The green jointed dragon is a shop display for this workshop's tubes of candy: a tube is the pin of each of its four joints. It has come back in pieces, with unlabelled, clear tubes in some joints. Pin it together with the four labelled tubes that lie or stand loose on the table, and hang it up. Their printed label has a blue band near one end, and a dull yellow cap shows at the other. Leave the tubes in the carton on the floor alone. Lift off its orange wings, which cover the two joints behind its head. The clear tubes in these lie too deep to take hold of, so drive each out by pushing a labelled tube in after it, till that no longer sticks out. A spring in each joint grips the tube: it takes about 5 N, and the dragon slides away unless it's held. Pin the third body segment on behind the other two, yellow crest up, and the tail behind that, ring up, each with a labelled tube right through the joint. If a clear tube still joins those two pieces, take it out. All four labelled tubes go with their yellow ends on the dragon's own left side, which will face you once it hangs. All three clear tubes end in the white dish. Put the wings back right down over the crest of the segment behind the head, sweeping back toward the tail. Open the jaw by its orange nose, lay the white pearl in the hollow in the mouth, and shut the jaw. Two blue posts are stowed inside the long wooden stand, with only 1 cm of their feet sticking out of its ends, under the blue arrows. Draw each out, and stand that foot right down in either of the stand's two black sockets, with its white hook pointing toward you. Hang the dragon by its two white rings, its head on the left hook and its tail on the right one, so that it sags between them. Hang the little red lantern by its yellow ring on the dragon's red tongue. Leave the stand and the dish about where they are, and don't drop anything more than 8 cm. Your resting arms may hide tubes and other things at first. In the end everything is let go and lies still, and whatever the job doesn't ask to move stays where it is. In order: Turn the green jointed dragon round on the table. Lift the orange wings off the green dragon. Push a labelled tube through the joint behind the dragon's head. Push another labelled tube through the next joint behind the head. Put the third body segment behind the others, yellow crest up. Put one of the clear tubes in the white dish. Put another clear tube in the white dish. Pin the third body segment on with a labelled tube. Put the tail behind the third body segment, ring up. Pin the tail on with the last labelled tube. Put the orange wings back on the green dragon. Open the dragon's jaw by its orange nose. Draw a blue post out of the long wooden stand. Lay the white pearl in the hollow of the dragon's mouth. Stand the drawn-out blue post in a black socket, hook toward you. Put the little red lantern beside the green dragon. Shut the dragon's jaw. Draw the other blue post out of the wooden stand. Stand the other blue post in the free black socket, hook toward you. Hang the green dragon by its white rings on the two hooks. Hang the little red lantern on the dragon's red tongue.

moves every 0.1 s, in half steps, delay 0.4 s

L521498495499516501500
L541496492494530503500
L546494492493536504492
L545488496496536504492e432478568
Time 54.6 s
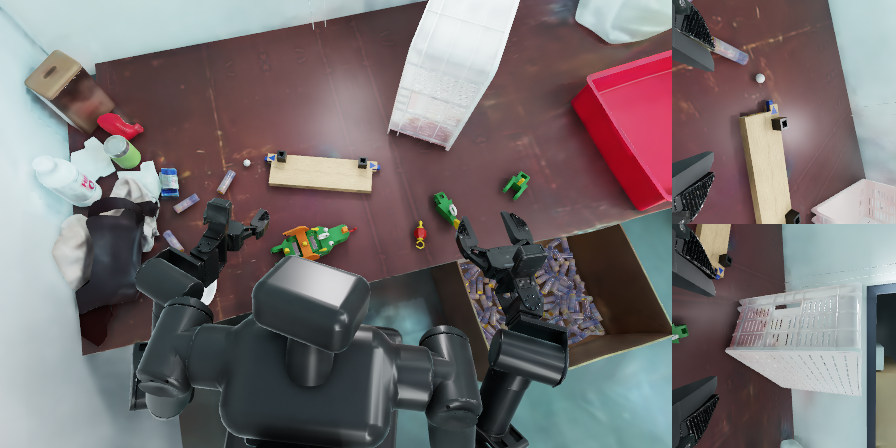C572 R586723331487528595599500514082e570737201 L443756346519559579597502475082e407743231

L547490495493534507488e438476579
L546494492492534509491
L552488492490534510489
L552490486488534510492
L552488486485532513488e449434631
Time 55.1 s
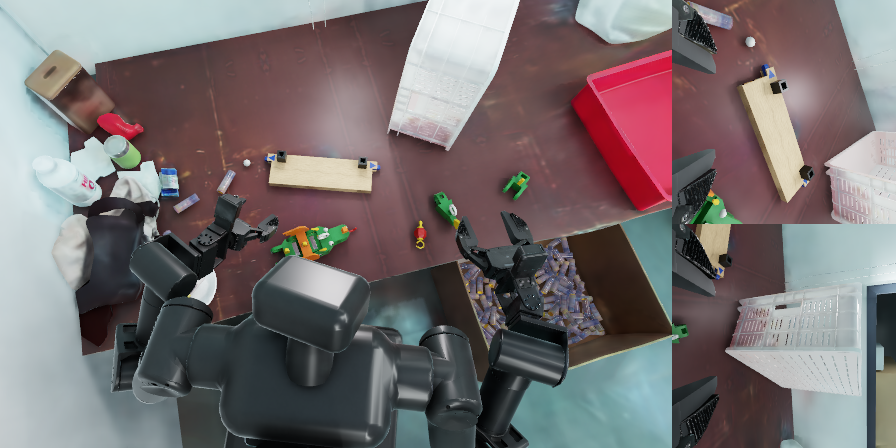C572 R586723331487528595599500514082e570737201 L454755342539565566585502447075e396739245

L551490485483530517491e455416634
L550494479482528519487
L548496479481526520491
L549498475479524525487e511400624
L549498478481522526490e533404619
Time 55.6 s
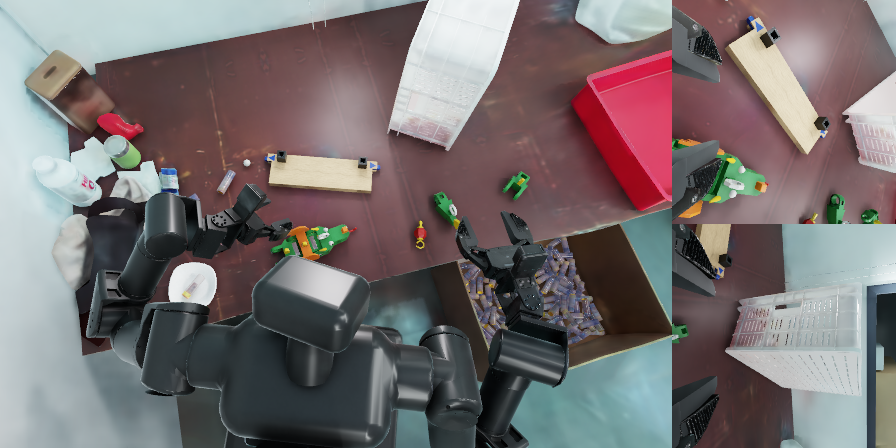C572 R586723331487528595599500514082e570737201 L466753339548574547569502427062e386730270

L545502476482520527486
L545502476484520529490
L545506476487518529486
L538508481489516526490e570426569
L528508485492512520493e555432550
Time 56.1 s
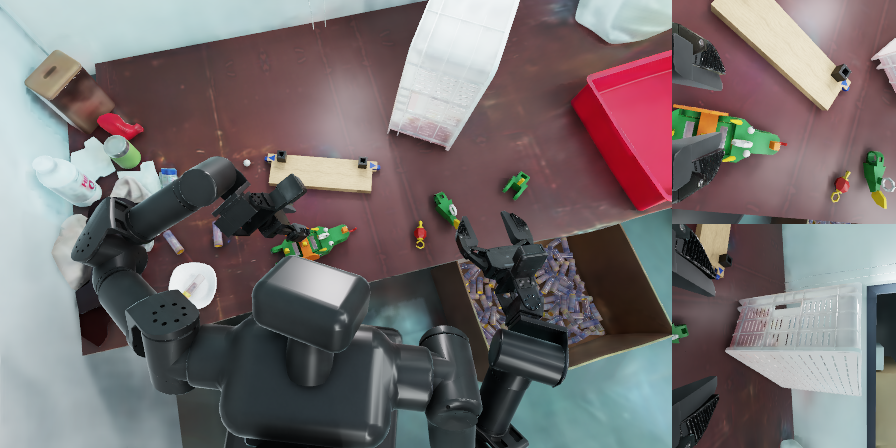C572 R586723331487528595599500514082e570737201 L480752331538590521550499414044e390706302

L516510498498508514493
L511518497499504510495
L508518494499504507500
L507514496e513484510
L506512500499502504500e512482508
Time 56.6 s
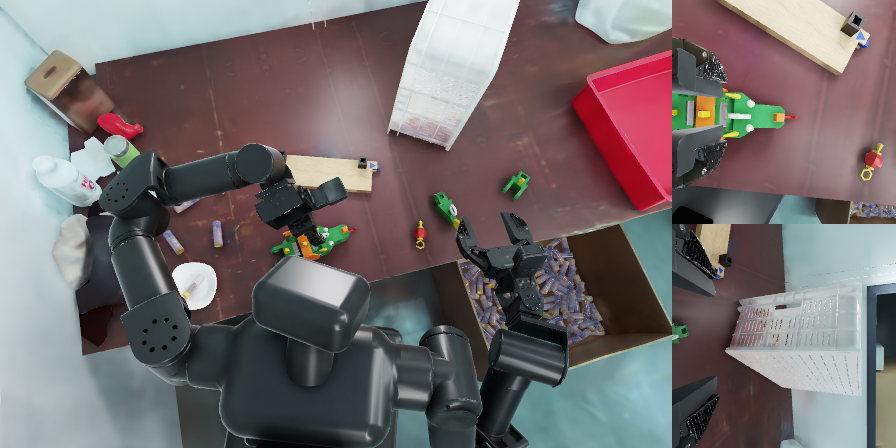C572 R586723331487528595599500514082e570737201 L489754326523597509540499408030e404693318

L504512501
L507512498499502504500
L506514497
L504508498
L500504500e503484503
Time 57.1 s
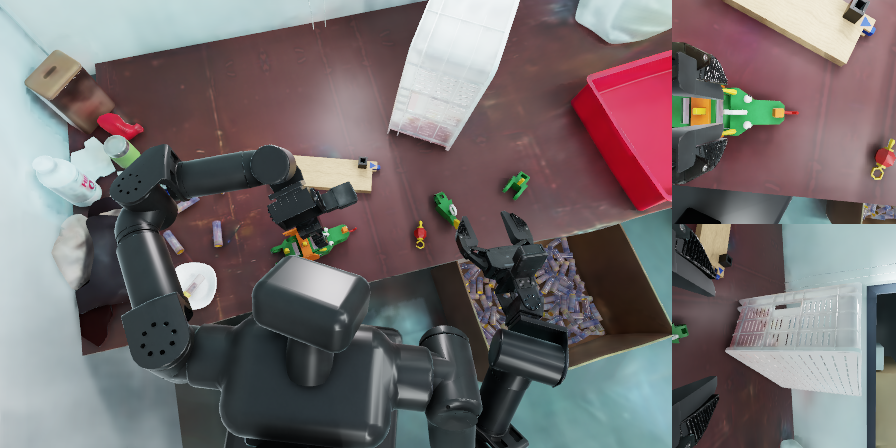C572 R586723331487528595599500514082e570737201 L491757326518598507538500407026e409690320

Le502484504
L497500503
hold
hold
hold
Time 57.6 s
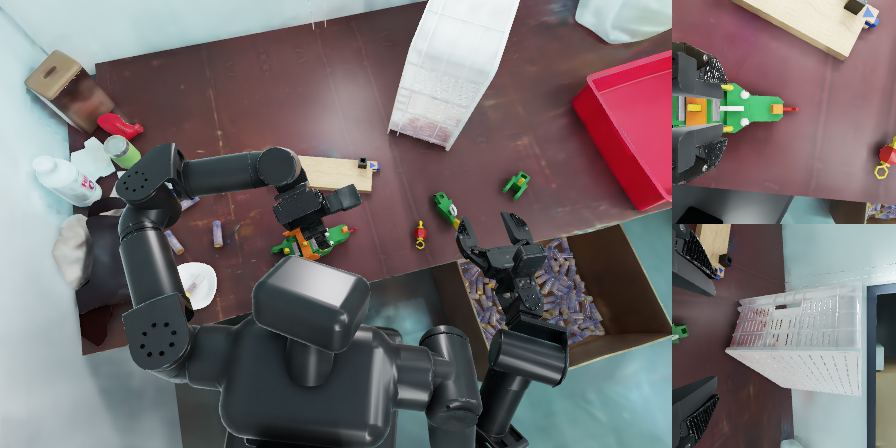C572 R586723331487528595599500514082e570737201 L492759325517598506537499407026e411690321

hold
L501524501
L504546504
L506554500
L508548500499502501500
L507538501e510510501
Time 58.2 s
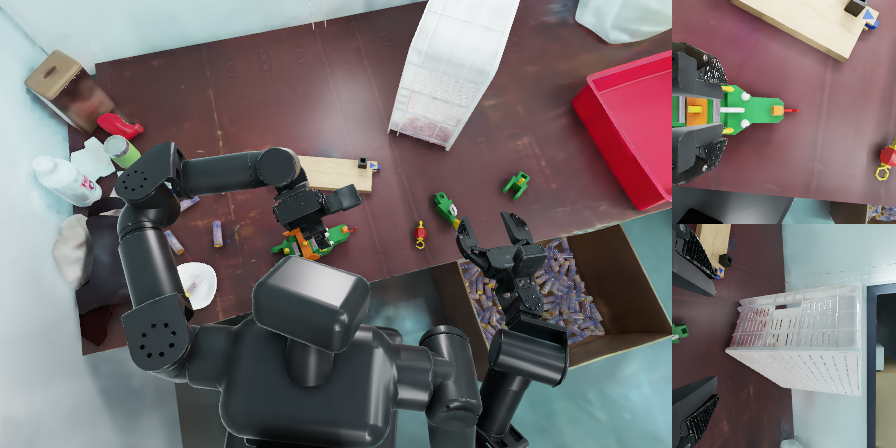C572 R586723331487528595599500514082e570737201 L492760325517598507537500407026e411690321

L506530500e504500501
L500516503501498501473
L501506499500500500473
L501500499500500500481
L501498499500500500493
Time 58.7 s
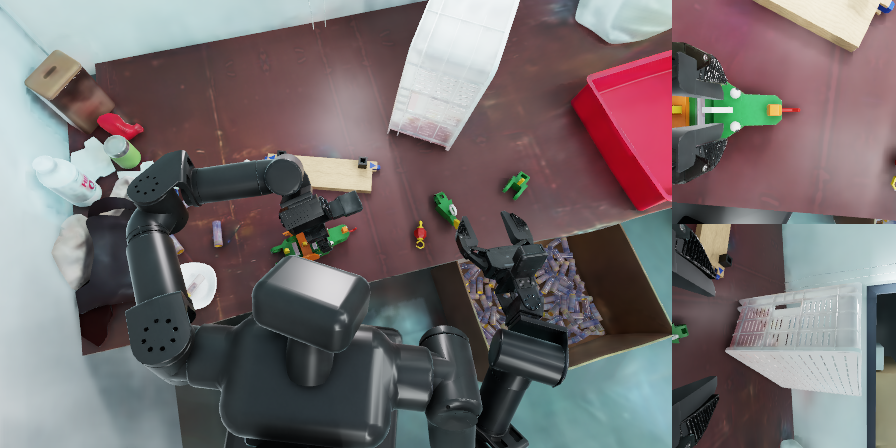C572 R586723331487528595599500514082e570737201 L493771326516598506536500407026e413696320

L501500499500500500492
L501500499500500500492
L493498504500486500492
L485496507500472500492
L476498510500462500492
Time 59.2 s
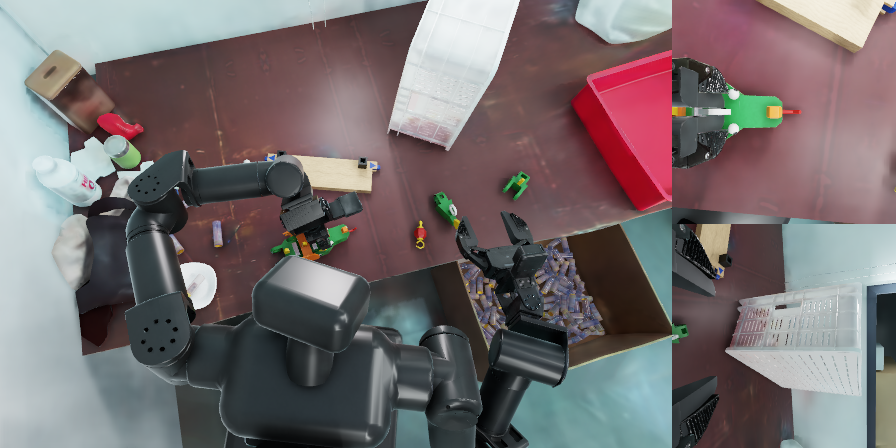C572 R586723331487528595599500514082e570737201 L493773326516599506537500407008e412696320

L476500510500460500492
L475502509499460499492
L476502508499462499492
L476500508499462501492
L478498509499460501492
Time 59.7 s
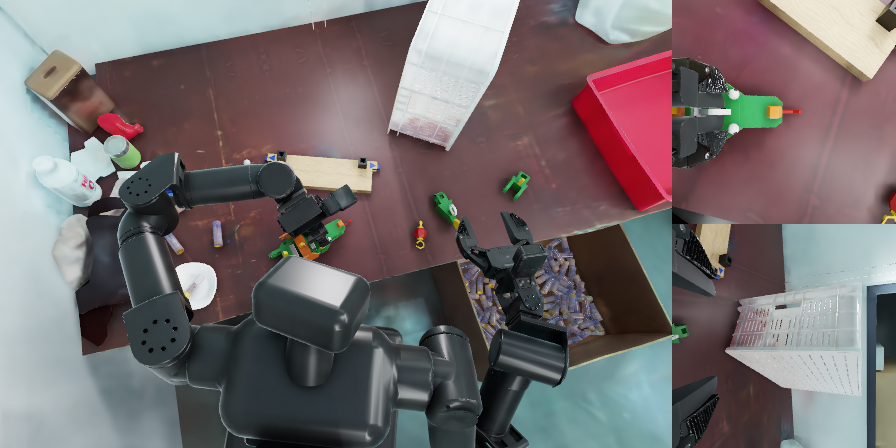C572 R586723331487528595599500514082e570737201 L490772328514598510555501417008e408696318

L478500509499460499492
L476500508499460499492
L478498509500460500492e473488488
L479498510500460500492e476484491
L476498510500462500492
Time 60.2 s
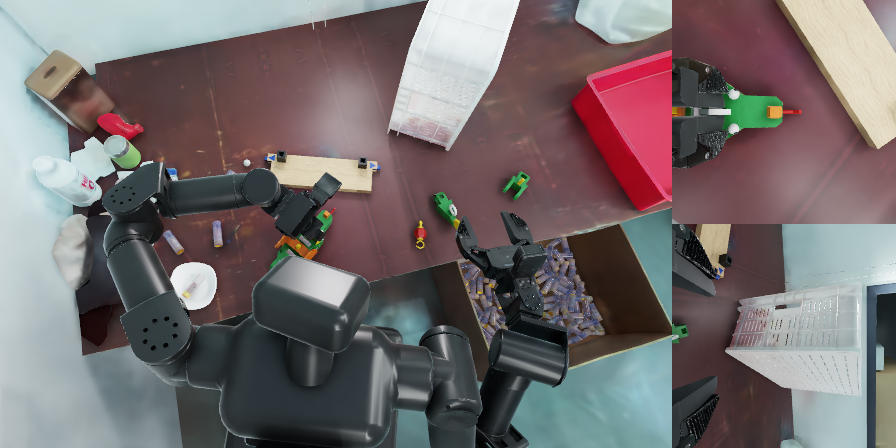C572 R586723331487528595599500514082e570737201 L484773331509599514583500444008e399697314

L473500511500462500492
L476500508500460500492
L479498510500460500492e487490493
L479498510501462499492e489486497
L476498513501462501492
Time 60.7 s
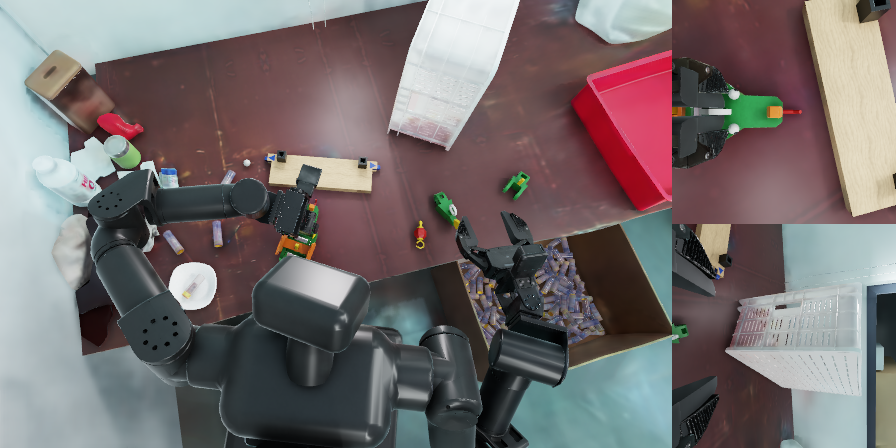C572 R586723331487528595599500514082e570737201 L478773333504599517597500476008e393697310

L475500512500460500492
L478500509500460500492
L478498512500460500492e496488502
L480498512501460499492e500482506
L476496513503462500492
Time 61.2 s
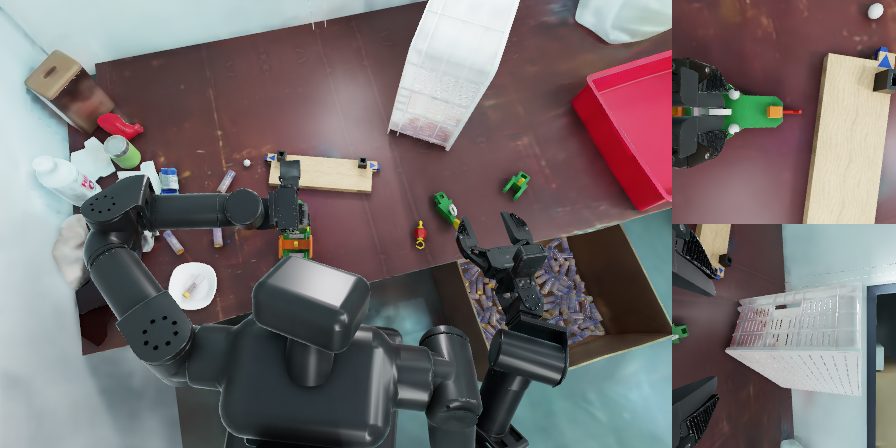C572 R586723331487528595599500514082e570737201 L472773336498599517599500512008e390696309

L476498510500462500492
L478500512500462500492
L479498513500460500492e509488511
L490498507500476500492e509476514
L489496509501482501492
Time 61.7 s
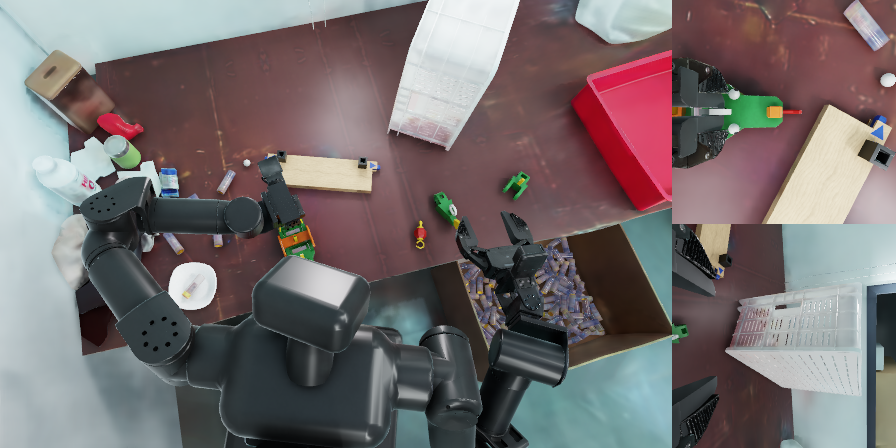C572 R586723331487528595599500514082e570737201 L467773338492598516590500543008e390696308

L486498509501478501492
L486498509500476500492
L493500504501486499492e507476513
L493498507501486499492e509468514
L489496509501482501492
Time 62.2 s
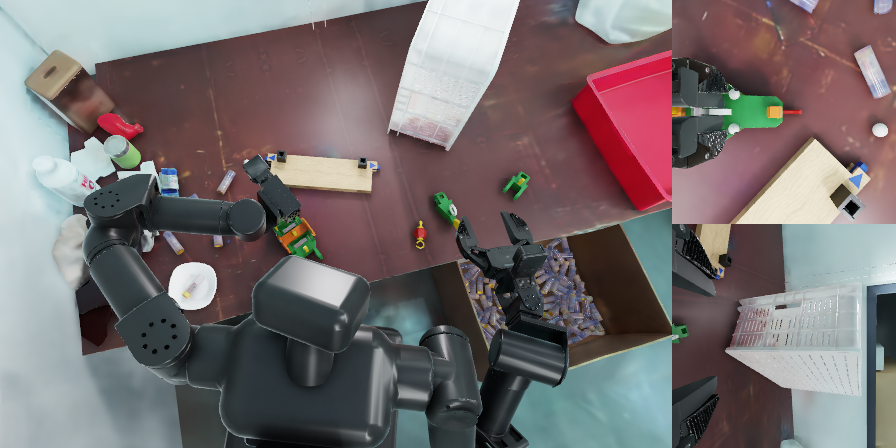C572 R586723331487528595599500514082e570737201 L462772340488598513574501567008e392694310

L488498510501478501492
L489498509500480500492
L494500506500490500492e506484508
L499498504e504482507
L499496504
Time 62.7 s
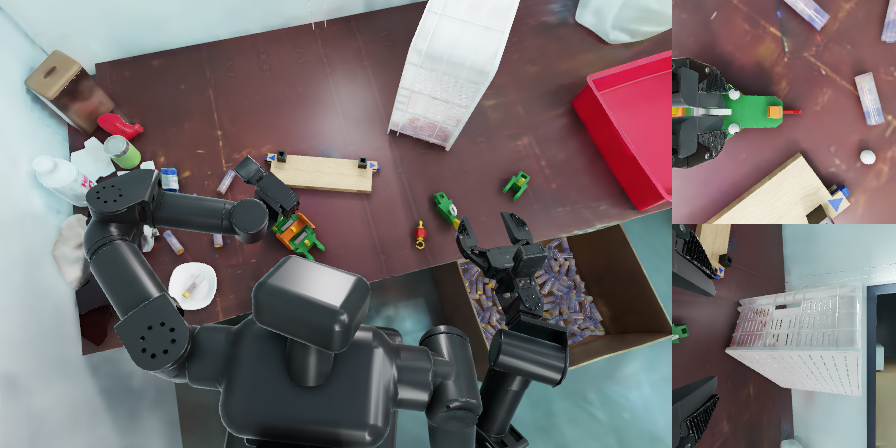C572 R586723331487528595599500514082e570737201 L460773341487599511564500577008e393691312

hold
hold
hold
R473512511494490500495 L500498503500500500518
R448522522490482502495 L500500503500500500518
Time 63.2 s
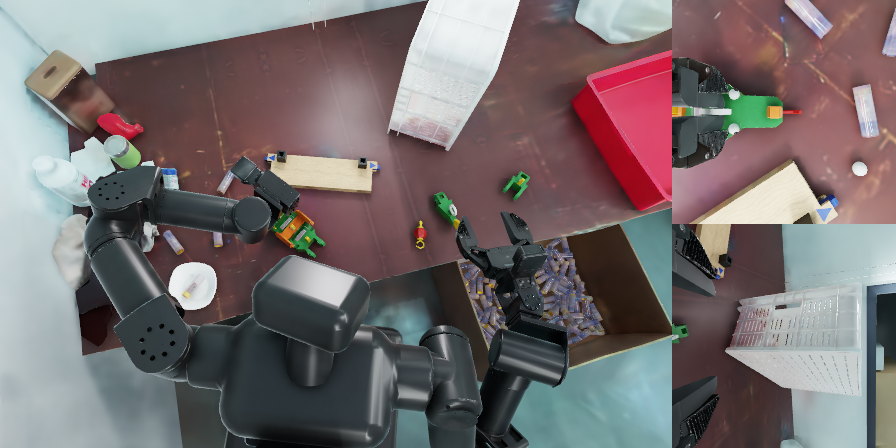C572 R586723331487528595599500514082e572737202 L459773342486598510559500581008e394689313

R434526528487478502495 L499500501500500500516
R461516518493486502500e543488516 L500500500500500500508e504482507
R459516517492486500493e544486517 L500480500496502493500e486474495
R450528518487484499494 L500458497490506488500
R433526524486478500495 L502448504488506483500
R458516515492486500500 L503466503494502489500
R459512514493488499493 L490476499500506492500
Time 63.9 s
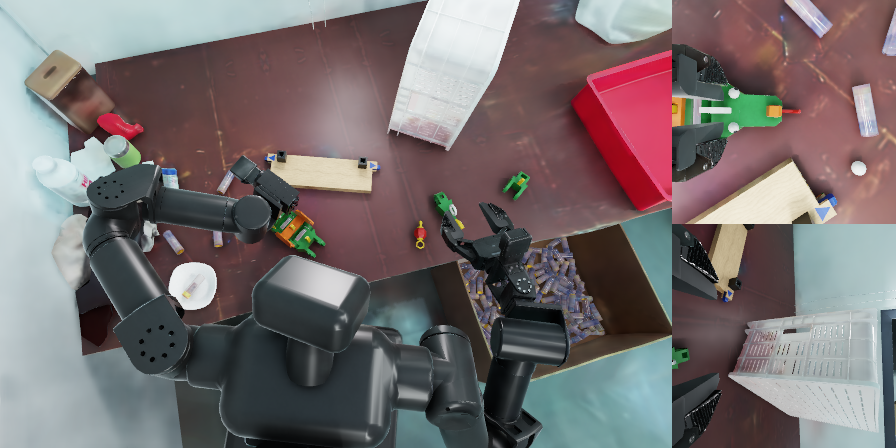C572 R574728336474536589596503527076e581736208 L459771341487599508560501580025e393687313

R442520514489484497494 L483478486498514490500
R428520517486478498495e553482567 L478474488498516487500e446500449
R458512512491486497500e545476540 L487482493498508490500e467508465
R463514509491490495493 L470500482505506491500
R441518507486486495493 L453508469511512491500
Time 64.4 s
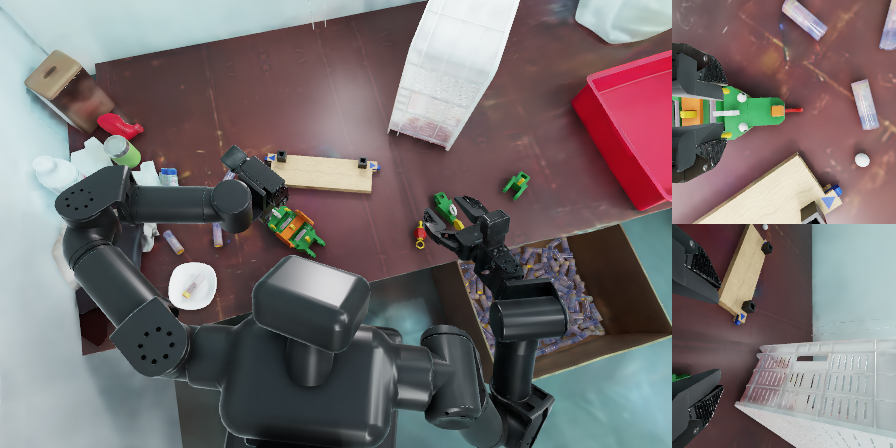C572 R562733340463544582592505539069e589735217 L458763341497600504565499576025e385684307

R427516510484480493494e532482588 L437512459512512490500
R455508510493488496500e537470551 L460510470507506493500
R459512508493490493493 L458510471508508497500
R439518500487486490494 L451508467514514494500
R425514503486482489495 L437512459515514493500
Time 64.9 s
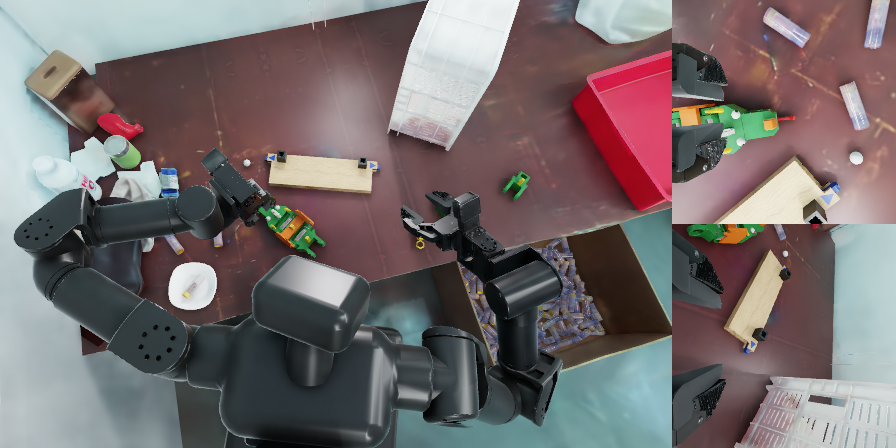C572 R547737342454554570586507551061e596733233 L450761337505599510572489568025e372684292

R452506507491488495500e516472562 L461508471508508494500
R453506505493490493493e525458555 L464508471508506497505
R446518498487490488494 L457504470515512495505
R426518496484484488495 L442508459517514497505
R455510504490490490500e516452559 L465506473510508498500
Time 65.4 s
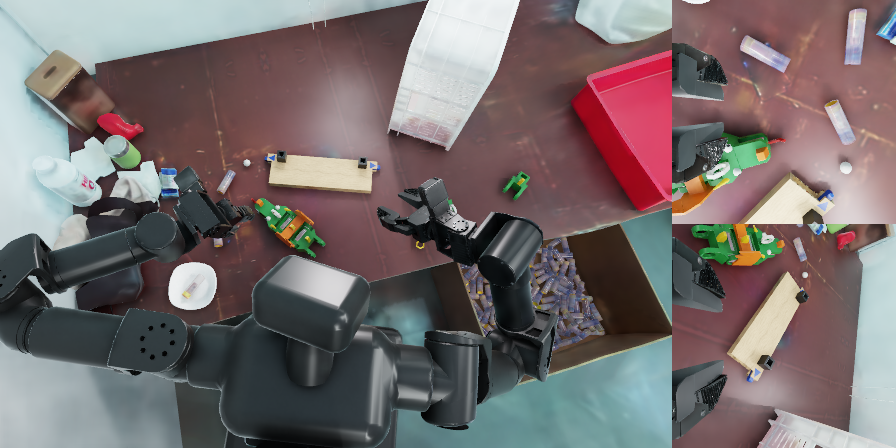C572 R533740342450564559580507560054e598729253 L436763331511597521578479559025e361681268

R453510500491492489493e514444558 L467506474510506498500e503466436
R445516494490490485494 L461502471517512497500e509456418
R428520492485486483495 L441506463517512500500
R455512498491492489500e487458560 L465504475510506498500
R456510500493492487494e484454557 L465504475510504501500
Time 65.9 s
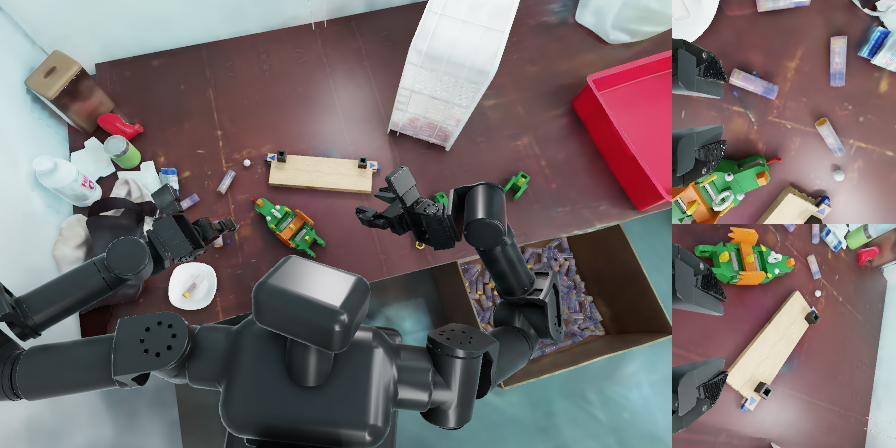C572 R519743342452574548575506566047e600718271 L425763325515593534584470546031e359675244

R446514496491490483494 L461502474518508501500
R426516493488488483500 L450504466520508502500
R456512497491494489500 L471504475510506501500
R458512498493494487495e462462549 L474504478509502503505
R445514497491492483495e443452559 L466502481517500505505
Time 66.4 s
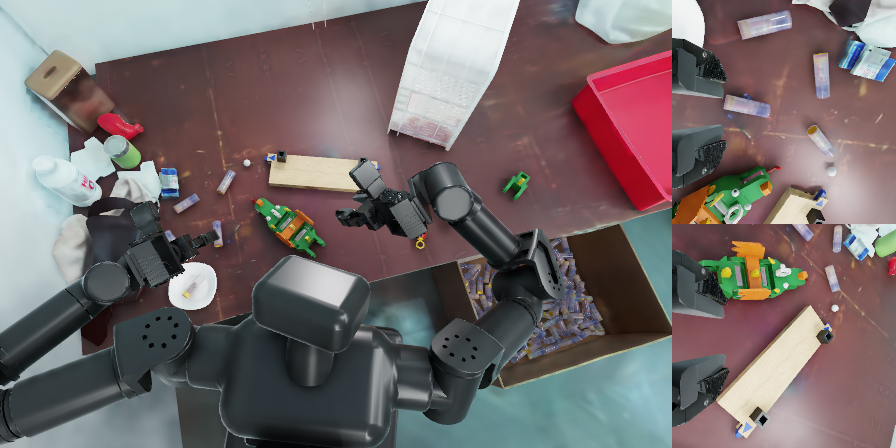C572 R507746341457582538570504571040e596709286 L414763320516588545588466534031e363667228

R429516493491488480500 L455504471519498507505
R459512500494494486500 L480504478511500503500
R466524501494496489500 L483504483509492505500
R463536504494496489500 L483502489512488508500
R458540498494494489500 L484504488510486510500
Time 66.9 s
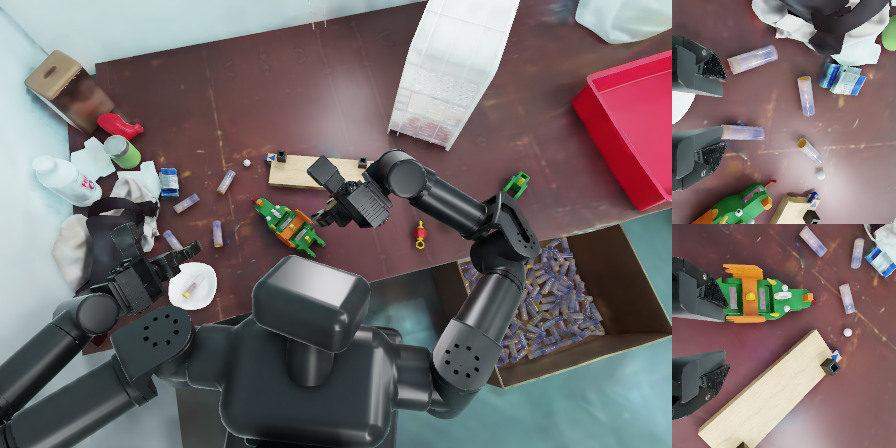C572 R491749339465590527564502577033e583701301 L403764315513581557591468525034e370662214

R479524502498498493500e472482515 L497504492507492504500e508502488
R493510502e496478507 L500504494504486507500e501514496
R503502503 L496506493505476515500
L508506500502470516500
L518508504498468514500
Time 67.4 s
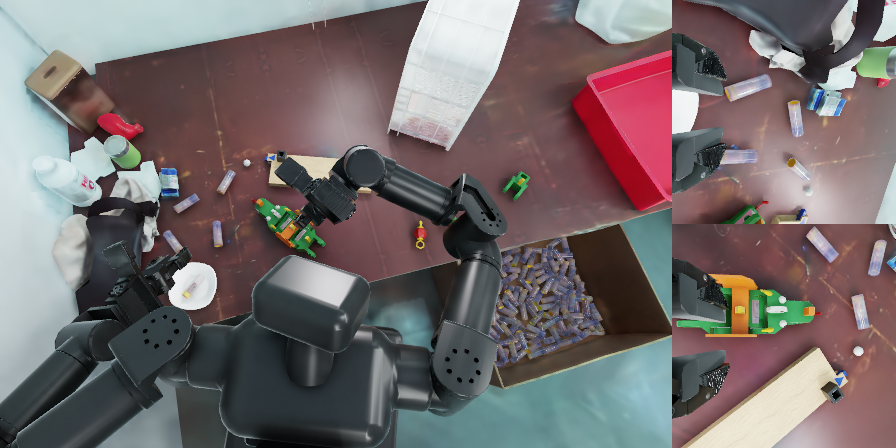C572 R481756338472594521561500580032e569697308 L395764311501576565593475528036e375663206

L526506511498470514505
Re503484503 L527506512499470513505
Re504482504 L524512512500482506505
L519520515500492500500e483546547
L506522508e488528536
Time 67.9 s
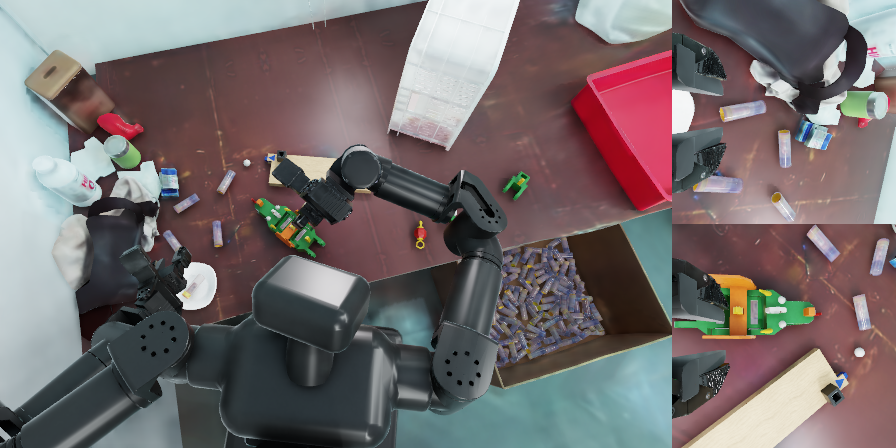C572 R481756339473594521561500580032e569695309 L392765310470573561586493551036e372674208

L506516508500496500500
L503516503
L506516506499496499500
L503516506497496500500
L506512506
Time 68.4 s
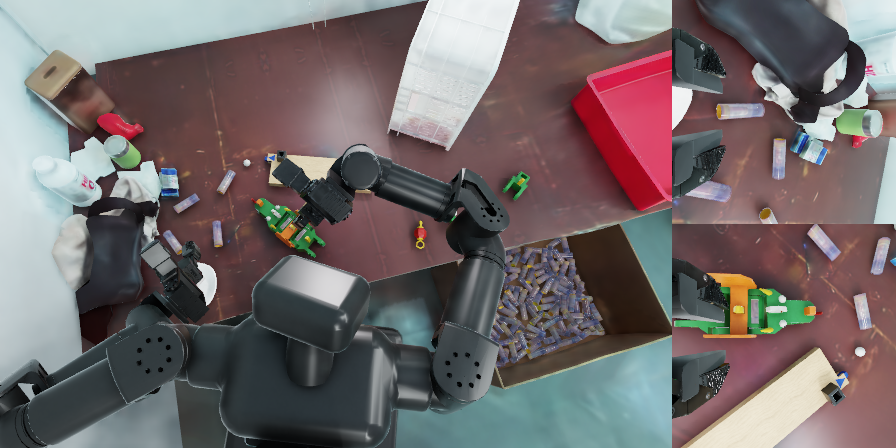C572 R481756339473594521561499580032e569693309 L394768313457571556579499562041e367689220

Re503486503 L506508503
Re501488501 L506506500e506510494
L504506498e506510494
L506506500
L506504500
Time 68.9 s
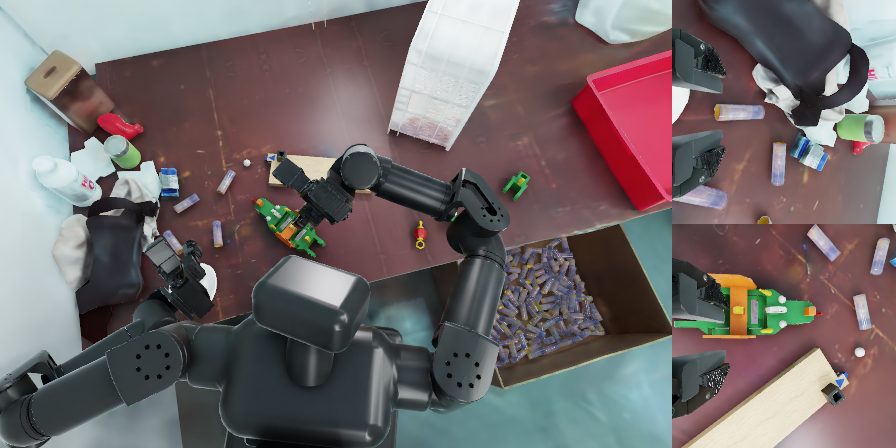C572 R481756339473594521561500579032e569693310 L393770314454570555577500564041e366693223

L504504498
hold
hold
hold
hold
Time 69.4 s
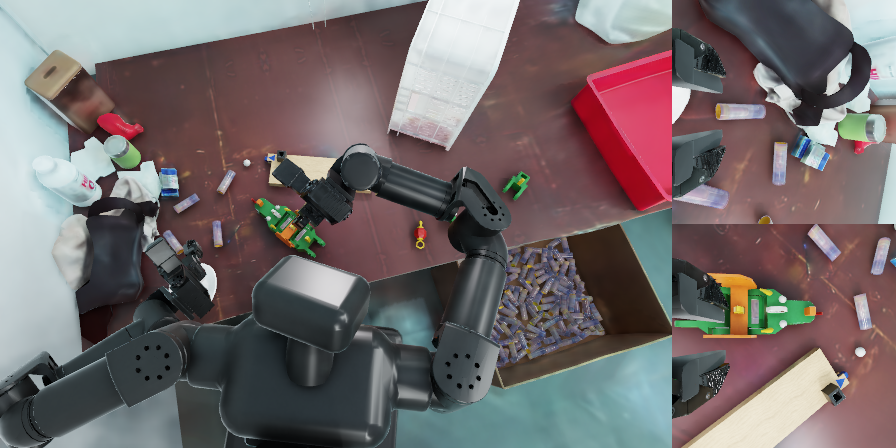C572 R481756339473594521561499580032e570692310 L394770314455571554577500564041e367694222

R496522504500502500500
R493546507500504500500
R492556503
R492552503497502500500
R492540503
R494534500
R496518499497500500468
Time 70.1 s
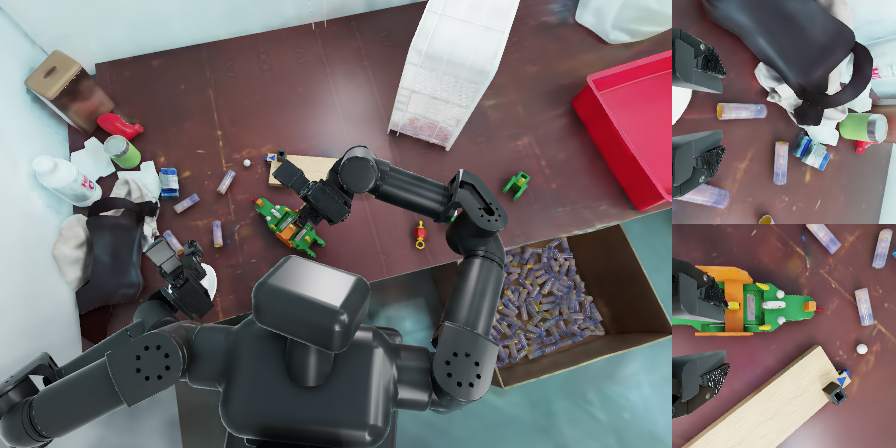C572 R480762340473594522562499579032e569694309 L394771314455571554577500564041e367694222

R497508497497500500468
R499500499500500500477
R499500499500500500495
hold
hold
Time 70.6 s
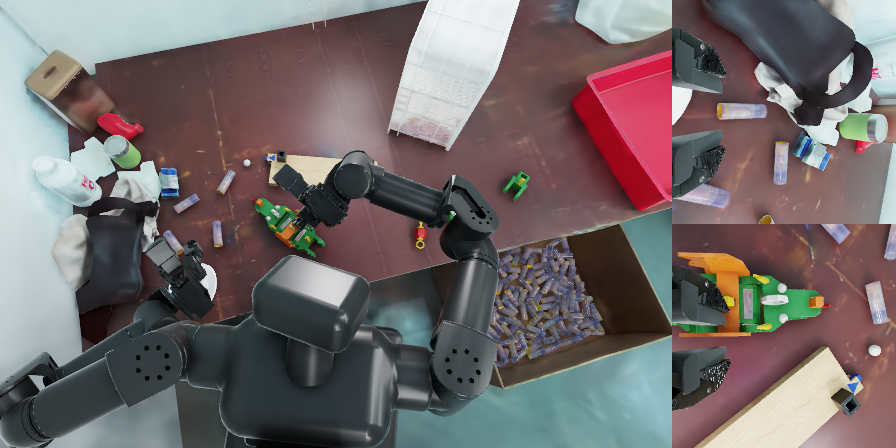C572 R479769341473594521562500578005e567699308 L394771314455571554577500564041e367694222

hold
R499486499
R500472500
R500444506
R500422506
R526418514
R554426519
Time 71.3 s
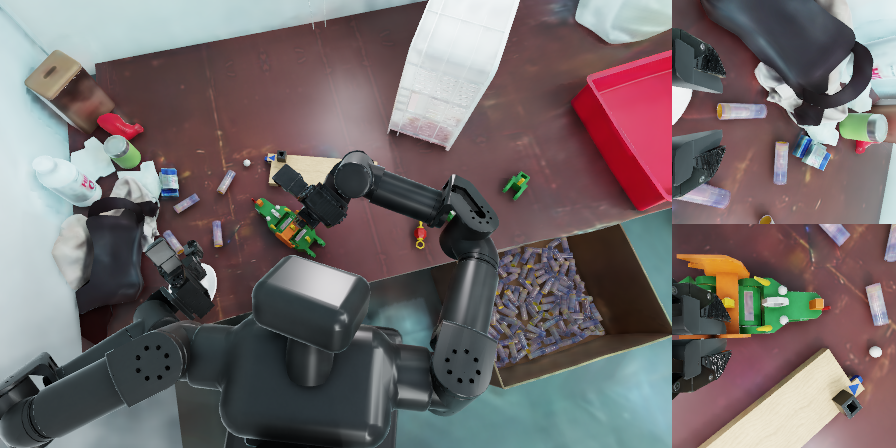C572 R479768340474594521563501578004e567698309 L394771314455571554577500564041e367694222

R573452522
R570472520
R568486515
R565496515
R568506515e548492476
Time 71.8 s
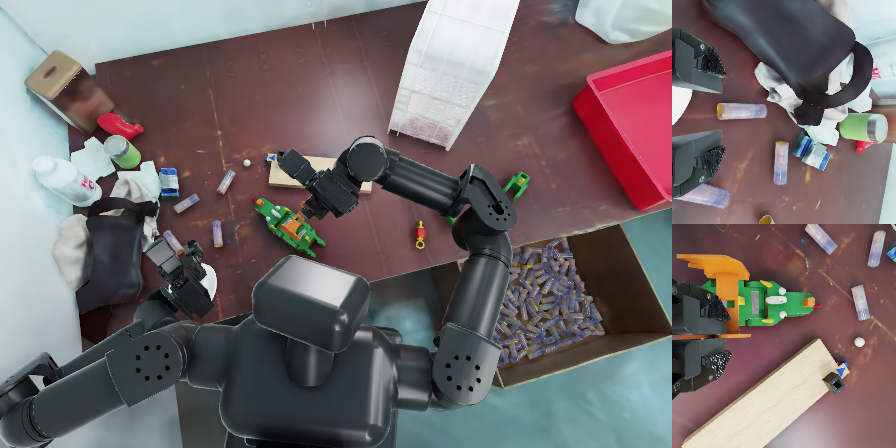C572 R487751342473594521562501578004e573689309 L394771314455571554577500564041e367694222

R568510513e549490475
R570514514501498499497
R567520511
R564522511
R564520511e543494469
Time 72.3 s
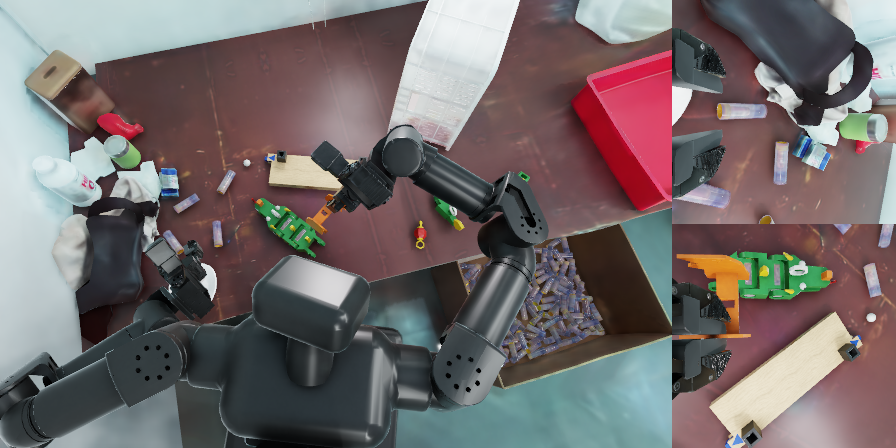C572 R503751346473594521562501578004e584687304 L394771314455571554577500564041e367694222

R564520511e546484466
R565522513
R564524508
R560522507500498500497
R553518509e532478472
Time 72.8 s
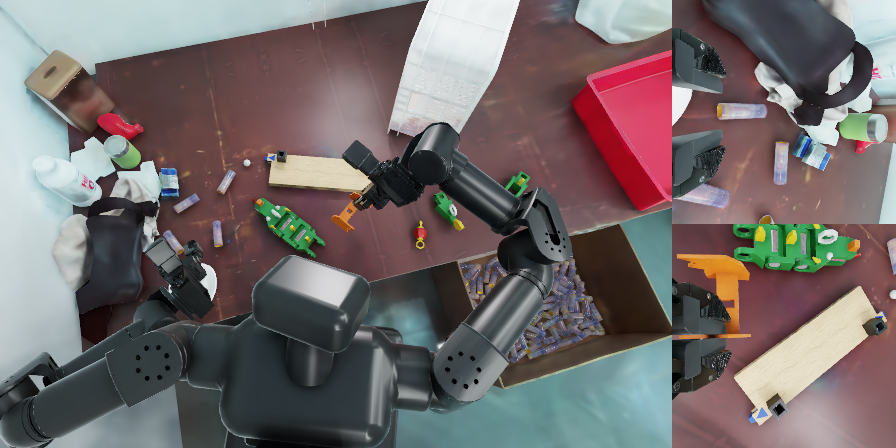C572 R522757350473594521562500579004e595688296 L394771314455571554577500564041e367694222

R528512502e521474484
R517520502
R506526503
R507528498
R506524497
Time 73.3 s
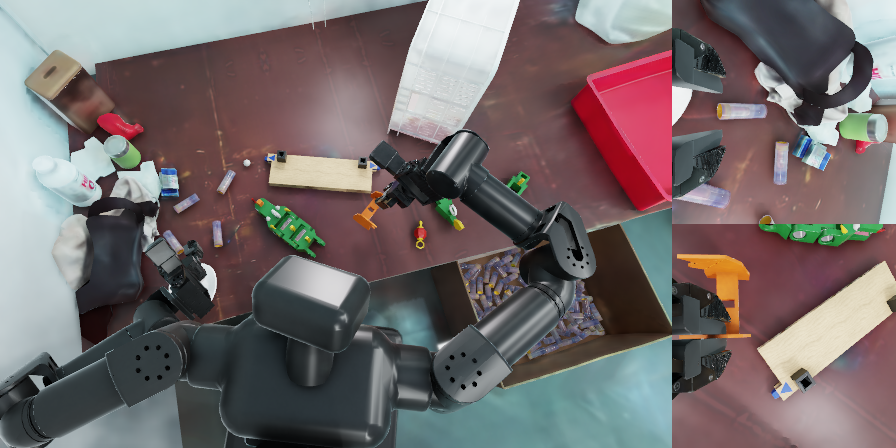C572 R534762352473594521561500579004e602687290 L394771314455571554577500564041e367694222

R504518498
R503512500
R503510500e503490500
R504512501e503488500
R507512501
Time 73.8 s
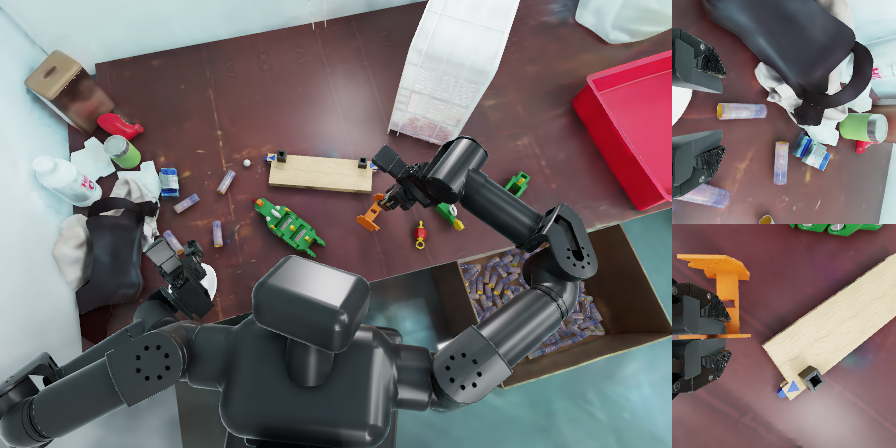C572 R536767352473594521561500579004e603687289 L394771314455571554577500564041e367694222

R506512503
R503510503
R503506500
hold
hold
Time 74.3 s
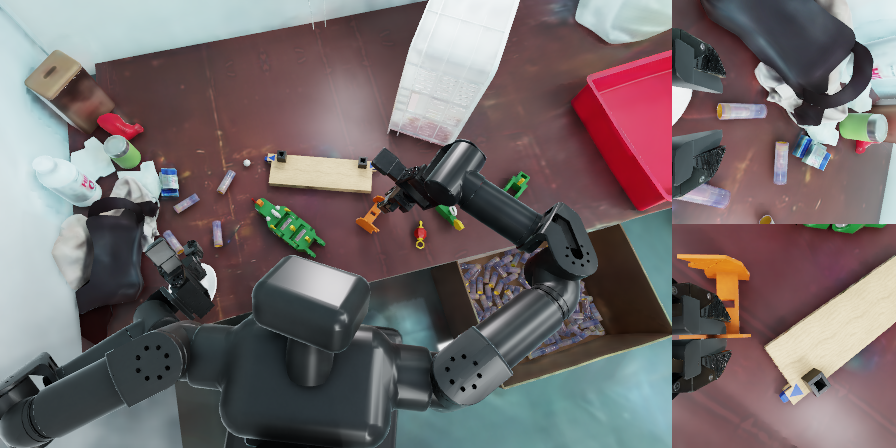C572 R536770352473594521561500579004e603686289 L394771314455571554577500564041e367694222

hold
R501500501500500500520 L493520510
R501500501500500500520 L485542519
R504470498500500500517 L482546522
R508440494500500500507 L485540519501498501500e514538497
R507442501 L490526513e519536485
R490444499504500501500 L493520510
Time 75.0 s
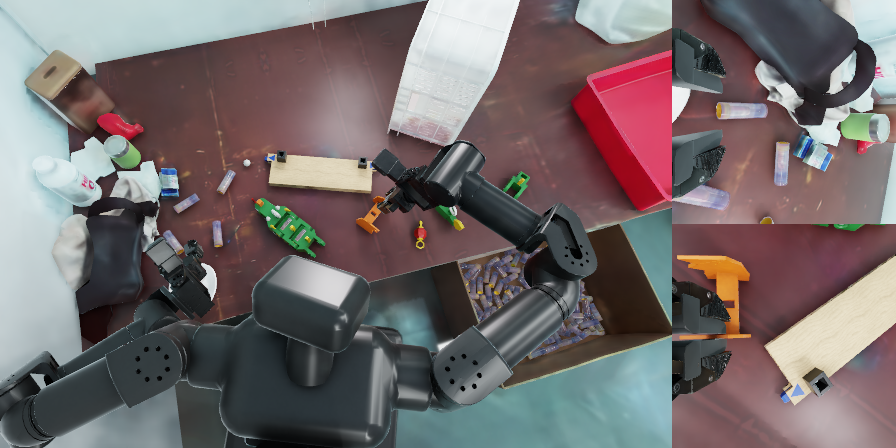C572 R536771352473594521561500579011e604686288 L393773315455571554577500564041e367695223

R477440489 L492518512
R480450498 L493514507e517522483
R462476494506498506500 L496506502500500500460e522522474
R439496480506500506500e494498506 L497498503500498500460
R429500473504498507500e490500510 L496496504501500501467
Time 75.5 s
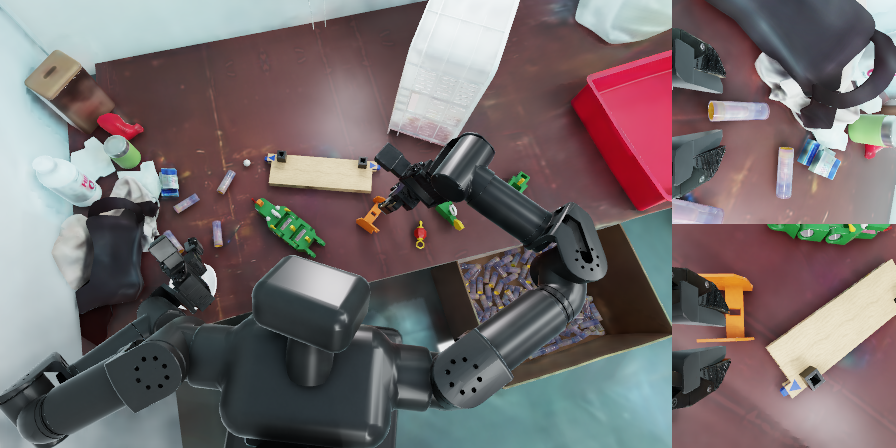C572 R535759349473594520562501579022e604682288 L390782319454570555576500564041e370703222

R433502475506498506500 L502470504501502501479
R433502475506498506500 L504446501501504501479e502480477
R427504469504498507500 L509432503501504501479e502476474
R429504471504498507500 L516454498503510500490
R429504471504498507500 L530472501504520501490
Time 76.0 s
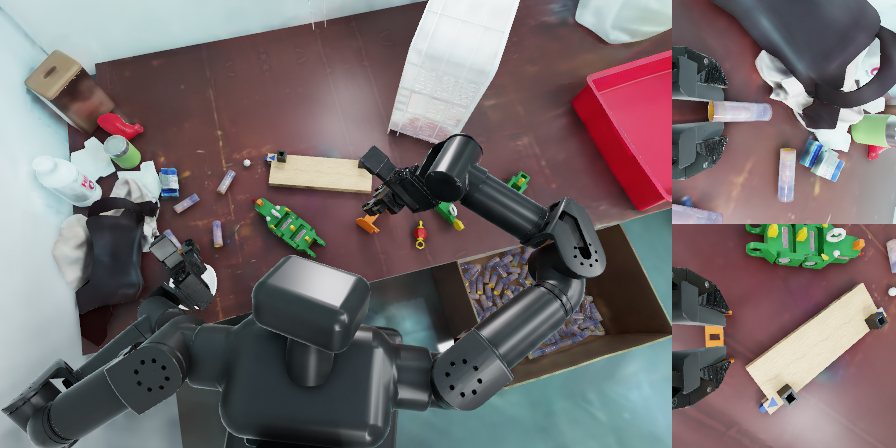C572 R524755347469592525562500579022e603681290 L390782319454571554577500564021e372705220

R427504469504498507500 L532486495503524503490
R427504469504498507505e474534519 L534488496503524503490
R428504468503498506505e469538518 L535492495501524501490
R427502469503498508500 L535492495501526501490
R427500472503498508500 L534492494503526503490
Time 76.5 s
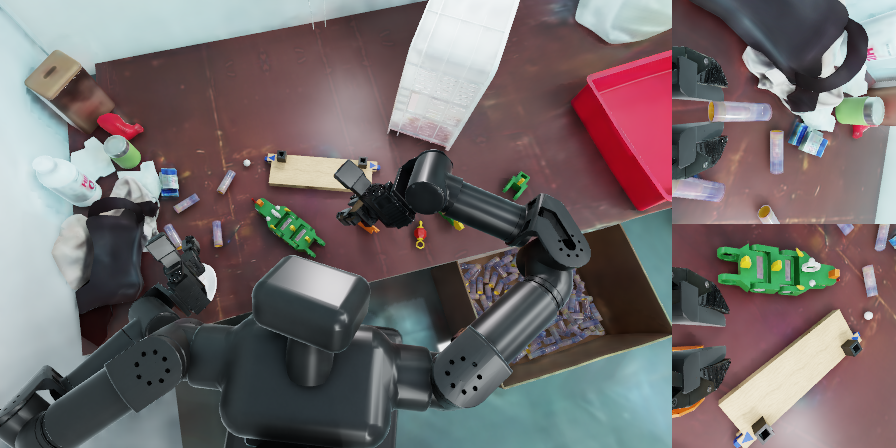C572 R505755341463588530562499578022e598686294 L396771319462569562584499554021e371698216

R427500472504498507500 L531494491502526504490
R427502469504498507500 L531496491500524503490
R431520473503498506500 L534496491501528501490
R434536482503498506500 L538496489501532501490e489454509
R453532488e466544504 L525498488499522501490e489462512
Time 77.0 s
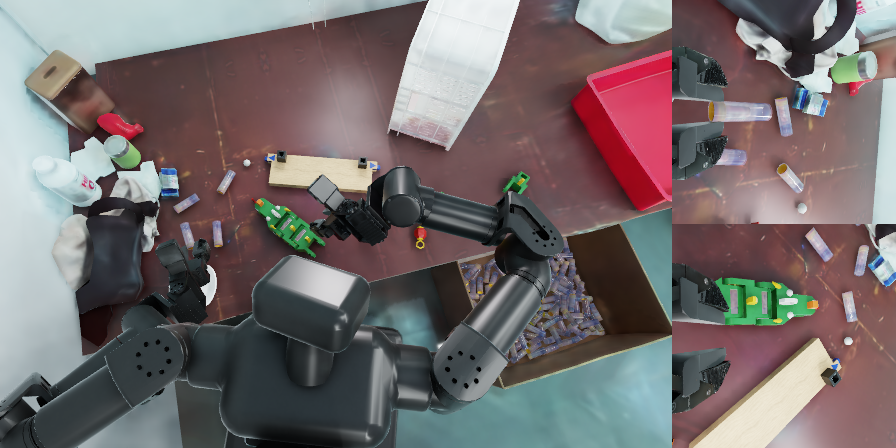C572 R487756335458584534562499578027e590693299 L405770318476567570594499533021e370689214

R481516493e483528500 L531498488499526501490
R494502500 L541498486500534503490
L542500482499536504490
L543500483499536501490
L548500485499538501490e487468529
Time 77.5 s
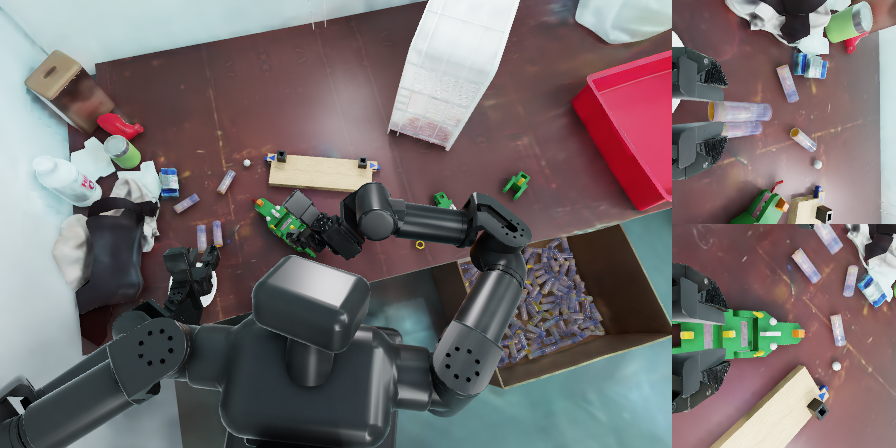C572 R475761331455582535561500579027e582700302 L413769316493566575600499510021e368680215

L548502485497538503490e482472536
L551506487497538503490
L554506490497538503490
L561504494497538503490
L566504497497538503490
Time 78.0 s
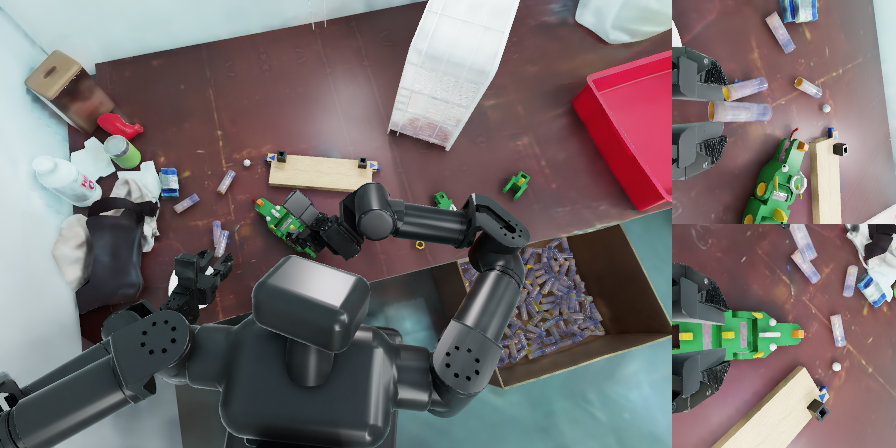C572 R475761331455582535561500579027e582701301 L425769312515567573598500480021e366674218

L565510504496532502490e476518580
L558516509496526502490e477524588
L534514508499516501490
L516522510501506501490
L509530514
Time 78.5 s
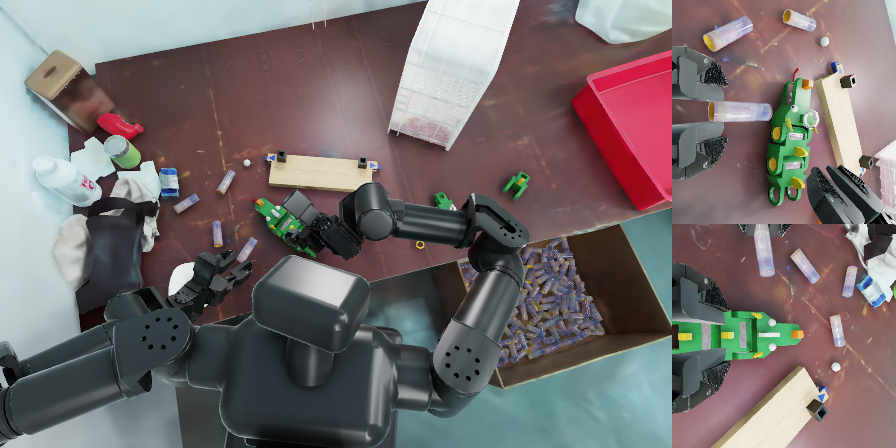C572 R474761331455582535561500579027e582701301 L442771310538570560585500447021e362674230

L510532510
L509524508500502500490
L506518506
L504512510
L504508510
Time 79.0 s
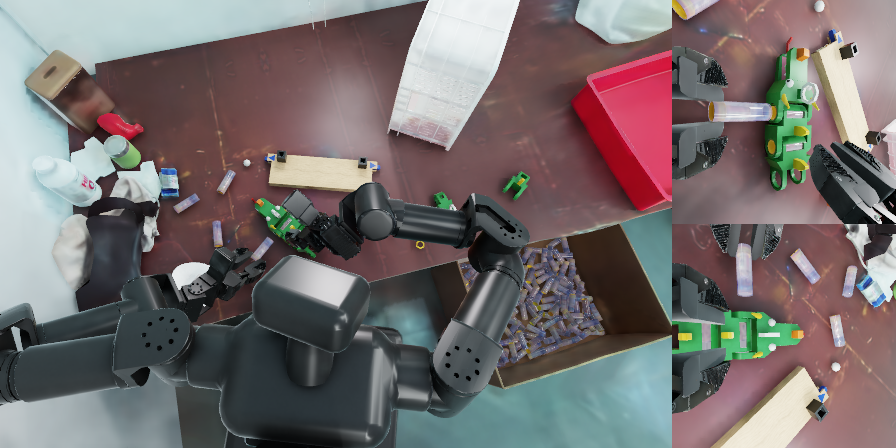C572 R474761331455582535561500579027e582701301 L447776312542570558581500441021e359679244

L506506511
L504506510
L504504510
L504504510
L503504508
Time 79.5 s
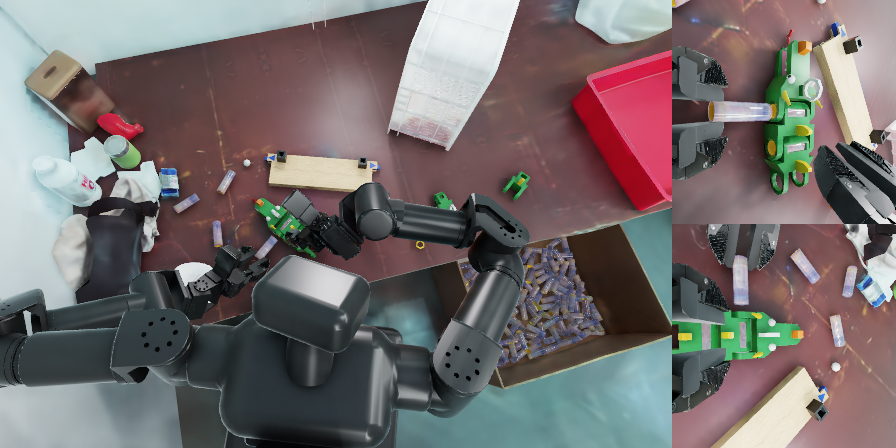C572 R474761331455582535561500579027e582701301 L449780315542570557580500441021e359682251

L502502504
hold
hold
hold
R493520504
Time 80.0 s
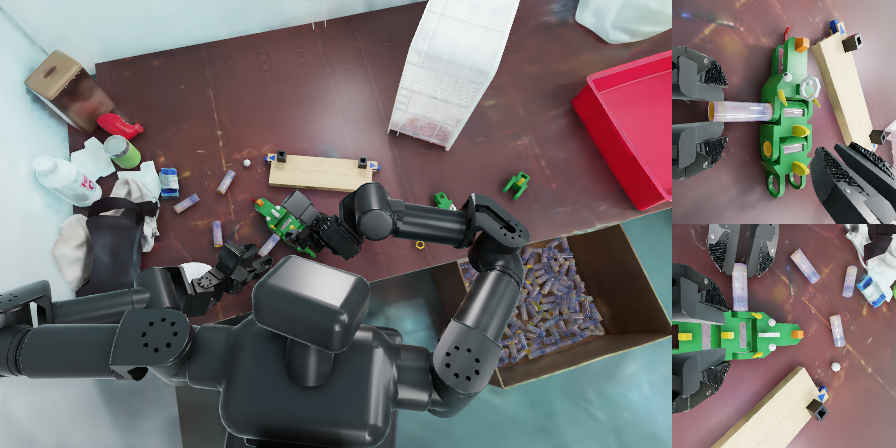C572 R474761331455582535561500579027e582702301 L450781316542570557580500441021e359683255

R488538510
R492536503
R493530502
R490528504
R493528502
R496522502
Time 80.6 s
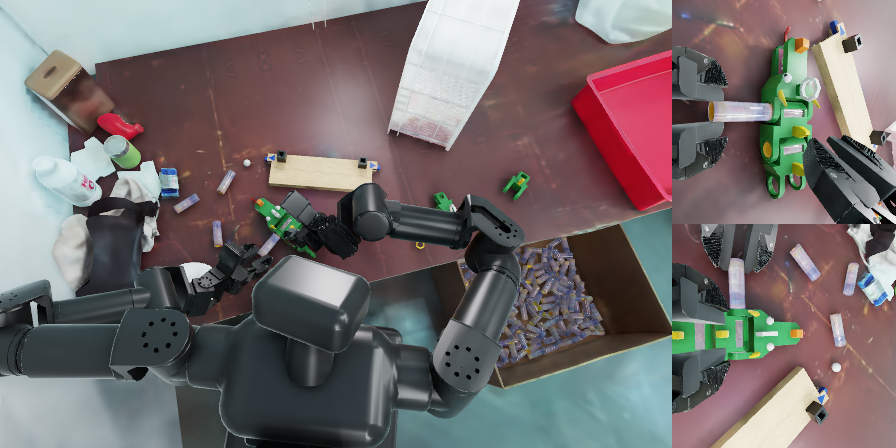C572 R473765332455582536561499579027e580703301 L450781316542570557581500441021e359683255

R496518502
R496514499
R496514499
R497514500
R497512500
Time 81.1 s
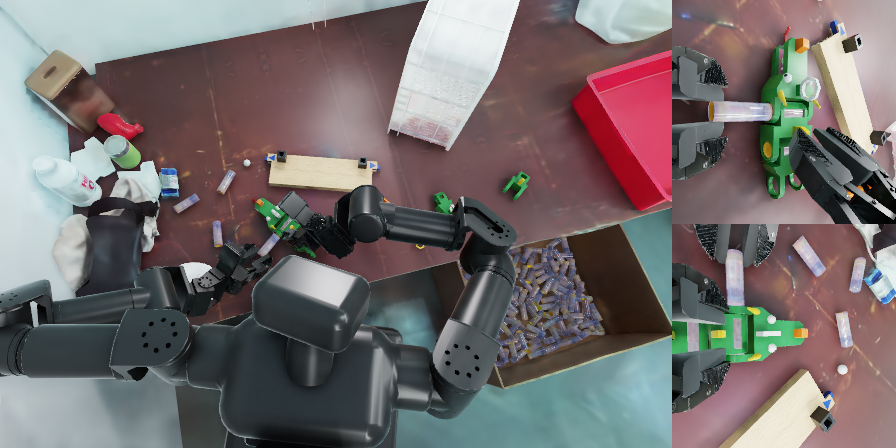C572 R471771334455582536561499579027e578706301 L450781316542570557581500441021e359683255

R499506499500500500473
R500502497500500500473
R501502496500500500481
R501502496499500499492
R500502497499500499492
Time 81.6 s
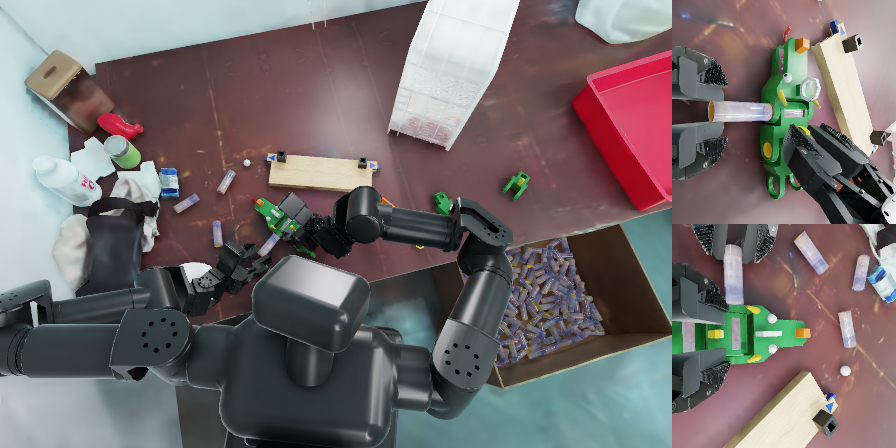C572 R470773335455582536562499579020e577707301 L450781316542570557581500441021e359683255

R501502499500500500492e498508496
R501506499e500510494
R501510499
R501510499
R503510497
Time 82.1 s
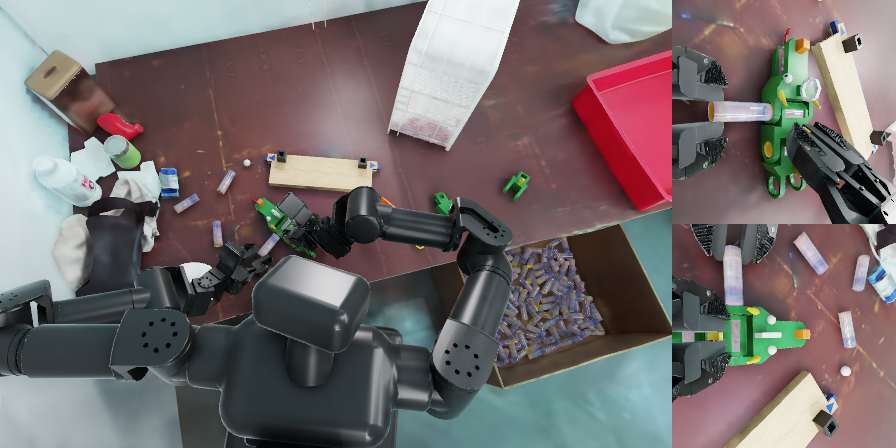C572 R470773334455582536562499579009e577707301 L450781316542570557581500441021e359683255

R503510497
R504508496
R504508496
R504510496
R504510496
R504510496
R504508496 L499502501499502501490
R504508496 L497502503
R504510496 L500498508
R506510497 L502500507
R504508496 L502502507
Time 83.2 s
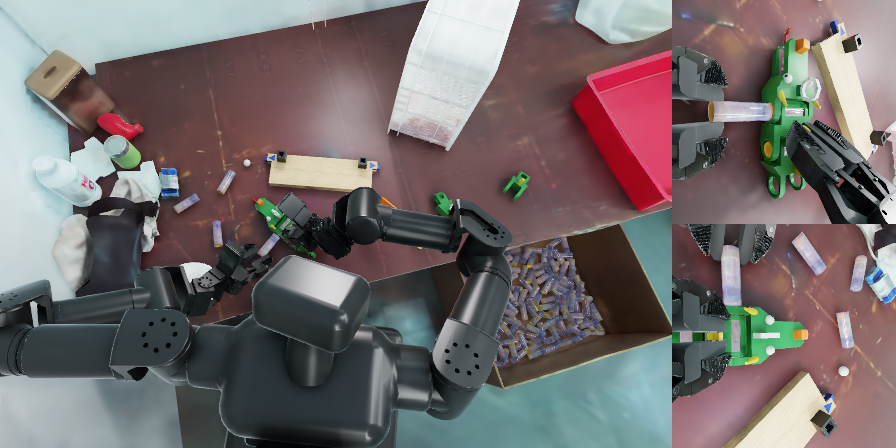C572 R470773335454581536562500579009e577708301 L450781316542571557580500440021e359683255

R504508496 L500502508
R504510496 L502500510
R504510496 L502500510
R504508496 L505500513
R504508496 L506498517
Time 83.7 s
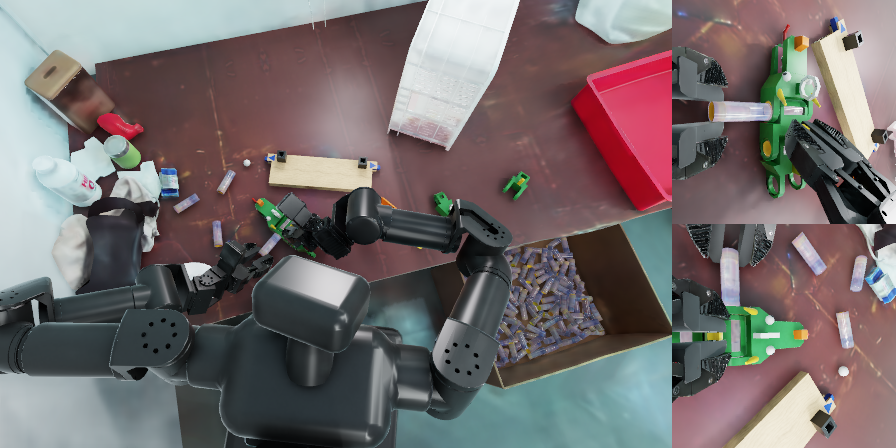C572 R470773335454581536562500579009e577708301 L451781317542571556580500440021e359684256

R504510496 L508496518
R503510494 L509494520
R503510491 L500500500500500500490
R503510491 L500500500
R503510491
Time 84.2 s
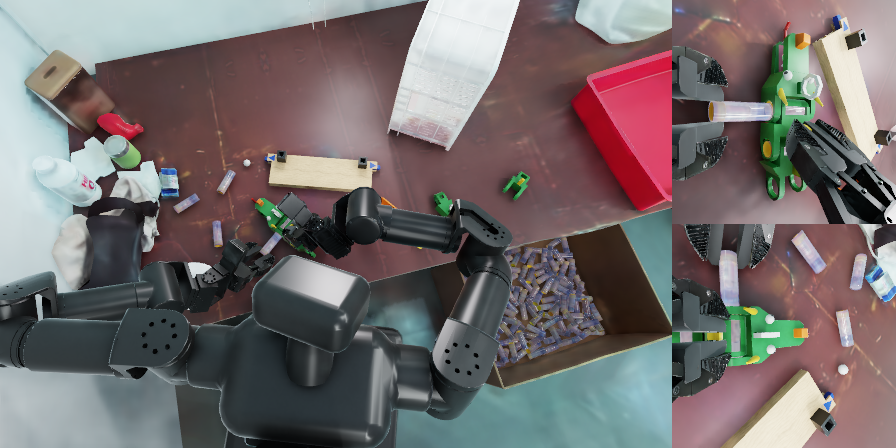C572 R470773335455581537562499578009e577708301 L452782318541572555580500440022e360684259

R503510491
R503510491
R503510491
R503510491 L500498500
R503510491 L500496497503500500490
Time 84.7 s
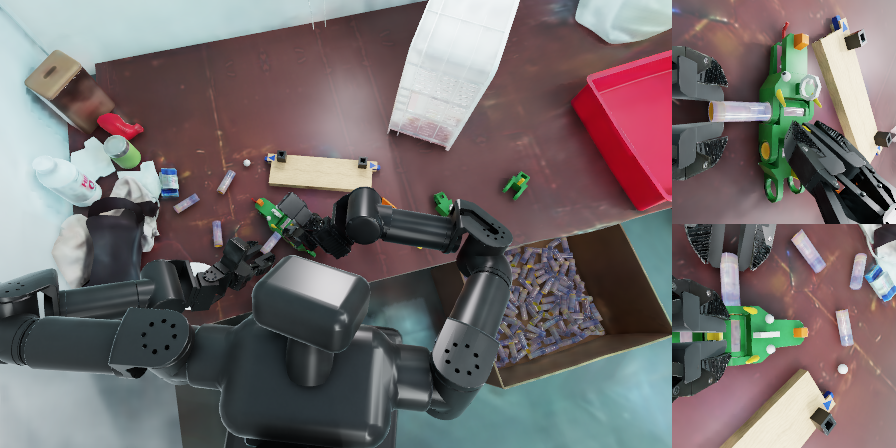C572 R470773335455581537562499578009e577708301 L452782319541572556580500441022e360685260

R503510491 L501494496
R503510491 L501496493501498499490
R503510491 L506496497
R503510491 L509498503
R503510491 L507498504
R503510491 L507498507
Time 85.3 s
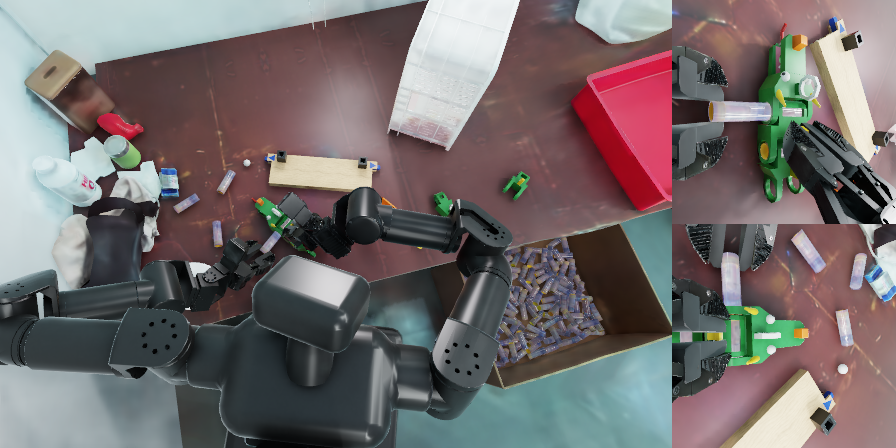C572 R470773335455581537562499578009e577708301 L452781319541571557580501441022e360685260

R503510491 L510498510
R503510491 L509498508
R503510491 L507496510
R503510491 L509496511
R503510491 L510494512
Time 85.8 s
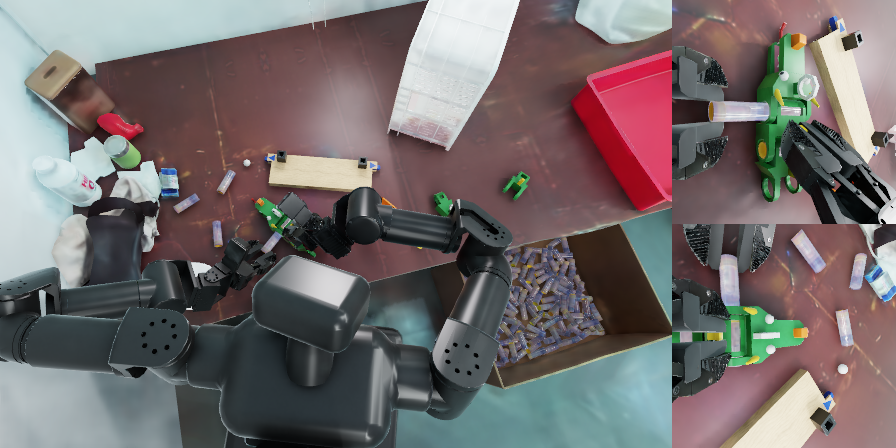C572 R470773335455581537562499578009e577708301 L453782319541571557581500441022e360685261

R503510491 L512494514
R503510491 L512494514
R503510491 L512494514
R503510491 L512494514
R503510491 L512494514
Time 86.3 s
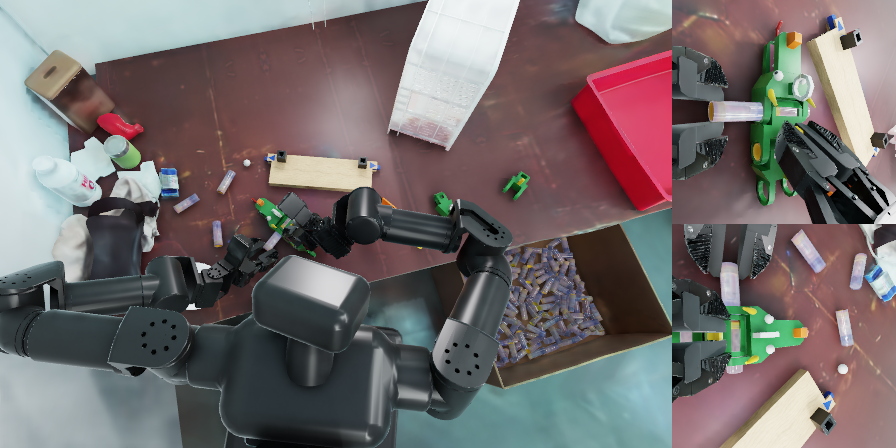C572 R470773335455581537562499578009e577708301 L454782321541572557581500441022e361686264

R503510491 L512494514
R503510491 L510494515
R503510491 L510494515
R503510491 L510496512
R503510491 L510496512
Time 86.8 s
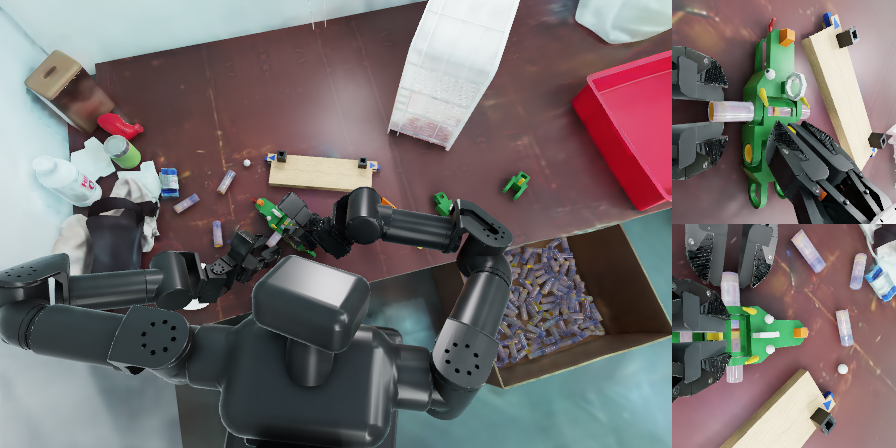C572 R470773335455581537562499578009e577708301 L456782324541572556581500441022e362687268

R503510491 L509496514
R503510491 L509496514
R503510491 L509496514
R503510491 L509496514
R503510491 L509496514
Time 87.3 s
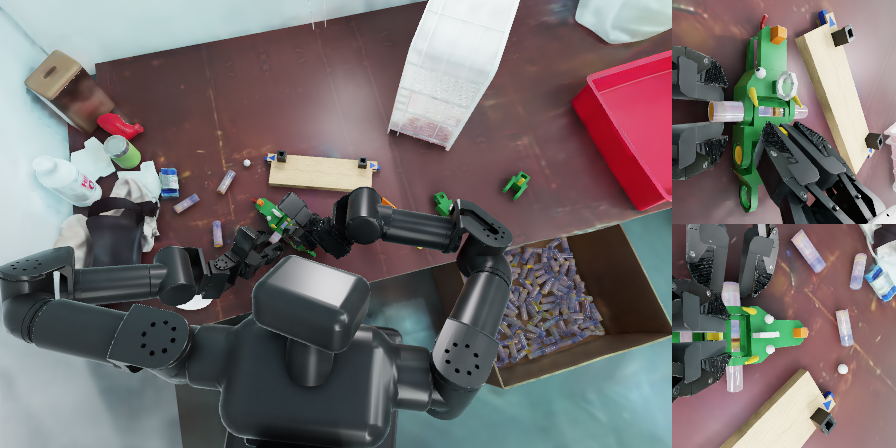C572 R470773335455581537562499578009e577708301 L458782326541572557581500441022e363687271

R503510491 L506496508
R503510491 L503496506
R503510491 L502496504
R503510491 L502496504
R503510491 L502496504
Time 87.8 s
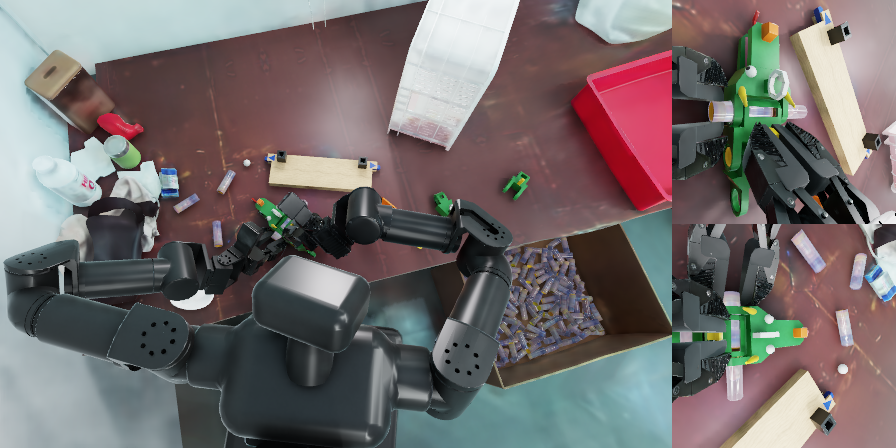C572 R470773335455581537562499578009e577708301 L459782329541572556581500441022e364688274

R503510491 L502496504
R503510491 L502496504
R503510491 L502496504
R503510491 L502496504
R503510491
R503510491
R503510491 L501498501501500499514
R503510491 L501498501501500499507
R503510491 L501498501501500499506
R501510490
R501510490
R501510490
R501510490 L496500493511500491500
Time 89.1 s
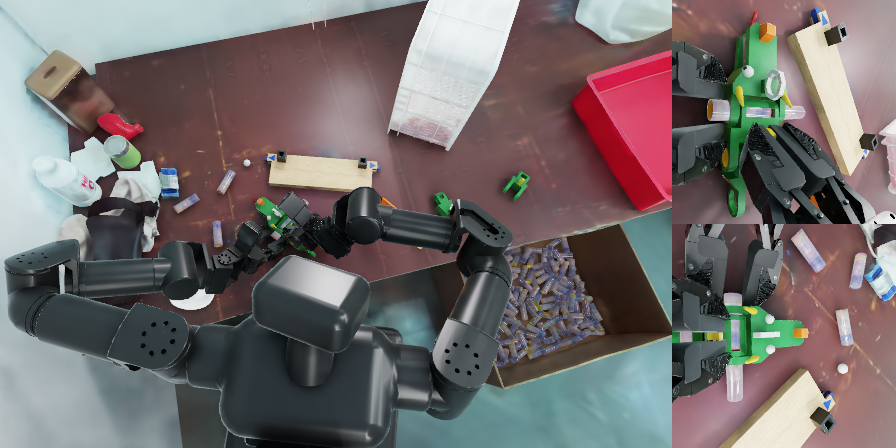C572 R470773335455581537562499578009e577708301 L459781329541571557581500441028e364688274

R501510490 L491500486522500482500
R500510489 L484506476524500481500
R501510487 L481516468522502482500
R501510487 L478524462521502484500
R501510487 L478528462519500485500
R501510487 L487526471508500494500
R501510487 L494526478
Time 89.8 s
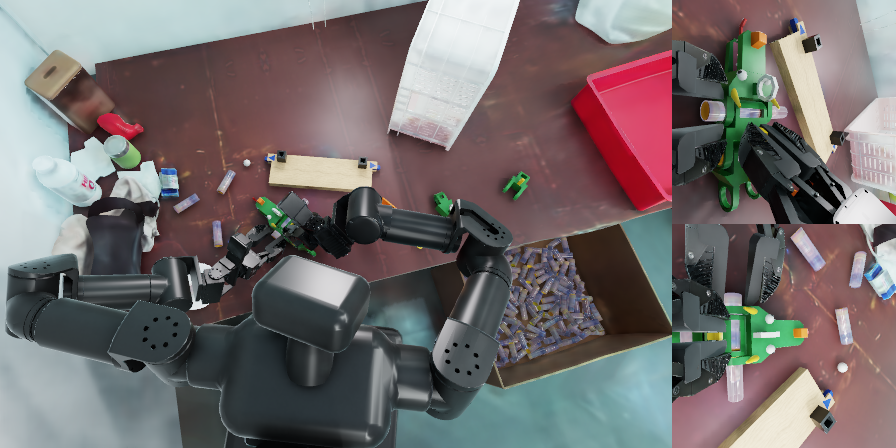C572 R470773336455581537562499578009e577708301 L459778330550553569580501441028e363690271

R501510487 L494516489496500502471
R501510487 L494514489496500502471
R501510487 L494514489497502503479
R501510487 L494514489
R501510487 L494512492
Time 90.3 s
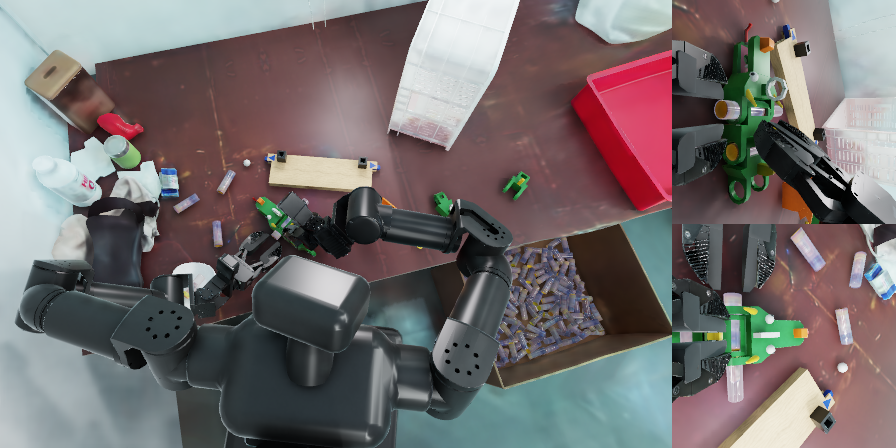C572 R470773336455581537562499578009e577708301 L457779326555539574581500441025e365695273

R501510487 L497508494
R501510487 L499504499
R501510487 L506502508
R501510487 L512500517
R501510487 L510496515
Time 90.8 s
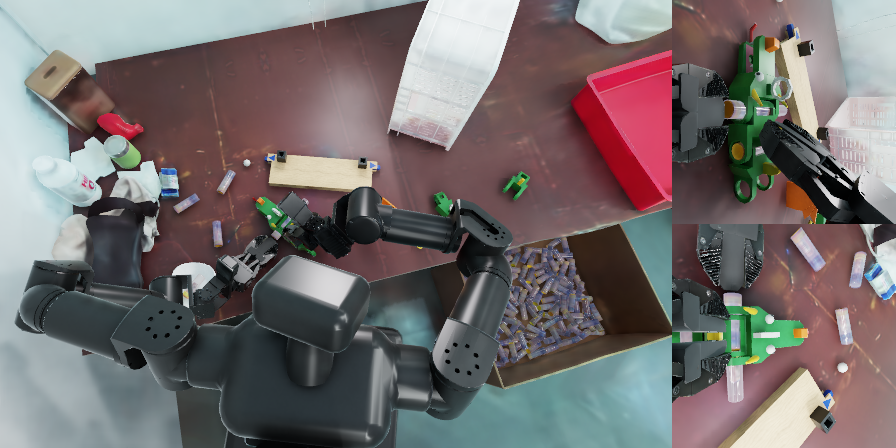C572 R470773336455581537562499578009e577708301 L456780325555540574580500440000e365695273

R501510487 L510496515
R501510487 L513496515
R501510487 L513494518
R501510487 L506494514
R501510487 L506494514
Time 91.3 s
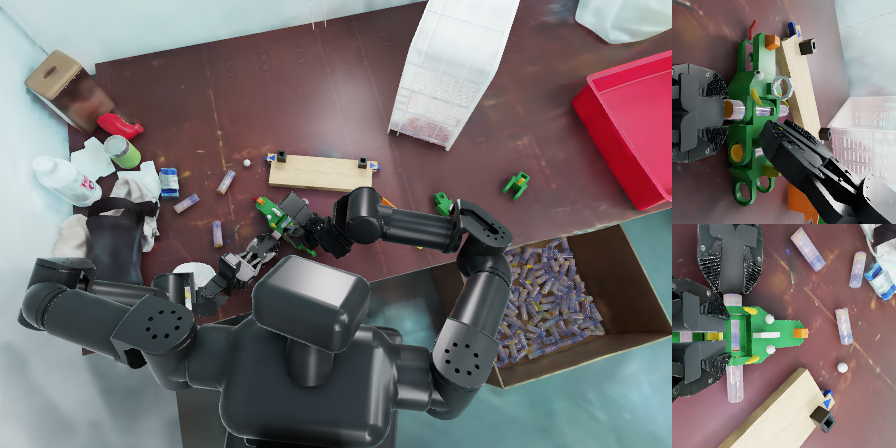C572 R470773336455581537562499578009e577708301 L458781326554541573580500440000e365695274

R501510487 L507496515
R501510487 L510494518
R501510487 L509494517
R501510487 L505494513
R501510487 L504494510
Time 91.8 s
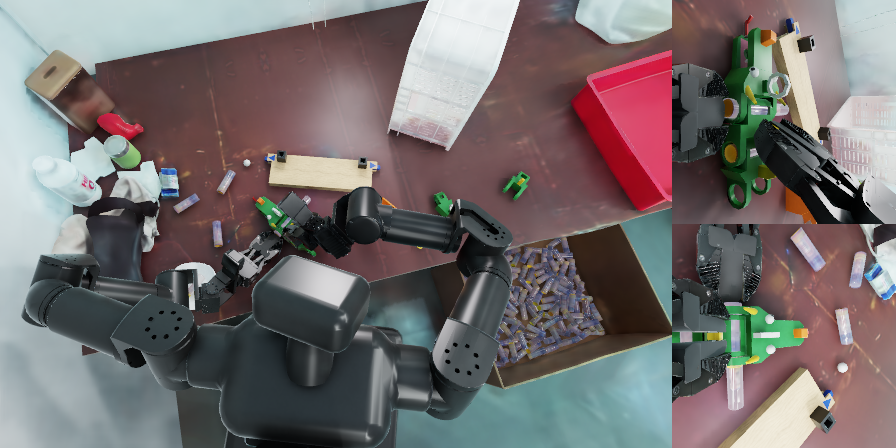C572 R470773336455581537562499578009e577708301 L460782329555541573580500440000e366696276

R501510487 L504494510
R501510487 L503494508
R501510487 L503492508
R501510487 L503492508
R501510487 L503494508
R501510487 L503492508
R501510487 L488478492
R501510487 L475462474
R501510487 L475434471500498500514
R501510487 L484410482499496499505
R501510487 L479420493497486497506
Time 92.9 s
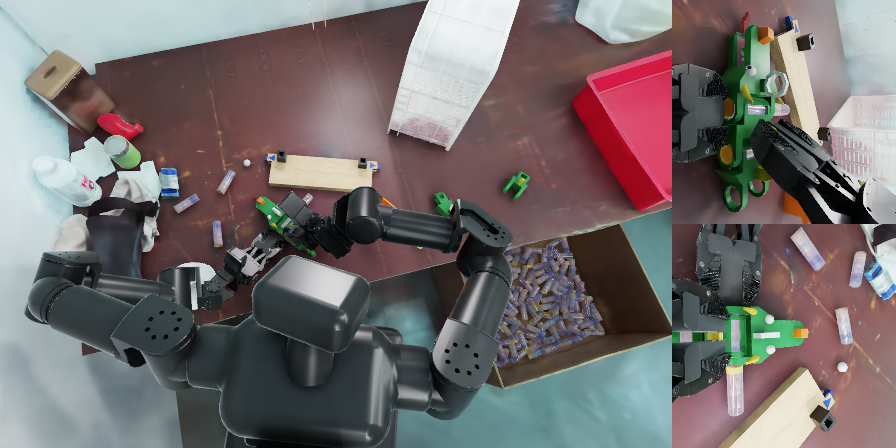C572 R470773336455581538562499578009e577708301 L460781330555541573580500440000e366695275

R501510487 L465450497493478499500
R501510487 L453480491487470502509
R501510487 L445492491486466500508
R501510487 L444500486484466502513
R501510487 L442502483483466503510e499480477
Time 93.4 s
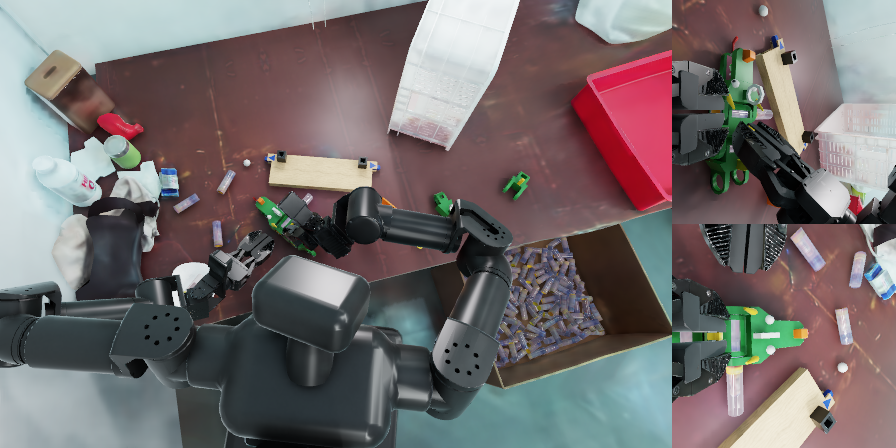C572 R470773336455581537562499578009e577708301 L453766324549544576584498447004e360684256

R501510487 L446500481484466502513e500478480
R501510487 L443500484484466502509
R501510487 L443500484483466503513
R501510487 L442500486485466505509
R501510487 L469496495492480503506
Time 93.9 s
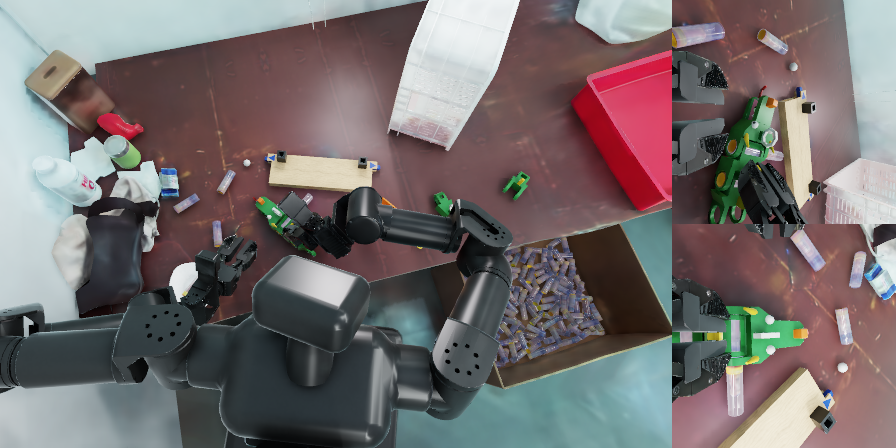C572 R470773336455581537562499578009e577708301 L440765321526554580596495472018e359679247

R501510487 L473498496493484502509
R501510487 L467498497492480503508
R500510489 L466500495490478504506e500496511
R501510487 L480504503494486503506e498504523
R501510487 L489510506497492500505
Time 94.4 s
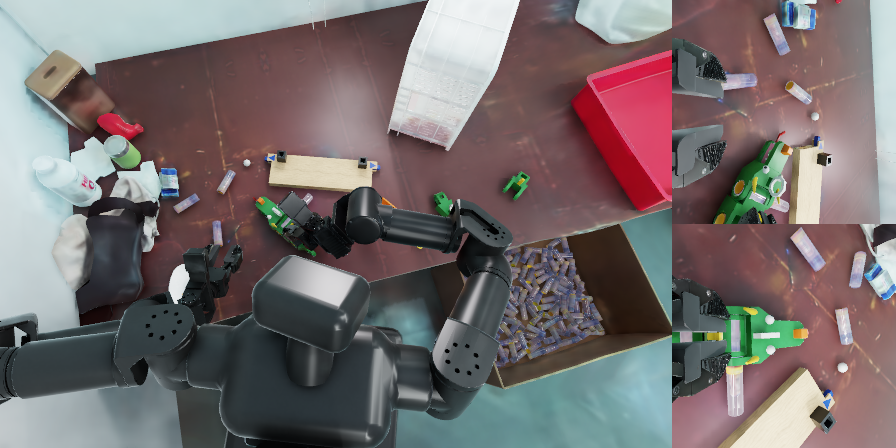C572 R470773336455581537562499578009e577708301 L426766317502565576600497500032e359676243

R501510487 L489512509
R501510487 L490510507499496501500
R501510487 L493510507499494501500
R501510487 L492508509
R501510487 L492510506497496500500
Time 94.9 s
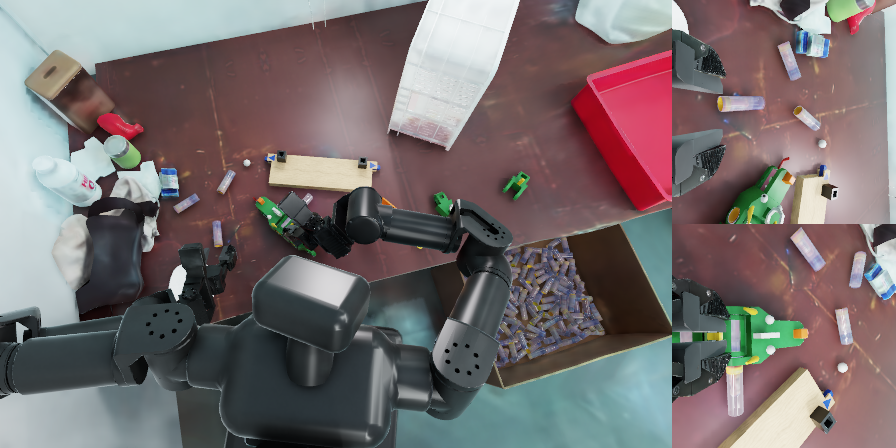C572 R470773336455581537562499578009e577708301 L420768317492569572599499512041e359677246

R501510487 L493508504
R501510487 L497502506
R501510487 L497500506
R501510487 L499498504
R501510487 L500498503
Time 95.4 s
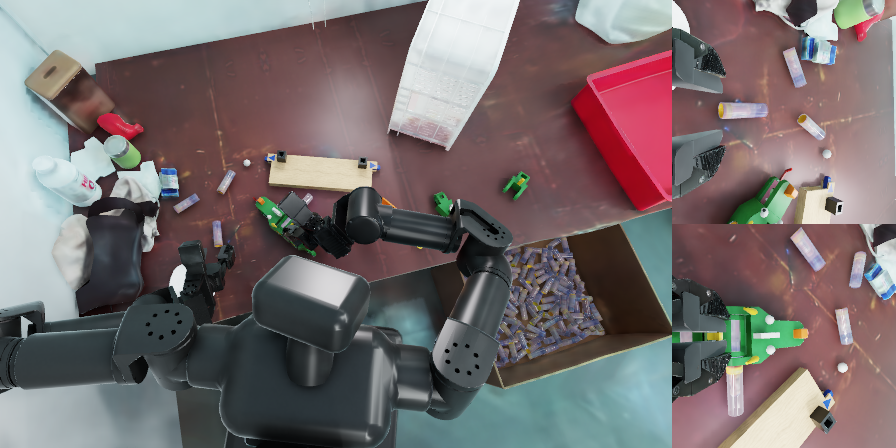C572 R470773336455581537562499578009e577708301 L419771318489571569599500516041e359679248

R501510487 L500498503
R501510487 L500498503
R501510487
R501510487
R501510487 L499520516
R501510487 L498540526
R500510489 L496548524500498500500
R501510487 L496546521
R501510487 L498538517
R501510487 L497530511
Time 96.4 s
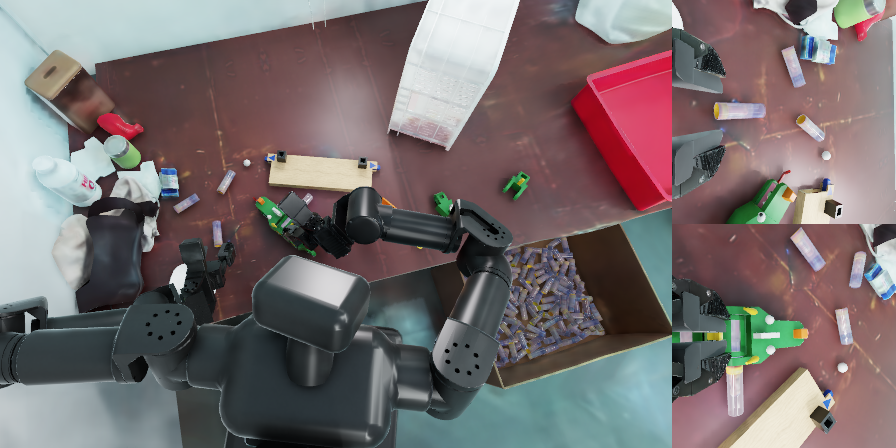C572 R470773336455581537562499578009e577708301 L418773320489570570599500516041e359681251

R501510487 L499516504499500501460
R501510487 L499508499499500501460
R501510487 L498504496499500501466
R501510487 L498502496500500500479
R501510487 L498502496499500499479
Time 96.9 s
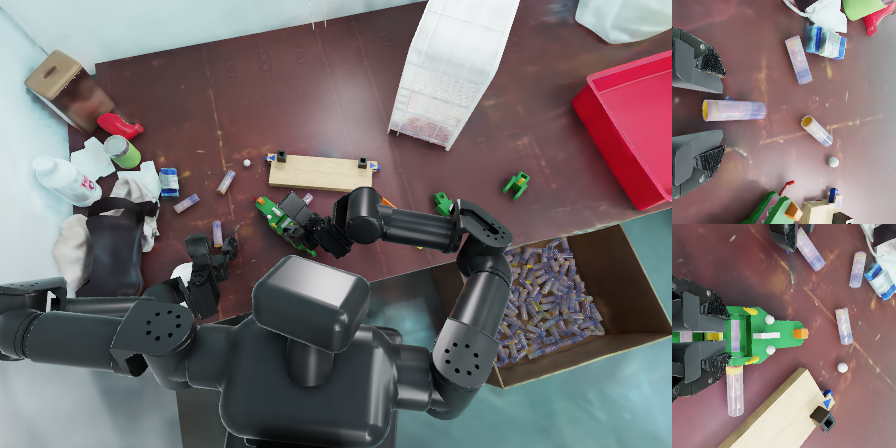C572 R470773336455581537562499578009e577708301 L418782325488570570599500516034e360687261

R500510489 L498504496497500500479
R501510487 L503464494499502501490
R501510487 L508426491500506500490
R501510487 L532432486503518497490
R501510487 L549464478501530499490
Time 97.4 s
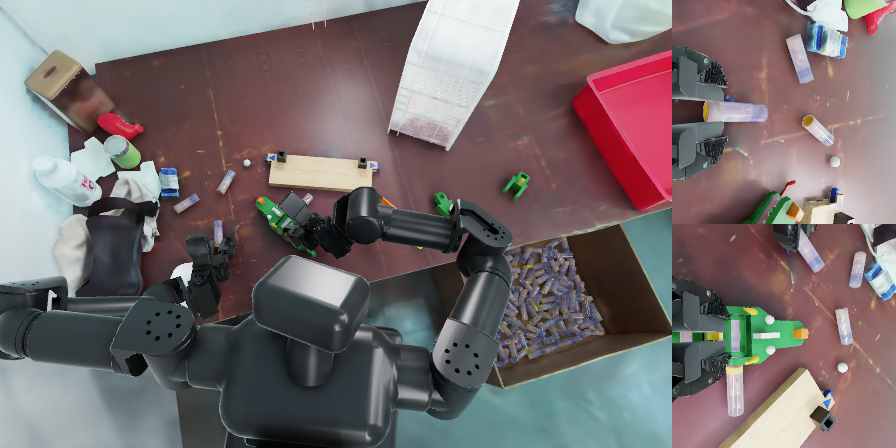C572 R470773336455581537562499578009e577708301 L418782325488570570599500516022e360685259

R501510487 L559486467499536499490
R501510487 L560490466500538497490
R501510487 L563492466501538499490e500480494
R501510487 L561492465500538500490e500484503
R501510487 L567494464500538500490
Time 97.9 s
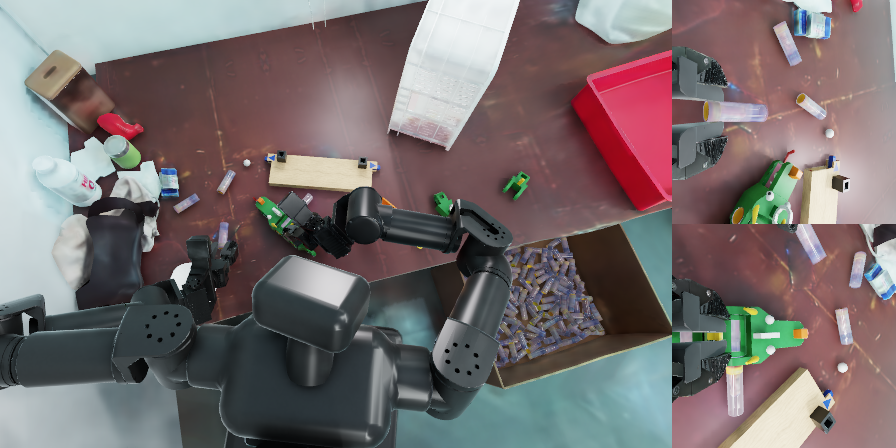C572 R470773336455581537562499578009e577708301 L425773320500571570600500500022e359679249

R501510487 L564494467500538500490
R501510487 L568494466500540500490
R501510487 L569494469501538499490
R501510487 L564504473501534499490
R501510487 L558512480501530499490
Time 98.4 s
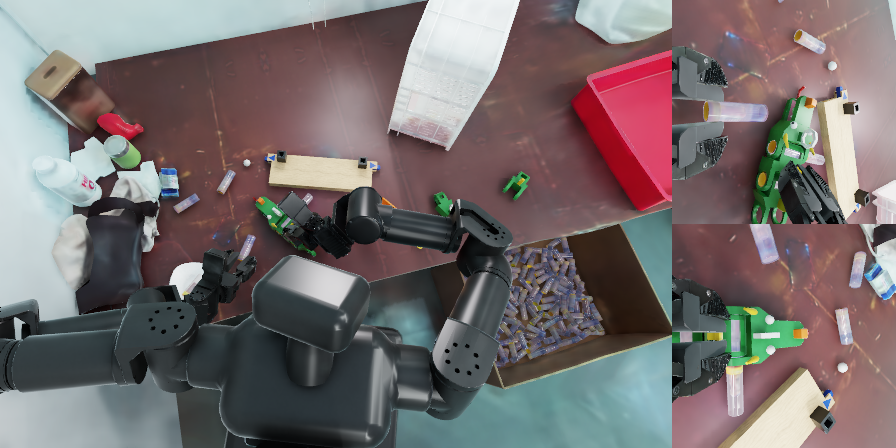C572 R470773336455581537562499578009e577708301 L441771311523571566594500466022e359676248

R501510487 L534510491501516499490
R501510487 L518518504501506499490
R501510487 L513528510
R500510489 L512530508
R501510487 L509526505
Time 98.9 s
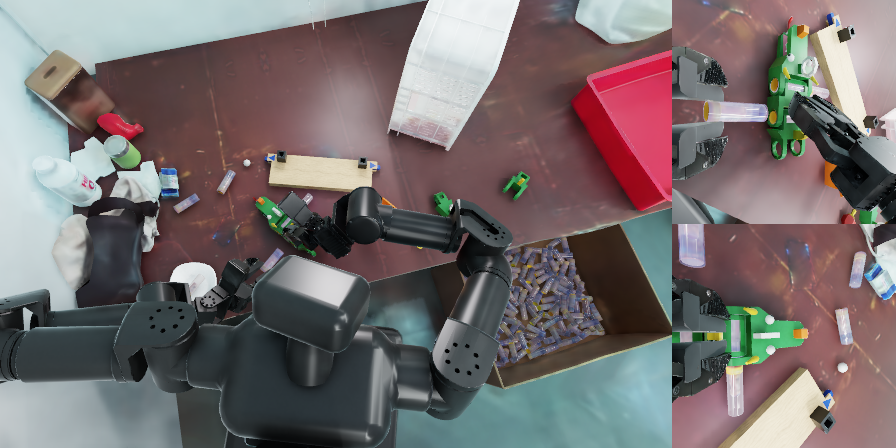C572 R470773336455581537562499578009e577708301 L455773305542571557581500441022e359679253

R501510487 L509518503500502500490
R501510487 L507510504
R501510487 L509506508
R501510487 L507504513
R500510489 L509502514
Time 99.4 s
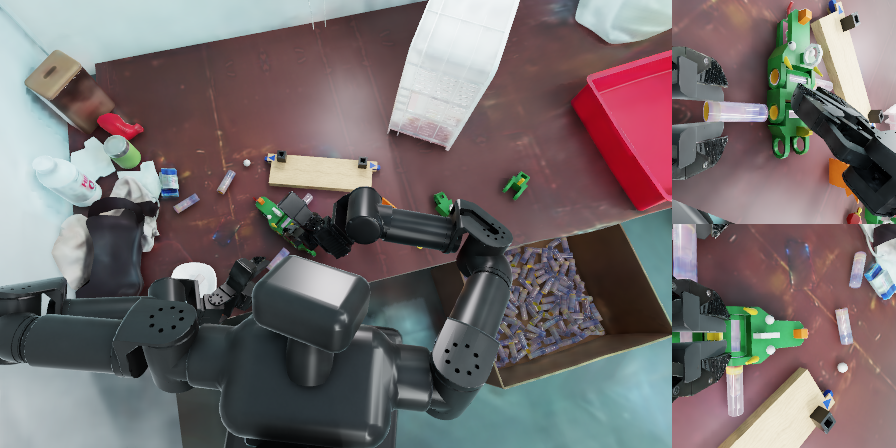C572 R470773336455581537562499578009e577708301 L458778307543570557580500439022e360685260

R501510487 L507504513
R501510487 L507504513
R501510487 L504500507
R501510487 L503498506
R501510487 L502498504
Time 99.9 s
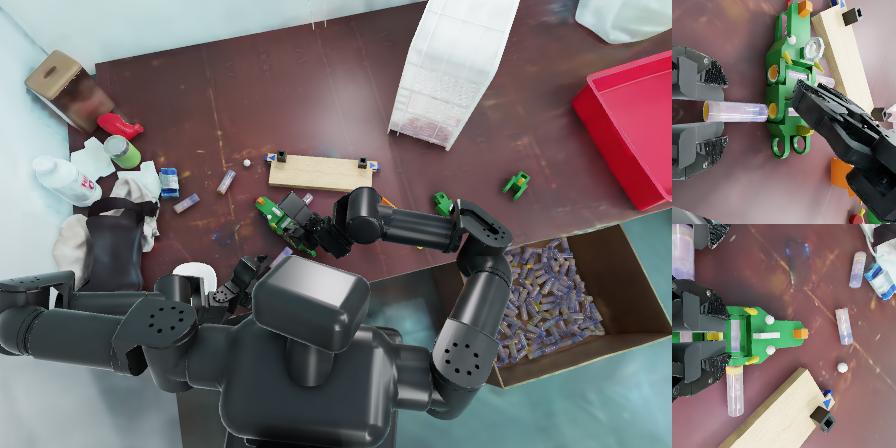C572 R470773336455581537562499578009e577708301 L460780308543571556579500439022e361688263

R501510487 L500498503
R501510487
R500510489
R501510487
R501510487
R501510487
R501510487
R501510487 L502498504
R501510487 L503498506
R501510487 L504498507499498501490
R500510489 L503498506
R501510487 L506496506
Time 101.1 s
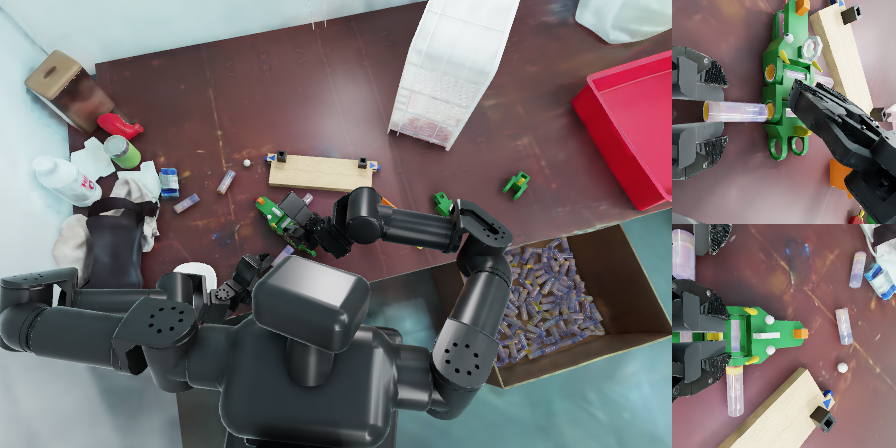C572 R470773336455581537562499578009e577708301 L461781310543570557579500439022e361689265

R501510487 L507498504
R501510487 L507498504
R501510487 L504500504
R501510487 L504500504
R501510487 L504500507
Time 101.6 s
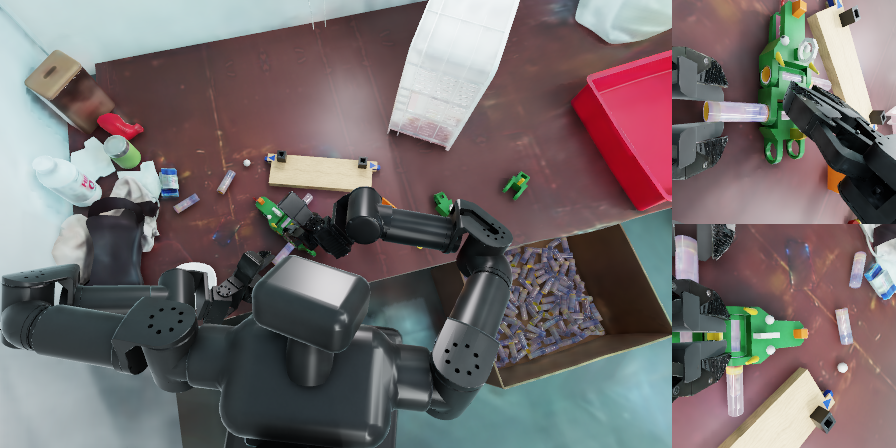C572 R470773336455581537562499578009e577708301 L461780311542571557580501440022e362689266

R500510489 L509498511
R501510487 L510496515
R501510487 L514496514
R501510487 L513496512
R501510487 L512496511
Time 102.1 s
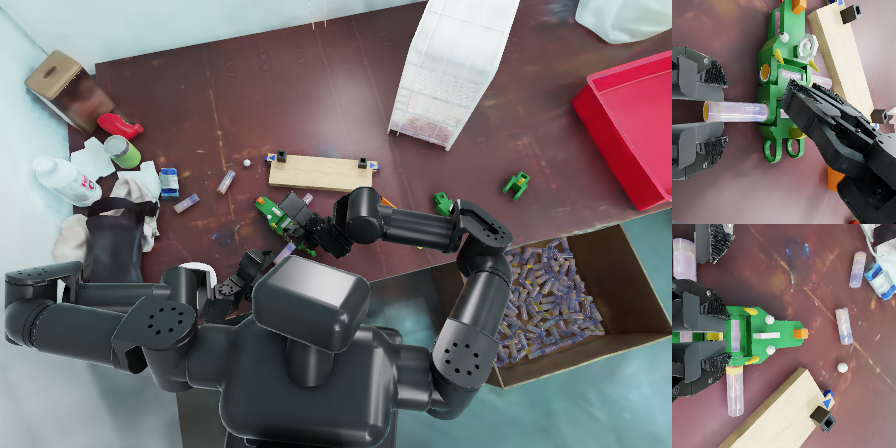C572 R470773336455581537562499578009e577708301 L462781312542571556580500440022e362690268

R501510487 L512498511
R501510487 L512496514
R501510487 L512496514
R501510487 L510496512
R501510487 L510498512
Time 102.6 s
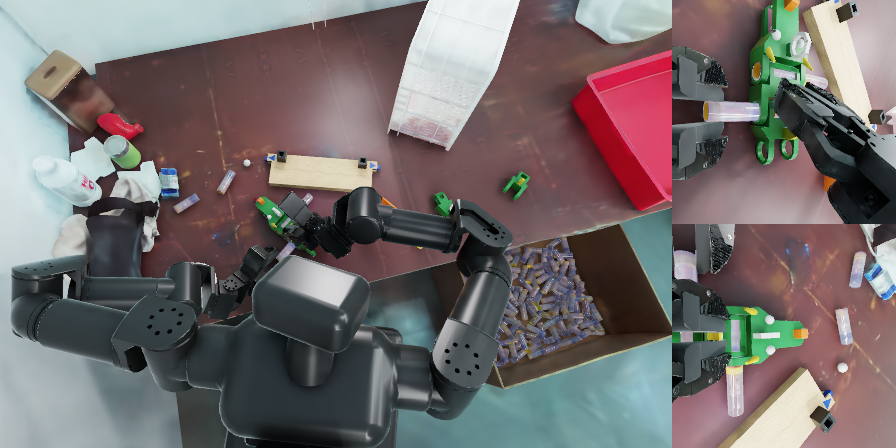C572 R470773336455581537562499578009e577708301 L464781314542571556580501440022e363692271

R501510487 L510498512
R501510487 L510498512
R501510487 L510496512
R501510487 L510498512
R501510487 L512498514
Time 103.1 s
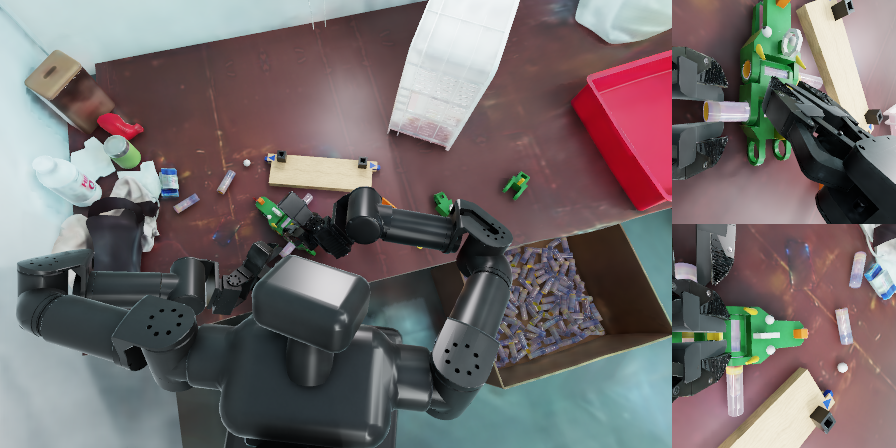C572 R470773336455581537562499578009e577708301 L467781317542571556580500440022e365693274

R501510487 L510498515
R501510487 L509498514
R501510487 L509498514
R501510487 L506498508
R501510487 L503498506
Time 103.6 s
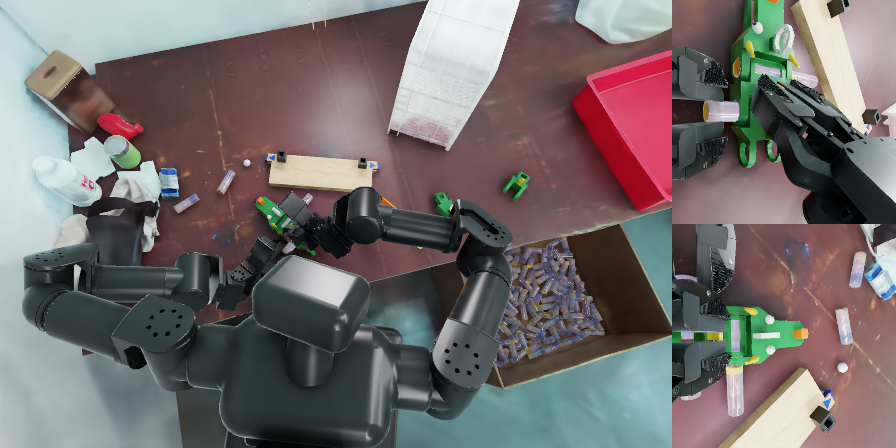C572 R470773336455581537562499578009e577708301 L469781320542571556580500440022e366694277

R501510487
R501510487
R501510487
R501510487
R501510487
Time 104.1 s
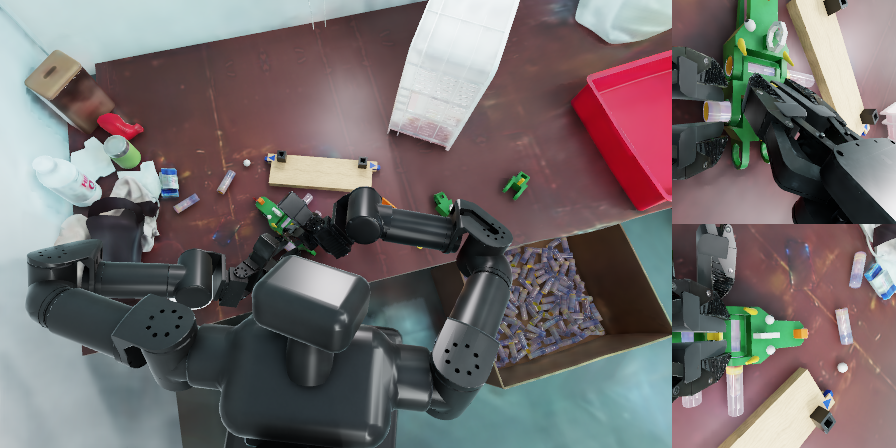C572 R470773336455581537562499578009e577708301 L470781321542571556580500440022e367695278

R501510487
R501510487
R501510487 L500498500500500500514
R501510487 L500498500500500500508
R501510487 L500500500500500500506
R501510487 L501502496
R501510487 L501502496
R501510487 L500502497
R501510487 L500500497
R501510487 L494500489510500490500
R501510487 L488502483522502482500
R501510487 L481508476524502481500
R501510487 L477516469522502482500
R501510487 L478516471522502482500
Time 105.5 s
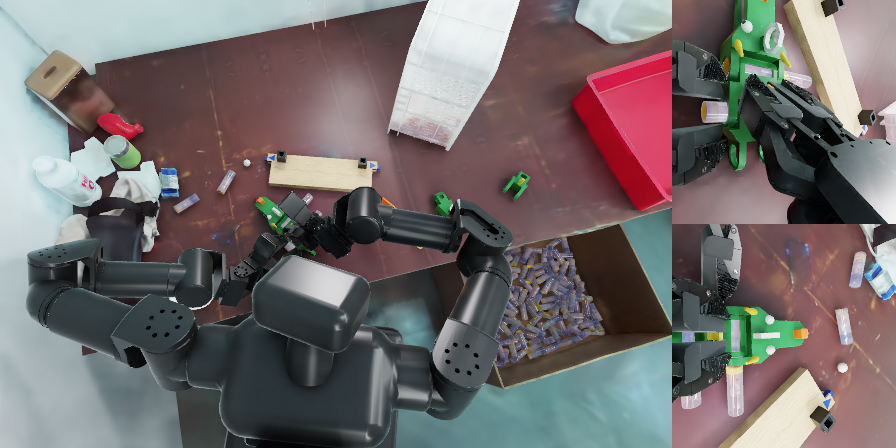C572 R470773336455581537562499578009e577708301 L470780322543569558580500440028e367695278

R501510487 L479518469522502482500
R501510487 L487514479512502490500
R501510487 L494514489
R501510487 L499504499500500500471
R501510487 L500504500500500500471
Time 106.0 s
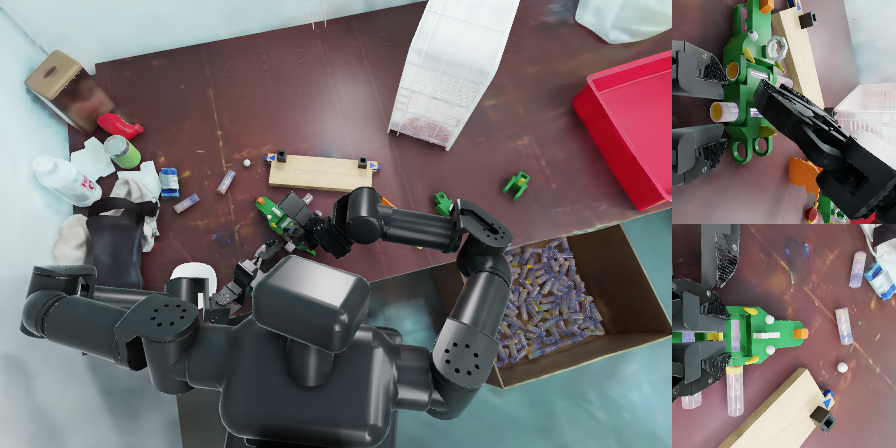C572 R470773336455581537562499578009e577708301 L467779318556541572579500438028e365698271

R501510487 L497504500499500501479
R501510487 L497504500
R501510487
R501510487
R501510487
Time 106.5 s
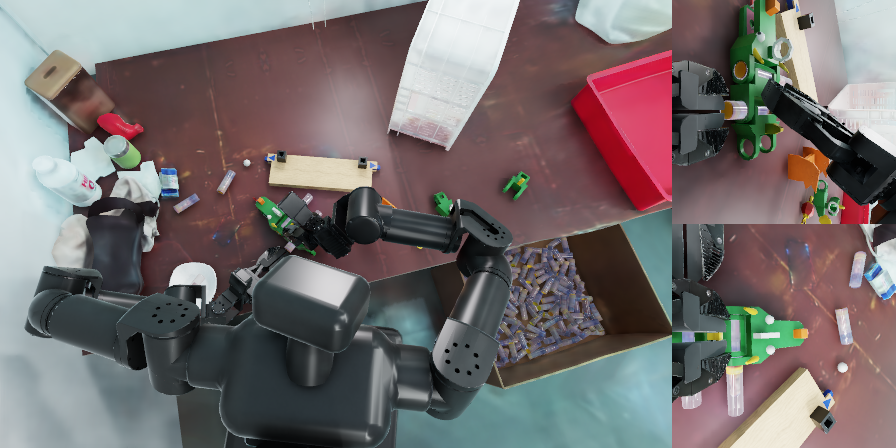C572 R470773336455581537562499578009e577708301 L466781316557540572578500438000e366700271

R501510487 L507500510
R501510487 L515500519
R501510487 L519496524
R501510487 L517496519
R501510487 L515496517
R501510487 L509496511
R501510487 L507496513
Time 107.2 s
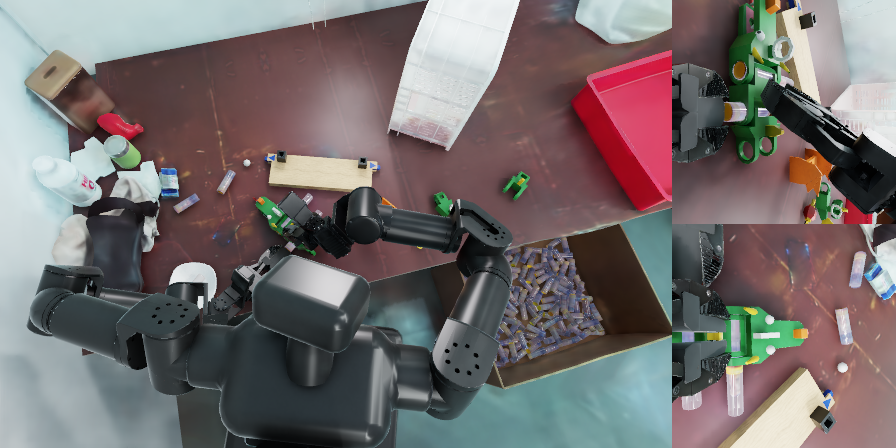C572 R470773336455581537562499578009e577708301 L467781319557541571578500438000e366701272

R501510487 L507496513
R501510487 L510496515
R501510487 L512496514
R501510487 L509496511
R501510487 L506494511
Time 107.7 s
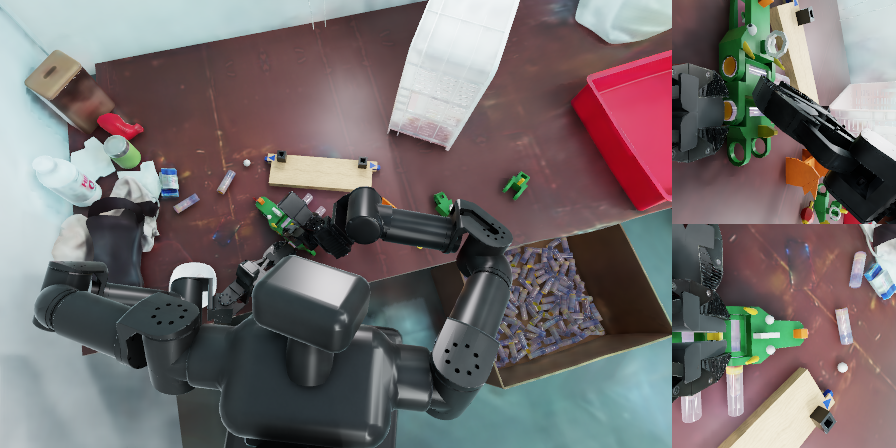C572 R470773336455581537562499578009e577708301 L470781321557541571578500438000e367702274

R500510486 L506492511
R500510486 L504492510
R500510486 L504492510
R500510486 L504492510
R500510486 L504492510
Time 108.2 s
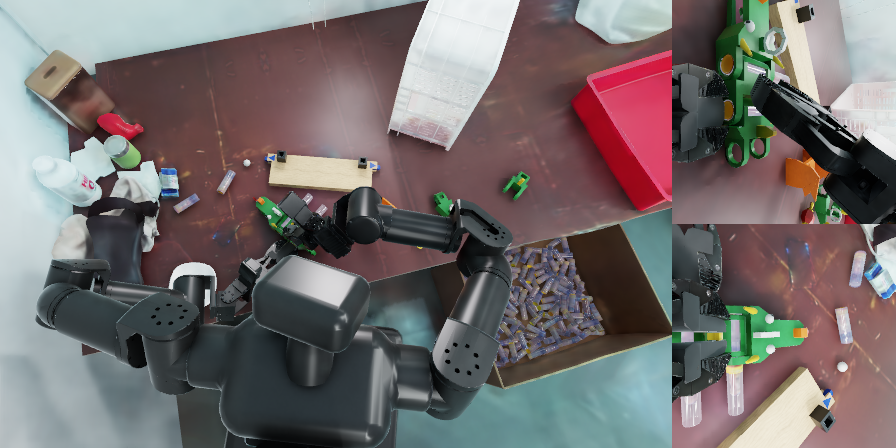C572 R470773336455581538563498578009e578708301 L471782322556542571578500438000e367702274

R500510486 L504492510
R500510486 L504492510
R500510486496498499520 L491478492
R500510486496498499520 L478464476
R505478486496498499517 L481476479
R511440491500500500507 L491496489
R510436501
R521444504501504501500
R536442506501508501500
R531450513504508501500
R543474513503512500500e529502481 L498472496
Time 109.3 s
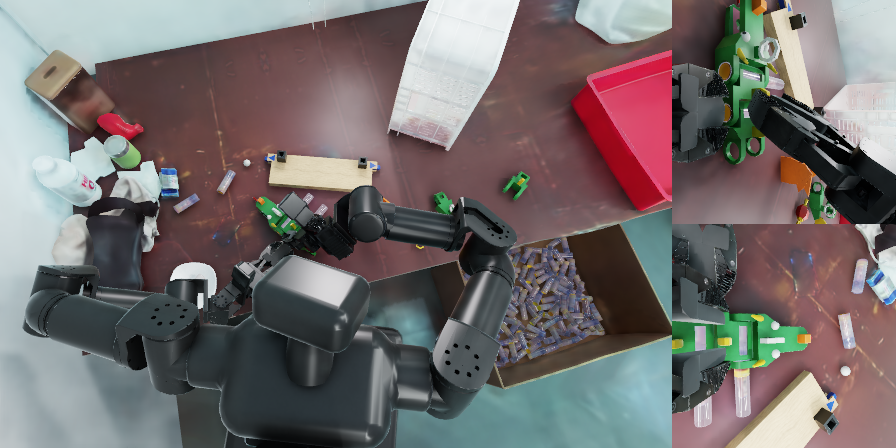C572 R472768332456583535562500579027e579706301 L468777320557541572578500438000e365699271

R561490514500518500500e542510468 L497446494
R573496517500522500500 L494432497
R543494510501512501500 L494456500
R544496509501512501500 L498468514494498506514
R560496513501518501500 L502468524490500510507
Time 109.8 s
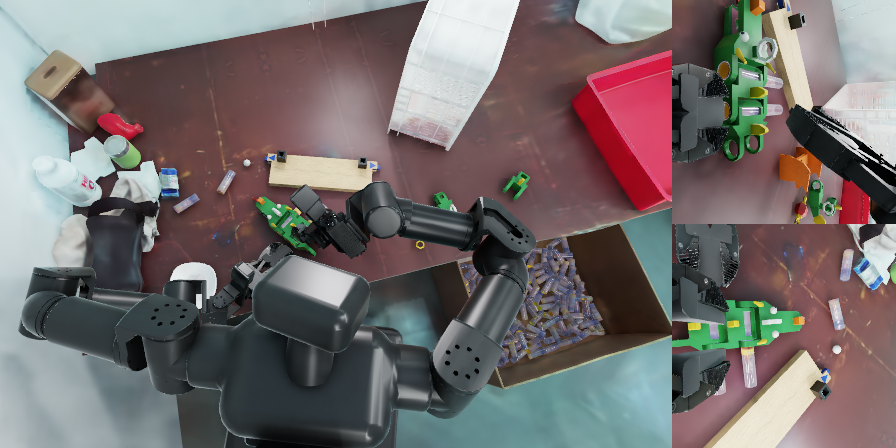C572 R481759334459582539568500573027e586702299 L468774319557541571578500438000e364696269

R574496518500522500500 L508452532492500509506
R544496509500512500500 L505468524496500504500
R544494512500512500500 L508476530493500507505
R560496513501518501500 L507488537485498513505
R575496519501522501500e538502451 L514474549486500514500
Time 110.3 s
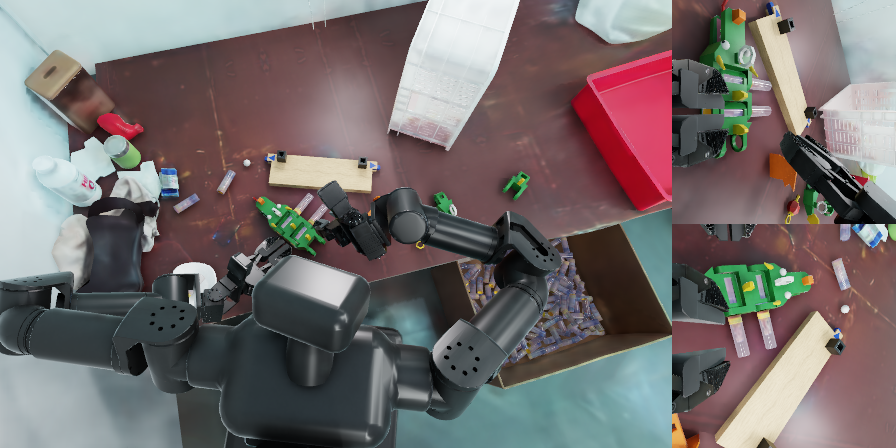C572 R497759337465582545578500562027e596702290 L467764320555548569578500438006e361688264

R545496507500512500500e520506470 L511478535493502507500
R546496510500512500500 L509480537493500507507
R560496513500518500500 L508494535485500513507
R575496519500522500500 L513486551486500514506
R546496510501512501500 L507486539493500510500
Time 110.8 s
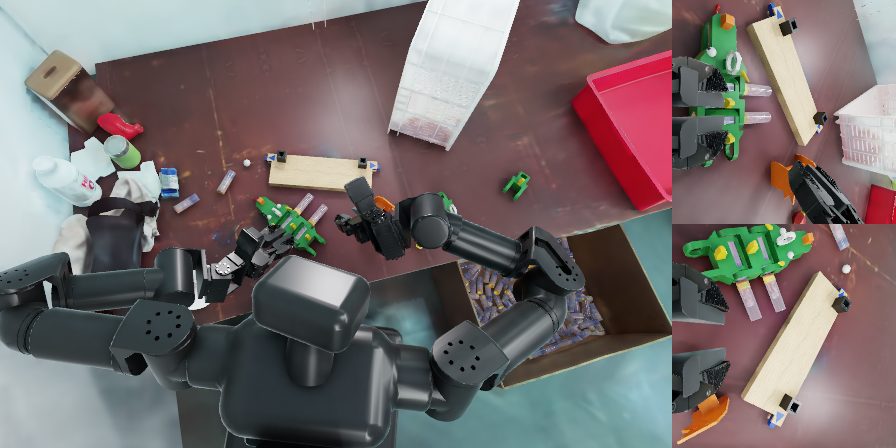C572 R511759340471582549586500550027e605701281 L469761327550561562579499438009e362686268

R547496512503512500500 L508492538493500510507
R558496511500518500500 L507504539486500514507
R575494517500522500500 L513498551485500513505
R547496512500514500500 L508494538492498509500e525510540
R547496512501512499500e511498474 L507500537492498509507e528512540
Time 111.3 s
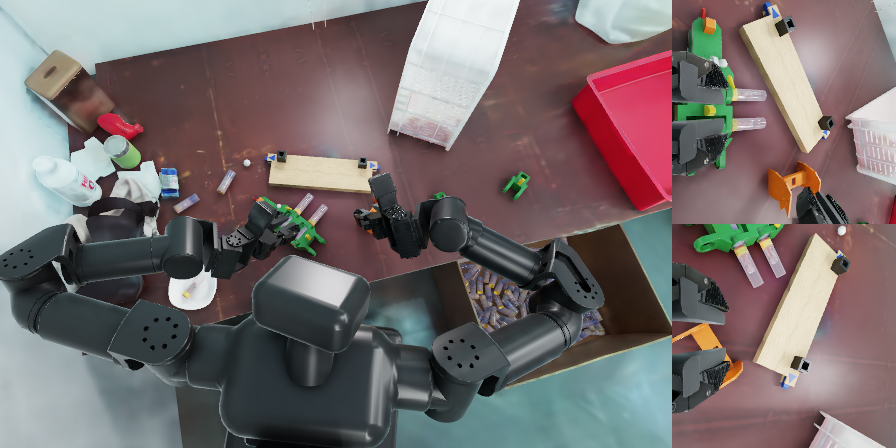C572 R525759343478582553592500538027e611698273 L471760334542574553579499438017e366686281

R561498514500518500500 L508514535485500513507
R581498519500522500500 L510514548483500515506
R551496513500514500500 L508504535492500509500
R550496512501514499500 L508514530494498506505
R561496514500518500500 L508532527490498507500
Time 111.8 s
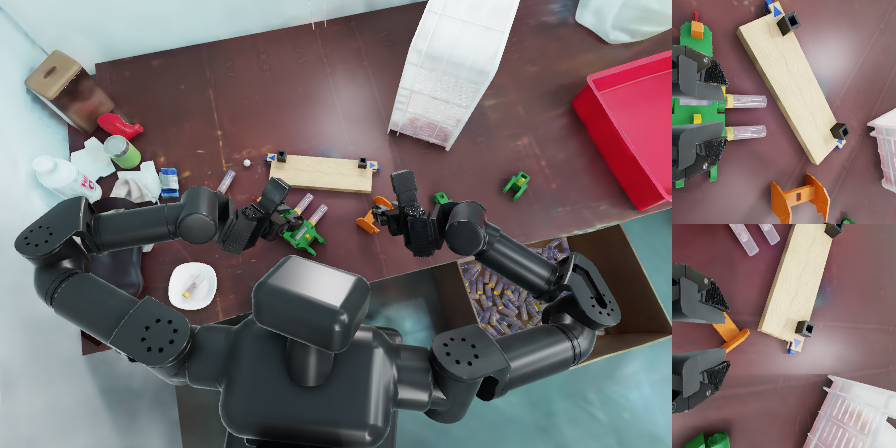C572 R538758345485582555597500526027e615695266 L472762341535583544579500438025e373688293

R577498518501522499500 L509542531489500509500
R550496514503514500500 L506528520494500506500
R550498512500514500500 L503510508
R564496514500518500500
R580496518501522499500
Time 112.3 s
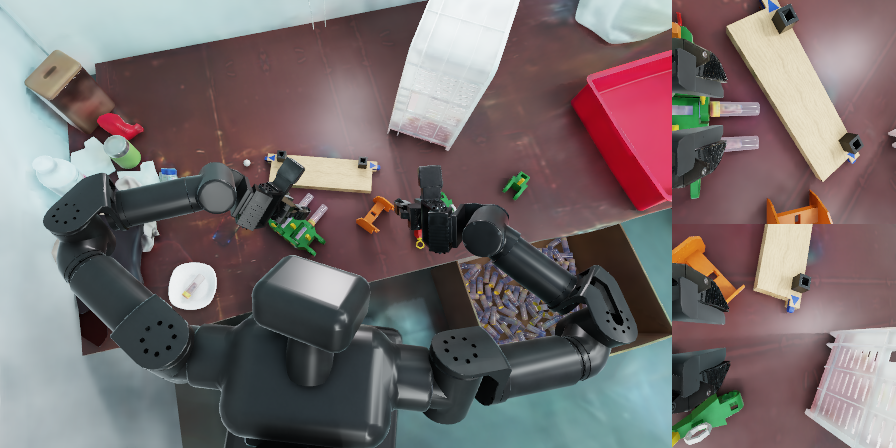C572 R553758349494582557599500511027e618691260 L475767349528589535579500439031e382688303

R550496512500514500500
R550498512500514500500
R563496515500518500500
R580496518501522499500
R551496513501514499500
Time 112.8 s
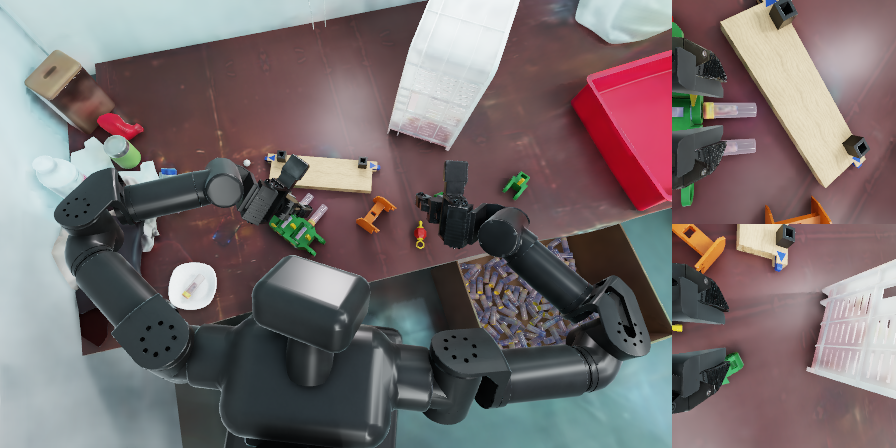C572 R569758352503582557600500495027e620688254 L475770351526590534579500438032e385689306

R551496510500514500500
R564496514500518500500
R581494519501522499500
R551496513501514499500
R553494511500514500500
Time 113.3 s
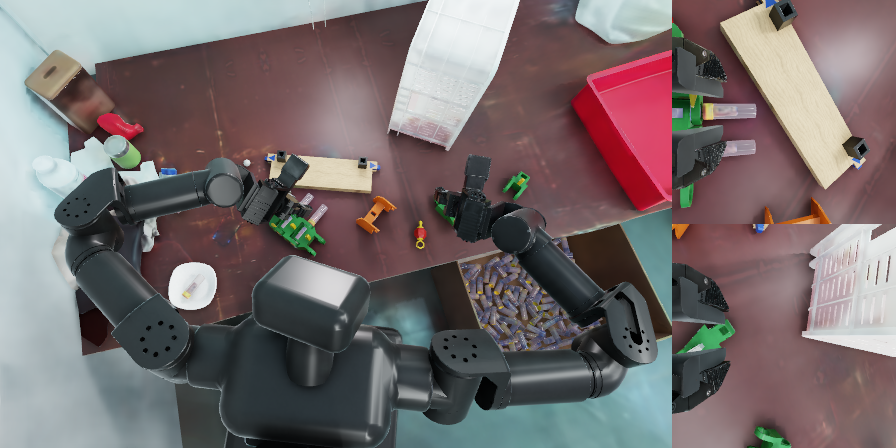C572 R582758354510582556598500482027e621685252 L475770351526590534579500439032e385689306

R564494514501518501500
R580492518503522500500e500508494
R553494511501514499500e500510497
R548498510500514500500
R561498514500518500500
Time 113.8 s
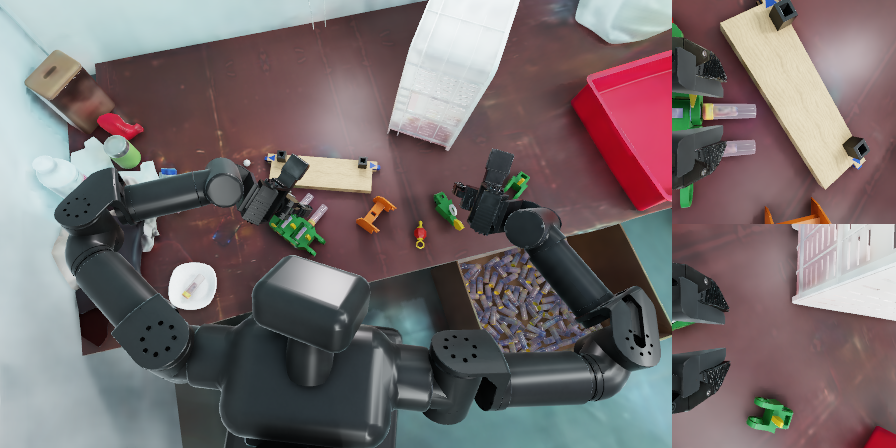C572 R595758357517582554595500470027e621685251 L475770351526590534579500439032e385689306

R577496518500522500500
R548494513501514501500
R548494513501514499500
R560494516501516499500
R565492515501518501500
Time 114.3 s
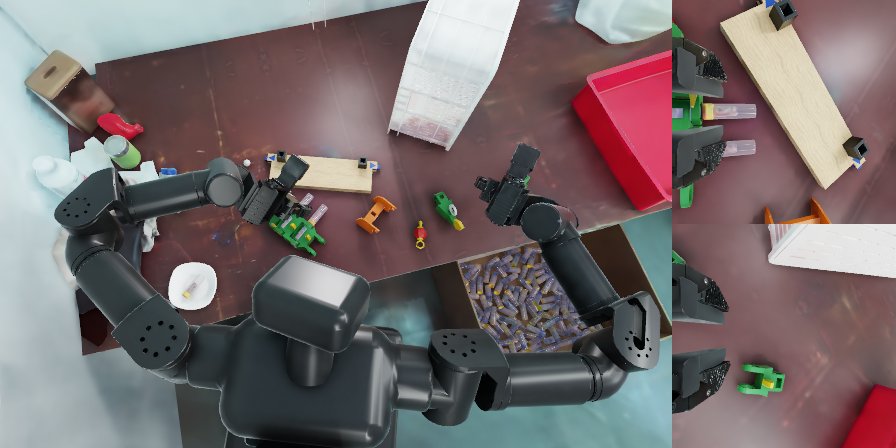C572 R611758360526582551589499455027e621686251 L475770351526590534579500439032e385689306

R551492513501514501500
R538502512500510500500
R530508512501508499500
R526510511501506499500
R520510508500506500500
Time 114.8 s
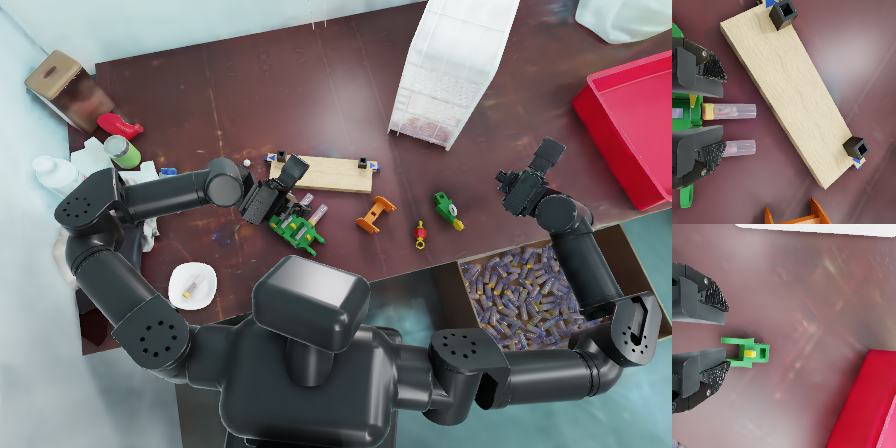C572 R626757363533582547582500443027e620687253 L475770351526590534579500439032e385689306

R514510505
R513506507
R511504505500502500500
R511504505
R510504504500504500500
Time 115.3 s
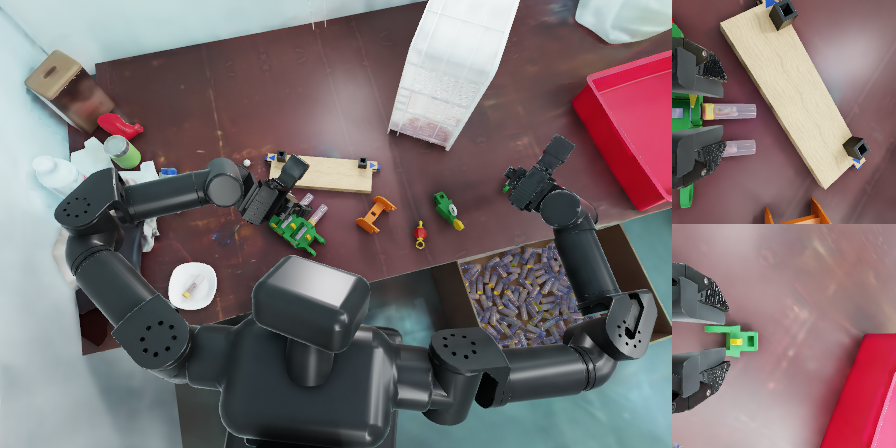C572 R631759365535582545579499439027e620689256 L475770351526590534579500439032e385689306

R510504504
R506502503
R503500503
Re497510500
hold
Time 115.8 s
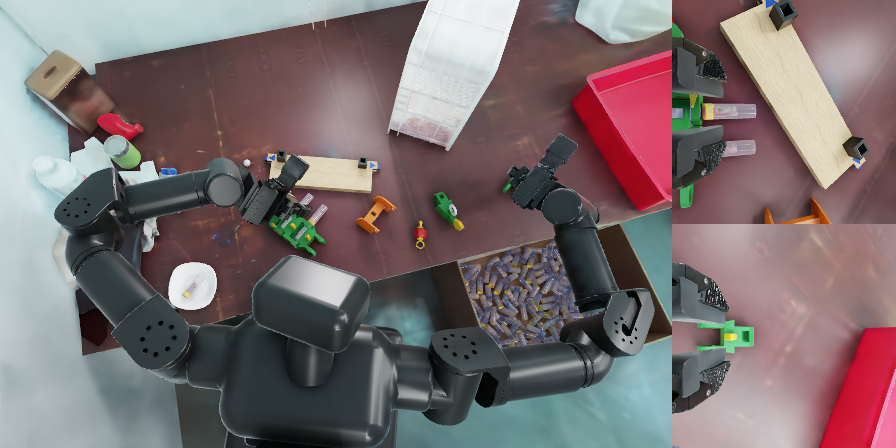C572 R634761366536582544578499438027e619690257 L475770351526590534579500439032e385689306

hold
hold
hold
hold
hold
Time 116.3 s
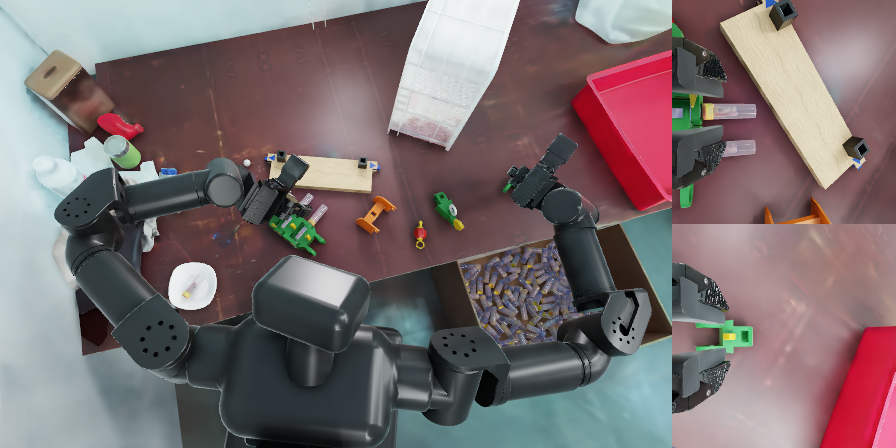C572 R634761366536582544578499437027e619692257 L475770351526590534579500439032e385689306

hold
hold
R506522506 L504522507
R512544514 L509544511499498501500
R513554512 L510556510
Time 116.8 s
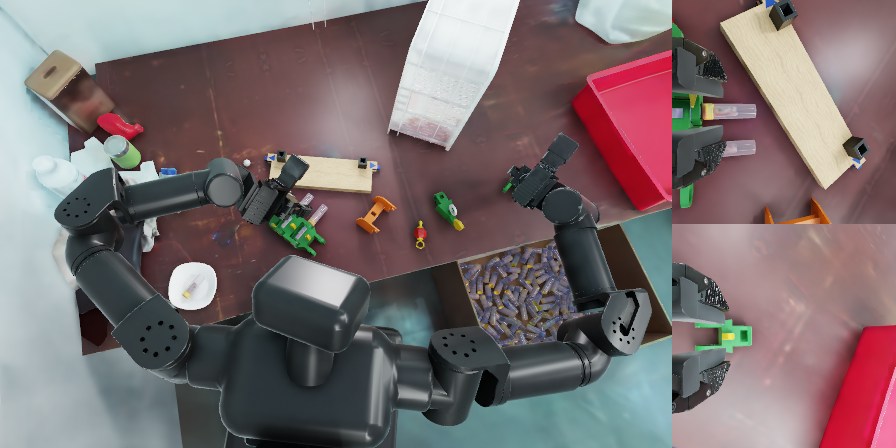C572 R635761366536582544578499437027e619692258 L475770351526590534579500439032e385689306

R513550510499502501500 L512552508
R512538508 L507540507
R507530507 L504532504
R504516504500502500473 L503516503500498500467
R501506501500500500473 L501506499500498500467
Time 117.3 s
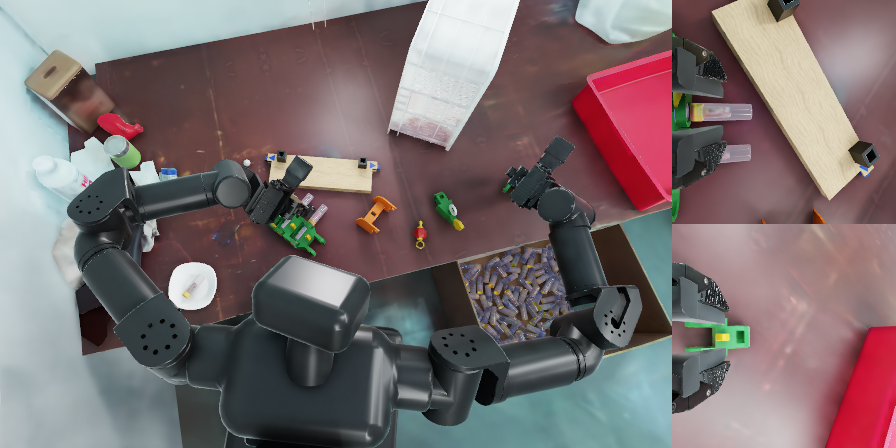C572 R637769369536582544578500437027e617695260 L477779354525591534580501439032e388692308

R500500500500500500481 L501500499499500499476
R499500499500500500492 L501500499499502499480
R499500499500500500492 L500500500500500500480
R500500500500500500492 L500500500500500500480
R497472497 L503488503
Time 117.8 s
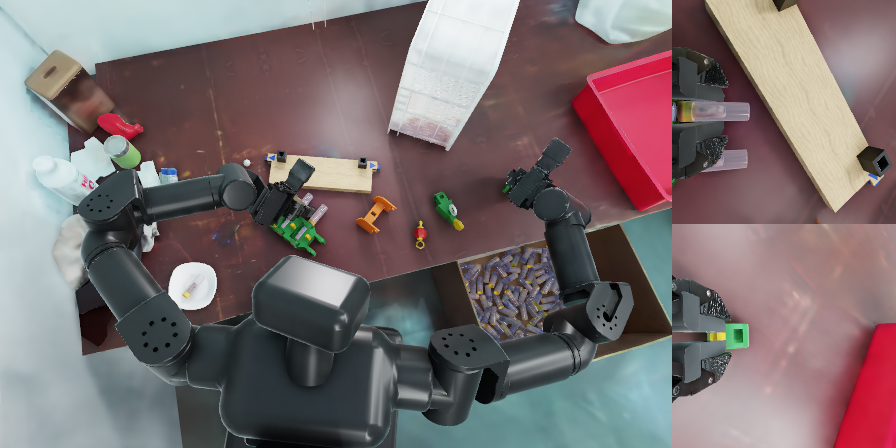C572 R638773370537582544577500436009e616697262 L478783354525591534580501440021e390695309

R493442496500498500492 L506474506
R492424503 L509466514
R469438495503488500492 L502448507e493492496
R447456483503480500492 L491432497e480486489
R440466476500478500492 L490426493503500497490
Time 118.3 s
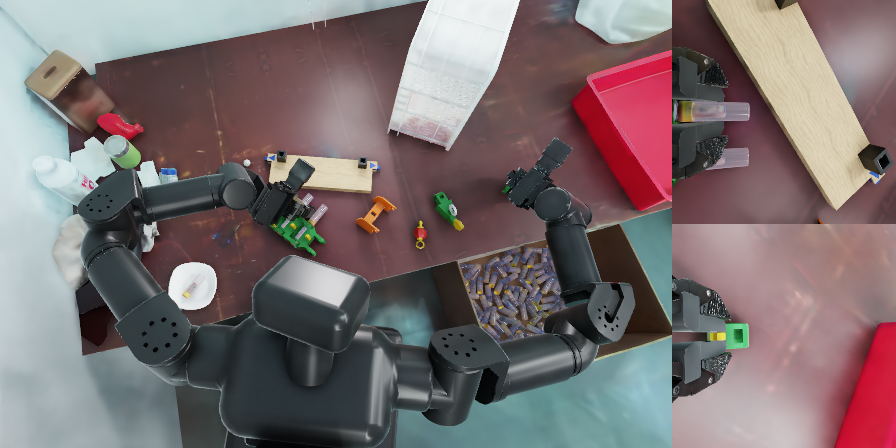C572 R637771369536583543577499436009e616696261 L478782354525591533580500440021e390694309

R434472476500480500492e511484469 L483432486504500496490
R433472475501478499492e509484467 L473436479503502494490
R431476473500478500492 L468440475
R456484483500486500492 L481458488
R454484484503486500492 L474470484503500497490
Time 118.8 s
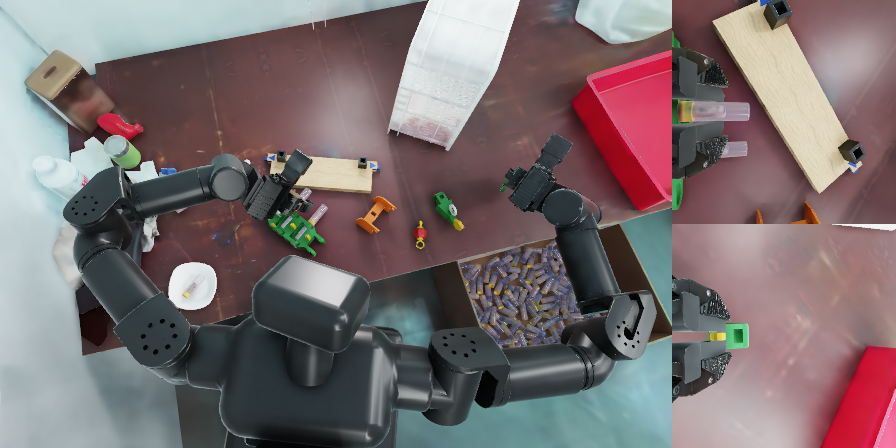C572 R628759365531582548584499446009e620690255 L476769353526591533580499440021e386691307

R444480477503482500492 L460470473503500497490
R431476473500478500492 L450466466503500497490
R454484484500484500492 L471476478
R456484483500484500492 L467488477
R446480476501482499492 L457492467501502499490
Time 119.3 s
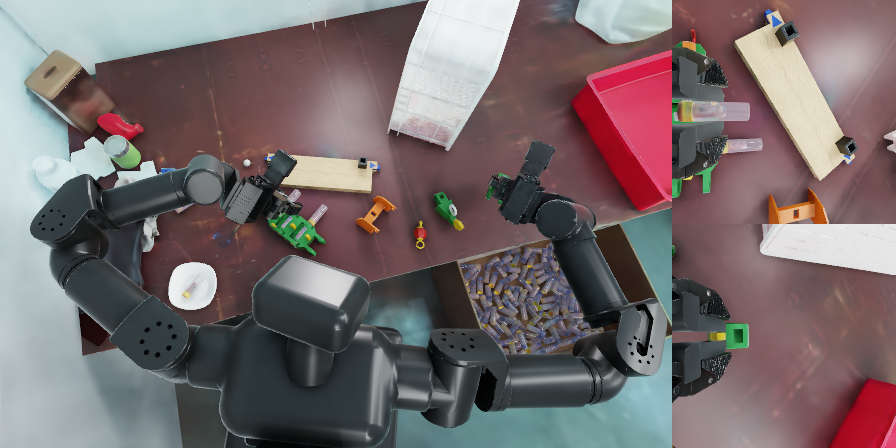C572 R614754359523582552592500460009e621685249 L469758347528590534579498439021e378686300

R431478473500478500492 L442492462
R454486484500486500492 L463494475
R456486483503486500492 L461500477
R444482477503482500492 L453506469
R431484471500476500492 L440510462
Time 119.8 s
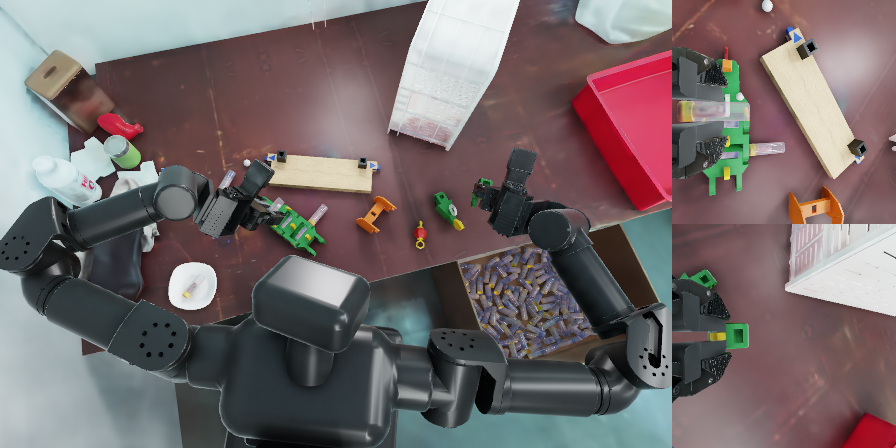C572 R600750353515582555597499475009e622680245 L458755339530589534579497439021e368682287

R454488481500484500492 L463506475503500500490
R457486484501486499492 L463510475
R443486479501482499492 L455516466
R429486473501476501492 L441520458
R456488483501484501492 L463512473
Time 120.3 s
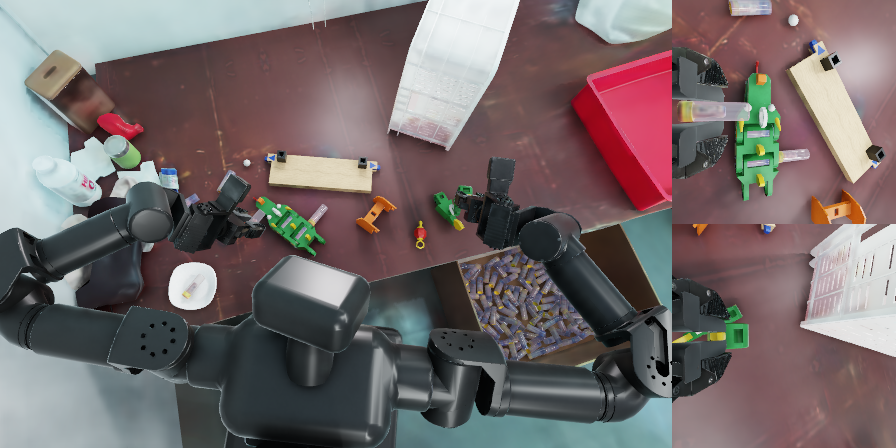C572 R587748348506582556600500490009e623676242 L447756331530589535579498439021e362679271

R459490483501486499492 L464512474499500501490e497474453
R444490477501482499492 L455516466e500466439
R426492471501476501492 L440522459
R452492484501484501492 L463514473
R453496483501486499492 L464512471500498503490
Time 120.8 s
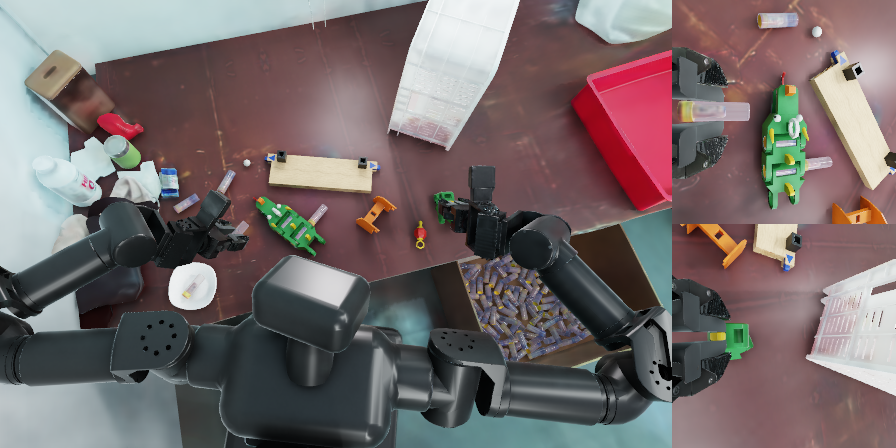C572 R574746342497582557600500506009e623675242 L436759323531588535578497438021e359674253

R441496477501482499492 L455514466
R426498471501476501492 L442520456497500503490
R454496484501484501492 L462514470
R453500483501484501492 L464508471
R441502477503482500492 L457508464500498500490
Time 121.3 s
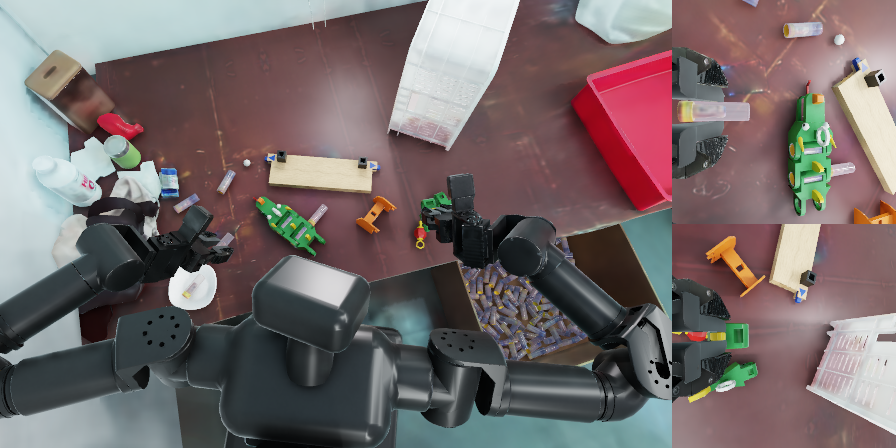C572 R560745335488583555598499522009e622677244 L424763316529589536579499438021e360667239

R427504469501478501492e492554528 L442512453499496504490e530452443
R453504480500484500492e493544521 L467508468e519464471
R454506484501486501492 L467506465
R444510480500482500492 L458502460
R427514466499476501492 L442504450497496503490
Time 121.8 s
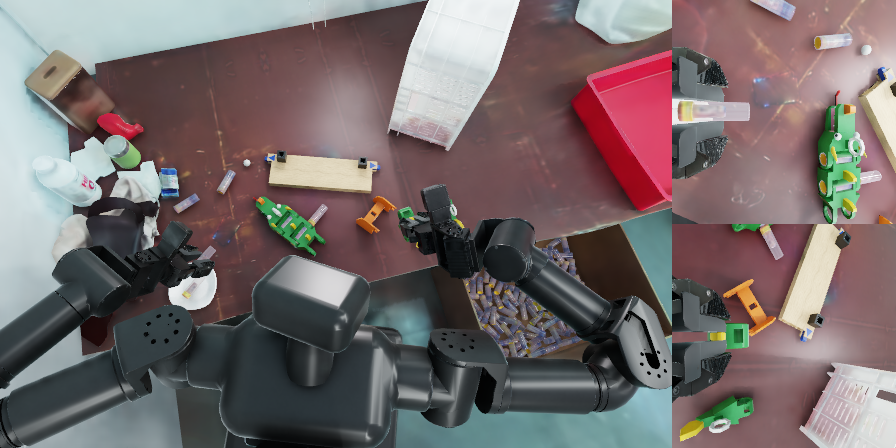C572 R547746330480582554593499536009e622682247 L413766308528589535579500439021e365661226

R454506481501486501492 L462502470
R457512481501486501492 L481516485
R444518477500482500492 L490528493
R430524466499478501492 L488538489e488502522
R456512480500486500492 L493524493e492498517
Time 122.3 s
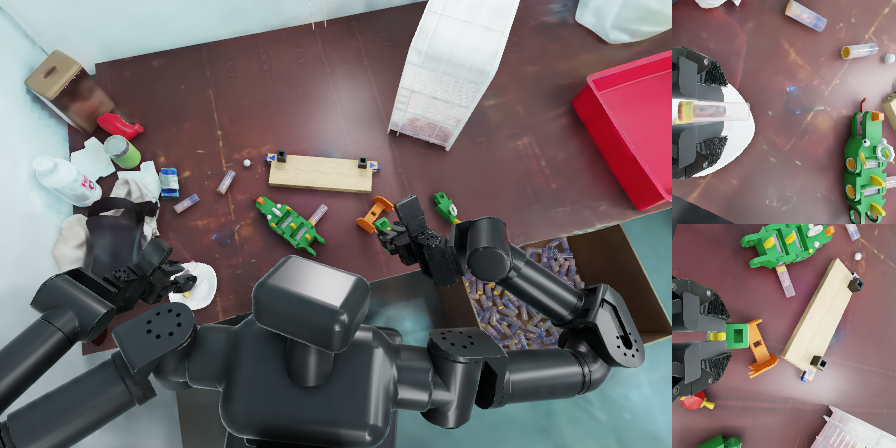C572 R534749324472582549587500549009e619694254 L403766299526590534580500439021e371653216

R458516480500486500492e478540520 L497518492
R447524480501482501492 L499516499
R436532469499480501492 L500520500
R460520478499488501492 L499514501
R460520481500486500492 L500504503
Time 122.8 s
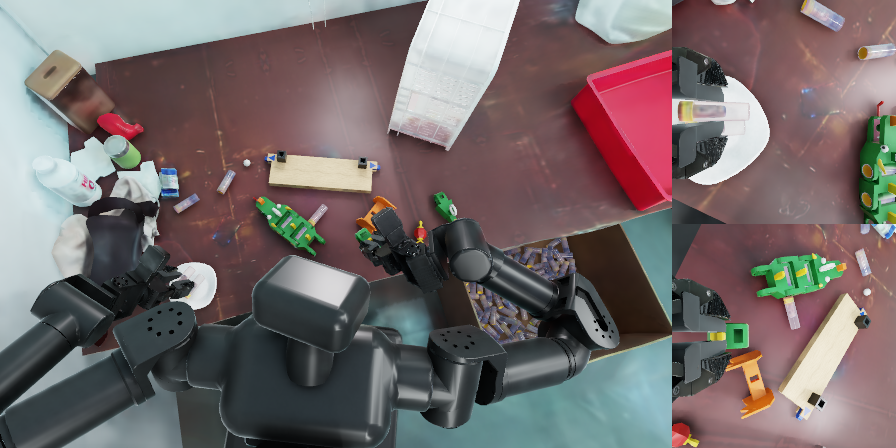C572 R521753319465582545579499562009e614704261 L400772296525590534580500440021e370653218

R451528481500484500492
R443532473499482501492
R463522484500488500492
R474524489500494500492
R482528499500496500492
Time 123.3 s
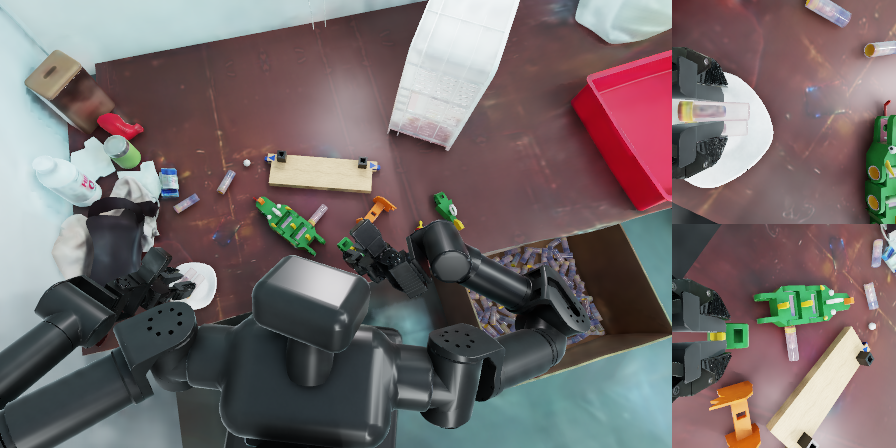C572 R510759314459582541570499572009e608712265 L400775296526591534580500440021e369654219

R483530495
R486524498
R487518496499498501492
R491516497
R496514502
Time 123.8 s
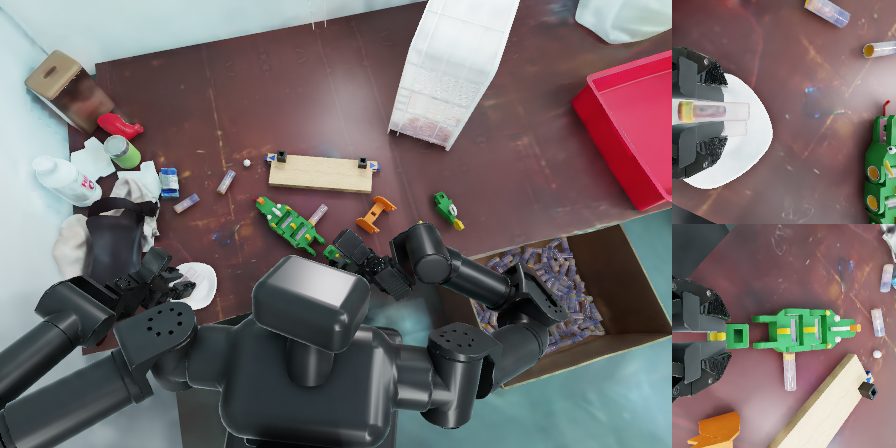C572 R502767311456582537564499577009e602720268 L400775296526590534580500440021e369654219

R496512502
R494510503
R493510502
R493512502 Le497494509
R497508500 Le497494509
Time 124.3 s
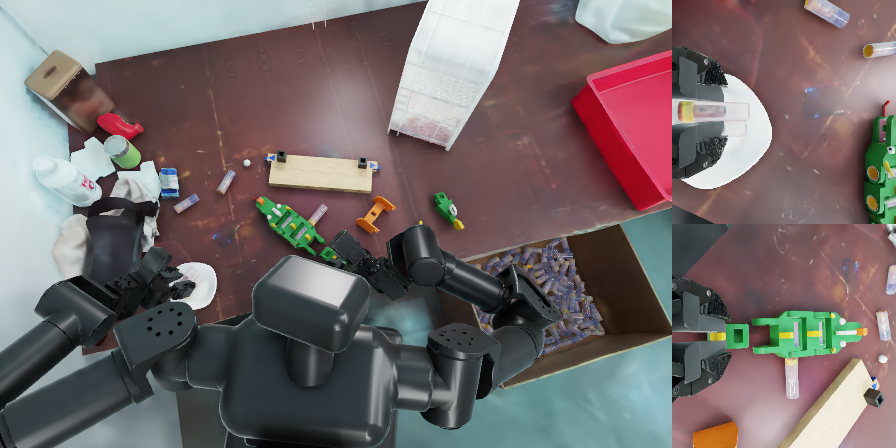C572 R500770311456582537563500578009e600722267 L400775297526590534580500440021e369654219

hold
hold
hold
hold
L501500499500500500514
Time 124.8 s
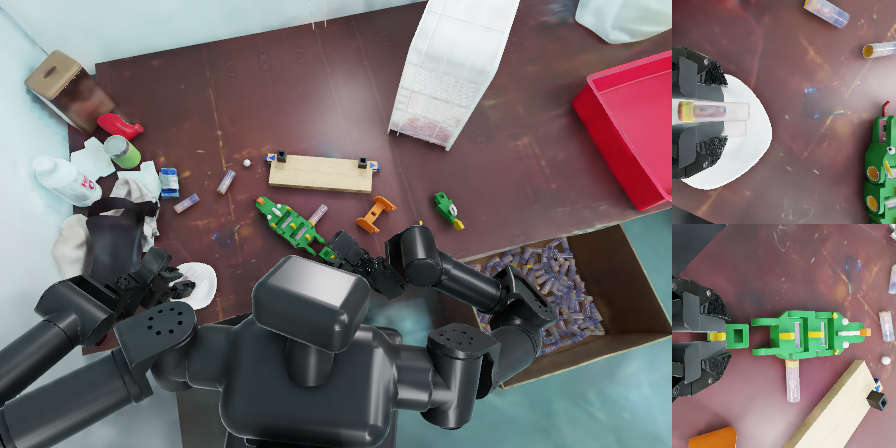C572 R499772312455582536563500578009e599723266 L400775297525590534580500440021e369653220

L500500500500500500509
L500500500500500500508
hold
hold
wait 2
L497466494
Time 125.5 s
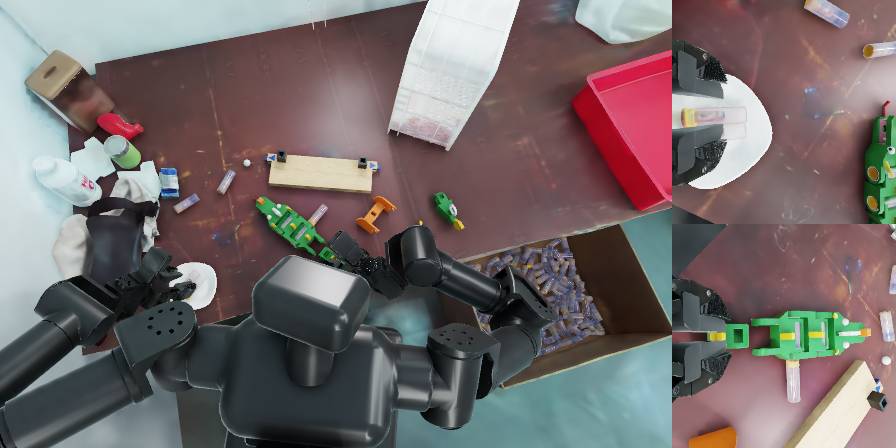C572 R499773312455582536563500578009e599723266 L400775296525590534580500440029e369653220

L491434489
L514438505497504503500
L543458524494508506500
L542476523497508503500
L542490526496508504500e472508553
L552502533493508504500e457524583
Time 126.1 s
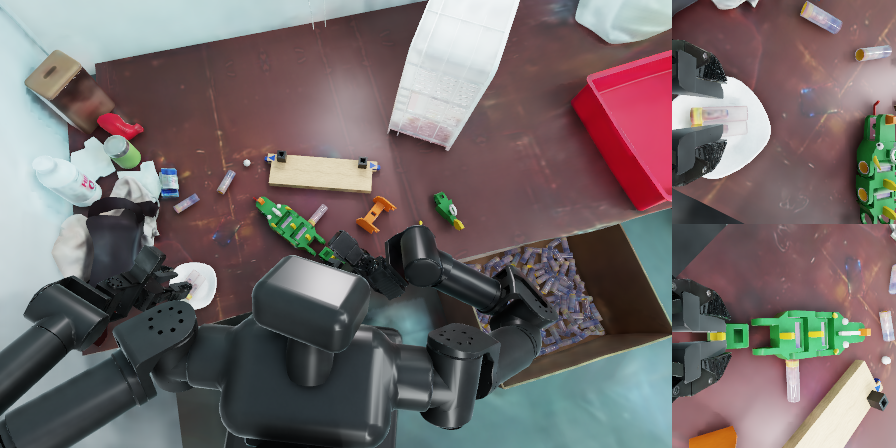C572 R499772312455582536563500578009e599723266 L400766295525591533580500440029e372649218

L572502538492512503500
L566500538493510504500
L565498542494510506500
L565498539494510503500
L567498539494508503500
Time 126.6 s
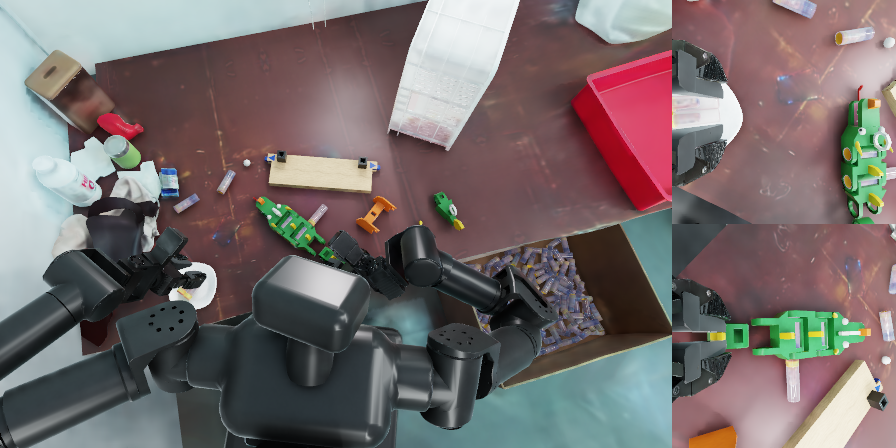C572 R499772312455582536563500578009e599723266 L413764303523594526576499435029e366654232

L565498539496506504500
L569496538494506503500
L569496538494504503500
L570494537494504503500
L569494535494502503500
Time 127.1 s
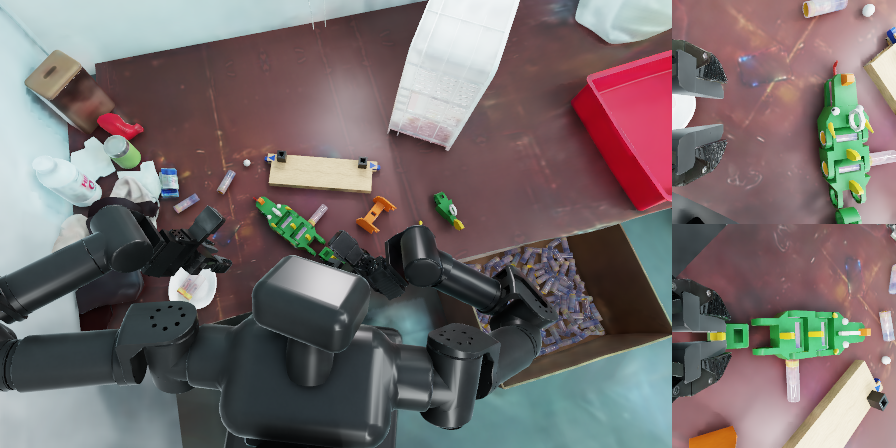C572 R499772312455582536563500578009e599723266 L429764312520596519572499431029e361671259

L569496535496500504500
L567498534496500504500
L567498531494500503500
L564498534494500506500
L564498534494498506500
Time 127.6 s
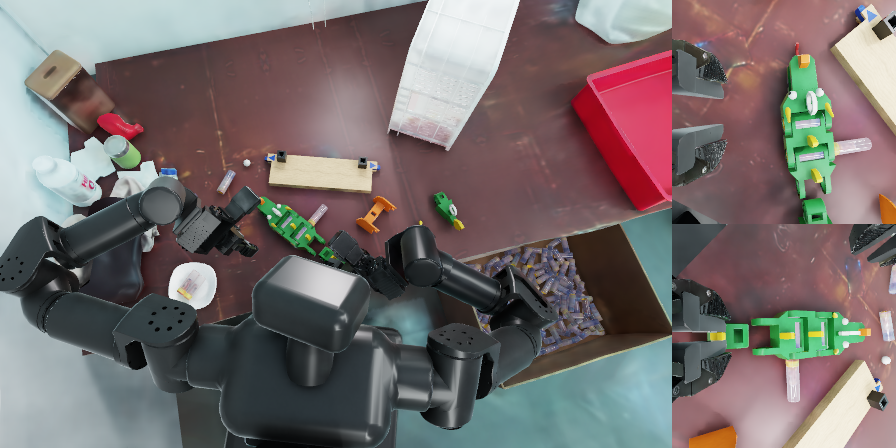C572 R499772312455582536563500578009e599723266 L443763321516597515571499430029e367689282

L567498534494496506500
L564500534494496506500
L564502534493496507500
L562504534495494509500e569470561
L563506535495494509500e572460558
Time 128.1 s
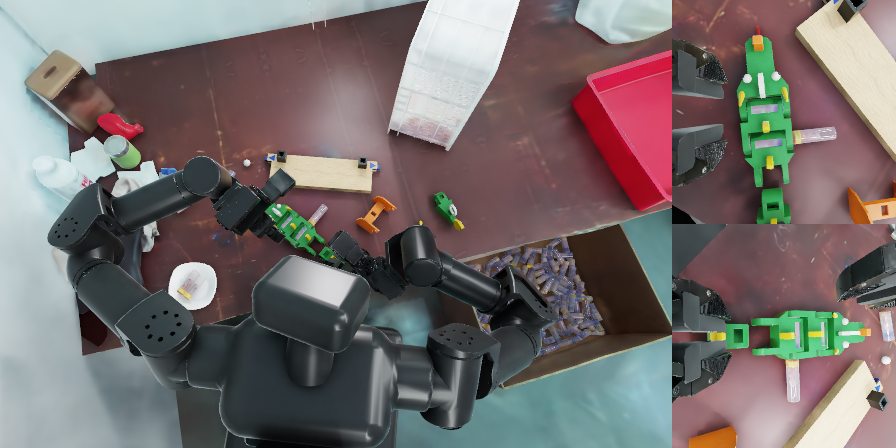C572 R499772312455582536563500578009e599723266 L462762330511599511573499432029e384696303

L553504537495496509500
L547506531493496507500
L536506523494496506500
L526512516496496504500e539468520
L517518511e529466516
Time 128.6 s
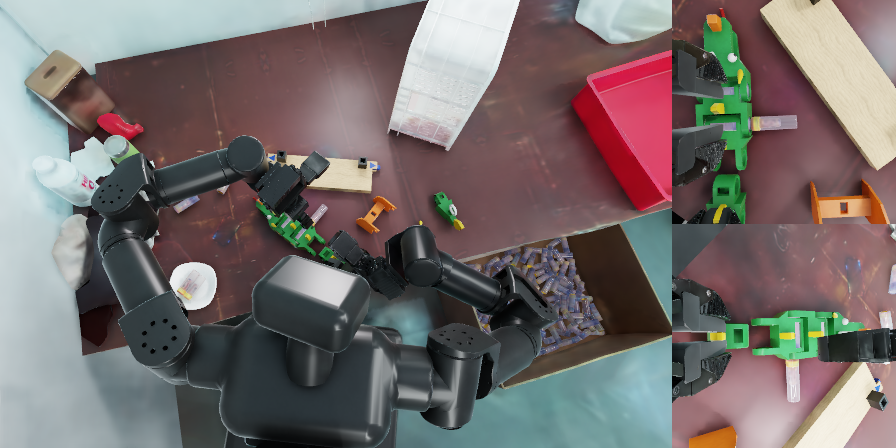C572 R499772312455582536563500578009e599723266 L476763338505600506576500435029e400692316

L509518514
L507516510499500504500
L509514505
L507512504
L506512503499498501500e514484505
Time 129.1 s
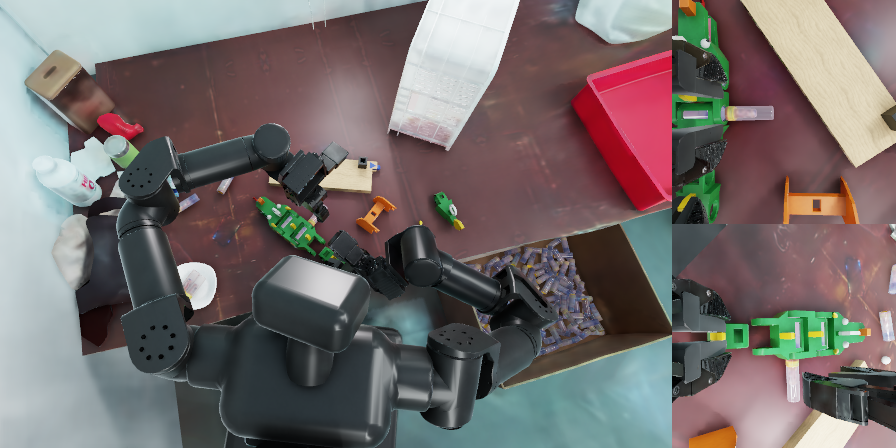C572 R499772312455582536563500578009e599723266 L485766342503600502578499437029e412688322

L506512503e516482507
L503508508
L502506507
L499504501
L499504499
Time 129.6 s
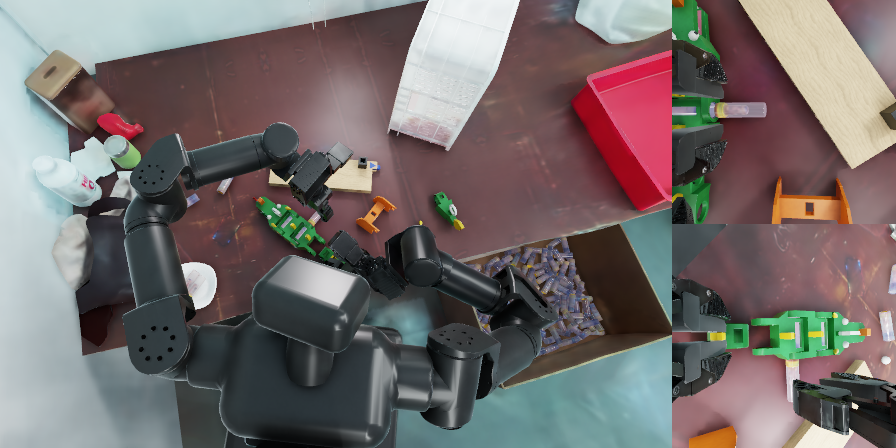C572 R499772312455582536563500578009e599723266 L487769344501600500578499438029e416687323

L499504499
hold
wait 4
L500524500
L501548501
L500556500497498500500
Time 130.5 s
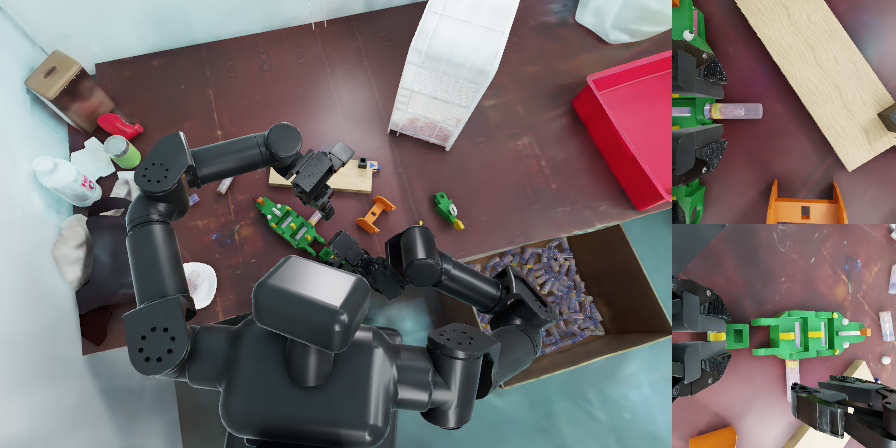C572 R499772312455582536563500578009e599723266 L488770345501600501579500438029e417687324

L500552500
L500542500
L500532497
L501516499500500500471
L500506500500500500471
L500500500500500500478
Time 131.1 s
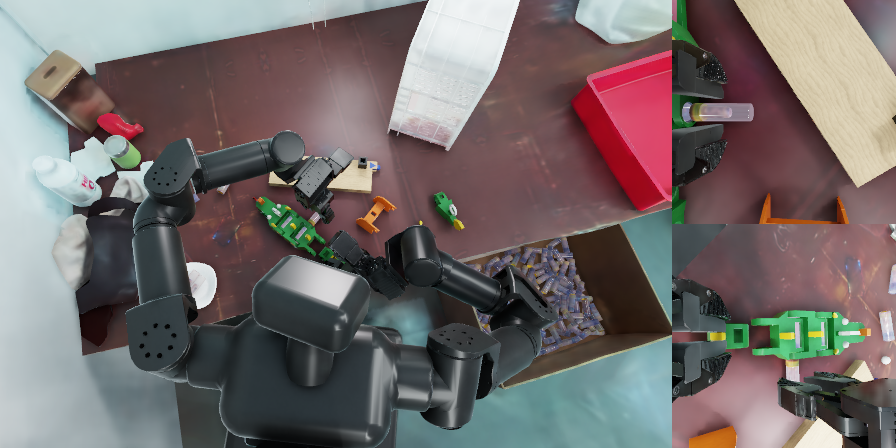C572 R499772312455582536563500578009e599723266 L488781345501600500579500439029e419692323

L500500500500500500480
L500500500500500500479
L500500500500500500479
L504482507
L509464511
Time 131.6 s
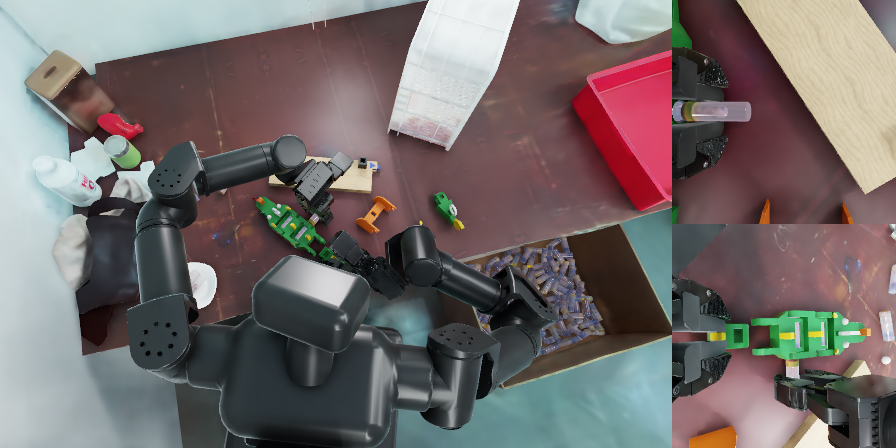C572 R499772312455582536563500578009e599723266 L488783345501600500579500439021e420693323

L499428507500502497490
L486404495498504493490
L467400482498506484490e422468483
L453408471498508479490e402480470
L444436463498506479490
L448454462500506483490
L451466462501506487490
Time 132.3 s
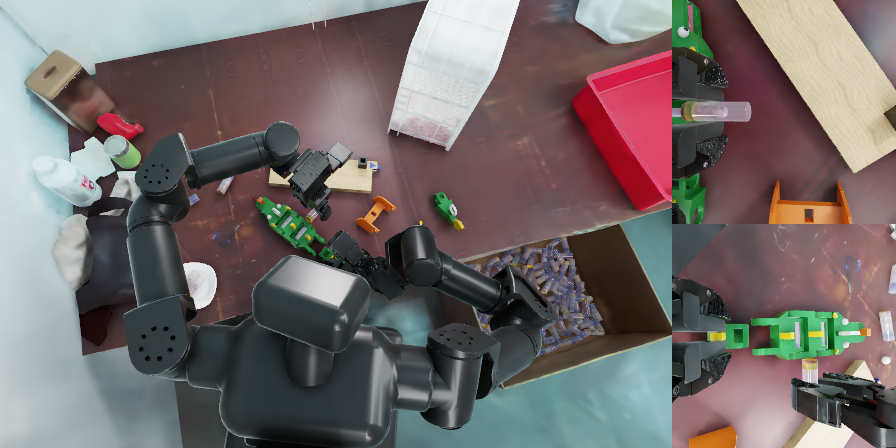C572 R499772312455582536563500578009e599723266 L486769344504600498577496437021e415687323

L450474460501504490490
L445484459501504490490
L444488457503504491490
L442494459503502494490
L442500456504502496490
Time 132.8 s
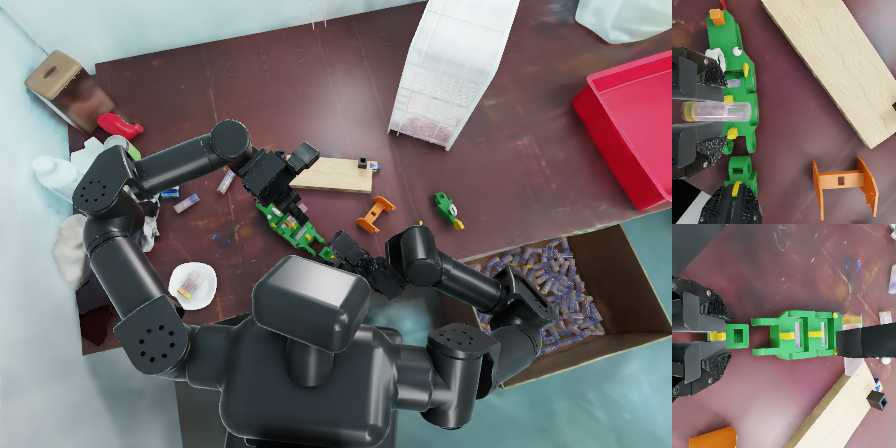C572 R499772312455582536563500578009e599723266 L472756333519598496572483433021e392684312

L442504456
L442506456
L441508458504498498490
L441510458
L441512458503498503490
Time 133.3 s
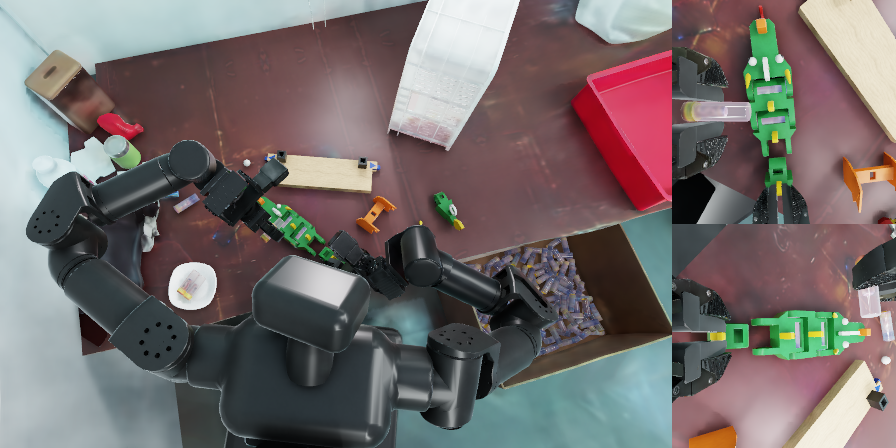C572 R499772312455582536563500578009e599723266 L459755324524597498570481431021e377684299

L441514458
L442516456502498504490
L441516458503496506490
L441516458502496507490
L440516459503496508490
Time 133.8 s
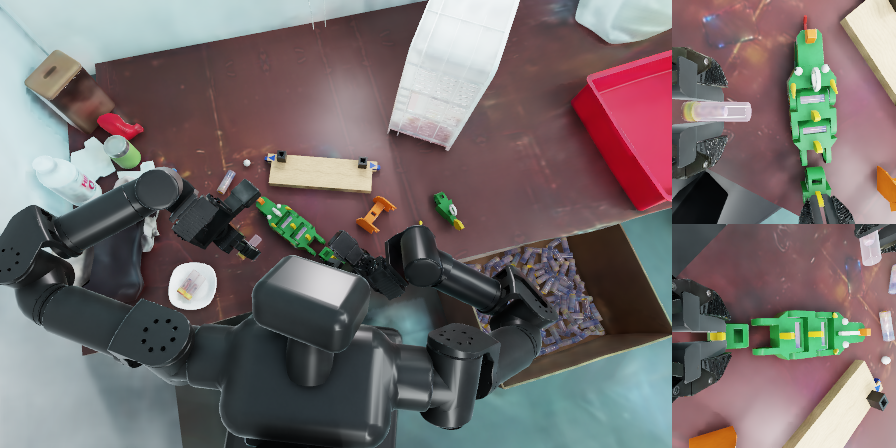C572 R499772312455582536563500578009e599723266 L444758313523597500571483431021e366682282

L440516456500496511490
L441516455499494513490
L441516455499494513490
L441516455498492514490
L442514456496492516490
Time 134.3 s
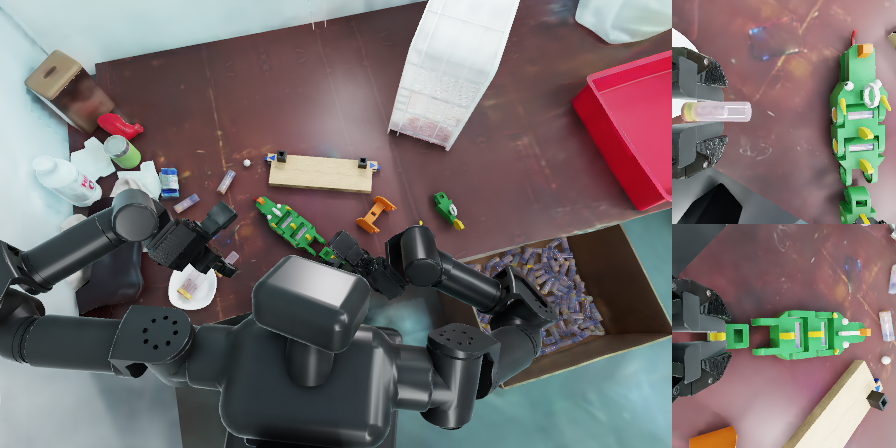C572 R499772312455582536563500578009e599723266 L429762303518598502574488433021e360677265

L450512463498494514490e502470469
L464508474497496509490e501472479
L478518485497498506490
L488526492
L491526492500498503490
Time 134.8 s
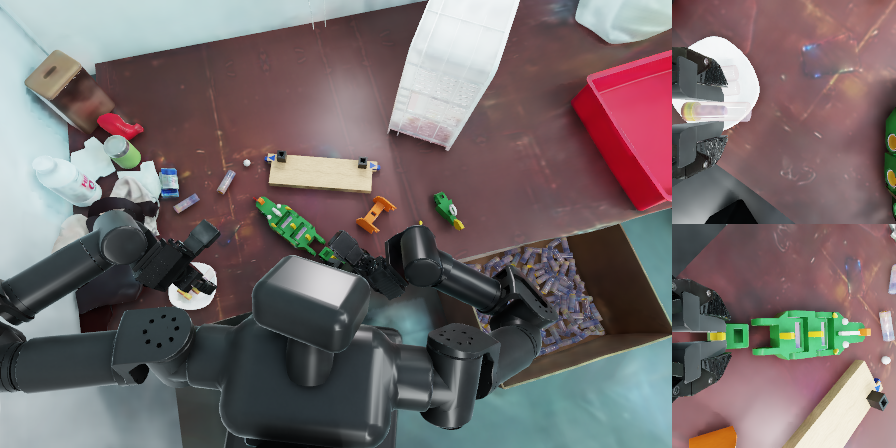C572 R499772312455582536563500578009e599723266 L413766291504600501579497439021e359672252

L494520492
L496516493
L498510496499500501490
L500510497
L501512499
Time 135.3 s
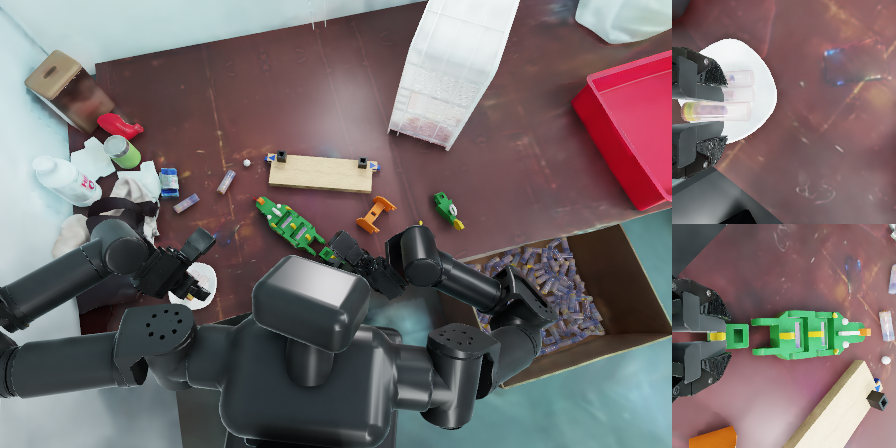C572 R499772312455582536563500578009e599723266 L410771289501600501580500440021e359670250

L499514499
L499514499
L500510500
L501504499
hold
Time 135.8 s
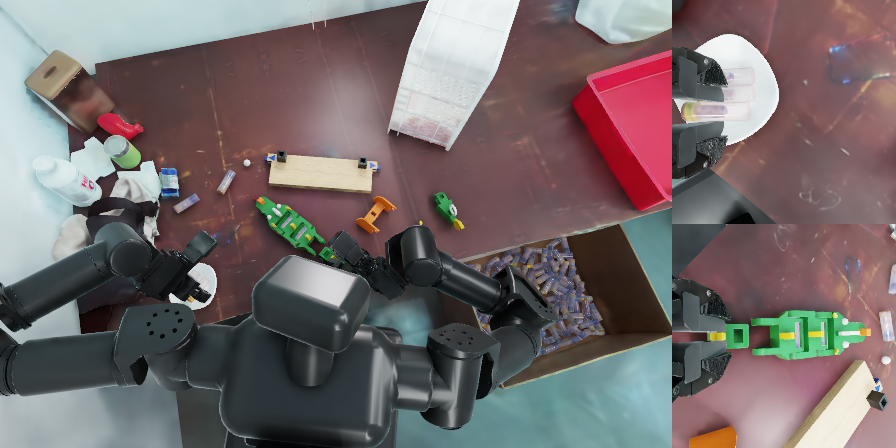C572 R499772312455582536563500578009e599723266 L410774289500600500580500440021e359670251

hold
hold
L500500500500500500514
L500500500500500500509
L500500500500500500508
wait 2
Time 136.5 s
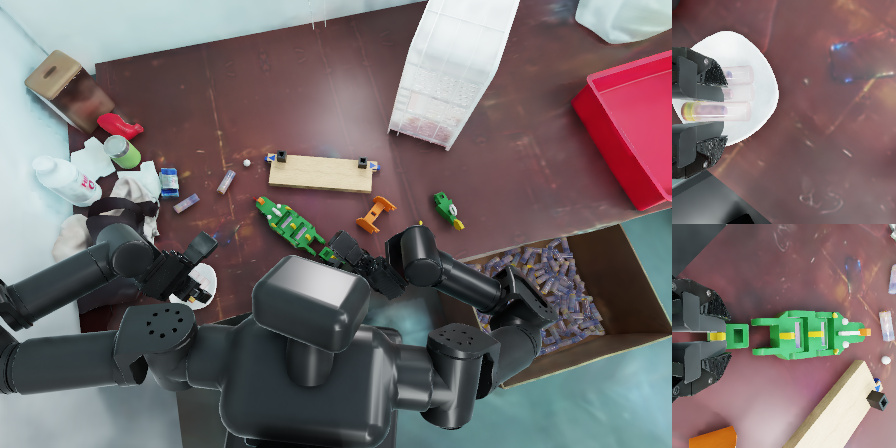C572 R499772312455582536563500578009e599723266 L410776289500600500580500440021e359671252

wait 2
L500464500
L500430500
L499434535513498495500
L501454562521496490500
L500478575527494487500
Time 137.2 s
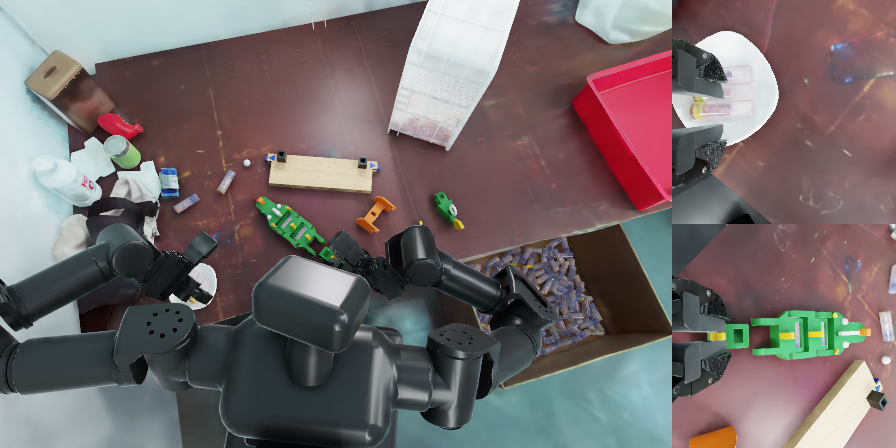C572 R499772312455582536563500578009e599723266 L410775288500600500580499440029e359670251

L502494579529494487500
L501502557521496490500e504490476
L504504554520496488505e504490482
L503506564521494487505
L501504551518494490500
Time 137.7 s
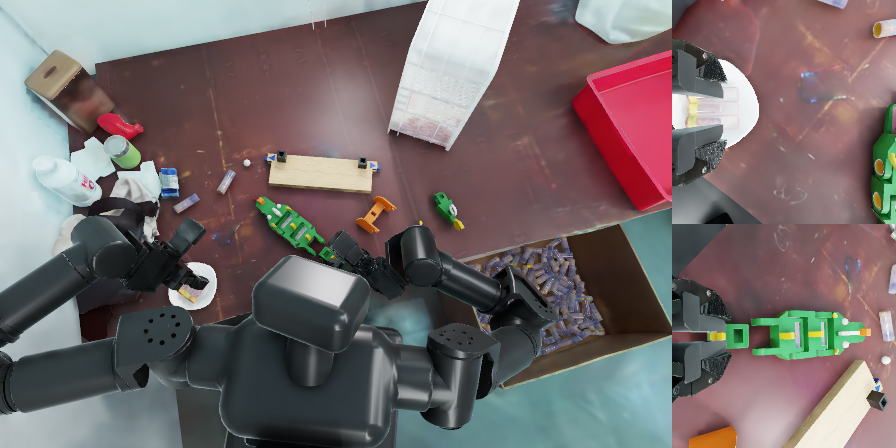C572 R499772312455582536563500578009e599723266 L410764299508599513582501442029e360667243

L500504555520494488500
L503504566522494485500
L498506554520494488500
L501506554520494488500
L503506564522494485500
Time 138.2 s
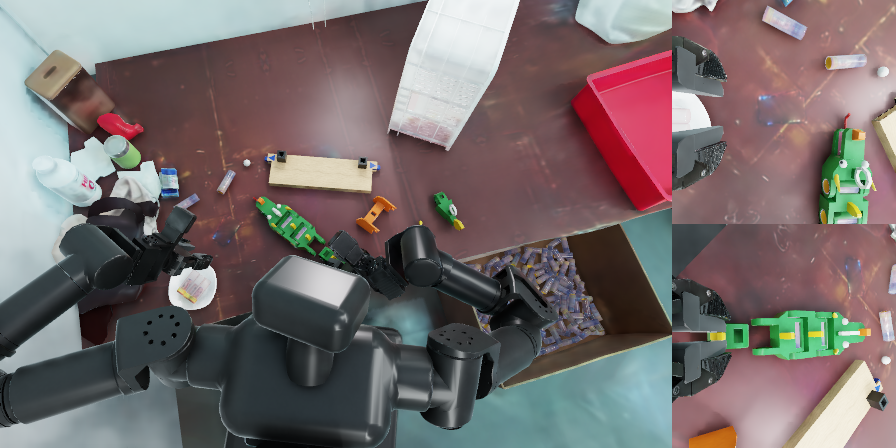C572 R499772312455582536563500578009e599723266 L411765314517593532584503446033e360666238

L501506554518494490500
L500508552518494490505
L503504566522494485506
L501506554518496487505
L501508551518496490500e495510531
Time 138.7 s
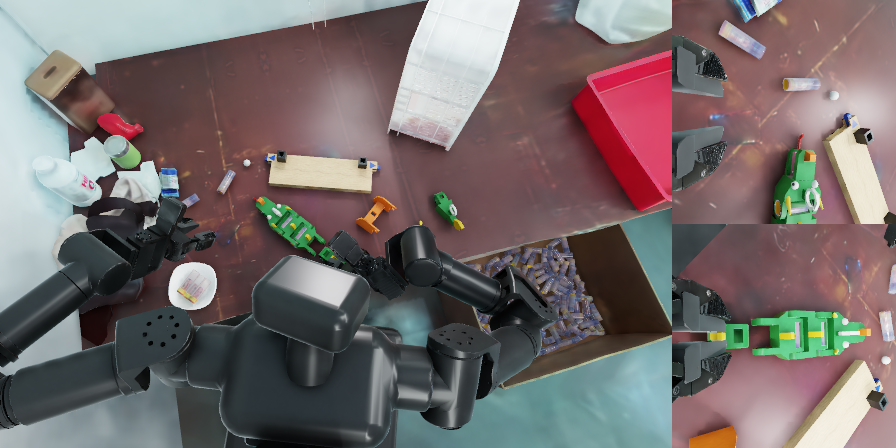C572 R499772312455582536563500578009e599723266 L412766331526582552588503452033e360669237

L501506557520496488500e495512537
L500510550517496488500
L499510527508496494500
L502514521506498497500
L505514524506498497500
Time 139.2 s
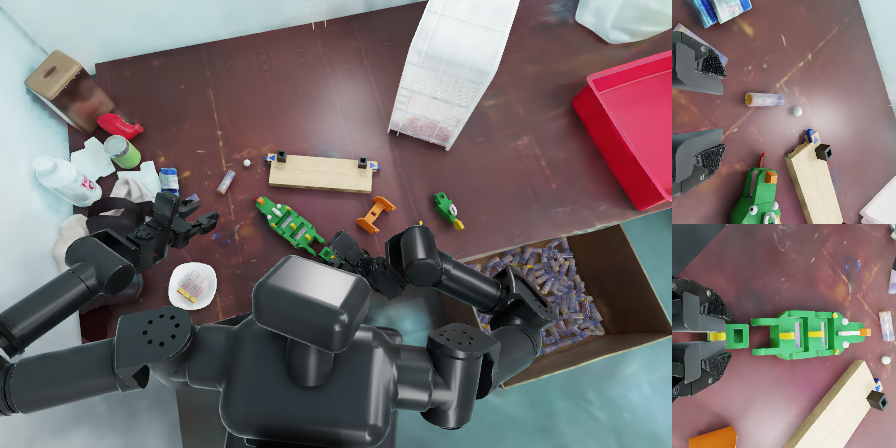C572 R499772312455582536563500578009e599723266 L413766346531568566589502455039e359672242

L503516523506498497500
L502512518
L500512514501500499500
L500508514503500497500
L502508513
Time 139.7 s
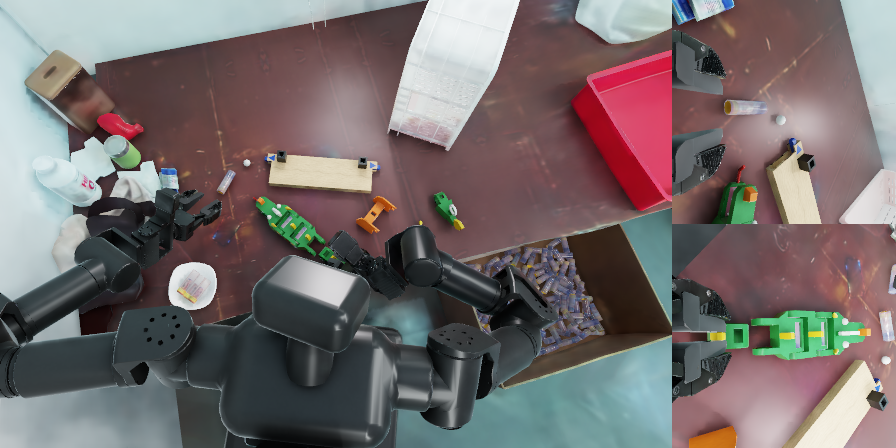C572 R499772312455582536563500578009e599723266 L413768353533561572591501458039e359676248

L503508511503498500500
L503506511
L502508507501500499500
L499504504
hold
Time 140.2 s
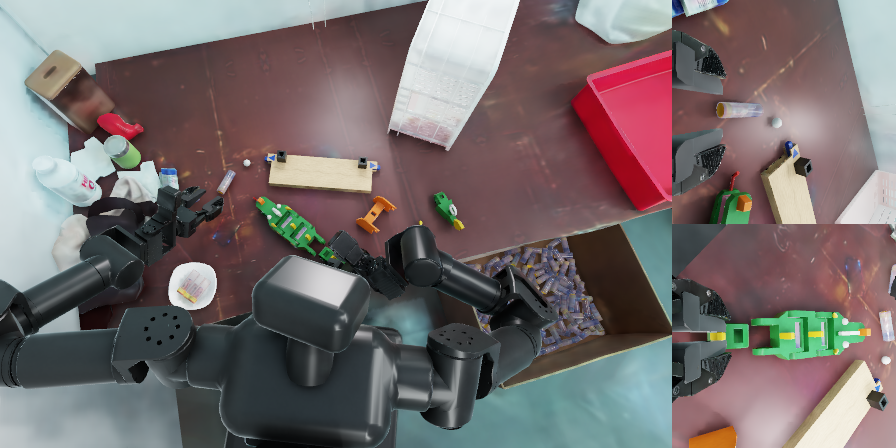C572 R499772312455582536563500578009e599723266 L414771357534558574591500458039e359678252

hold
hold
R497500503500498500492
R497500506
R497500509500496500492
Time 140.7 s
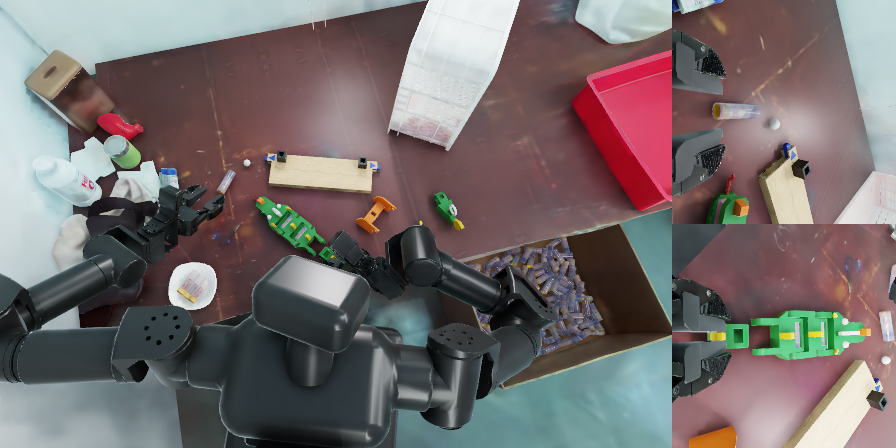C572 R499772312455582536563500578009e599723267 L414771358534557575591500459039e359679254

R497502509
R493500513
R489500512
R483500512
R483502512e486498526
R481500515e488496527
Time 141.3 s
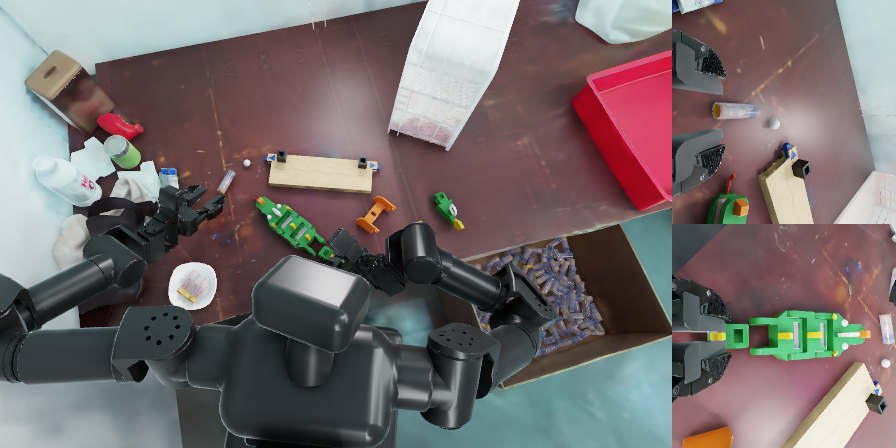C572 R499773313455582535561500579009e598723268 L414771358534557575591500458039e359679254

R483502515
R485502510
R492502506
R492500506
R490502507
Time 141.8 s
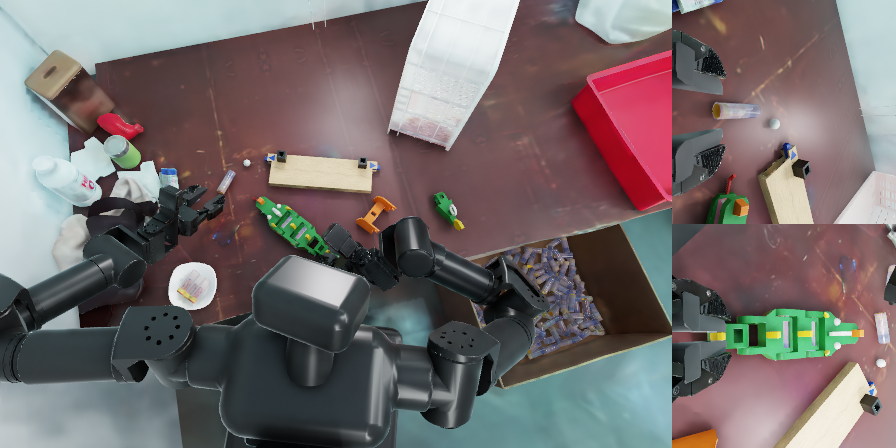C572 R495773317454582535561500579009e596723272 L414771358534557575591500458039e359679254

R490502507
R490502507
R490502507
R494502503e497494511
Re502492510
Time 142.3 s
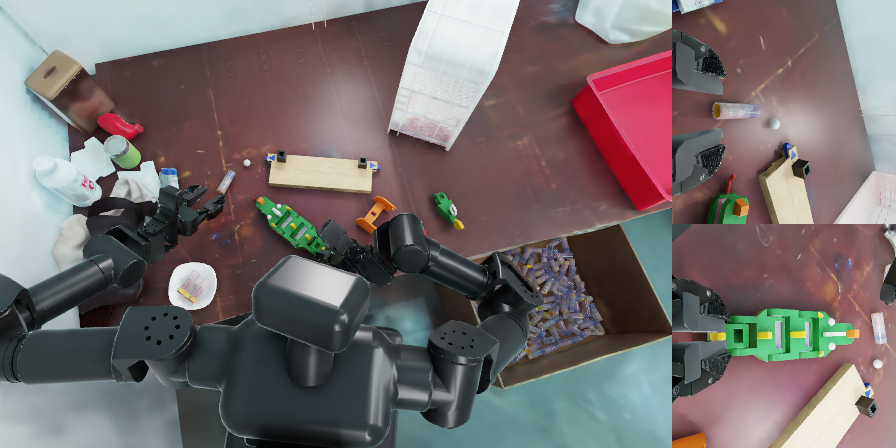C572 R493773318454582535561500579009e593724274 L414771358534557575591500458039e359679254

hold
hold
hold
hold
R500500500500500500516 L506520514
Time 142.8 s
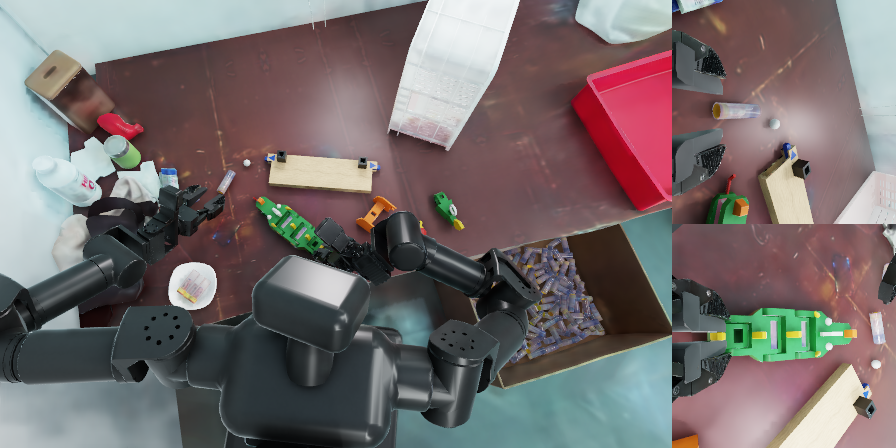C572 R491773319454582535561500579009e592724276 L414771358534557575591500458039e359680256

R500500500500500500516 L511538527
R479502516500500500514 L513546527
R458502532499500499506 L510542524
R447500541 L509534520
R450502544 L506528517
R472502526500500500477 L503516508500500500461
R492500509500500500477 L499506501500500500461
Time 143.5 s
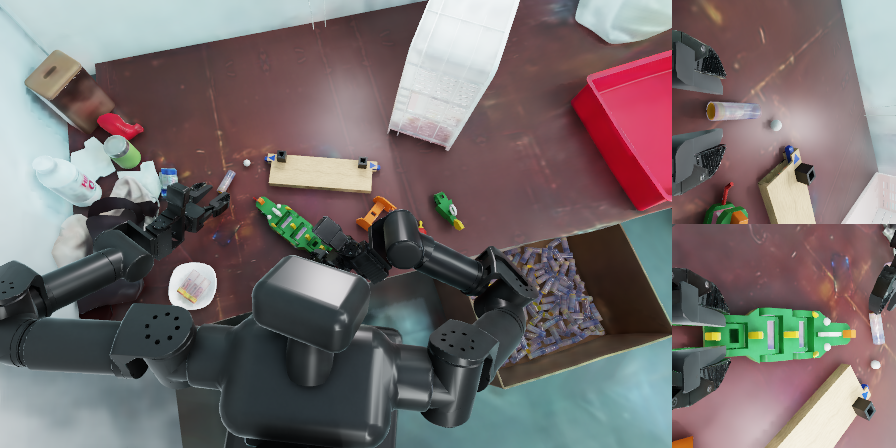C572 R489773321455582535561500579023e590724278 L416778363534557575591500458039e360683262

R501500501501500499484 L497500500500498500469
R501500501501502499492 L499500499500498500479
R499500501500500500492 L499500499500500500479
R497500500500500500492 L501500499500500500479
L501470496
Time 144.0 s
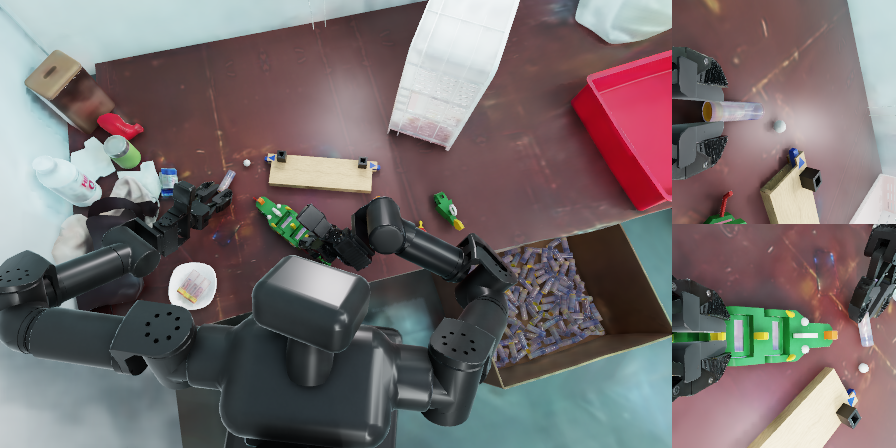C572 R481773327455582535561500579009e582725285 L417782366534557575591500458021e361686267

L504442493
L507420498
L519426485503502500490
L529436470503504500490
Re507490504 L534442461501506499490
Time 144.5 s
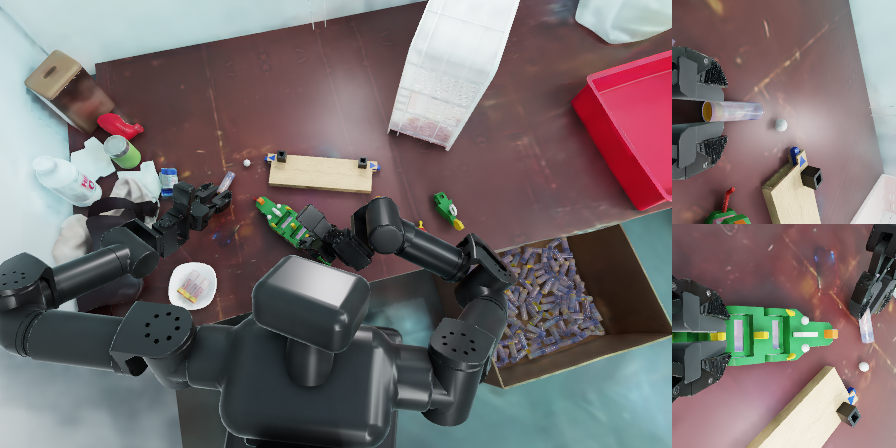C572 R481773327455582535561500579009e582725285 L417780364534558574591500458021e361684264

Re507490504 L521462478
L523468475
L533466460501504501490
L543460449501506501490
L523474473e501478484
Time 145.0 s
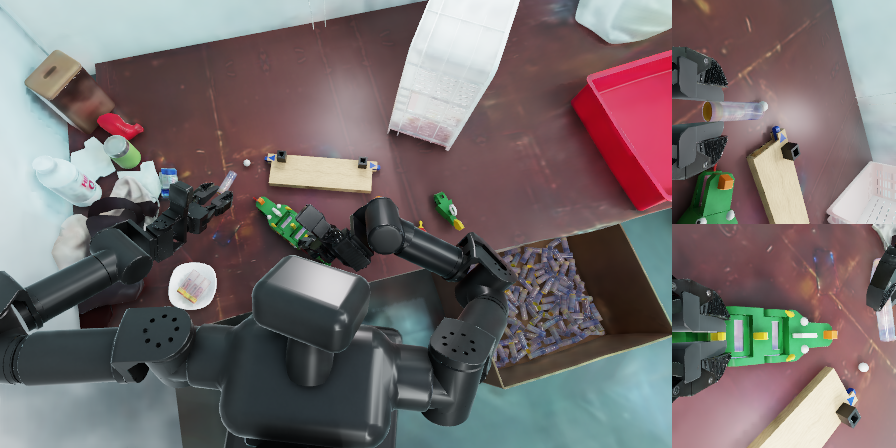C572 R481773327455582535561500579009e582725285 L423764357536558573590500456021e359678253

L526482470501504499490e501480490
L536486454500506500490
L547484439500506500490
L527490463
L529500461499504499490
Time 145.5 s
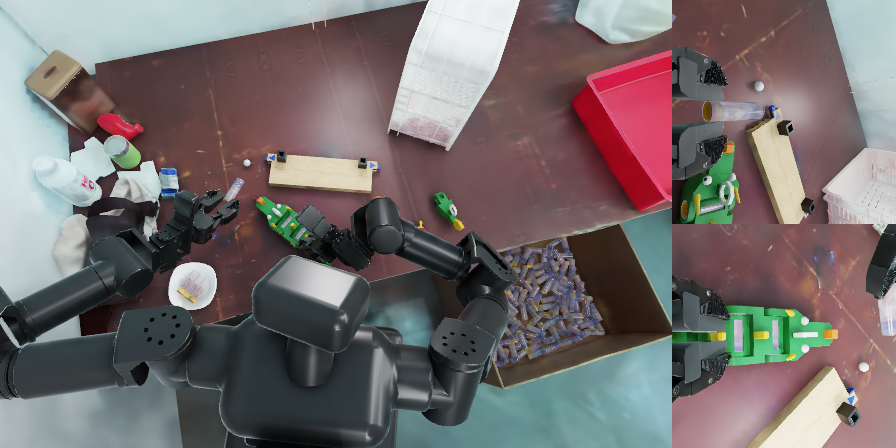C572 R481773327455582535561500579009e582724286 L430758348538557573588501453021e359674247

L536504451500504500490
L547506437499506499490
L529504458
L527510463500504500490
L536516454500504500490
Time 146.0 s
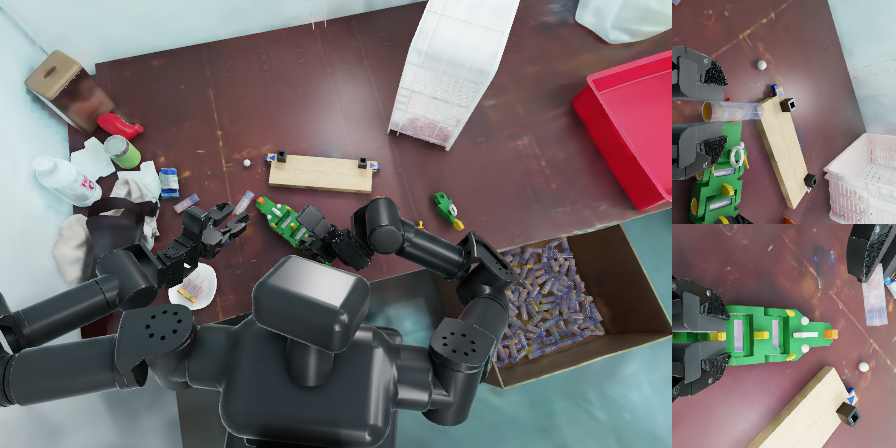C572 R481773327455582535561500579009e582724286 L439756336541557571586501450021e359672244

L548522438499506499490
L530512460
L530516457499504499490e499506524
L537520452500506500490e498516534
L548526438496508499490
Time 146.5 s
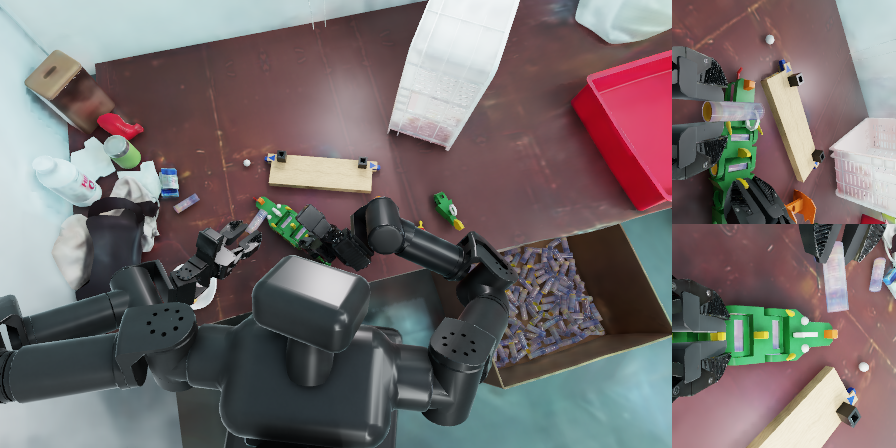C572 R481773327455582535561500579009e582724286 L448759325543557570584501446021e359673246

L530516460
L530516460499504499490
L536520454
L544528440499506499490
L529518458
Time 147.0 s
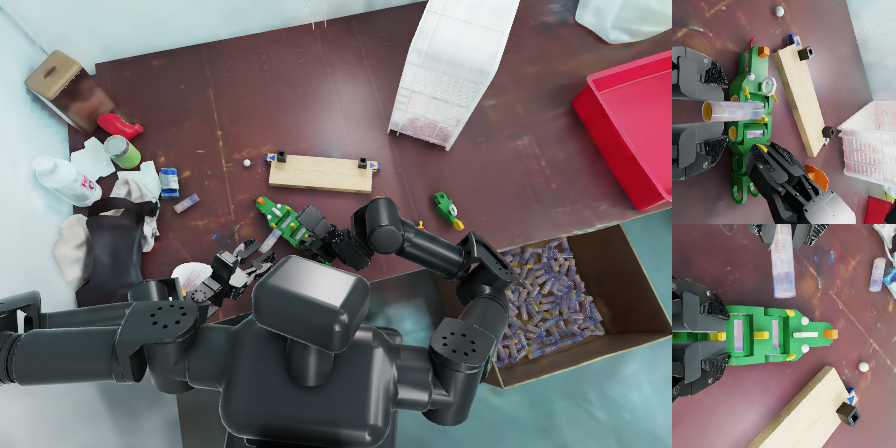C572 R481773327455582535561500579009e582724286 L455763315546557568582501443021e359677251

L527524463497504500490
L533530462500504500490
L536530460
L525534482
L517536500
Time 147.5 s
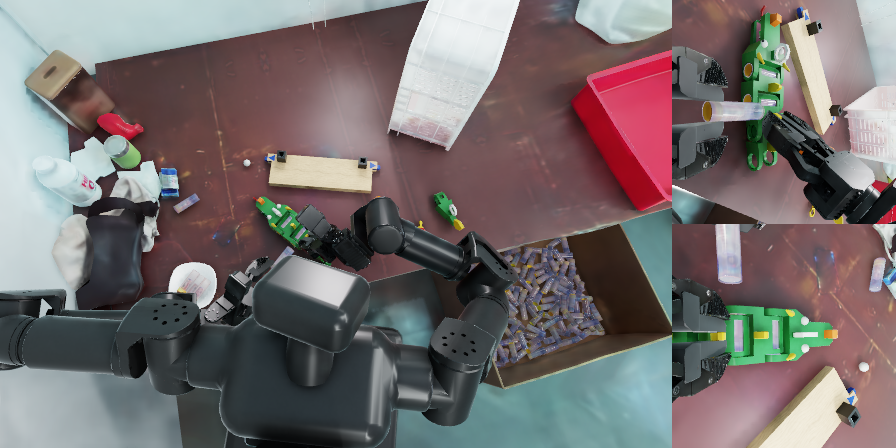C572 R481773327455582535561500579009e582724286 L463768304549557566581500441021e360685258

L512534508
L509524508
L507516507
L507510510
L507506513
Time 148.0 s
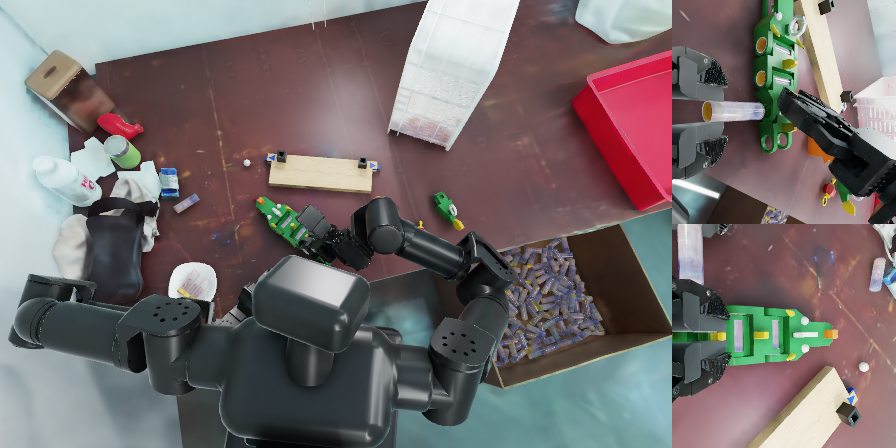C572 R481773327455582535561500579009e582724286 L469776299550557565579500439021e363696266

L507504515e503508500
L506504514e501506499
L506506511
L507506510
L506502508
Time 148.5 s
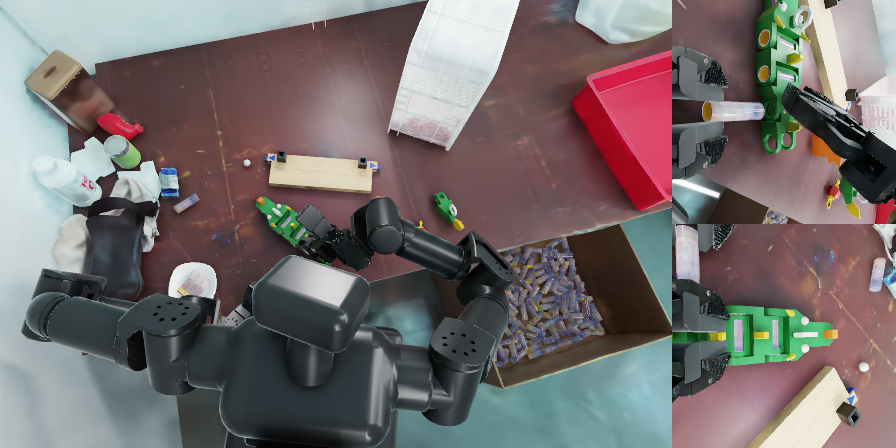C572 R481773327455582535561500579009e582724286 L471779301550557565579500439021e365700269

L504500507
L500500506
L500500506
L500498506
L500498506
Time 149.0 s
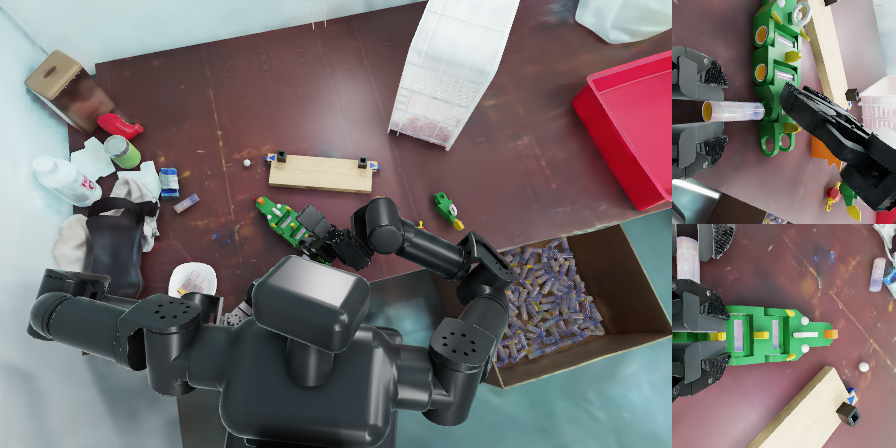C572 R481773327455582535561500579009e582724286 L473780303550557565579500439021e366702269

hold
hold
hold
hold
hold
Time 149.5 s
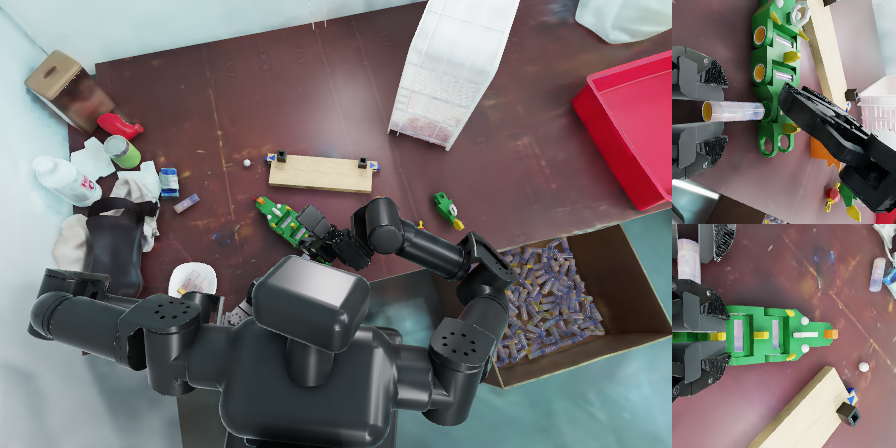C572 R481773327455582535561500579009e582724286 L473780303550557565579500439021e366702270

L500500503500502500490
L503500506
L503498508
L506498508
L507498507
L509498505
L507498504
L506498506
L504500504
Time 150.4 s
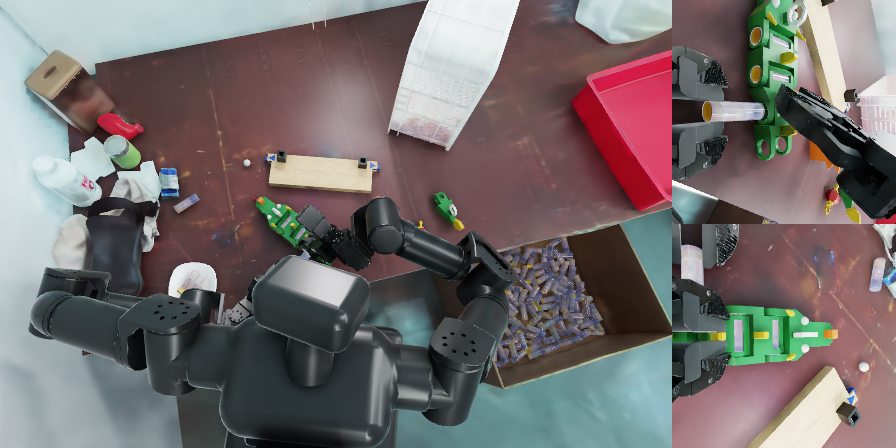C572 R481773327455582535561500579009e582724286 L473780305550557565579500439021e366702270

L506500506
L506500508
L509498511
L509500511
L509500511
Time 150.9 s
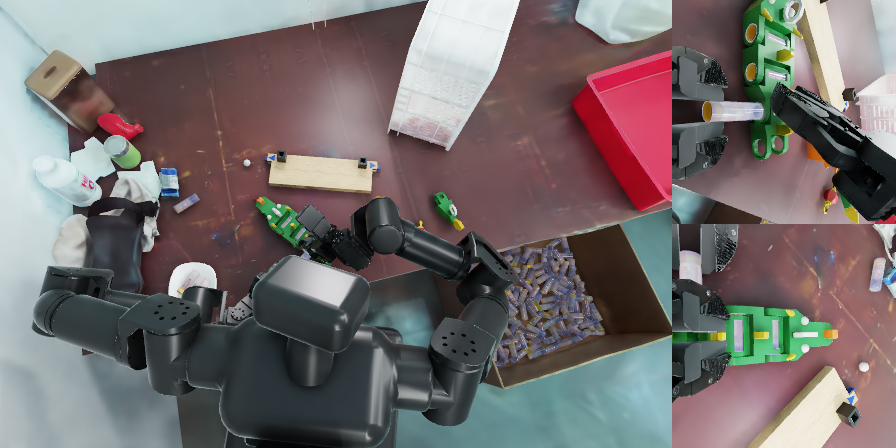C572 R481773327455582535561500579009e582724286 L475780306550557565579500439021e367703272

L509500511
L509500511
L509500511
L509500511
L509500511
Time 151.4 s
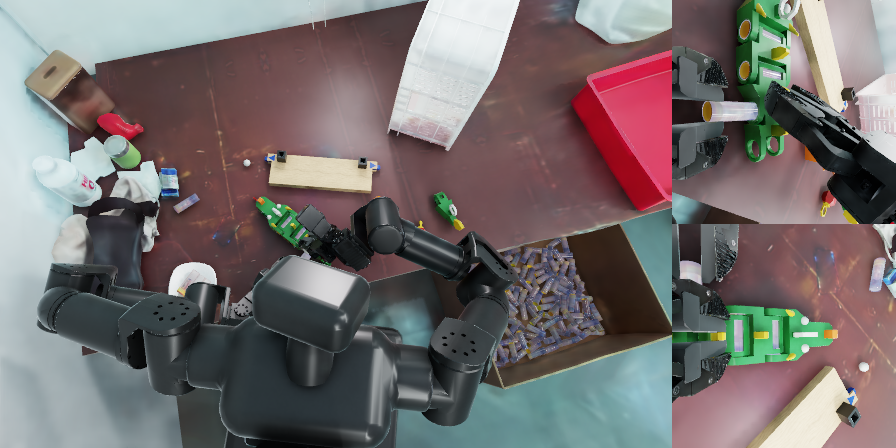C572 R481773327455582535561500579009e582724286 L476780308550557565579500439021e368704273

L509498511
L509498514
L509498514
L509498514
L509498514
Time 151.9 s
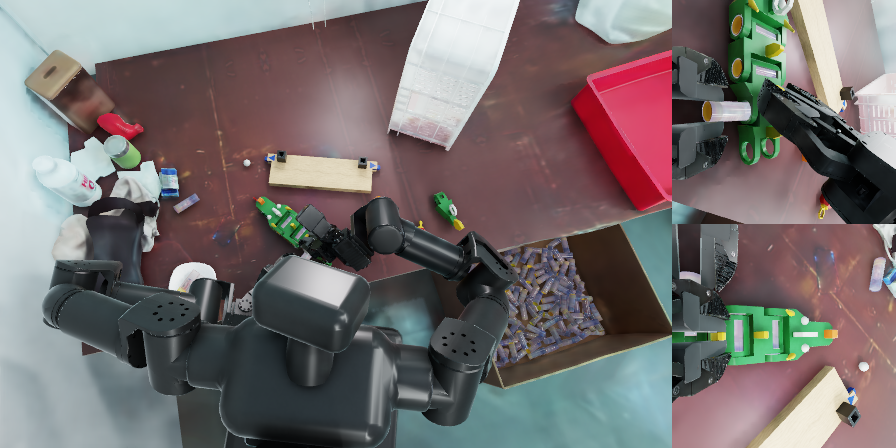C572 R481773327455582535561500579009e582724286 L478781311550557565579500439021e369705275

L509498514
L506498508
L502498504
hold
hold
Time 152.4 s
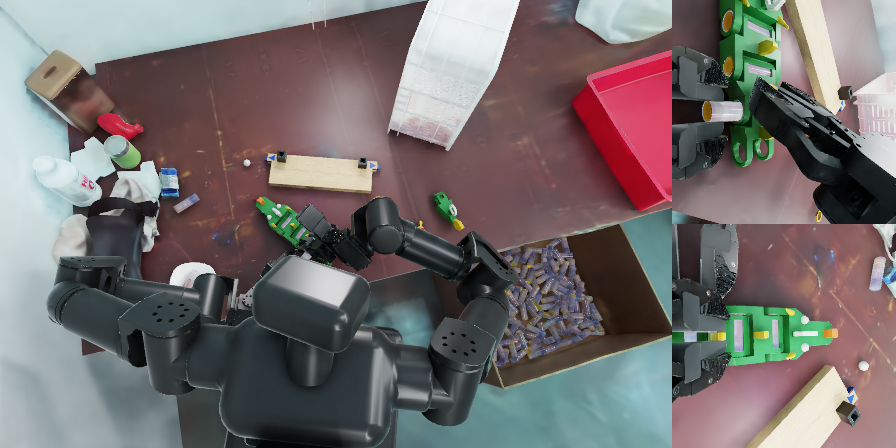C572 R481773327456582535562499579009e582724286 L481781314550558564579500439021e370706277

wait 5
L501498501500502500514
L501498501500502500508
L501500501500500500506
hold
hold
hold
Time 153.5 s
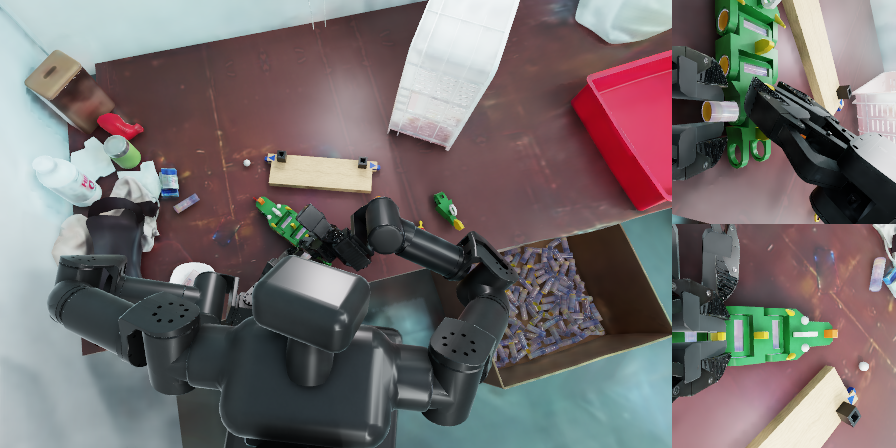C572 R481773327455582535561500579009e582724286 L481780314551557564578500438025e371706278

L484502482
L474502467
L472506454
L486506468
L497504483
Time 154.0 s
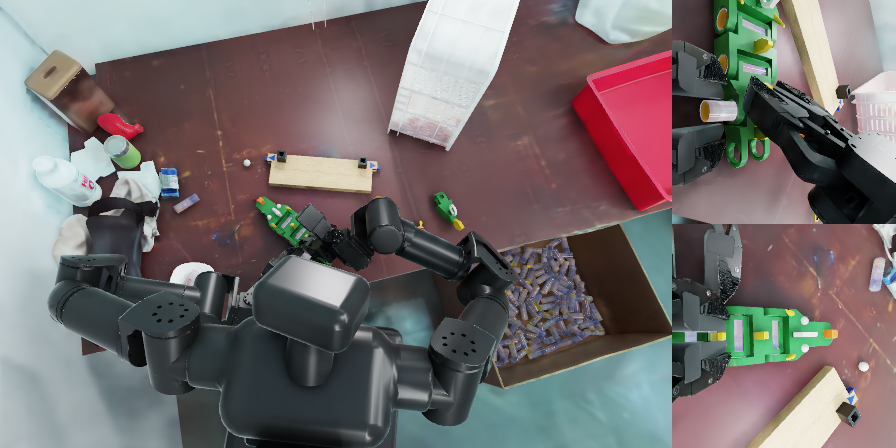C572 R481773327455582535561500579009e582724286 L480780315551556565579501438028e370706277

L504502490
L504502490497502500472
L503502491497502500472
L503502494497502500479
hold
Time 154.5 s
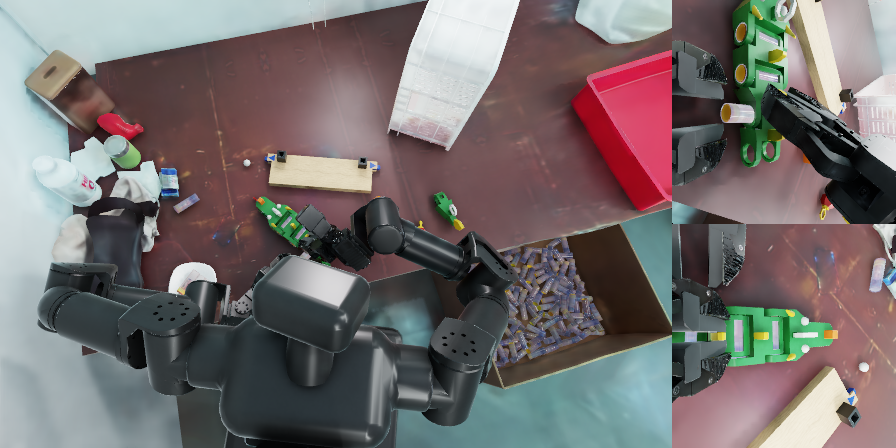C572 R481773327455582535561500579009e582724286 L476780310550557565579501439028e368704273

hold
hold
hold
L506500506
L512500514
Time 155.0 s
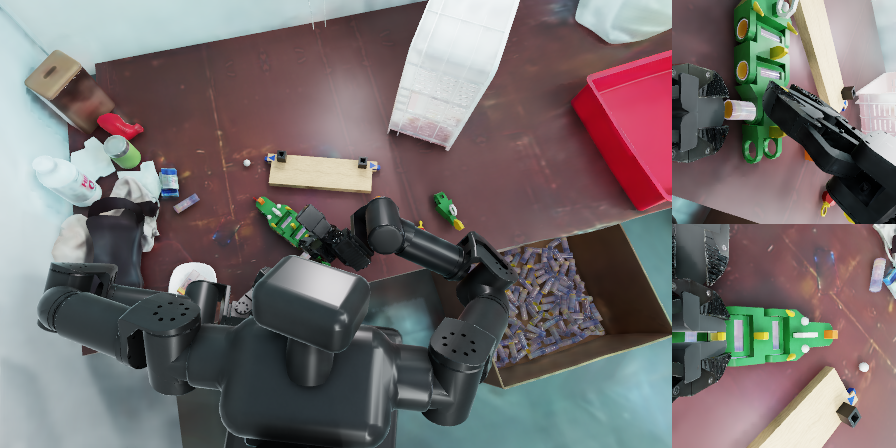C572 R481773327455582535561500579009e582724286 L477781309551558564578500438000e368704274

L516498521
L510498521
L508496521
L508496521
L510494524
L509496520
L506496517
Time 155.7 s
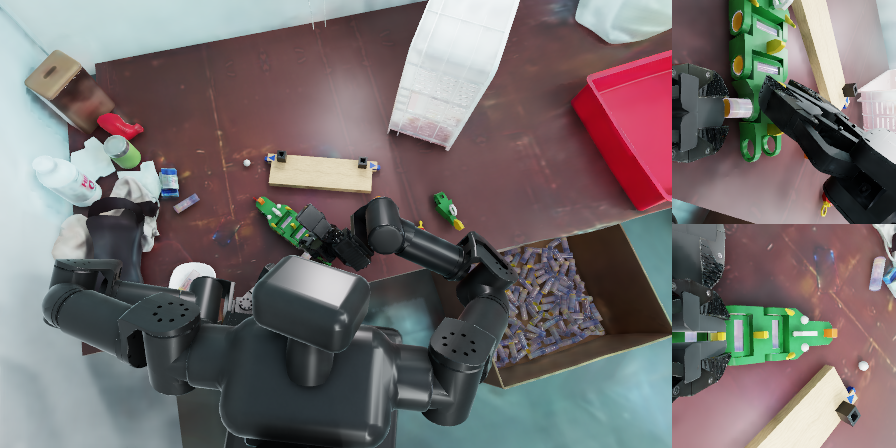C572 R481773327456582536562499579009e582724286 L479781311551559563578499437000e369705276

L502498513
L502498510
L500498508
L500498508
L499498507
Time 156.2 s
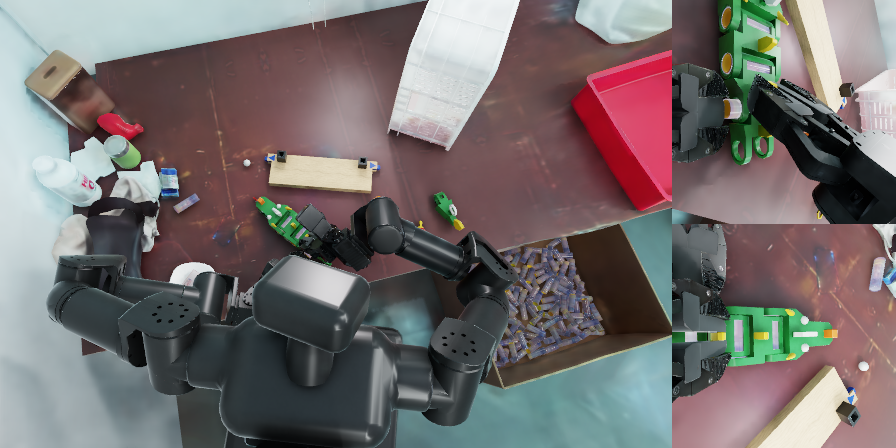C572 R481773327455582535561500579009e582724286 L481781313551558563578499437000e370706278

L499498507
L500498506
L500498506
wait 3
R500500500500500500520 L487484482
R500500500500500500520 L472468465
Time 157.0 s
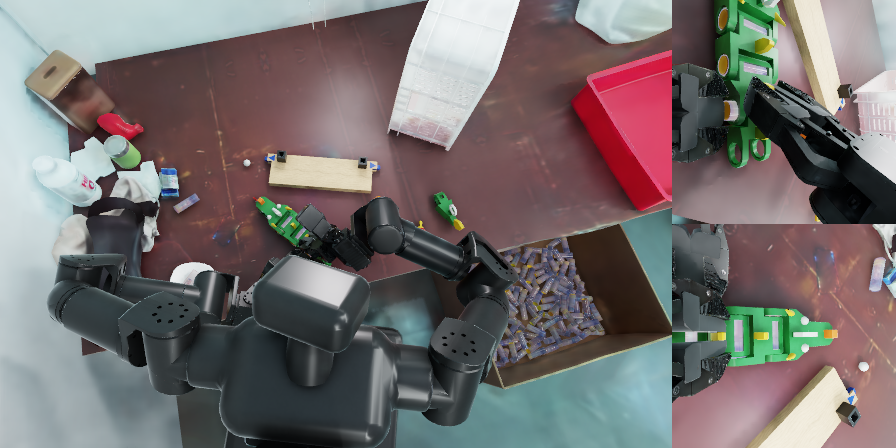C572 R481773327455582535561500579009e582724286 L481781314551558564578500438000e370705277

R506472497500500500517 L479480467
R513442493501500501507 L494498480
R513440504 L501504490
R524444515503500497500 L501504490
R536440520 L500504492
R533450532504502496500 L500504492
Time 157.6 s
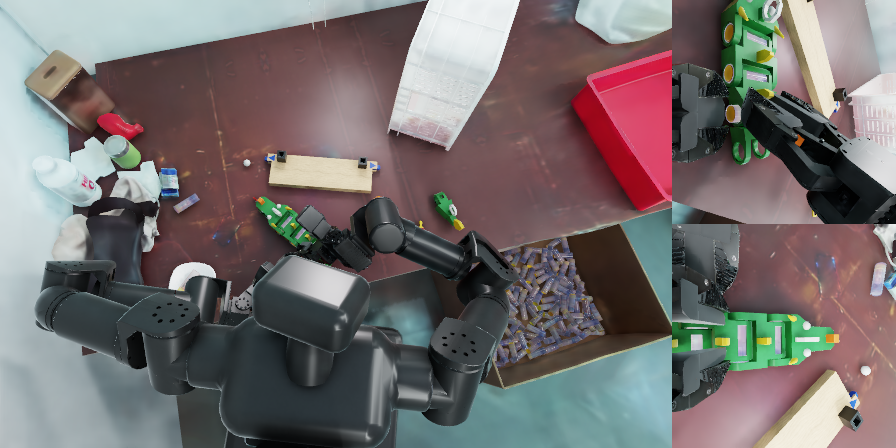C572 R482771325455583533561501579026e583723286 L478776311551557565579500438000e367702274

R545474534504500493500 L497476492
R559490537501498490500 L491448492
R572492546500500489500 L491432497501502501500
R543492533501502493500e526458505 L494456503
R547492529501504493500e530456501 L482478519503506503514
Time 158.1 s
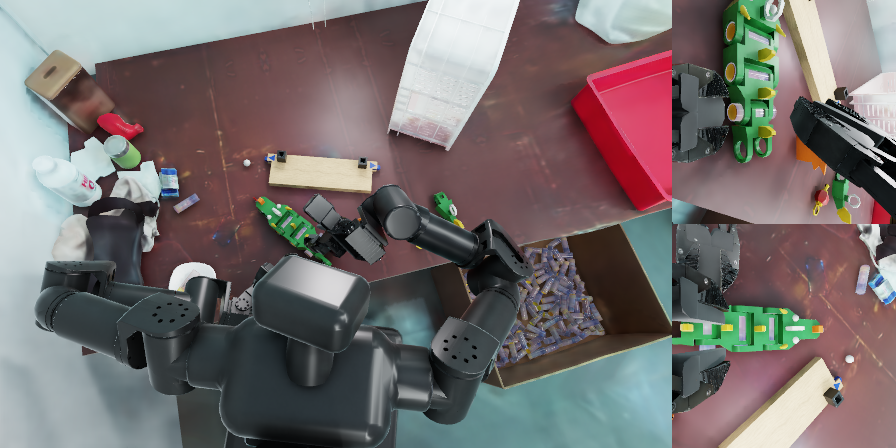C572 R488758327456584533560500580027e587715290 L477776310551558564578500438000e367701273

R561496525500504492500 L467492529503512506507
R574494532498506490500 L456490541503512508505
R549494524500504494500 L471490530503506506500
R549492521500506494500e525462494 L464496535503506508500
R561494520498508493500e534454488 L453508538499514510500
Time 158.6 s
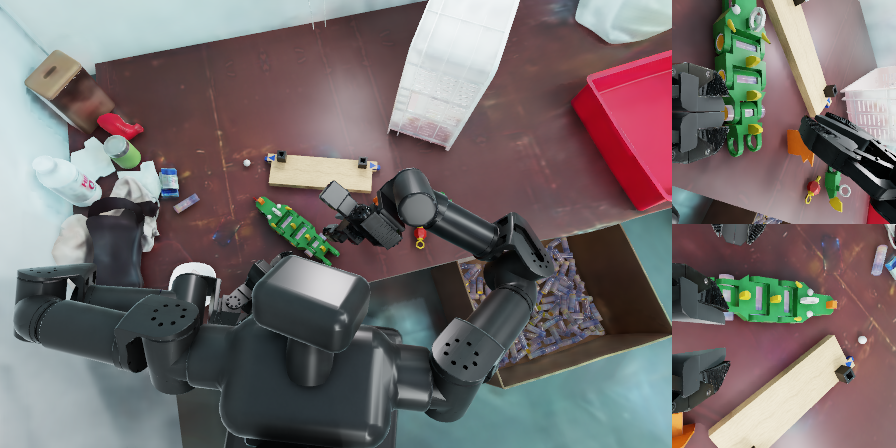C572 R503757334463587532560496580027e594705291 L473767311553559561574502433006e363692267

R577492526500510489500 L436510555500514514505
R550496517501506493500 L454504542502506510505
R550496514500508494500 L456498535497504511507
R563496513497510494500e528466480 L444502532492508514506
R578494519498514493500e532460475 L429498548495508517500
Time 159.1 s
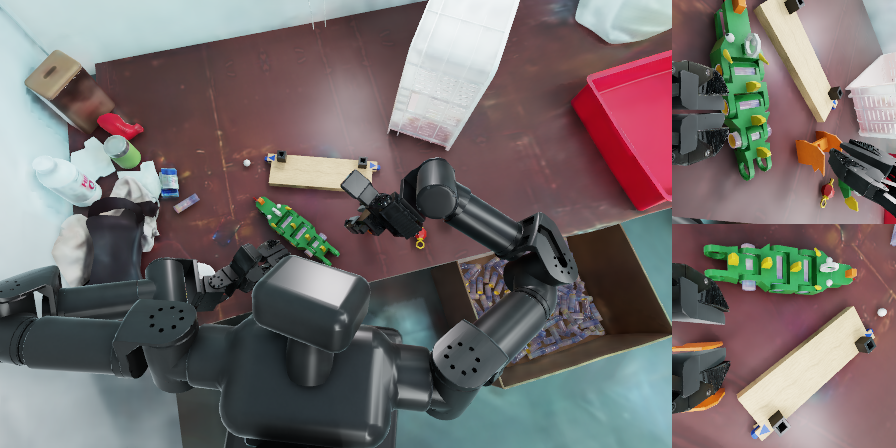C572 R518756338471590531563494577027e601697288 L463768319555564554566507425004e360682260

R553494514500510494500 L453496535497504511500
R551496510498510496500 L453492532496502513505
R564496508498512496500 L443494528489502514505
R581494514498516496500 L427490541489500517500
R550494512500510497500e518472481 L453490529495500511500
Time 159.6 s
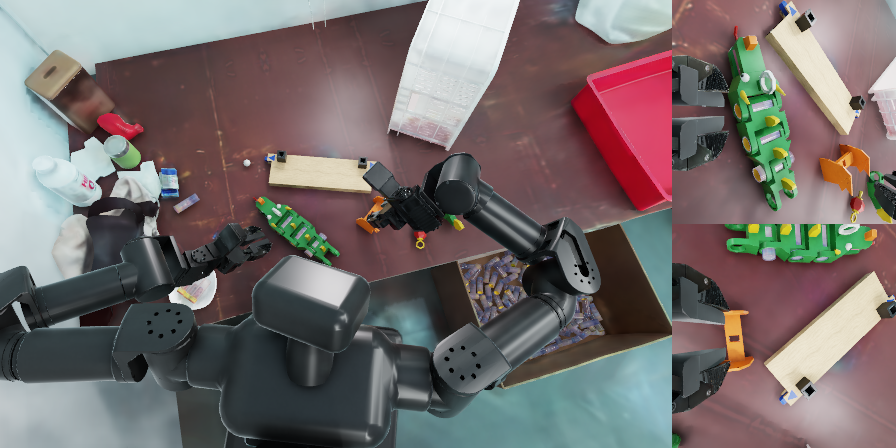C572 R530756341477592532568493573027e606692284 L452769325551572547561509421011e359677256

R551496510500510497500e516472480 L453488529495500511505
R564496506497512497500 L440492525486500514500
R579496507497518497500 L427488539486500517500e502492524
R553494509499512499500 L458488529493500510500
R553494509499512499500 L455492524493498510500
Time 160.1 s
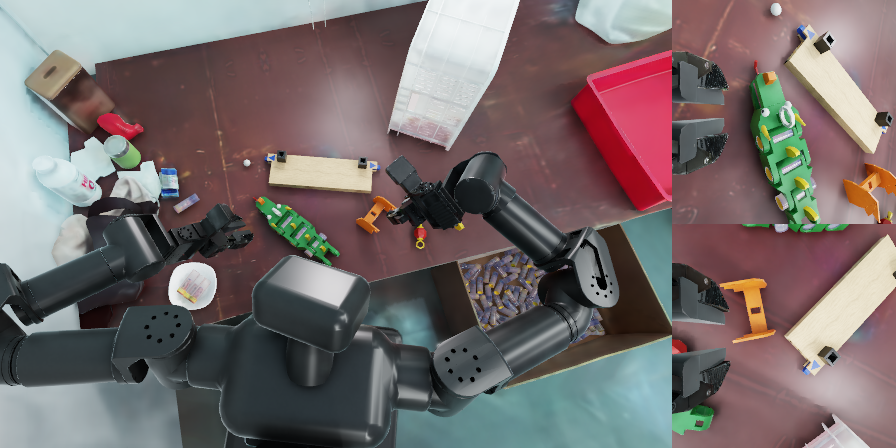C572 R545755342482593531575493566027e611687277 L438768330542582538558508419016e359675256

R564494506497514500500 L444494521486498512500
R581494508499518499500 L429488537486498514500
R552496506500512500500e512480476 L457488528495498509500
R551496504499512501500e514480474 L457490528496498507508
R564496503497514503500 L443494528489498509508
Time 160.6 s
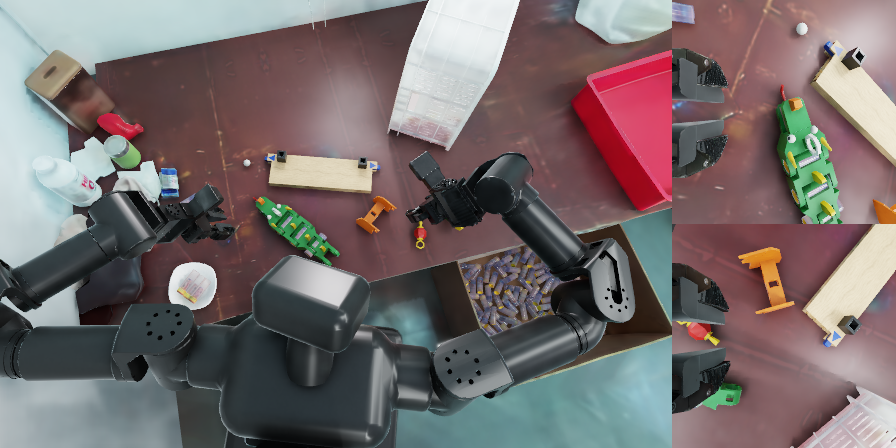C572 R561755342486595529582494557027e615684271 L423767336531591528557505418019e359675260

R581496505497518503500 L429490540489496512506
R552496503499512501500 L457492528495498509500
R538508506500510503500 L460494528496498507505
R533520506500508503500 L453496529492500506500
R538522506499510501500 L444496535493498507500
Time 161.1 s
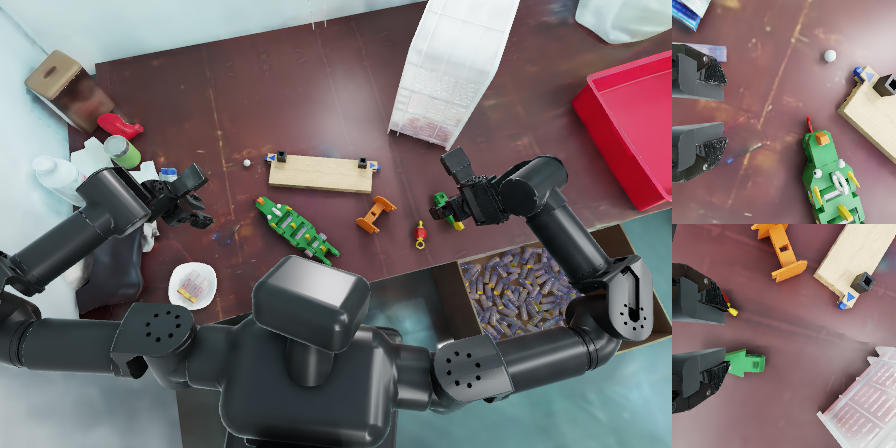C572 R574755343488595528588497548027e618681265 L410766341524595520558503418025e360677265

R528518505499508501500 L455496529494498506500
R520510502 L476498516
R510504501 L485506513
R504500501 L485514510499500501500
L483516509497498503500
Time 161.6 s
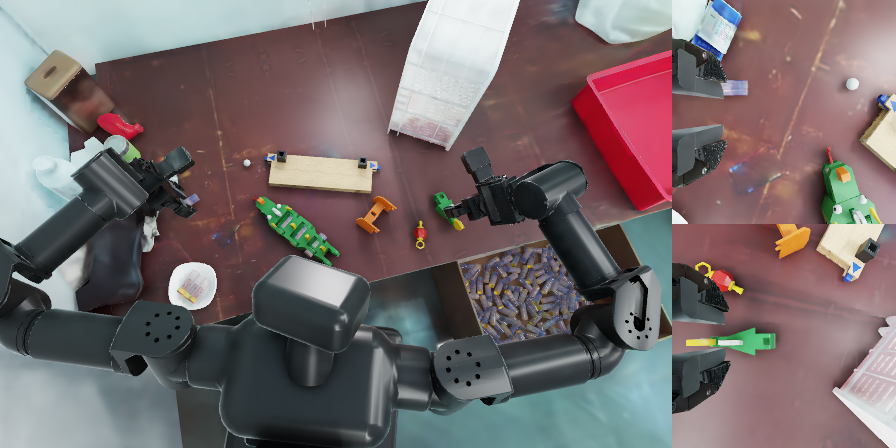C572 R584759344488595528591500541027e619680261 L398765349517598513558501419030e361679270

L487514507
L489512506497500500500
Re500488500 L490510504
Re500486500 L492510506499500501500
L492510506
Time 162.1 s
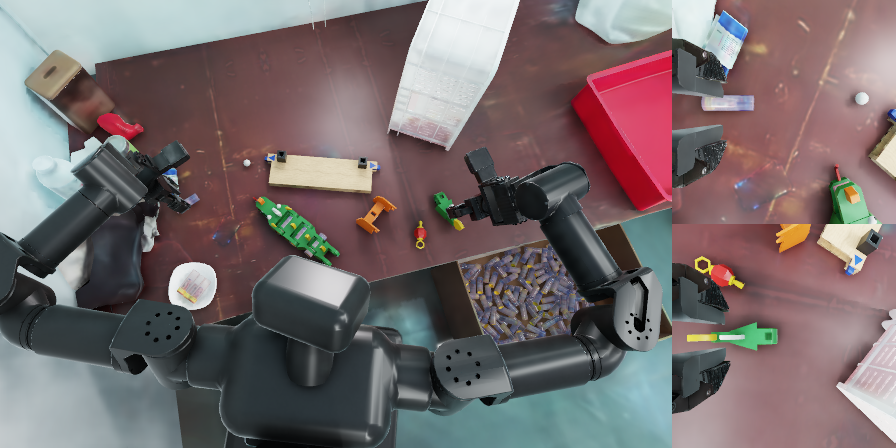C572 R585759344488595528592500540027e619680261 L394767351515598513559501419030e362681272

L493510504496500502500
L493506502
L497502503
hold
hold
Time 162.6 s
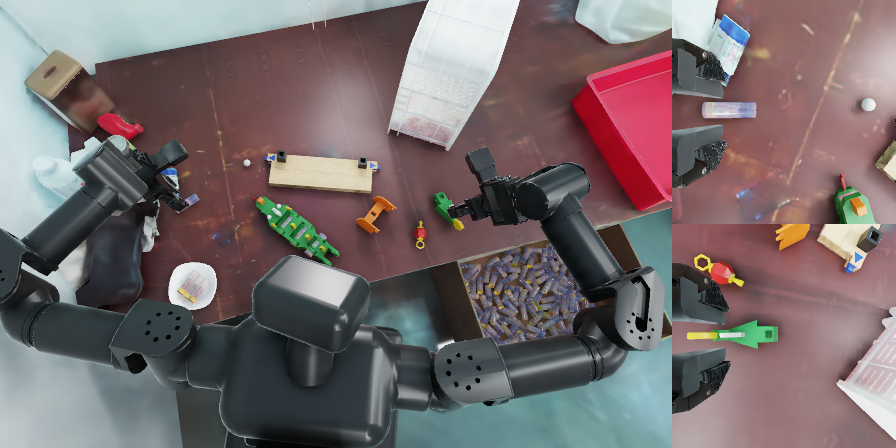C572 R585759344488595529592499539027e619679261 L392769353514598511558500419030e363682274

hold
hold
R499524504 L501524501
R496548510 L504548501
R493560504 L504558496
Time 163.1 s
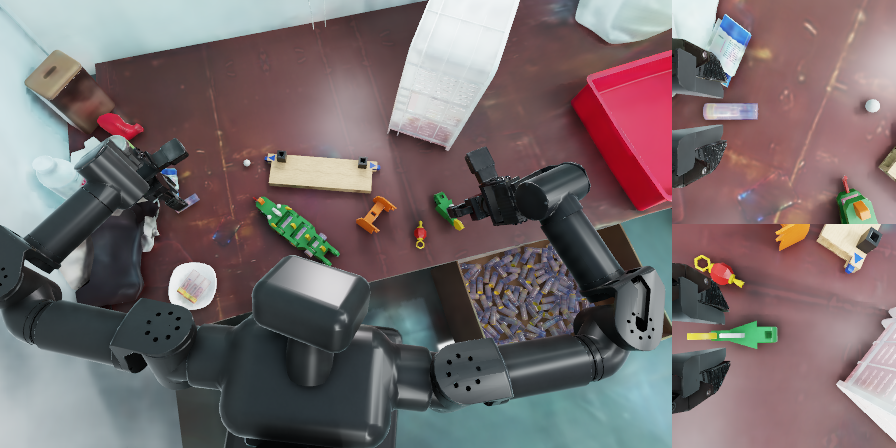C572 R585759344488595529592499540027e619679261 L391769353514598510558500419030e363682275

R493554504 L503554497
R496542504 L503542500
R496536504 L504536498
R500520503500500500473 L501518499500498500469
R500508500499500501473 L500508497500498500469
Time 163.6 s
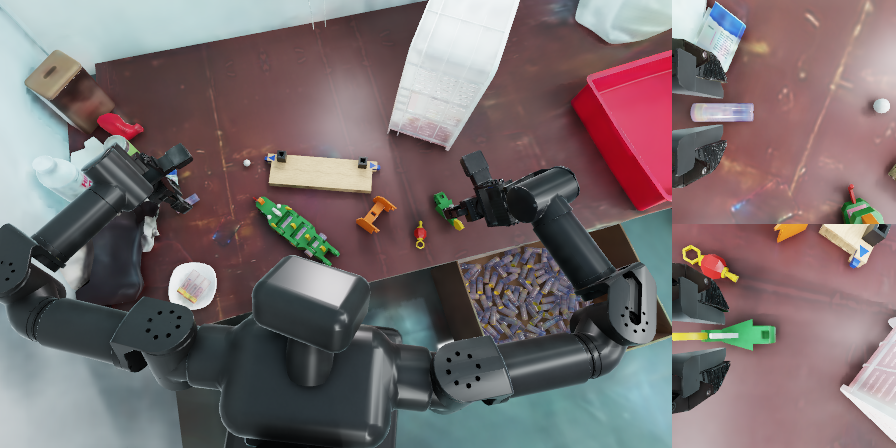C572 R584767346488595529592499540027e619681262 L392778354514598510558500419030e364684276

R501502501500500500481 L500502497500500500477
R503504500499500499495 L499502499500500500479
R503502500499500499495 L499502499500500500479
R501502499499500499495 L499502499500500500479
R498472496 L518496492500492500490
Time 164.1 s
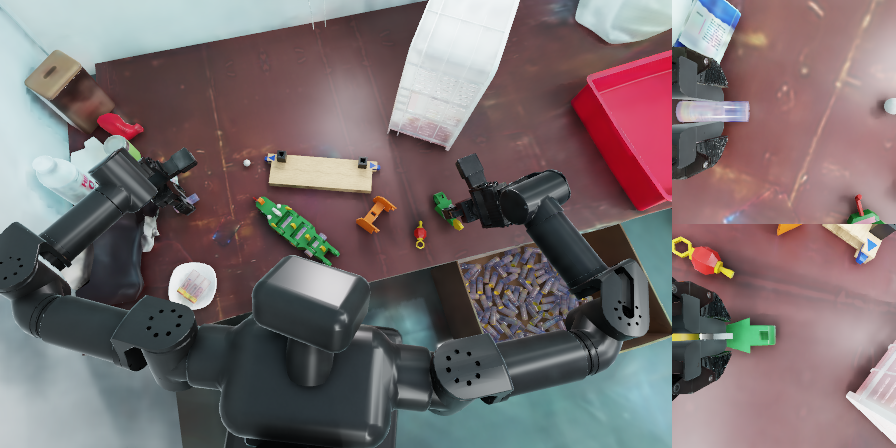C572 R583772347487595529592500540006e618683263 L392783354514598510559500419021e365686278

R494444494500498500495 L538492484500484500490
R492422503 L553488482499484499490
R476432491503494500495 L551488487500484500490
R458448477503490500495 L549490489500484500490
R448456467503488500495 L549492486501484499490
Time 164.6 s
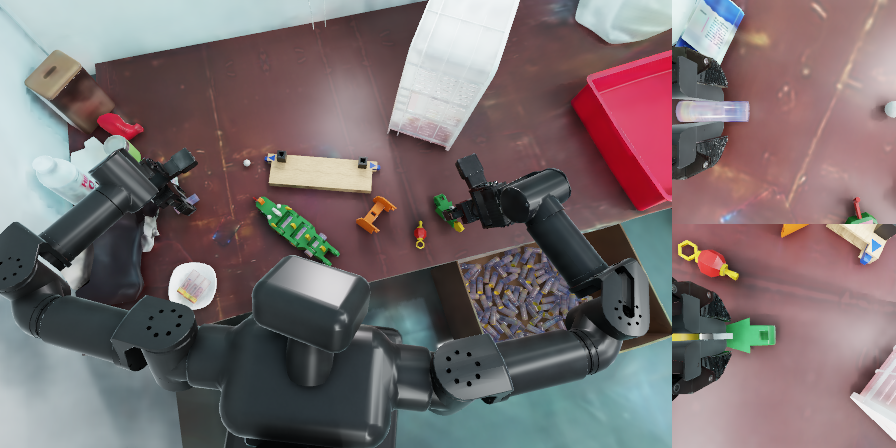C572 R583768345488596527592501540006e618682263 L395783352513598511564500423021e365687278

R470472482501492499495 L530494492501492499490
R468476481501492499495 L525500491499492499490
R454474470503490500495 L530504492500488500490
R441470460501486501495 L541504489500486497490
R463478478501492501495 L524502492500492500490
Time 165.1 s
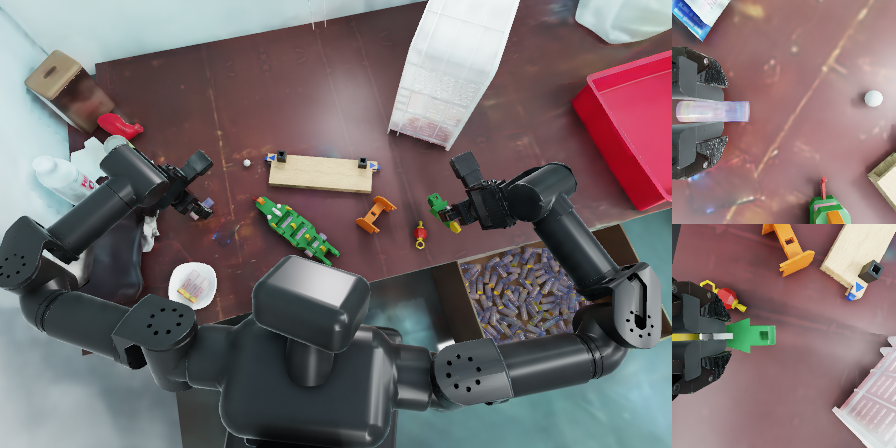C572 R575757340486595527589500545006e619679262 L405781349511598513573500432021e366688281

R461484477503492500495 L524504492500492500490
R448484467501488499495 L530506492500488500490
R440484456500484500495 L539508488500486497490
R461490474500490500495 L525504494500492497490
R460496473500492500495 L508502497499498499517
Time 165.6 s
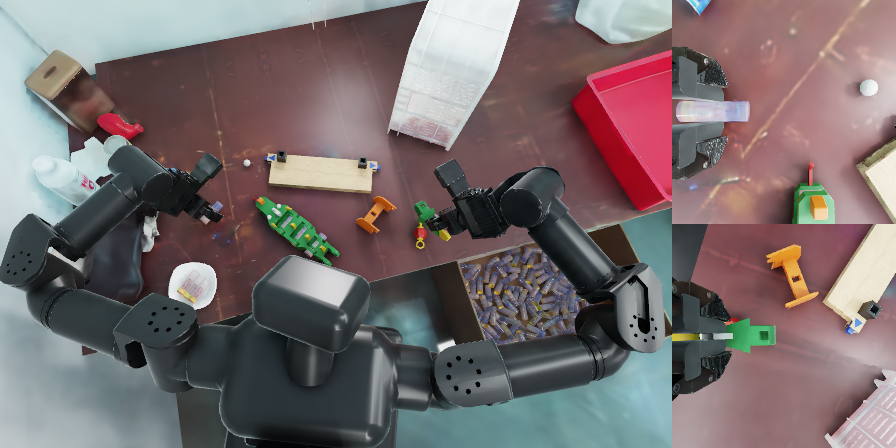C572 R565752332484595526585500552006e619677261 L412782346509599514579501439021e367691283

R447498466503488500495 L501502499500500500517
R435498455501484501495 L501500499500500500515
R457498470500490500495 L501500499500500500507
R458504471500490500495 L498498496507500496500
R450510466500488500495 L497496494515500490500
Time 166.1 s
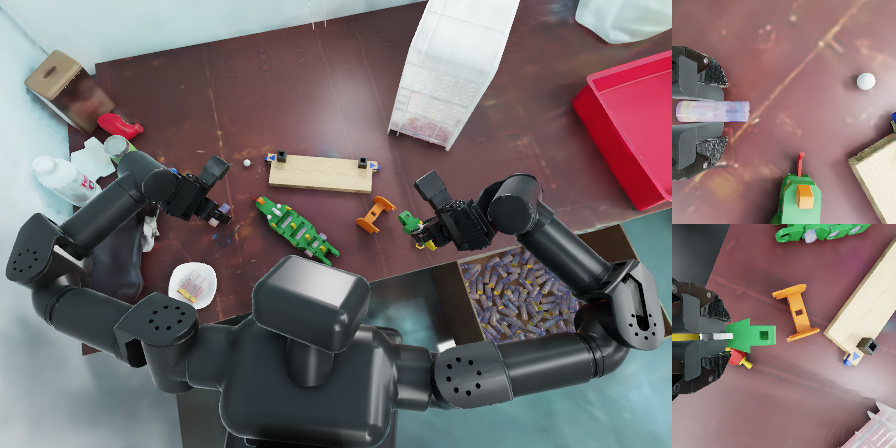C572 R554750324482595525581500559006e619677263 L417783345510598515583500444026e368692283

R438514452499486501495 L491496489520500488500
R460510467500490500495 L494498492513500493500
R460514467500490500495 L494502489510500493500
R450520466500490500495 L498498490515500490500
R439528453499486501495 L490498485518500490500
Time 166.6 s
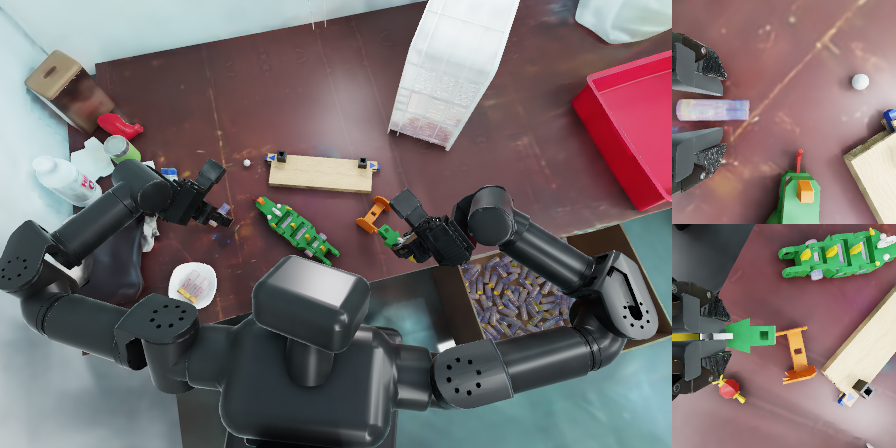C572 R541751315480595523574500567006e618678266 L417782345515596522583500444037e365689278

R460518467499490501495 L495502485510500493500
R462522467497492500495 L494504486510500493500
R454530467500490500495 L498498490517500488500
R448536456499488501495e474546533 L491500483517500488500
R465522470499492501495e482536522 L495504485510500493500
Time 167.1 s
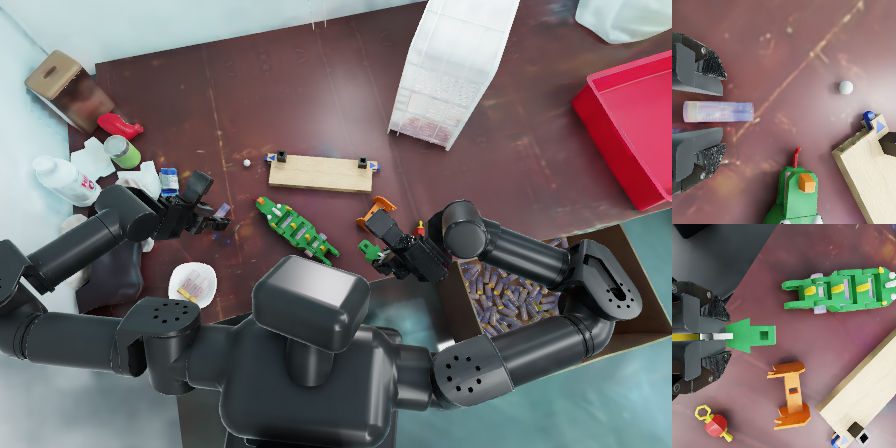C572 R529756306477595521568500574006e614683273 L416782343523591535583501445037e360679265

R474526484499494501495 L495502487511500491500
R479530496 L498498490517500488500
R480534492 L491502483512500490500
R486526495 L497504483508500491500
R490522499 L494500492513500493500
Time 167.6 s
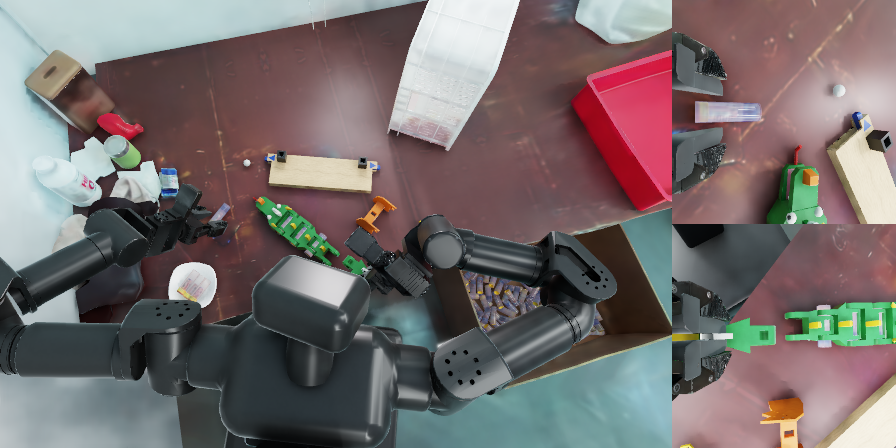C572 R520763300476595520562499578006e610690278 L416780343531582548583501444037e359672259

R492518503 L493500490514500491500
R493516504 L493504487510500493500
R494514503 L493504490508500494500
R496512502 L496500493508500494500
R496506502 L493500490512500490500
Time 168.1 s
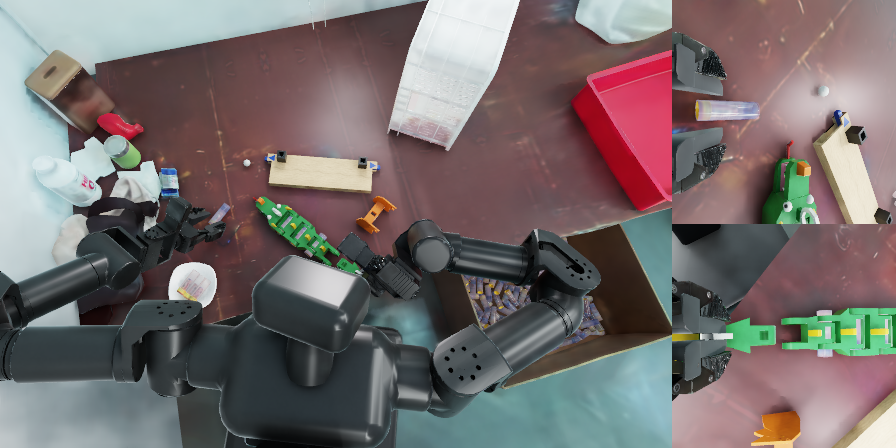C572 R517769299476595520562500578006e608694280 L415779341538573557583501444037e359670255

L493498487518500487500
L491504483517500488500
L494508489508498494500
L496506496
hold
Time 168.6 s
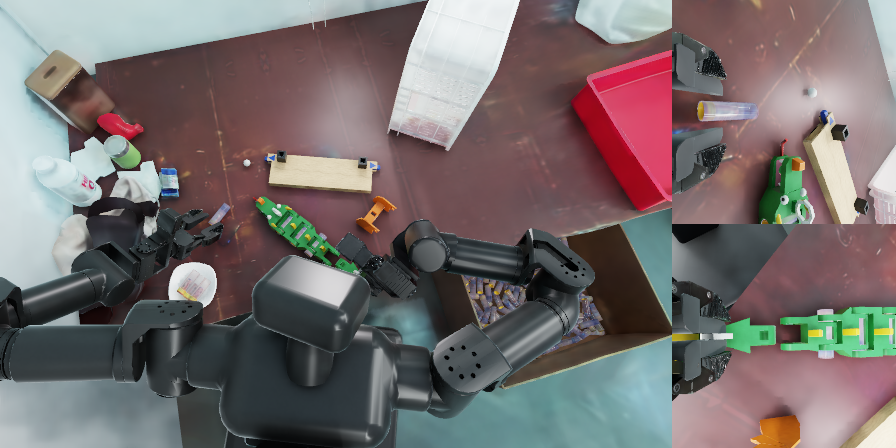C572 R516772300476595519562500578006e607696281 L414778340544561566583501444037e359670255

hold
hold
R496500502
R490498504
R487500507
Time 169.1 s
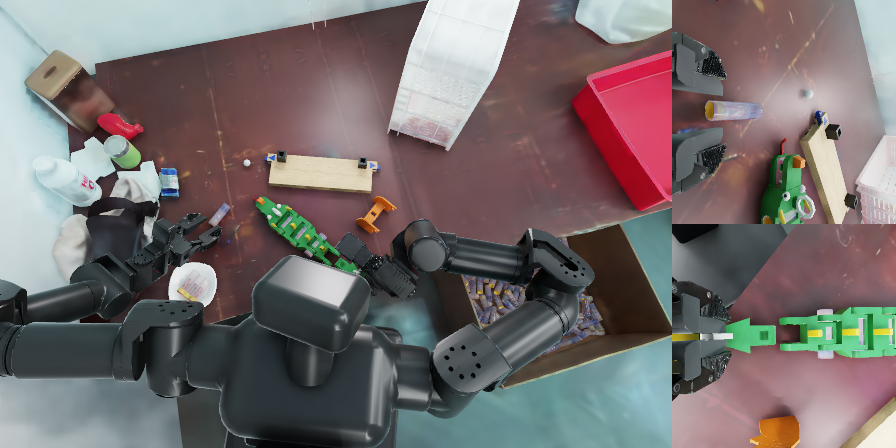C572 R516772300476595519562500578006e607696281 L413779338545557568583500445037e359672255

R488500510
R488500513
R486500514
R485502516
R485502513
R489500512
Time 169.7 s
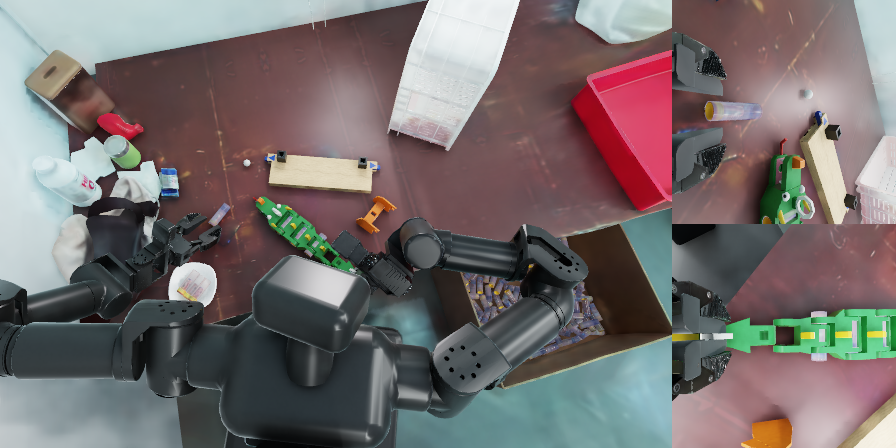C572 R513771301475595519562500579006e604696284 L413779338545557569583501445037e359672255

R494500506
R496502507
R493502507
R492502509
R492502509
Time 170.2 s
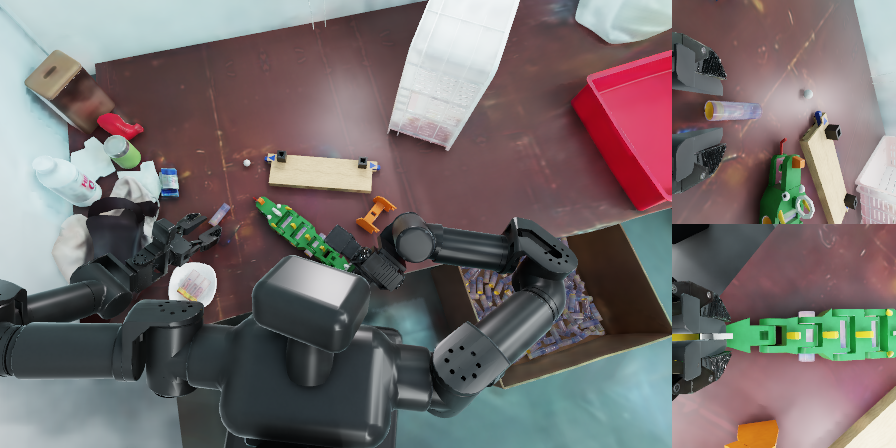C572 R509772305476595519562500578006e601697288 L413779338545557569583500445037e359672255

R493502507
R497502503
hold
hold
hold
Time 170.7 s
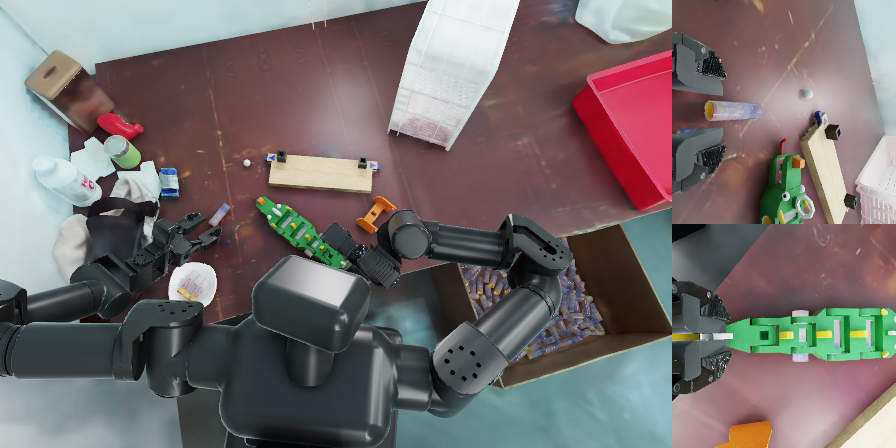C572 R507772306475595519562500578006e599698289 L413779338545557569583500445037e359672255

R501500501500500500519 L500508503
R501500501500500500519 L503514506
R481502517500500500516 L504518510
R460504534500500500507 L504518510
R450506541 L502512507500500500463
R452506542 L499504504500500500463
R456506538 L504472498500500500471
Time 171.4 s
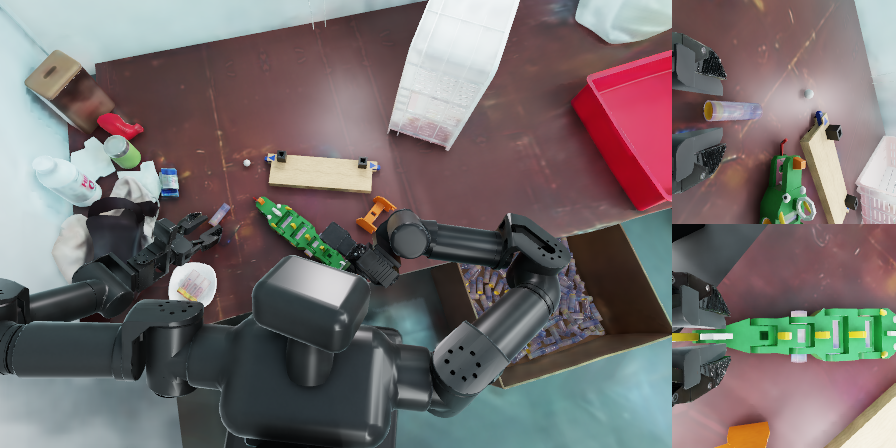C572 R507772307475595519562500579019e598698291 L413780339545557569583500445037e359673256

R460504534 L511442494500502500479
R470504526 L513434498501502499479
R485502513499502499476 L531462482501502499479
R496502504499500499476 L550484465
R500500500500500500484 L563496452
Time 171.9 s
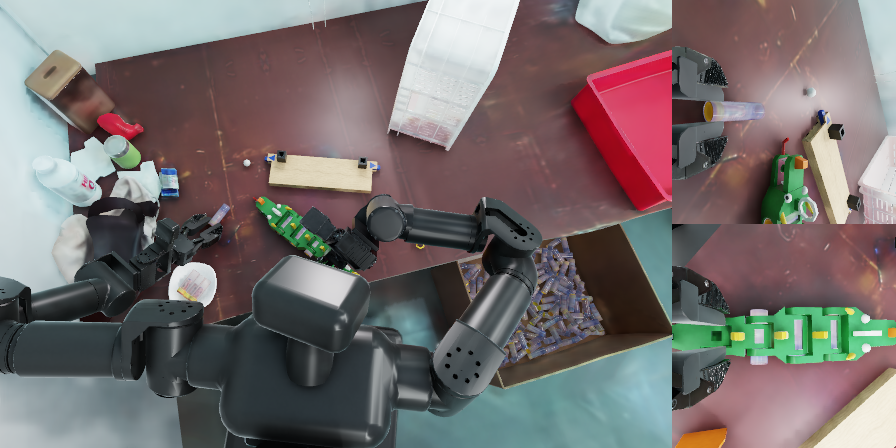C572 R494773317475595519562500578024e587699299 L415777339545558568583500444021e359673255

R500500500500500500492 L558498451497502500490
R499500499500500500492 L558500451
R499500499500500500492 L560500452500504500490
L543502466
L542502465
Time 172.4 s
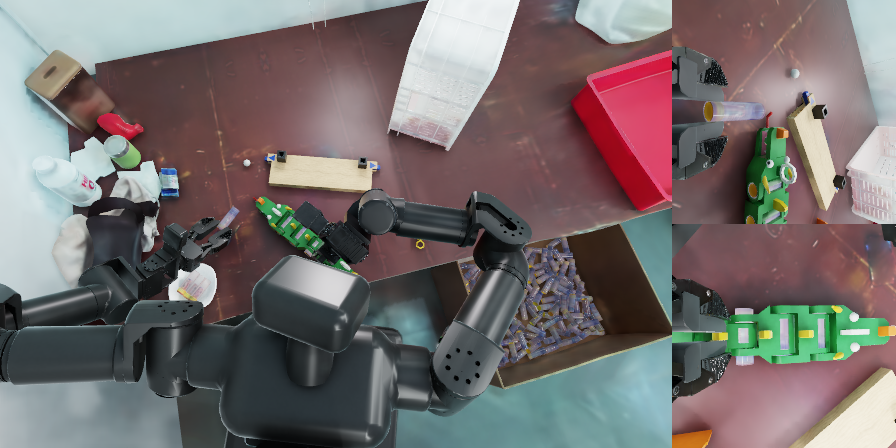C572 R492774319476595519562500578009e583699302 L425772332546557568583501444021e359668252

L549500461
L564500450497504497490
L542500468
L540502466
L549500461
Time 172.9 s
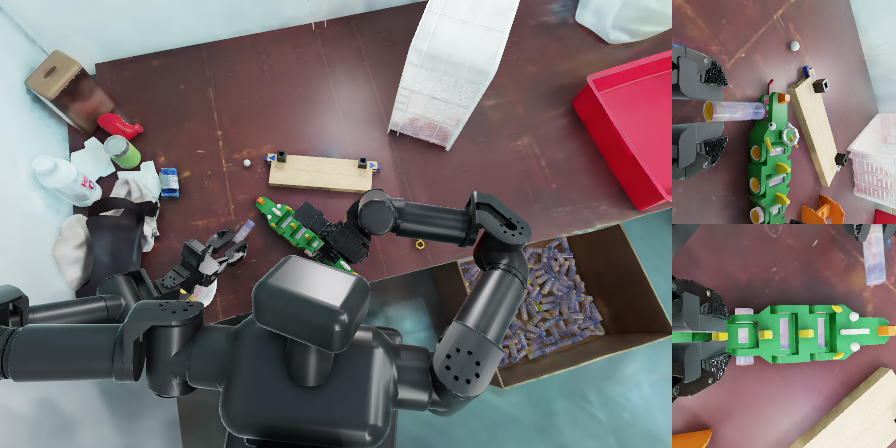C572 R492774319476595519562500578009e583699302 L436771323546557568582502443021e359670253

L565500449499504499490
L543500466
L543500466
L549500461
L564498450499504499490
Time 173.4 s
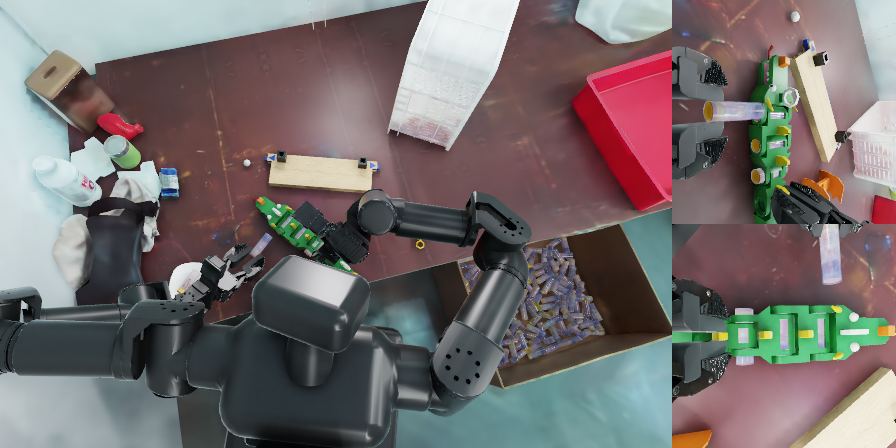C572 R492774319476595519562500578009e583699302 L449771314548557567581501441021e359675255

L543500466
L543500466
L550500459499502499490
L565498449497504497490
L542500468
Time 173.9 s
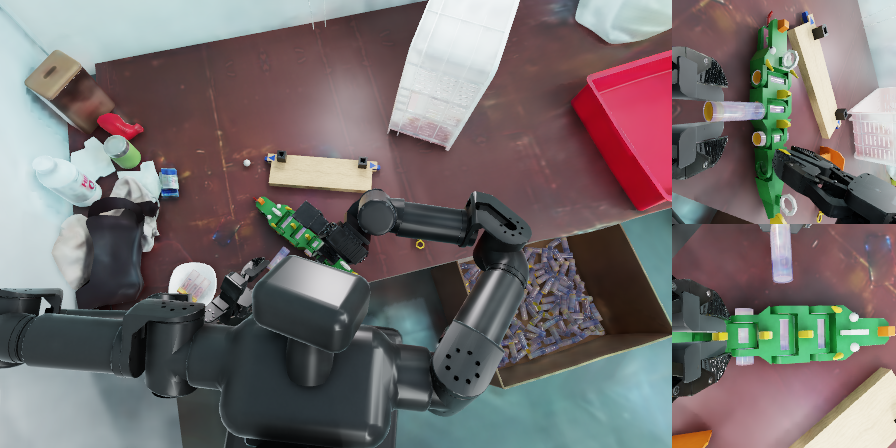C572 R492774319476595519562500578009e583699302 L461771304549557566580501440021e360685259

L543504469
L549510466500502500490
L552510466e522564494
L532524486e517546491
L517534502
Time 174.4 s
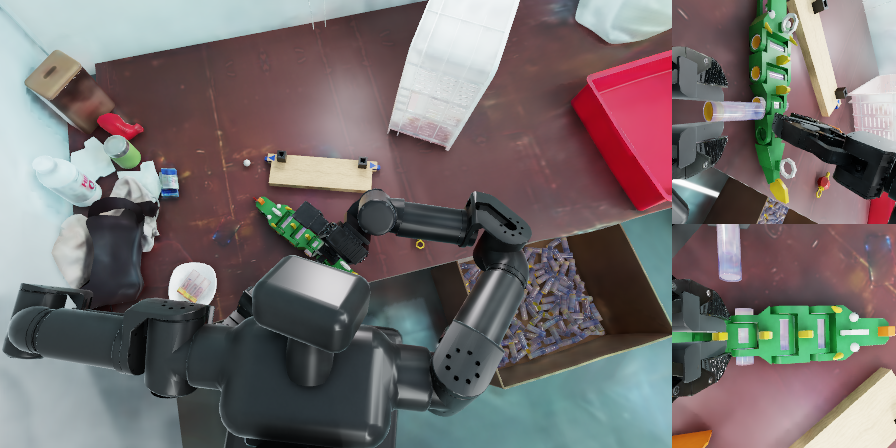C572 R492774319476595519562500578009e583699302 L472771296549557566580501439021e363697261

L512534508
L512526508
L509518508
L507512510
L509508511
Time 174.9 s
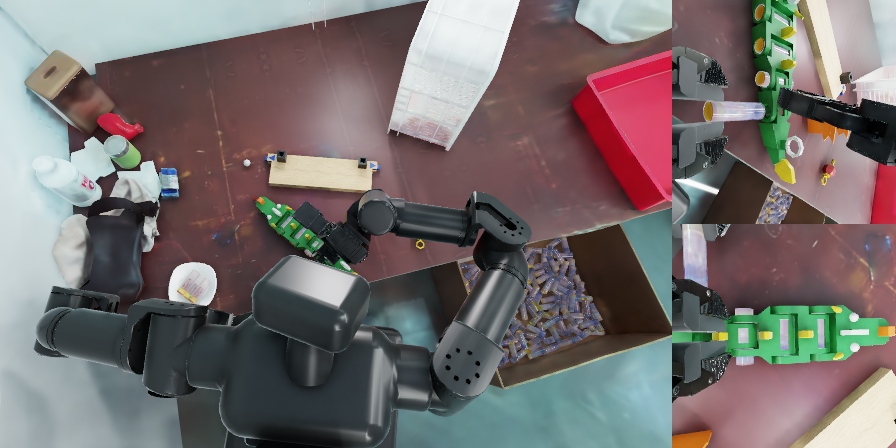C572 R492774319476595519562500578009e583699302 L480776292551557564579500438021e367708262

L510506512
L509506511
L507506513
L507506513
L507504510
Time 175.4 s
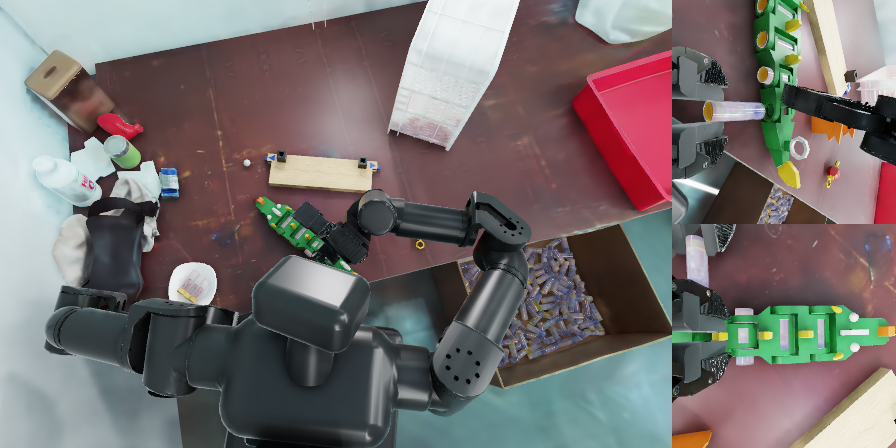C572 R492774319476595519562500578009e583699302 L482779294550557564579500438021e369712263

L503502506
hold
hold
hold
hold
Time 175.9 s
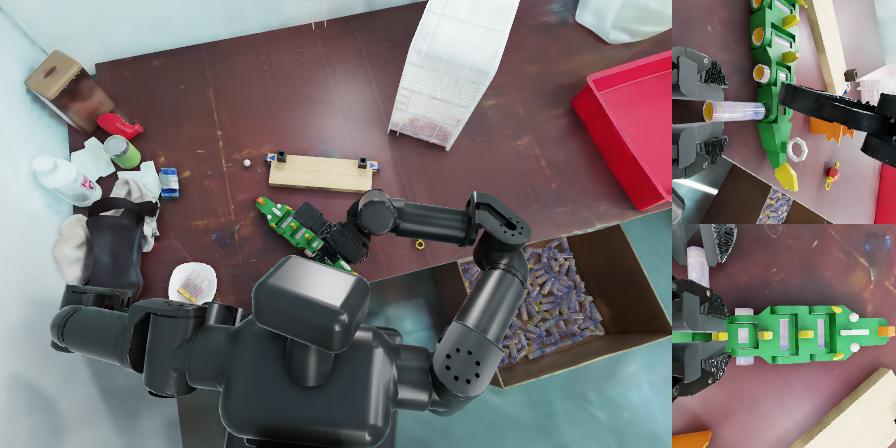C572 R492774319476595519562500578009e583699302 L483780296551557564579500438021e370713264

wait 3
L503500503500504500490
L503500506
L502498510500504500490
L503498508
L503498508
L506498506
L506498506
L506498506
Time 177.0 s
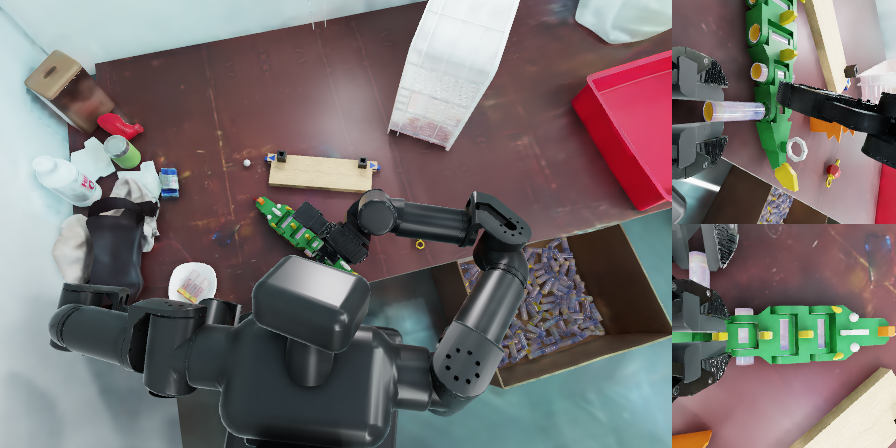C572 R492774319476595519562500578009e583699302 L484780297552558563577500436021e370713265

L506498506
L506498506
L507500507
L509500508
L509500511
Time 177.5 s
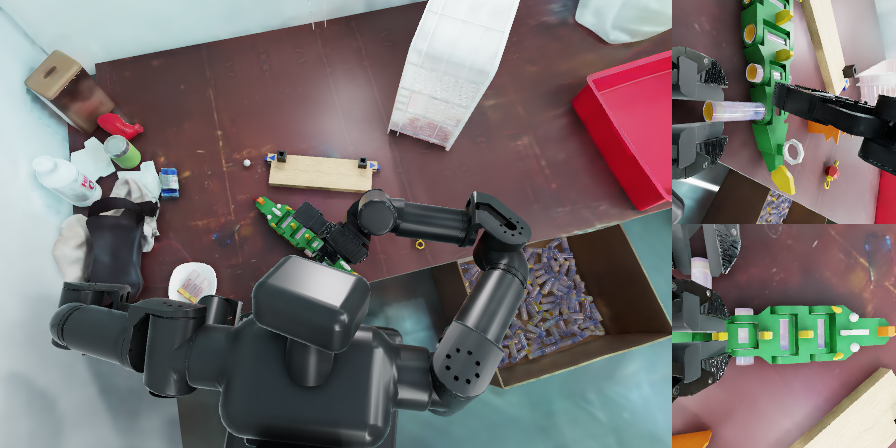C572 R492774319476595519562500578009e583699302 L484780299552558563577500436021e370713265

L509500511
L509500511
L507500510
L509498511
L509498511
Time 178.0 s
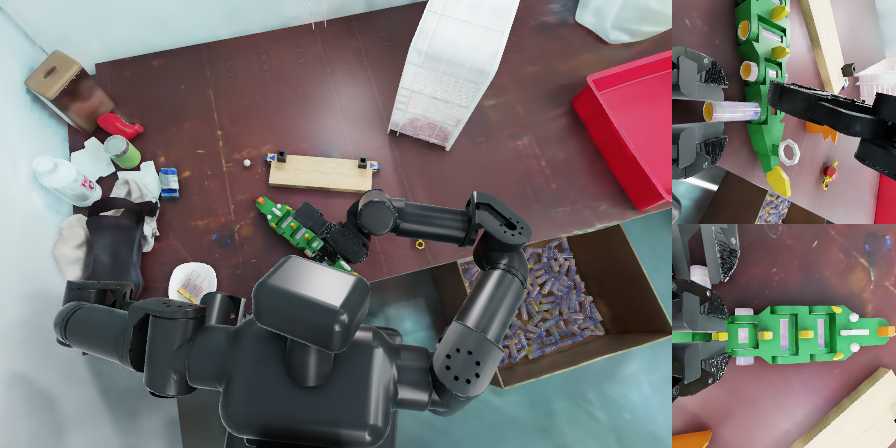C572 R492774319476595519562500578009e583699302 L486780300553558563577500436021e371714266

L509498511
L510498512
L510498512
L509498511
L509498511
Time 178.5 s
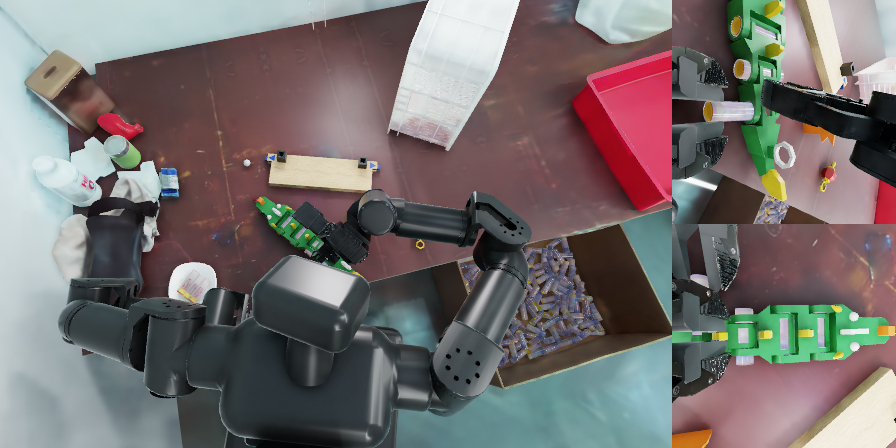C572 R492774319476595519562500578009e583699302 L488780303553558562577500436021e373716268

L510498512
L510498512
L509498511
L510498512
L512498514
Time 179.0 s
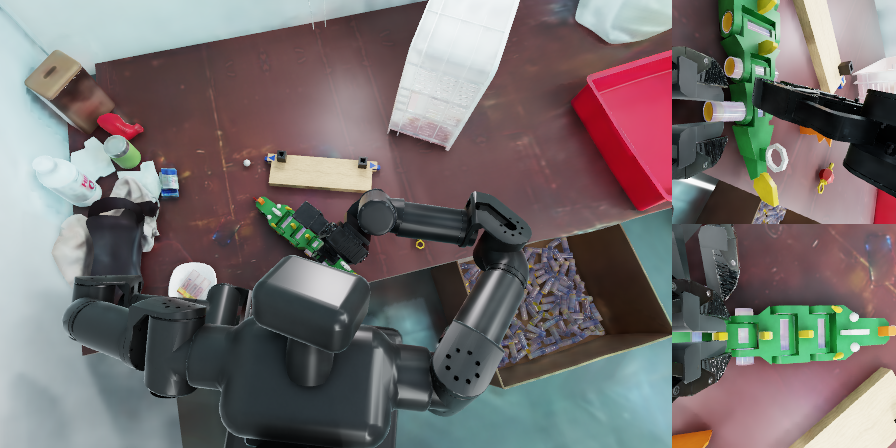C572 R492774319476595519562500578009e583699302 L490781305553558562577500436022e374718270

L500500500500500500490
R497500494 L500500500
R497500494
R498500496
R498500496
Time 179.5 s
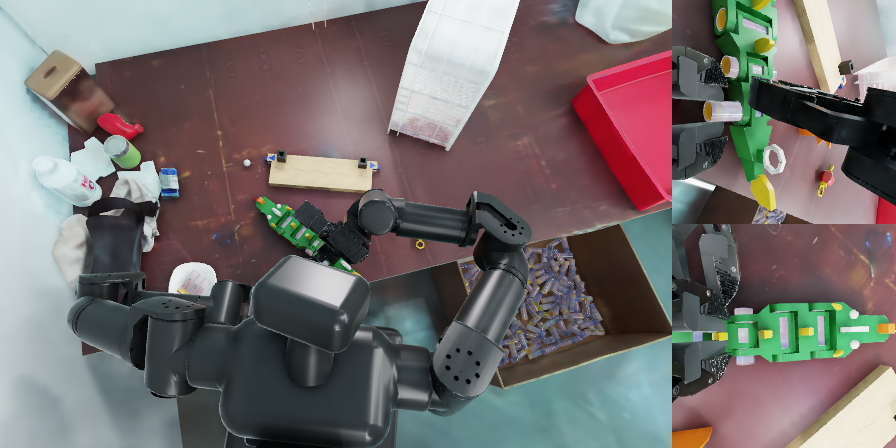C572 R492774319477595520563499578009e583699302 L491781307552558562577500436022e375719271

R498500496 L501496499
R498500496 L500492494
R498500496 L503492500
L509494505
L509494508
L512494511
L513492515
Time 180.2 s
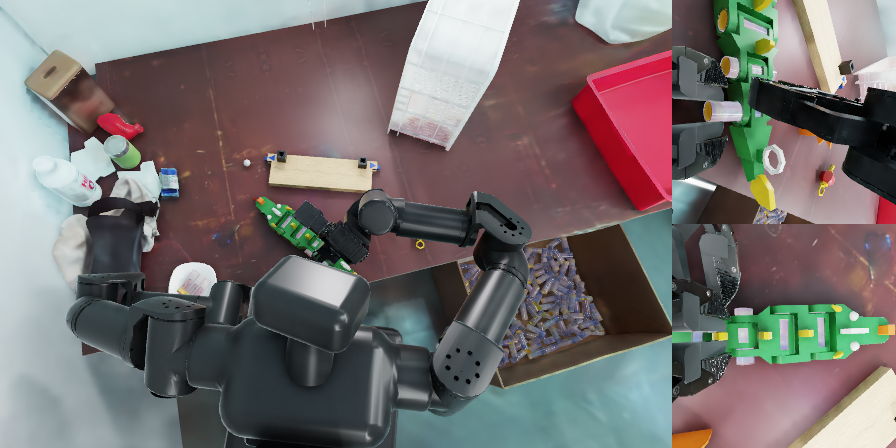C572 R492774319476595519562500578009e583699302 L491781306552559562577500436022e375719271

L512492514
L509494508
L504494504
L503494503
L504494501
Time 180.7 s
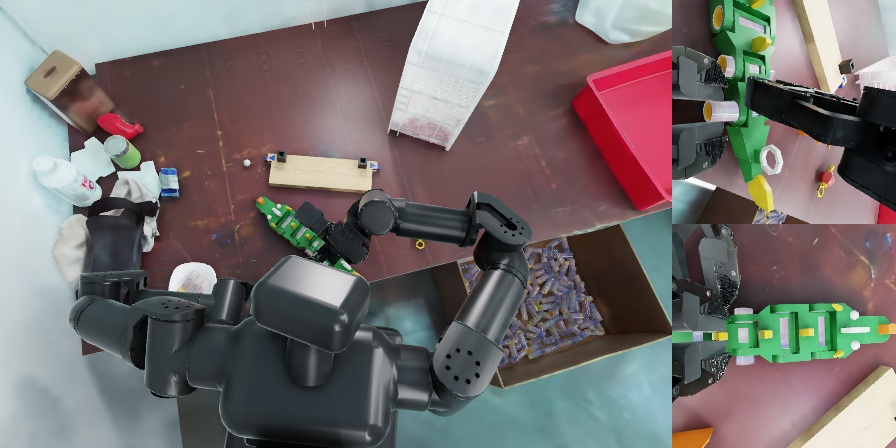C572 R492774319476595519563500578009e583699302 L492781308552559562577500436022e376719271

L504494501
L504496501
L504496501
L503496503
L501496501
L503496500501498499514
L503498500501498499508
L501498499501500499506
L494504500
L494504500
L494506500
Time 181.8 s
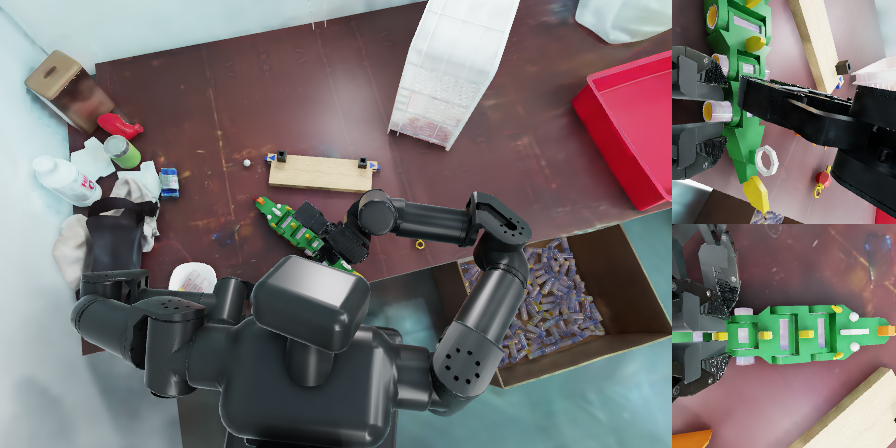C572 R492774319476595519563500578009e583699302 L494780308552558563577499436028e377720272

L494506500
L483506486
L475506477
L475508468
R503502506 L479508469
R503502506 L488508478
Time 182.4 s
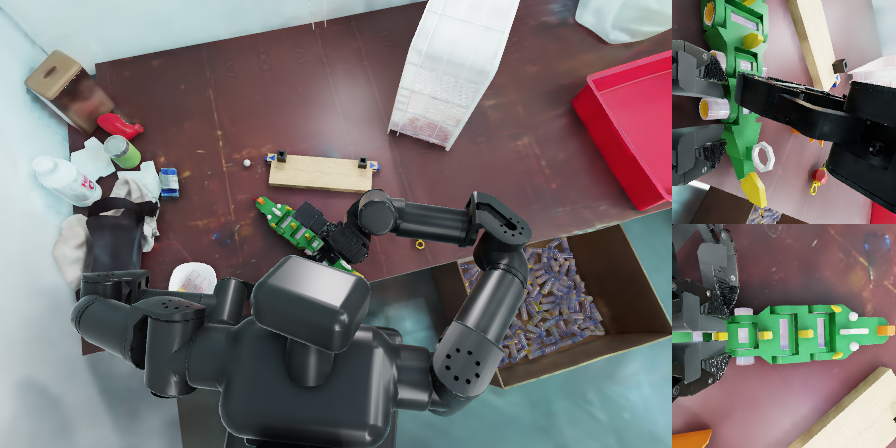C572 R492774318476595519562501578009e583699302 L493779308553556564577500436028e376719271

R502500504 L497508486
L500506492
L500506494497500500471
L498506493497500500471
L498506493497502500479
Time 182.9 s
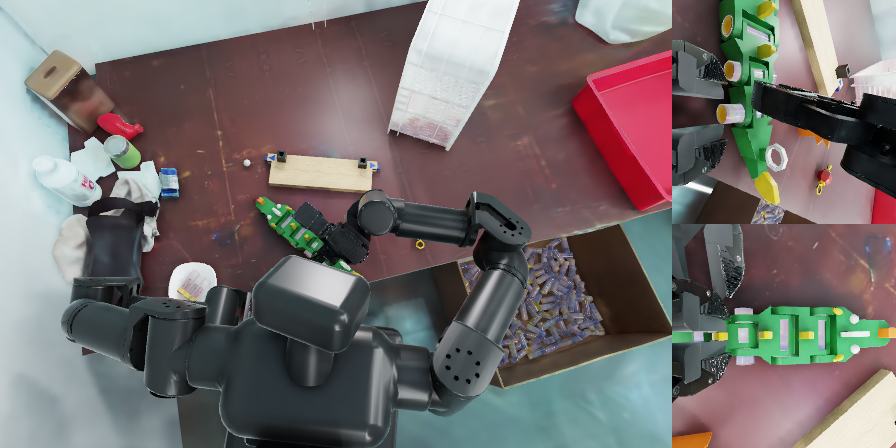C572 R492774318476595519562501578009e583699302 L489780304552557564577500437028e373717268

L500504494
L497504497
hold
hold
L504500504
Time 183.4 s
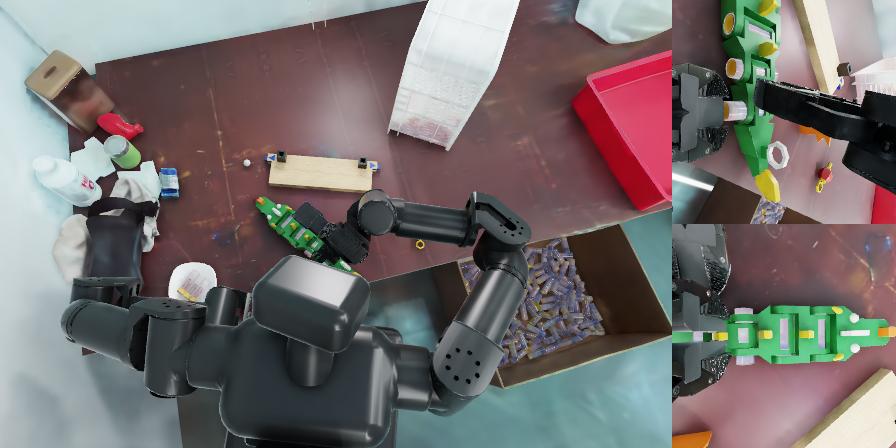C572 R492774319476595519562500578009e583699302 L489780304553557563577499436000e373717268

L507500510
L510498512
L510498515
L510498515
L509496517
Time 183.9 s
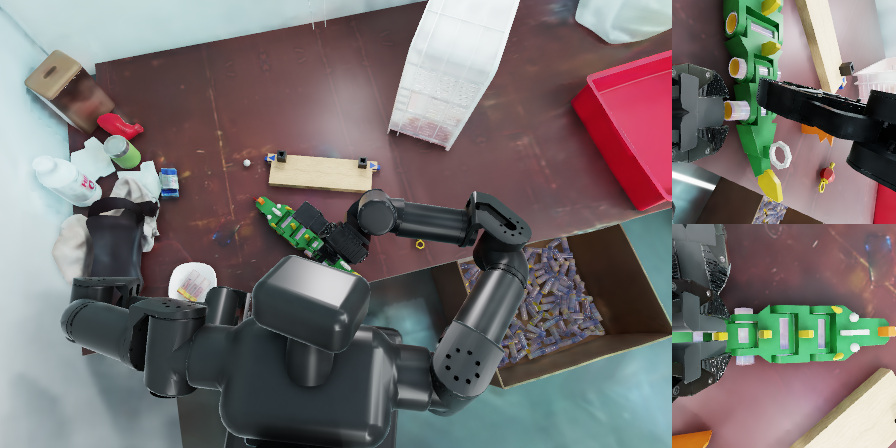C572 R492774319476595519562500578009e583699302 L489781304553558563577499436000e374717269

L505496513
L502496510
L502496507
L502496507
L500496506
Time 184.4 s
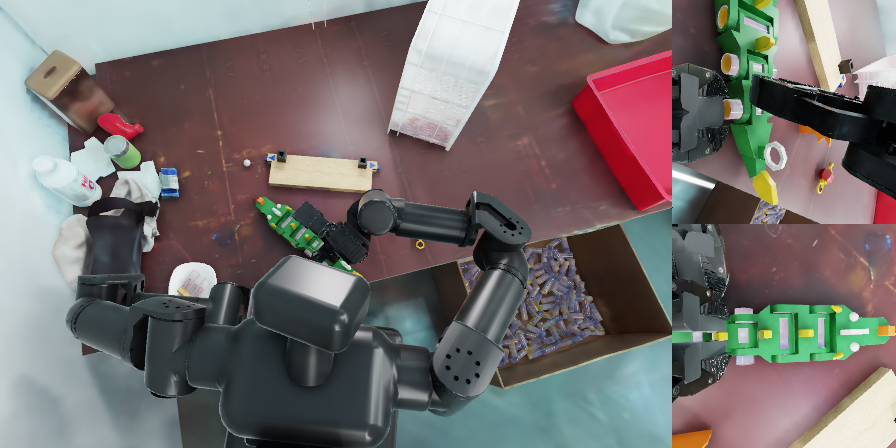C572 R492774319476595519562500578009e583699302 L491781306553558562577499436000e375718270

L500496506
L502496504
L500498503
hold
hold
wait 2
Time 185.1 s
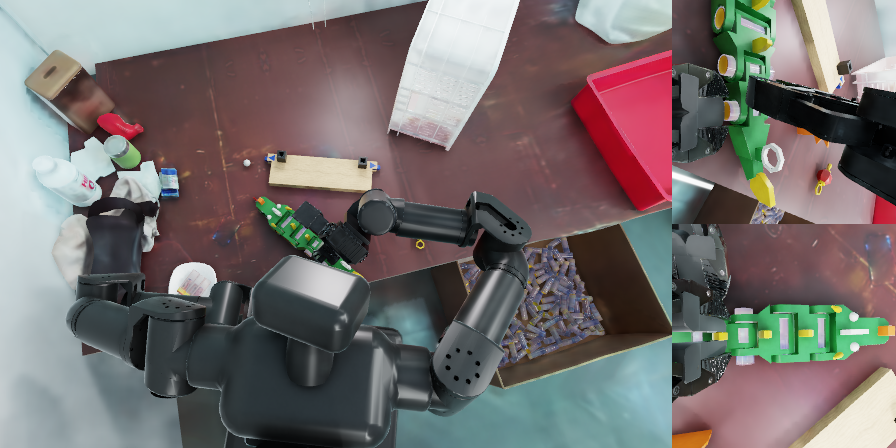C572 R492774319476595519562500578009e583698302 L491780307553557563577499436000e374718270

R501500499500500500520 L485484483
R501500499500500500520 L472470465
R506472497500500500517 L479480467
R508442497500500500508 L494498480
R507450507 L500502492
R514450511507500501500 L500502492
R523440508506500503500 L501502493
R517448511506500503500 L501504493
R534472519509500508500 L498474493
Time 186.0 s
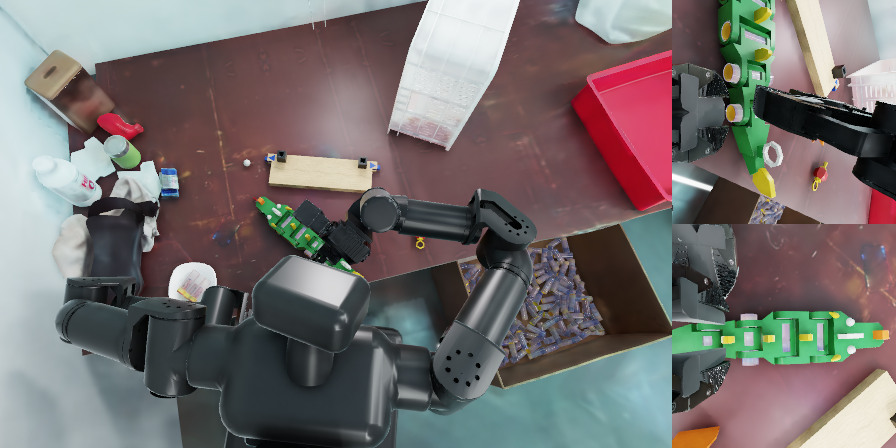C572 R492766318475595518562501578028e585695302 L488776303553557563577500436000e372714268

R557486524512500514500 L496442493499502501500
R564490525512500514500 L499428499
R561490520512498514500e569518425 L509448517502508504514
R566492521513500515500e569518413 L516466529502516507506
R564492520512502514500 L521468539503516506500
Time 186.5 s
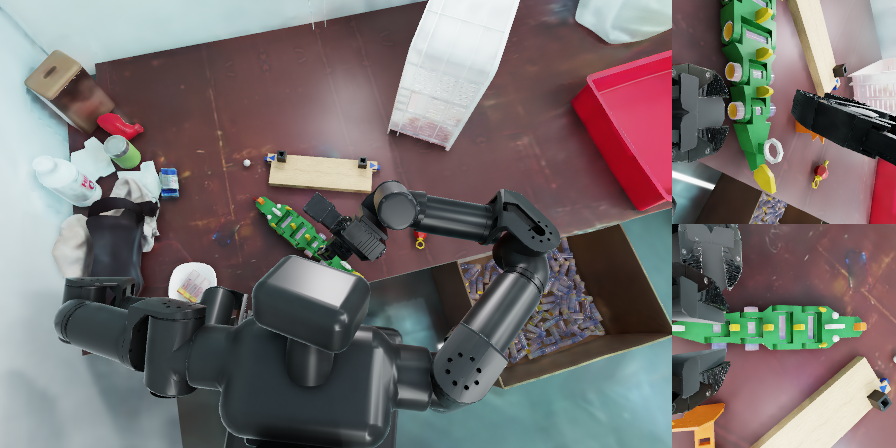C572 R499758320471593523562500579028e592691297 L488773302553558562577499436000e371714269

R563492518512500514500 L524476548502518507500
R567492522513500515500 L530486553502524510500
R566494521512500514500 L527488559503522508500
R550512520509500511500 L524490564503526511505
R537532525509500511500 L523492569503532514505
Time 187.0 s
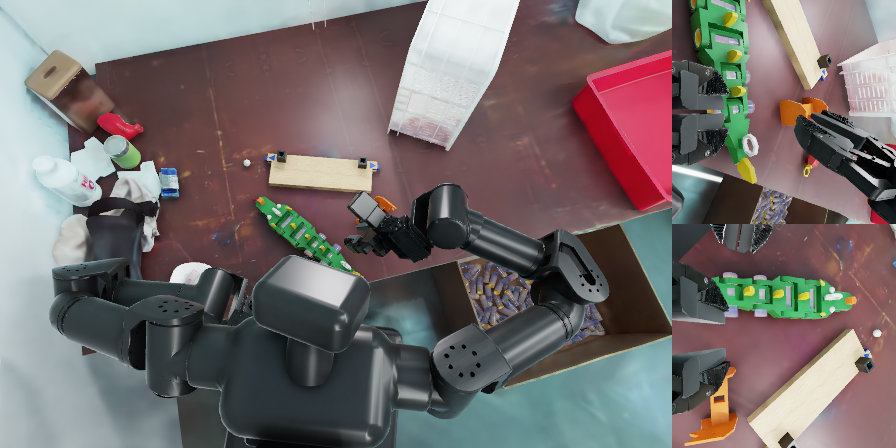C572 R514756326459585532561500579028e610692277 L490764305556562555569502428003e371709275

R522528512503502506500 L515486577505532515506
R513516498 L506486572502532516505
L496488571500532517505
L487488568502532518500e524476542
L478488567502530518505e518476534
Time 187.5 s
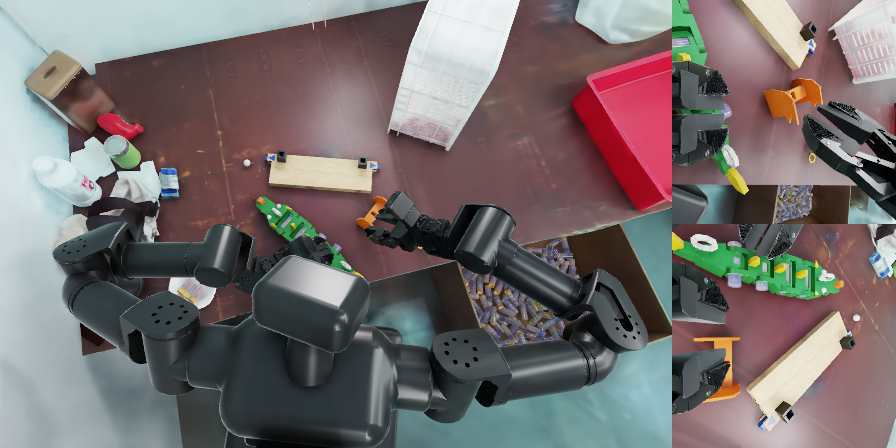C572 R526758332449576539560499580028e619688258 L497763317561569539548507412004e377706289

L472490562500530517500
L459490560499532516506
L450494555498532517500
L440496554496530516506
L437494548496530513500
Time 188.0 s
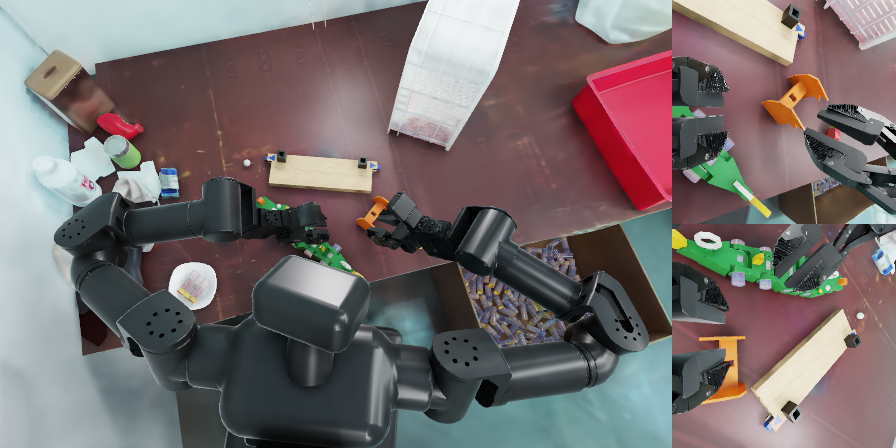C572 R527759332449577539561500579028e619688257 L494762331559579519517511402010e381699299

L450498535497518509500
L451498531496516507500
L441498527493524504500
L439498535496520504500
L437500531493518502507
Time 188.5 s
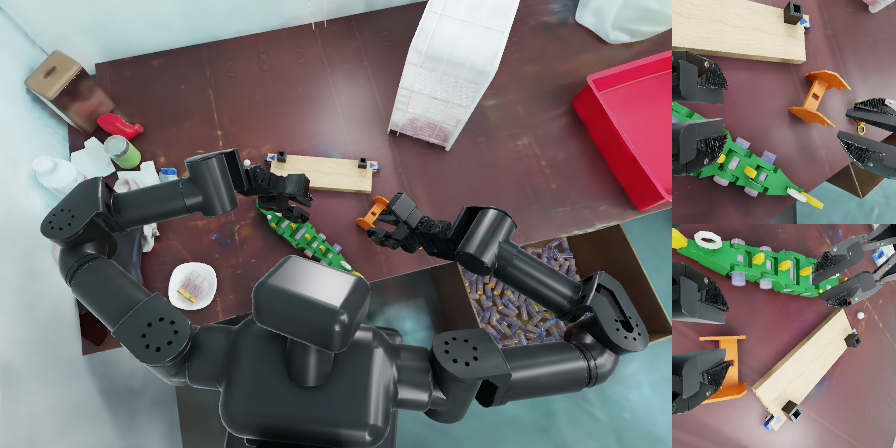C572 R527759332449577539561500579028e619688257 L482761343551586500488507401017e380690302

L436496527491522497507
L430498530493520499505
L431498526493520493505
L433496524490520488500e504520498
L440500523491514489500
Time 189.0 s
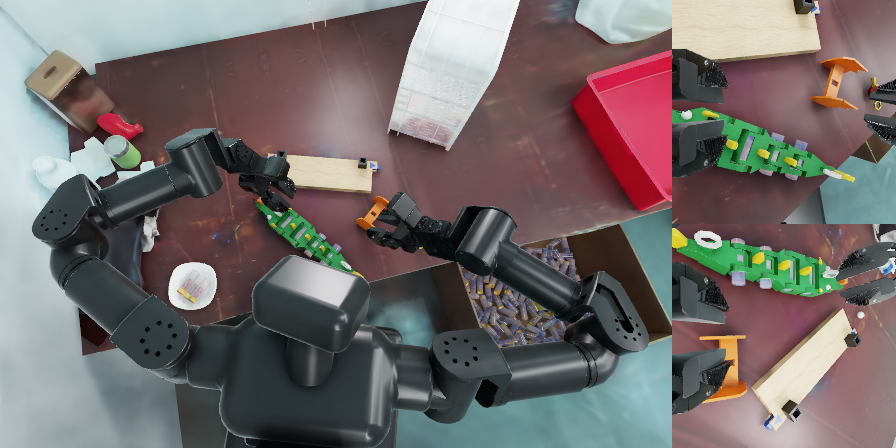C572 R527759332449577539561500579028e619688257 L468760348548586484468501405020e379687300

L454498519494512489500
L462494514494514486500
L464496515494510486500
L471498513496508490500
L480498509497506494500
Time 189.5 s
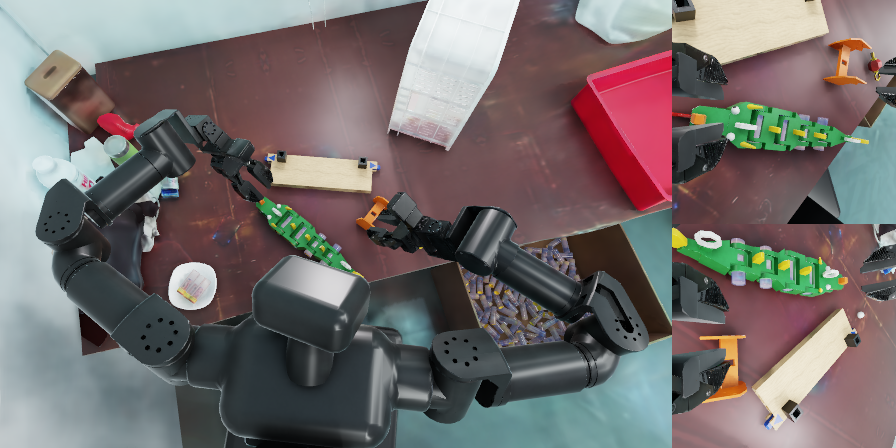C572 R527759332449577539561500579028e619688257 L452759353551581470451498413026e379690300

L490504504497504494505
L493510502497504494505
L493512499497504494500
L494510500498504496500
L494508500498504496500
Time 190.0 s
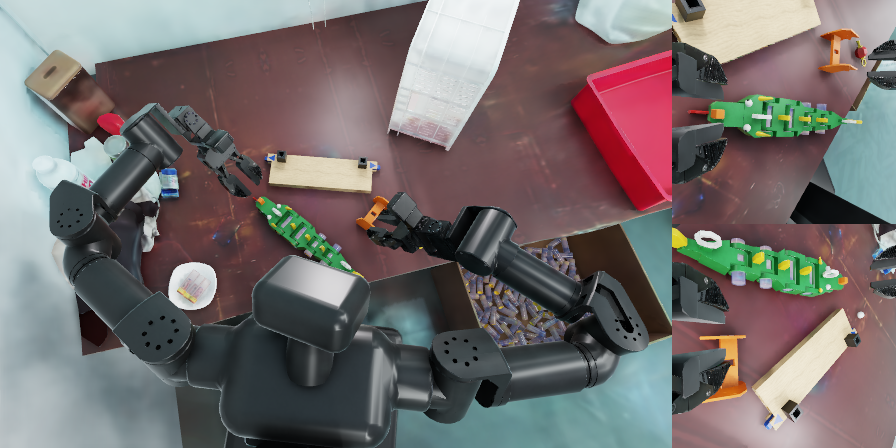C572 R527759332449577539561500579028e619688257 L445759356555574462444499417027e382693303

L496508502497504494500
L496508502
L497506500e504496507
Le502492504
L497498503
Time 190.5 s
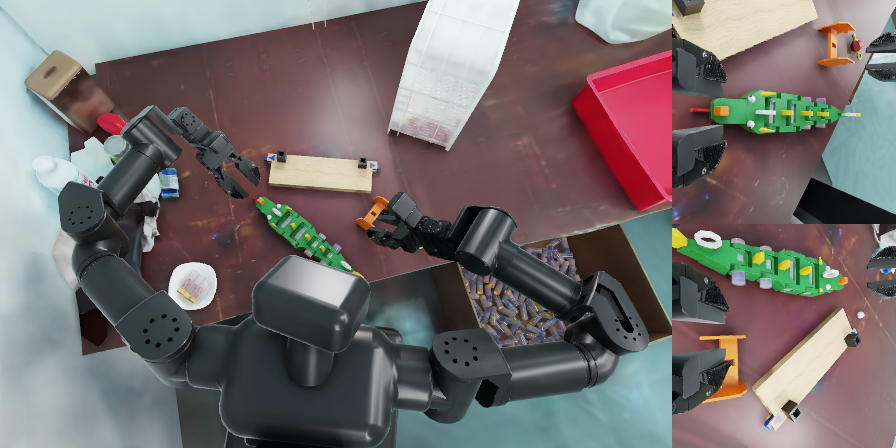C572 R527759332449577539561500579028e619688257 L444761355556571458440500420031e385695304

L497498503
hold
hold
hold
R492522509
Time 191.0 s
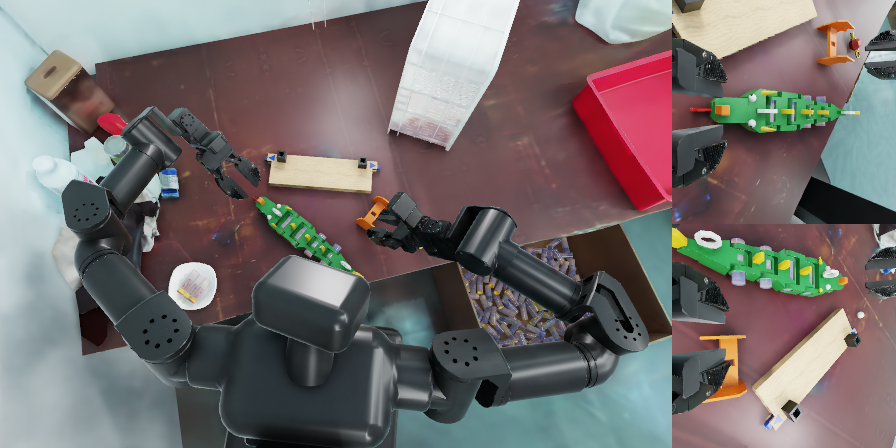C572 R527759332449577539561500579028e619689257 L443762355556571457440500420031e386696305

R483544515
R478554509
R479552508
R483542506
R484534502
R492518500499498501472
R494506497499498501472
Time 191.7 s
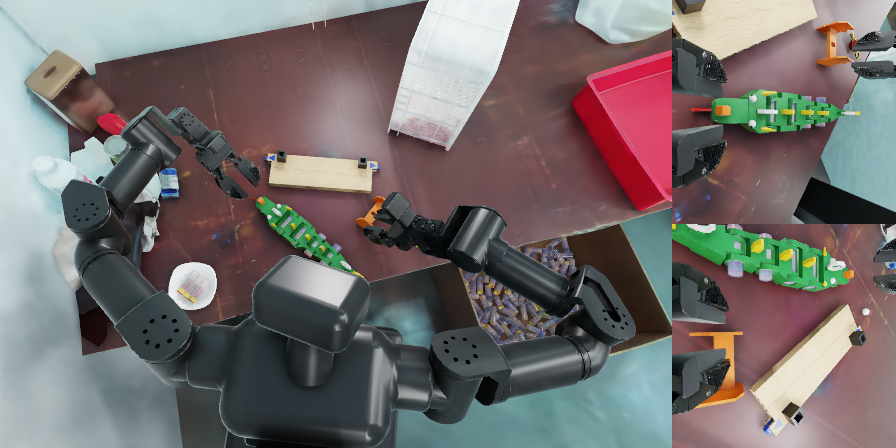C572 R525766336450577540561499579028e618693260 L443762356556571458440500420031e386695305

R497502497499500501480
R497502497
R497502497
R497502497
R497454497
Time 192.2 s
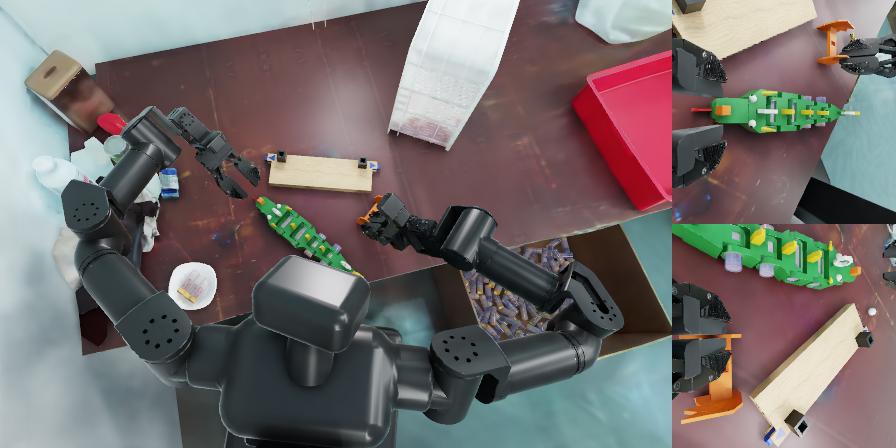C572 R523771337449577539561499579004e616696263 L443762356556571457440500420031e386695305

R496408496
R465402505
R434426500507500498497e472524553
R416454486e460540562
R422464489
R428472489
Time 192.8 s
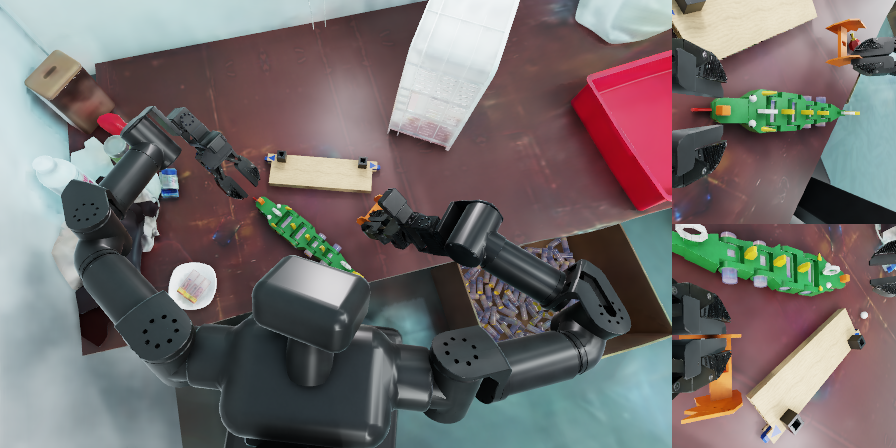C572 R522761335449577538562502579004e616694264 L443762356556571457440500420031e386695305

R453480497
R453484494
R442482491
R425476486
R453482494
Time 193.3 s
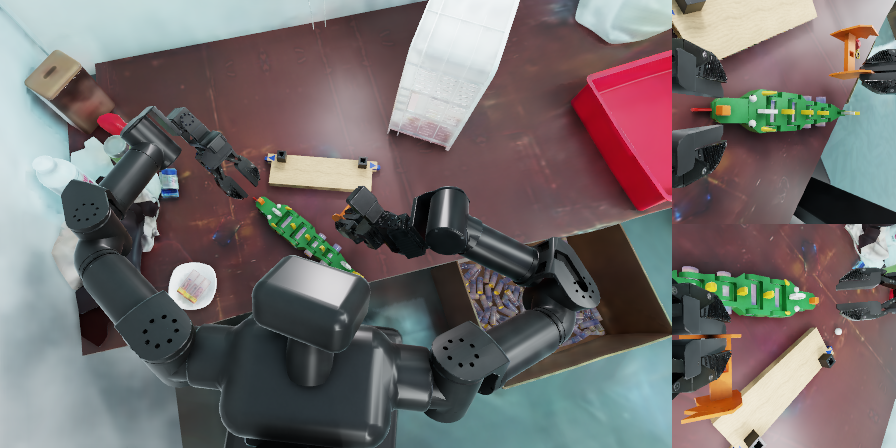C572 R504751333450577539562500579004e607700278 L443762356556571457440500420031e386695305

R453490494e458518532
R440494493e446524539
R422492483
R450496491
R453508491
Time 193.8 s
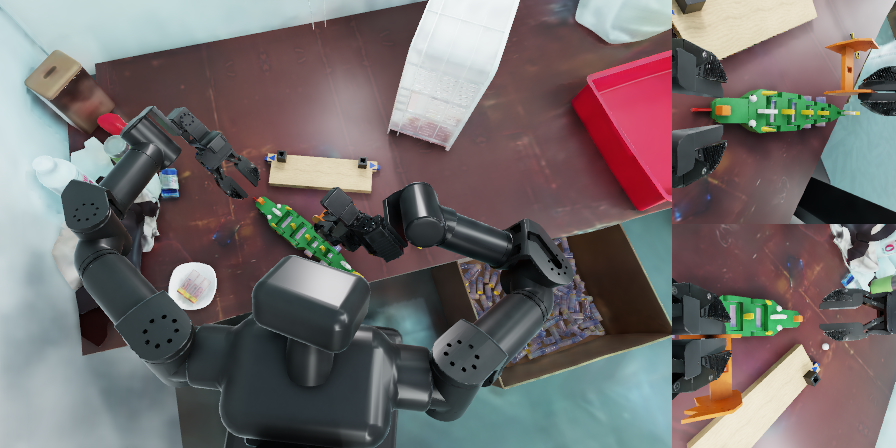C572 R491747331450577540562499578004e597703289 L443762356556571457440500420031e386695305

R443518493
R432524485
R454518490
R472524492
R480530498
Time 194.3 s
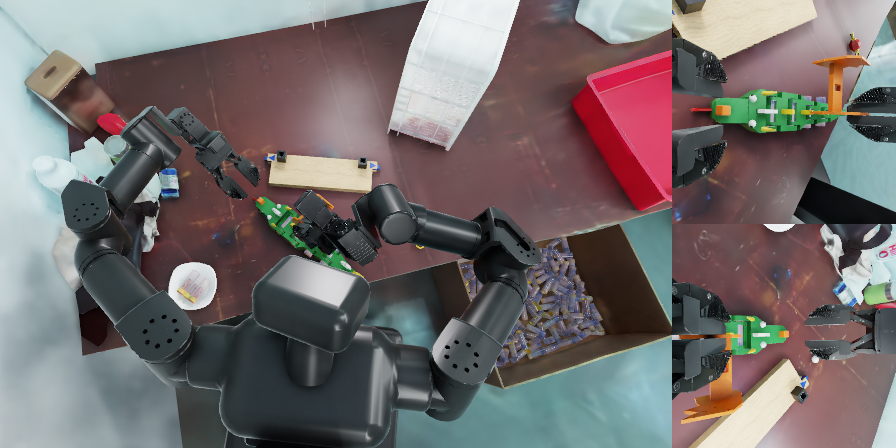C572 R477748328450576540562499579004e586707296 L443762356556571457440500420031e386695305

R481534491e481530491
R484526493e483526492
R487516496
R494512500
R497514497
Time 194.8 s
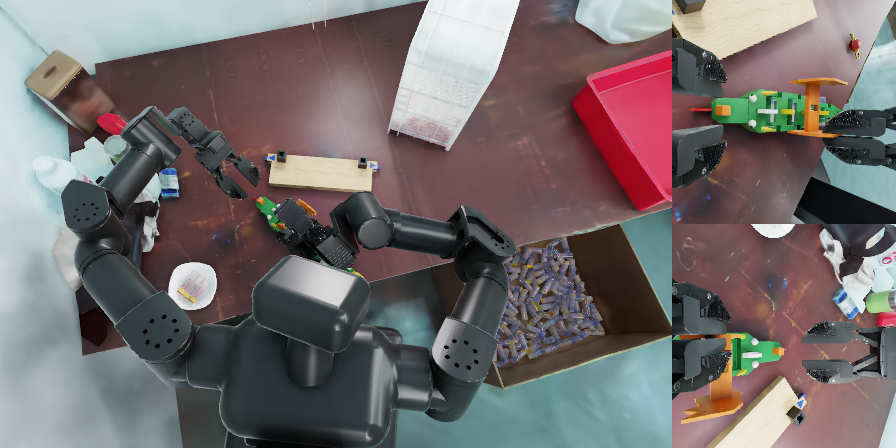C572 R468754327450577540561499579004e578712298 L443762356556571457440500420031e386695305

R499514499
R500514500
R501512501
R501512499
R500510500
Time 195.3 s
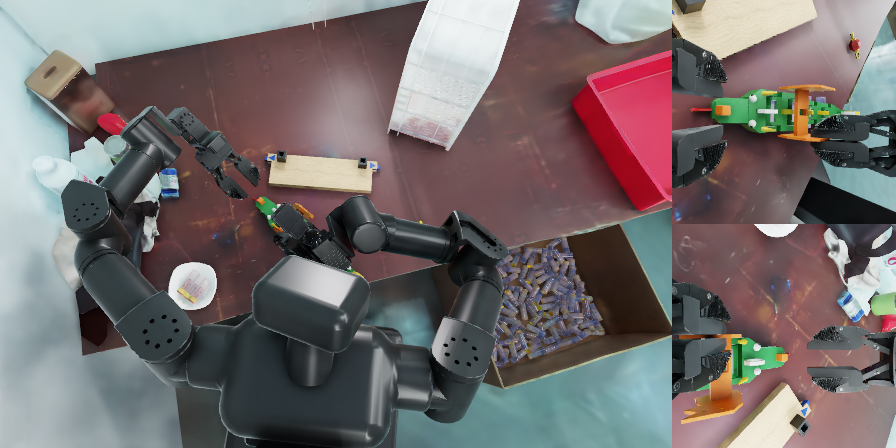C572 R466759326449577540561499579004e576716296 L443762356556571457440500420031e386695305

R500506500
hold
hold
hold
R501502501
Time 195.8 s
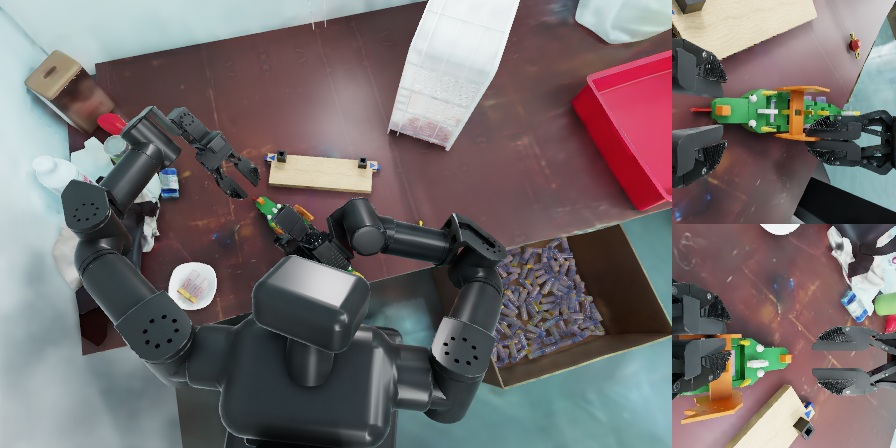C572 R466761326449577540561499579004e576717296 L443762356556571457440500420031e386695305

R503504503
R503508500
R503512500
R501512499
R500512500
R500512500
R500512500
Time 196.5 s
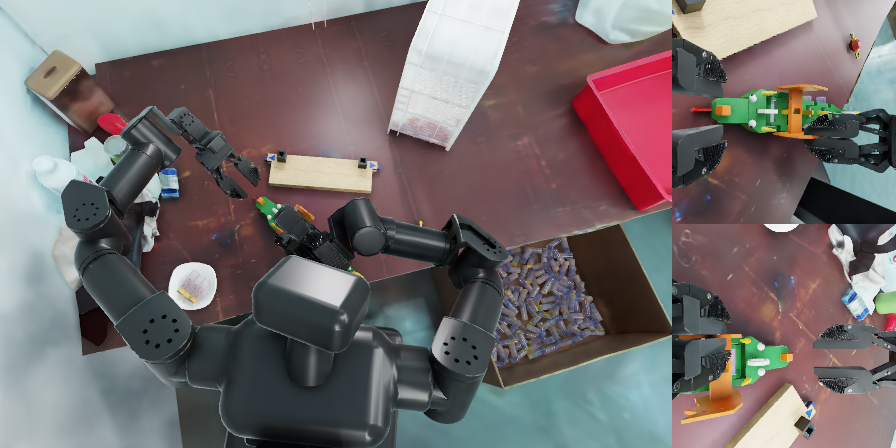C572 R466762326449577540561499579004e576718295 L443762356556571457440500420031e386695305

R500512500
R500512500
R501512499
R501512499
R501514499
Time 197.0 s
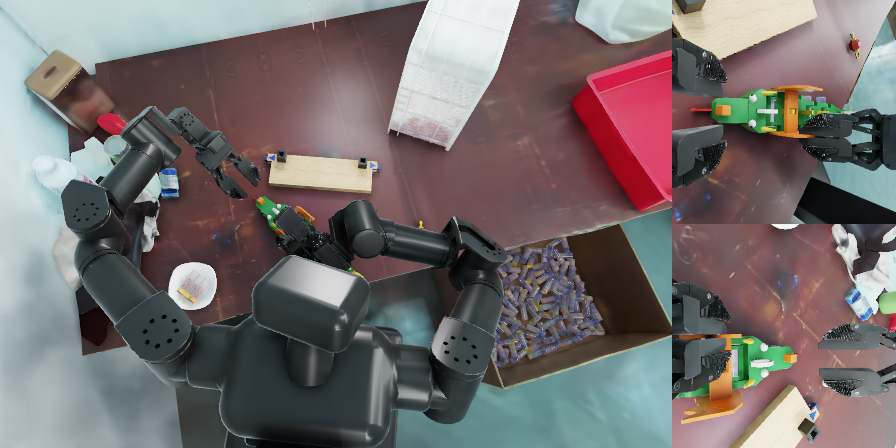C572 R466765326449577540561499579004e576719294 L443762356556571457440500420031e386695305

R500510500
R499510499
R500510500
R499506499
R500504497
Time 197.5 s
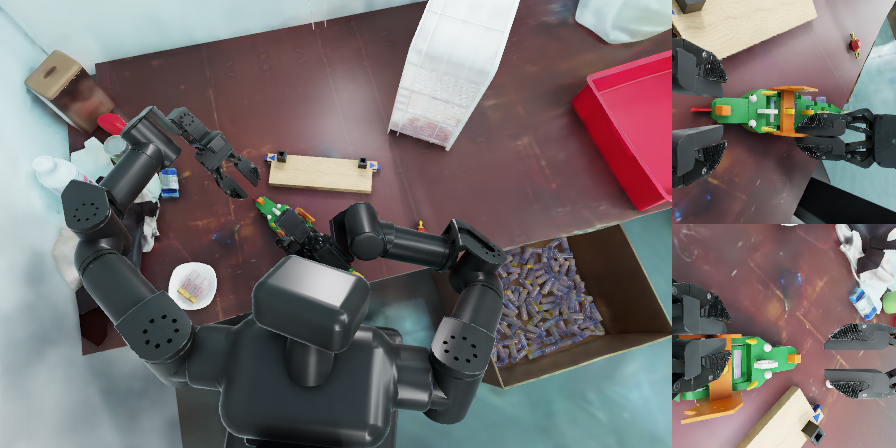C572 R466768326449577540561499579004e577720293 L443762356556571457440500420031e386695305

R501504499
R501504499
R501504499
R500500500
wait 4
R500500500500500500523 L508522494
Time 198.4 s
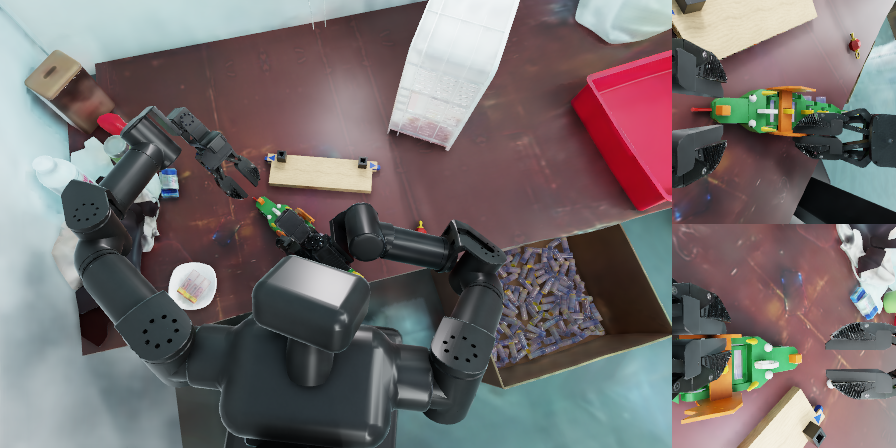C572 R466769326449576540562500579004e577720293 L443762356556571457440500420031e386696305

R500500500500500500523 L517546491500502500500
R506470494501500501519 L519554485
R514442488501500501508 L519546485499504499500
R511440497 L512530490
R519442512501498499500 L512524490
R529440519498494496500 L512520490
R525446529 L512516490
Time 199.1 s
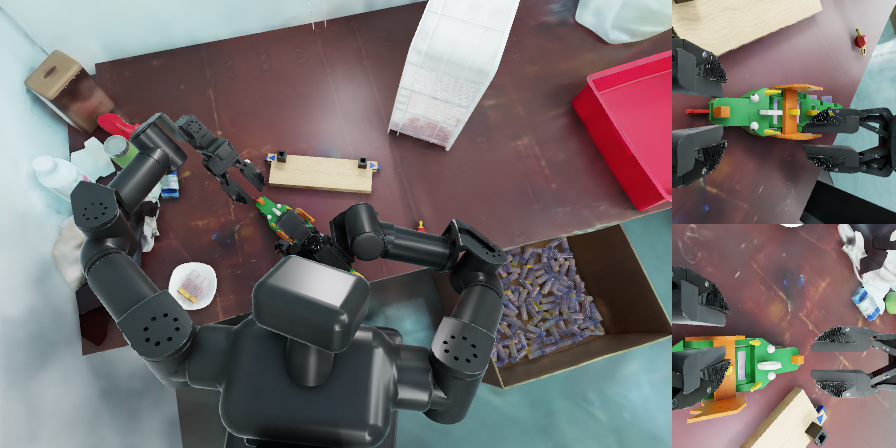C572 R467764324450577539561500579025e577718294 L446770354556571457439500421031e388699306

R534472540503494494500e513472510 L507508493500500500469
R546492544498488490500e514470508 L504504496500500500469
R557492559497490489500 L503502497499500501477
R538490542500496494500 L501502499499500501487
R536494540500496494500 L503500497506500508487
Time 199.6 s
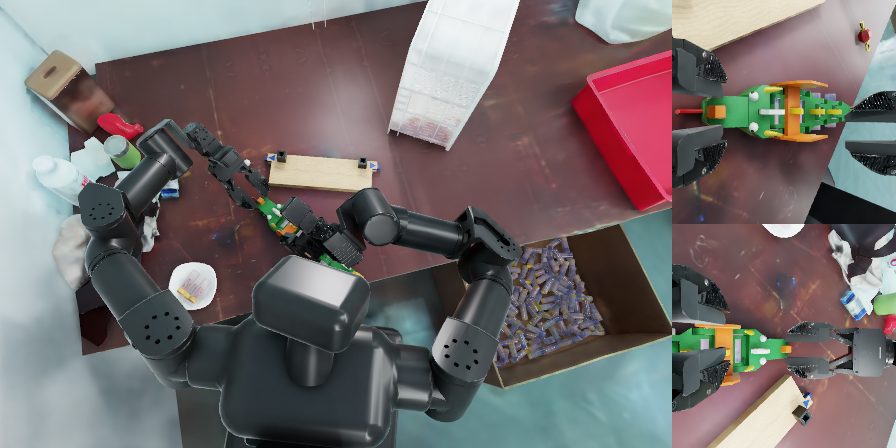C572 R472754327450579536558499582026e580711297 L448774352556570457439500421027e389701306

R546500541497490492500 L503496497513500518487
R558498558498490487500 L503492497516502521490e469456489
R535496539498494493500e516454510 L503494497510502512490
R533498537498494493500e517450508 L501494496510502512490
R549506544498488490500 L501494496513500518490
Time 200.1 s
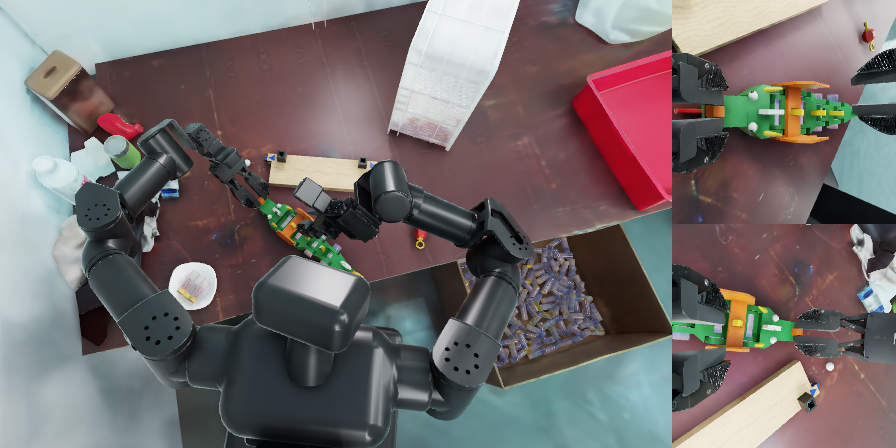C572 R485754337454584528549498587026e584703299 L449774352552576460439500421014e387698305

R561506552498488487500 L503492497516500521490
R536502529498494493500 L503494497510500512490
R535504530498494493500e510452504 L503496497510502512490
R545510540496488490500e511442505 L503494497513500518490
R562510557498488487500 L504492496516500521490
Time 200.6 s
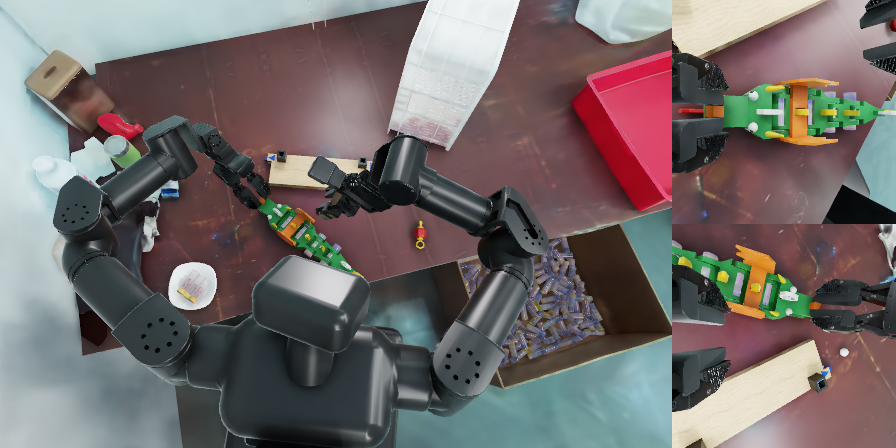C572 R496755348459588522540496591026e587693301 L449772352540587469439500421014e381691303

R536508532498494493500 L503496497510500512490
R538510530497494492505 L503496497510502512490
R545512540496488490505 L503494497515500517490
R556512551498488487500 L504494496516500521490
R536508529500494492500 L503496497510500512490
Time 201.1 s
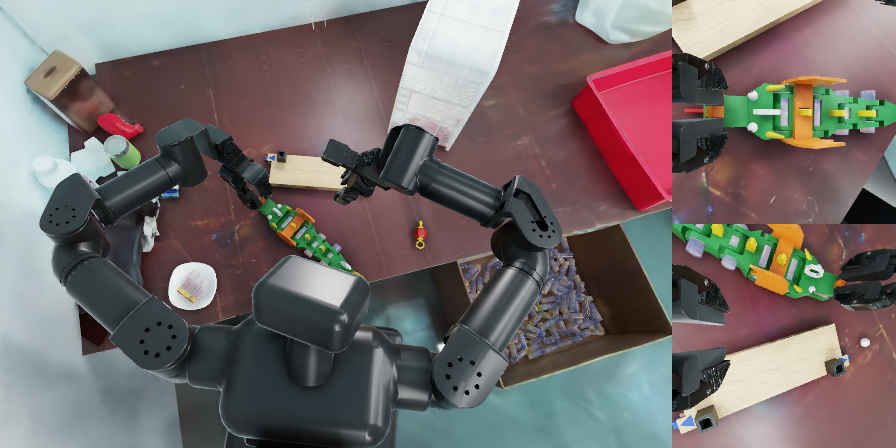C572 R505757357463591517533496594026e588684302 L450771351528593478439500421014e379687301

R535508530498492493500 L504496496510502512490
R542510540497488492500 L504496496513500518490
R556514551495488487500 L508494494516502521490
R535510530497492492500 L507496496510502512490
R538508533498494493500 L506498494509502511490
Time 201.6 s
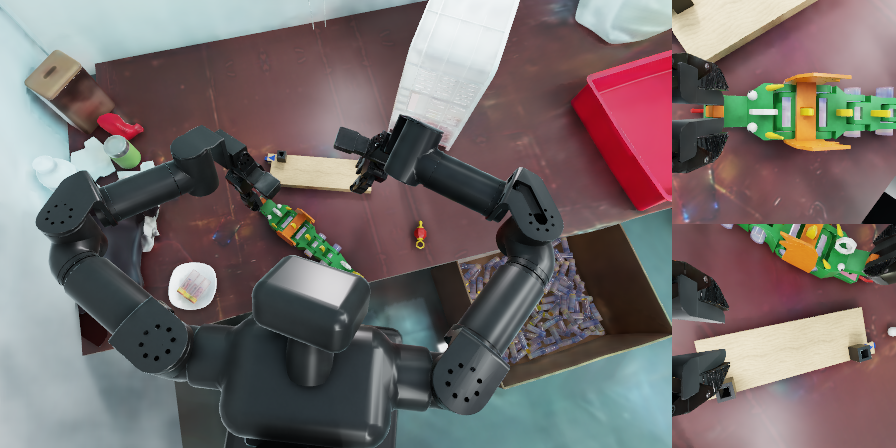C572 R516760366469594511524497597030e587678303 L450769351515598489439500421014e380685302

R545508540497488492500 L504496496513500518490
R553510548497488489500 L508496494515500519490
R538508533498494493500 L506498494510502512490
R526516525500496494500 L506498494509502511490
R519522521500494494500 L506498494509500514490
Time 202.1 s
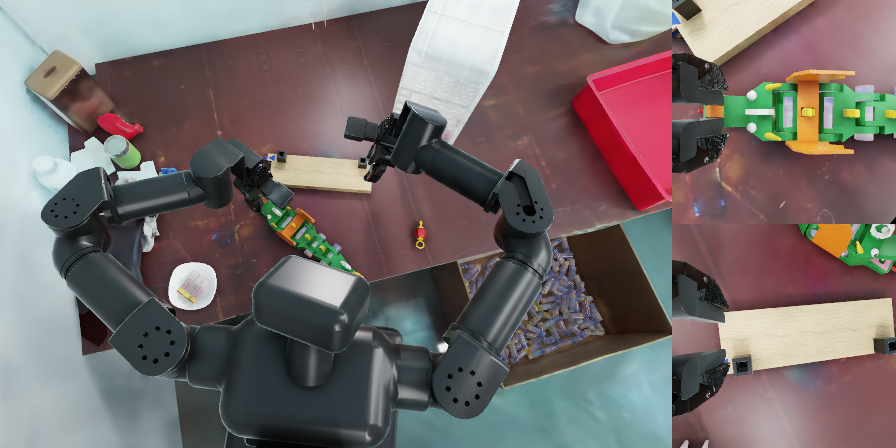C572 R526762374475597506515498599030e584675305 L451768350502600499439500421014e382684305

R516526515497494494500 L507498493510500512490
R516522512e486524506 L506500494509502511490e520506514
R512518511499498499500e490522504 L506500494506502508490
R502514507500498500500 L507500496504500507490
R500504506 L507498493510500512490
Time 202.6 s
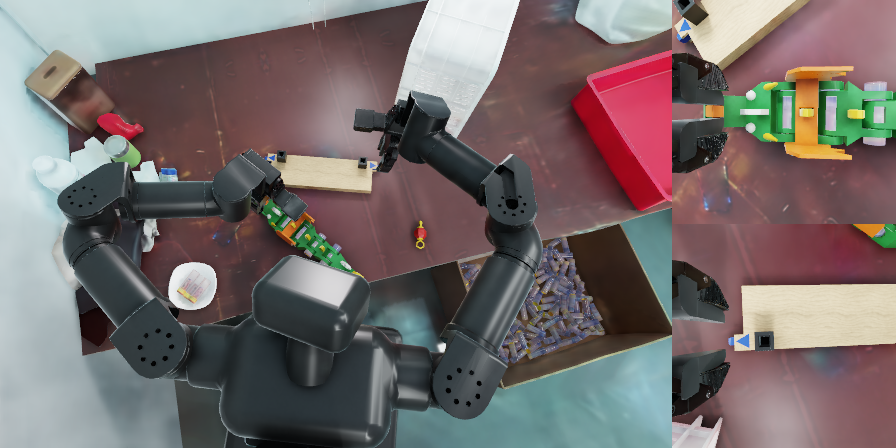C572 R534767382481598502509499600030e579677308 L452767349488599510439500421014e388683310

R499502501 L508498491516502521490
L510498493515502519490
L510500493515502519490e575468541
L507500493516502524490e593460544
L507500493515504522490
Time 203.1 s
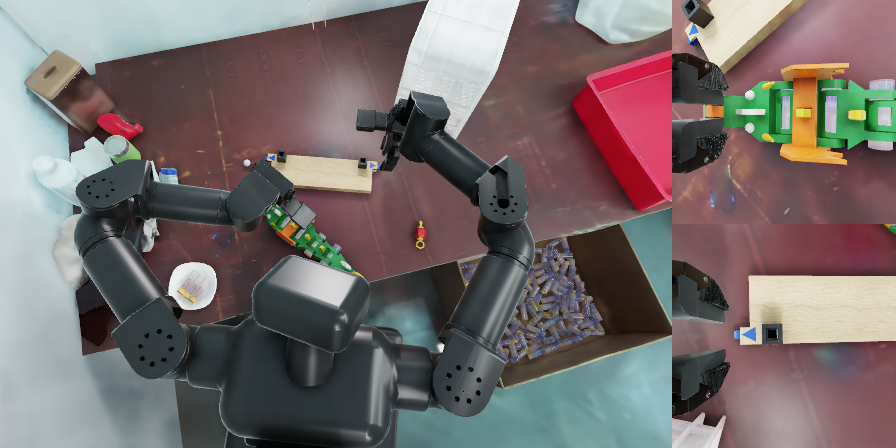C572 R536769384482598502508499600030e577679309 L453767349478596517440501420014e394683314

L504500496507502513490
hold
hold
hold
hold
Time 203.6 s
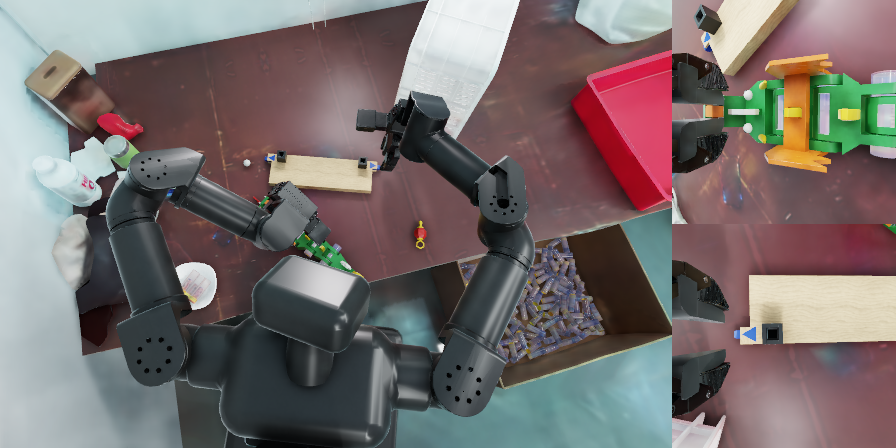C572 R536769384483598502508499600030e577679309 L455766347463588529439500421014e412677323

R496524499 L499502499500500500516
R493548499 L499502499500500500516
R494554494 L504472496500500500515
R497546497 L513440493501500499507
R499530501 L517440497e510444501
R500522500 L498458526497504492500e461458485
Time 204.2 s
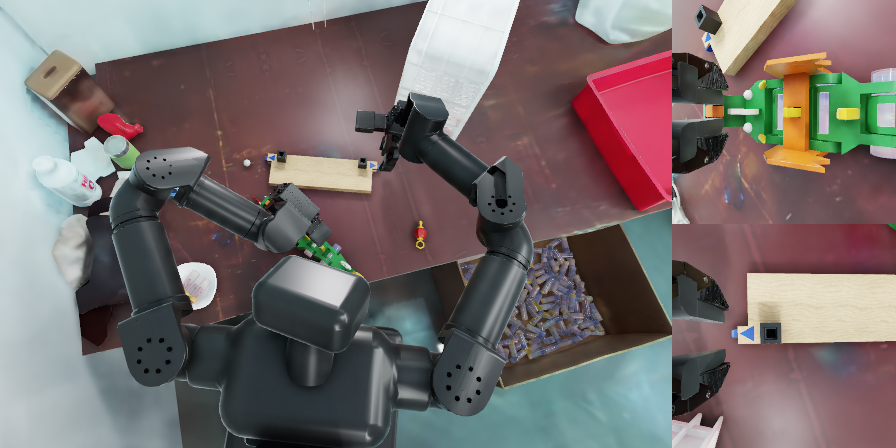C572 R535772384482598502507499600030e577681309 L455766347462588529439500421018e413676323

R501516501 L479466551490506488500
R500518500 L469466564488502483500
R499510501499500499470 L470472566490504482500
R501504501499500499470 L469478567490504482500
R501500501500500500478 L465482569487502482500
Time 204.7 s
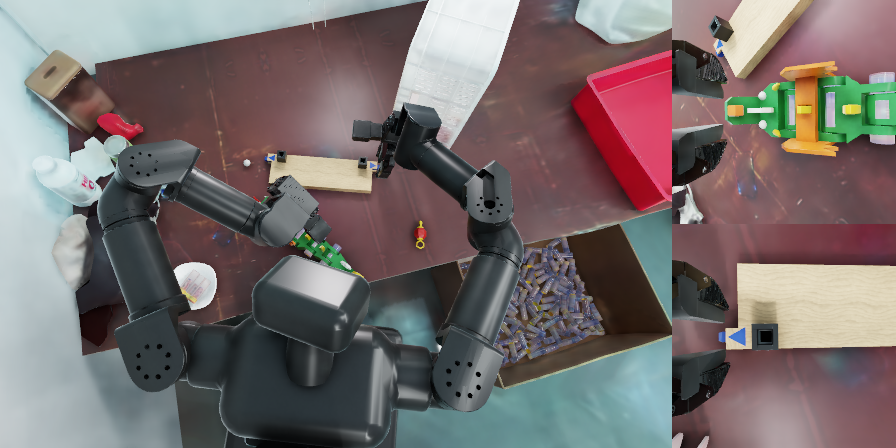C572 R534782383482598502507499600030e574686309 L454757350465590526437498423029e408669321

R503500500500500500489 L477486547493500487500
R503500500500500500489 L477494547494500489505
R501498501500500500489 L474504553490506485505
R501498501 L462506569488504483500
L474504544493500490500
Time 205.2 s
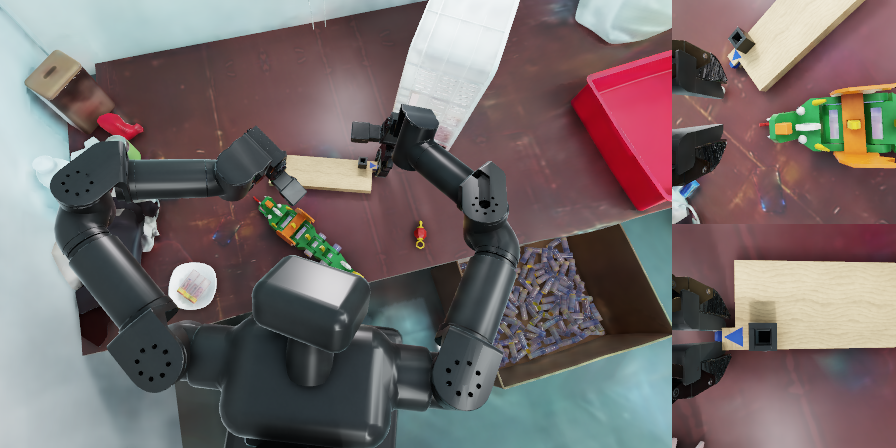C572 R534783383483599501507500600012e573687310 L446752364479596516434498425029e391669312

L478516540493500490500
L480532544491504486500
L470536552491502486500
L481524534494502492500
L489524526496502496500
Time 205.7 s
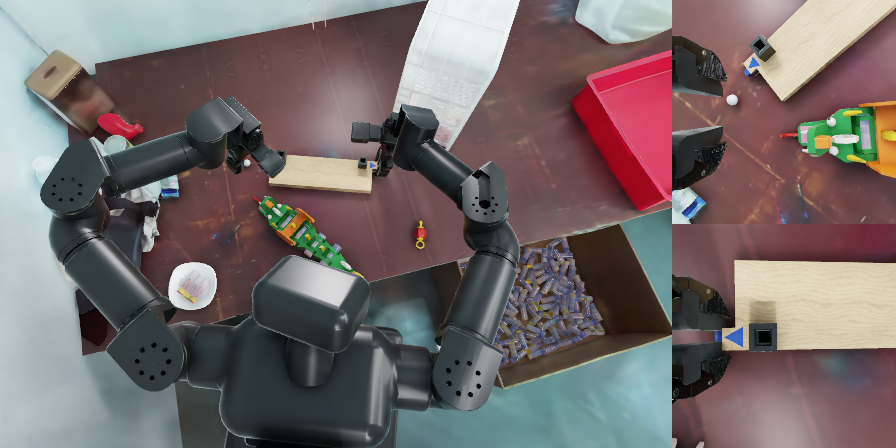C572 R534783383483599501507500600012e573687310 L440755375490599508430498428033e389671311

L496526518497502494500
L495528514
L495522511497500497500
L499518510
L497514509
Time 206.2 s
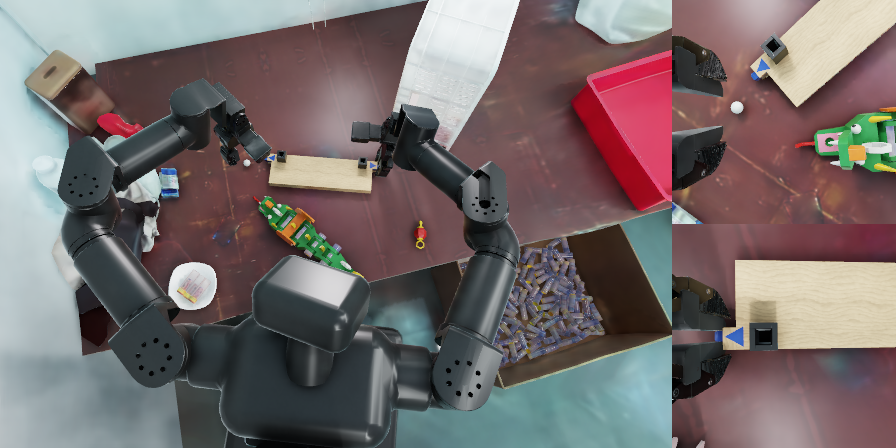C572 R534783384483599501507500600012e573687310 L436762383497600503429499430033e392674313

L499512507500500497500
L497510509
L499510507500502497500
L500510506
L500508506
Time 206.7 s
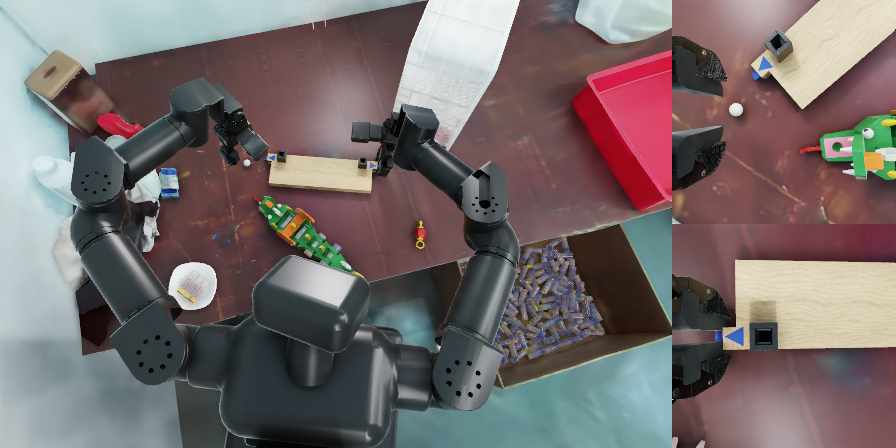C572 R534783384483599501507500600012e573687310 L434767385498600501429499430033e394677315

L500504506
hold
hold
hold
hold
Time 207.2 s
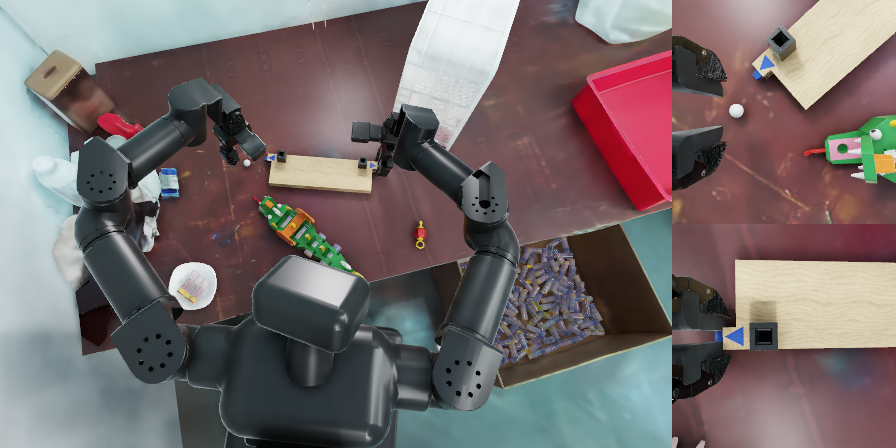C572 R534783384483599501507500600012e573687310 L434769386500600500428500430033e395679315

L501524501
L501546499
R517500500 L500558494
R532500498 L497554494
R556500496 L497542497
R562500493 L497534497
R571500493 L499520499497500500466
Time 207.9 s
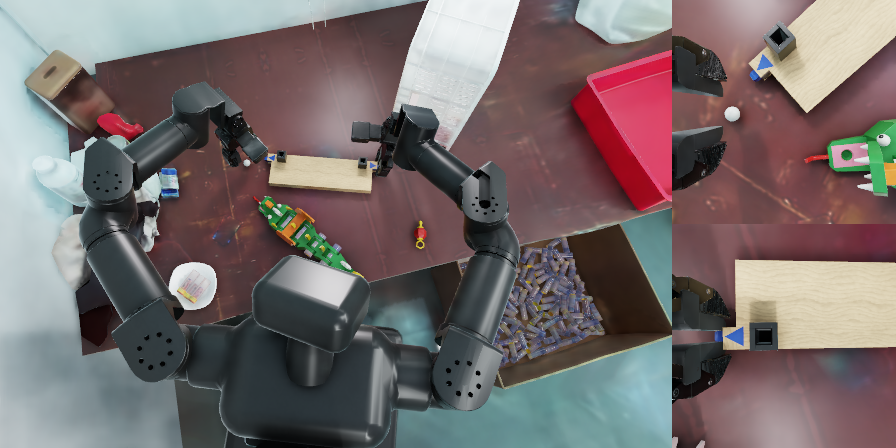C572 R535783384483598501506500600012e574687309 L434776387500600501428501430033e397681316

R571500493 L499508499497500500466
R547500495 L497500500500500500475
R542500496 L498470496499500499482
R548500496 L501440493497498497482
R558502497e525510482 L503428500498498496482
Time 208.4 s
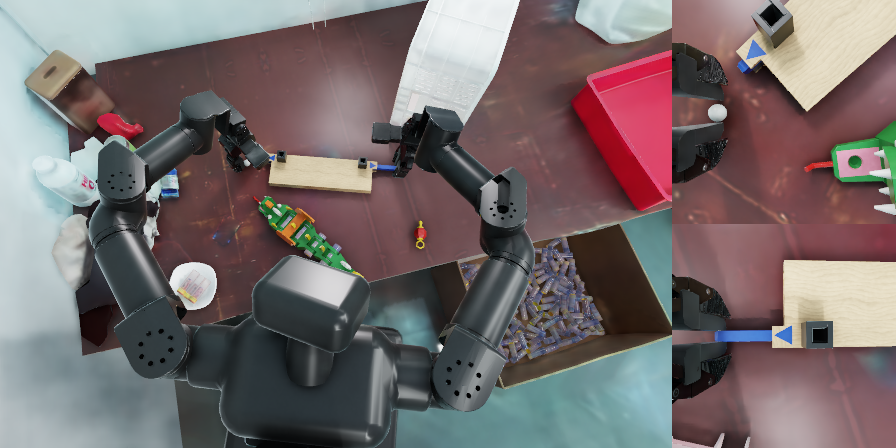C572 R551783382483599501506500600012e581686306 L434783387500600500428500430019e399684317

R562502496e526512481 L511450483493498487490
R562502493 L516472463484496479490
R548500496 L509488470487496485490
R549500497 L511492469484496482490e490520490
R558502494 L517492456478496476490e488526489
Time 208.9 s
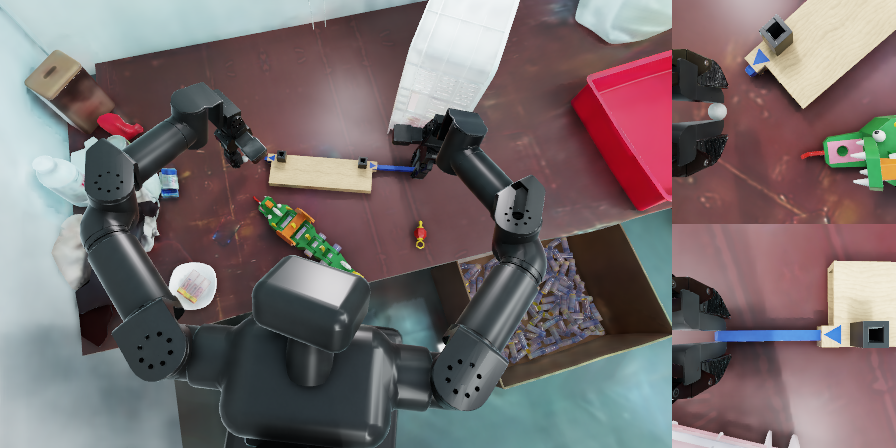C572 R562783382484599501506500600012e587687303 L434774385503600497429500430019e396681316

R555502494 L511496469484494482490
R523504497500502500519 L510496466484494482490
R499502499499500501519 L517490453477494475490
R489502500498500484517 L516492446474494472490
R479500502499500469507 L519492446475494471490
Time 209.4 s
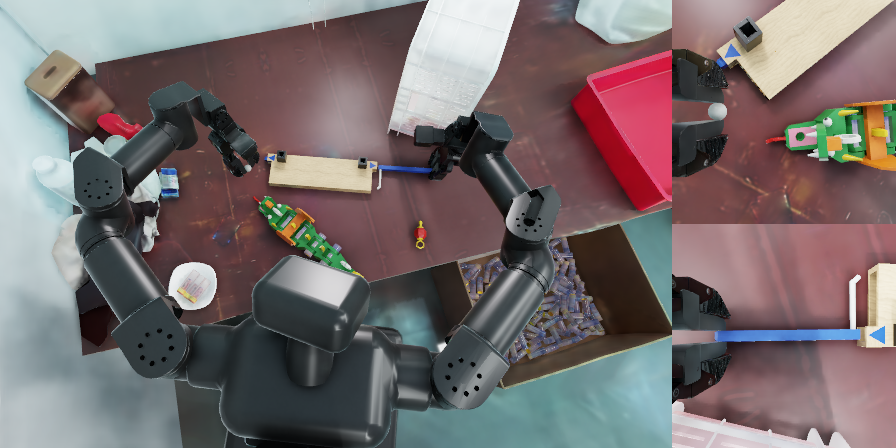C572 R577782381483599502507499600012e591687300 L438770375521596482432501427019e392684313

R460496501498496465500 L517492444475492471490
R465496499496498463500 L516494443472492471490
R467498499495500462500 L517508450478494476490
R470500499498498465500 L520520461485496483490
R483502500499498477500e459510517 L515516476491498492490
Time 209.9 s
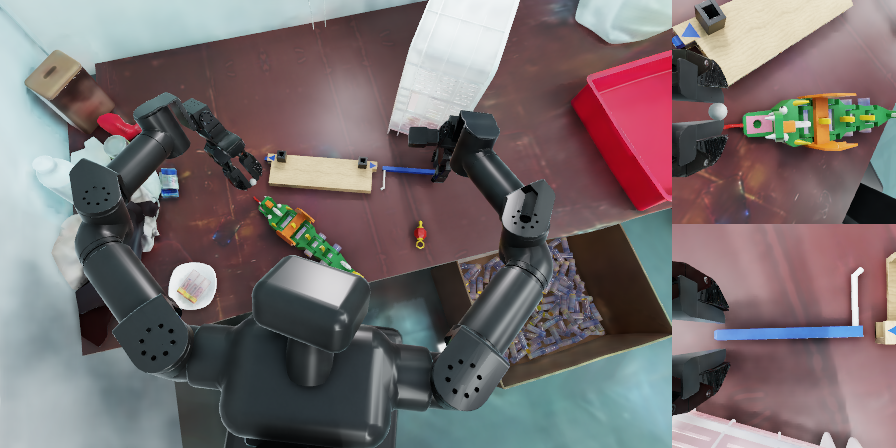C572 R575782381501600501507499600029e587686303 L444768361545582464436501423019e390689310

R491502497498500482500e466514512 L512518487
R487506496497502483500 L513520493
R482506499498500484500 L511522488
R493504499500500486500 L510520490
R496504499498500487500 L507516493
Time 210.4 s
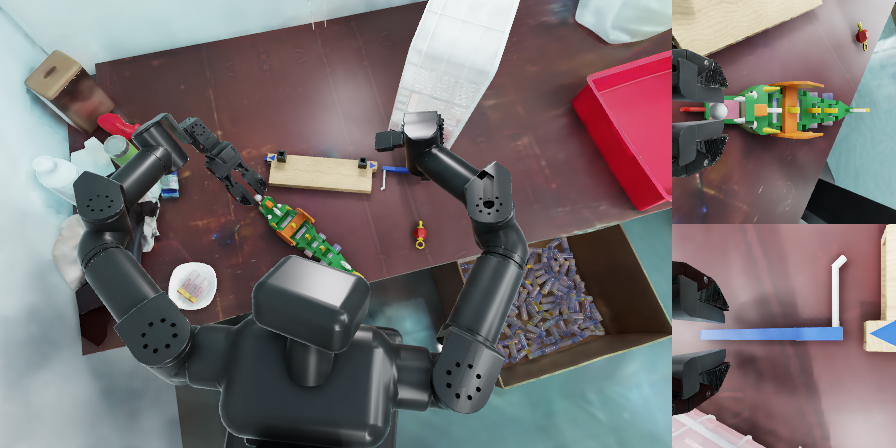C572 R570781381526597499507499600029e575685309 L447770353555571456438500421019e389695308

R496504499498500493500 L504510496
R494504500498500490500 L499504499
R493504499500500486500
R486506498498500484500
R491506497497500483500
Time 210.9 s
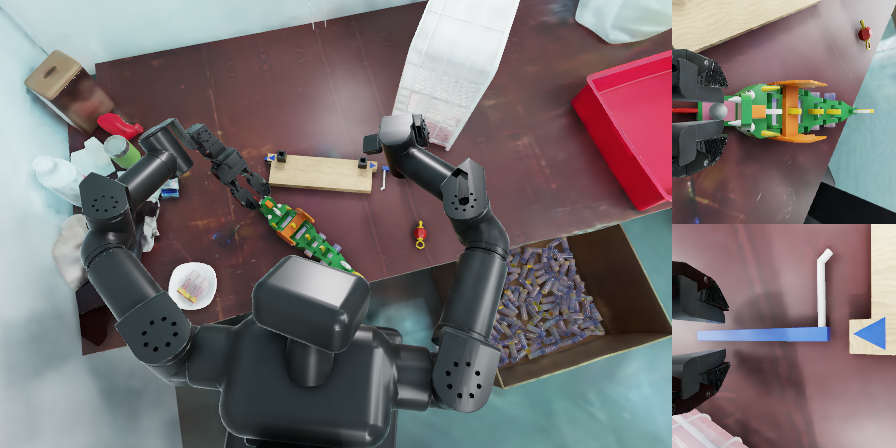C572 R567782381537593498507500600029e565688312 L450775351556571456438500421019e389696308

R494504500498500484500
R497504497500500492471e486520498
R501502499501502499471e503514497
R497506494499502504479
R496506496499500501489
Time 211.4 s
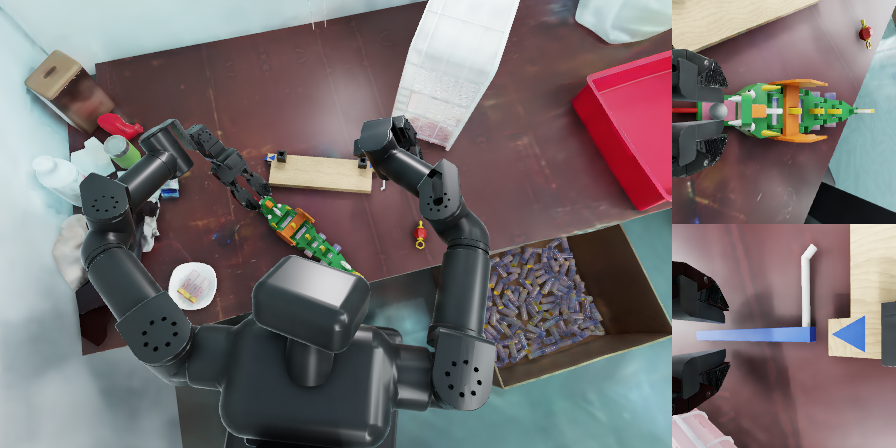C572 R565782382549587497506500600029e557690313 L450775351555571456438500421019e389696308

R497506494499500501489
R497506494499500501489
R496506496
R496506496
R496506496
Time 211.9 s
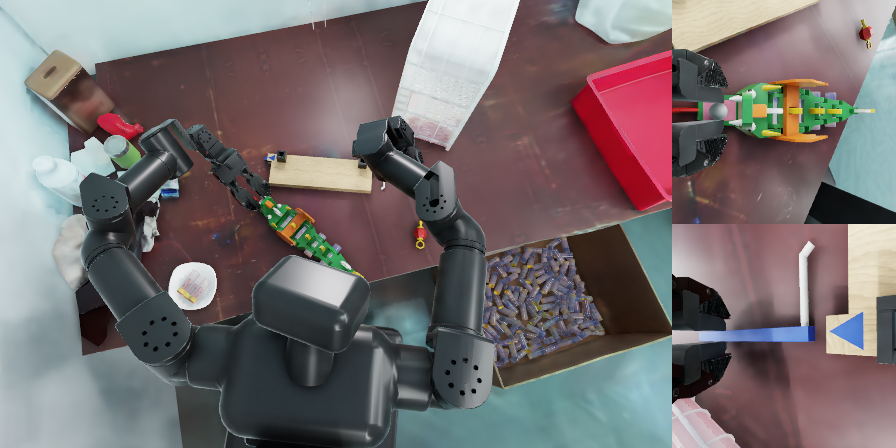C572 R566782382550586497507499600011e556692313 L450775351555571456438500421019e389697308

R496506496
R496506496
R496506496
R496506496
R496506496
R496504496 L506512497
R496502496 L511524494
R498472496499500504490 L514526491
R498442496 L510520493
R502440507502500504490 L507512496
R482462508503498520490e545476493 L504506498500500500514
R469476504504500534490e562484487 L503502500500500500510
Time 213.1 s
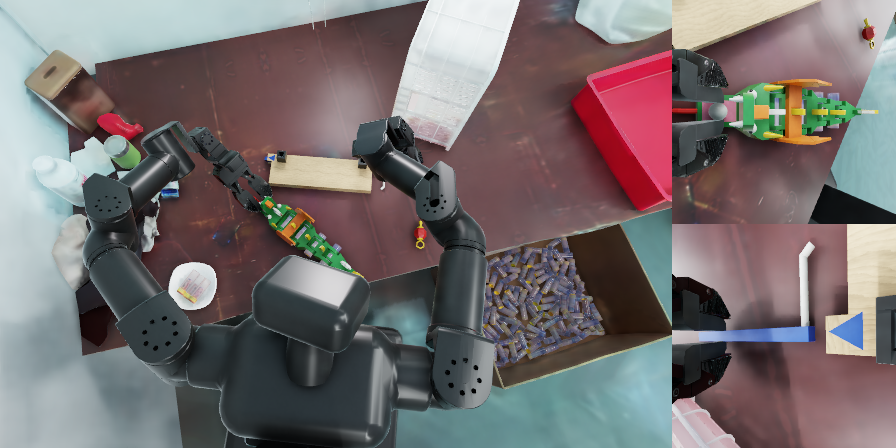C572 R565781380549587496507501600011e558691312 L451778350556571456438500421019e390698308

R459474505504500540490 L501500499500500500508
R452474507504498540490
R458474510505500541490
R461476509505500541490
R461478507504500540490
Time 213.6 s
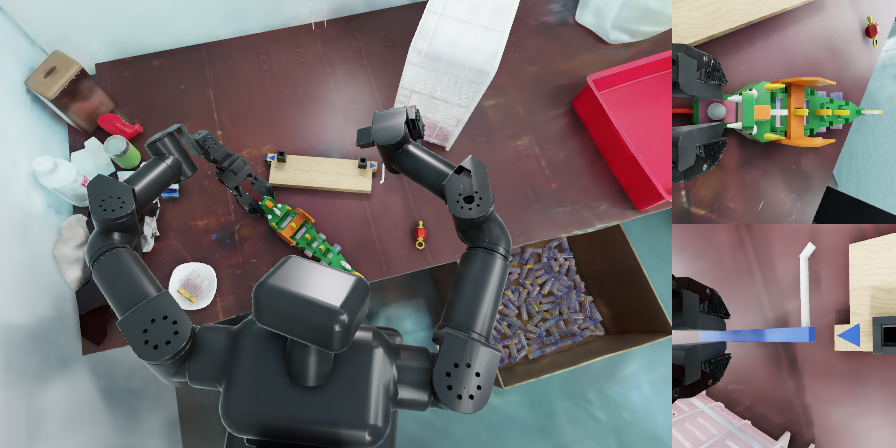C572 R561772381531595497507501600011e570684311 L452780350556571457439500421027e391699308

R458478504504500540490
R459476505504500540490
R461476507504500540490
R462476508504502540490
R465478508504502540490
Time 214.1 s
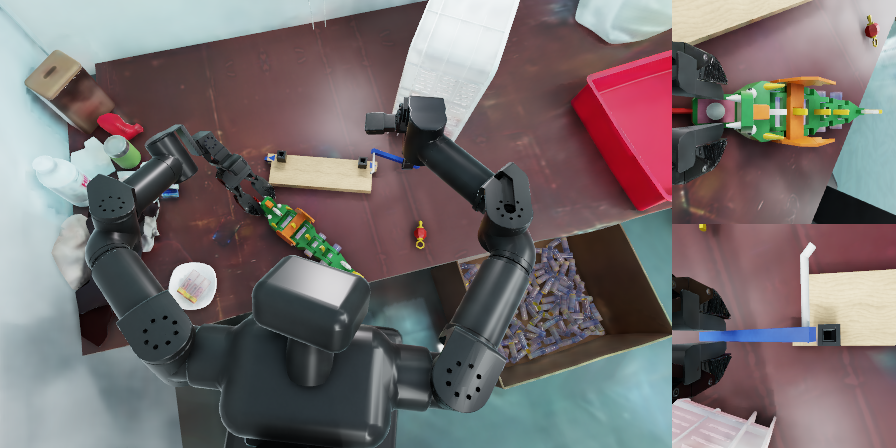C572 R551767382499600500507501600011e580683307 L452780350556571456438500421027e391699308

R466478506505502538490
R466478506505502538490
R466476506504502540490e515538481
R466478506504502540490e508540483
R466480506502502541490
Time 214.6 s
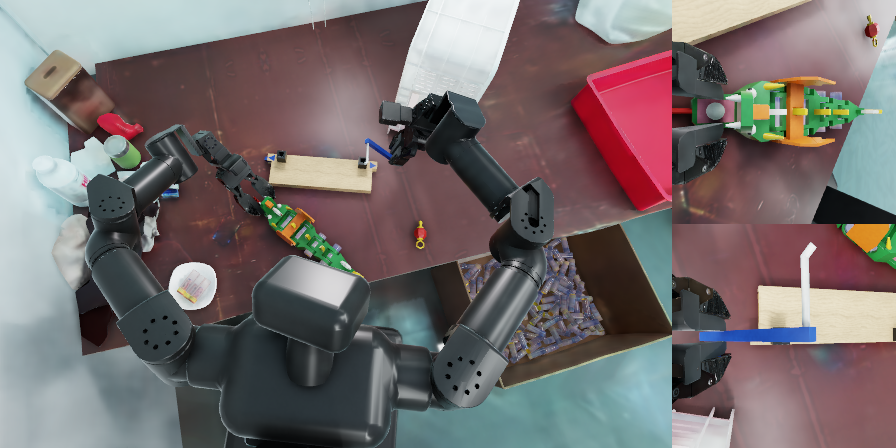C572 R540761383464593502507500600011e588687302 L452780350556571456438500421027e391699308

R468478508504502540490
R468480508504502540490
R466480506502502538490
R482490505501502523490
R483496503503500520490
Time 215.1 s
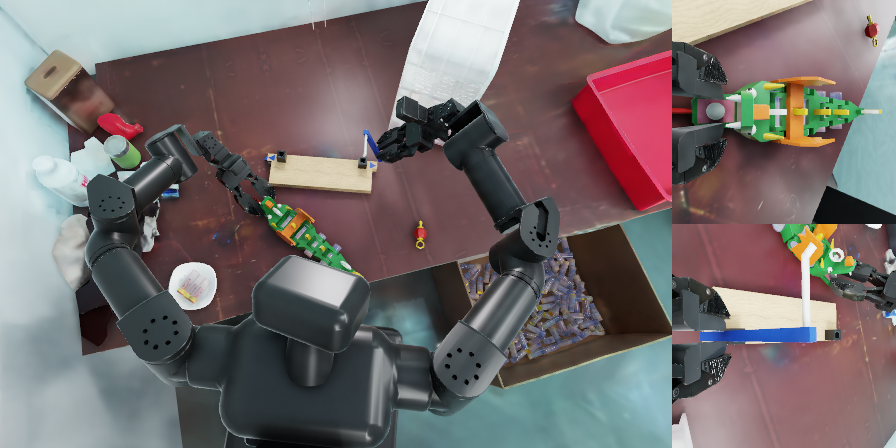C572 R530756384434575505507500600011e591695298 L452780350556571456438500421027e391699308

R476494505503500525490
R484502502500502517490
R497510503500502506490
R502510504
R500514503
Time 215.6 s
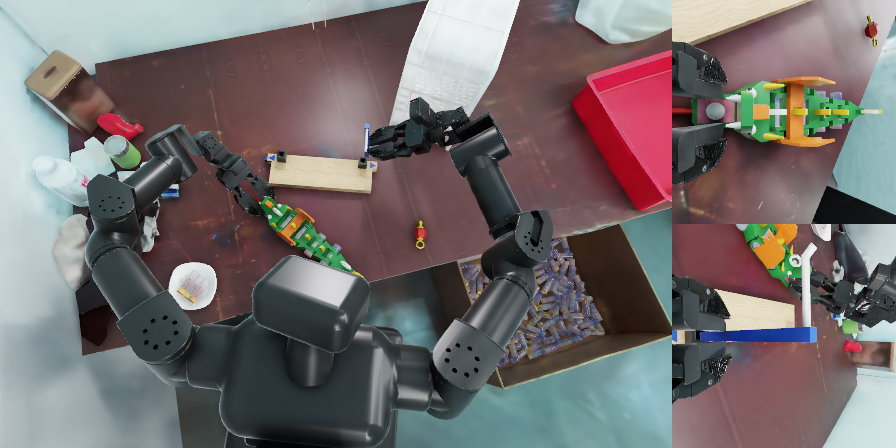C572 R523752385416555506507499600011e589702296 L452780350556571456438500421027e391699308

R499514501
R500512500
R500512500
R500514500
R500510500
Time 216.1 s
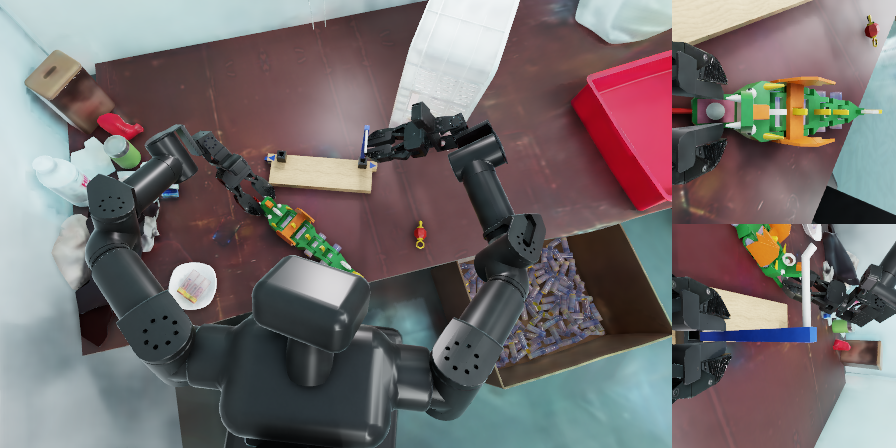C572 R522755385414550507508499600011e587705297 L452780350556571456438500421027e391699308

R500506500
hold
hold
hold
hold
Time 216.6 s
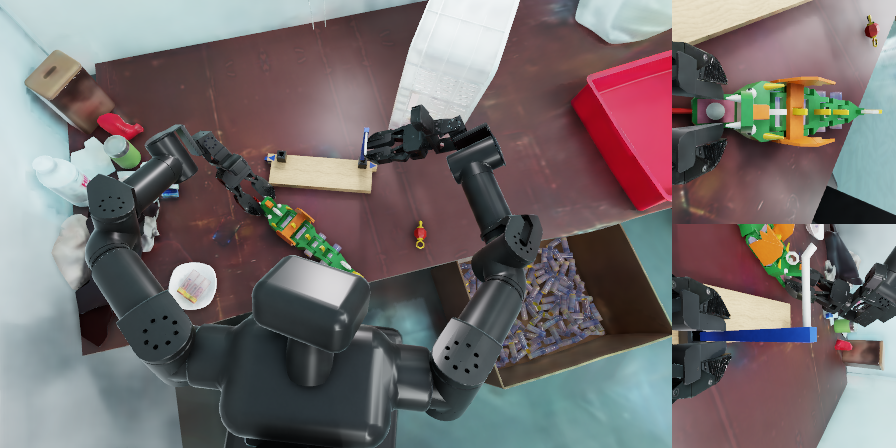C572 R522757385414550507508499600011e586706297 L452780350556571456438500421027e391699308

hold
hold
R503502500
R506506500
R506504500
R501504499
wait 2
R500502497
R500504497
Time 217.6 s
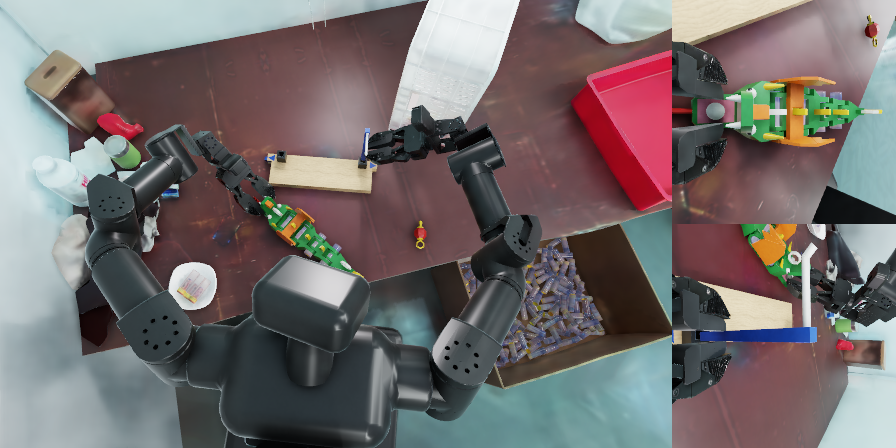C572 R523758385414550507508499600012e586706297 L452780350556571456438500421027e391699308

R501508499
R503510500
R501508499
R500508497
R500512500
R500512500
R500512500
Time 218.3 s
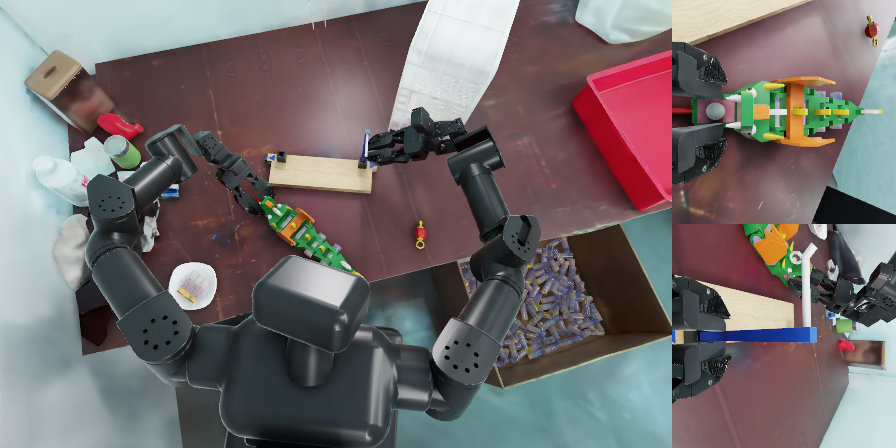C572 R523759385414550507508499600012e585707297 L452780350556571456438500421027e391699308

R501514499
R501518499
R500512500
R500510500
R501512499
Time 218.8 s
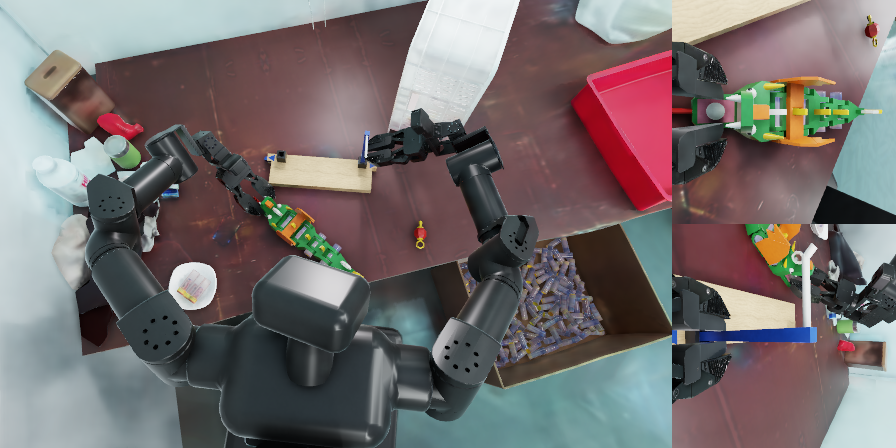C572 R522761385414550507508499600012e584707297 L452780350556571456438500421027e391699308

R501514499
R501510499
R500510500
R500512500
R500510500
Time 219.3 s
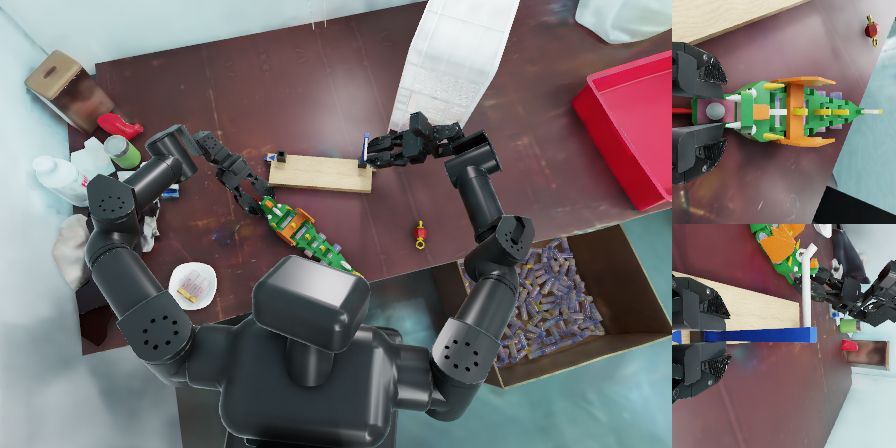C572 R523764385414550507508499600012e582709297 L452780350556571456438500421027e391699308

R501504499
hold
hold
hold
R501502499500500500519 L488474510
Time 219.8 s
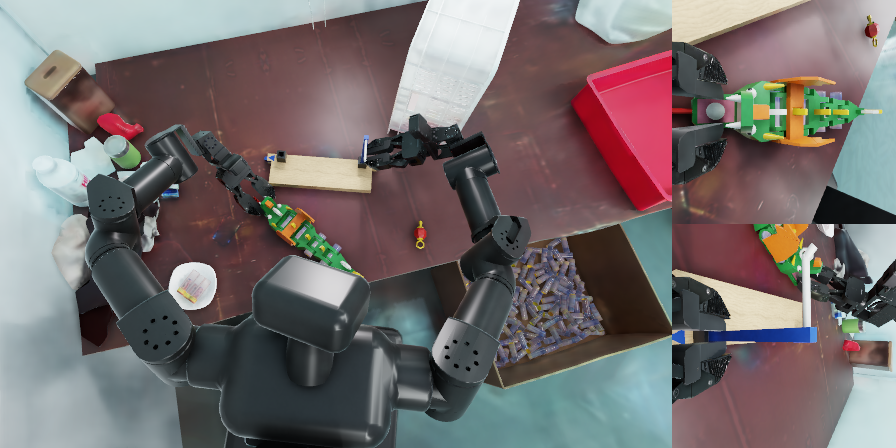C572 R522766385414550507508499600012e581709298 L452780350556571456438500421027e390698308

R501502499500500500519 L476448519
R501502499500500500517 L484456520
R518474501500500500508 L490440516507500504500
R534448499 L488416510509502511500
R542420499501498499500 L497396509517500519500
R540410496503496497500 L511400497523500525500
R531438485508486491500 L520418488526504528500
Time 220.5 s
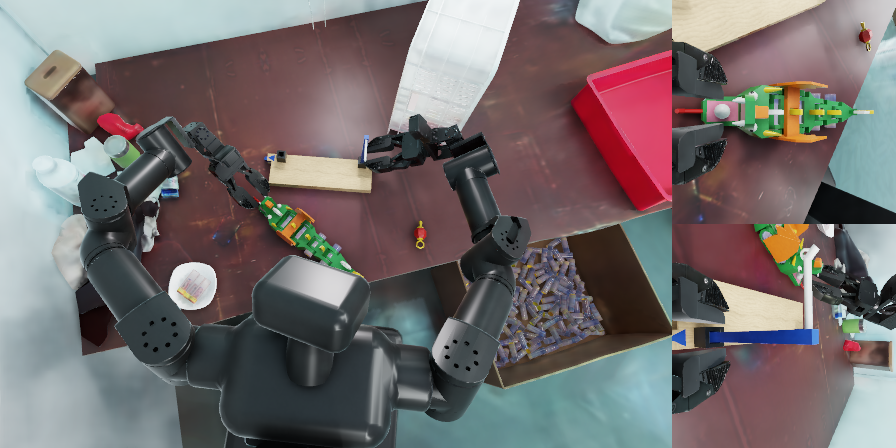C572 R523765384414550507508500600029e583708297 L448771352554572457438499421027e387693307

R526472472511476486500 L517436488525502529500
R520498464511470483500 L517458485525502529500e487472488
R525502465511470480500 L517470488525502529500e496480496
R527504465511472480500 L520484488525502529500
R526504464512470481500 L520494488525502529500
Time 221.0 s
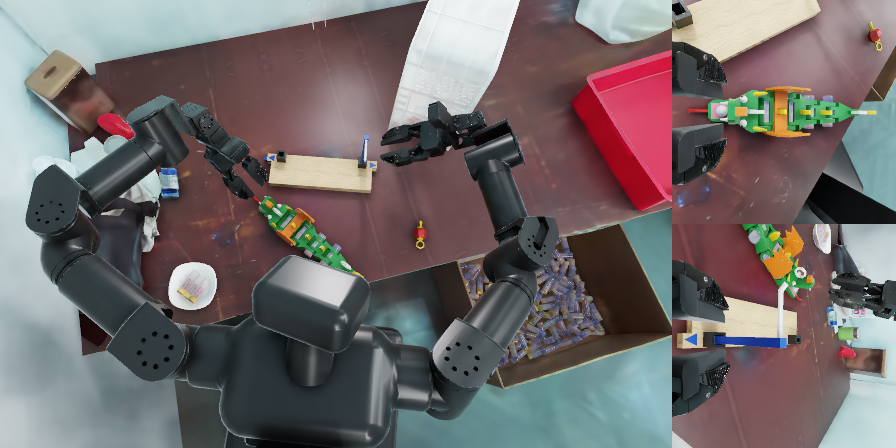C572 R533751380417556500498496600030e591702295 L449750352536589471439499421027e379678302

R525504463511470483506 L519504485523504528500
R522504463509470481506 L518508484522504529500
R523504464509468481506 L518510484523502531500
R522504463511468483500 L518510484523502531500
R522504463511468483500 L517506483522502529500
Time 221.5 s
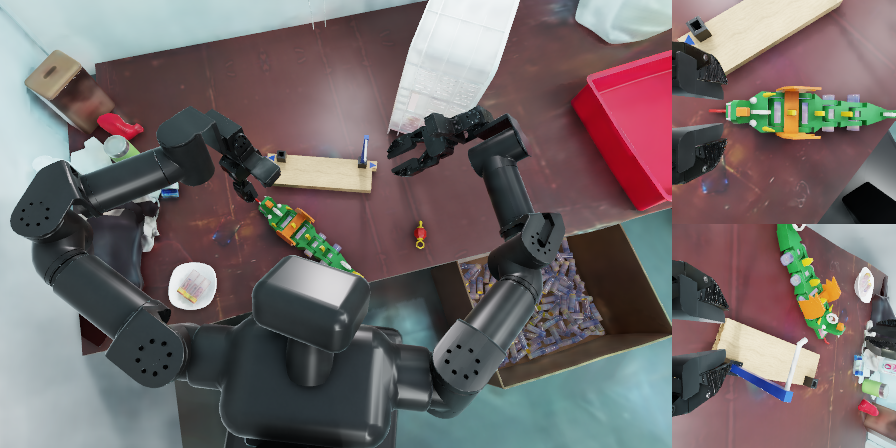C572 R539753370430570485470489595031e592698296 L453747349510599492439500421027e381672303

R524504460511466483500 L517502483521502531500
R520504461510466484500 L511518488518502525500
R523506461510468484500 L506536494513504521500
R523508461511466486506 L498528496507502513500
R523508461510466487506e517474494 L498512496
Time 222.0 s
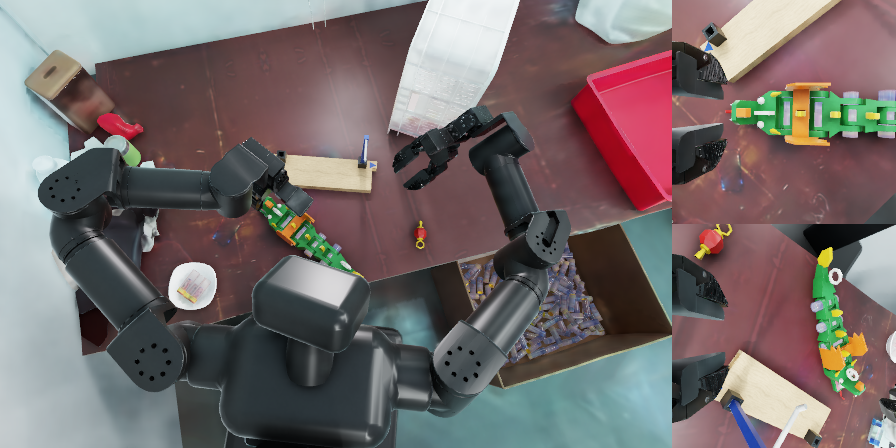C572 R545754361446581475445489583037e594696295 L456749347487598511439501420027e390668312

R522510460510466487506e515470495
R529510461510464484500
R526512461510464487500
R522512463510464490500
R523514461508464491500
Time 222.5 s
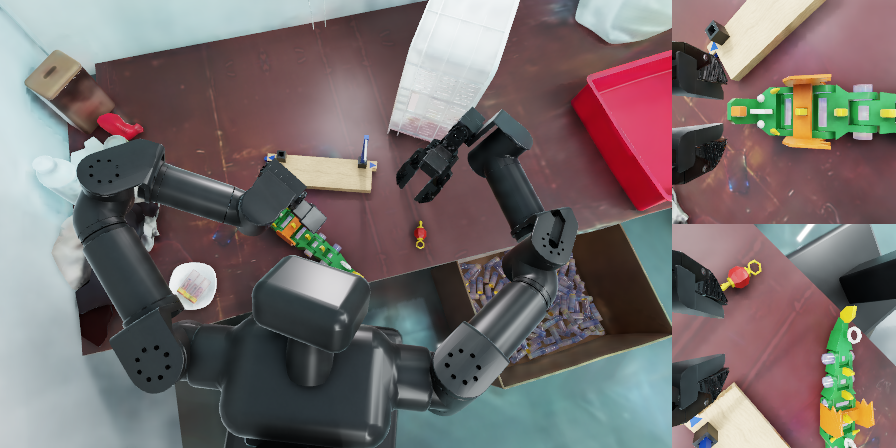C572 R552757350468590470420491559042e597693293 L457753346475595520438500421027e401666318

R523516461508464491500e513474493
R525518463508464491506e515470493
R529514467508468491505
R516510477506478497500
R507512484503488500500
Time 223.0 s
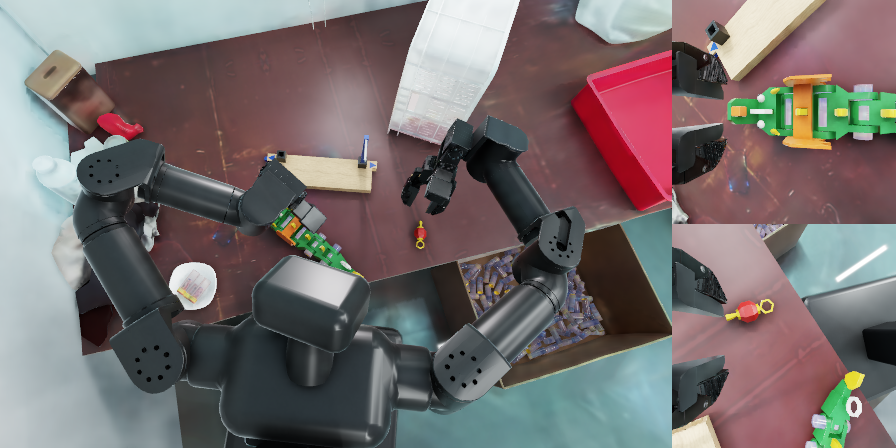C572 R557760341485594470406495533044e600690291 L457753346475595520438500421027e401666318

R503518489501492499500e501488501
R503518491501494499500e500484503
R506512494501494499500
R503510494501494499500
R501510496
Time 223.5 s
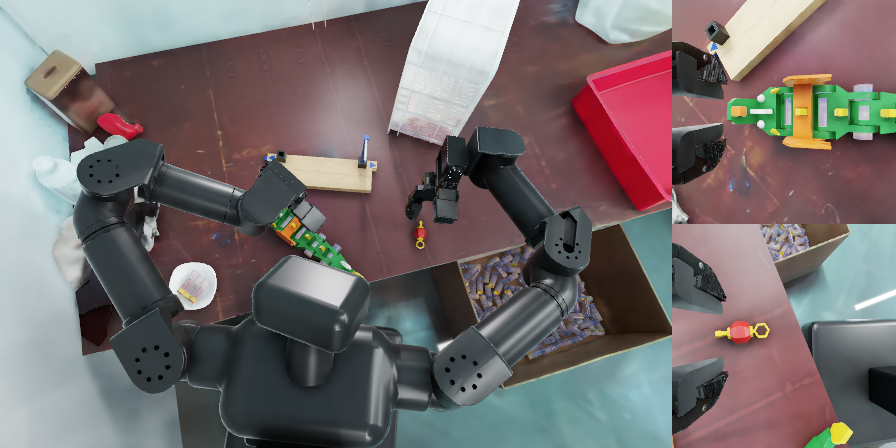C572 R562764335495596473401498513048e603687289 L457753346475595520438500421027e401666318

R500510494500496500500
R503510494
R501508496500496500500
Re501492501
Re501490501
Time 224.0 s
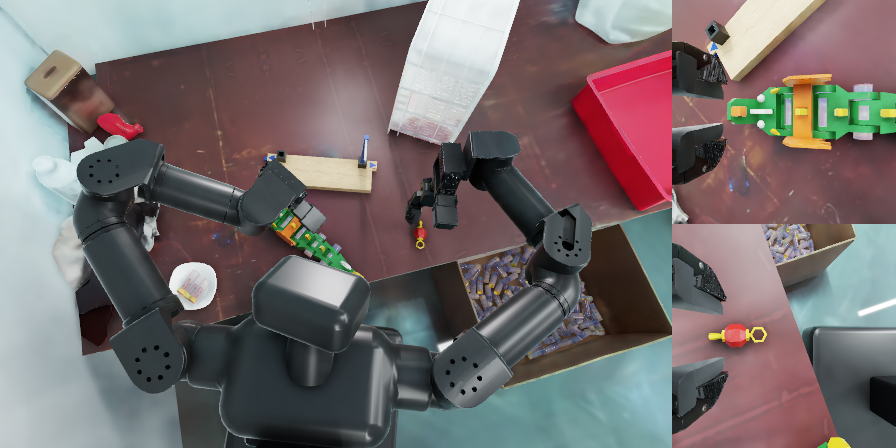C572 R563768334497596474400500509048e603686289 L457753346475595520438500421027e401666318

hold
hold
hold
hold
hold
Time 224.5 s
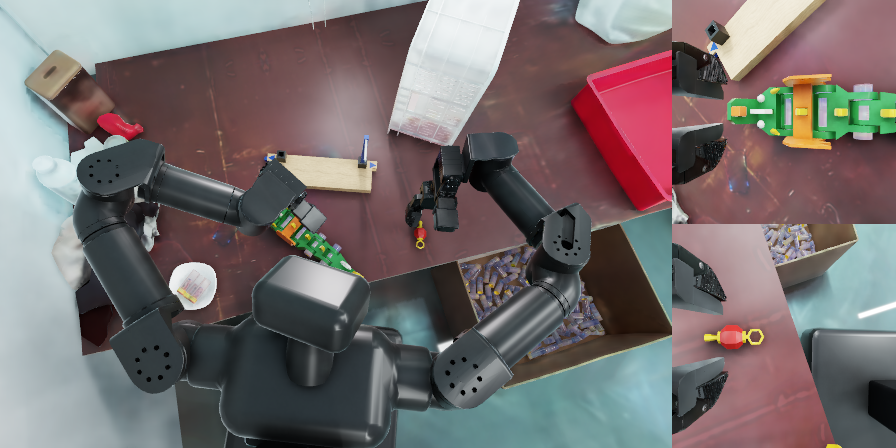C572 R563769333498596473400500507048e602686290 L457753346475595520438500421027e401667318

hold
R499524499 L499524501
R497548494 L496546504
R497556489 L490558502
R497550489 L489554503497498500500
R497540492 L492542503
R497532492 L490532504
R498516496501500501460 L494518503500500500473
R499506499501500501460 L494508500500500500473
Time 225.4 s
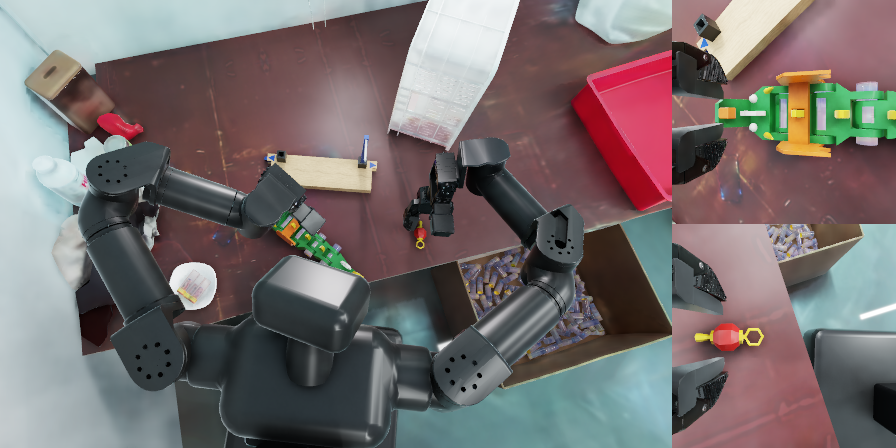C572 R563777332498597474400500506048e601689290 L457761347476595520438501422027e402670319

R500500500500502500460 L497502500500500500480
R500500500500502500467 L499500499499498499487
R500500497500500500467 L499500499500498500487
R500500497500500500467 L500500500500500500486
R486474500500504500490 L497502503490500490490
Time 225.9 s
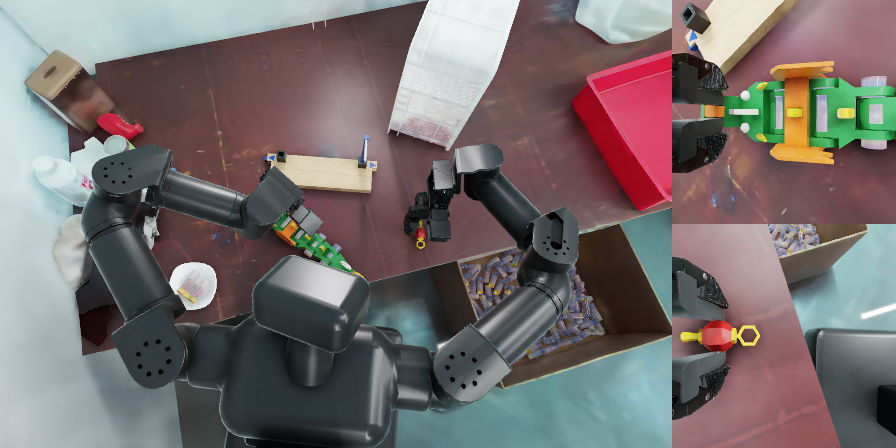C572 R562783331498597474400500506034e601692290 L455766347476595520438500422014e401674318

R472448504500506500490 L493502504481500479490
R473452505500504500490 L492502506485498481490
R459476502500508500490 L493504504488496483490
R441494501501514499490 L493504504487498482490
R425496503500514500490e489514509 L493504504484498479490
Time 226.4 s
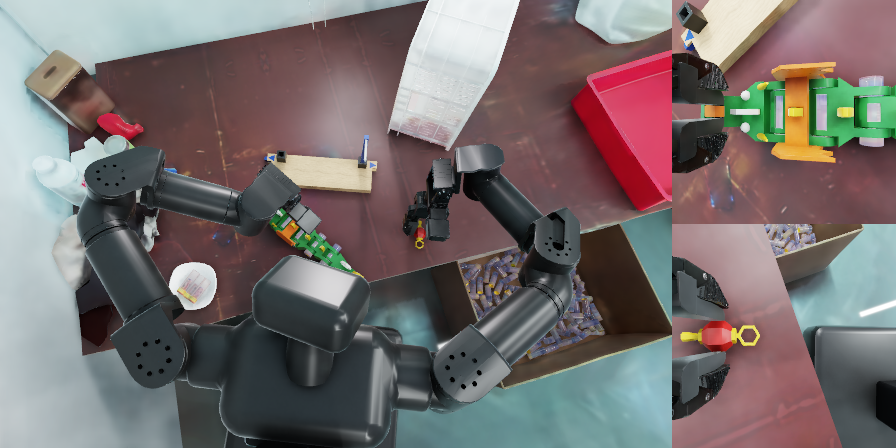C572 R561779331497596474400500509034e602691289 L455767348480597515437500422014e398674317

R448496500500508500490e490514507 L494504503490498488490
R446496501499510501490 L494504503490498488490
R438496504500514500490 L494504503485500483490
R421494505501514501490 L492506506484498482490
R449496501501508501490 L493504504490498488490
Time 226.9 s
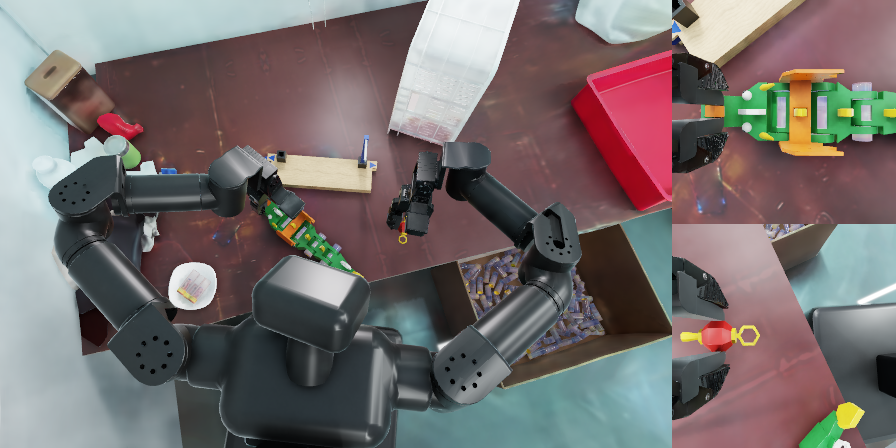C572 R547774332495597475402500519034e600690291 L454767349497600503438500422014e386677309

R449496501499508501490 L494504503490498488490
R438496504500514500490 L493506504487498485490
R419494503500514500490 L493506504484498482490
R448496500500508500490 L494504503490498488490
R449498501499510501490 L494506503488498486490
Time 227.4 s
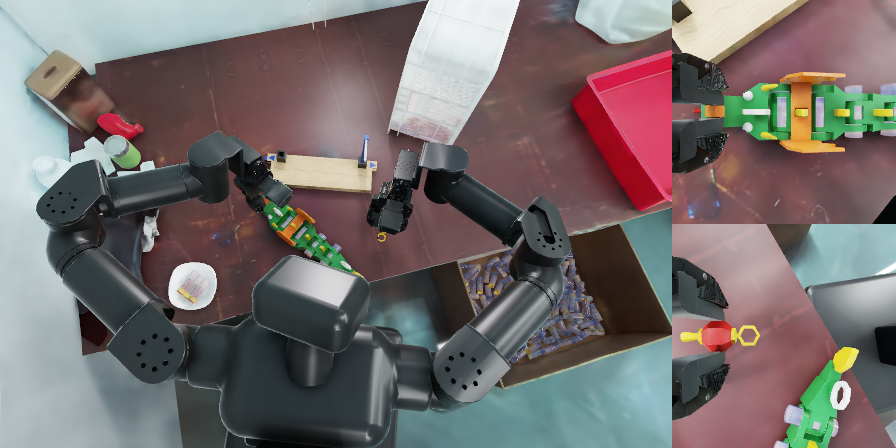C572 R534774334492597476404500529034e597691294 L453768349509599493437500422014e382679305

R438500504500516500490 L494506503484498482490
R425498503501514501490 L490508504484498482490
R456498500500506503490 L494506503491498489490
R479518499 L494506503490498488490
R489534500500502500490 L493508504485498483490
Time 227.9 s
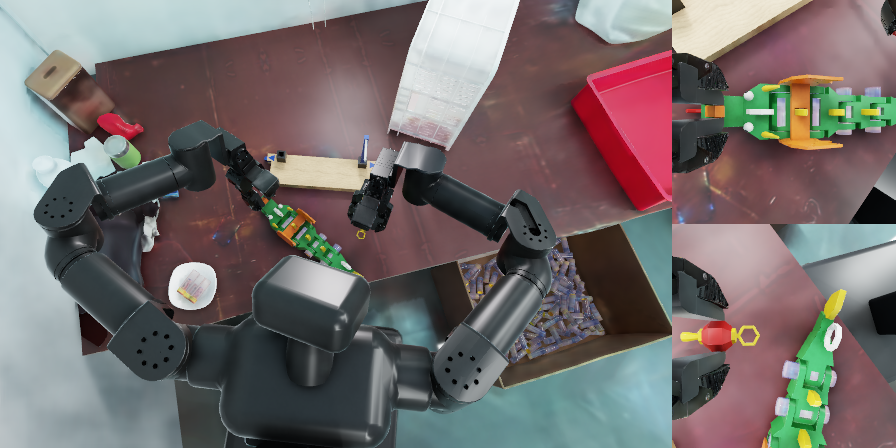C572 R520773335490597476409501541034e592693298 L452769350523596482437500422014e380681303

R489540497 L493508504484498482490
R494526497 L494506503491498489490
R499520499 L494506503490500488490
R500520500 L496508504485500483490
R500522497e496518496 L496508504484498482490
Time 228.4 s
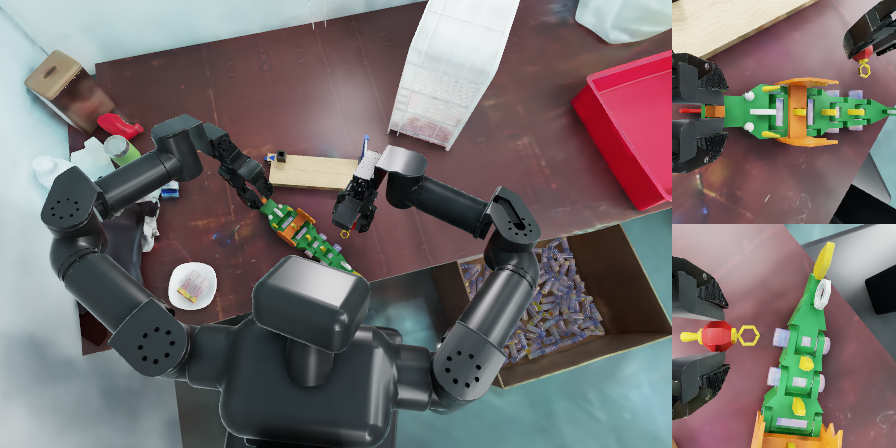C572 R511778336488597478411499546034e587696301 L451770351538588470438500422014e381685304

R500514497e497516497 L499506504491498489490
R497504497 L497506503490498488490
L497508503483500481490
L497510503484498482490
L499512504485498481490
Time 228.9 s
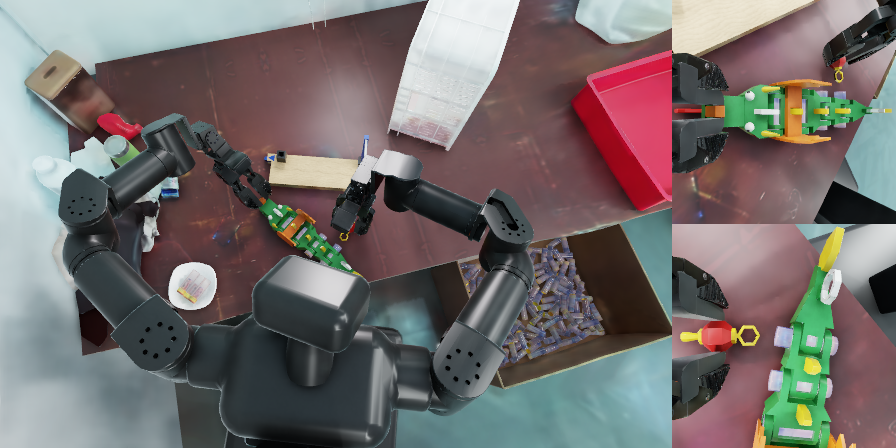C572 R511782335488597477411500546034e585698301 L450771351547580463438500422014e385690306

L499510504482498478490
L499512504485498481490
L503508503493498490490
L503502503
hold
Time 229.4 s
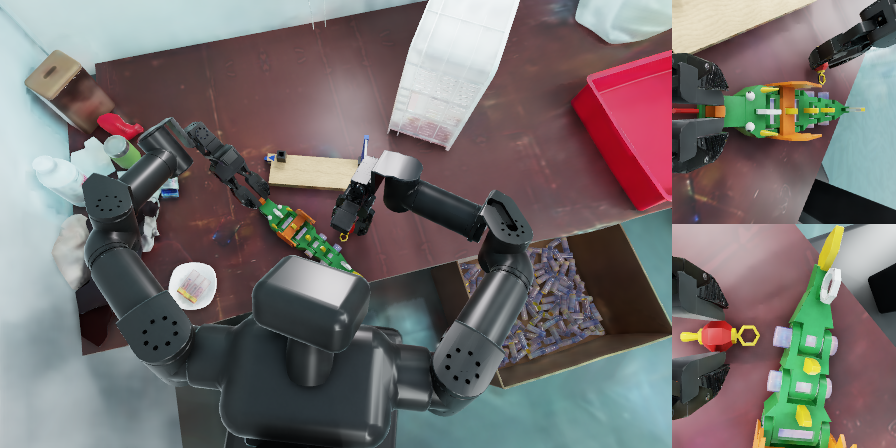C572 R511782335488597477411500546034e585699300 L449773351559566453437500422014e391698309

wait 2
R500500500500502500521 L501502501500500500516
R500500500500502500521 L501502501500500500516
R500500500500500500519 L500502500500498500515
R501500501500500500509 L499498501500498500507
hold
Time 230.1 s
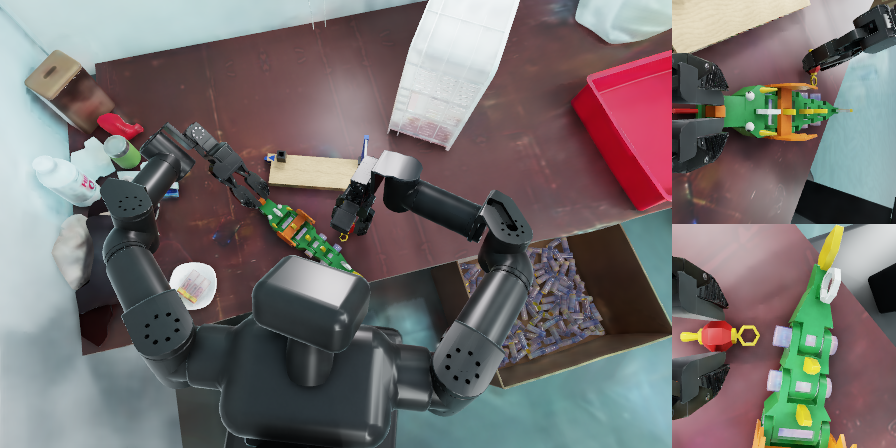C572 R511782335488597477411500546034e585699300 L449774352563560450438500422015e397704310

hold
hold
hold
R502464504 L488472510
R504430507 L476444519
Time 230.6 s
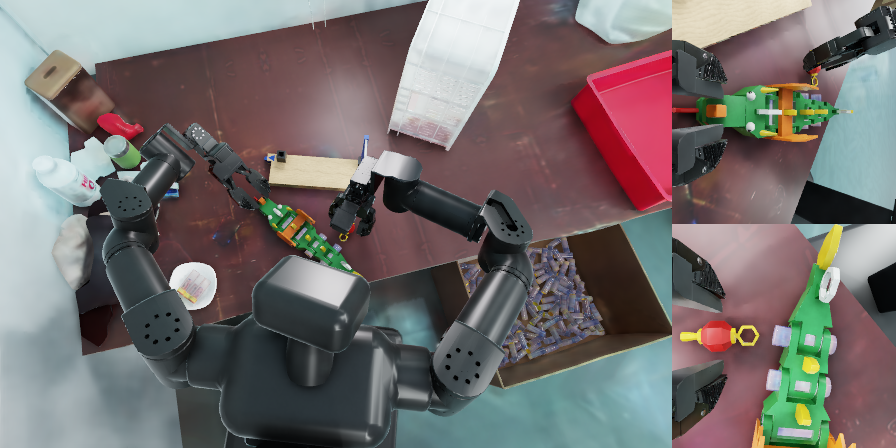C572 R510782335488597477411500546054e586698300 L449774352563560450438500421029e396703310

R503414506504494501500 L481448537504492510500
R503420497507490501500 L493470543509486520500
R500452494504492501500 L498488526506492514500
R501478484509482503500 L495496526506490514500
R508492469511470503500 L497504535508482524500
R508492460514466502495 L498496545511480527500
R508494460516466504495 L500494547511480527500
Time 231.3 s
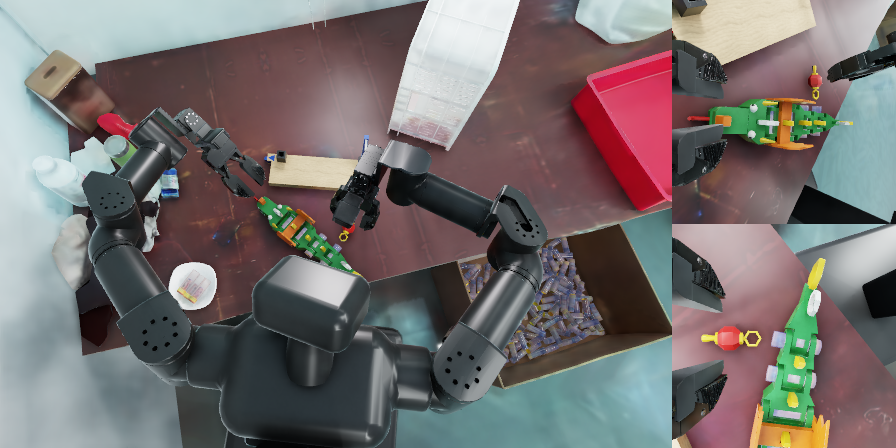C572 R512767335488597478410499543054e589693300 L447765359561566456443498418029e393696310

R506492459516464504493 L498498545511480527500
R507492457514464502500 L500498544512480528500
R506492459514464502495 L500496544512480528500
R508492460514464502500 L500496544511480527500
R508492460514464502500 L501498545511480527500
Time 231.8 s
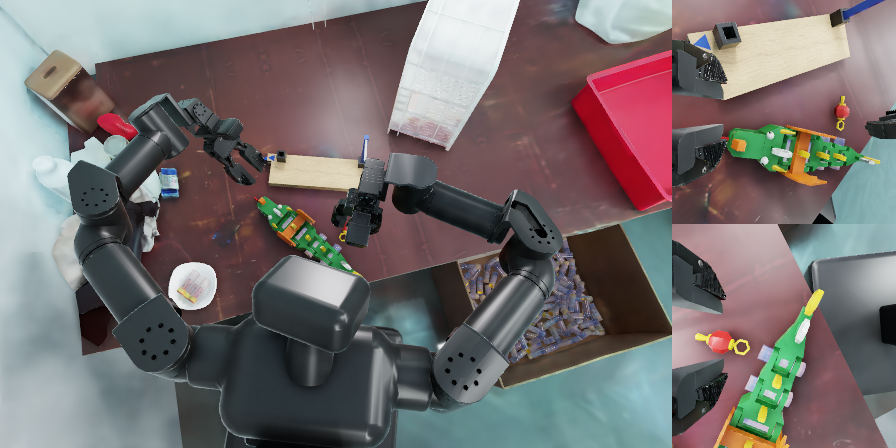C572 R513764329490599488402492519050e594691297 L446765369552580471458494409029e390688310

R506492459516464504500 L501498545511480527500
R507492457516466504495 L501498545511482527500
R507492457514466502495 L501498545511482527500
R506492459513464504494 L504518537509484522500
R505490460514464505500 L506538528506488517500
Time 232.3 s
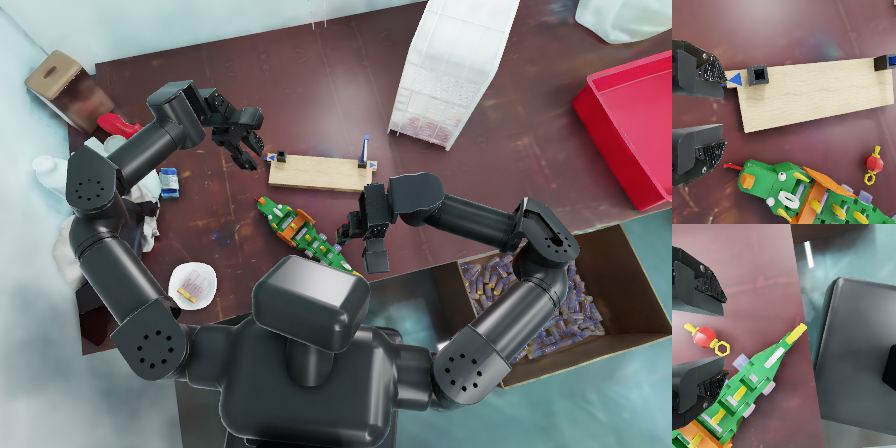C572 R515762319490599500402490483045e600689292 L446765382533594489480496402029e393681314

R506490462516466504495e519506474 L500534511502494510500
R508490460516464504500e518508476 L497518500
R506492459514464502495 L494504500
R506490459514466502500 L494504500
R505490460514466502495 L494504500
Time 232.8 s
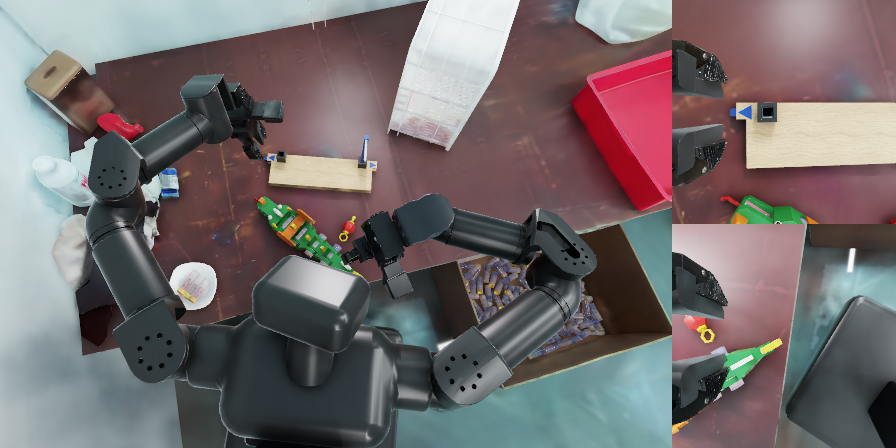C572 R517761310486599508411491456038e604687287 L447768390519598498492500400029e400679318

R505492466513470504500 L496504502
R504494473509478503500 L497502500
R501504482504486501500
R498512490504492501500
R500514492503494500500
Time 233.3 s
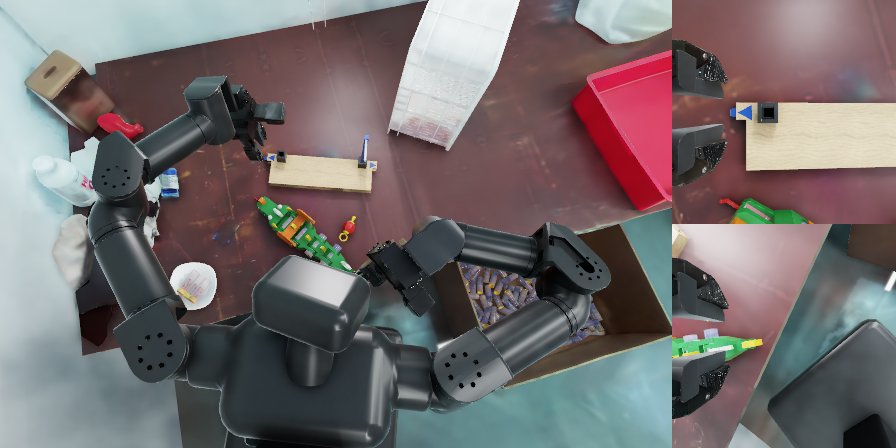C572 R519758301480597516428497430032e609688282 L447769390518598498492500400029e401679319

R498512490501494501500
R497512492501494501500
R500510492500494500500
R500510492500494500500
R498508496
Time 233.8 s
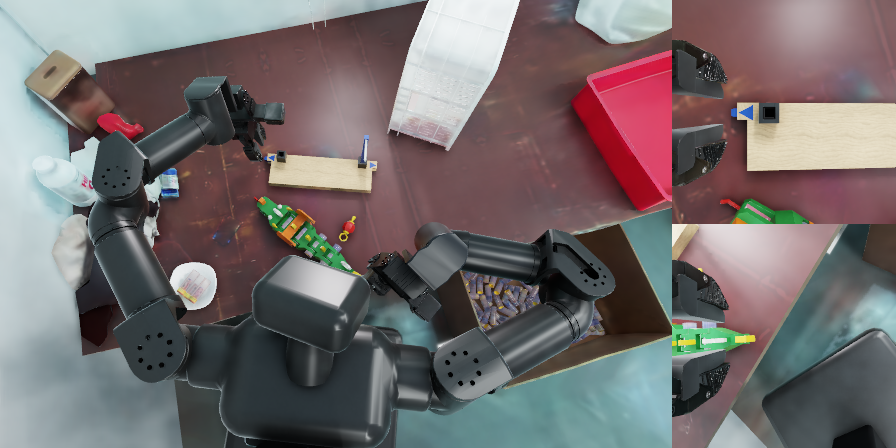C572 R519760298476595519436499423031e610689279 L446769390518598498493500400029e401679319

R498504496
R498500496
hold
hold
hold
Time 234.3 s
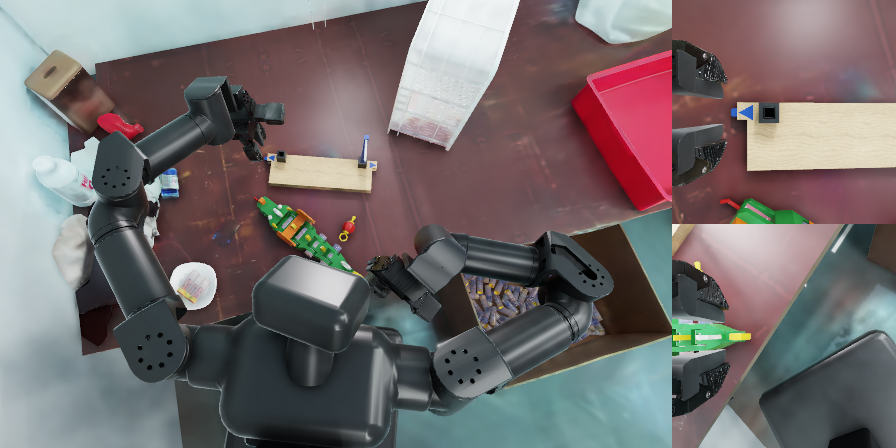C572 R519762298476595519438500421031e610690278 L446769390518598498492500400029e401680319

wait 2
L501522499
L504540498
L504540496
L503532497
L501528499
L503526497
L503520497
L501514499
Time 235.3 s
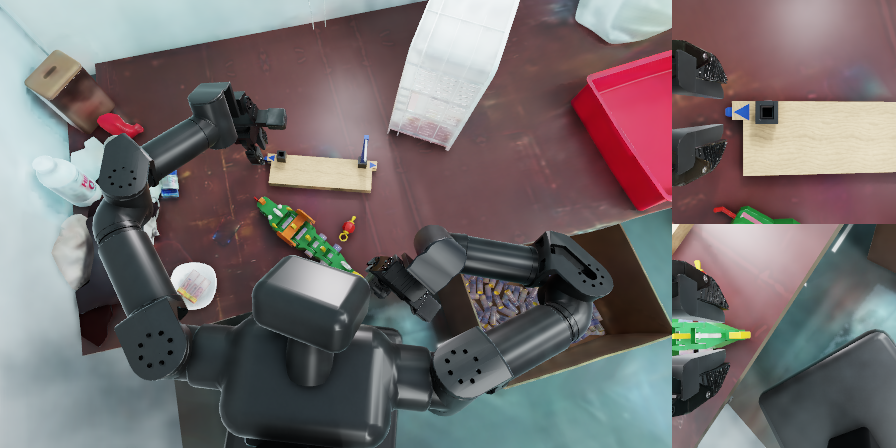C572 R519762297476595518439499421031e610690279 L447775390518598499492500400029e402682319

L501514499
L503514500
L503516500
L503514500
L501510499
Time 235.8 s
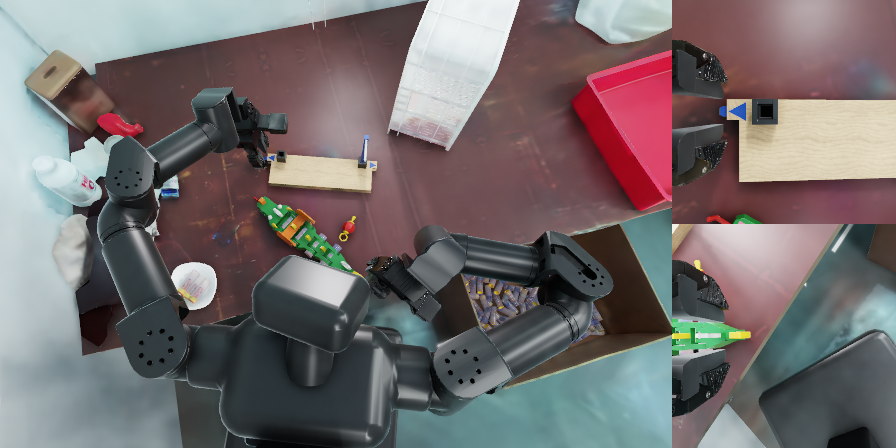C572 R519762297476595518439499421031e610690279 L447780390518598499493500400029e404685319

L501504501500498500471
L501502501500498500471
L501502501500500500479
L503502500500500500489
L501500499500500500489
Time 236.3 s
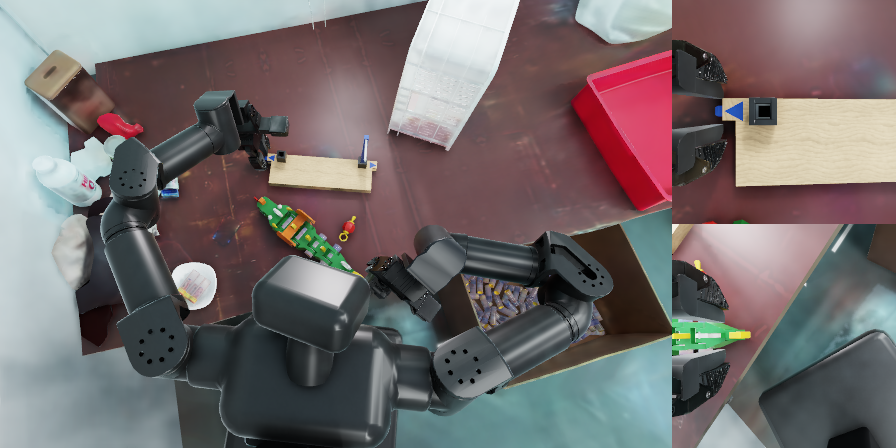C572 R519762297476595518439499421031e610690279 L448783390517598499493500400025e404686319

L501500499500500500489
hold
hold
hold
hold
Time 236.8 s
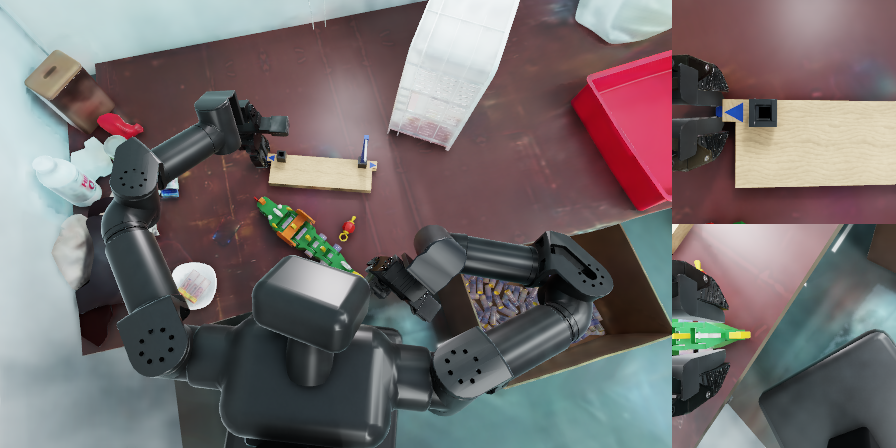C572 R519762297476595518439499421031e610690279 L448783390517599499493500400012e404686319

hold
L500498500
L486498500
L472498504
L455498504
L445500506
L434500506
L429500507
L425500506
L425500506
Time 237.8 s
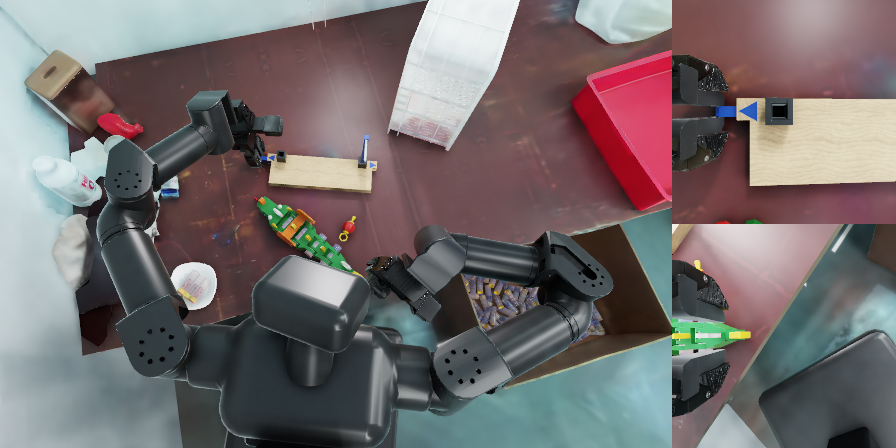C572 R519762297476595518439499421031e610690279 L441783390518598499492500400012e401686318

L427500505
L427502505
L427502505
L424500505
L453500503500498500519
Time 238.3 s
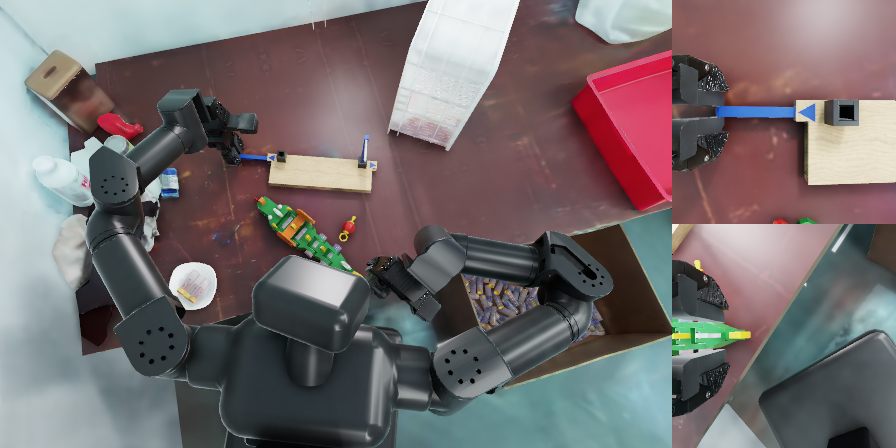C572 R519762297476595518439499421031e610690279 L424782392518598499492500400012e396686315

L480500500500498500519
L500500500500500500516
L499498501500500500507
hold
hold
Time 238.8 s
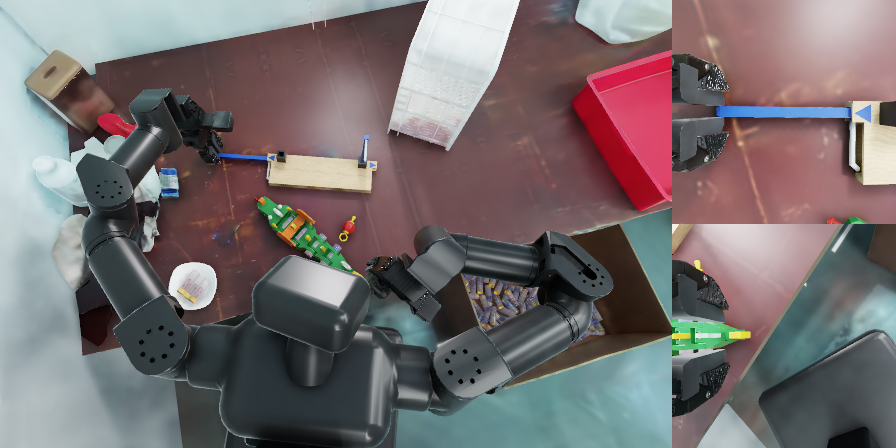C572 R519762297476595518439499421031e610690279 L412783392518598499493500400018e394688313

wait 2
L508498500502500516500
L517498500502500530500
L530494501502504535500
L525496499502502535500e532494519
L524498498504502537500e539502520
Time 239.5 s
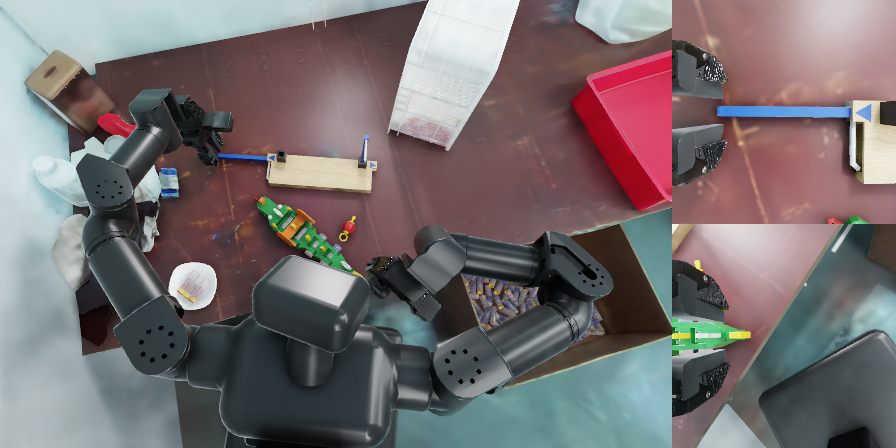C572 R519762297476595518439499421031e610690279 L411783392513599499495500400029e395687314

L525500497502502535500
L528502496502502535500
L523500499502502535500
L521502498501502534500
L514502500502500530500
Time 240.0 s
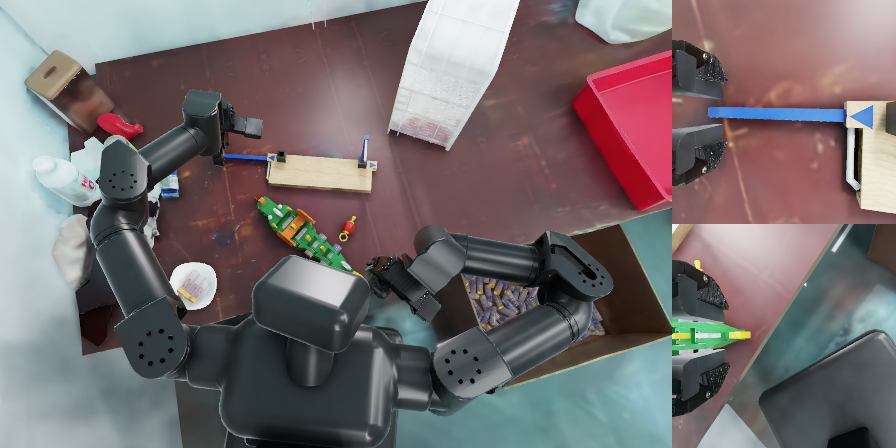C572 R519762297476595518439499421031e610690279 L417782392481598501494500400029e403685319

L510504498502500524500
L508504497501500523500
L508504497501500523500
L510504498502502521500
L506504500502502518500
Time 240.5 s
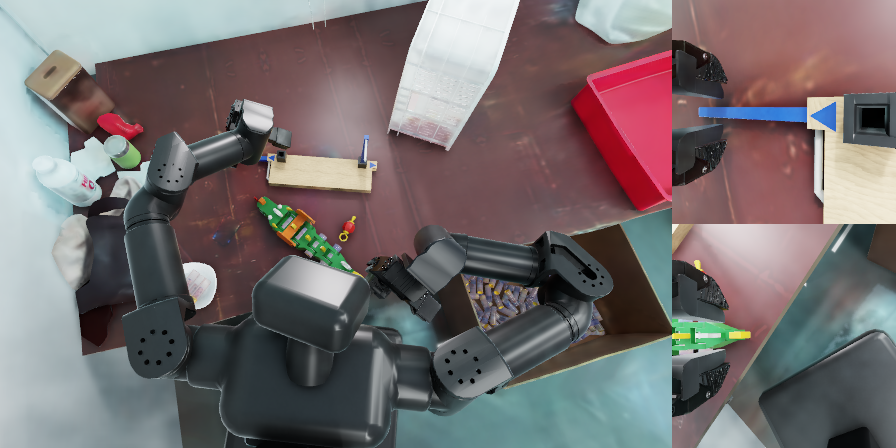C572 R519762297476595518439499421031e610690279 L422782392458591503494500400029e418687324

L501502499502500510471
L497502500500500503471
L496500502500500500479
L497500500500500500489
L497500500500500500489
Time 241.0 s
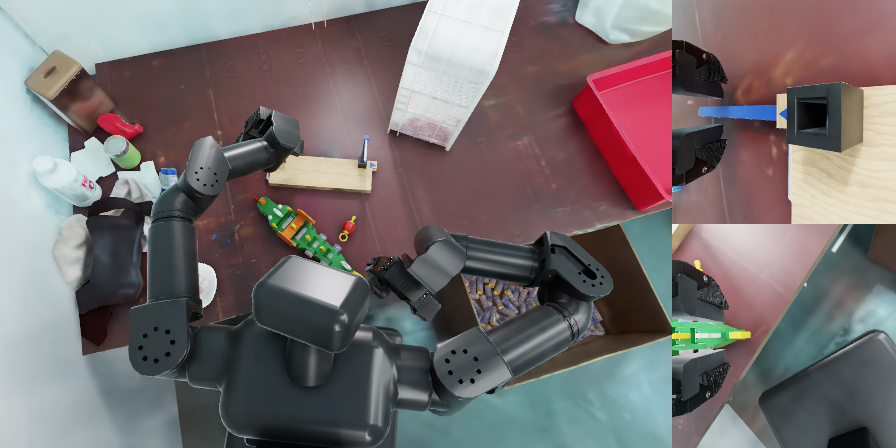C572 R519762297476595518439499421031e610690279 L424782392444582504493500400025e429690325

L499500499500500500489
hold
hold
hold
hold
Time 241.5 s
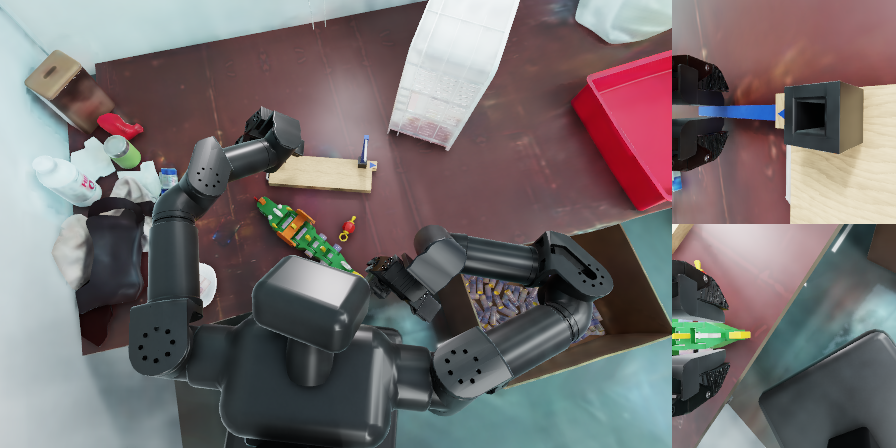C572 R519762297476595518439499421031e610690279 L424782392443582504493500400012e430690325

hold
L499498501
L476488502
L455478504
L468454505500498494490
L496434504500500486490
L527446504499500472490
L537464502499500463490
L542476499498500462490
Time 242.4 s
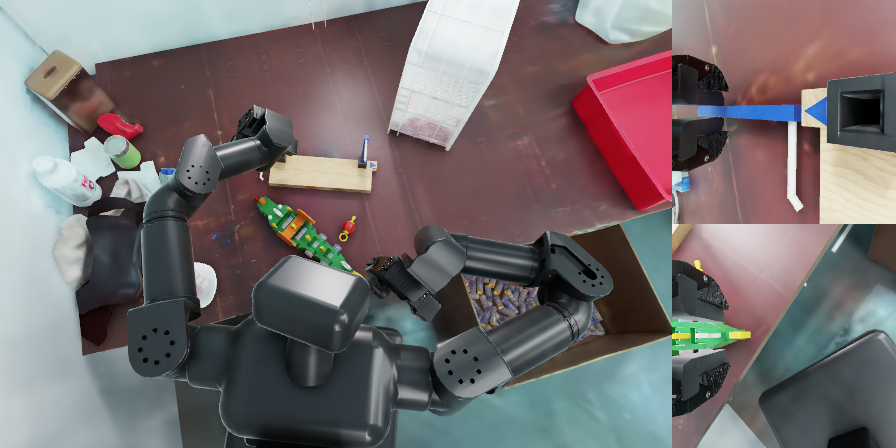C572 R519762297476595518439499421031e610690279 L418778391444583503494499400012e423687324

L541476500499500460490
L541476500499500460490
L540476499499500460490
L542476499499500460490
L541476500496500460490
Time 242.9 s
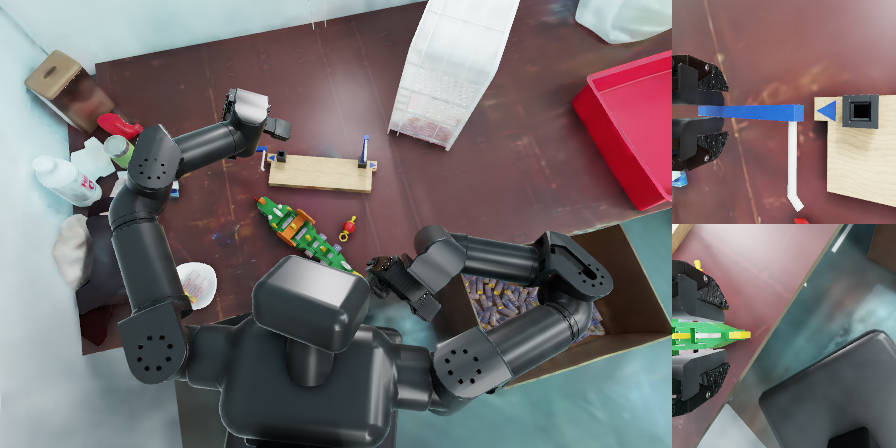C572 R519762297476595518439499421031e610690279 L425770391467594502493499400012e411679322

L540478499496500460490
L538478500498498462490e466520481
L537478499498498462490e468524481
L538478498496498460490
L537478499496498460490
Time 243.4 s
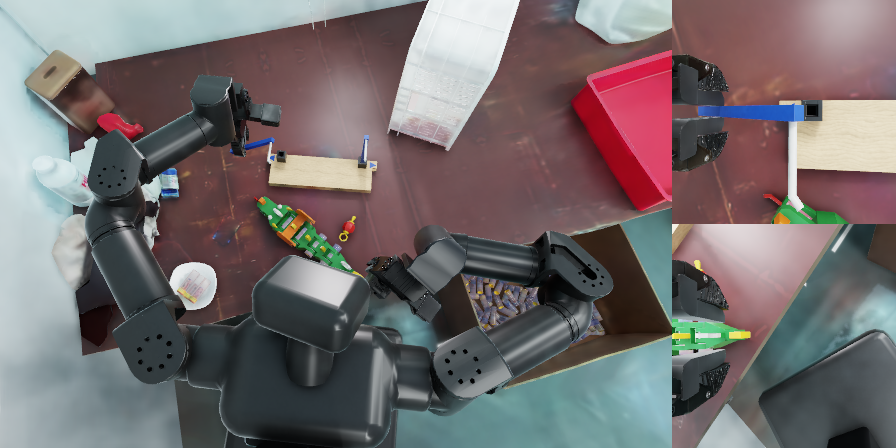C572 R519762297476595518439499421031e610690279 L436764390504600499492500400012e399678317

L535478501499498460490
L535478501498500462490
L534478499498500462490
L535478498498498462490
L534480499498498462490
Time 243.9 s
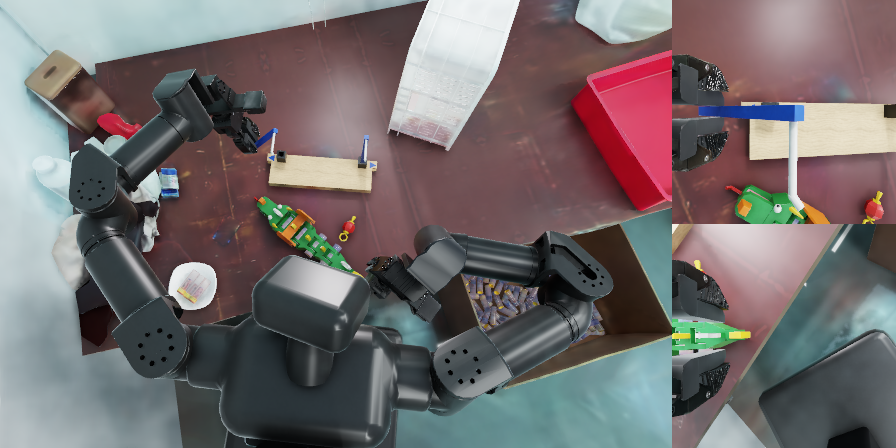C572 R519762297476595518439499421031e610690279 L446759390538592497493500400012e393683313

L534480499496500460490
L532480498496500463490
L521490498497498477490
L520496500498500479490
L525496499498500476490
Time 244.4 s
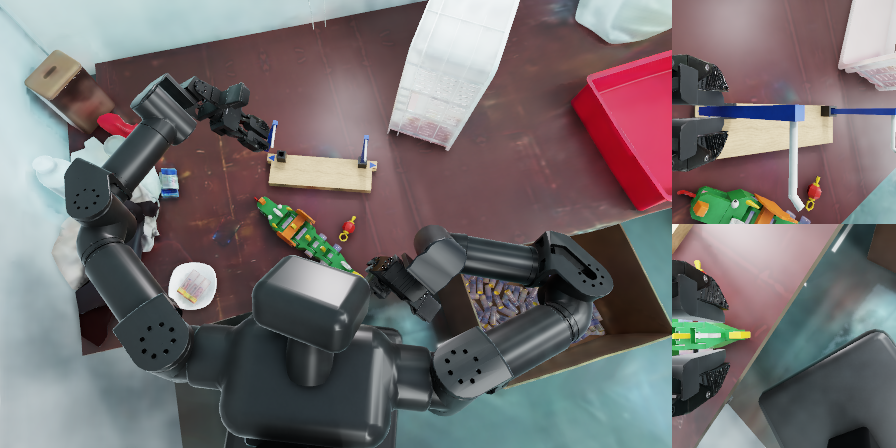C572 R519762297476595518439499421031e610690279 L455753389567574495493500400012e391689311

L516502498498500484490
L507510498500500494490
L501510501
L500514500
L500514500
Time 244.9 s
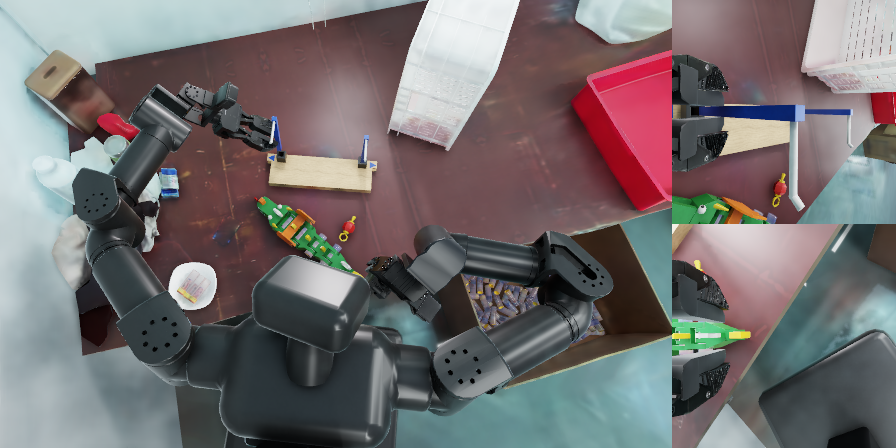C572 R519762297476595518439499421031e610690279 L461752389580560494493500400012e392694311

L501514501
L501514501
L501510501
L500506500
hold
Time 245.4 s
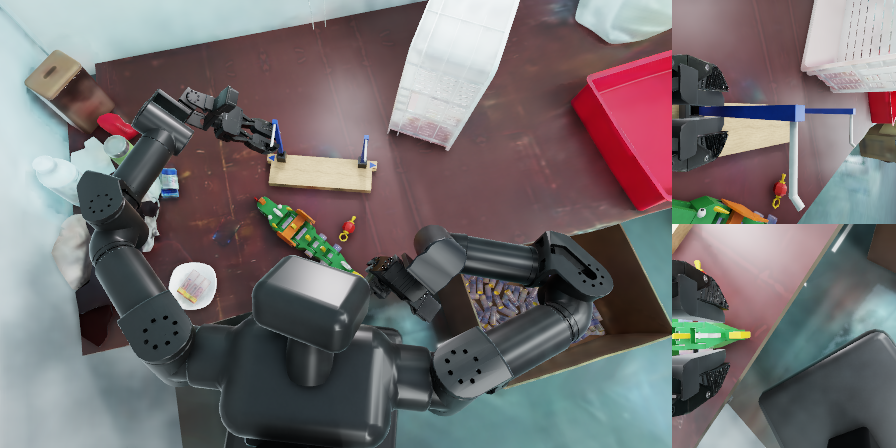C572 R519762297476595518439499421031e610690279 L461755389580559494493500400012e393696311

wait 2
L499504501499500499490
L496508502
L496508502498498496490
L496506502
L497508500
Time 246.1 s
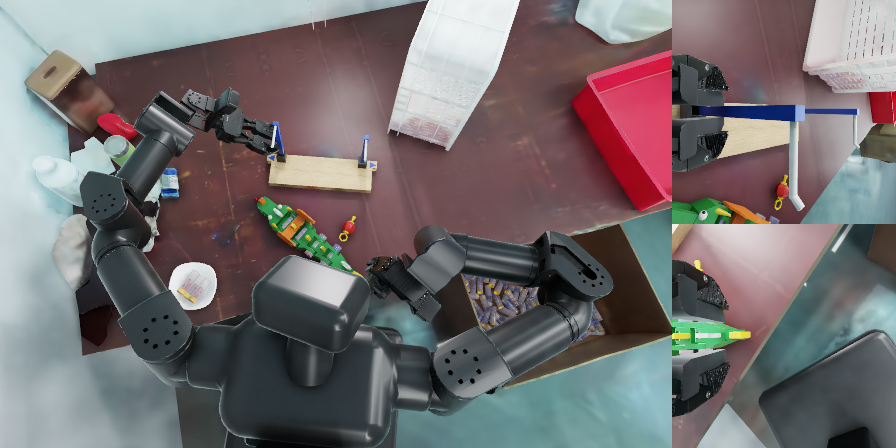C572 R519762297476595518439499421031e610690279 L461756389580559494493500400012e394697311

L503510500
L503510500
L500512500
L500508500
L500512500
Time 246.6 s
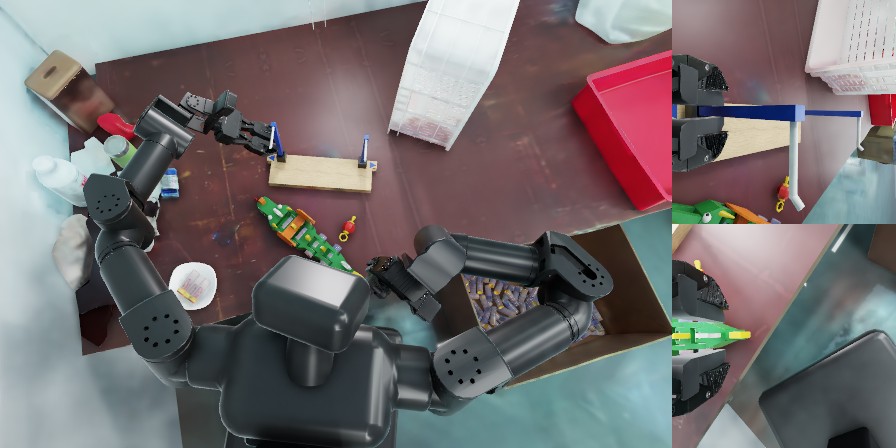C572 R519762297476595518439499421031e610690279 L460759389581558495494499400012e395698311

L500512500
L500514500
L501514501
L500514500
L500512500
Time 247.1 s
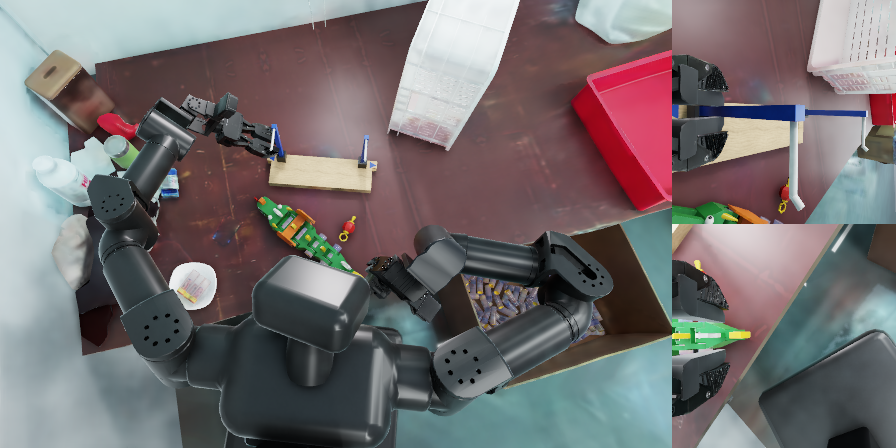C572 R519762297476595518439499421031e610690279 L460762389582558495494499400012e397700311

L500512500
L501514499
L500508500
hold
hold
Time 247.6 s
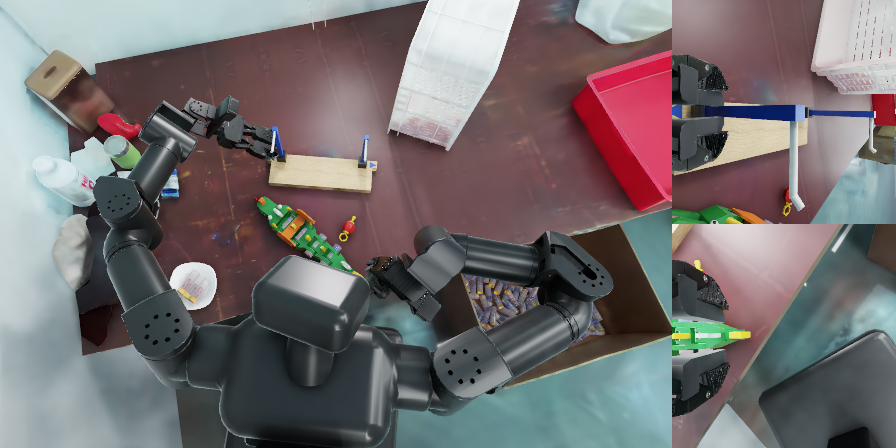C572 R519762297476595518439499421031e610690279 L460765389582558495494499400012e398701312

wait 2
L500502500500500500519
L500502500500500500519
L500502500500500500516
L500500500500500500507
hold
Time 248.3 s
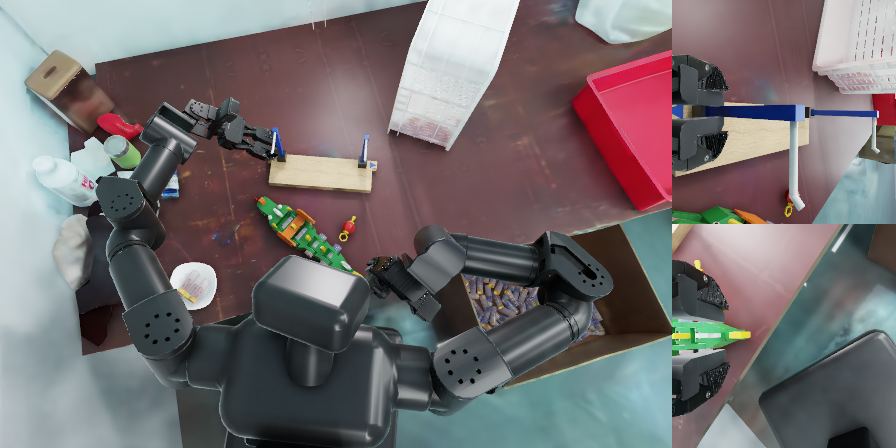C572 R519762297476595518439499421031e610690279 L460766389582557495494500400013e399702312

hold
hold
hold
L486474500
L472450501
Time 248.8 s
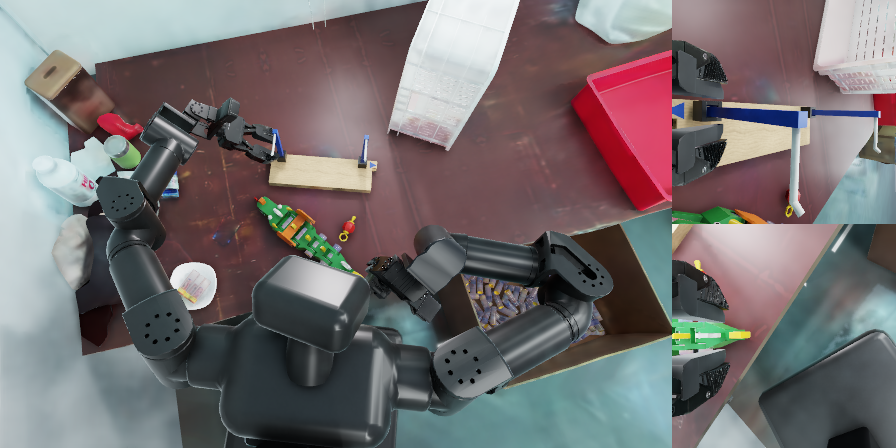C572 R519762297476595518439499421031e610690279 L460766389582558495494499400028e398701312

L462422505
L463414504
L474444481504512504505
L482482458506522511505
L490516438505528515510
L493526432506530517508
L496520458504518510505
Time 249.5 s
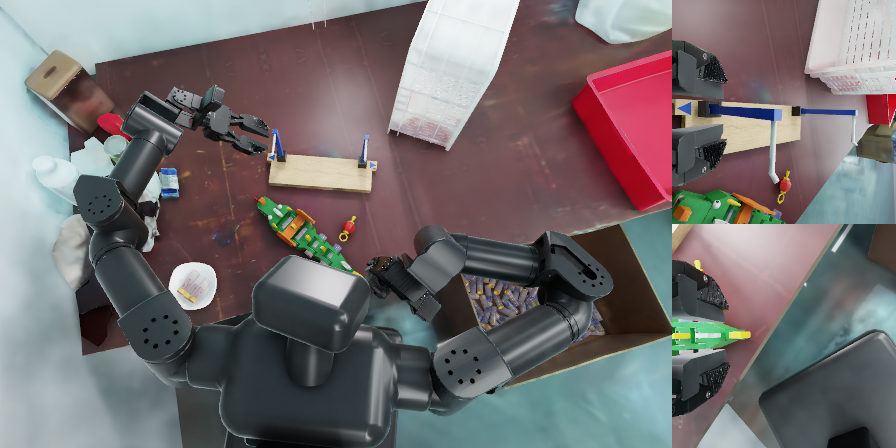C572 R519762297476595518439499421031e610690279 L452751388581558493491500400029e391696310

L495518456503520511507
L492526442505526515506
L493532429506532517510e483506483
L493532429506532517508e484506482
L496528435506528514511
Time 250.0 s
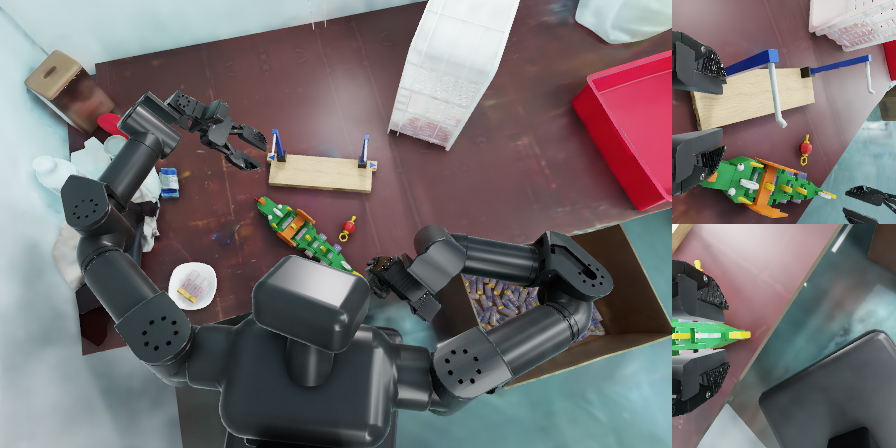C572 R519762297476595518439499421031e610690279 L451755376572567481472502404039e387694307

L496524444505524513508
L492522454503520511505
L498520468502514507505
L502520477502508504500
L504522482500506503500
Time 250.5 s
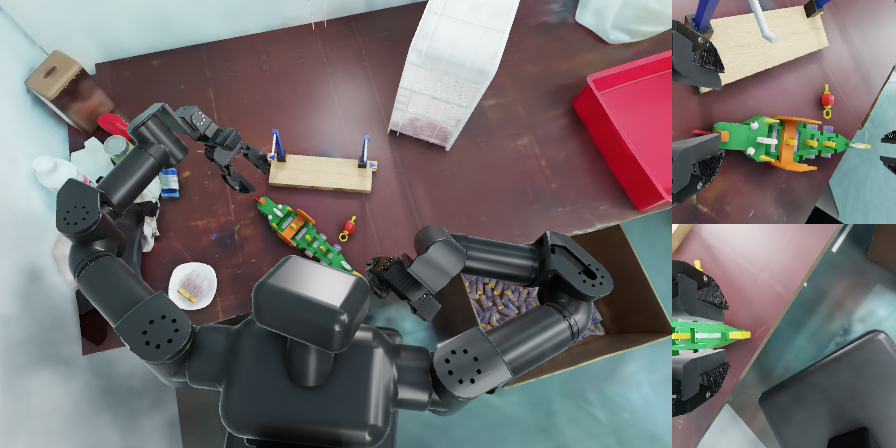C572 R519762297476595518439499421031e610690279 L449763359554578469447502415053e383694303

L502520483500506503500
L501516487
L503512489499504501500
L501512487
L501514487500504503500
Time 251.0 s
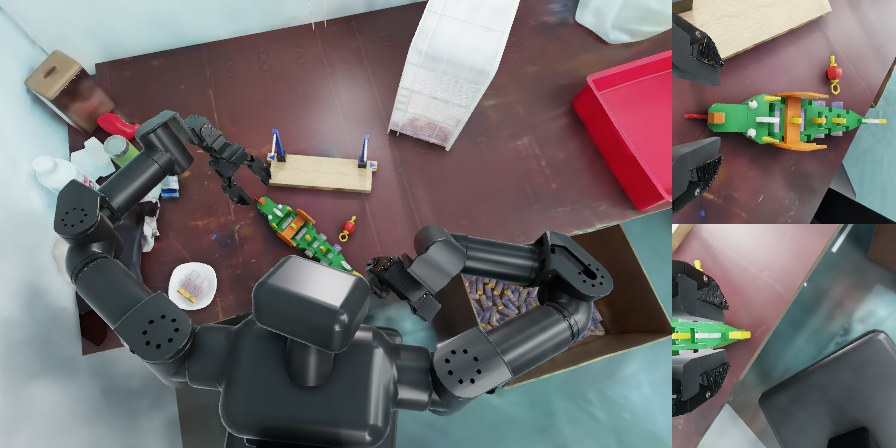C572 R519762297476595518439499421031e610690279 L449768354548581466441501420057e382694302

L500514489
L501508493
L498504496
hold
hold
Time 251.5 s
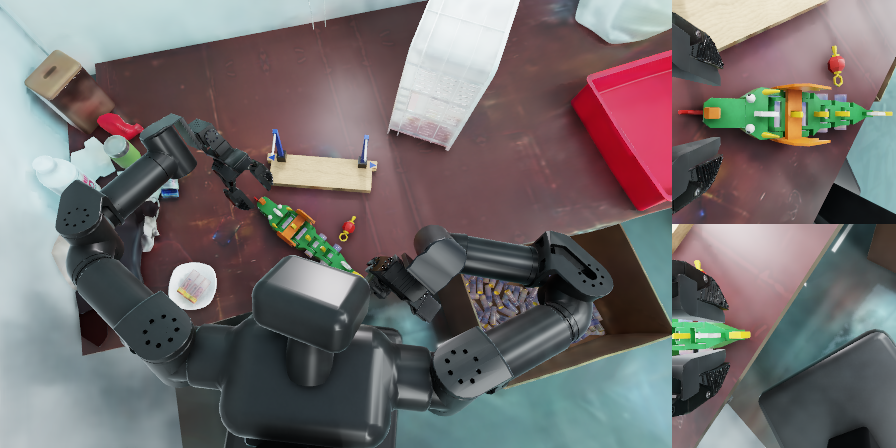C572 R519762297476595518439499421031e610690279 L450770352546582465438500421057e383695302

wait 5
R497524503 L510522493
R494548506 L518544487
R493556502 L521554481
R493552502 L518550484
R494542500 L514538488
R496534499 L511530491
R499518499500500500470 L506516497500500500460
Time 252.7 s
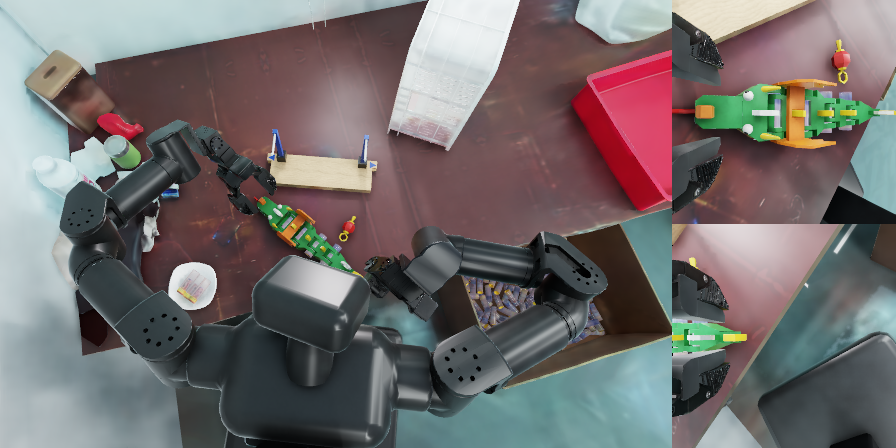C572 R518769299475595519439500421031e609693279 L453777349545582465438500421057e383697302

R500508497500500500470 L501506499500500500460
R500502497500500500478 L499500501500500500460
R500502497500500500492 L500500503500500500460
R501502499499500499492 L500500503500500500460
R501502499499500499492 L500500500501500501460
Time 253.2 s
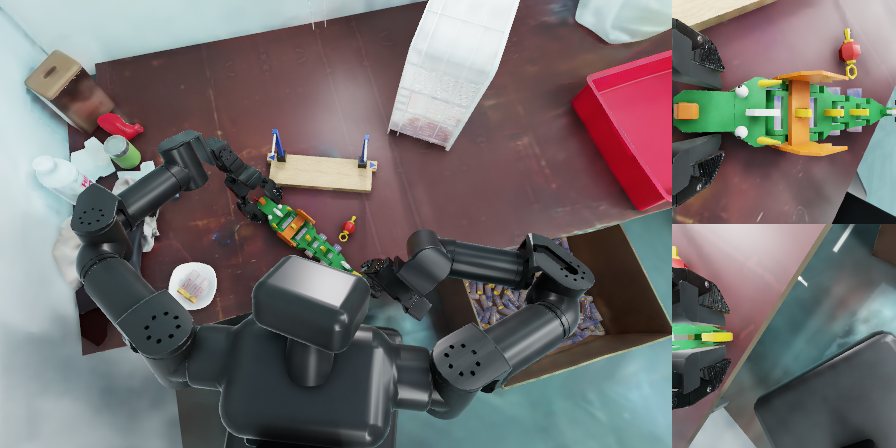C572 R517776299476595519439500421016e608697279 L455783347545582464438500421047e385700303

R499482501504500507492 L504480498496500493490
R497464503512500514492 L508460494488500486490
R495450509515500517492 L511448497488498483490
R493448510513500518492 L513444498490498482490
R504446531510492512492 L503444506493490487490
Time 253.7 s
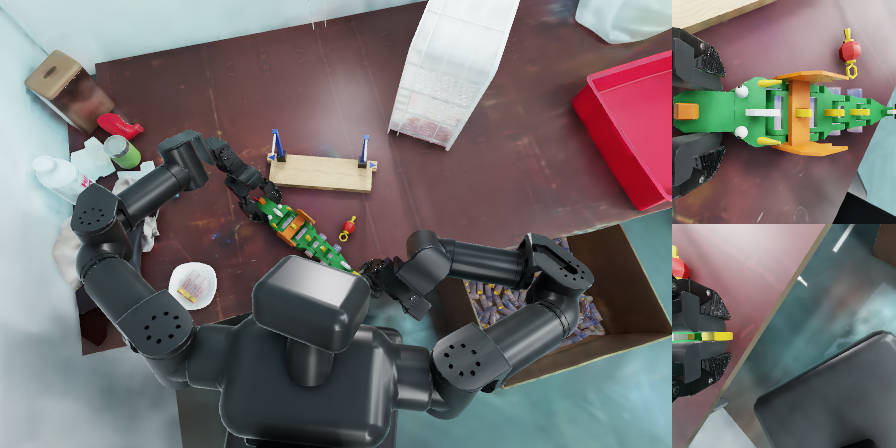C572 R517775299475595519439500421009e608697278 L455783347546581464438500422042e385700303

R512444548507486507492e514472486 L496444516496484493490
R522442576506482503492e504474504 L494440524500478494490
R526442588504478501492 L495438528503474497490e467480471
R523446589504480501492 L494446527501476499490
R519454579503482500492 L495452523503480497490
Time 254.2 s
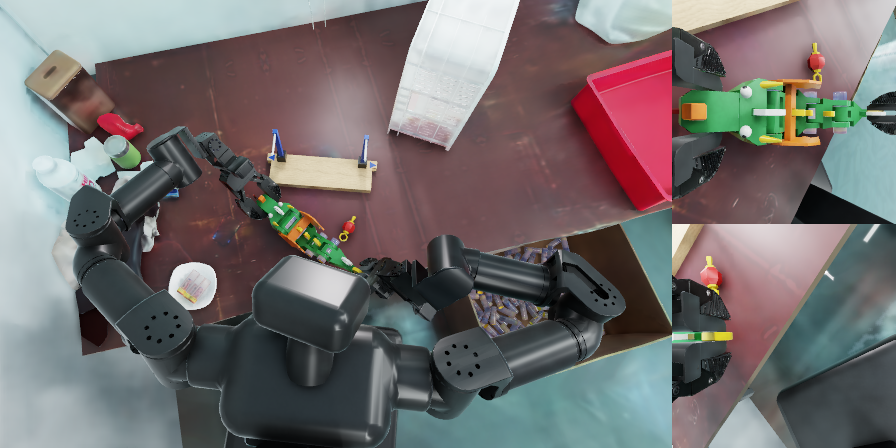C572 R516764302462589525443499418009e615691269 L456772346556572458442499419042e383698301

R513464562503486500492 L496464516501484499490
R511468563503486500492 L498466517503484500490
R514470569503482500492 L499468518501482499490
R511474561501486501492 L498470517503484497490
R510480559501486501492 L499476516501484499490
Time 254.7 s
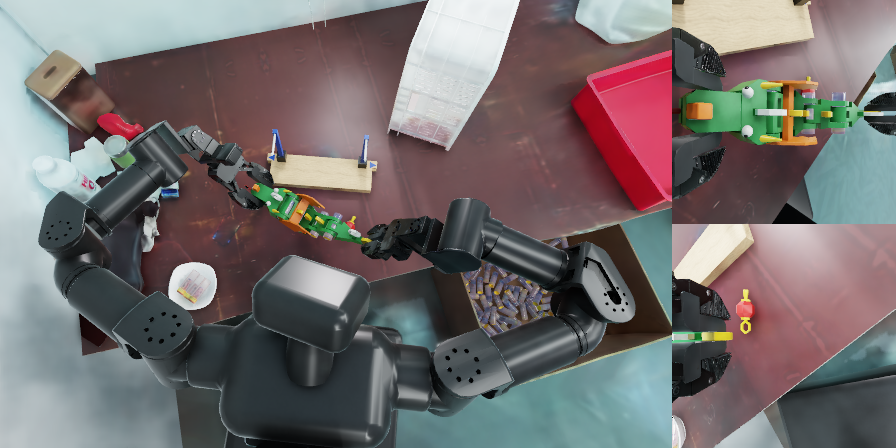C572 R522754319457589518459499409009e614685272 L454761351564571470458499409042e376694296

R510484568501482501492 L500478517501480499490
R510486559500486500492 L500480517503484500490
R510490559500486500492 L500482517503484500490
R509490569501482501492 L503484520501482499490
R508492558501488501492 L502484518501486499490
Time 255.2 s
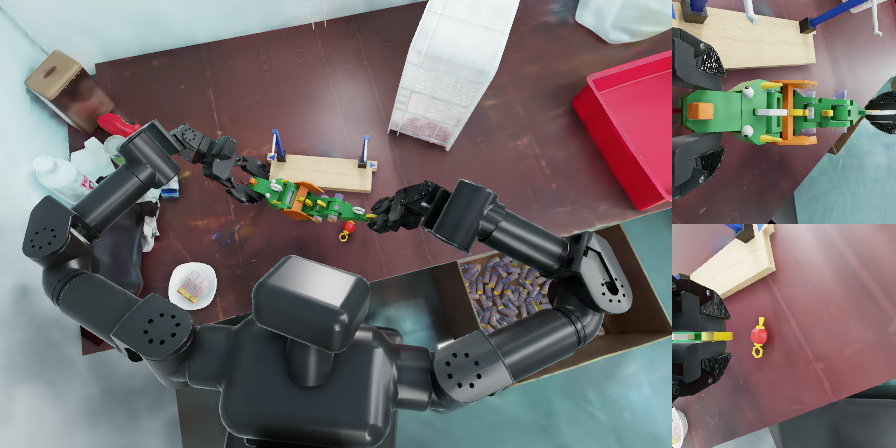C572 R525748334455588512474500403009e612683277 L454756354568571480473499404042e373691292

R508494552500492500492 L503486520501488499490
R507492554500490500492 L503486523501490499490
R504492548501492501492 L502486521504492498490
R505494541 L505488524504494498490
R504494534 L505490524
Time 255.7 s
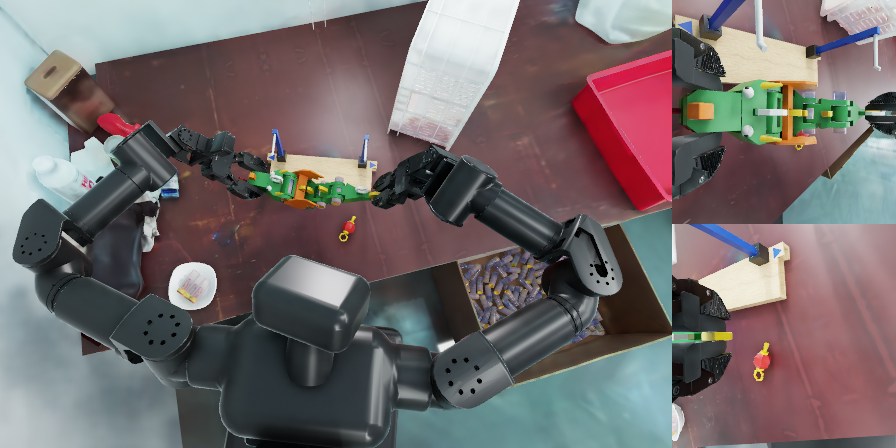C572 R527747348454588505488499401009e609681283 L454755358570571490487499401042e371689290

R502494532501500499492 L505490524
R502492524 L502490518
R500492520 L502490516
R502494518 L502490516
R500494520 L503490517
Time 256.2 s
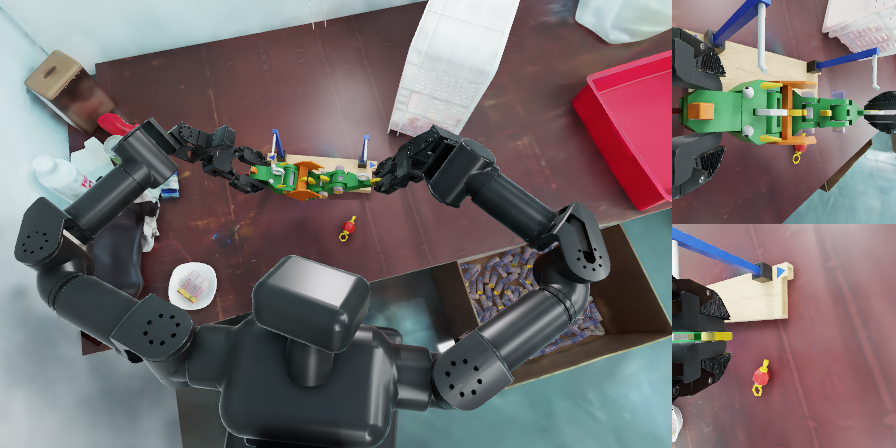C572 R528747357453588502493499400009e605681288 L454754363570571495493500400042e372689291

R500494520 L503490517
R500492520 L503490517
R502492518 L502490516
R502492513 L500490511
R500494508 L502490507
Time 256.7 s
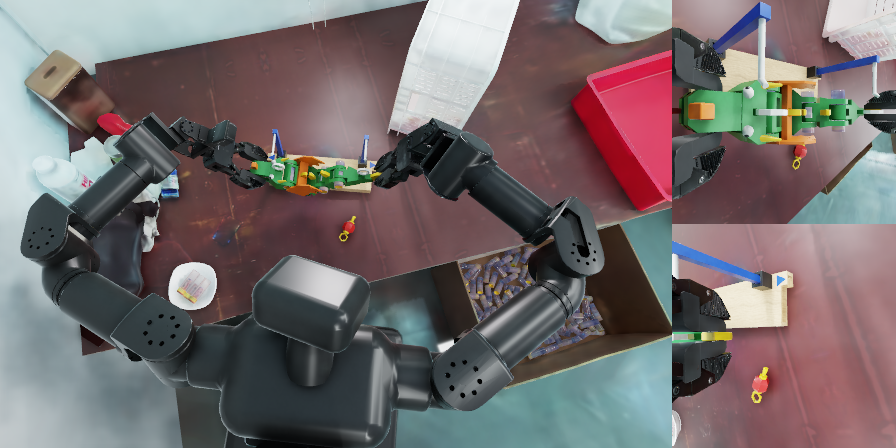C572 R528747361454589502493499400009e603681290 L454754366570571495493500400042e374690293

R499494507 L502490504
R499494507 L502490504
R500494506 L502490504
R500492506 L502490504
R499494504 L500494503
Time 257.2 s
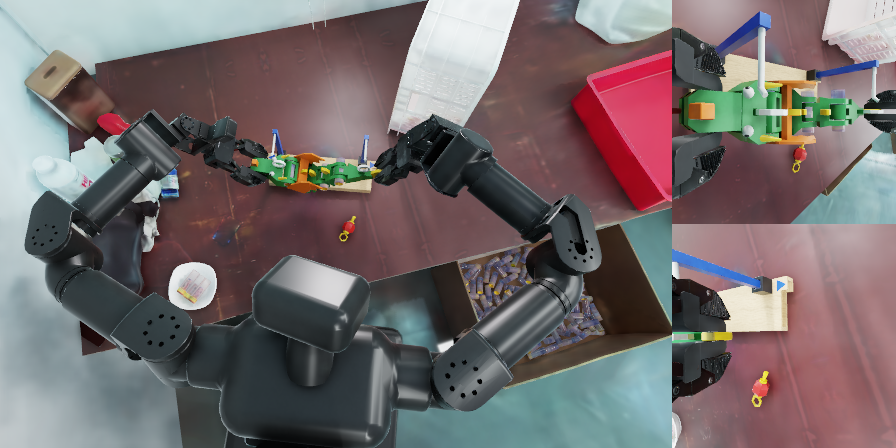C572 R528747362454589502493499400009e602680291 L454754367570571495493500400042e375690295

R500496503
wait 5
L500500500498498493490
R500498503 L500498500498498487490
L497502500497498486490
L497504500498500484490
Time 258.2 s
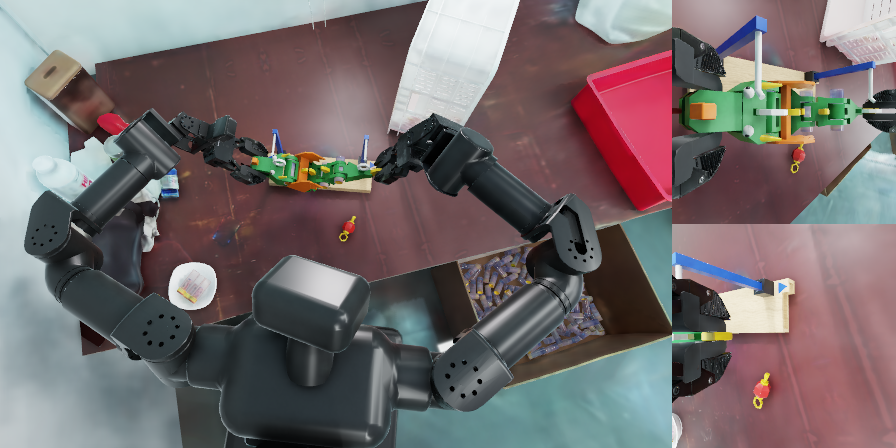C572 R528746363454589503493500400009e602680291 L455753368571571495492501400042e375690295

R499500501 L497504500498500484490
L500504500497500486490
R500498503 L500502500498500484490
L500502500498500484490
L500504500498500484490
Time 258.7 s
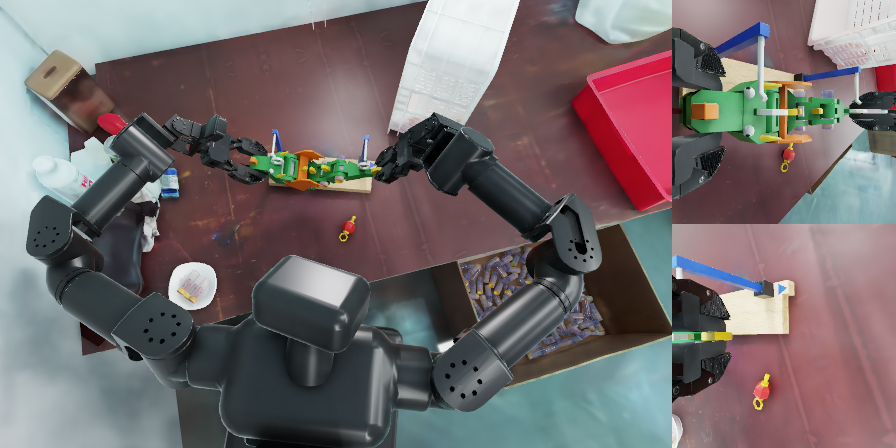C572 R529746363454589503493500400009e602680291 L454752368578562495493501400042e374692294

R501500501 L503502500497500483490
L501502499498500490490
hold
hold
hold
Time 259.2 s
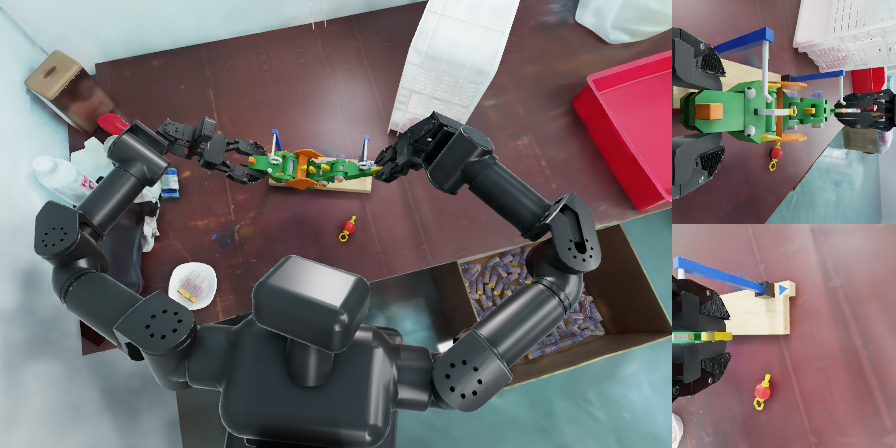C572 R528745363454589503493500400009e602680291 L454752369586551494493500400042e375696293

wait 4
R501500501 L497500503
R500500503 L493498504
L490496504
R500500503 L490494504
R502500504 L489494506
R502500504 L490494507
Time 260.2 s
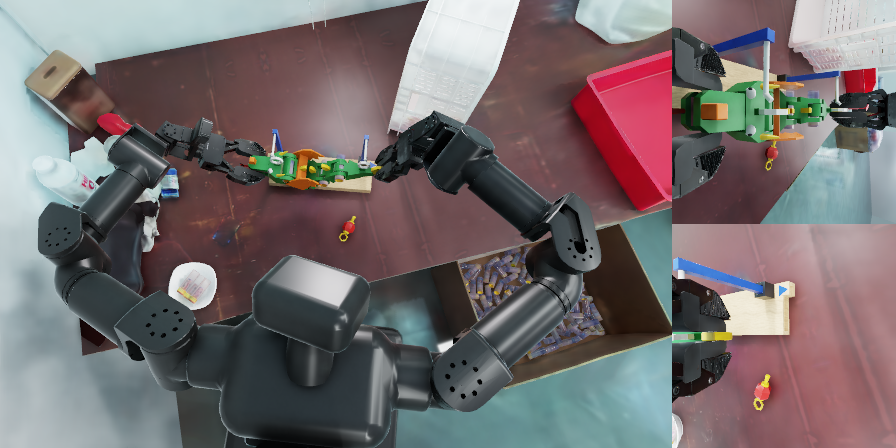C572 R529745364454589503493500400009e602680291 L454752369587548494493500400042e376697294

R502502510 L493496510
R502502513 L498498514
R502502516 L499500518
R502502516 L499500518
R502504516 L499502518
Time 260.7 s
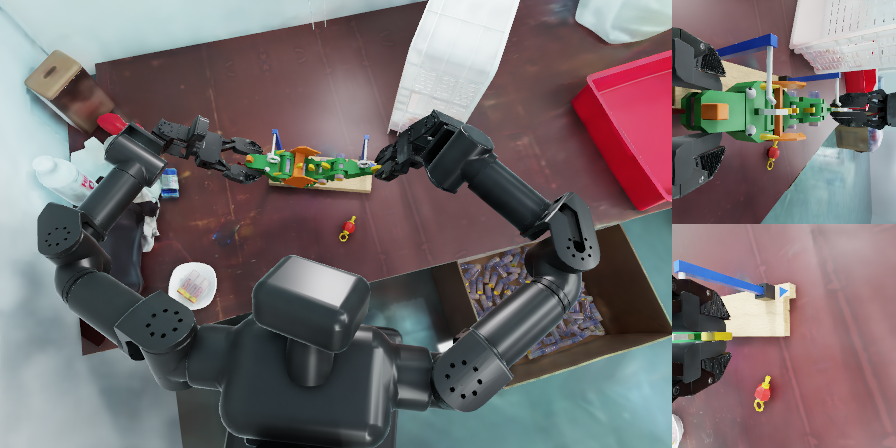C572 R529745365454589503493500400009e601680292 L452752369587548493492500400042e376697294

R503506517 L499502518
R503506517 L500504517
R503508514 L499504516
R502506510 L500502511
R502508504 L499504507
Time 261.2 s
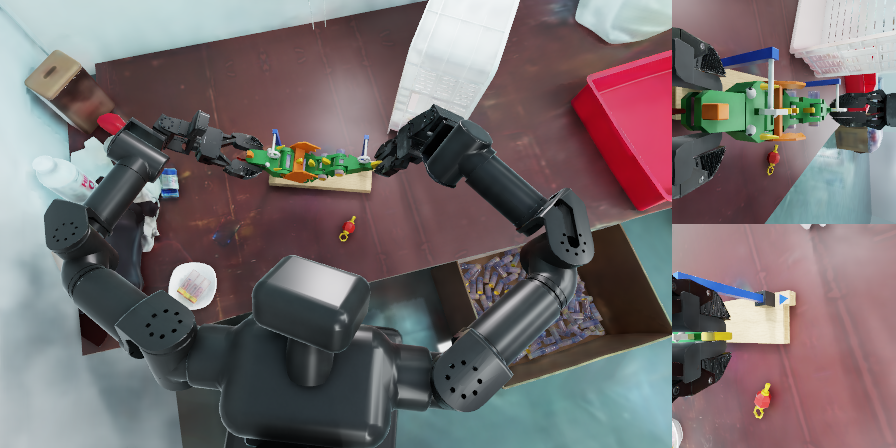C572 R529746369454589503493500400009e599680294 L452752374587548493492500400042e379698297

R501510501 L499506504
R501514501 L499510501
R501514499 L500514500
R501510499 L500510500
R501506499 L499506501
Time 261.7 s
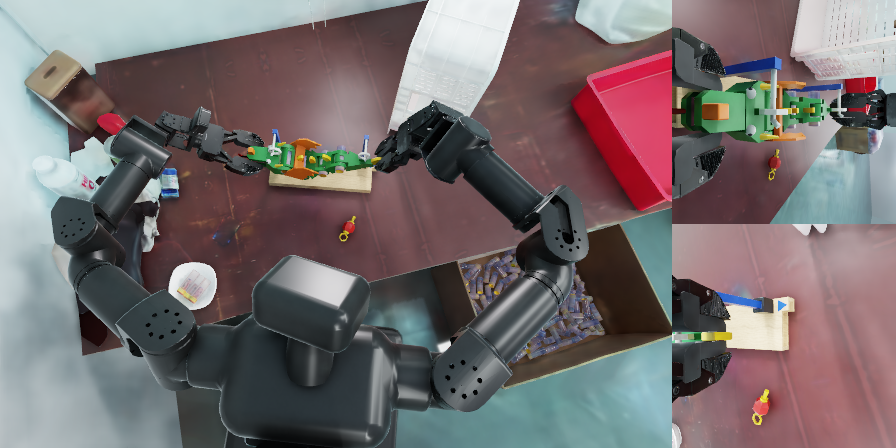C572 R529747371454589503493500400009e598681295 L452753376587548494492501400042e381699299

L497506500
L497506500
L497506500
L497506500
L497506500
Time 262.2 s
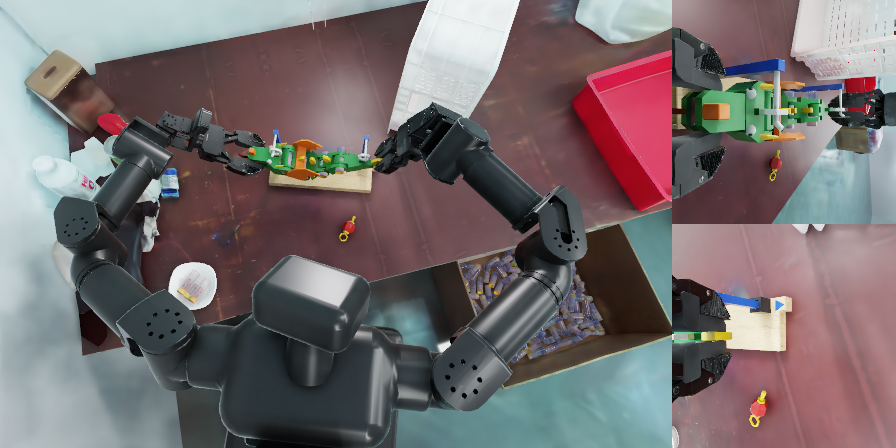C572 R529749371454589503493500400009e598681295 L453754376588548494492501400042e382700299

L497504500
L497504500
R500500500500500500514 L497504500
L499504499
L499504499
R499500501500498500493 L499504499
R499500501500498500489 L499504499
R497500500500500500491 L499504499
hold
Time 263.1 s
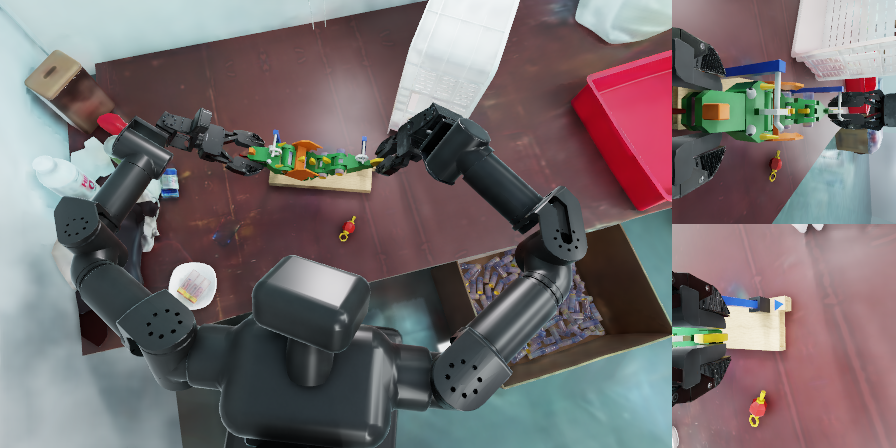C572 R529749371454589503493500400019e598682295 L453754376588548494492501400042e382700299

hold
hold
hold
R499500499500500500508 L499504499499500501514
R499500499500500500508 L499504499499500501510
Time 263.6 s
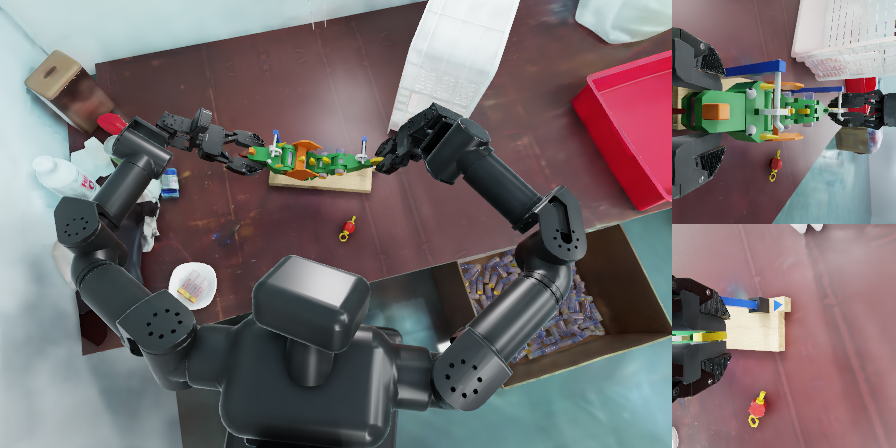C572 R529749371454589503493500400010e598682295 L453754376588548494492501400042e382700299

R500500500500500500506 L499502499499500501509
L503494500
L506494500
L506494500
L503496500
R500500500500500500515 L500498500501500499514
R500500500500500500515 L500498500501500499514
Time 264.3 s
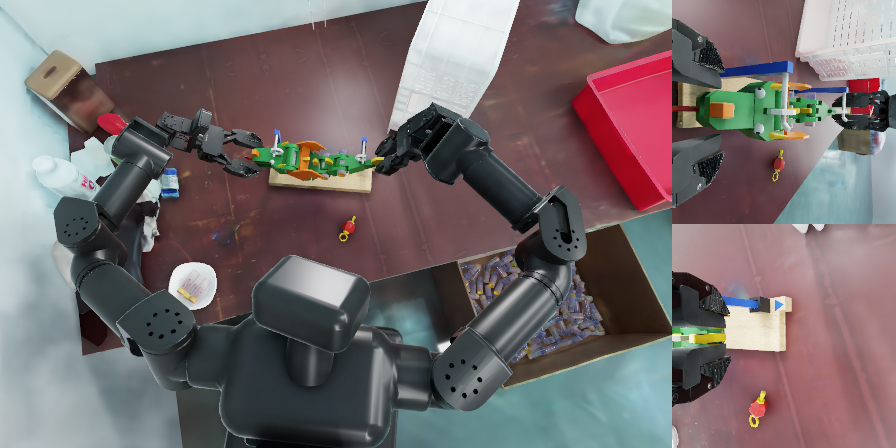C572 R529749371454589503493500400017e598681295 L452755376587549494493499400051e382700299

R500500500500500500512 L500500500500500500512
R500500500500500500505 L500500500500500500505
hold
hold
hold
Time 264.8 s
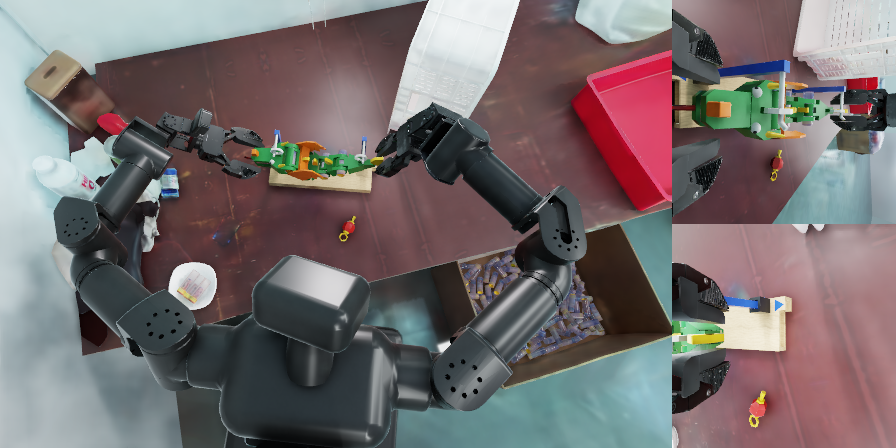C572 R529749371454589503493500400031e598681295 L452755376587548494493500400063e382700299

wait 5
R513478498 L473486502
R524456498 L448470505
R524458501 L449472510
R525448497 L452464507504500501500
R534434488 L446456498506504503500
R526446464 L472452495514510508500
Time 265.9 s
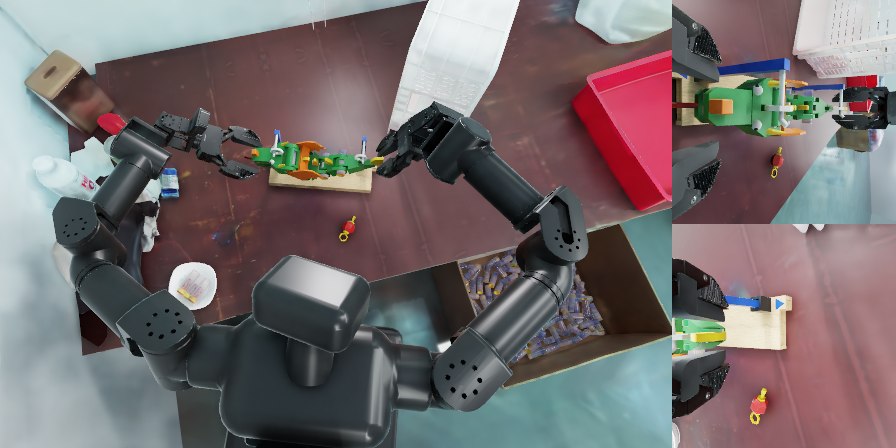C572 R530746371454589502494499400032e598680295 L449753375587548493492500400065e381699299

R508472439 L511462486520516511500
R499492443 L526472484516516507500
R494494445 L521478484514514508500
R493496435 L524478481517516511500
R494498434 L528476482519516509500
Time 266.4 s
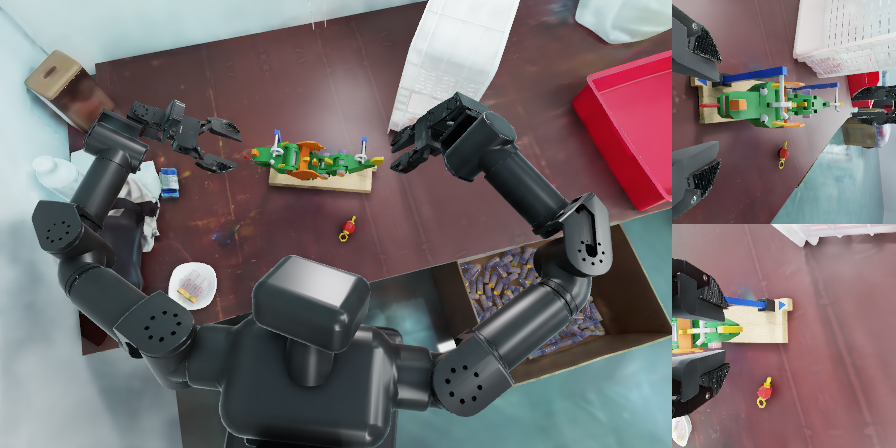C572 R537734366454589503493500400032e604675289 L440744375585552492487506401065e377695297

R496498463 L532476478520520511500
R500498489 L538474475523524514500
L543472472527526515500
L542476474527524515500
L540480472526524514500
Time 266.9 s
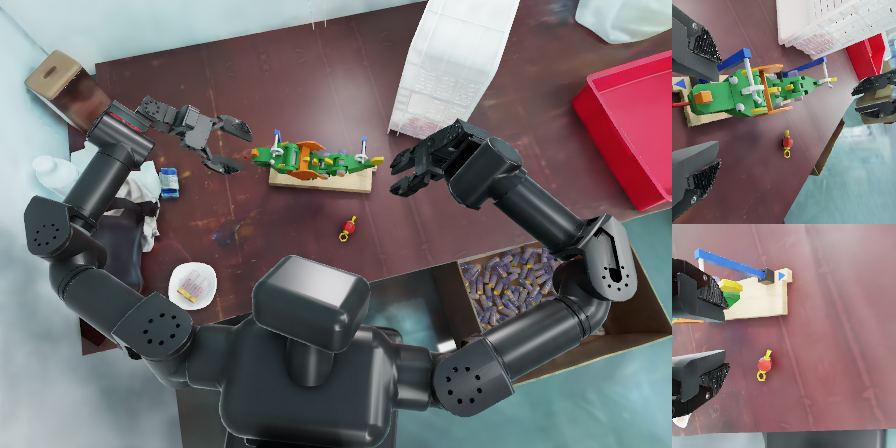C572 R536734351454589503493500400032e610674281 L447738370579560489472519406065e375691296

L540484472526524514500
L540488472527524515495e504500504
L543490472527526515495e506502508
L545494471526526514495
L543498472524526515500
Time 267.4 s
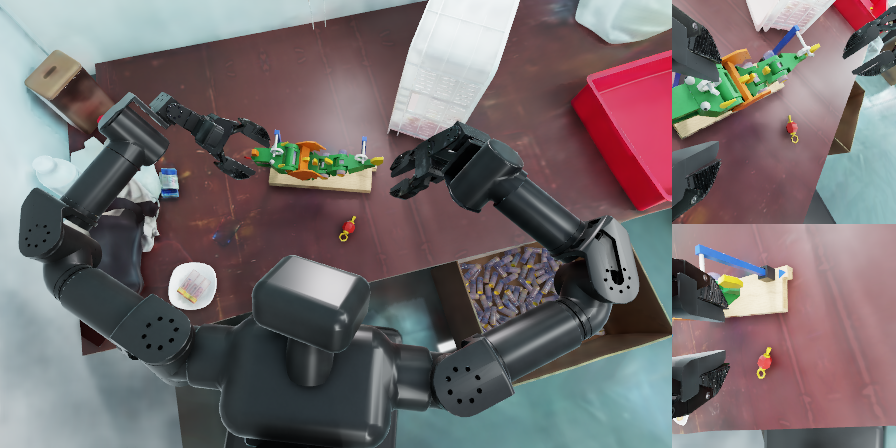C572 R536734350454589503493500400032e611674280 L457733364568573488449534421065e375687296

L543500472526524514500
L545504471527526515500
L542510471526526516500
L543512472524526515500
L542516471524524515500
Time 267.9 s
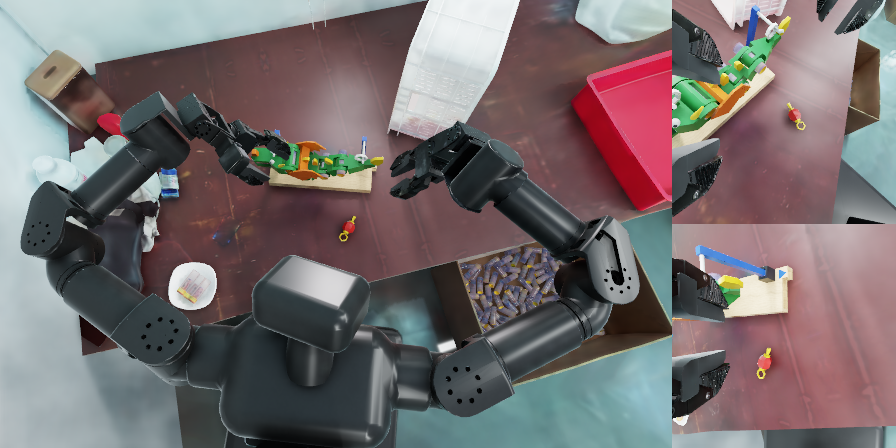C572 R536733350454589503493500400032e611674280 L469732356554584494428543446060e377687298

L542520471524524515500
L545524471526526514495
L545526471527526515495
L543530469526526516495
L542532468524526515500
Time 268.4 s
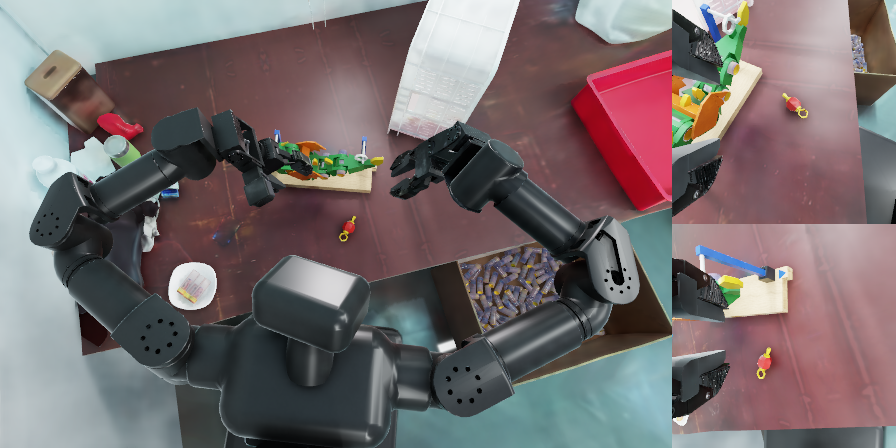C572 R536733350454589503493500400032e611674280 L478734350543590503414542471060e380687302

L542538471524524515500e536526523
L543542469524524515500e540530524
L544548465524526515500
L543550466524526515500
L543554466523526516500
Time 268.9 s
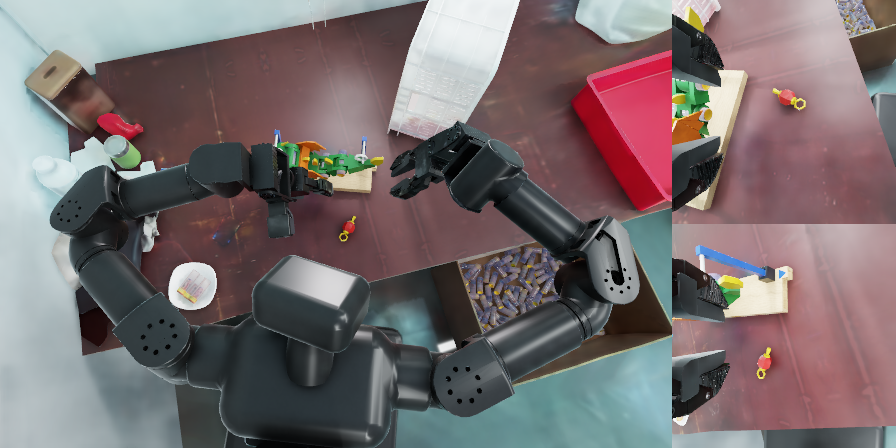C572 R536733350454589503493500400032e611674280 L490742344532593519405532503054e388690308

L542556468523524516500
L539556468522524515500
L532552470519520512500
L525542477514516511500
L517538485509510508495
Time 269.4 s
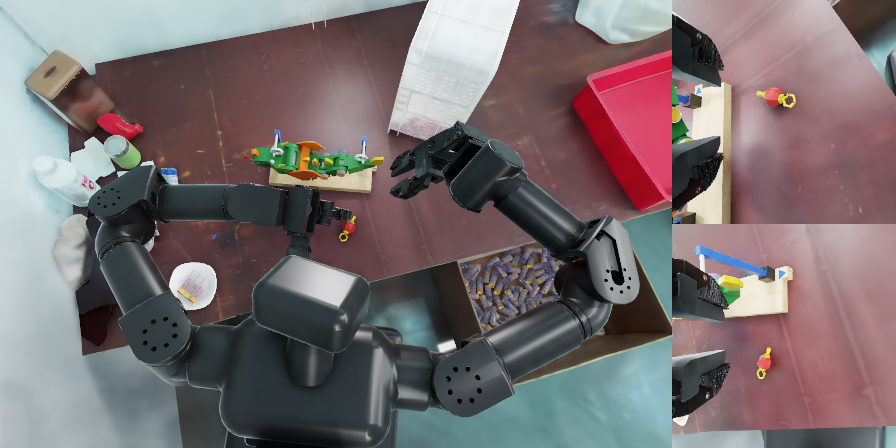C572 R536733350454589503493500400032e611674280 L500752338526591533405517527054e398696314

L513532495506506506495
L507530498504504504500
L507524498
L504520498503504503500
L503516500
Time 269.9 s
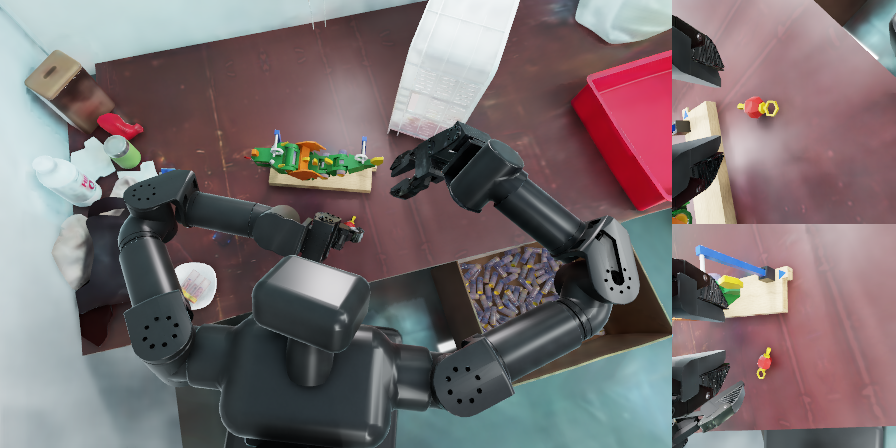C572 R536733350454589503493500400032e611674280 L507763333523588542409504542051e407701317

L501516499
L503516500501502501500
L504516498
L504514498501502501500
L501510499
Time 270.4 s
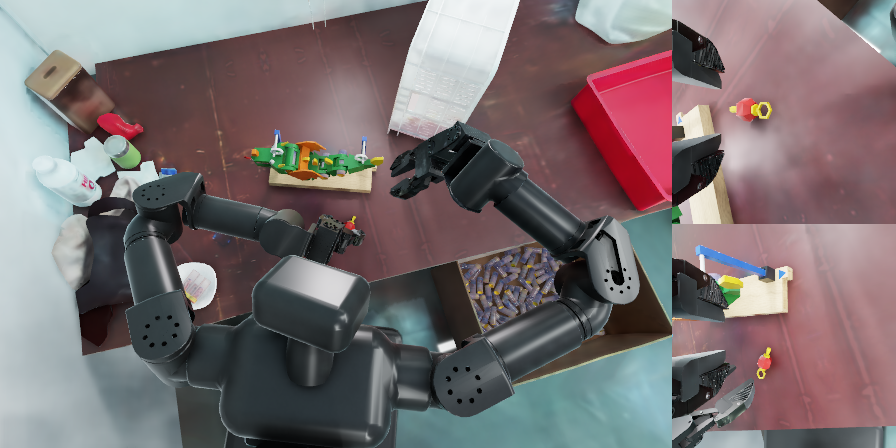C572 R536733350454589503493500400032e611674280 L509767333523587544411502545050e410703317

L499506499
hold
hold
L503526508
L507548515
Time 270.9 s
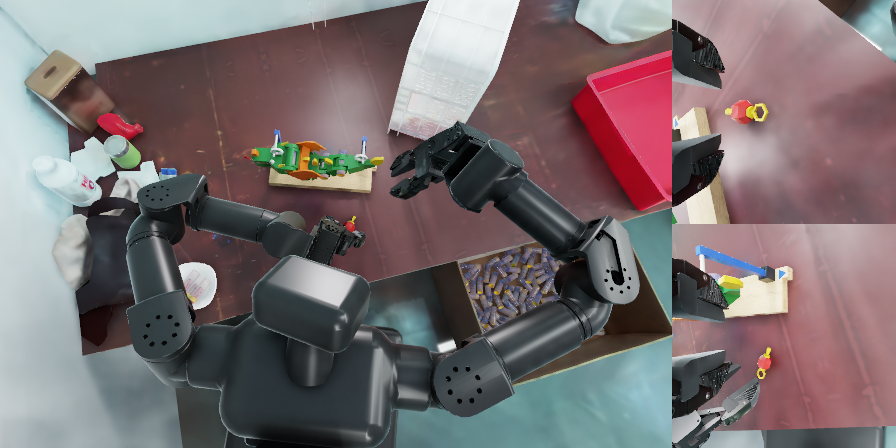C572 R536733350454589503493500400032e611674280 L509769332524586544411501546050e411704317

L506556514
L505552513
L504542510
L503532508
L502518504501500501460
L499508501501500501460
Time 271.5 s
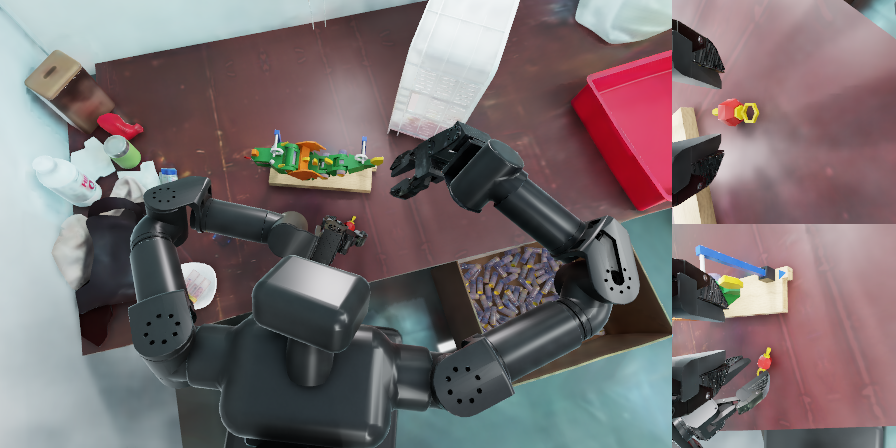C572 R536733350454589503493500400032e611674280 L511777335524586544411501546050e412706316

L500502500499500501460
L499502501499500501467
L499502501500500500467
L499502501500500500467
L497456500
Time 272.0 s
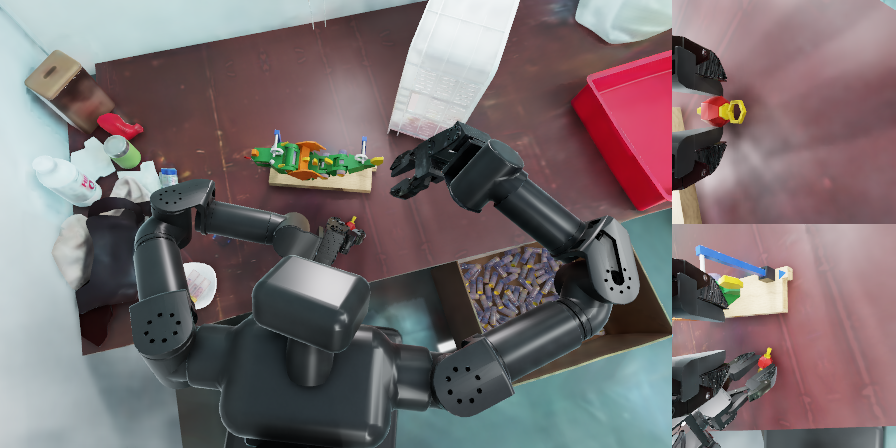C572 R536733350454589503493500400032e611674280 L512782337524586545411500546033e414708316

L496412499
L496404507496490493490
L486428509490482490490
L472458506484476490490
L469470506481472488490
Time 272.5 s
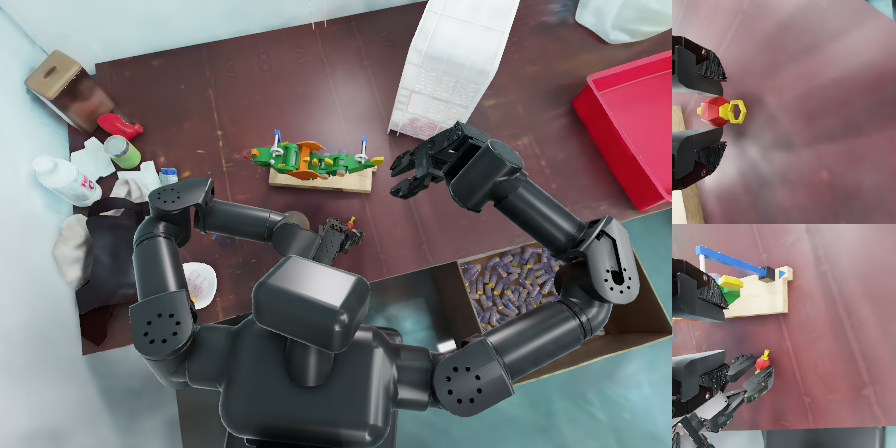C572 R536733350454589503493500400032e611674280 L511775336522587543411500546033e412706316

L466478504480470486490
L465480502478470488490
L465480505478470488490
L465478505478470488490
L465478505480470486490
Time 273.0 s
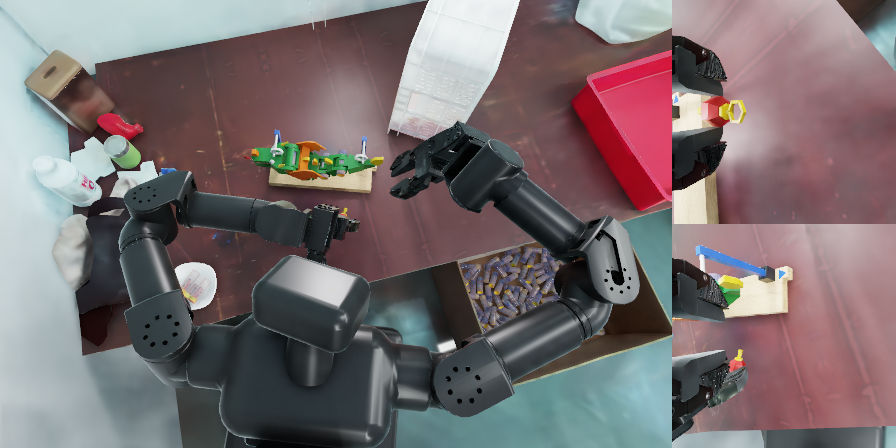C572 R536733350454589503493500400032e611674280 L505765337522591536405512528033e406702315

L465478505480470486490
L462480505480470486490
L461478507478472485490
L458480507478472485490
L458480510478470485490
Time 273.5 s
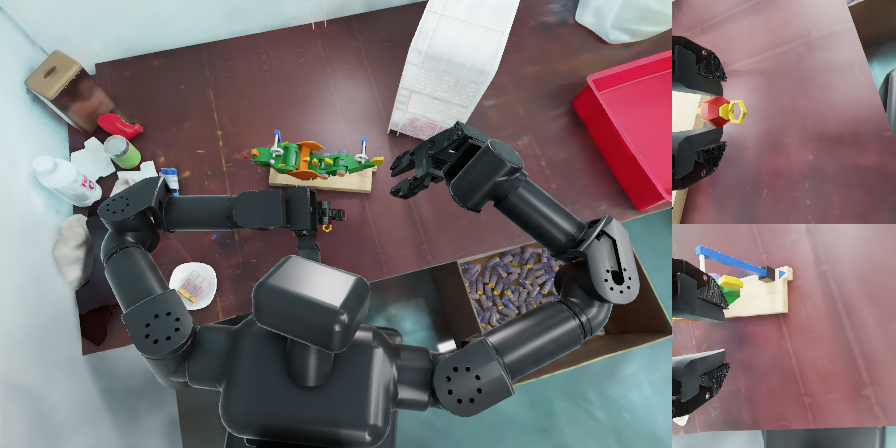C572 R536733350454589503493500400032e611674280 L495761337523594523403525498033e395702310

L456480508478472485490
L455478510478472485490
L451480514477472486490
L449482515477472486490
L445484517478472485490
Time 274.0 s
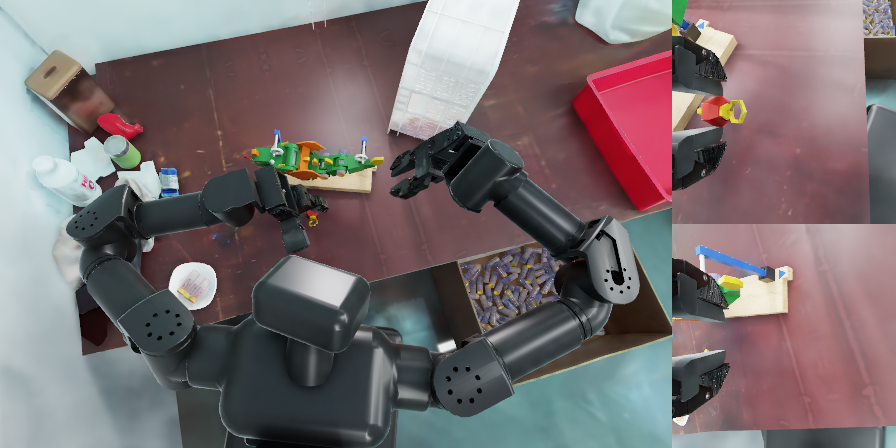C572 R536733350454589503493500400032e611674280 L485757338531595511411533468033e385700302

L444484518478472485490
L441486521477472484490e468488458
L441486521477474484490e474490461
L437490526477474484490
L437490528477474484490
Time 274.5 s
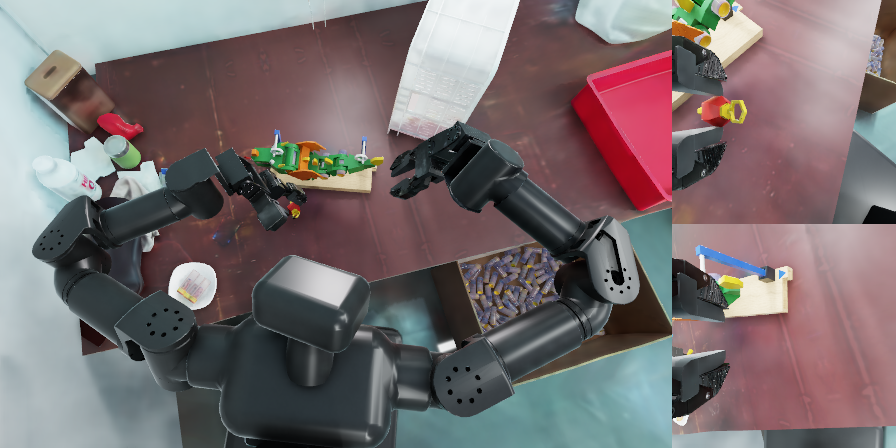C572 R536733350454589503493500400032e611674280 L471753340543590498428533438033e374695292

L434494534476476482490
L434498537476478482490
L455500527484486490490
L458502529487486490490
L454502536483484486490
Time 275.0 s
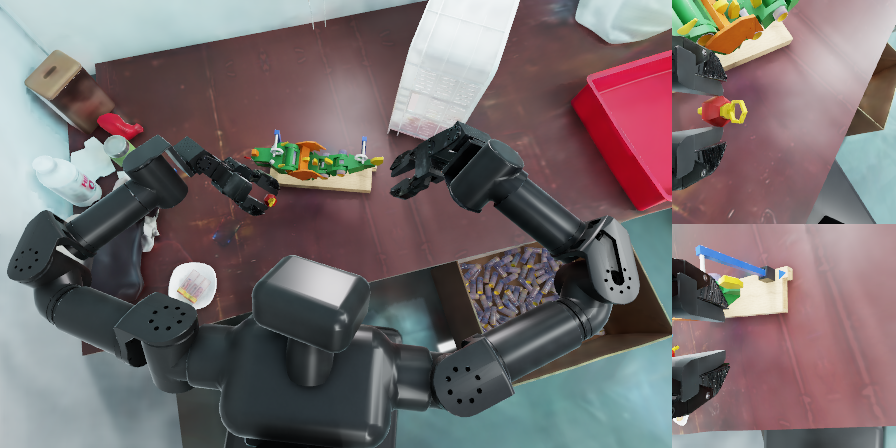C572 R536733350454589503493500400032e611674280 L456750346558581490449526418033e369693284

L456506535486484489490
L463506536487486488490
L457508545484484485490
L459510546486484486490
L464512549488486486490
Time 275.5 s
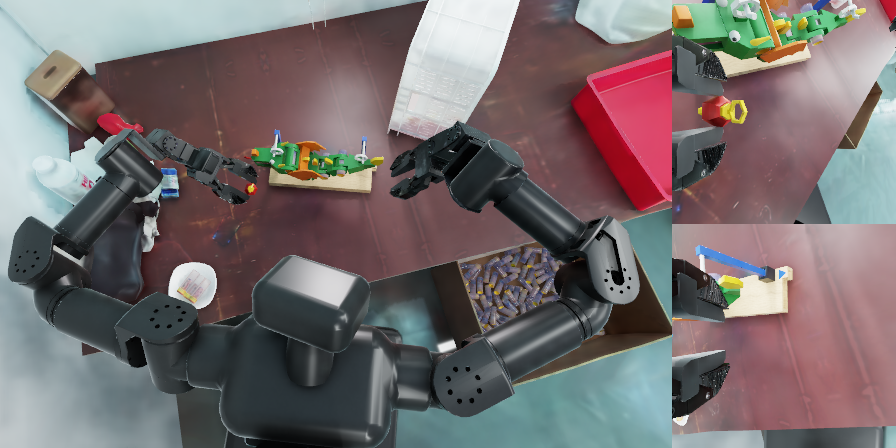C572 R536733350454589503493500400032e611674280 L445752353566574486462518409033e369694284

L466516556487484485490
L466518556487484485490
L470516560488484483490
L475516561490484485490
L481514554491484486490
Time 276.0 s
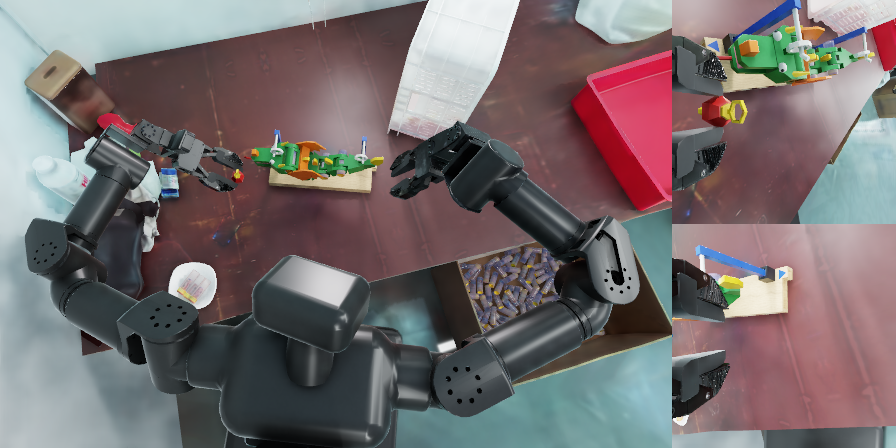C572 R536733350454589503493500400032e611674280 L435755363576563486475509404033e374699289

L491504536497490492490
L510506521500494494490
L523508514498496496490
L526510511
L517506508
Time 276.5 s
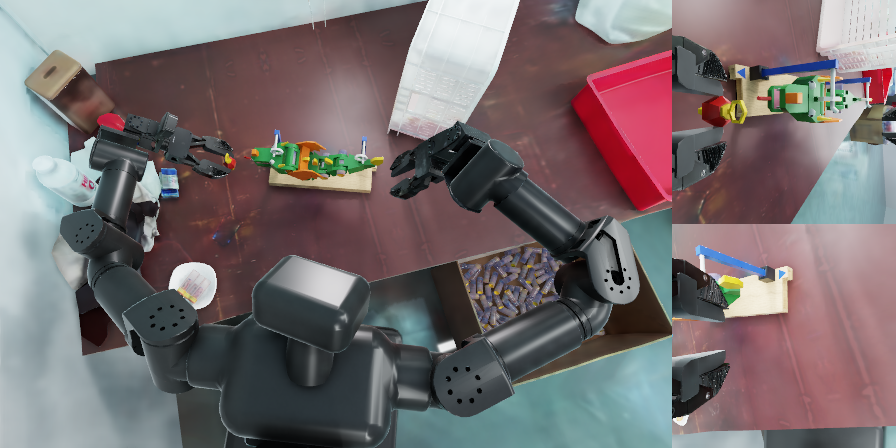C572 R536733350454589503493500400032e611674280 L428761376585552491489501401033e387707301

L513504504
L514500502
L514500500
L513502498
L513502498
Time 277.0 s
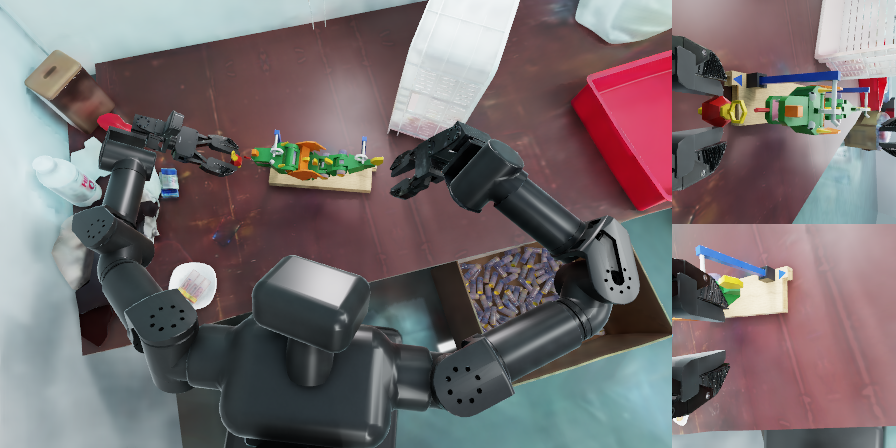C572 R536733350454589503493500400032e611674280 L433763378586550492491500400033e390708303

L514502500
L508500500
hold
hold
hold
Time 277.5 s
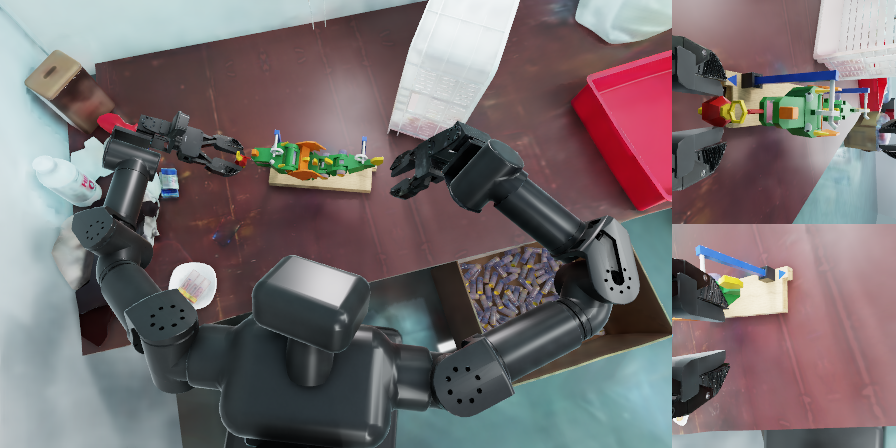C572 R536733350454589503493500400032e611674280 L436763378586550492491500400033e390709302

hold
L508502500
L514504500
L517506497
L517504497
L517506497
L516508498
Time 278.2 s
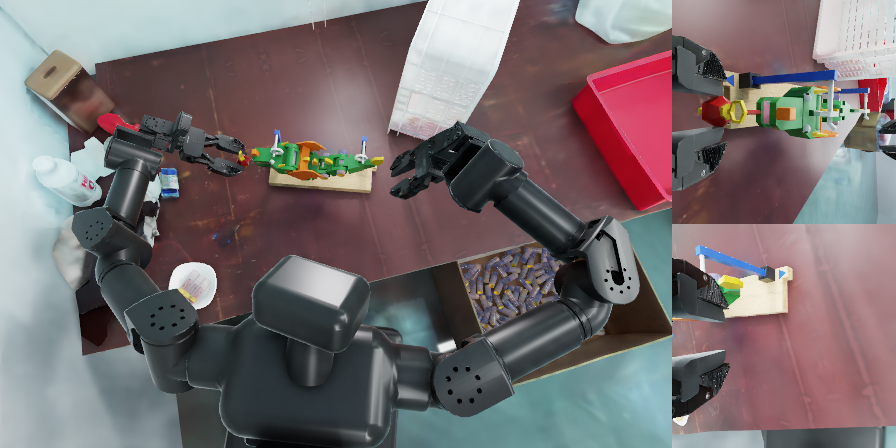C572 R536733350454589503493500400032e611674280 L438763378586550492491500400033e389709302

L510508498
L513504498
L513504498
L513504498
L507508498
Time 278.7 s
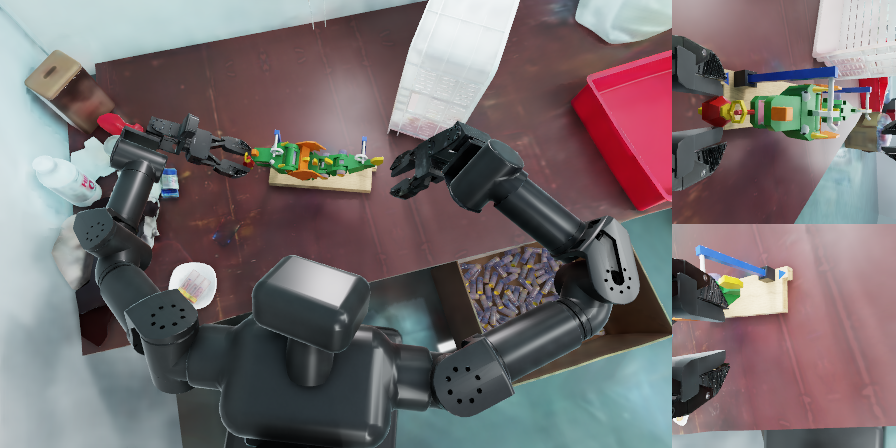C572 R536733350454589503493500400032e611674280 L441765378586550492491500400034e389709301

L504510498
L500508500
hold
hold
hold
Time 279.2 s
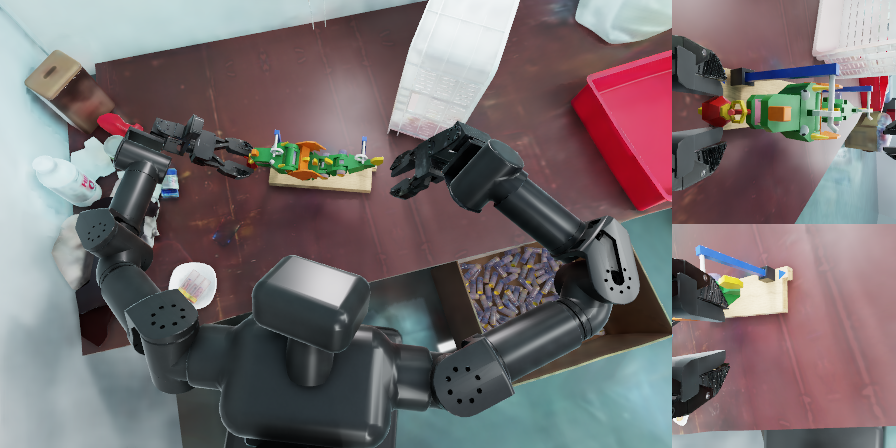C572 R536733350454589503493500400032e611674280 L443766377586550492491500400034e389710301

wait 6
L500500500500500500514
L500500500500500500508
L500500500500500500507
hold
hold
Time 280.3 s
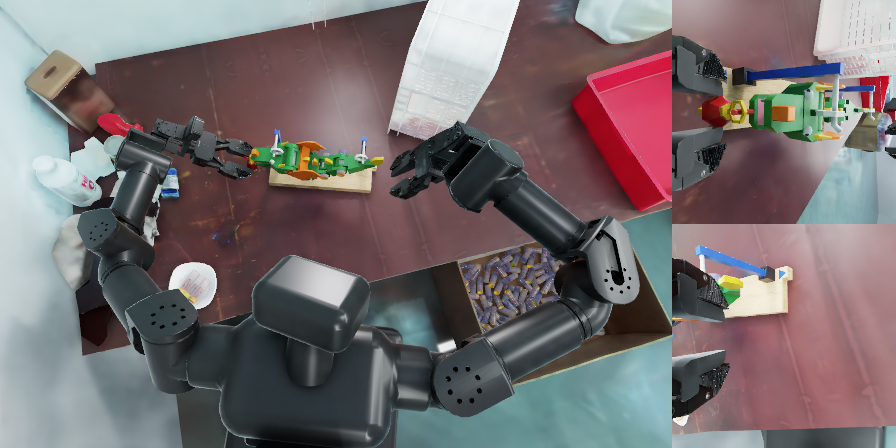C572 R536733350454589503493500400032e611674280 L443767377586550492491500400034e390710301

hold
hold
L500500500500500500512
L500500500500500500512
L500500500500500500510
L500500500500500500505
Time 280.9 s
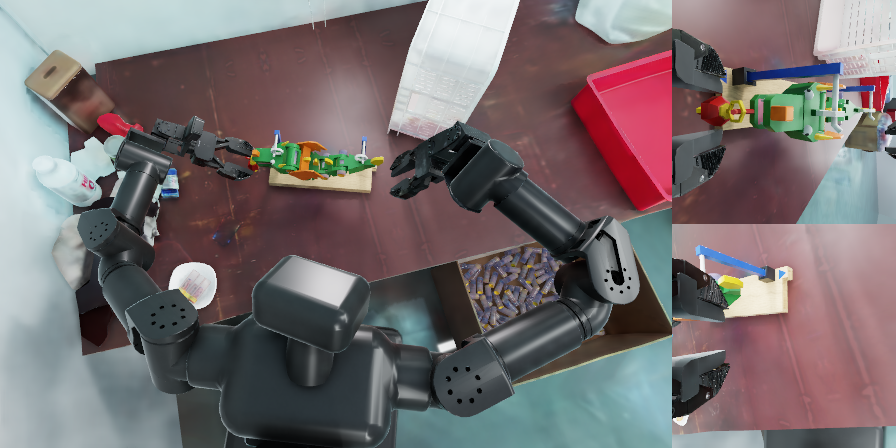C572 R536733350454589503493500400032e611674280 L443767377586550492491500400041e390710301

hold
hold
hold
hold
L482488502
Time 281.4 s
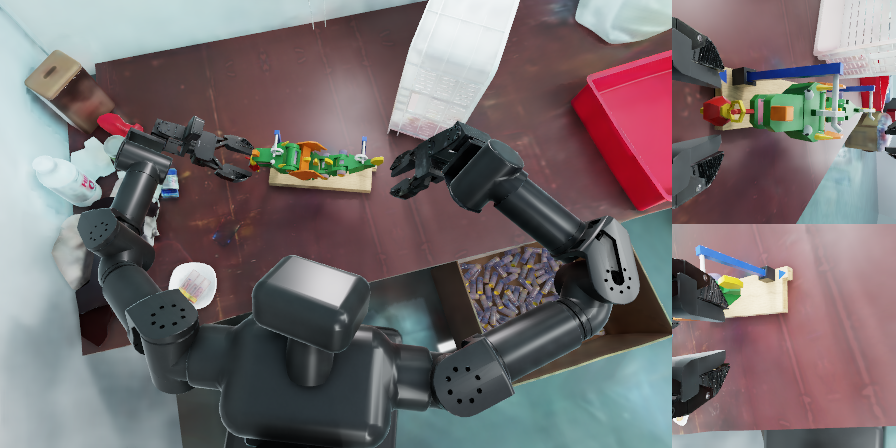C572 R536733350454589503493500400032e611674280 L443767377586550492491500400052e390710301

L460476504
L442464506
L435460502
L453472500
L475486474
L489494448
L487500441
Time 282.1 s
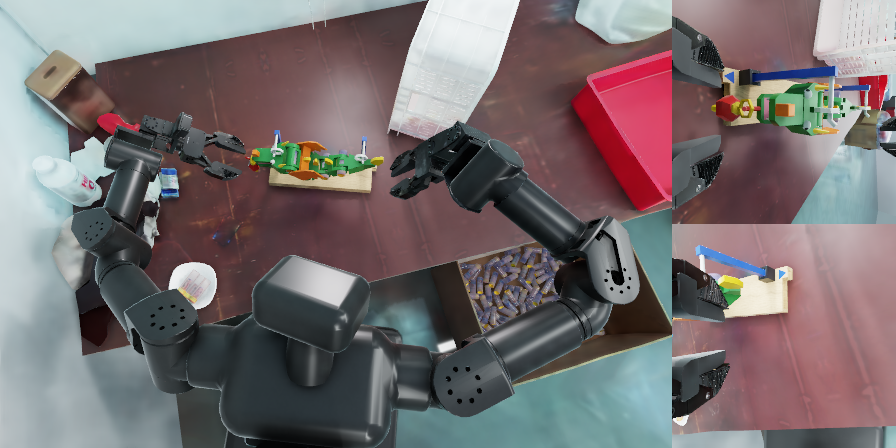C572 R536733350454589503493500400032e611674280 L434761377586550491490500400053e387708300

L495502451
L496502460
L498502468
L499500475
L500500480
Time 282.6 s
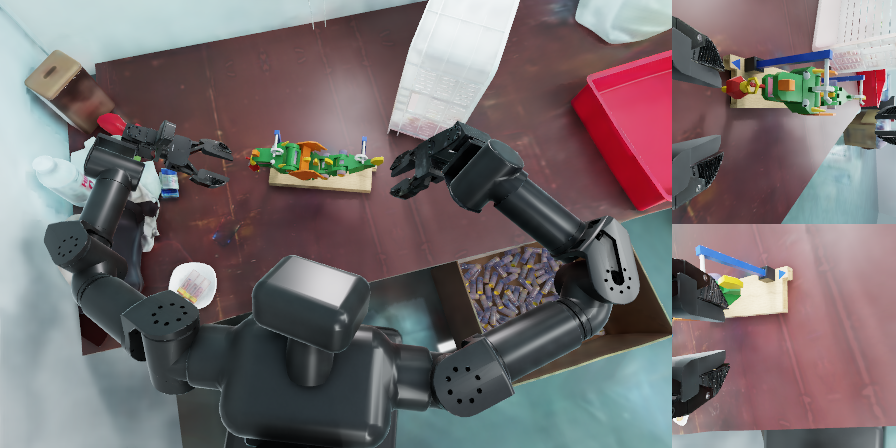C572 R536733350454589503493500400032e611674280 L430759369586550492491500400053e378705292

L498500484
L498500484
L500500486
L500500486
L501500487
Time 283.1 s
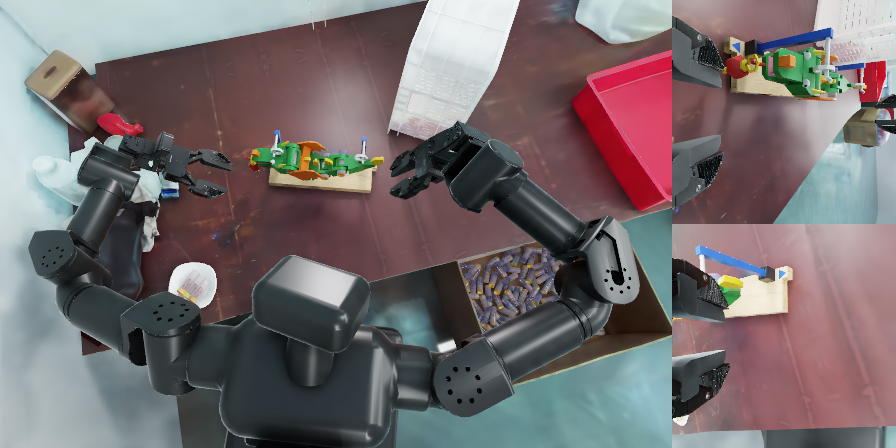C572 R536733350454589503493500400032e611674280 L429759362586550492491500400053e373703286

L500500492
hold
hold
hold
hold
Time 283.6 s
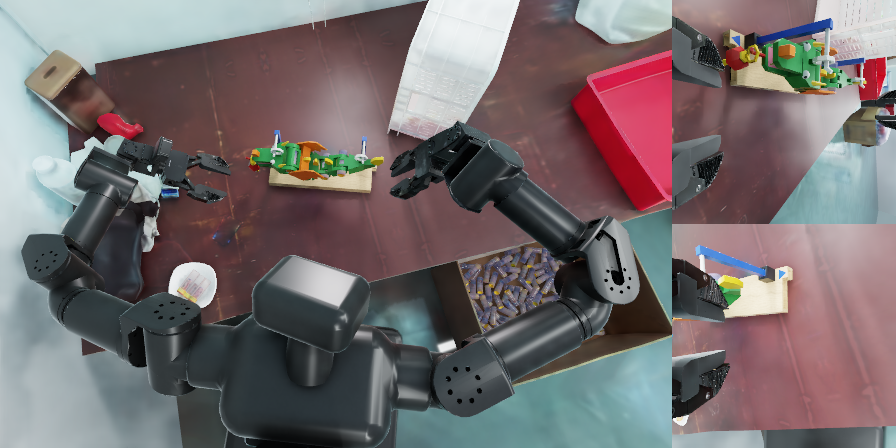C572 R536733350454589503493500400032e611674280 L429759359586550492491500400053e371701283

hold
hold
hold
hold
hold
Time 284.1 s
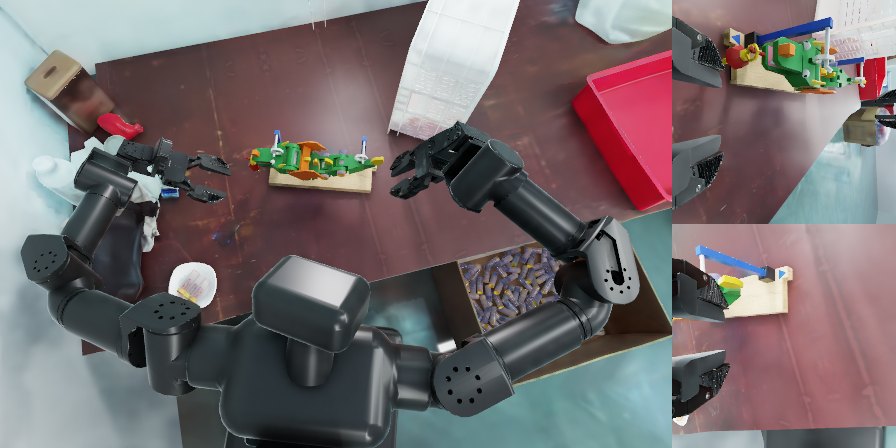C572 R536733350454589503493500400032e611674280 L429759359586550492491500400053e371701283

hold
hold
hold
hold
hold
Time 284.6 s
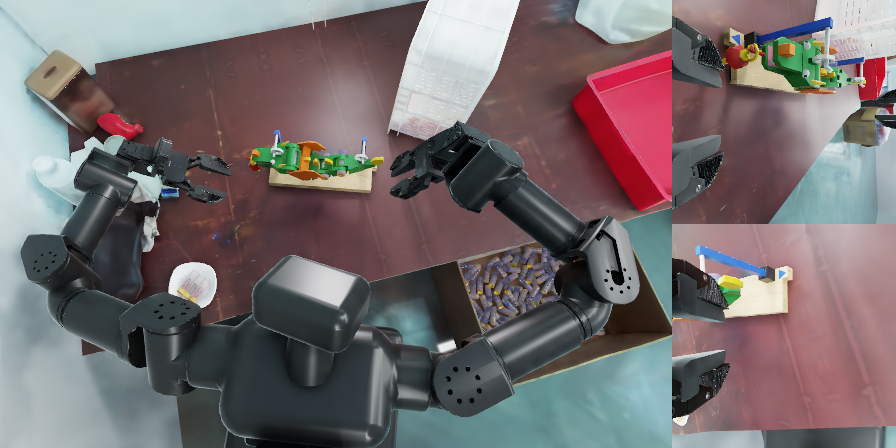C572 R536733350454589503493500400032e611674280 L429759359586550492491500400053e371701283

done
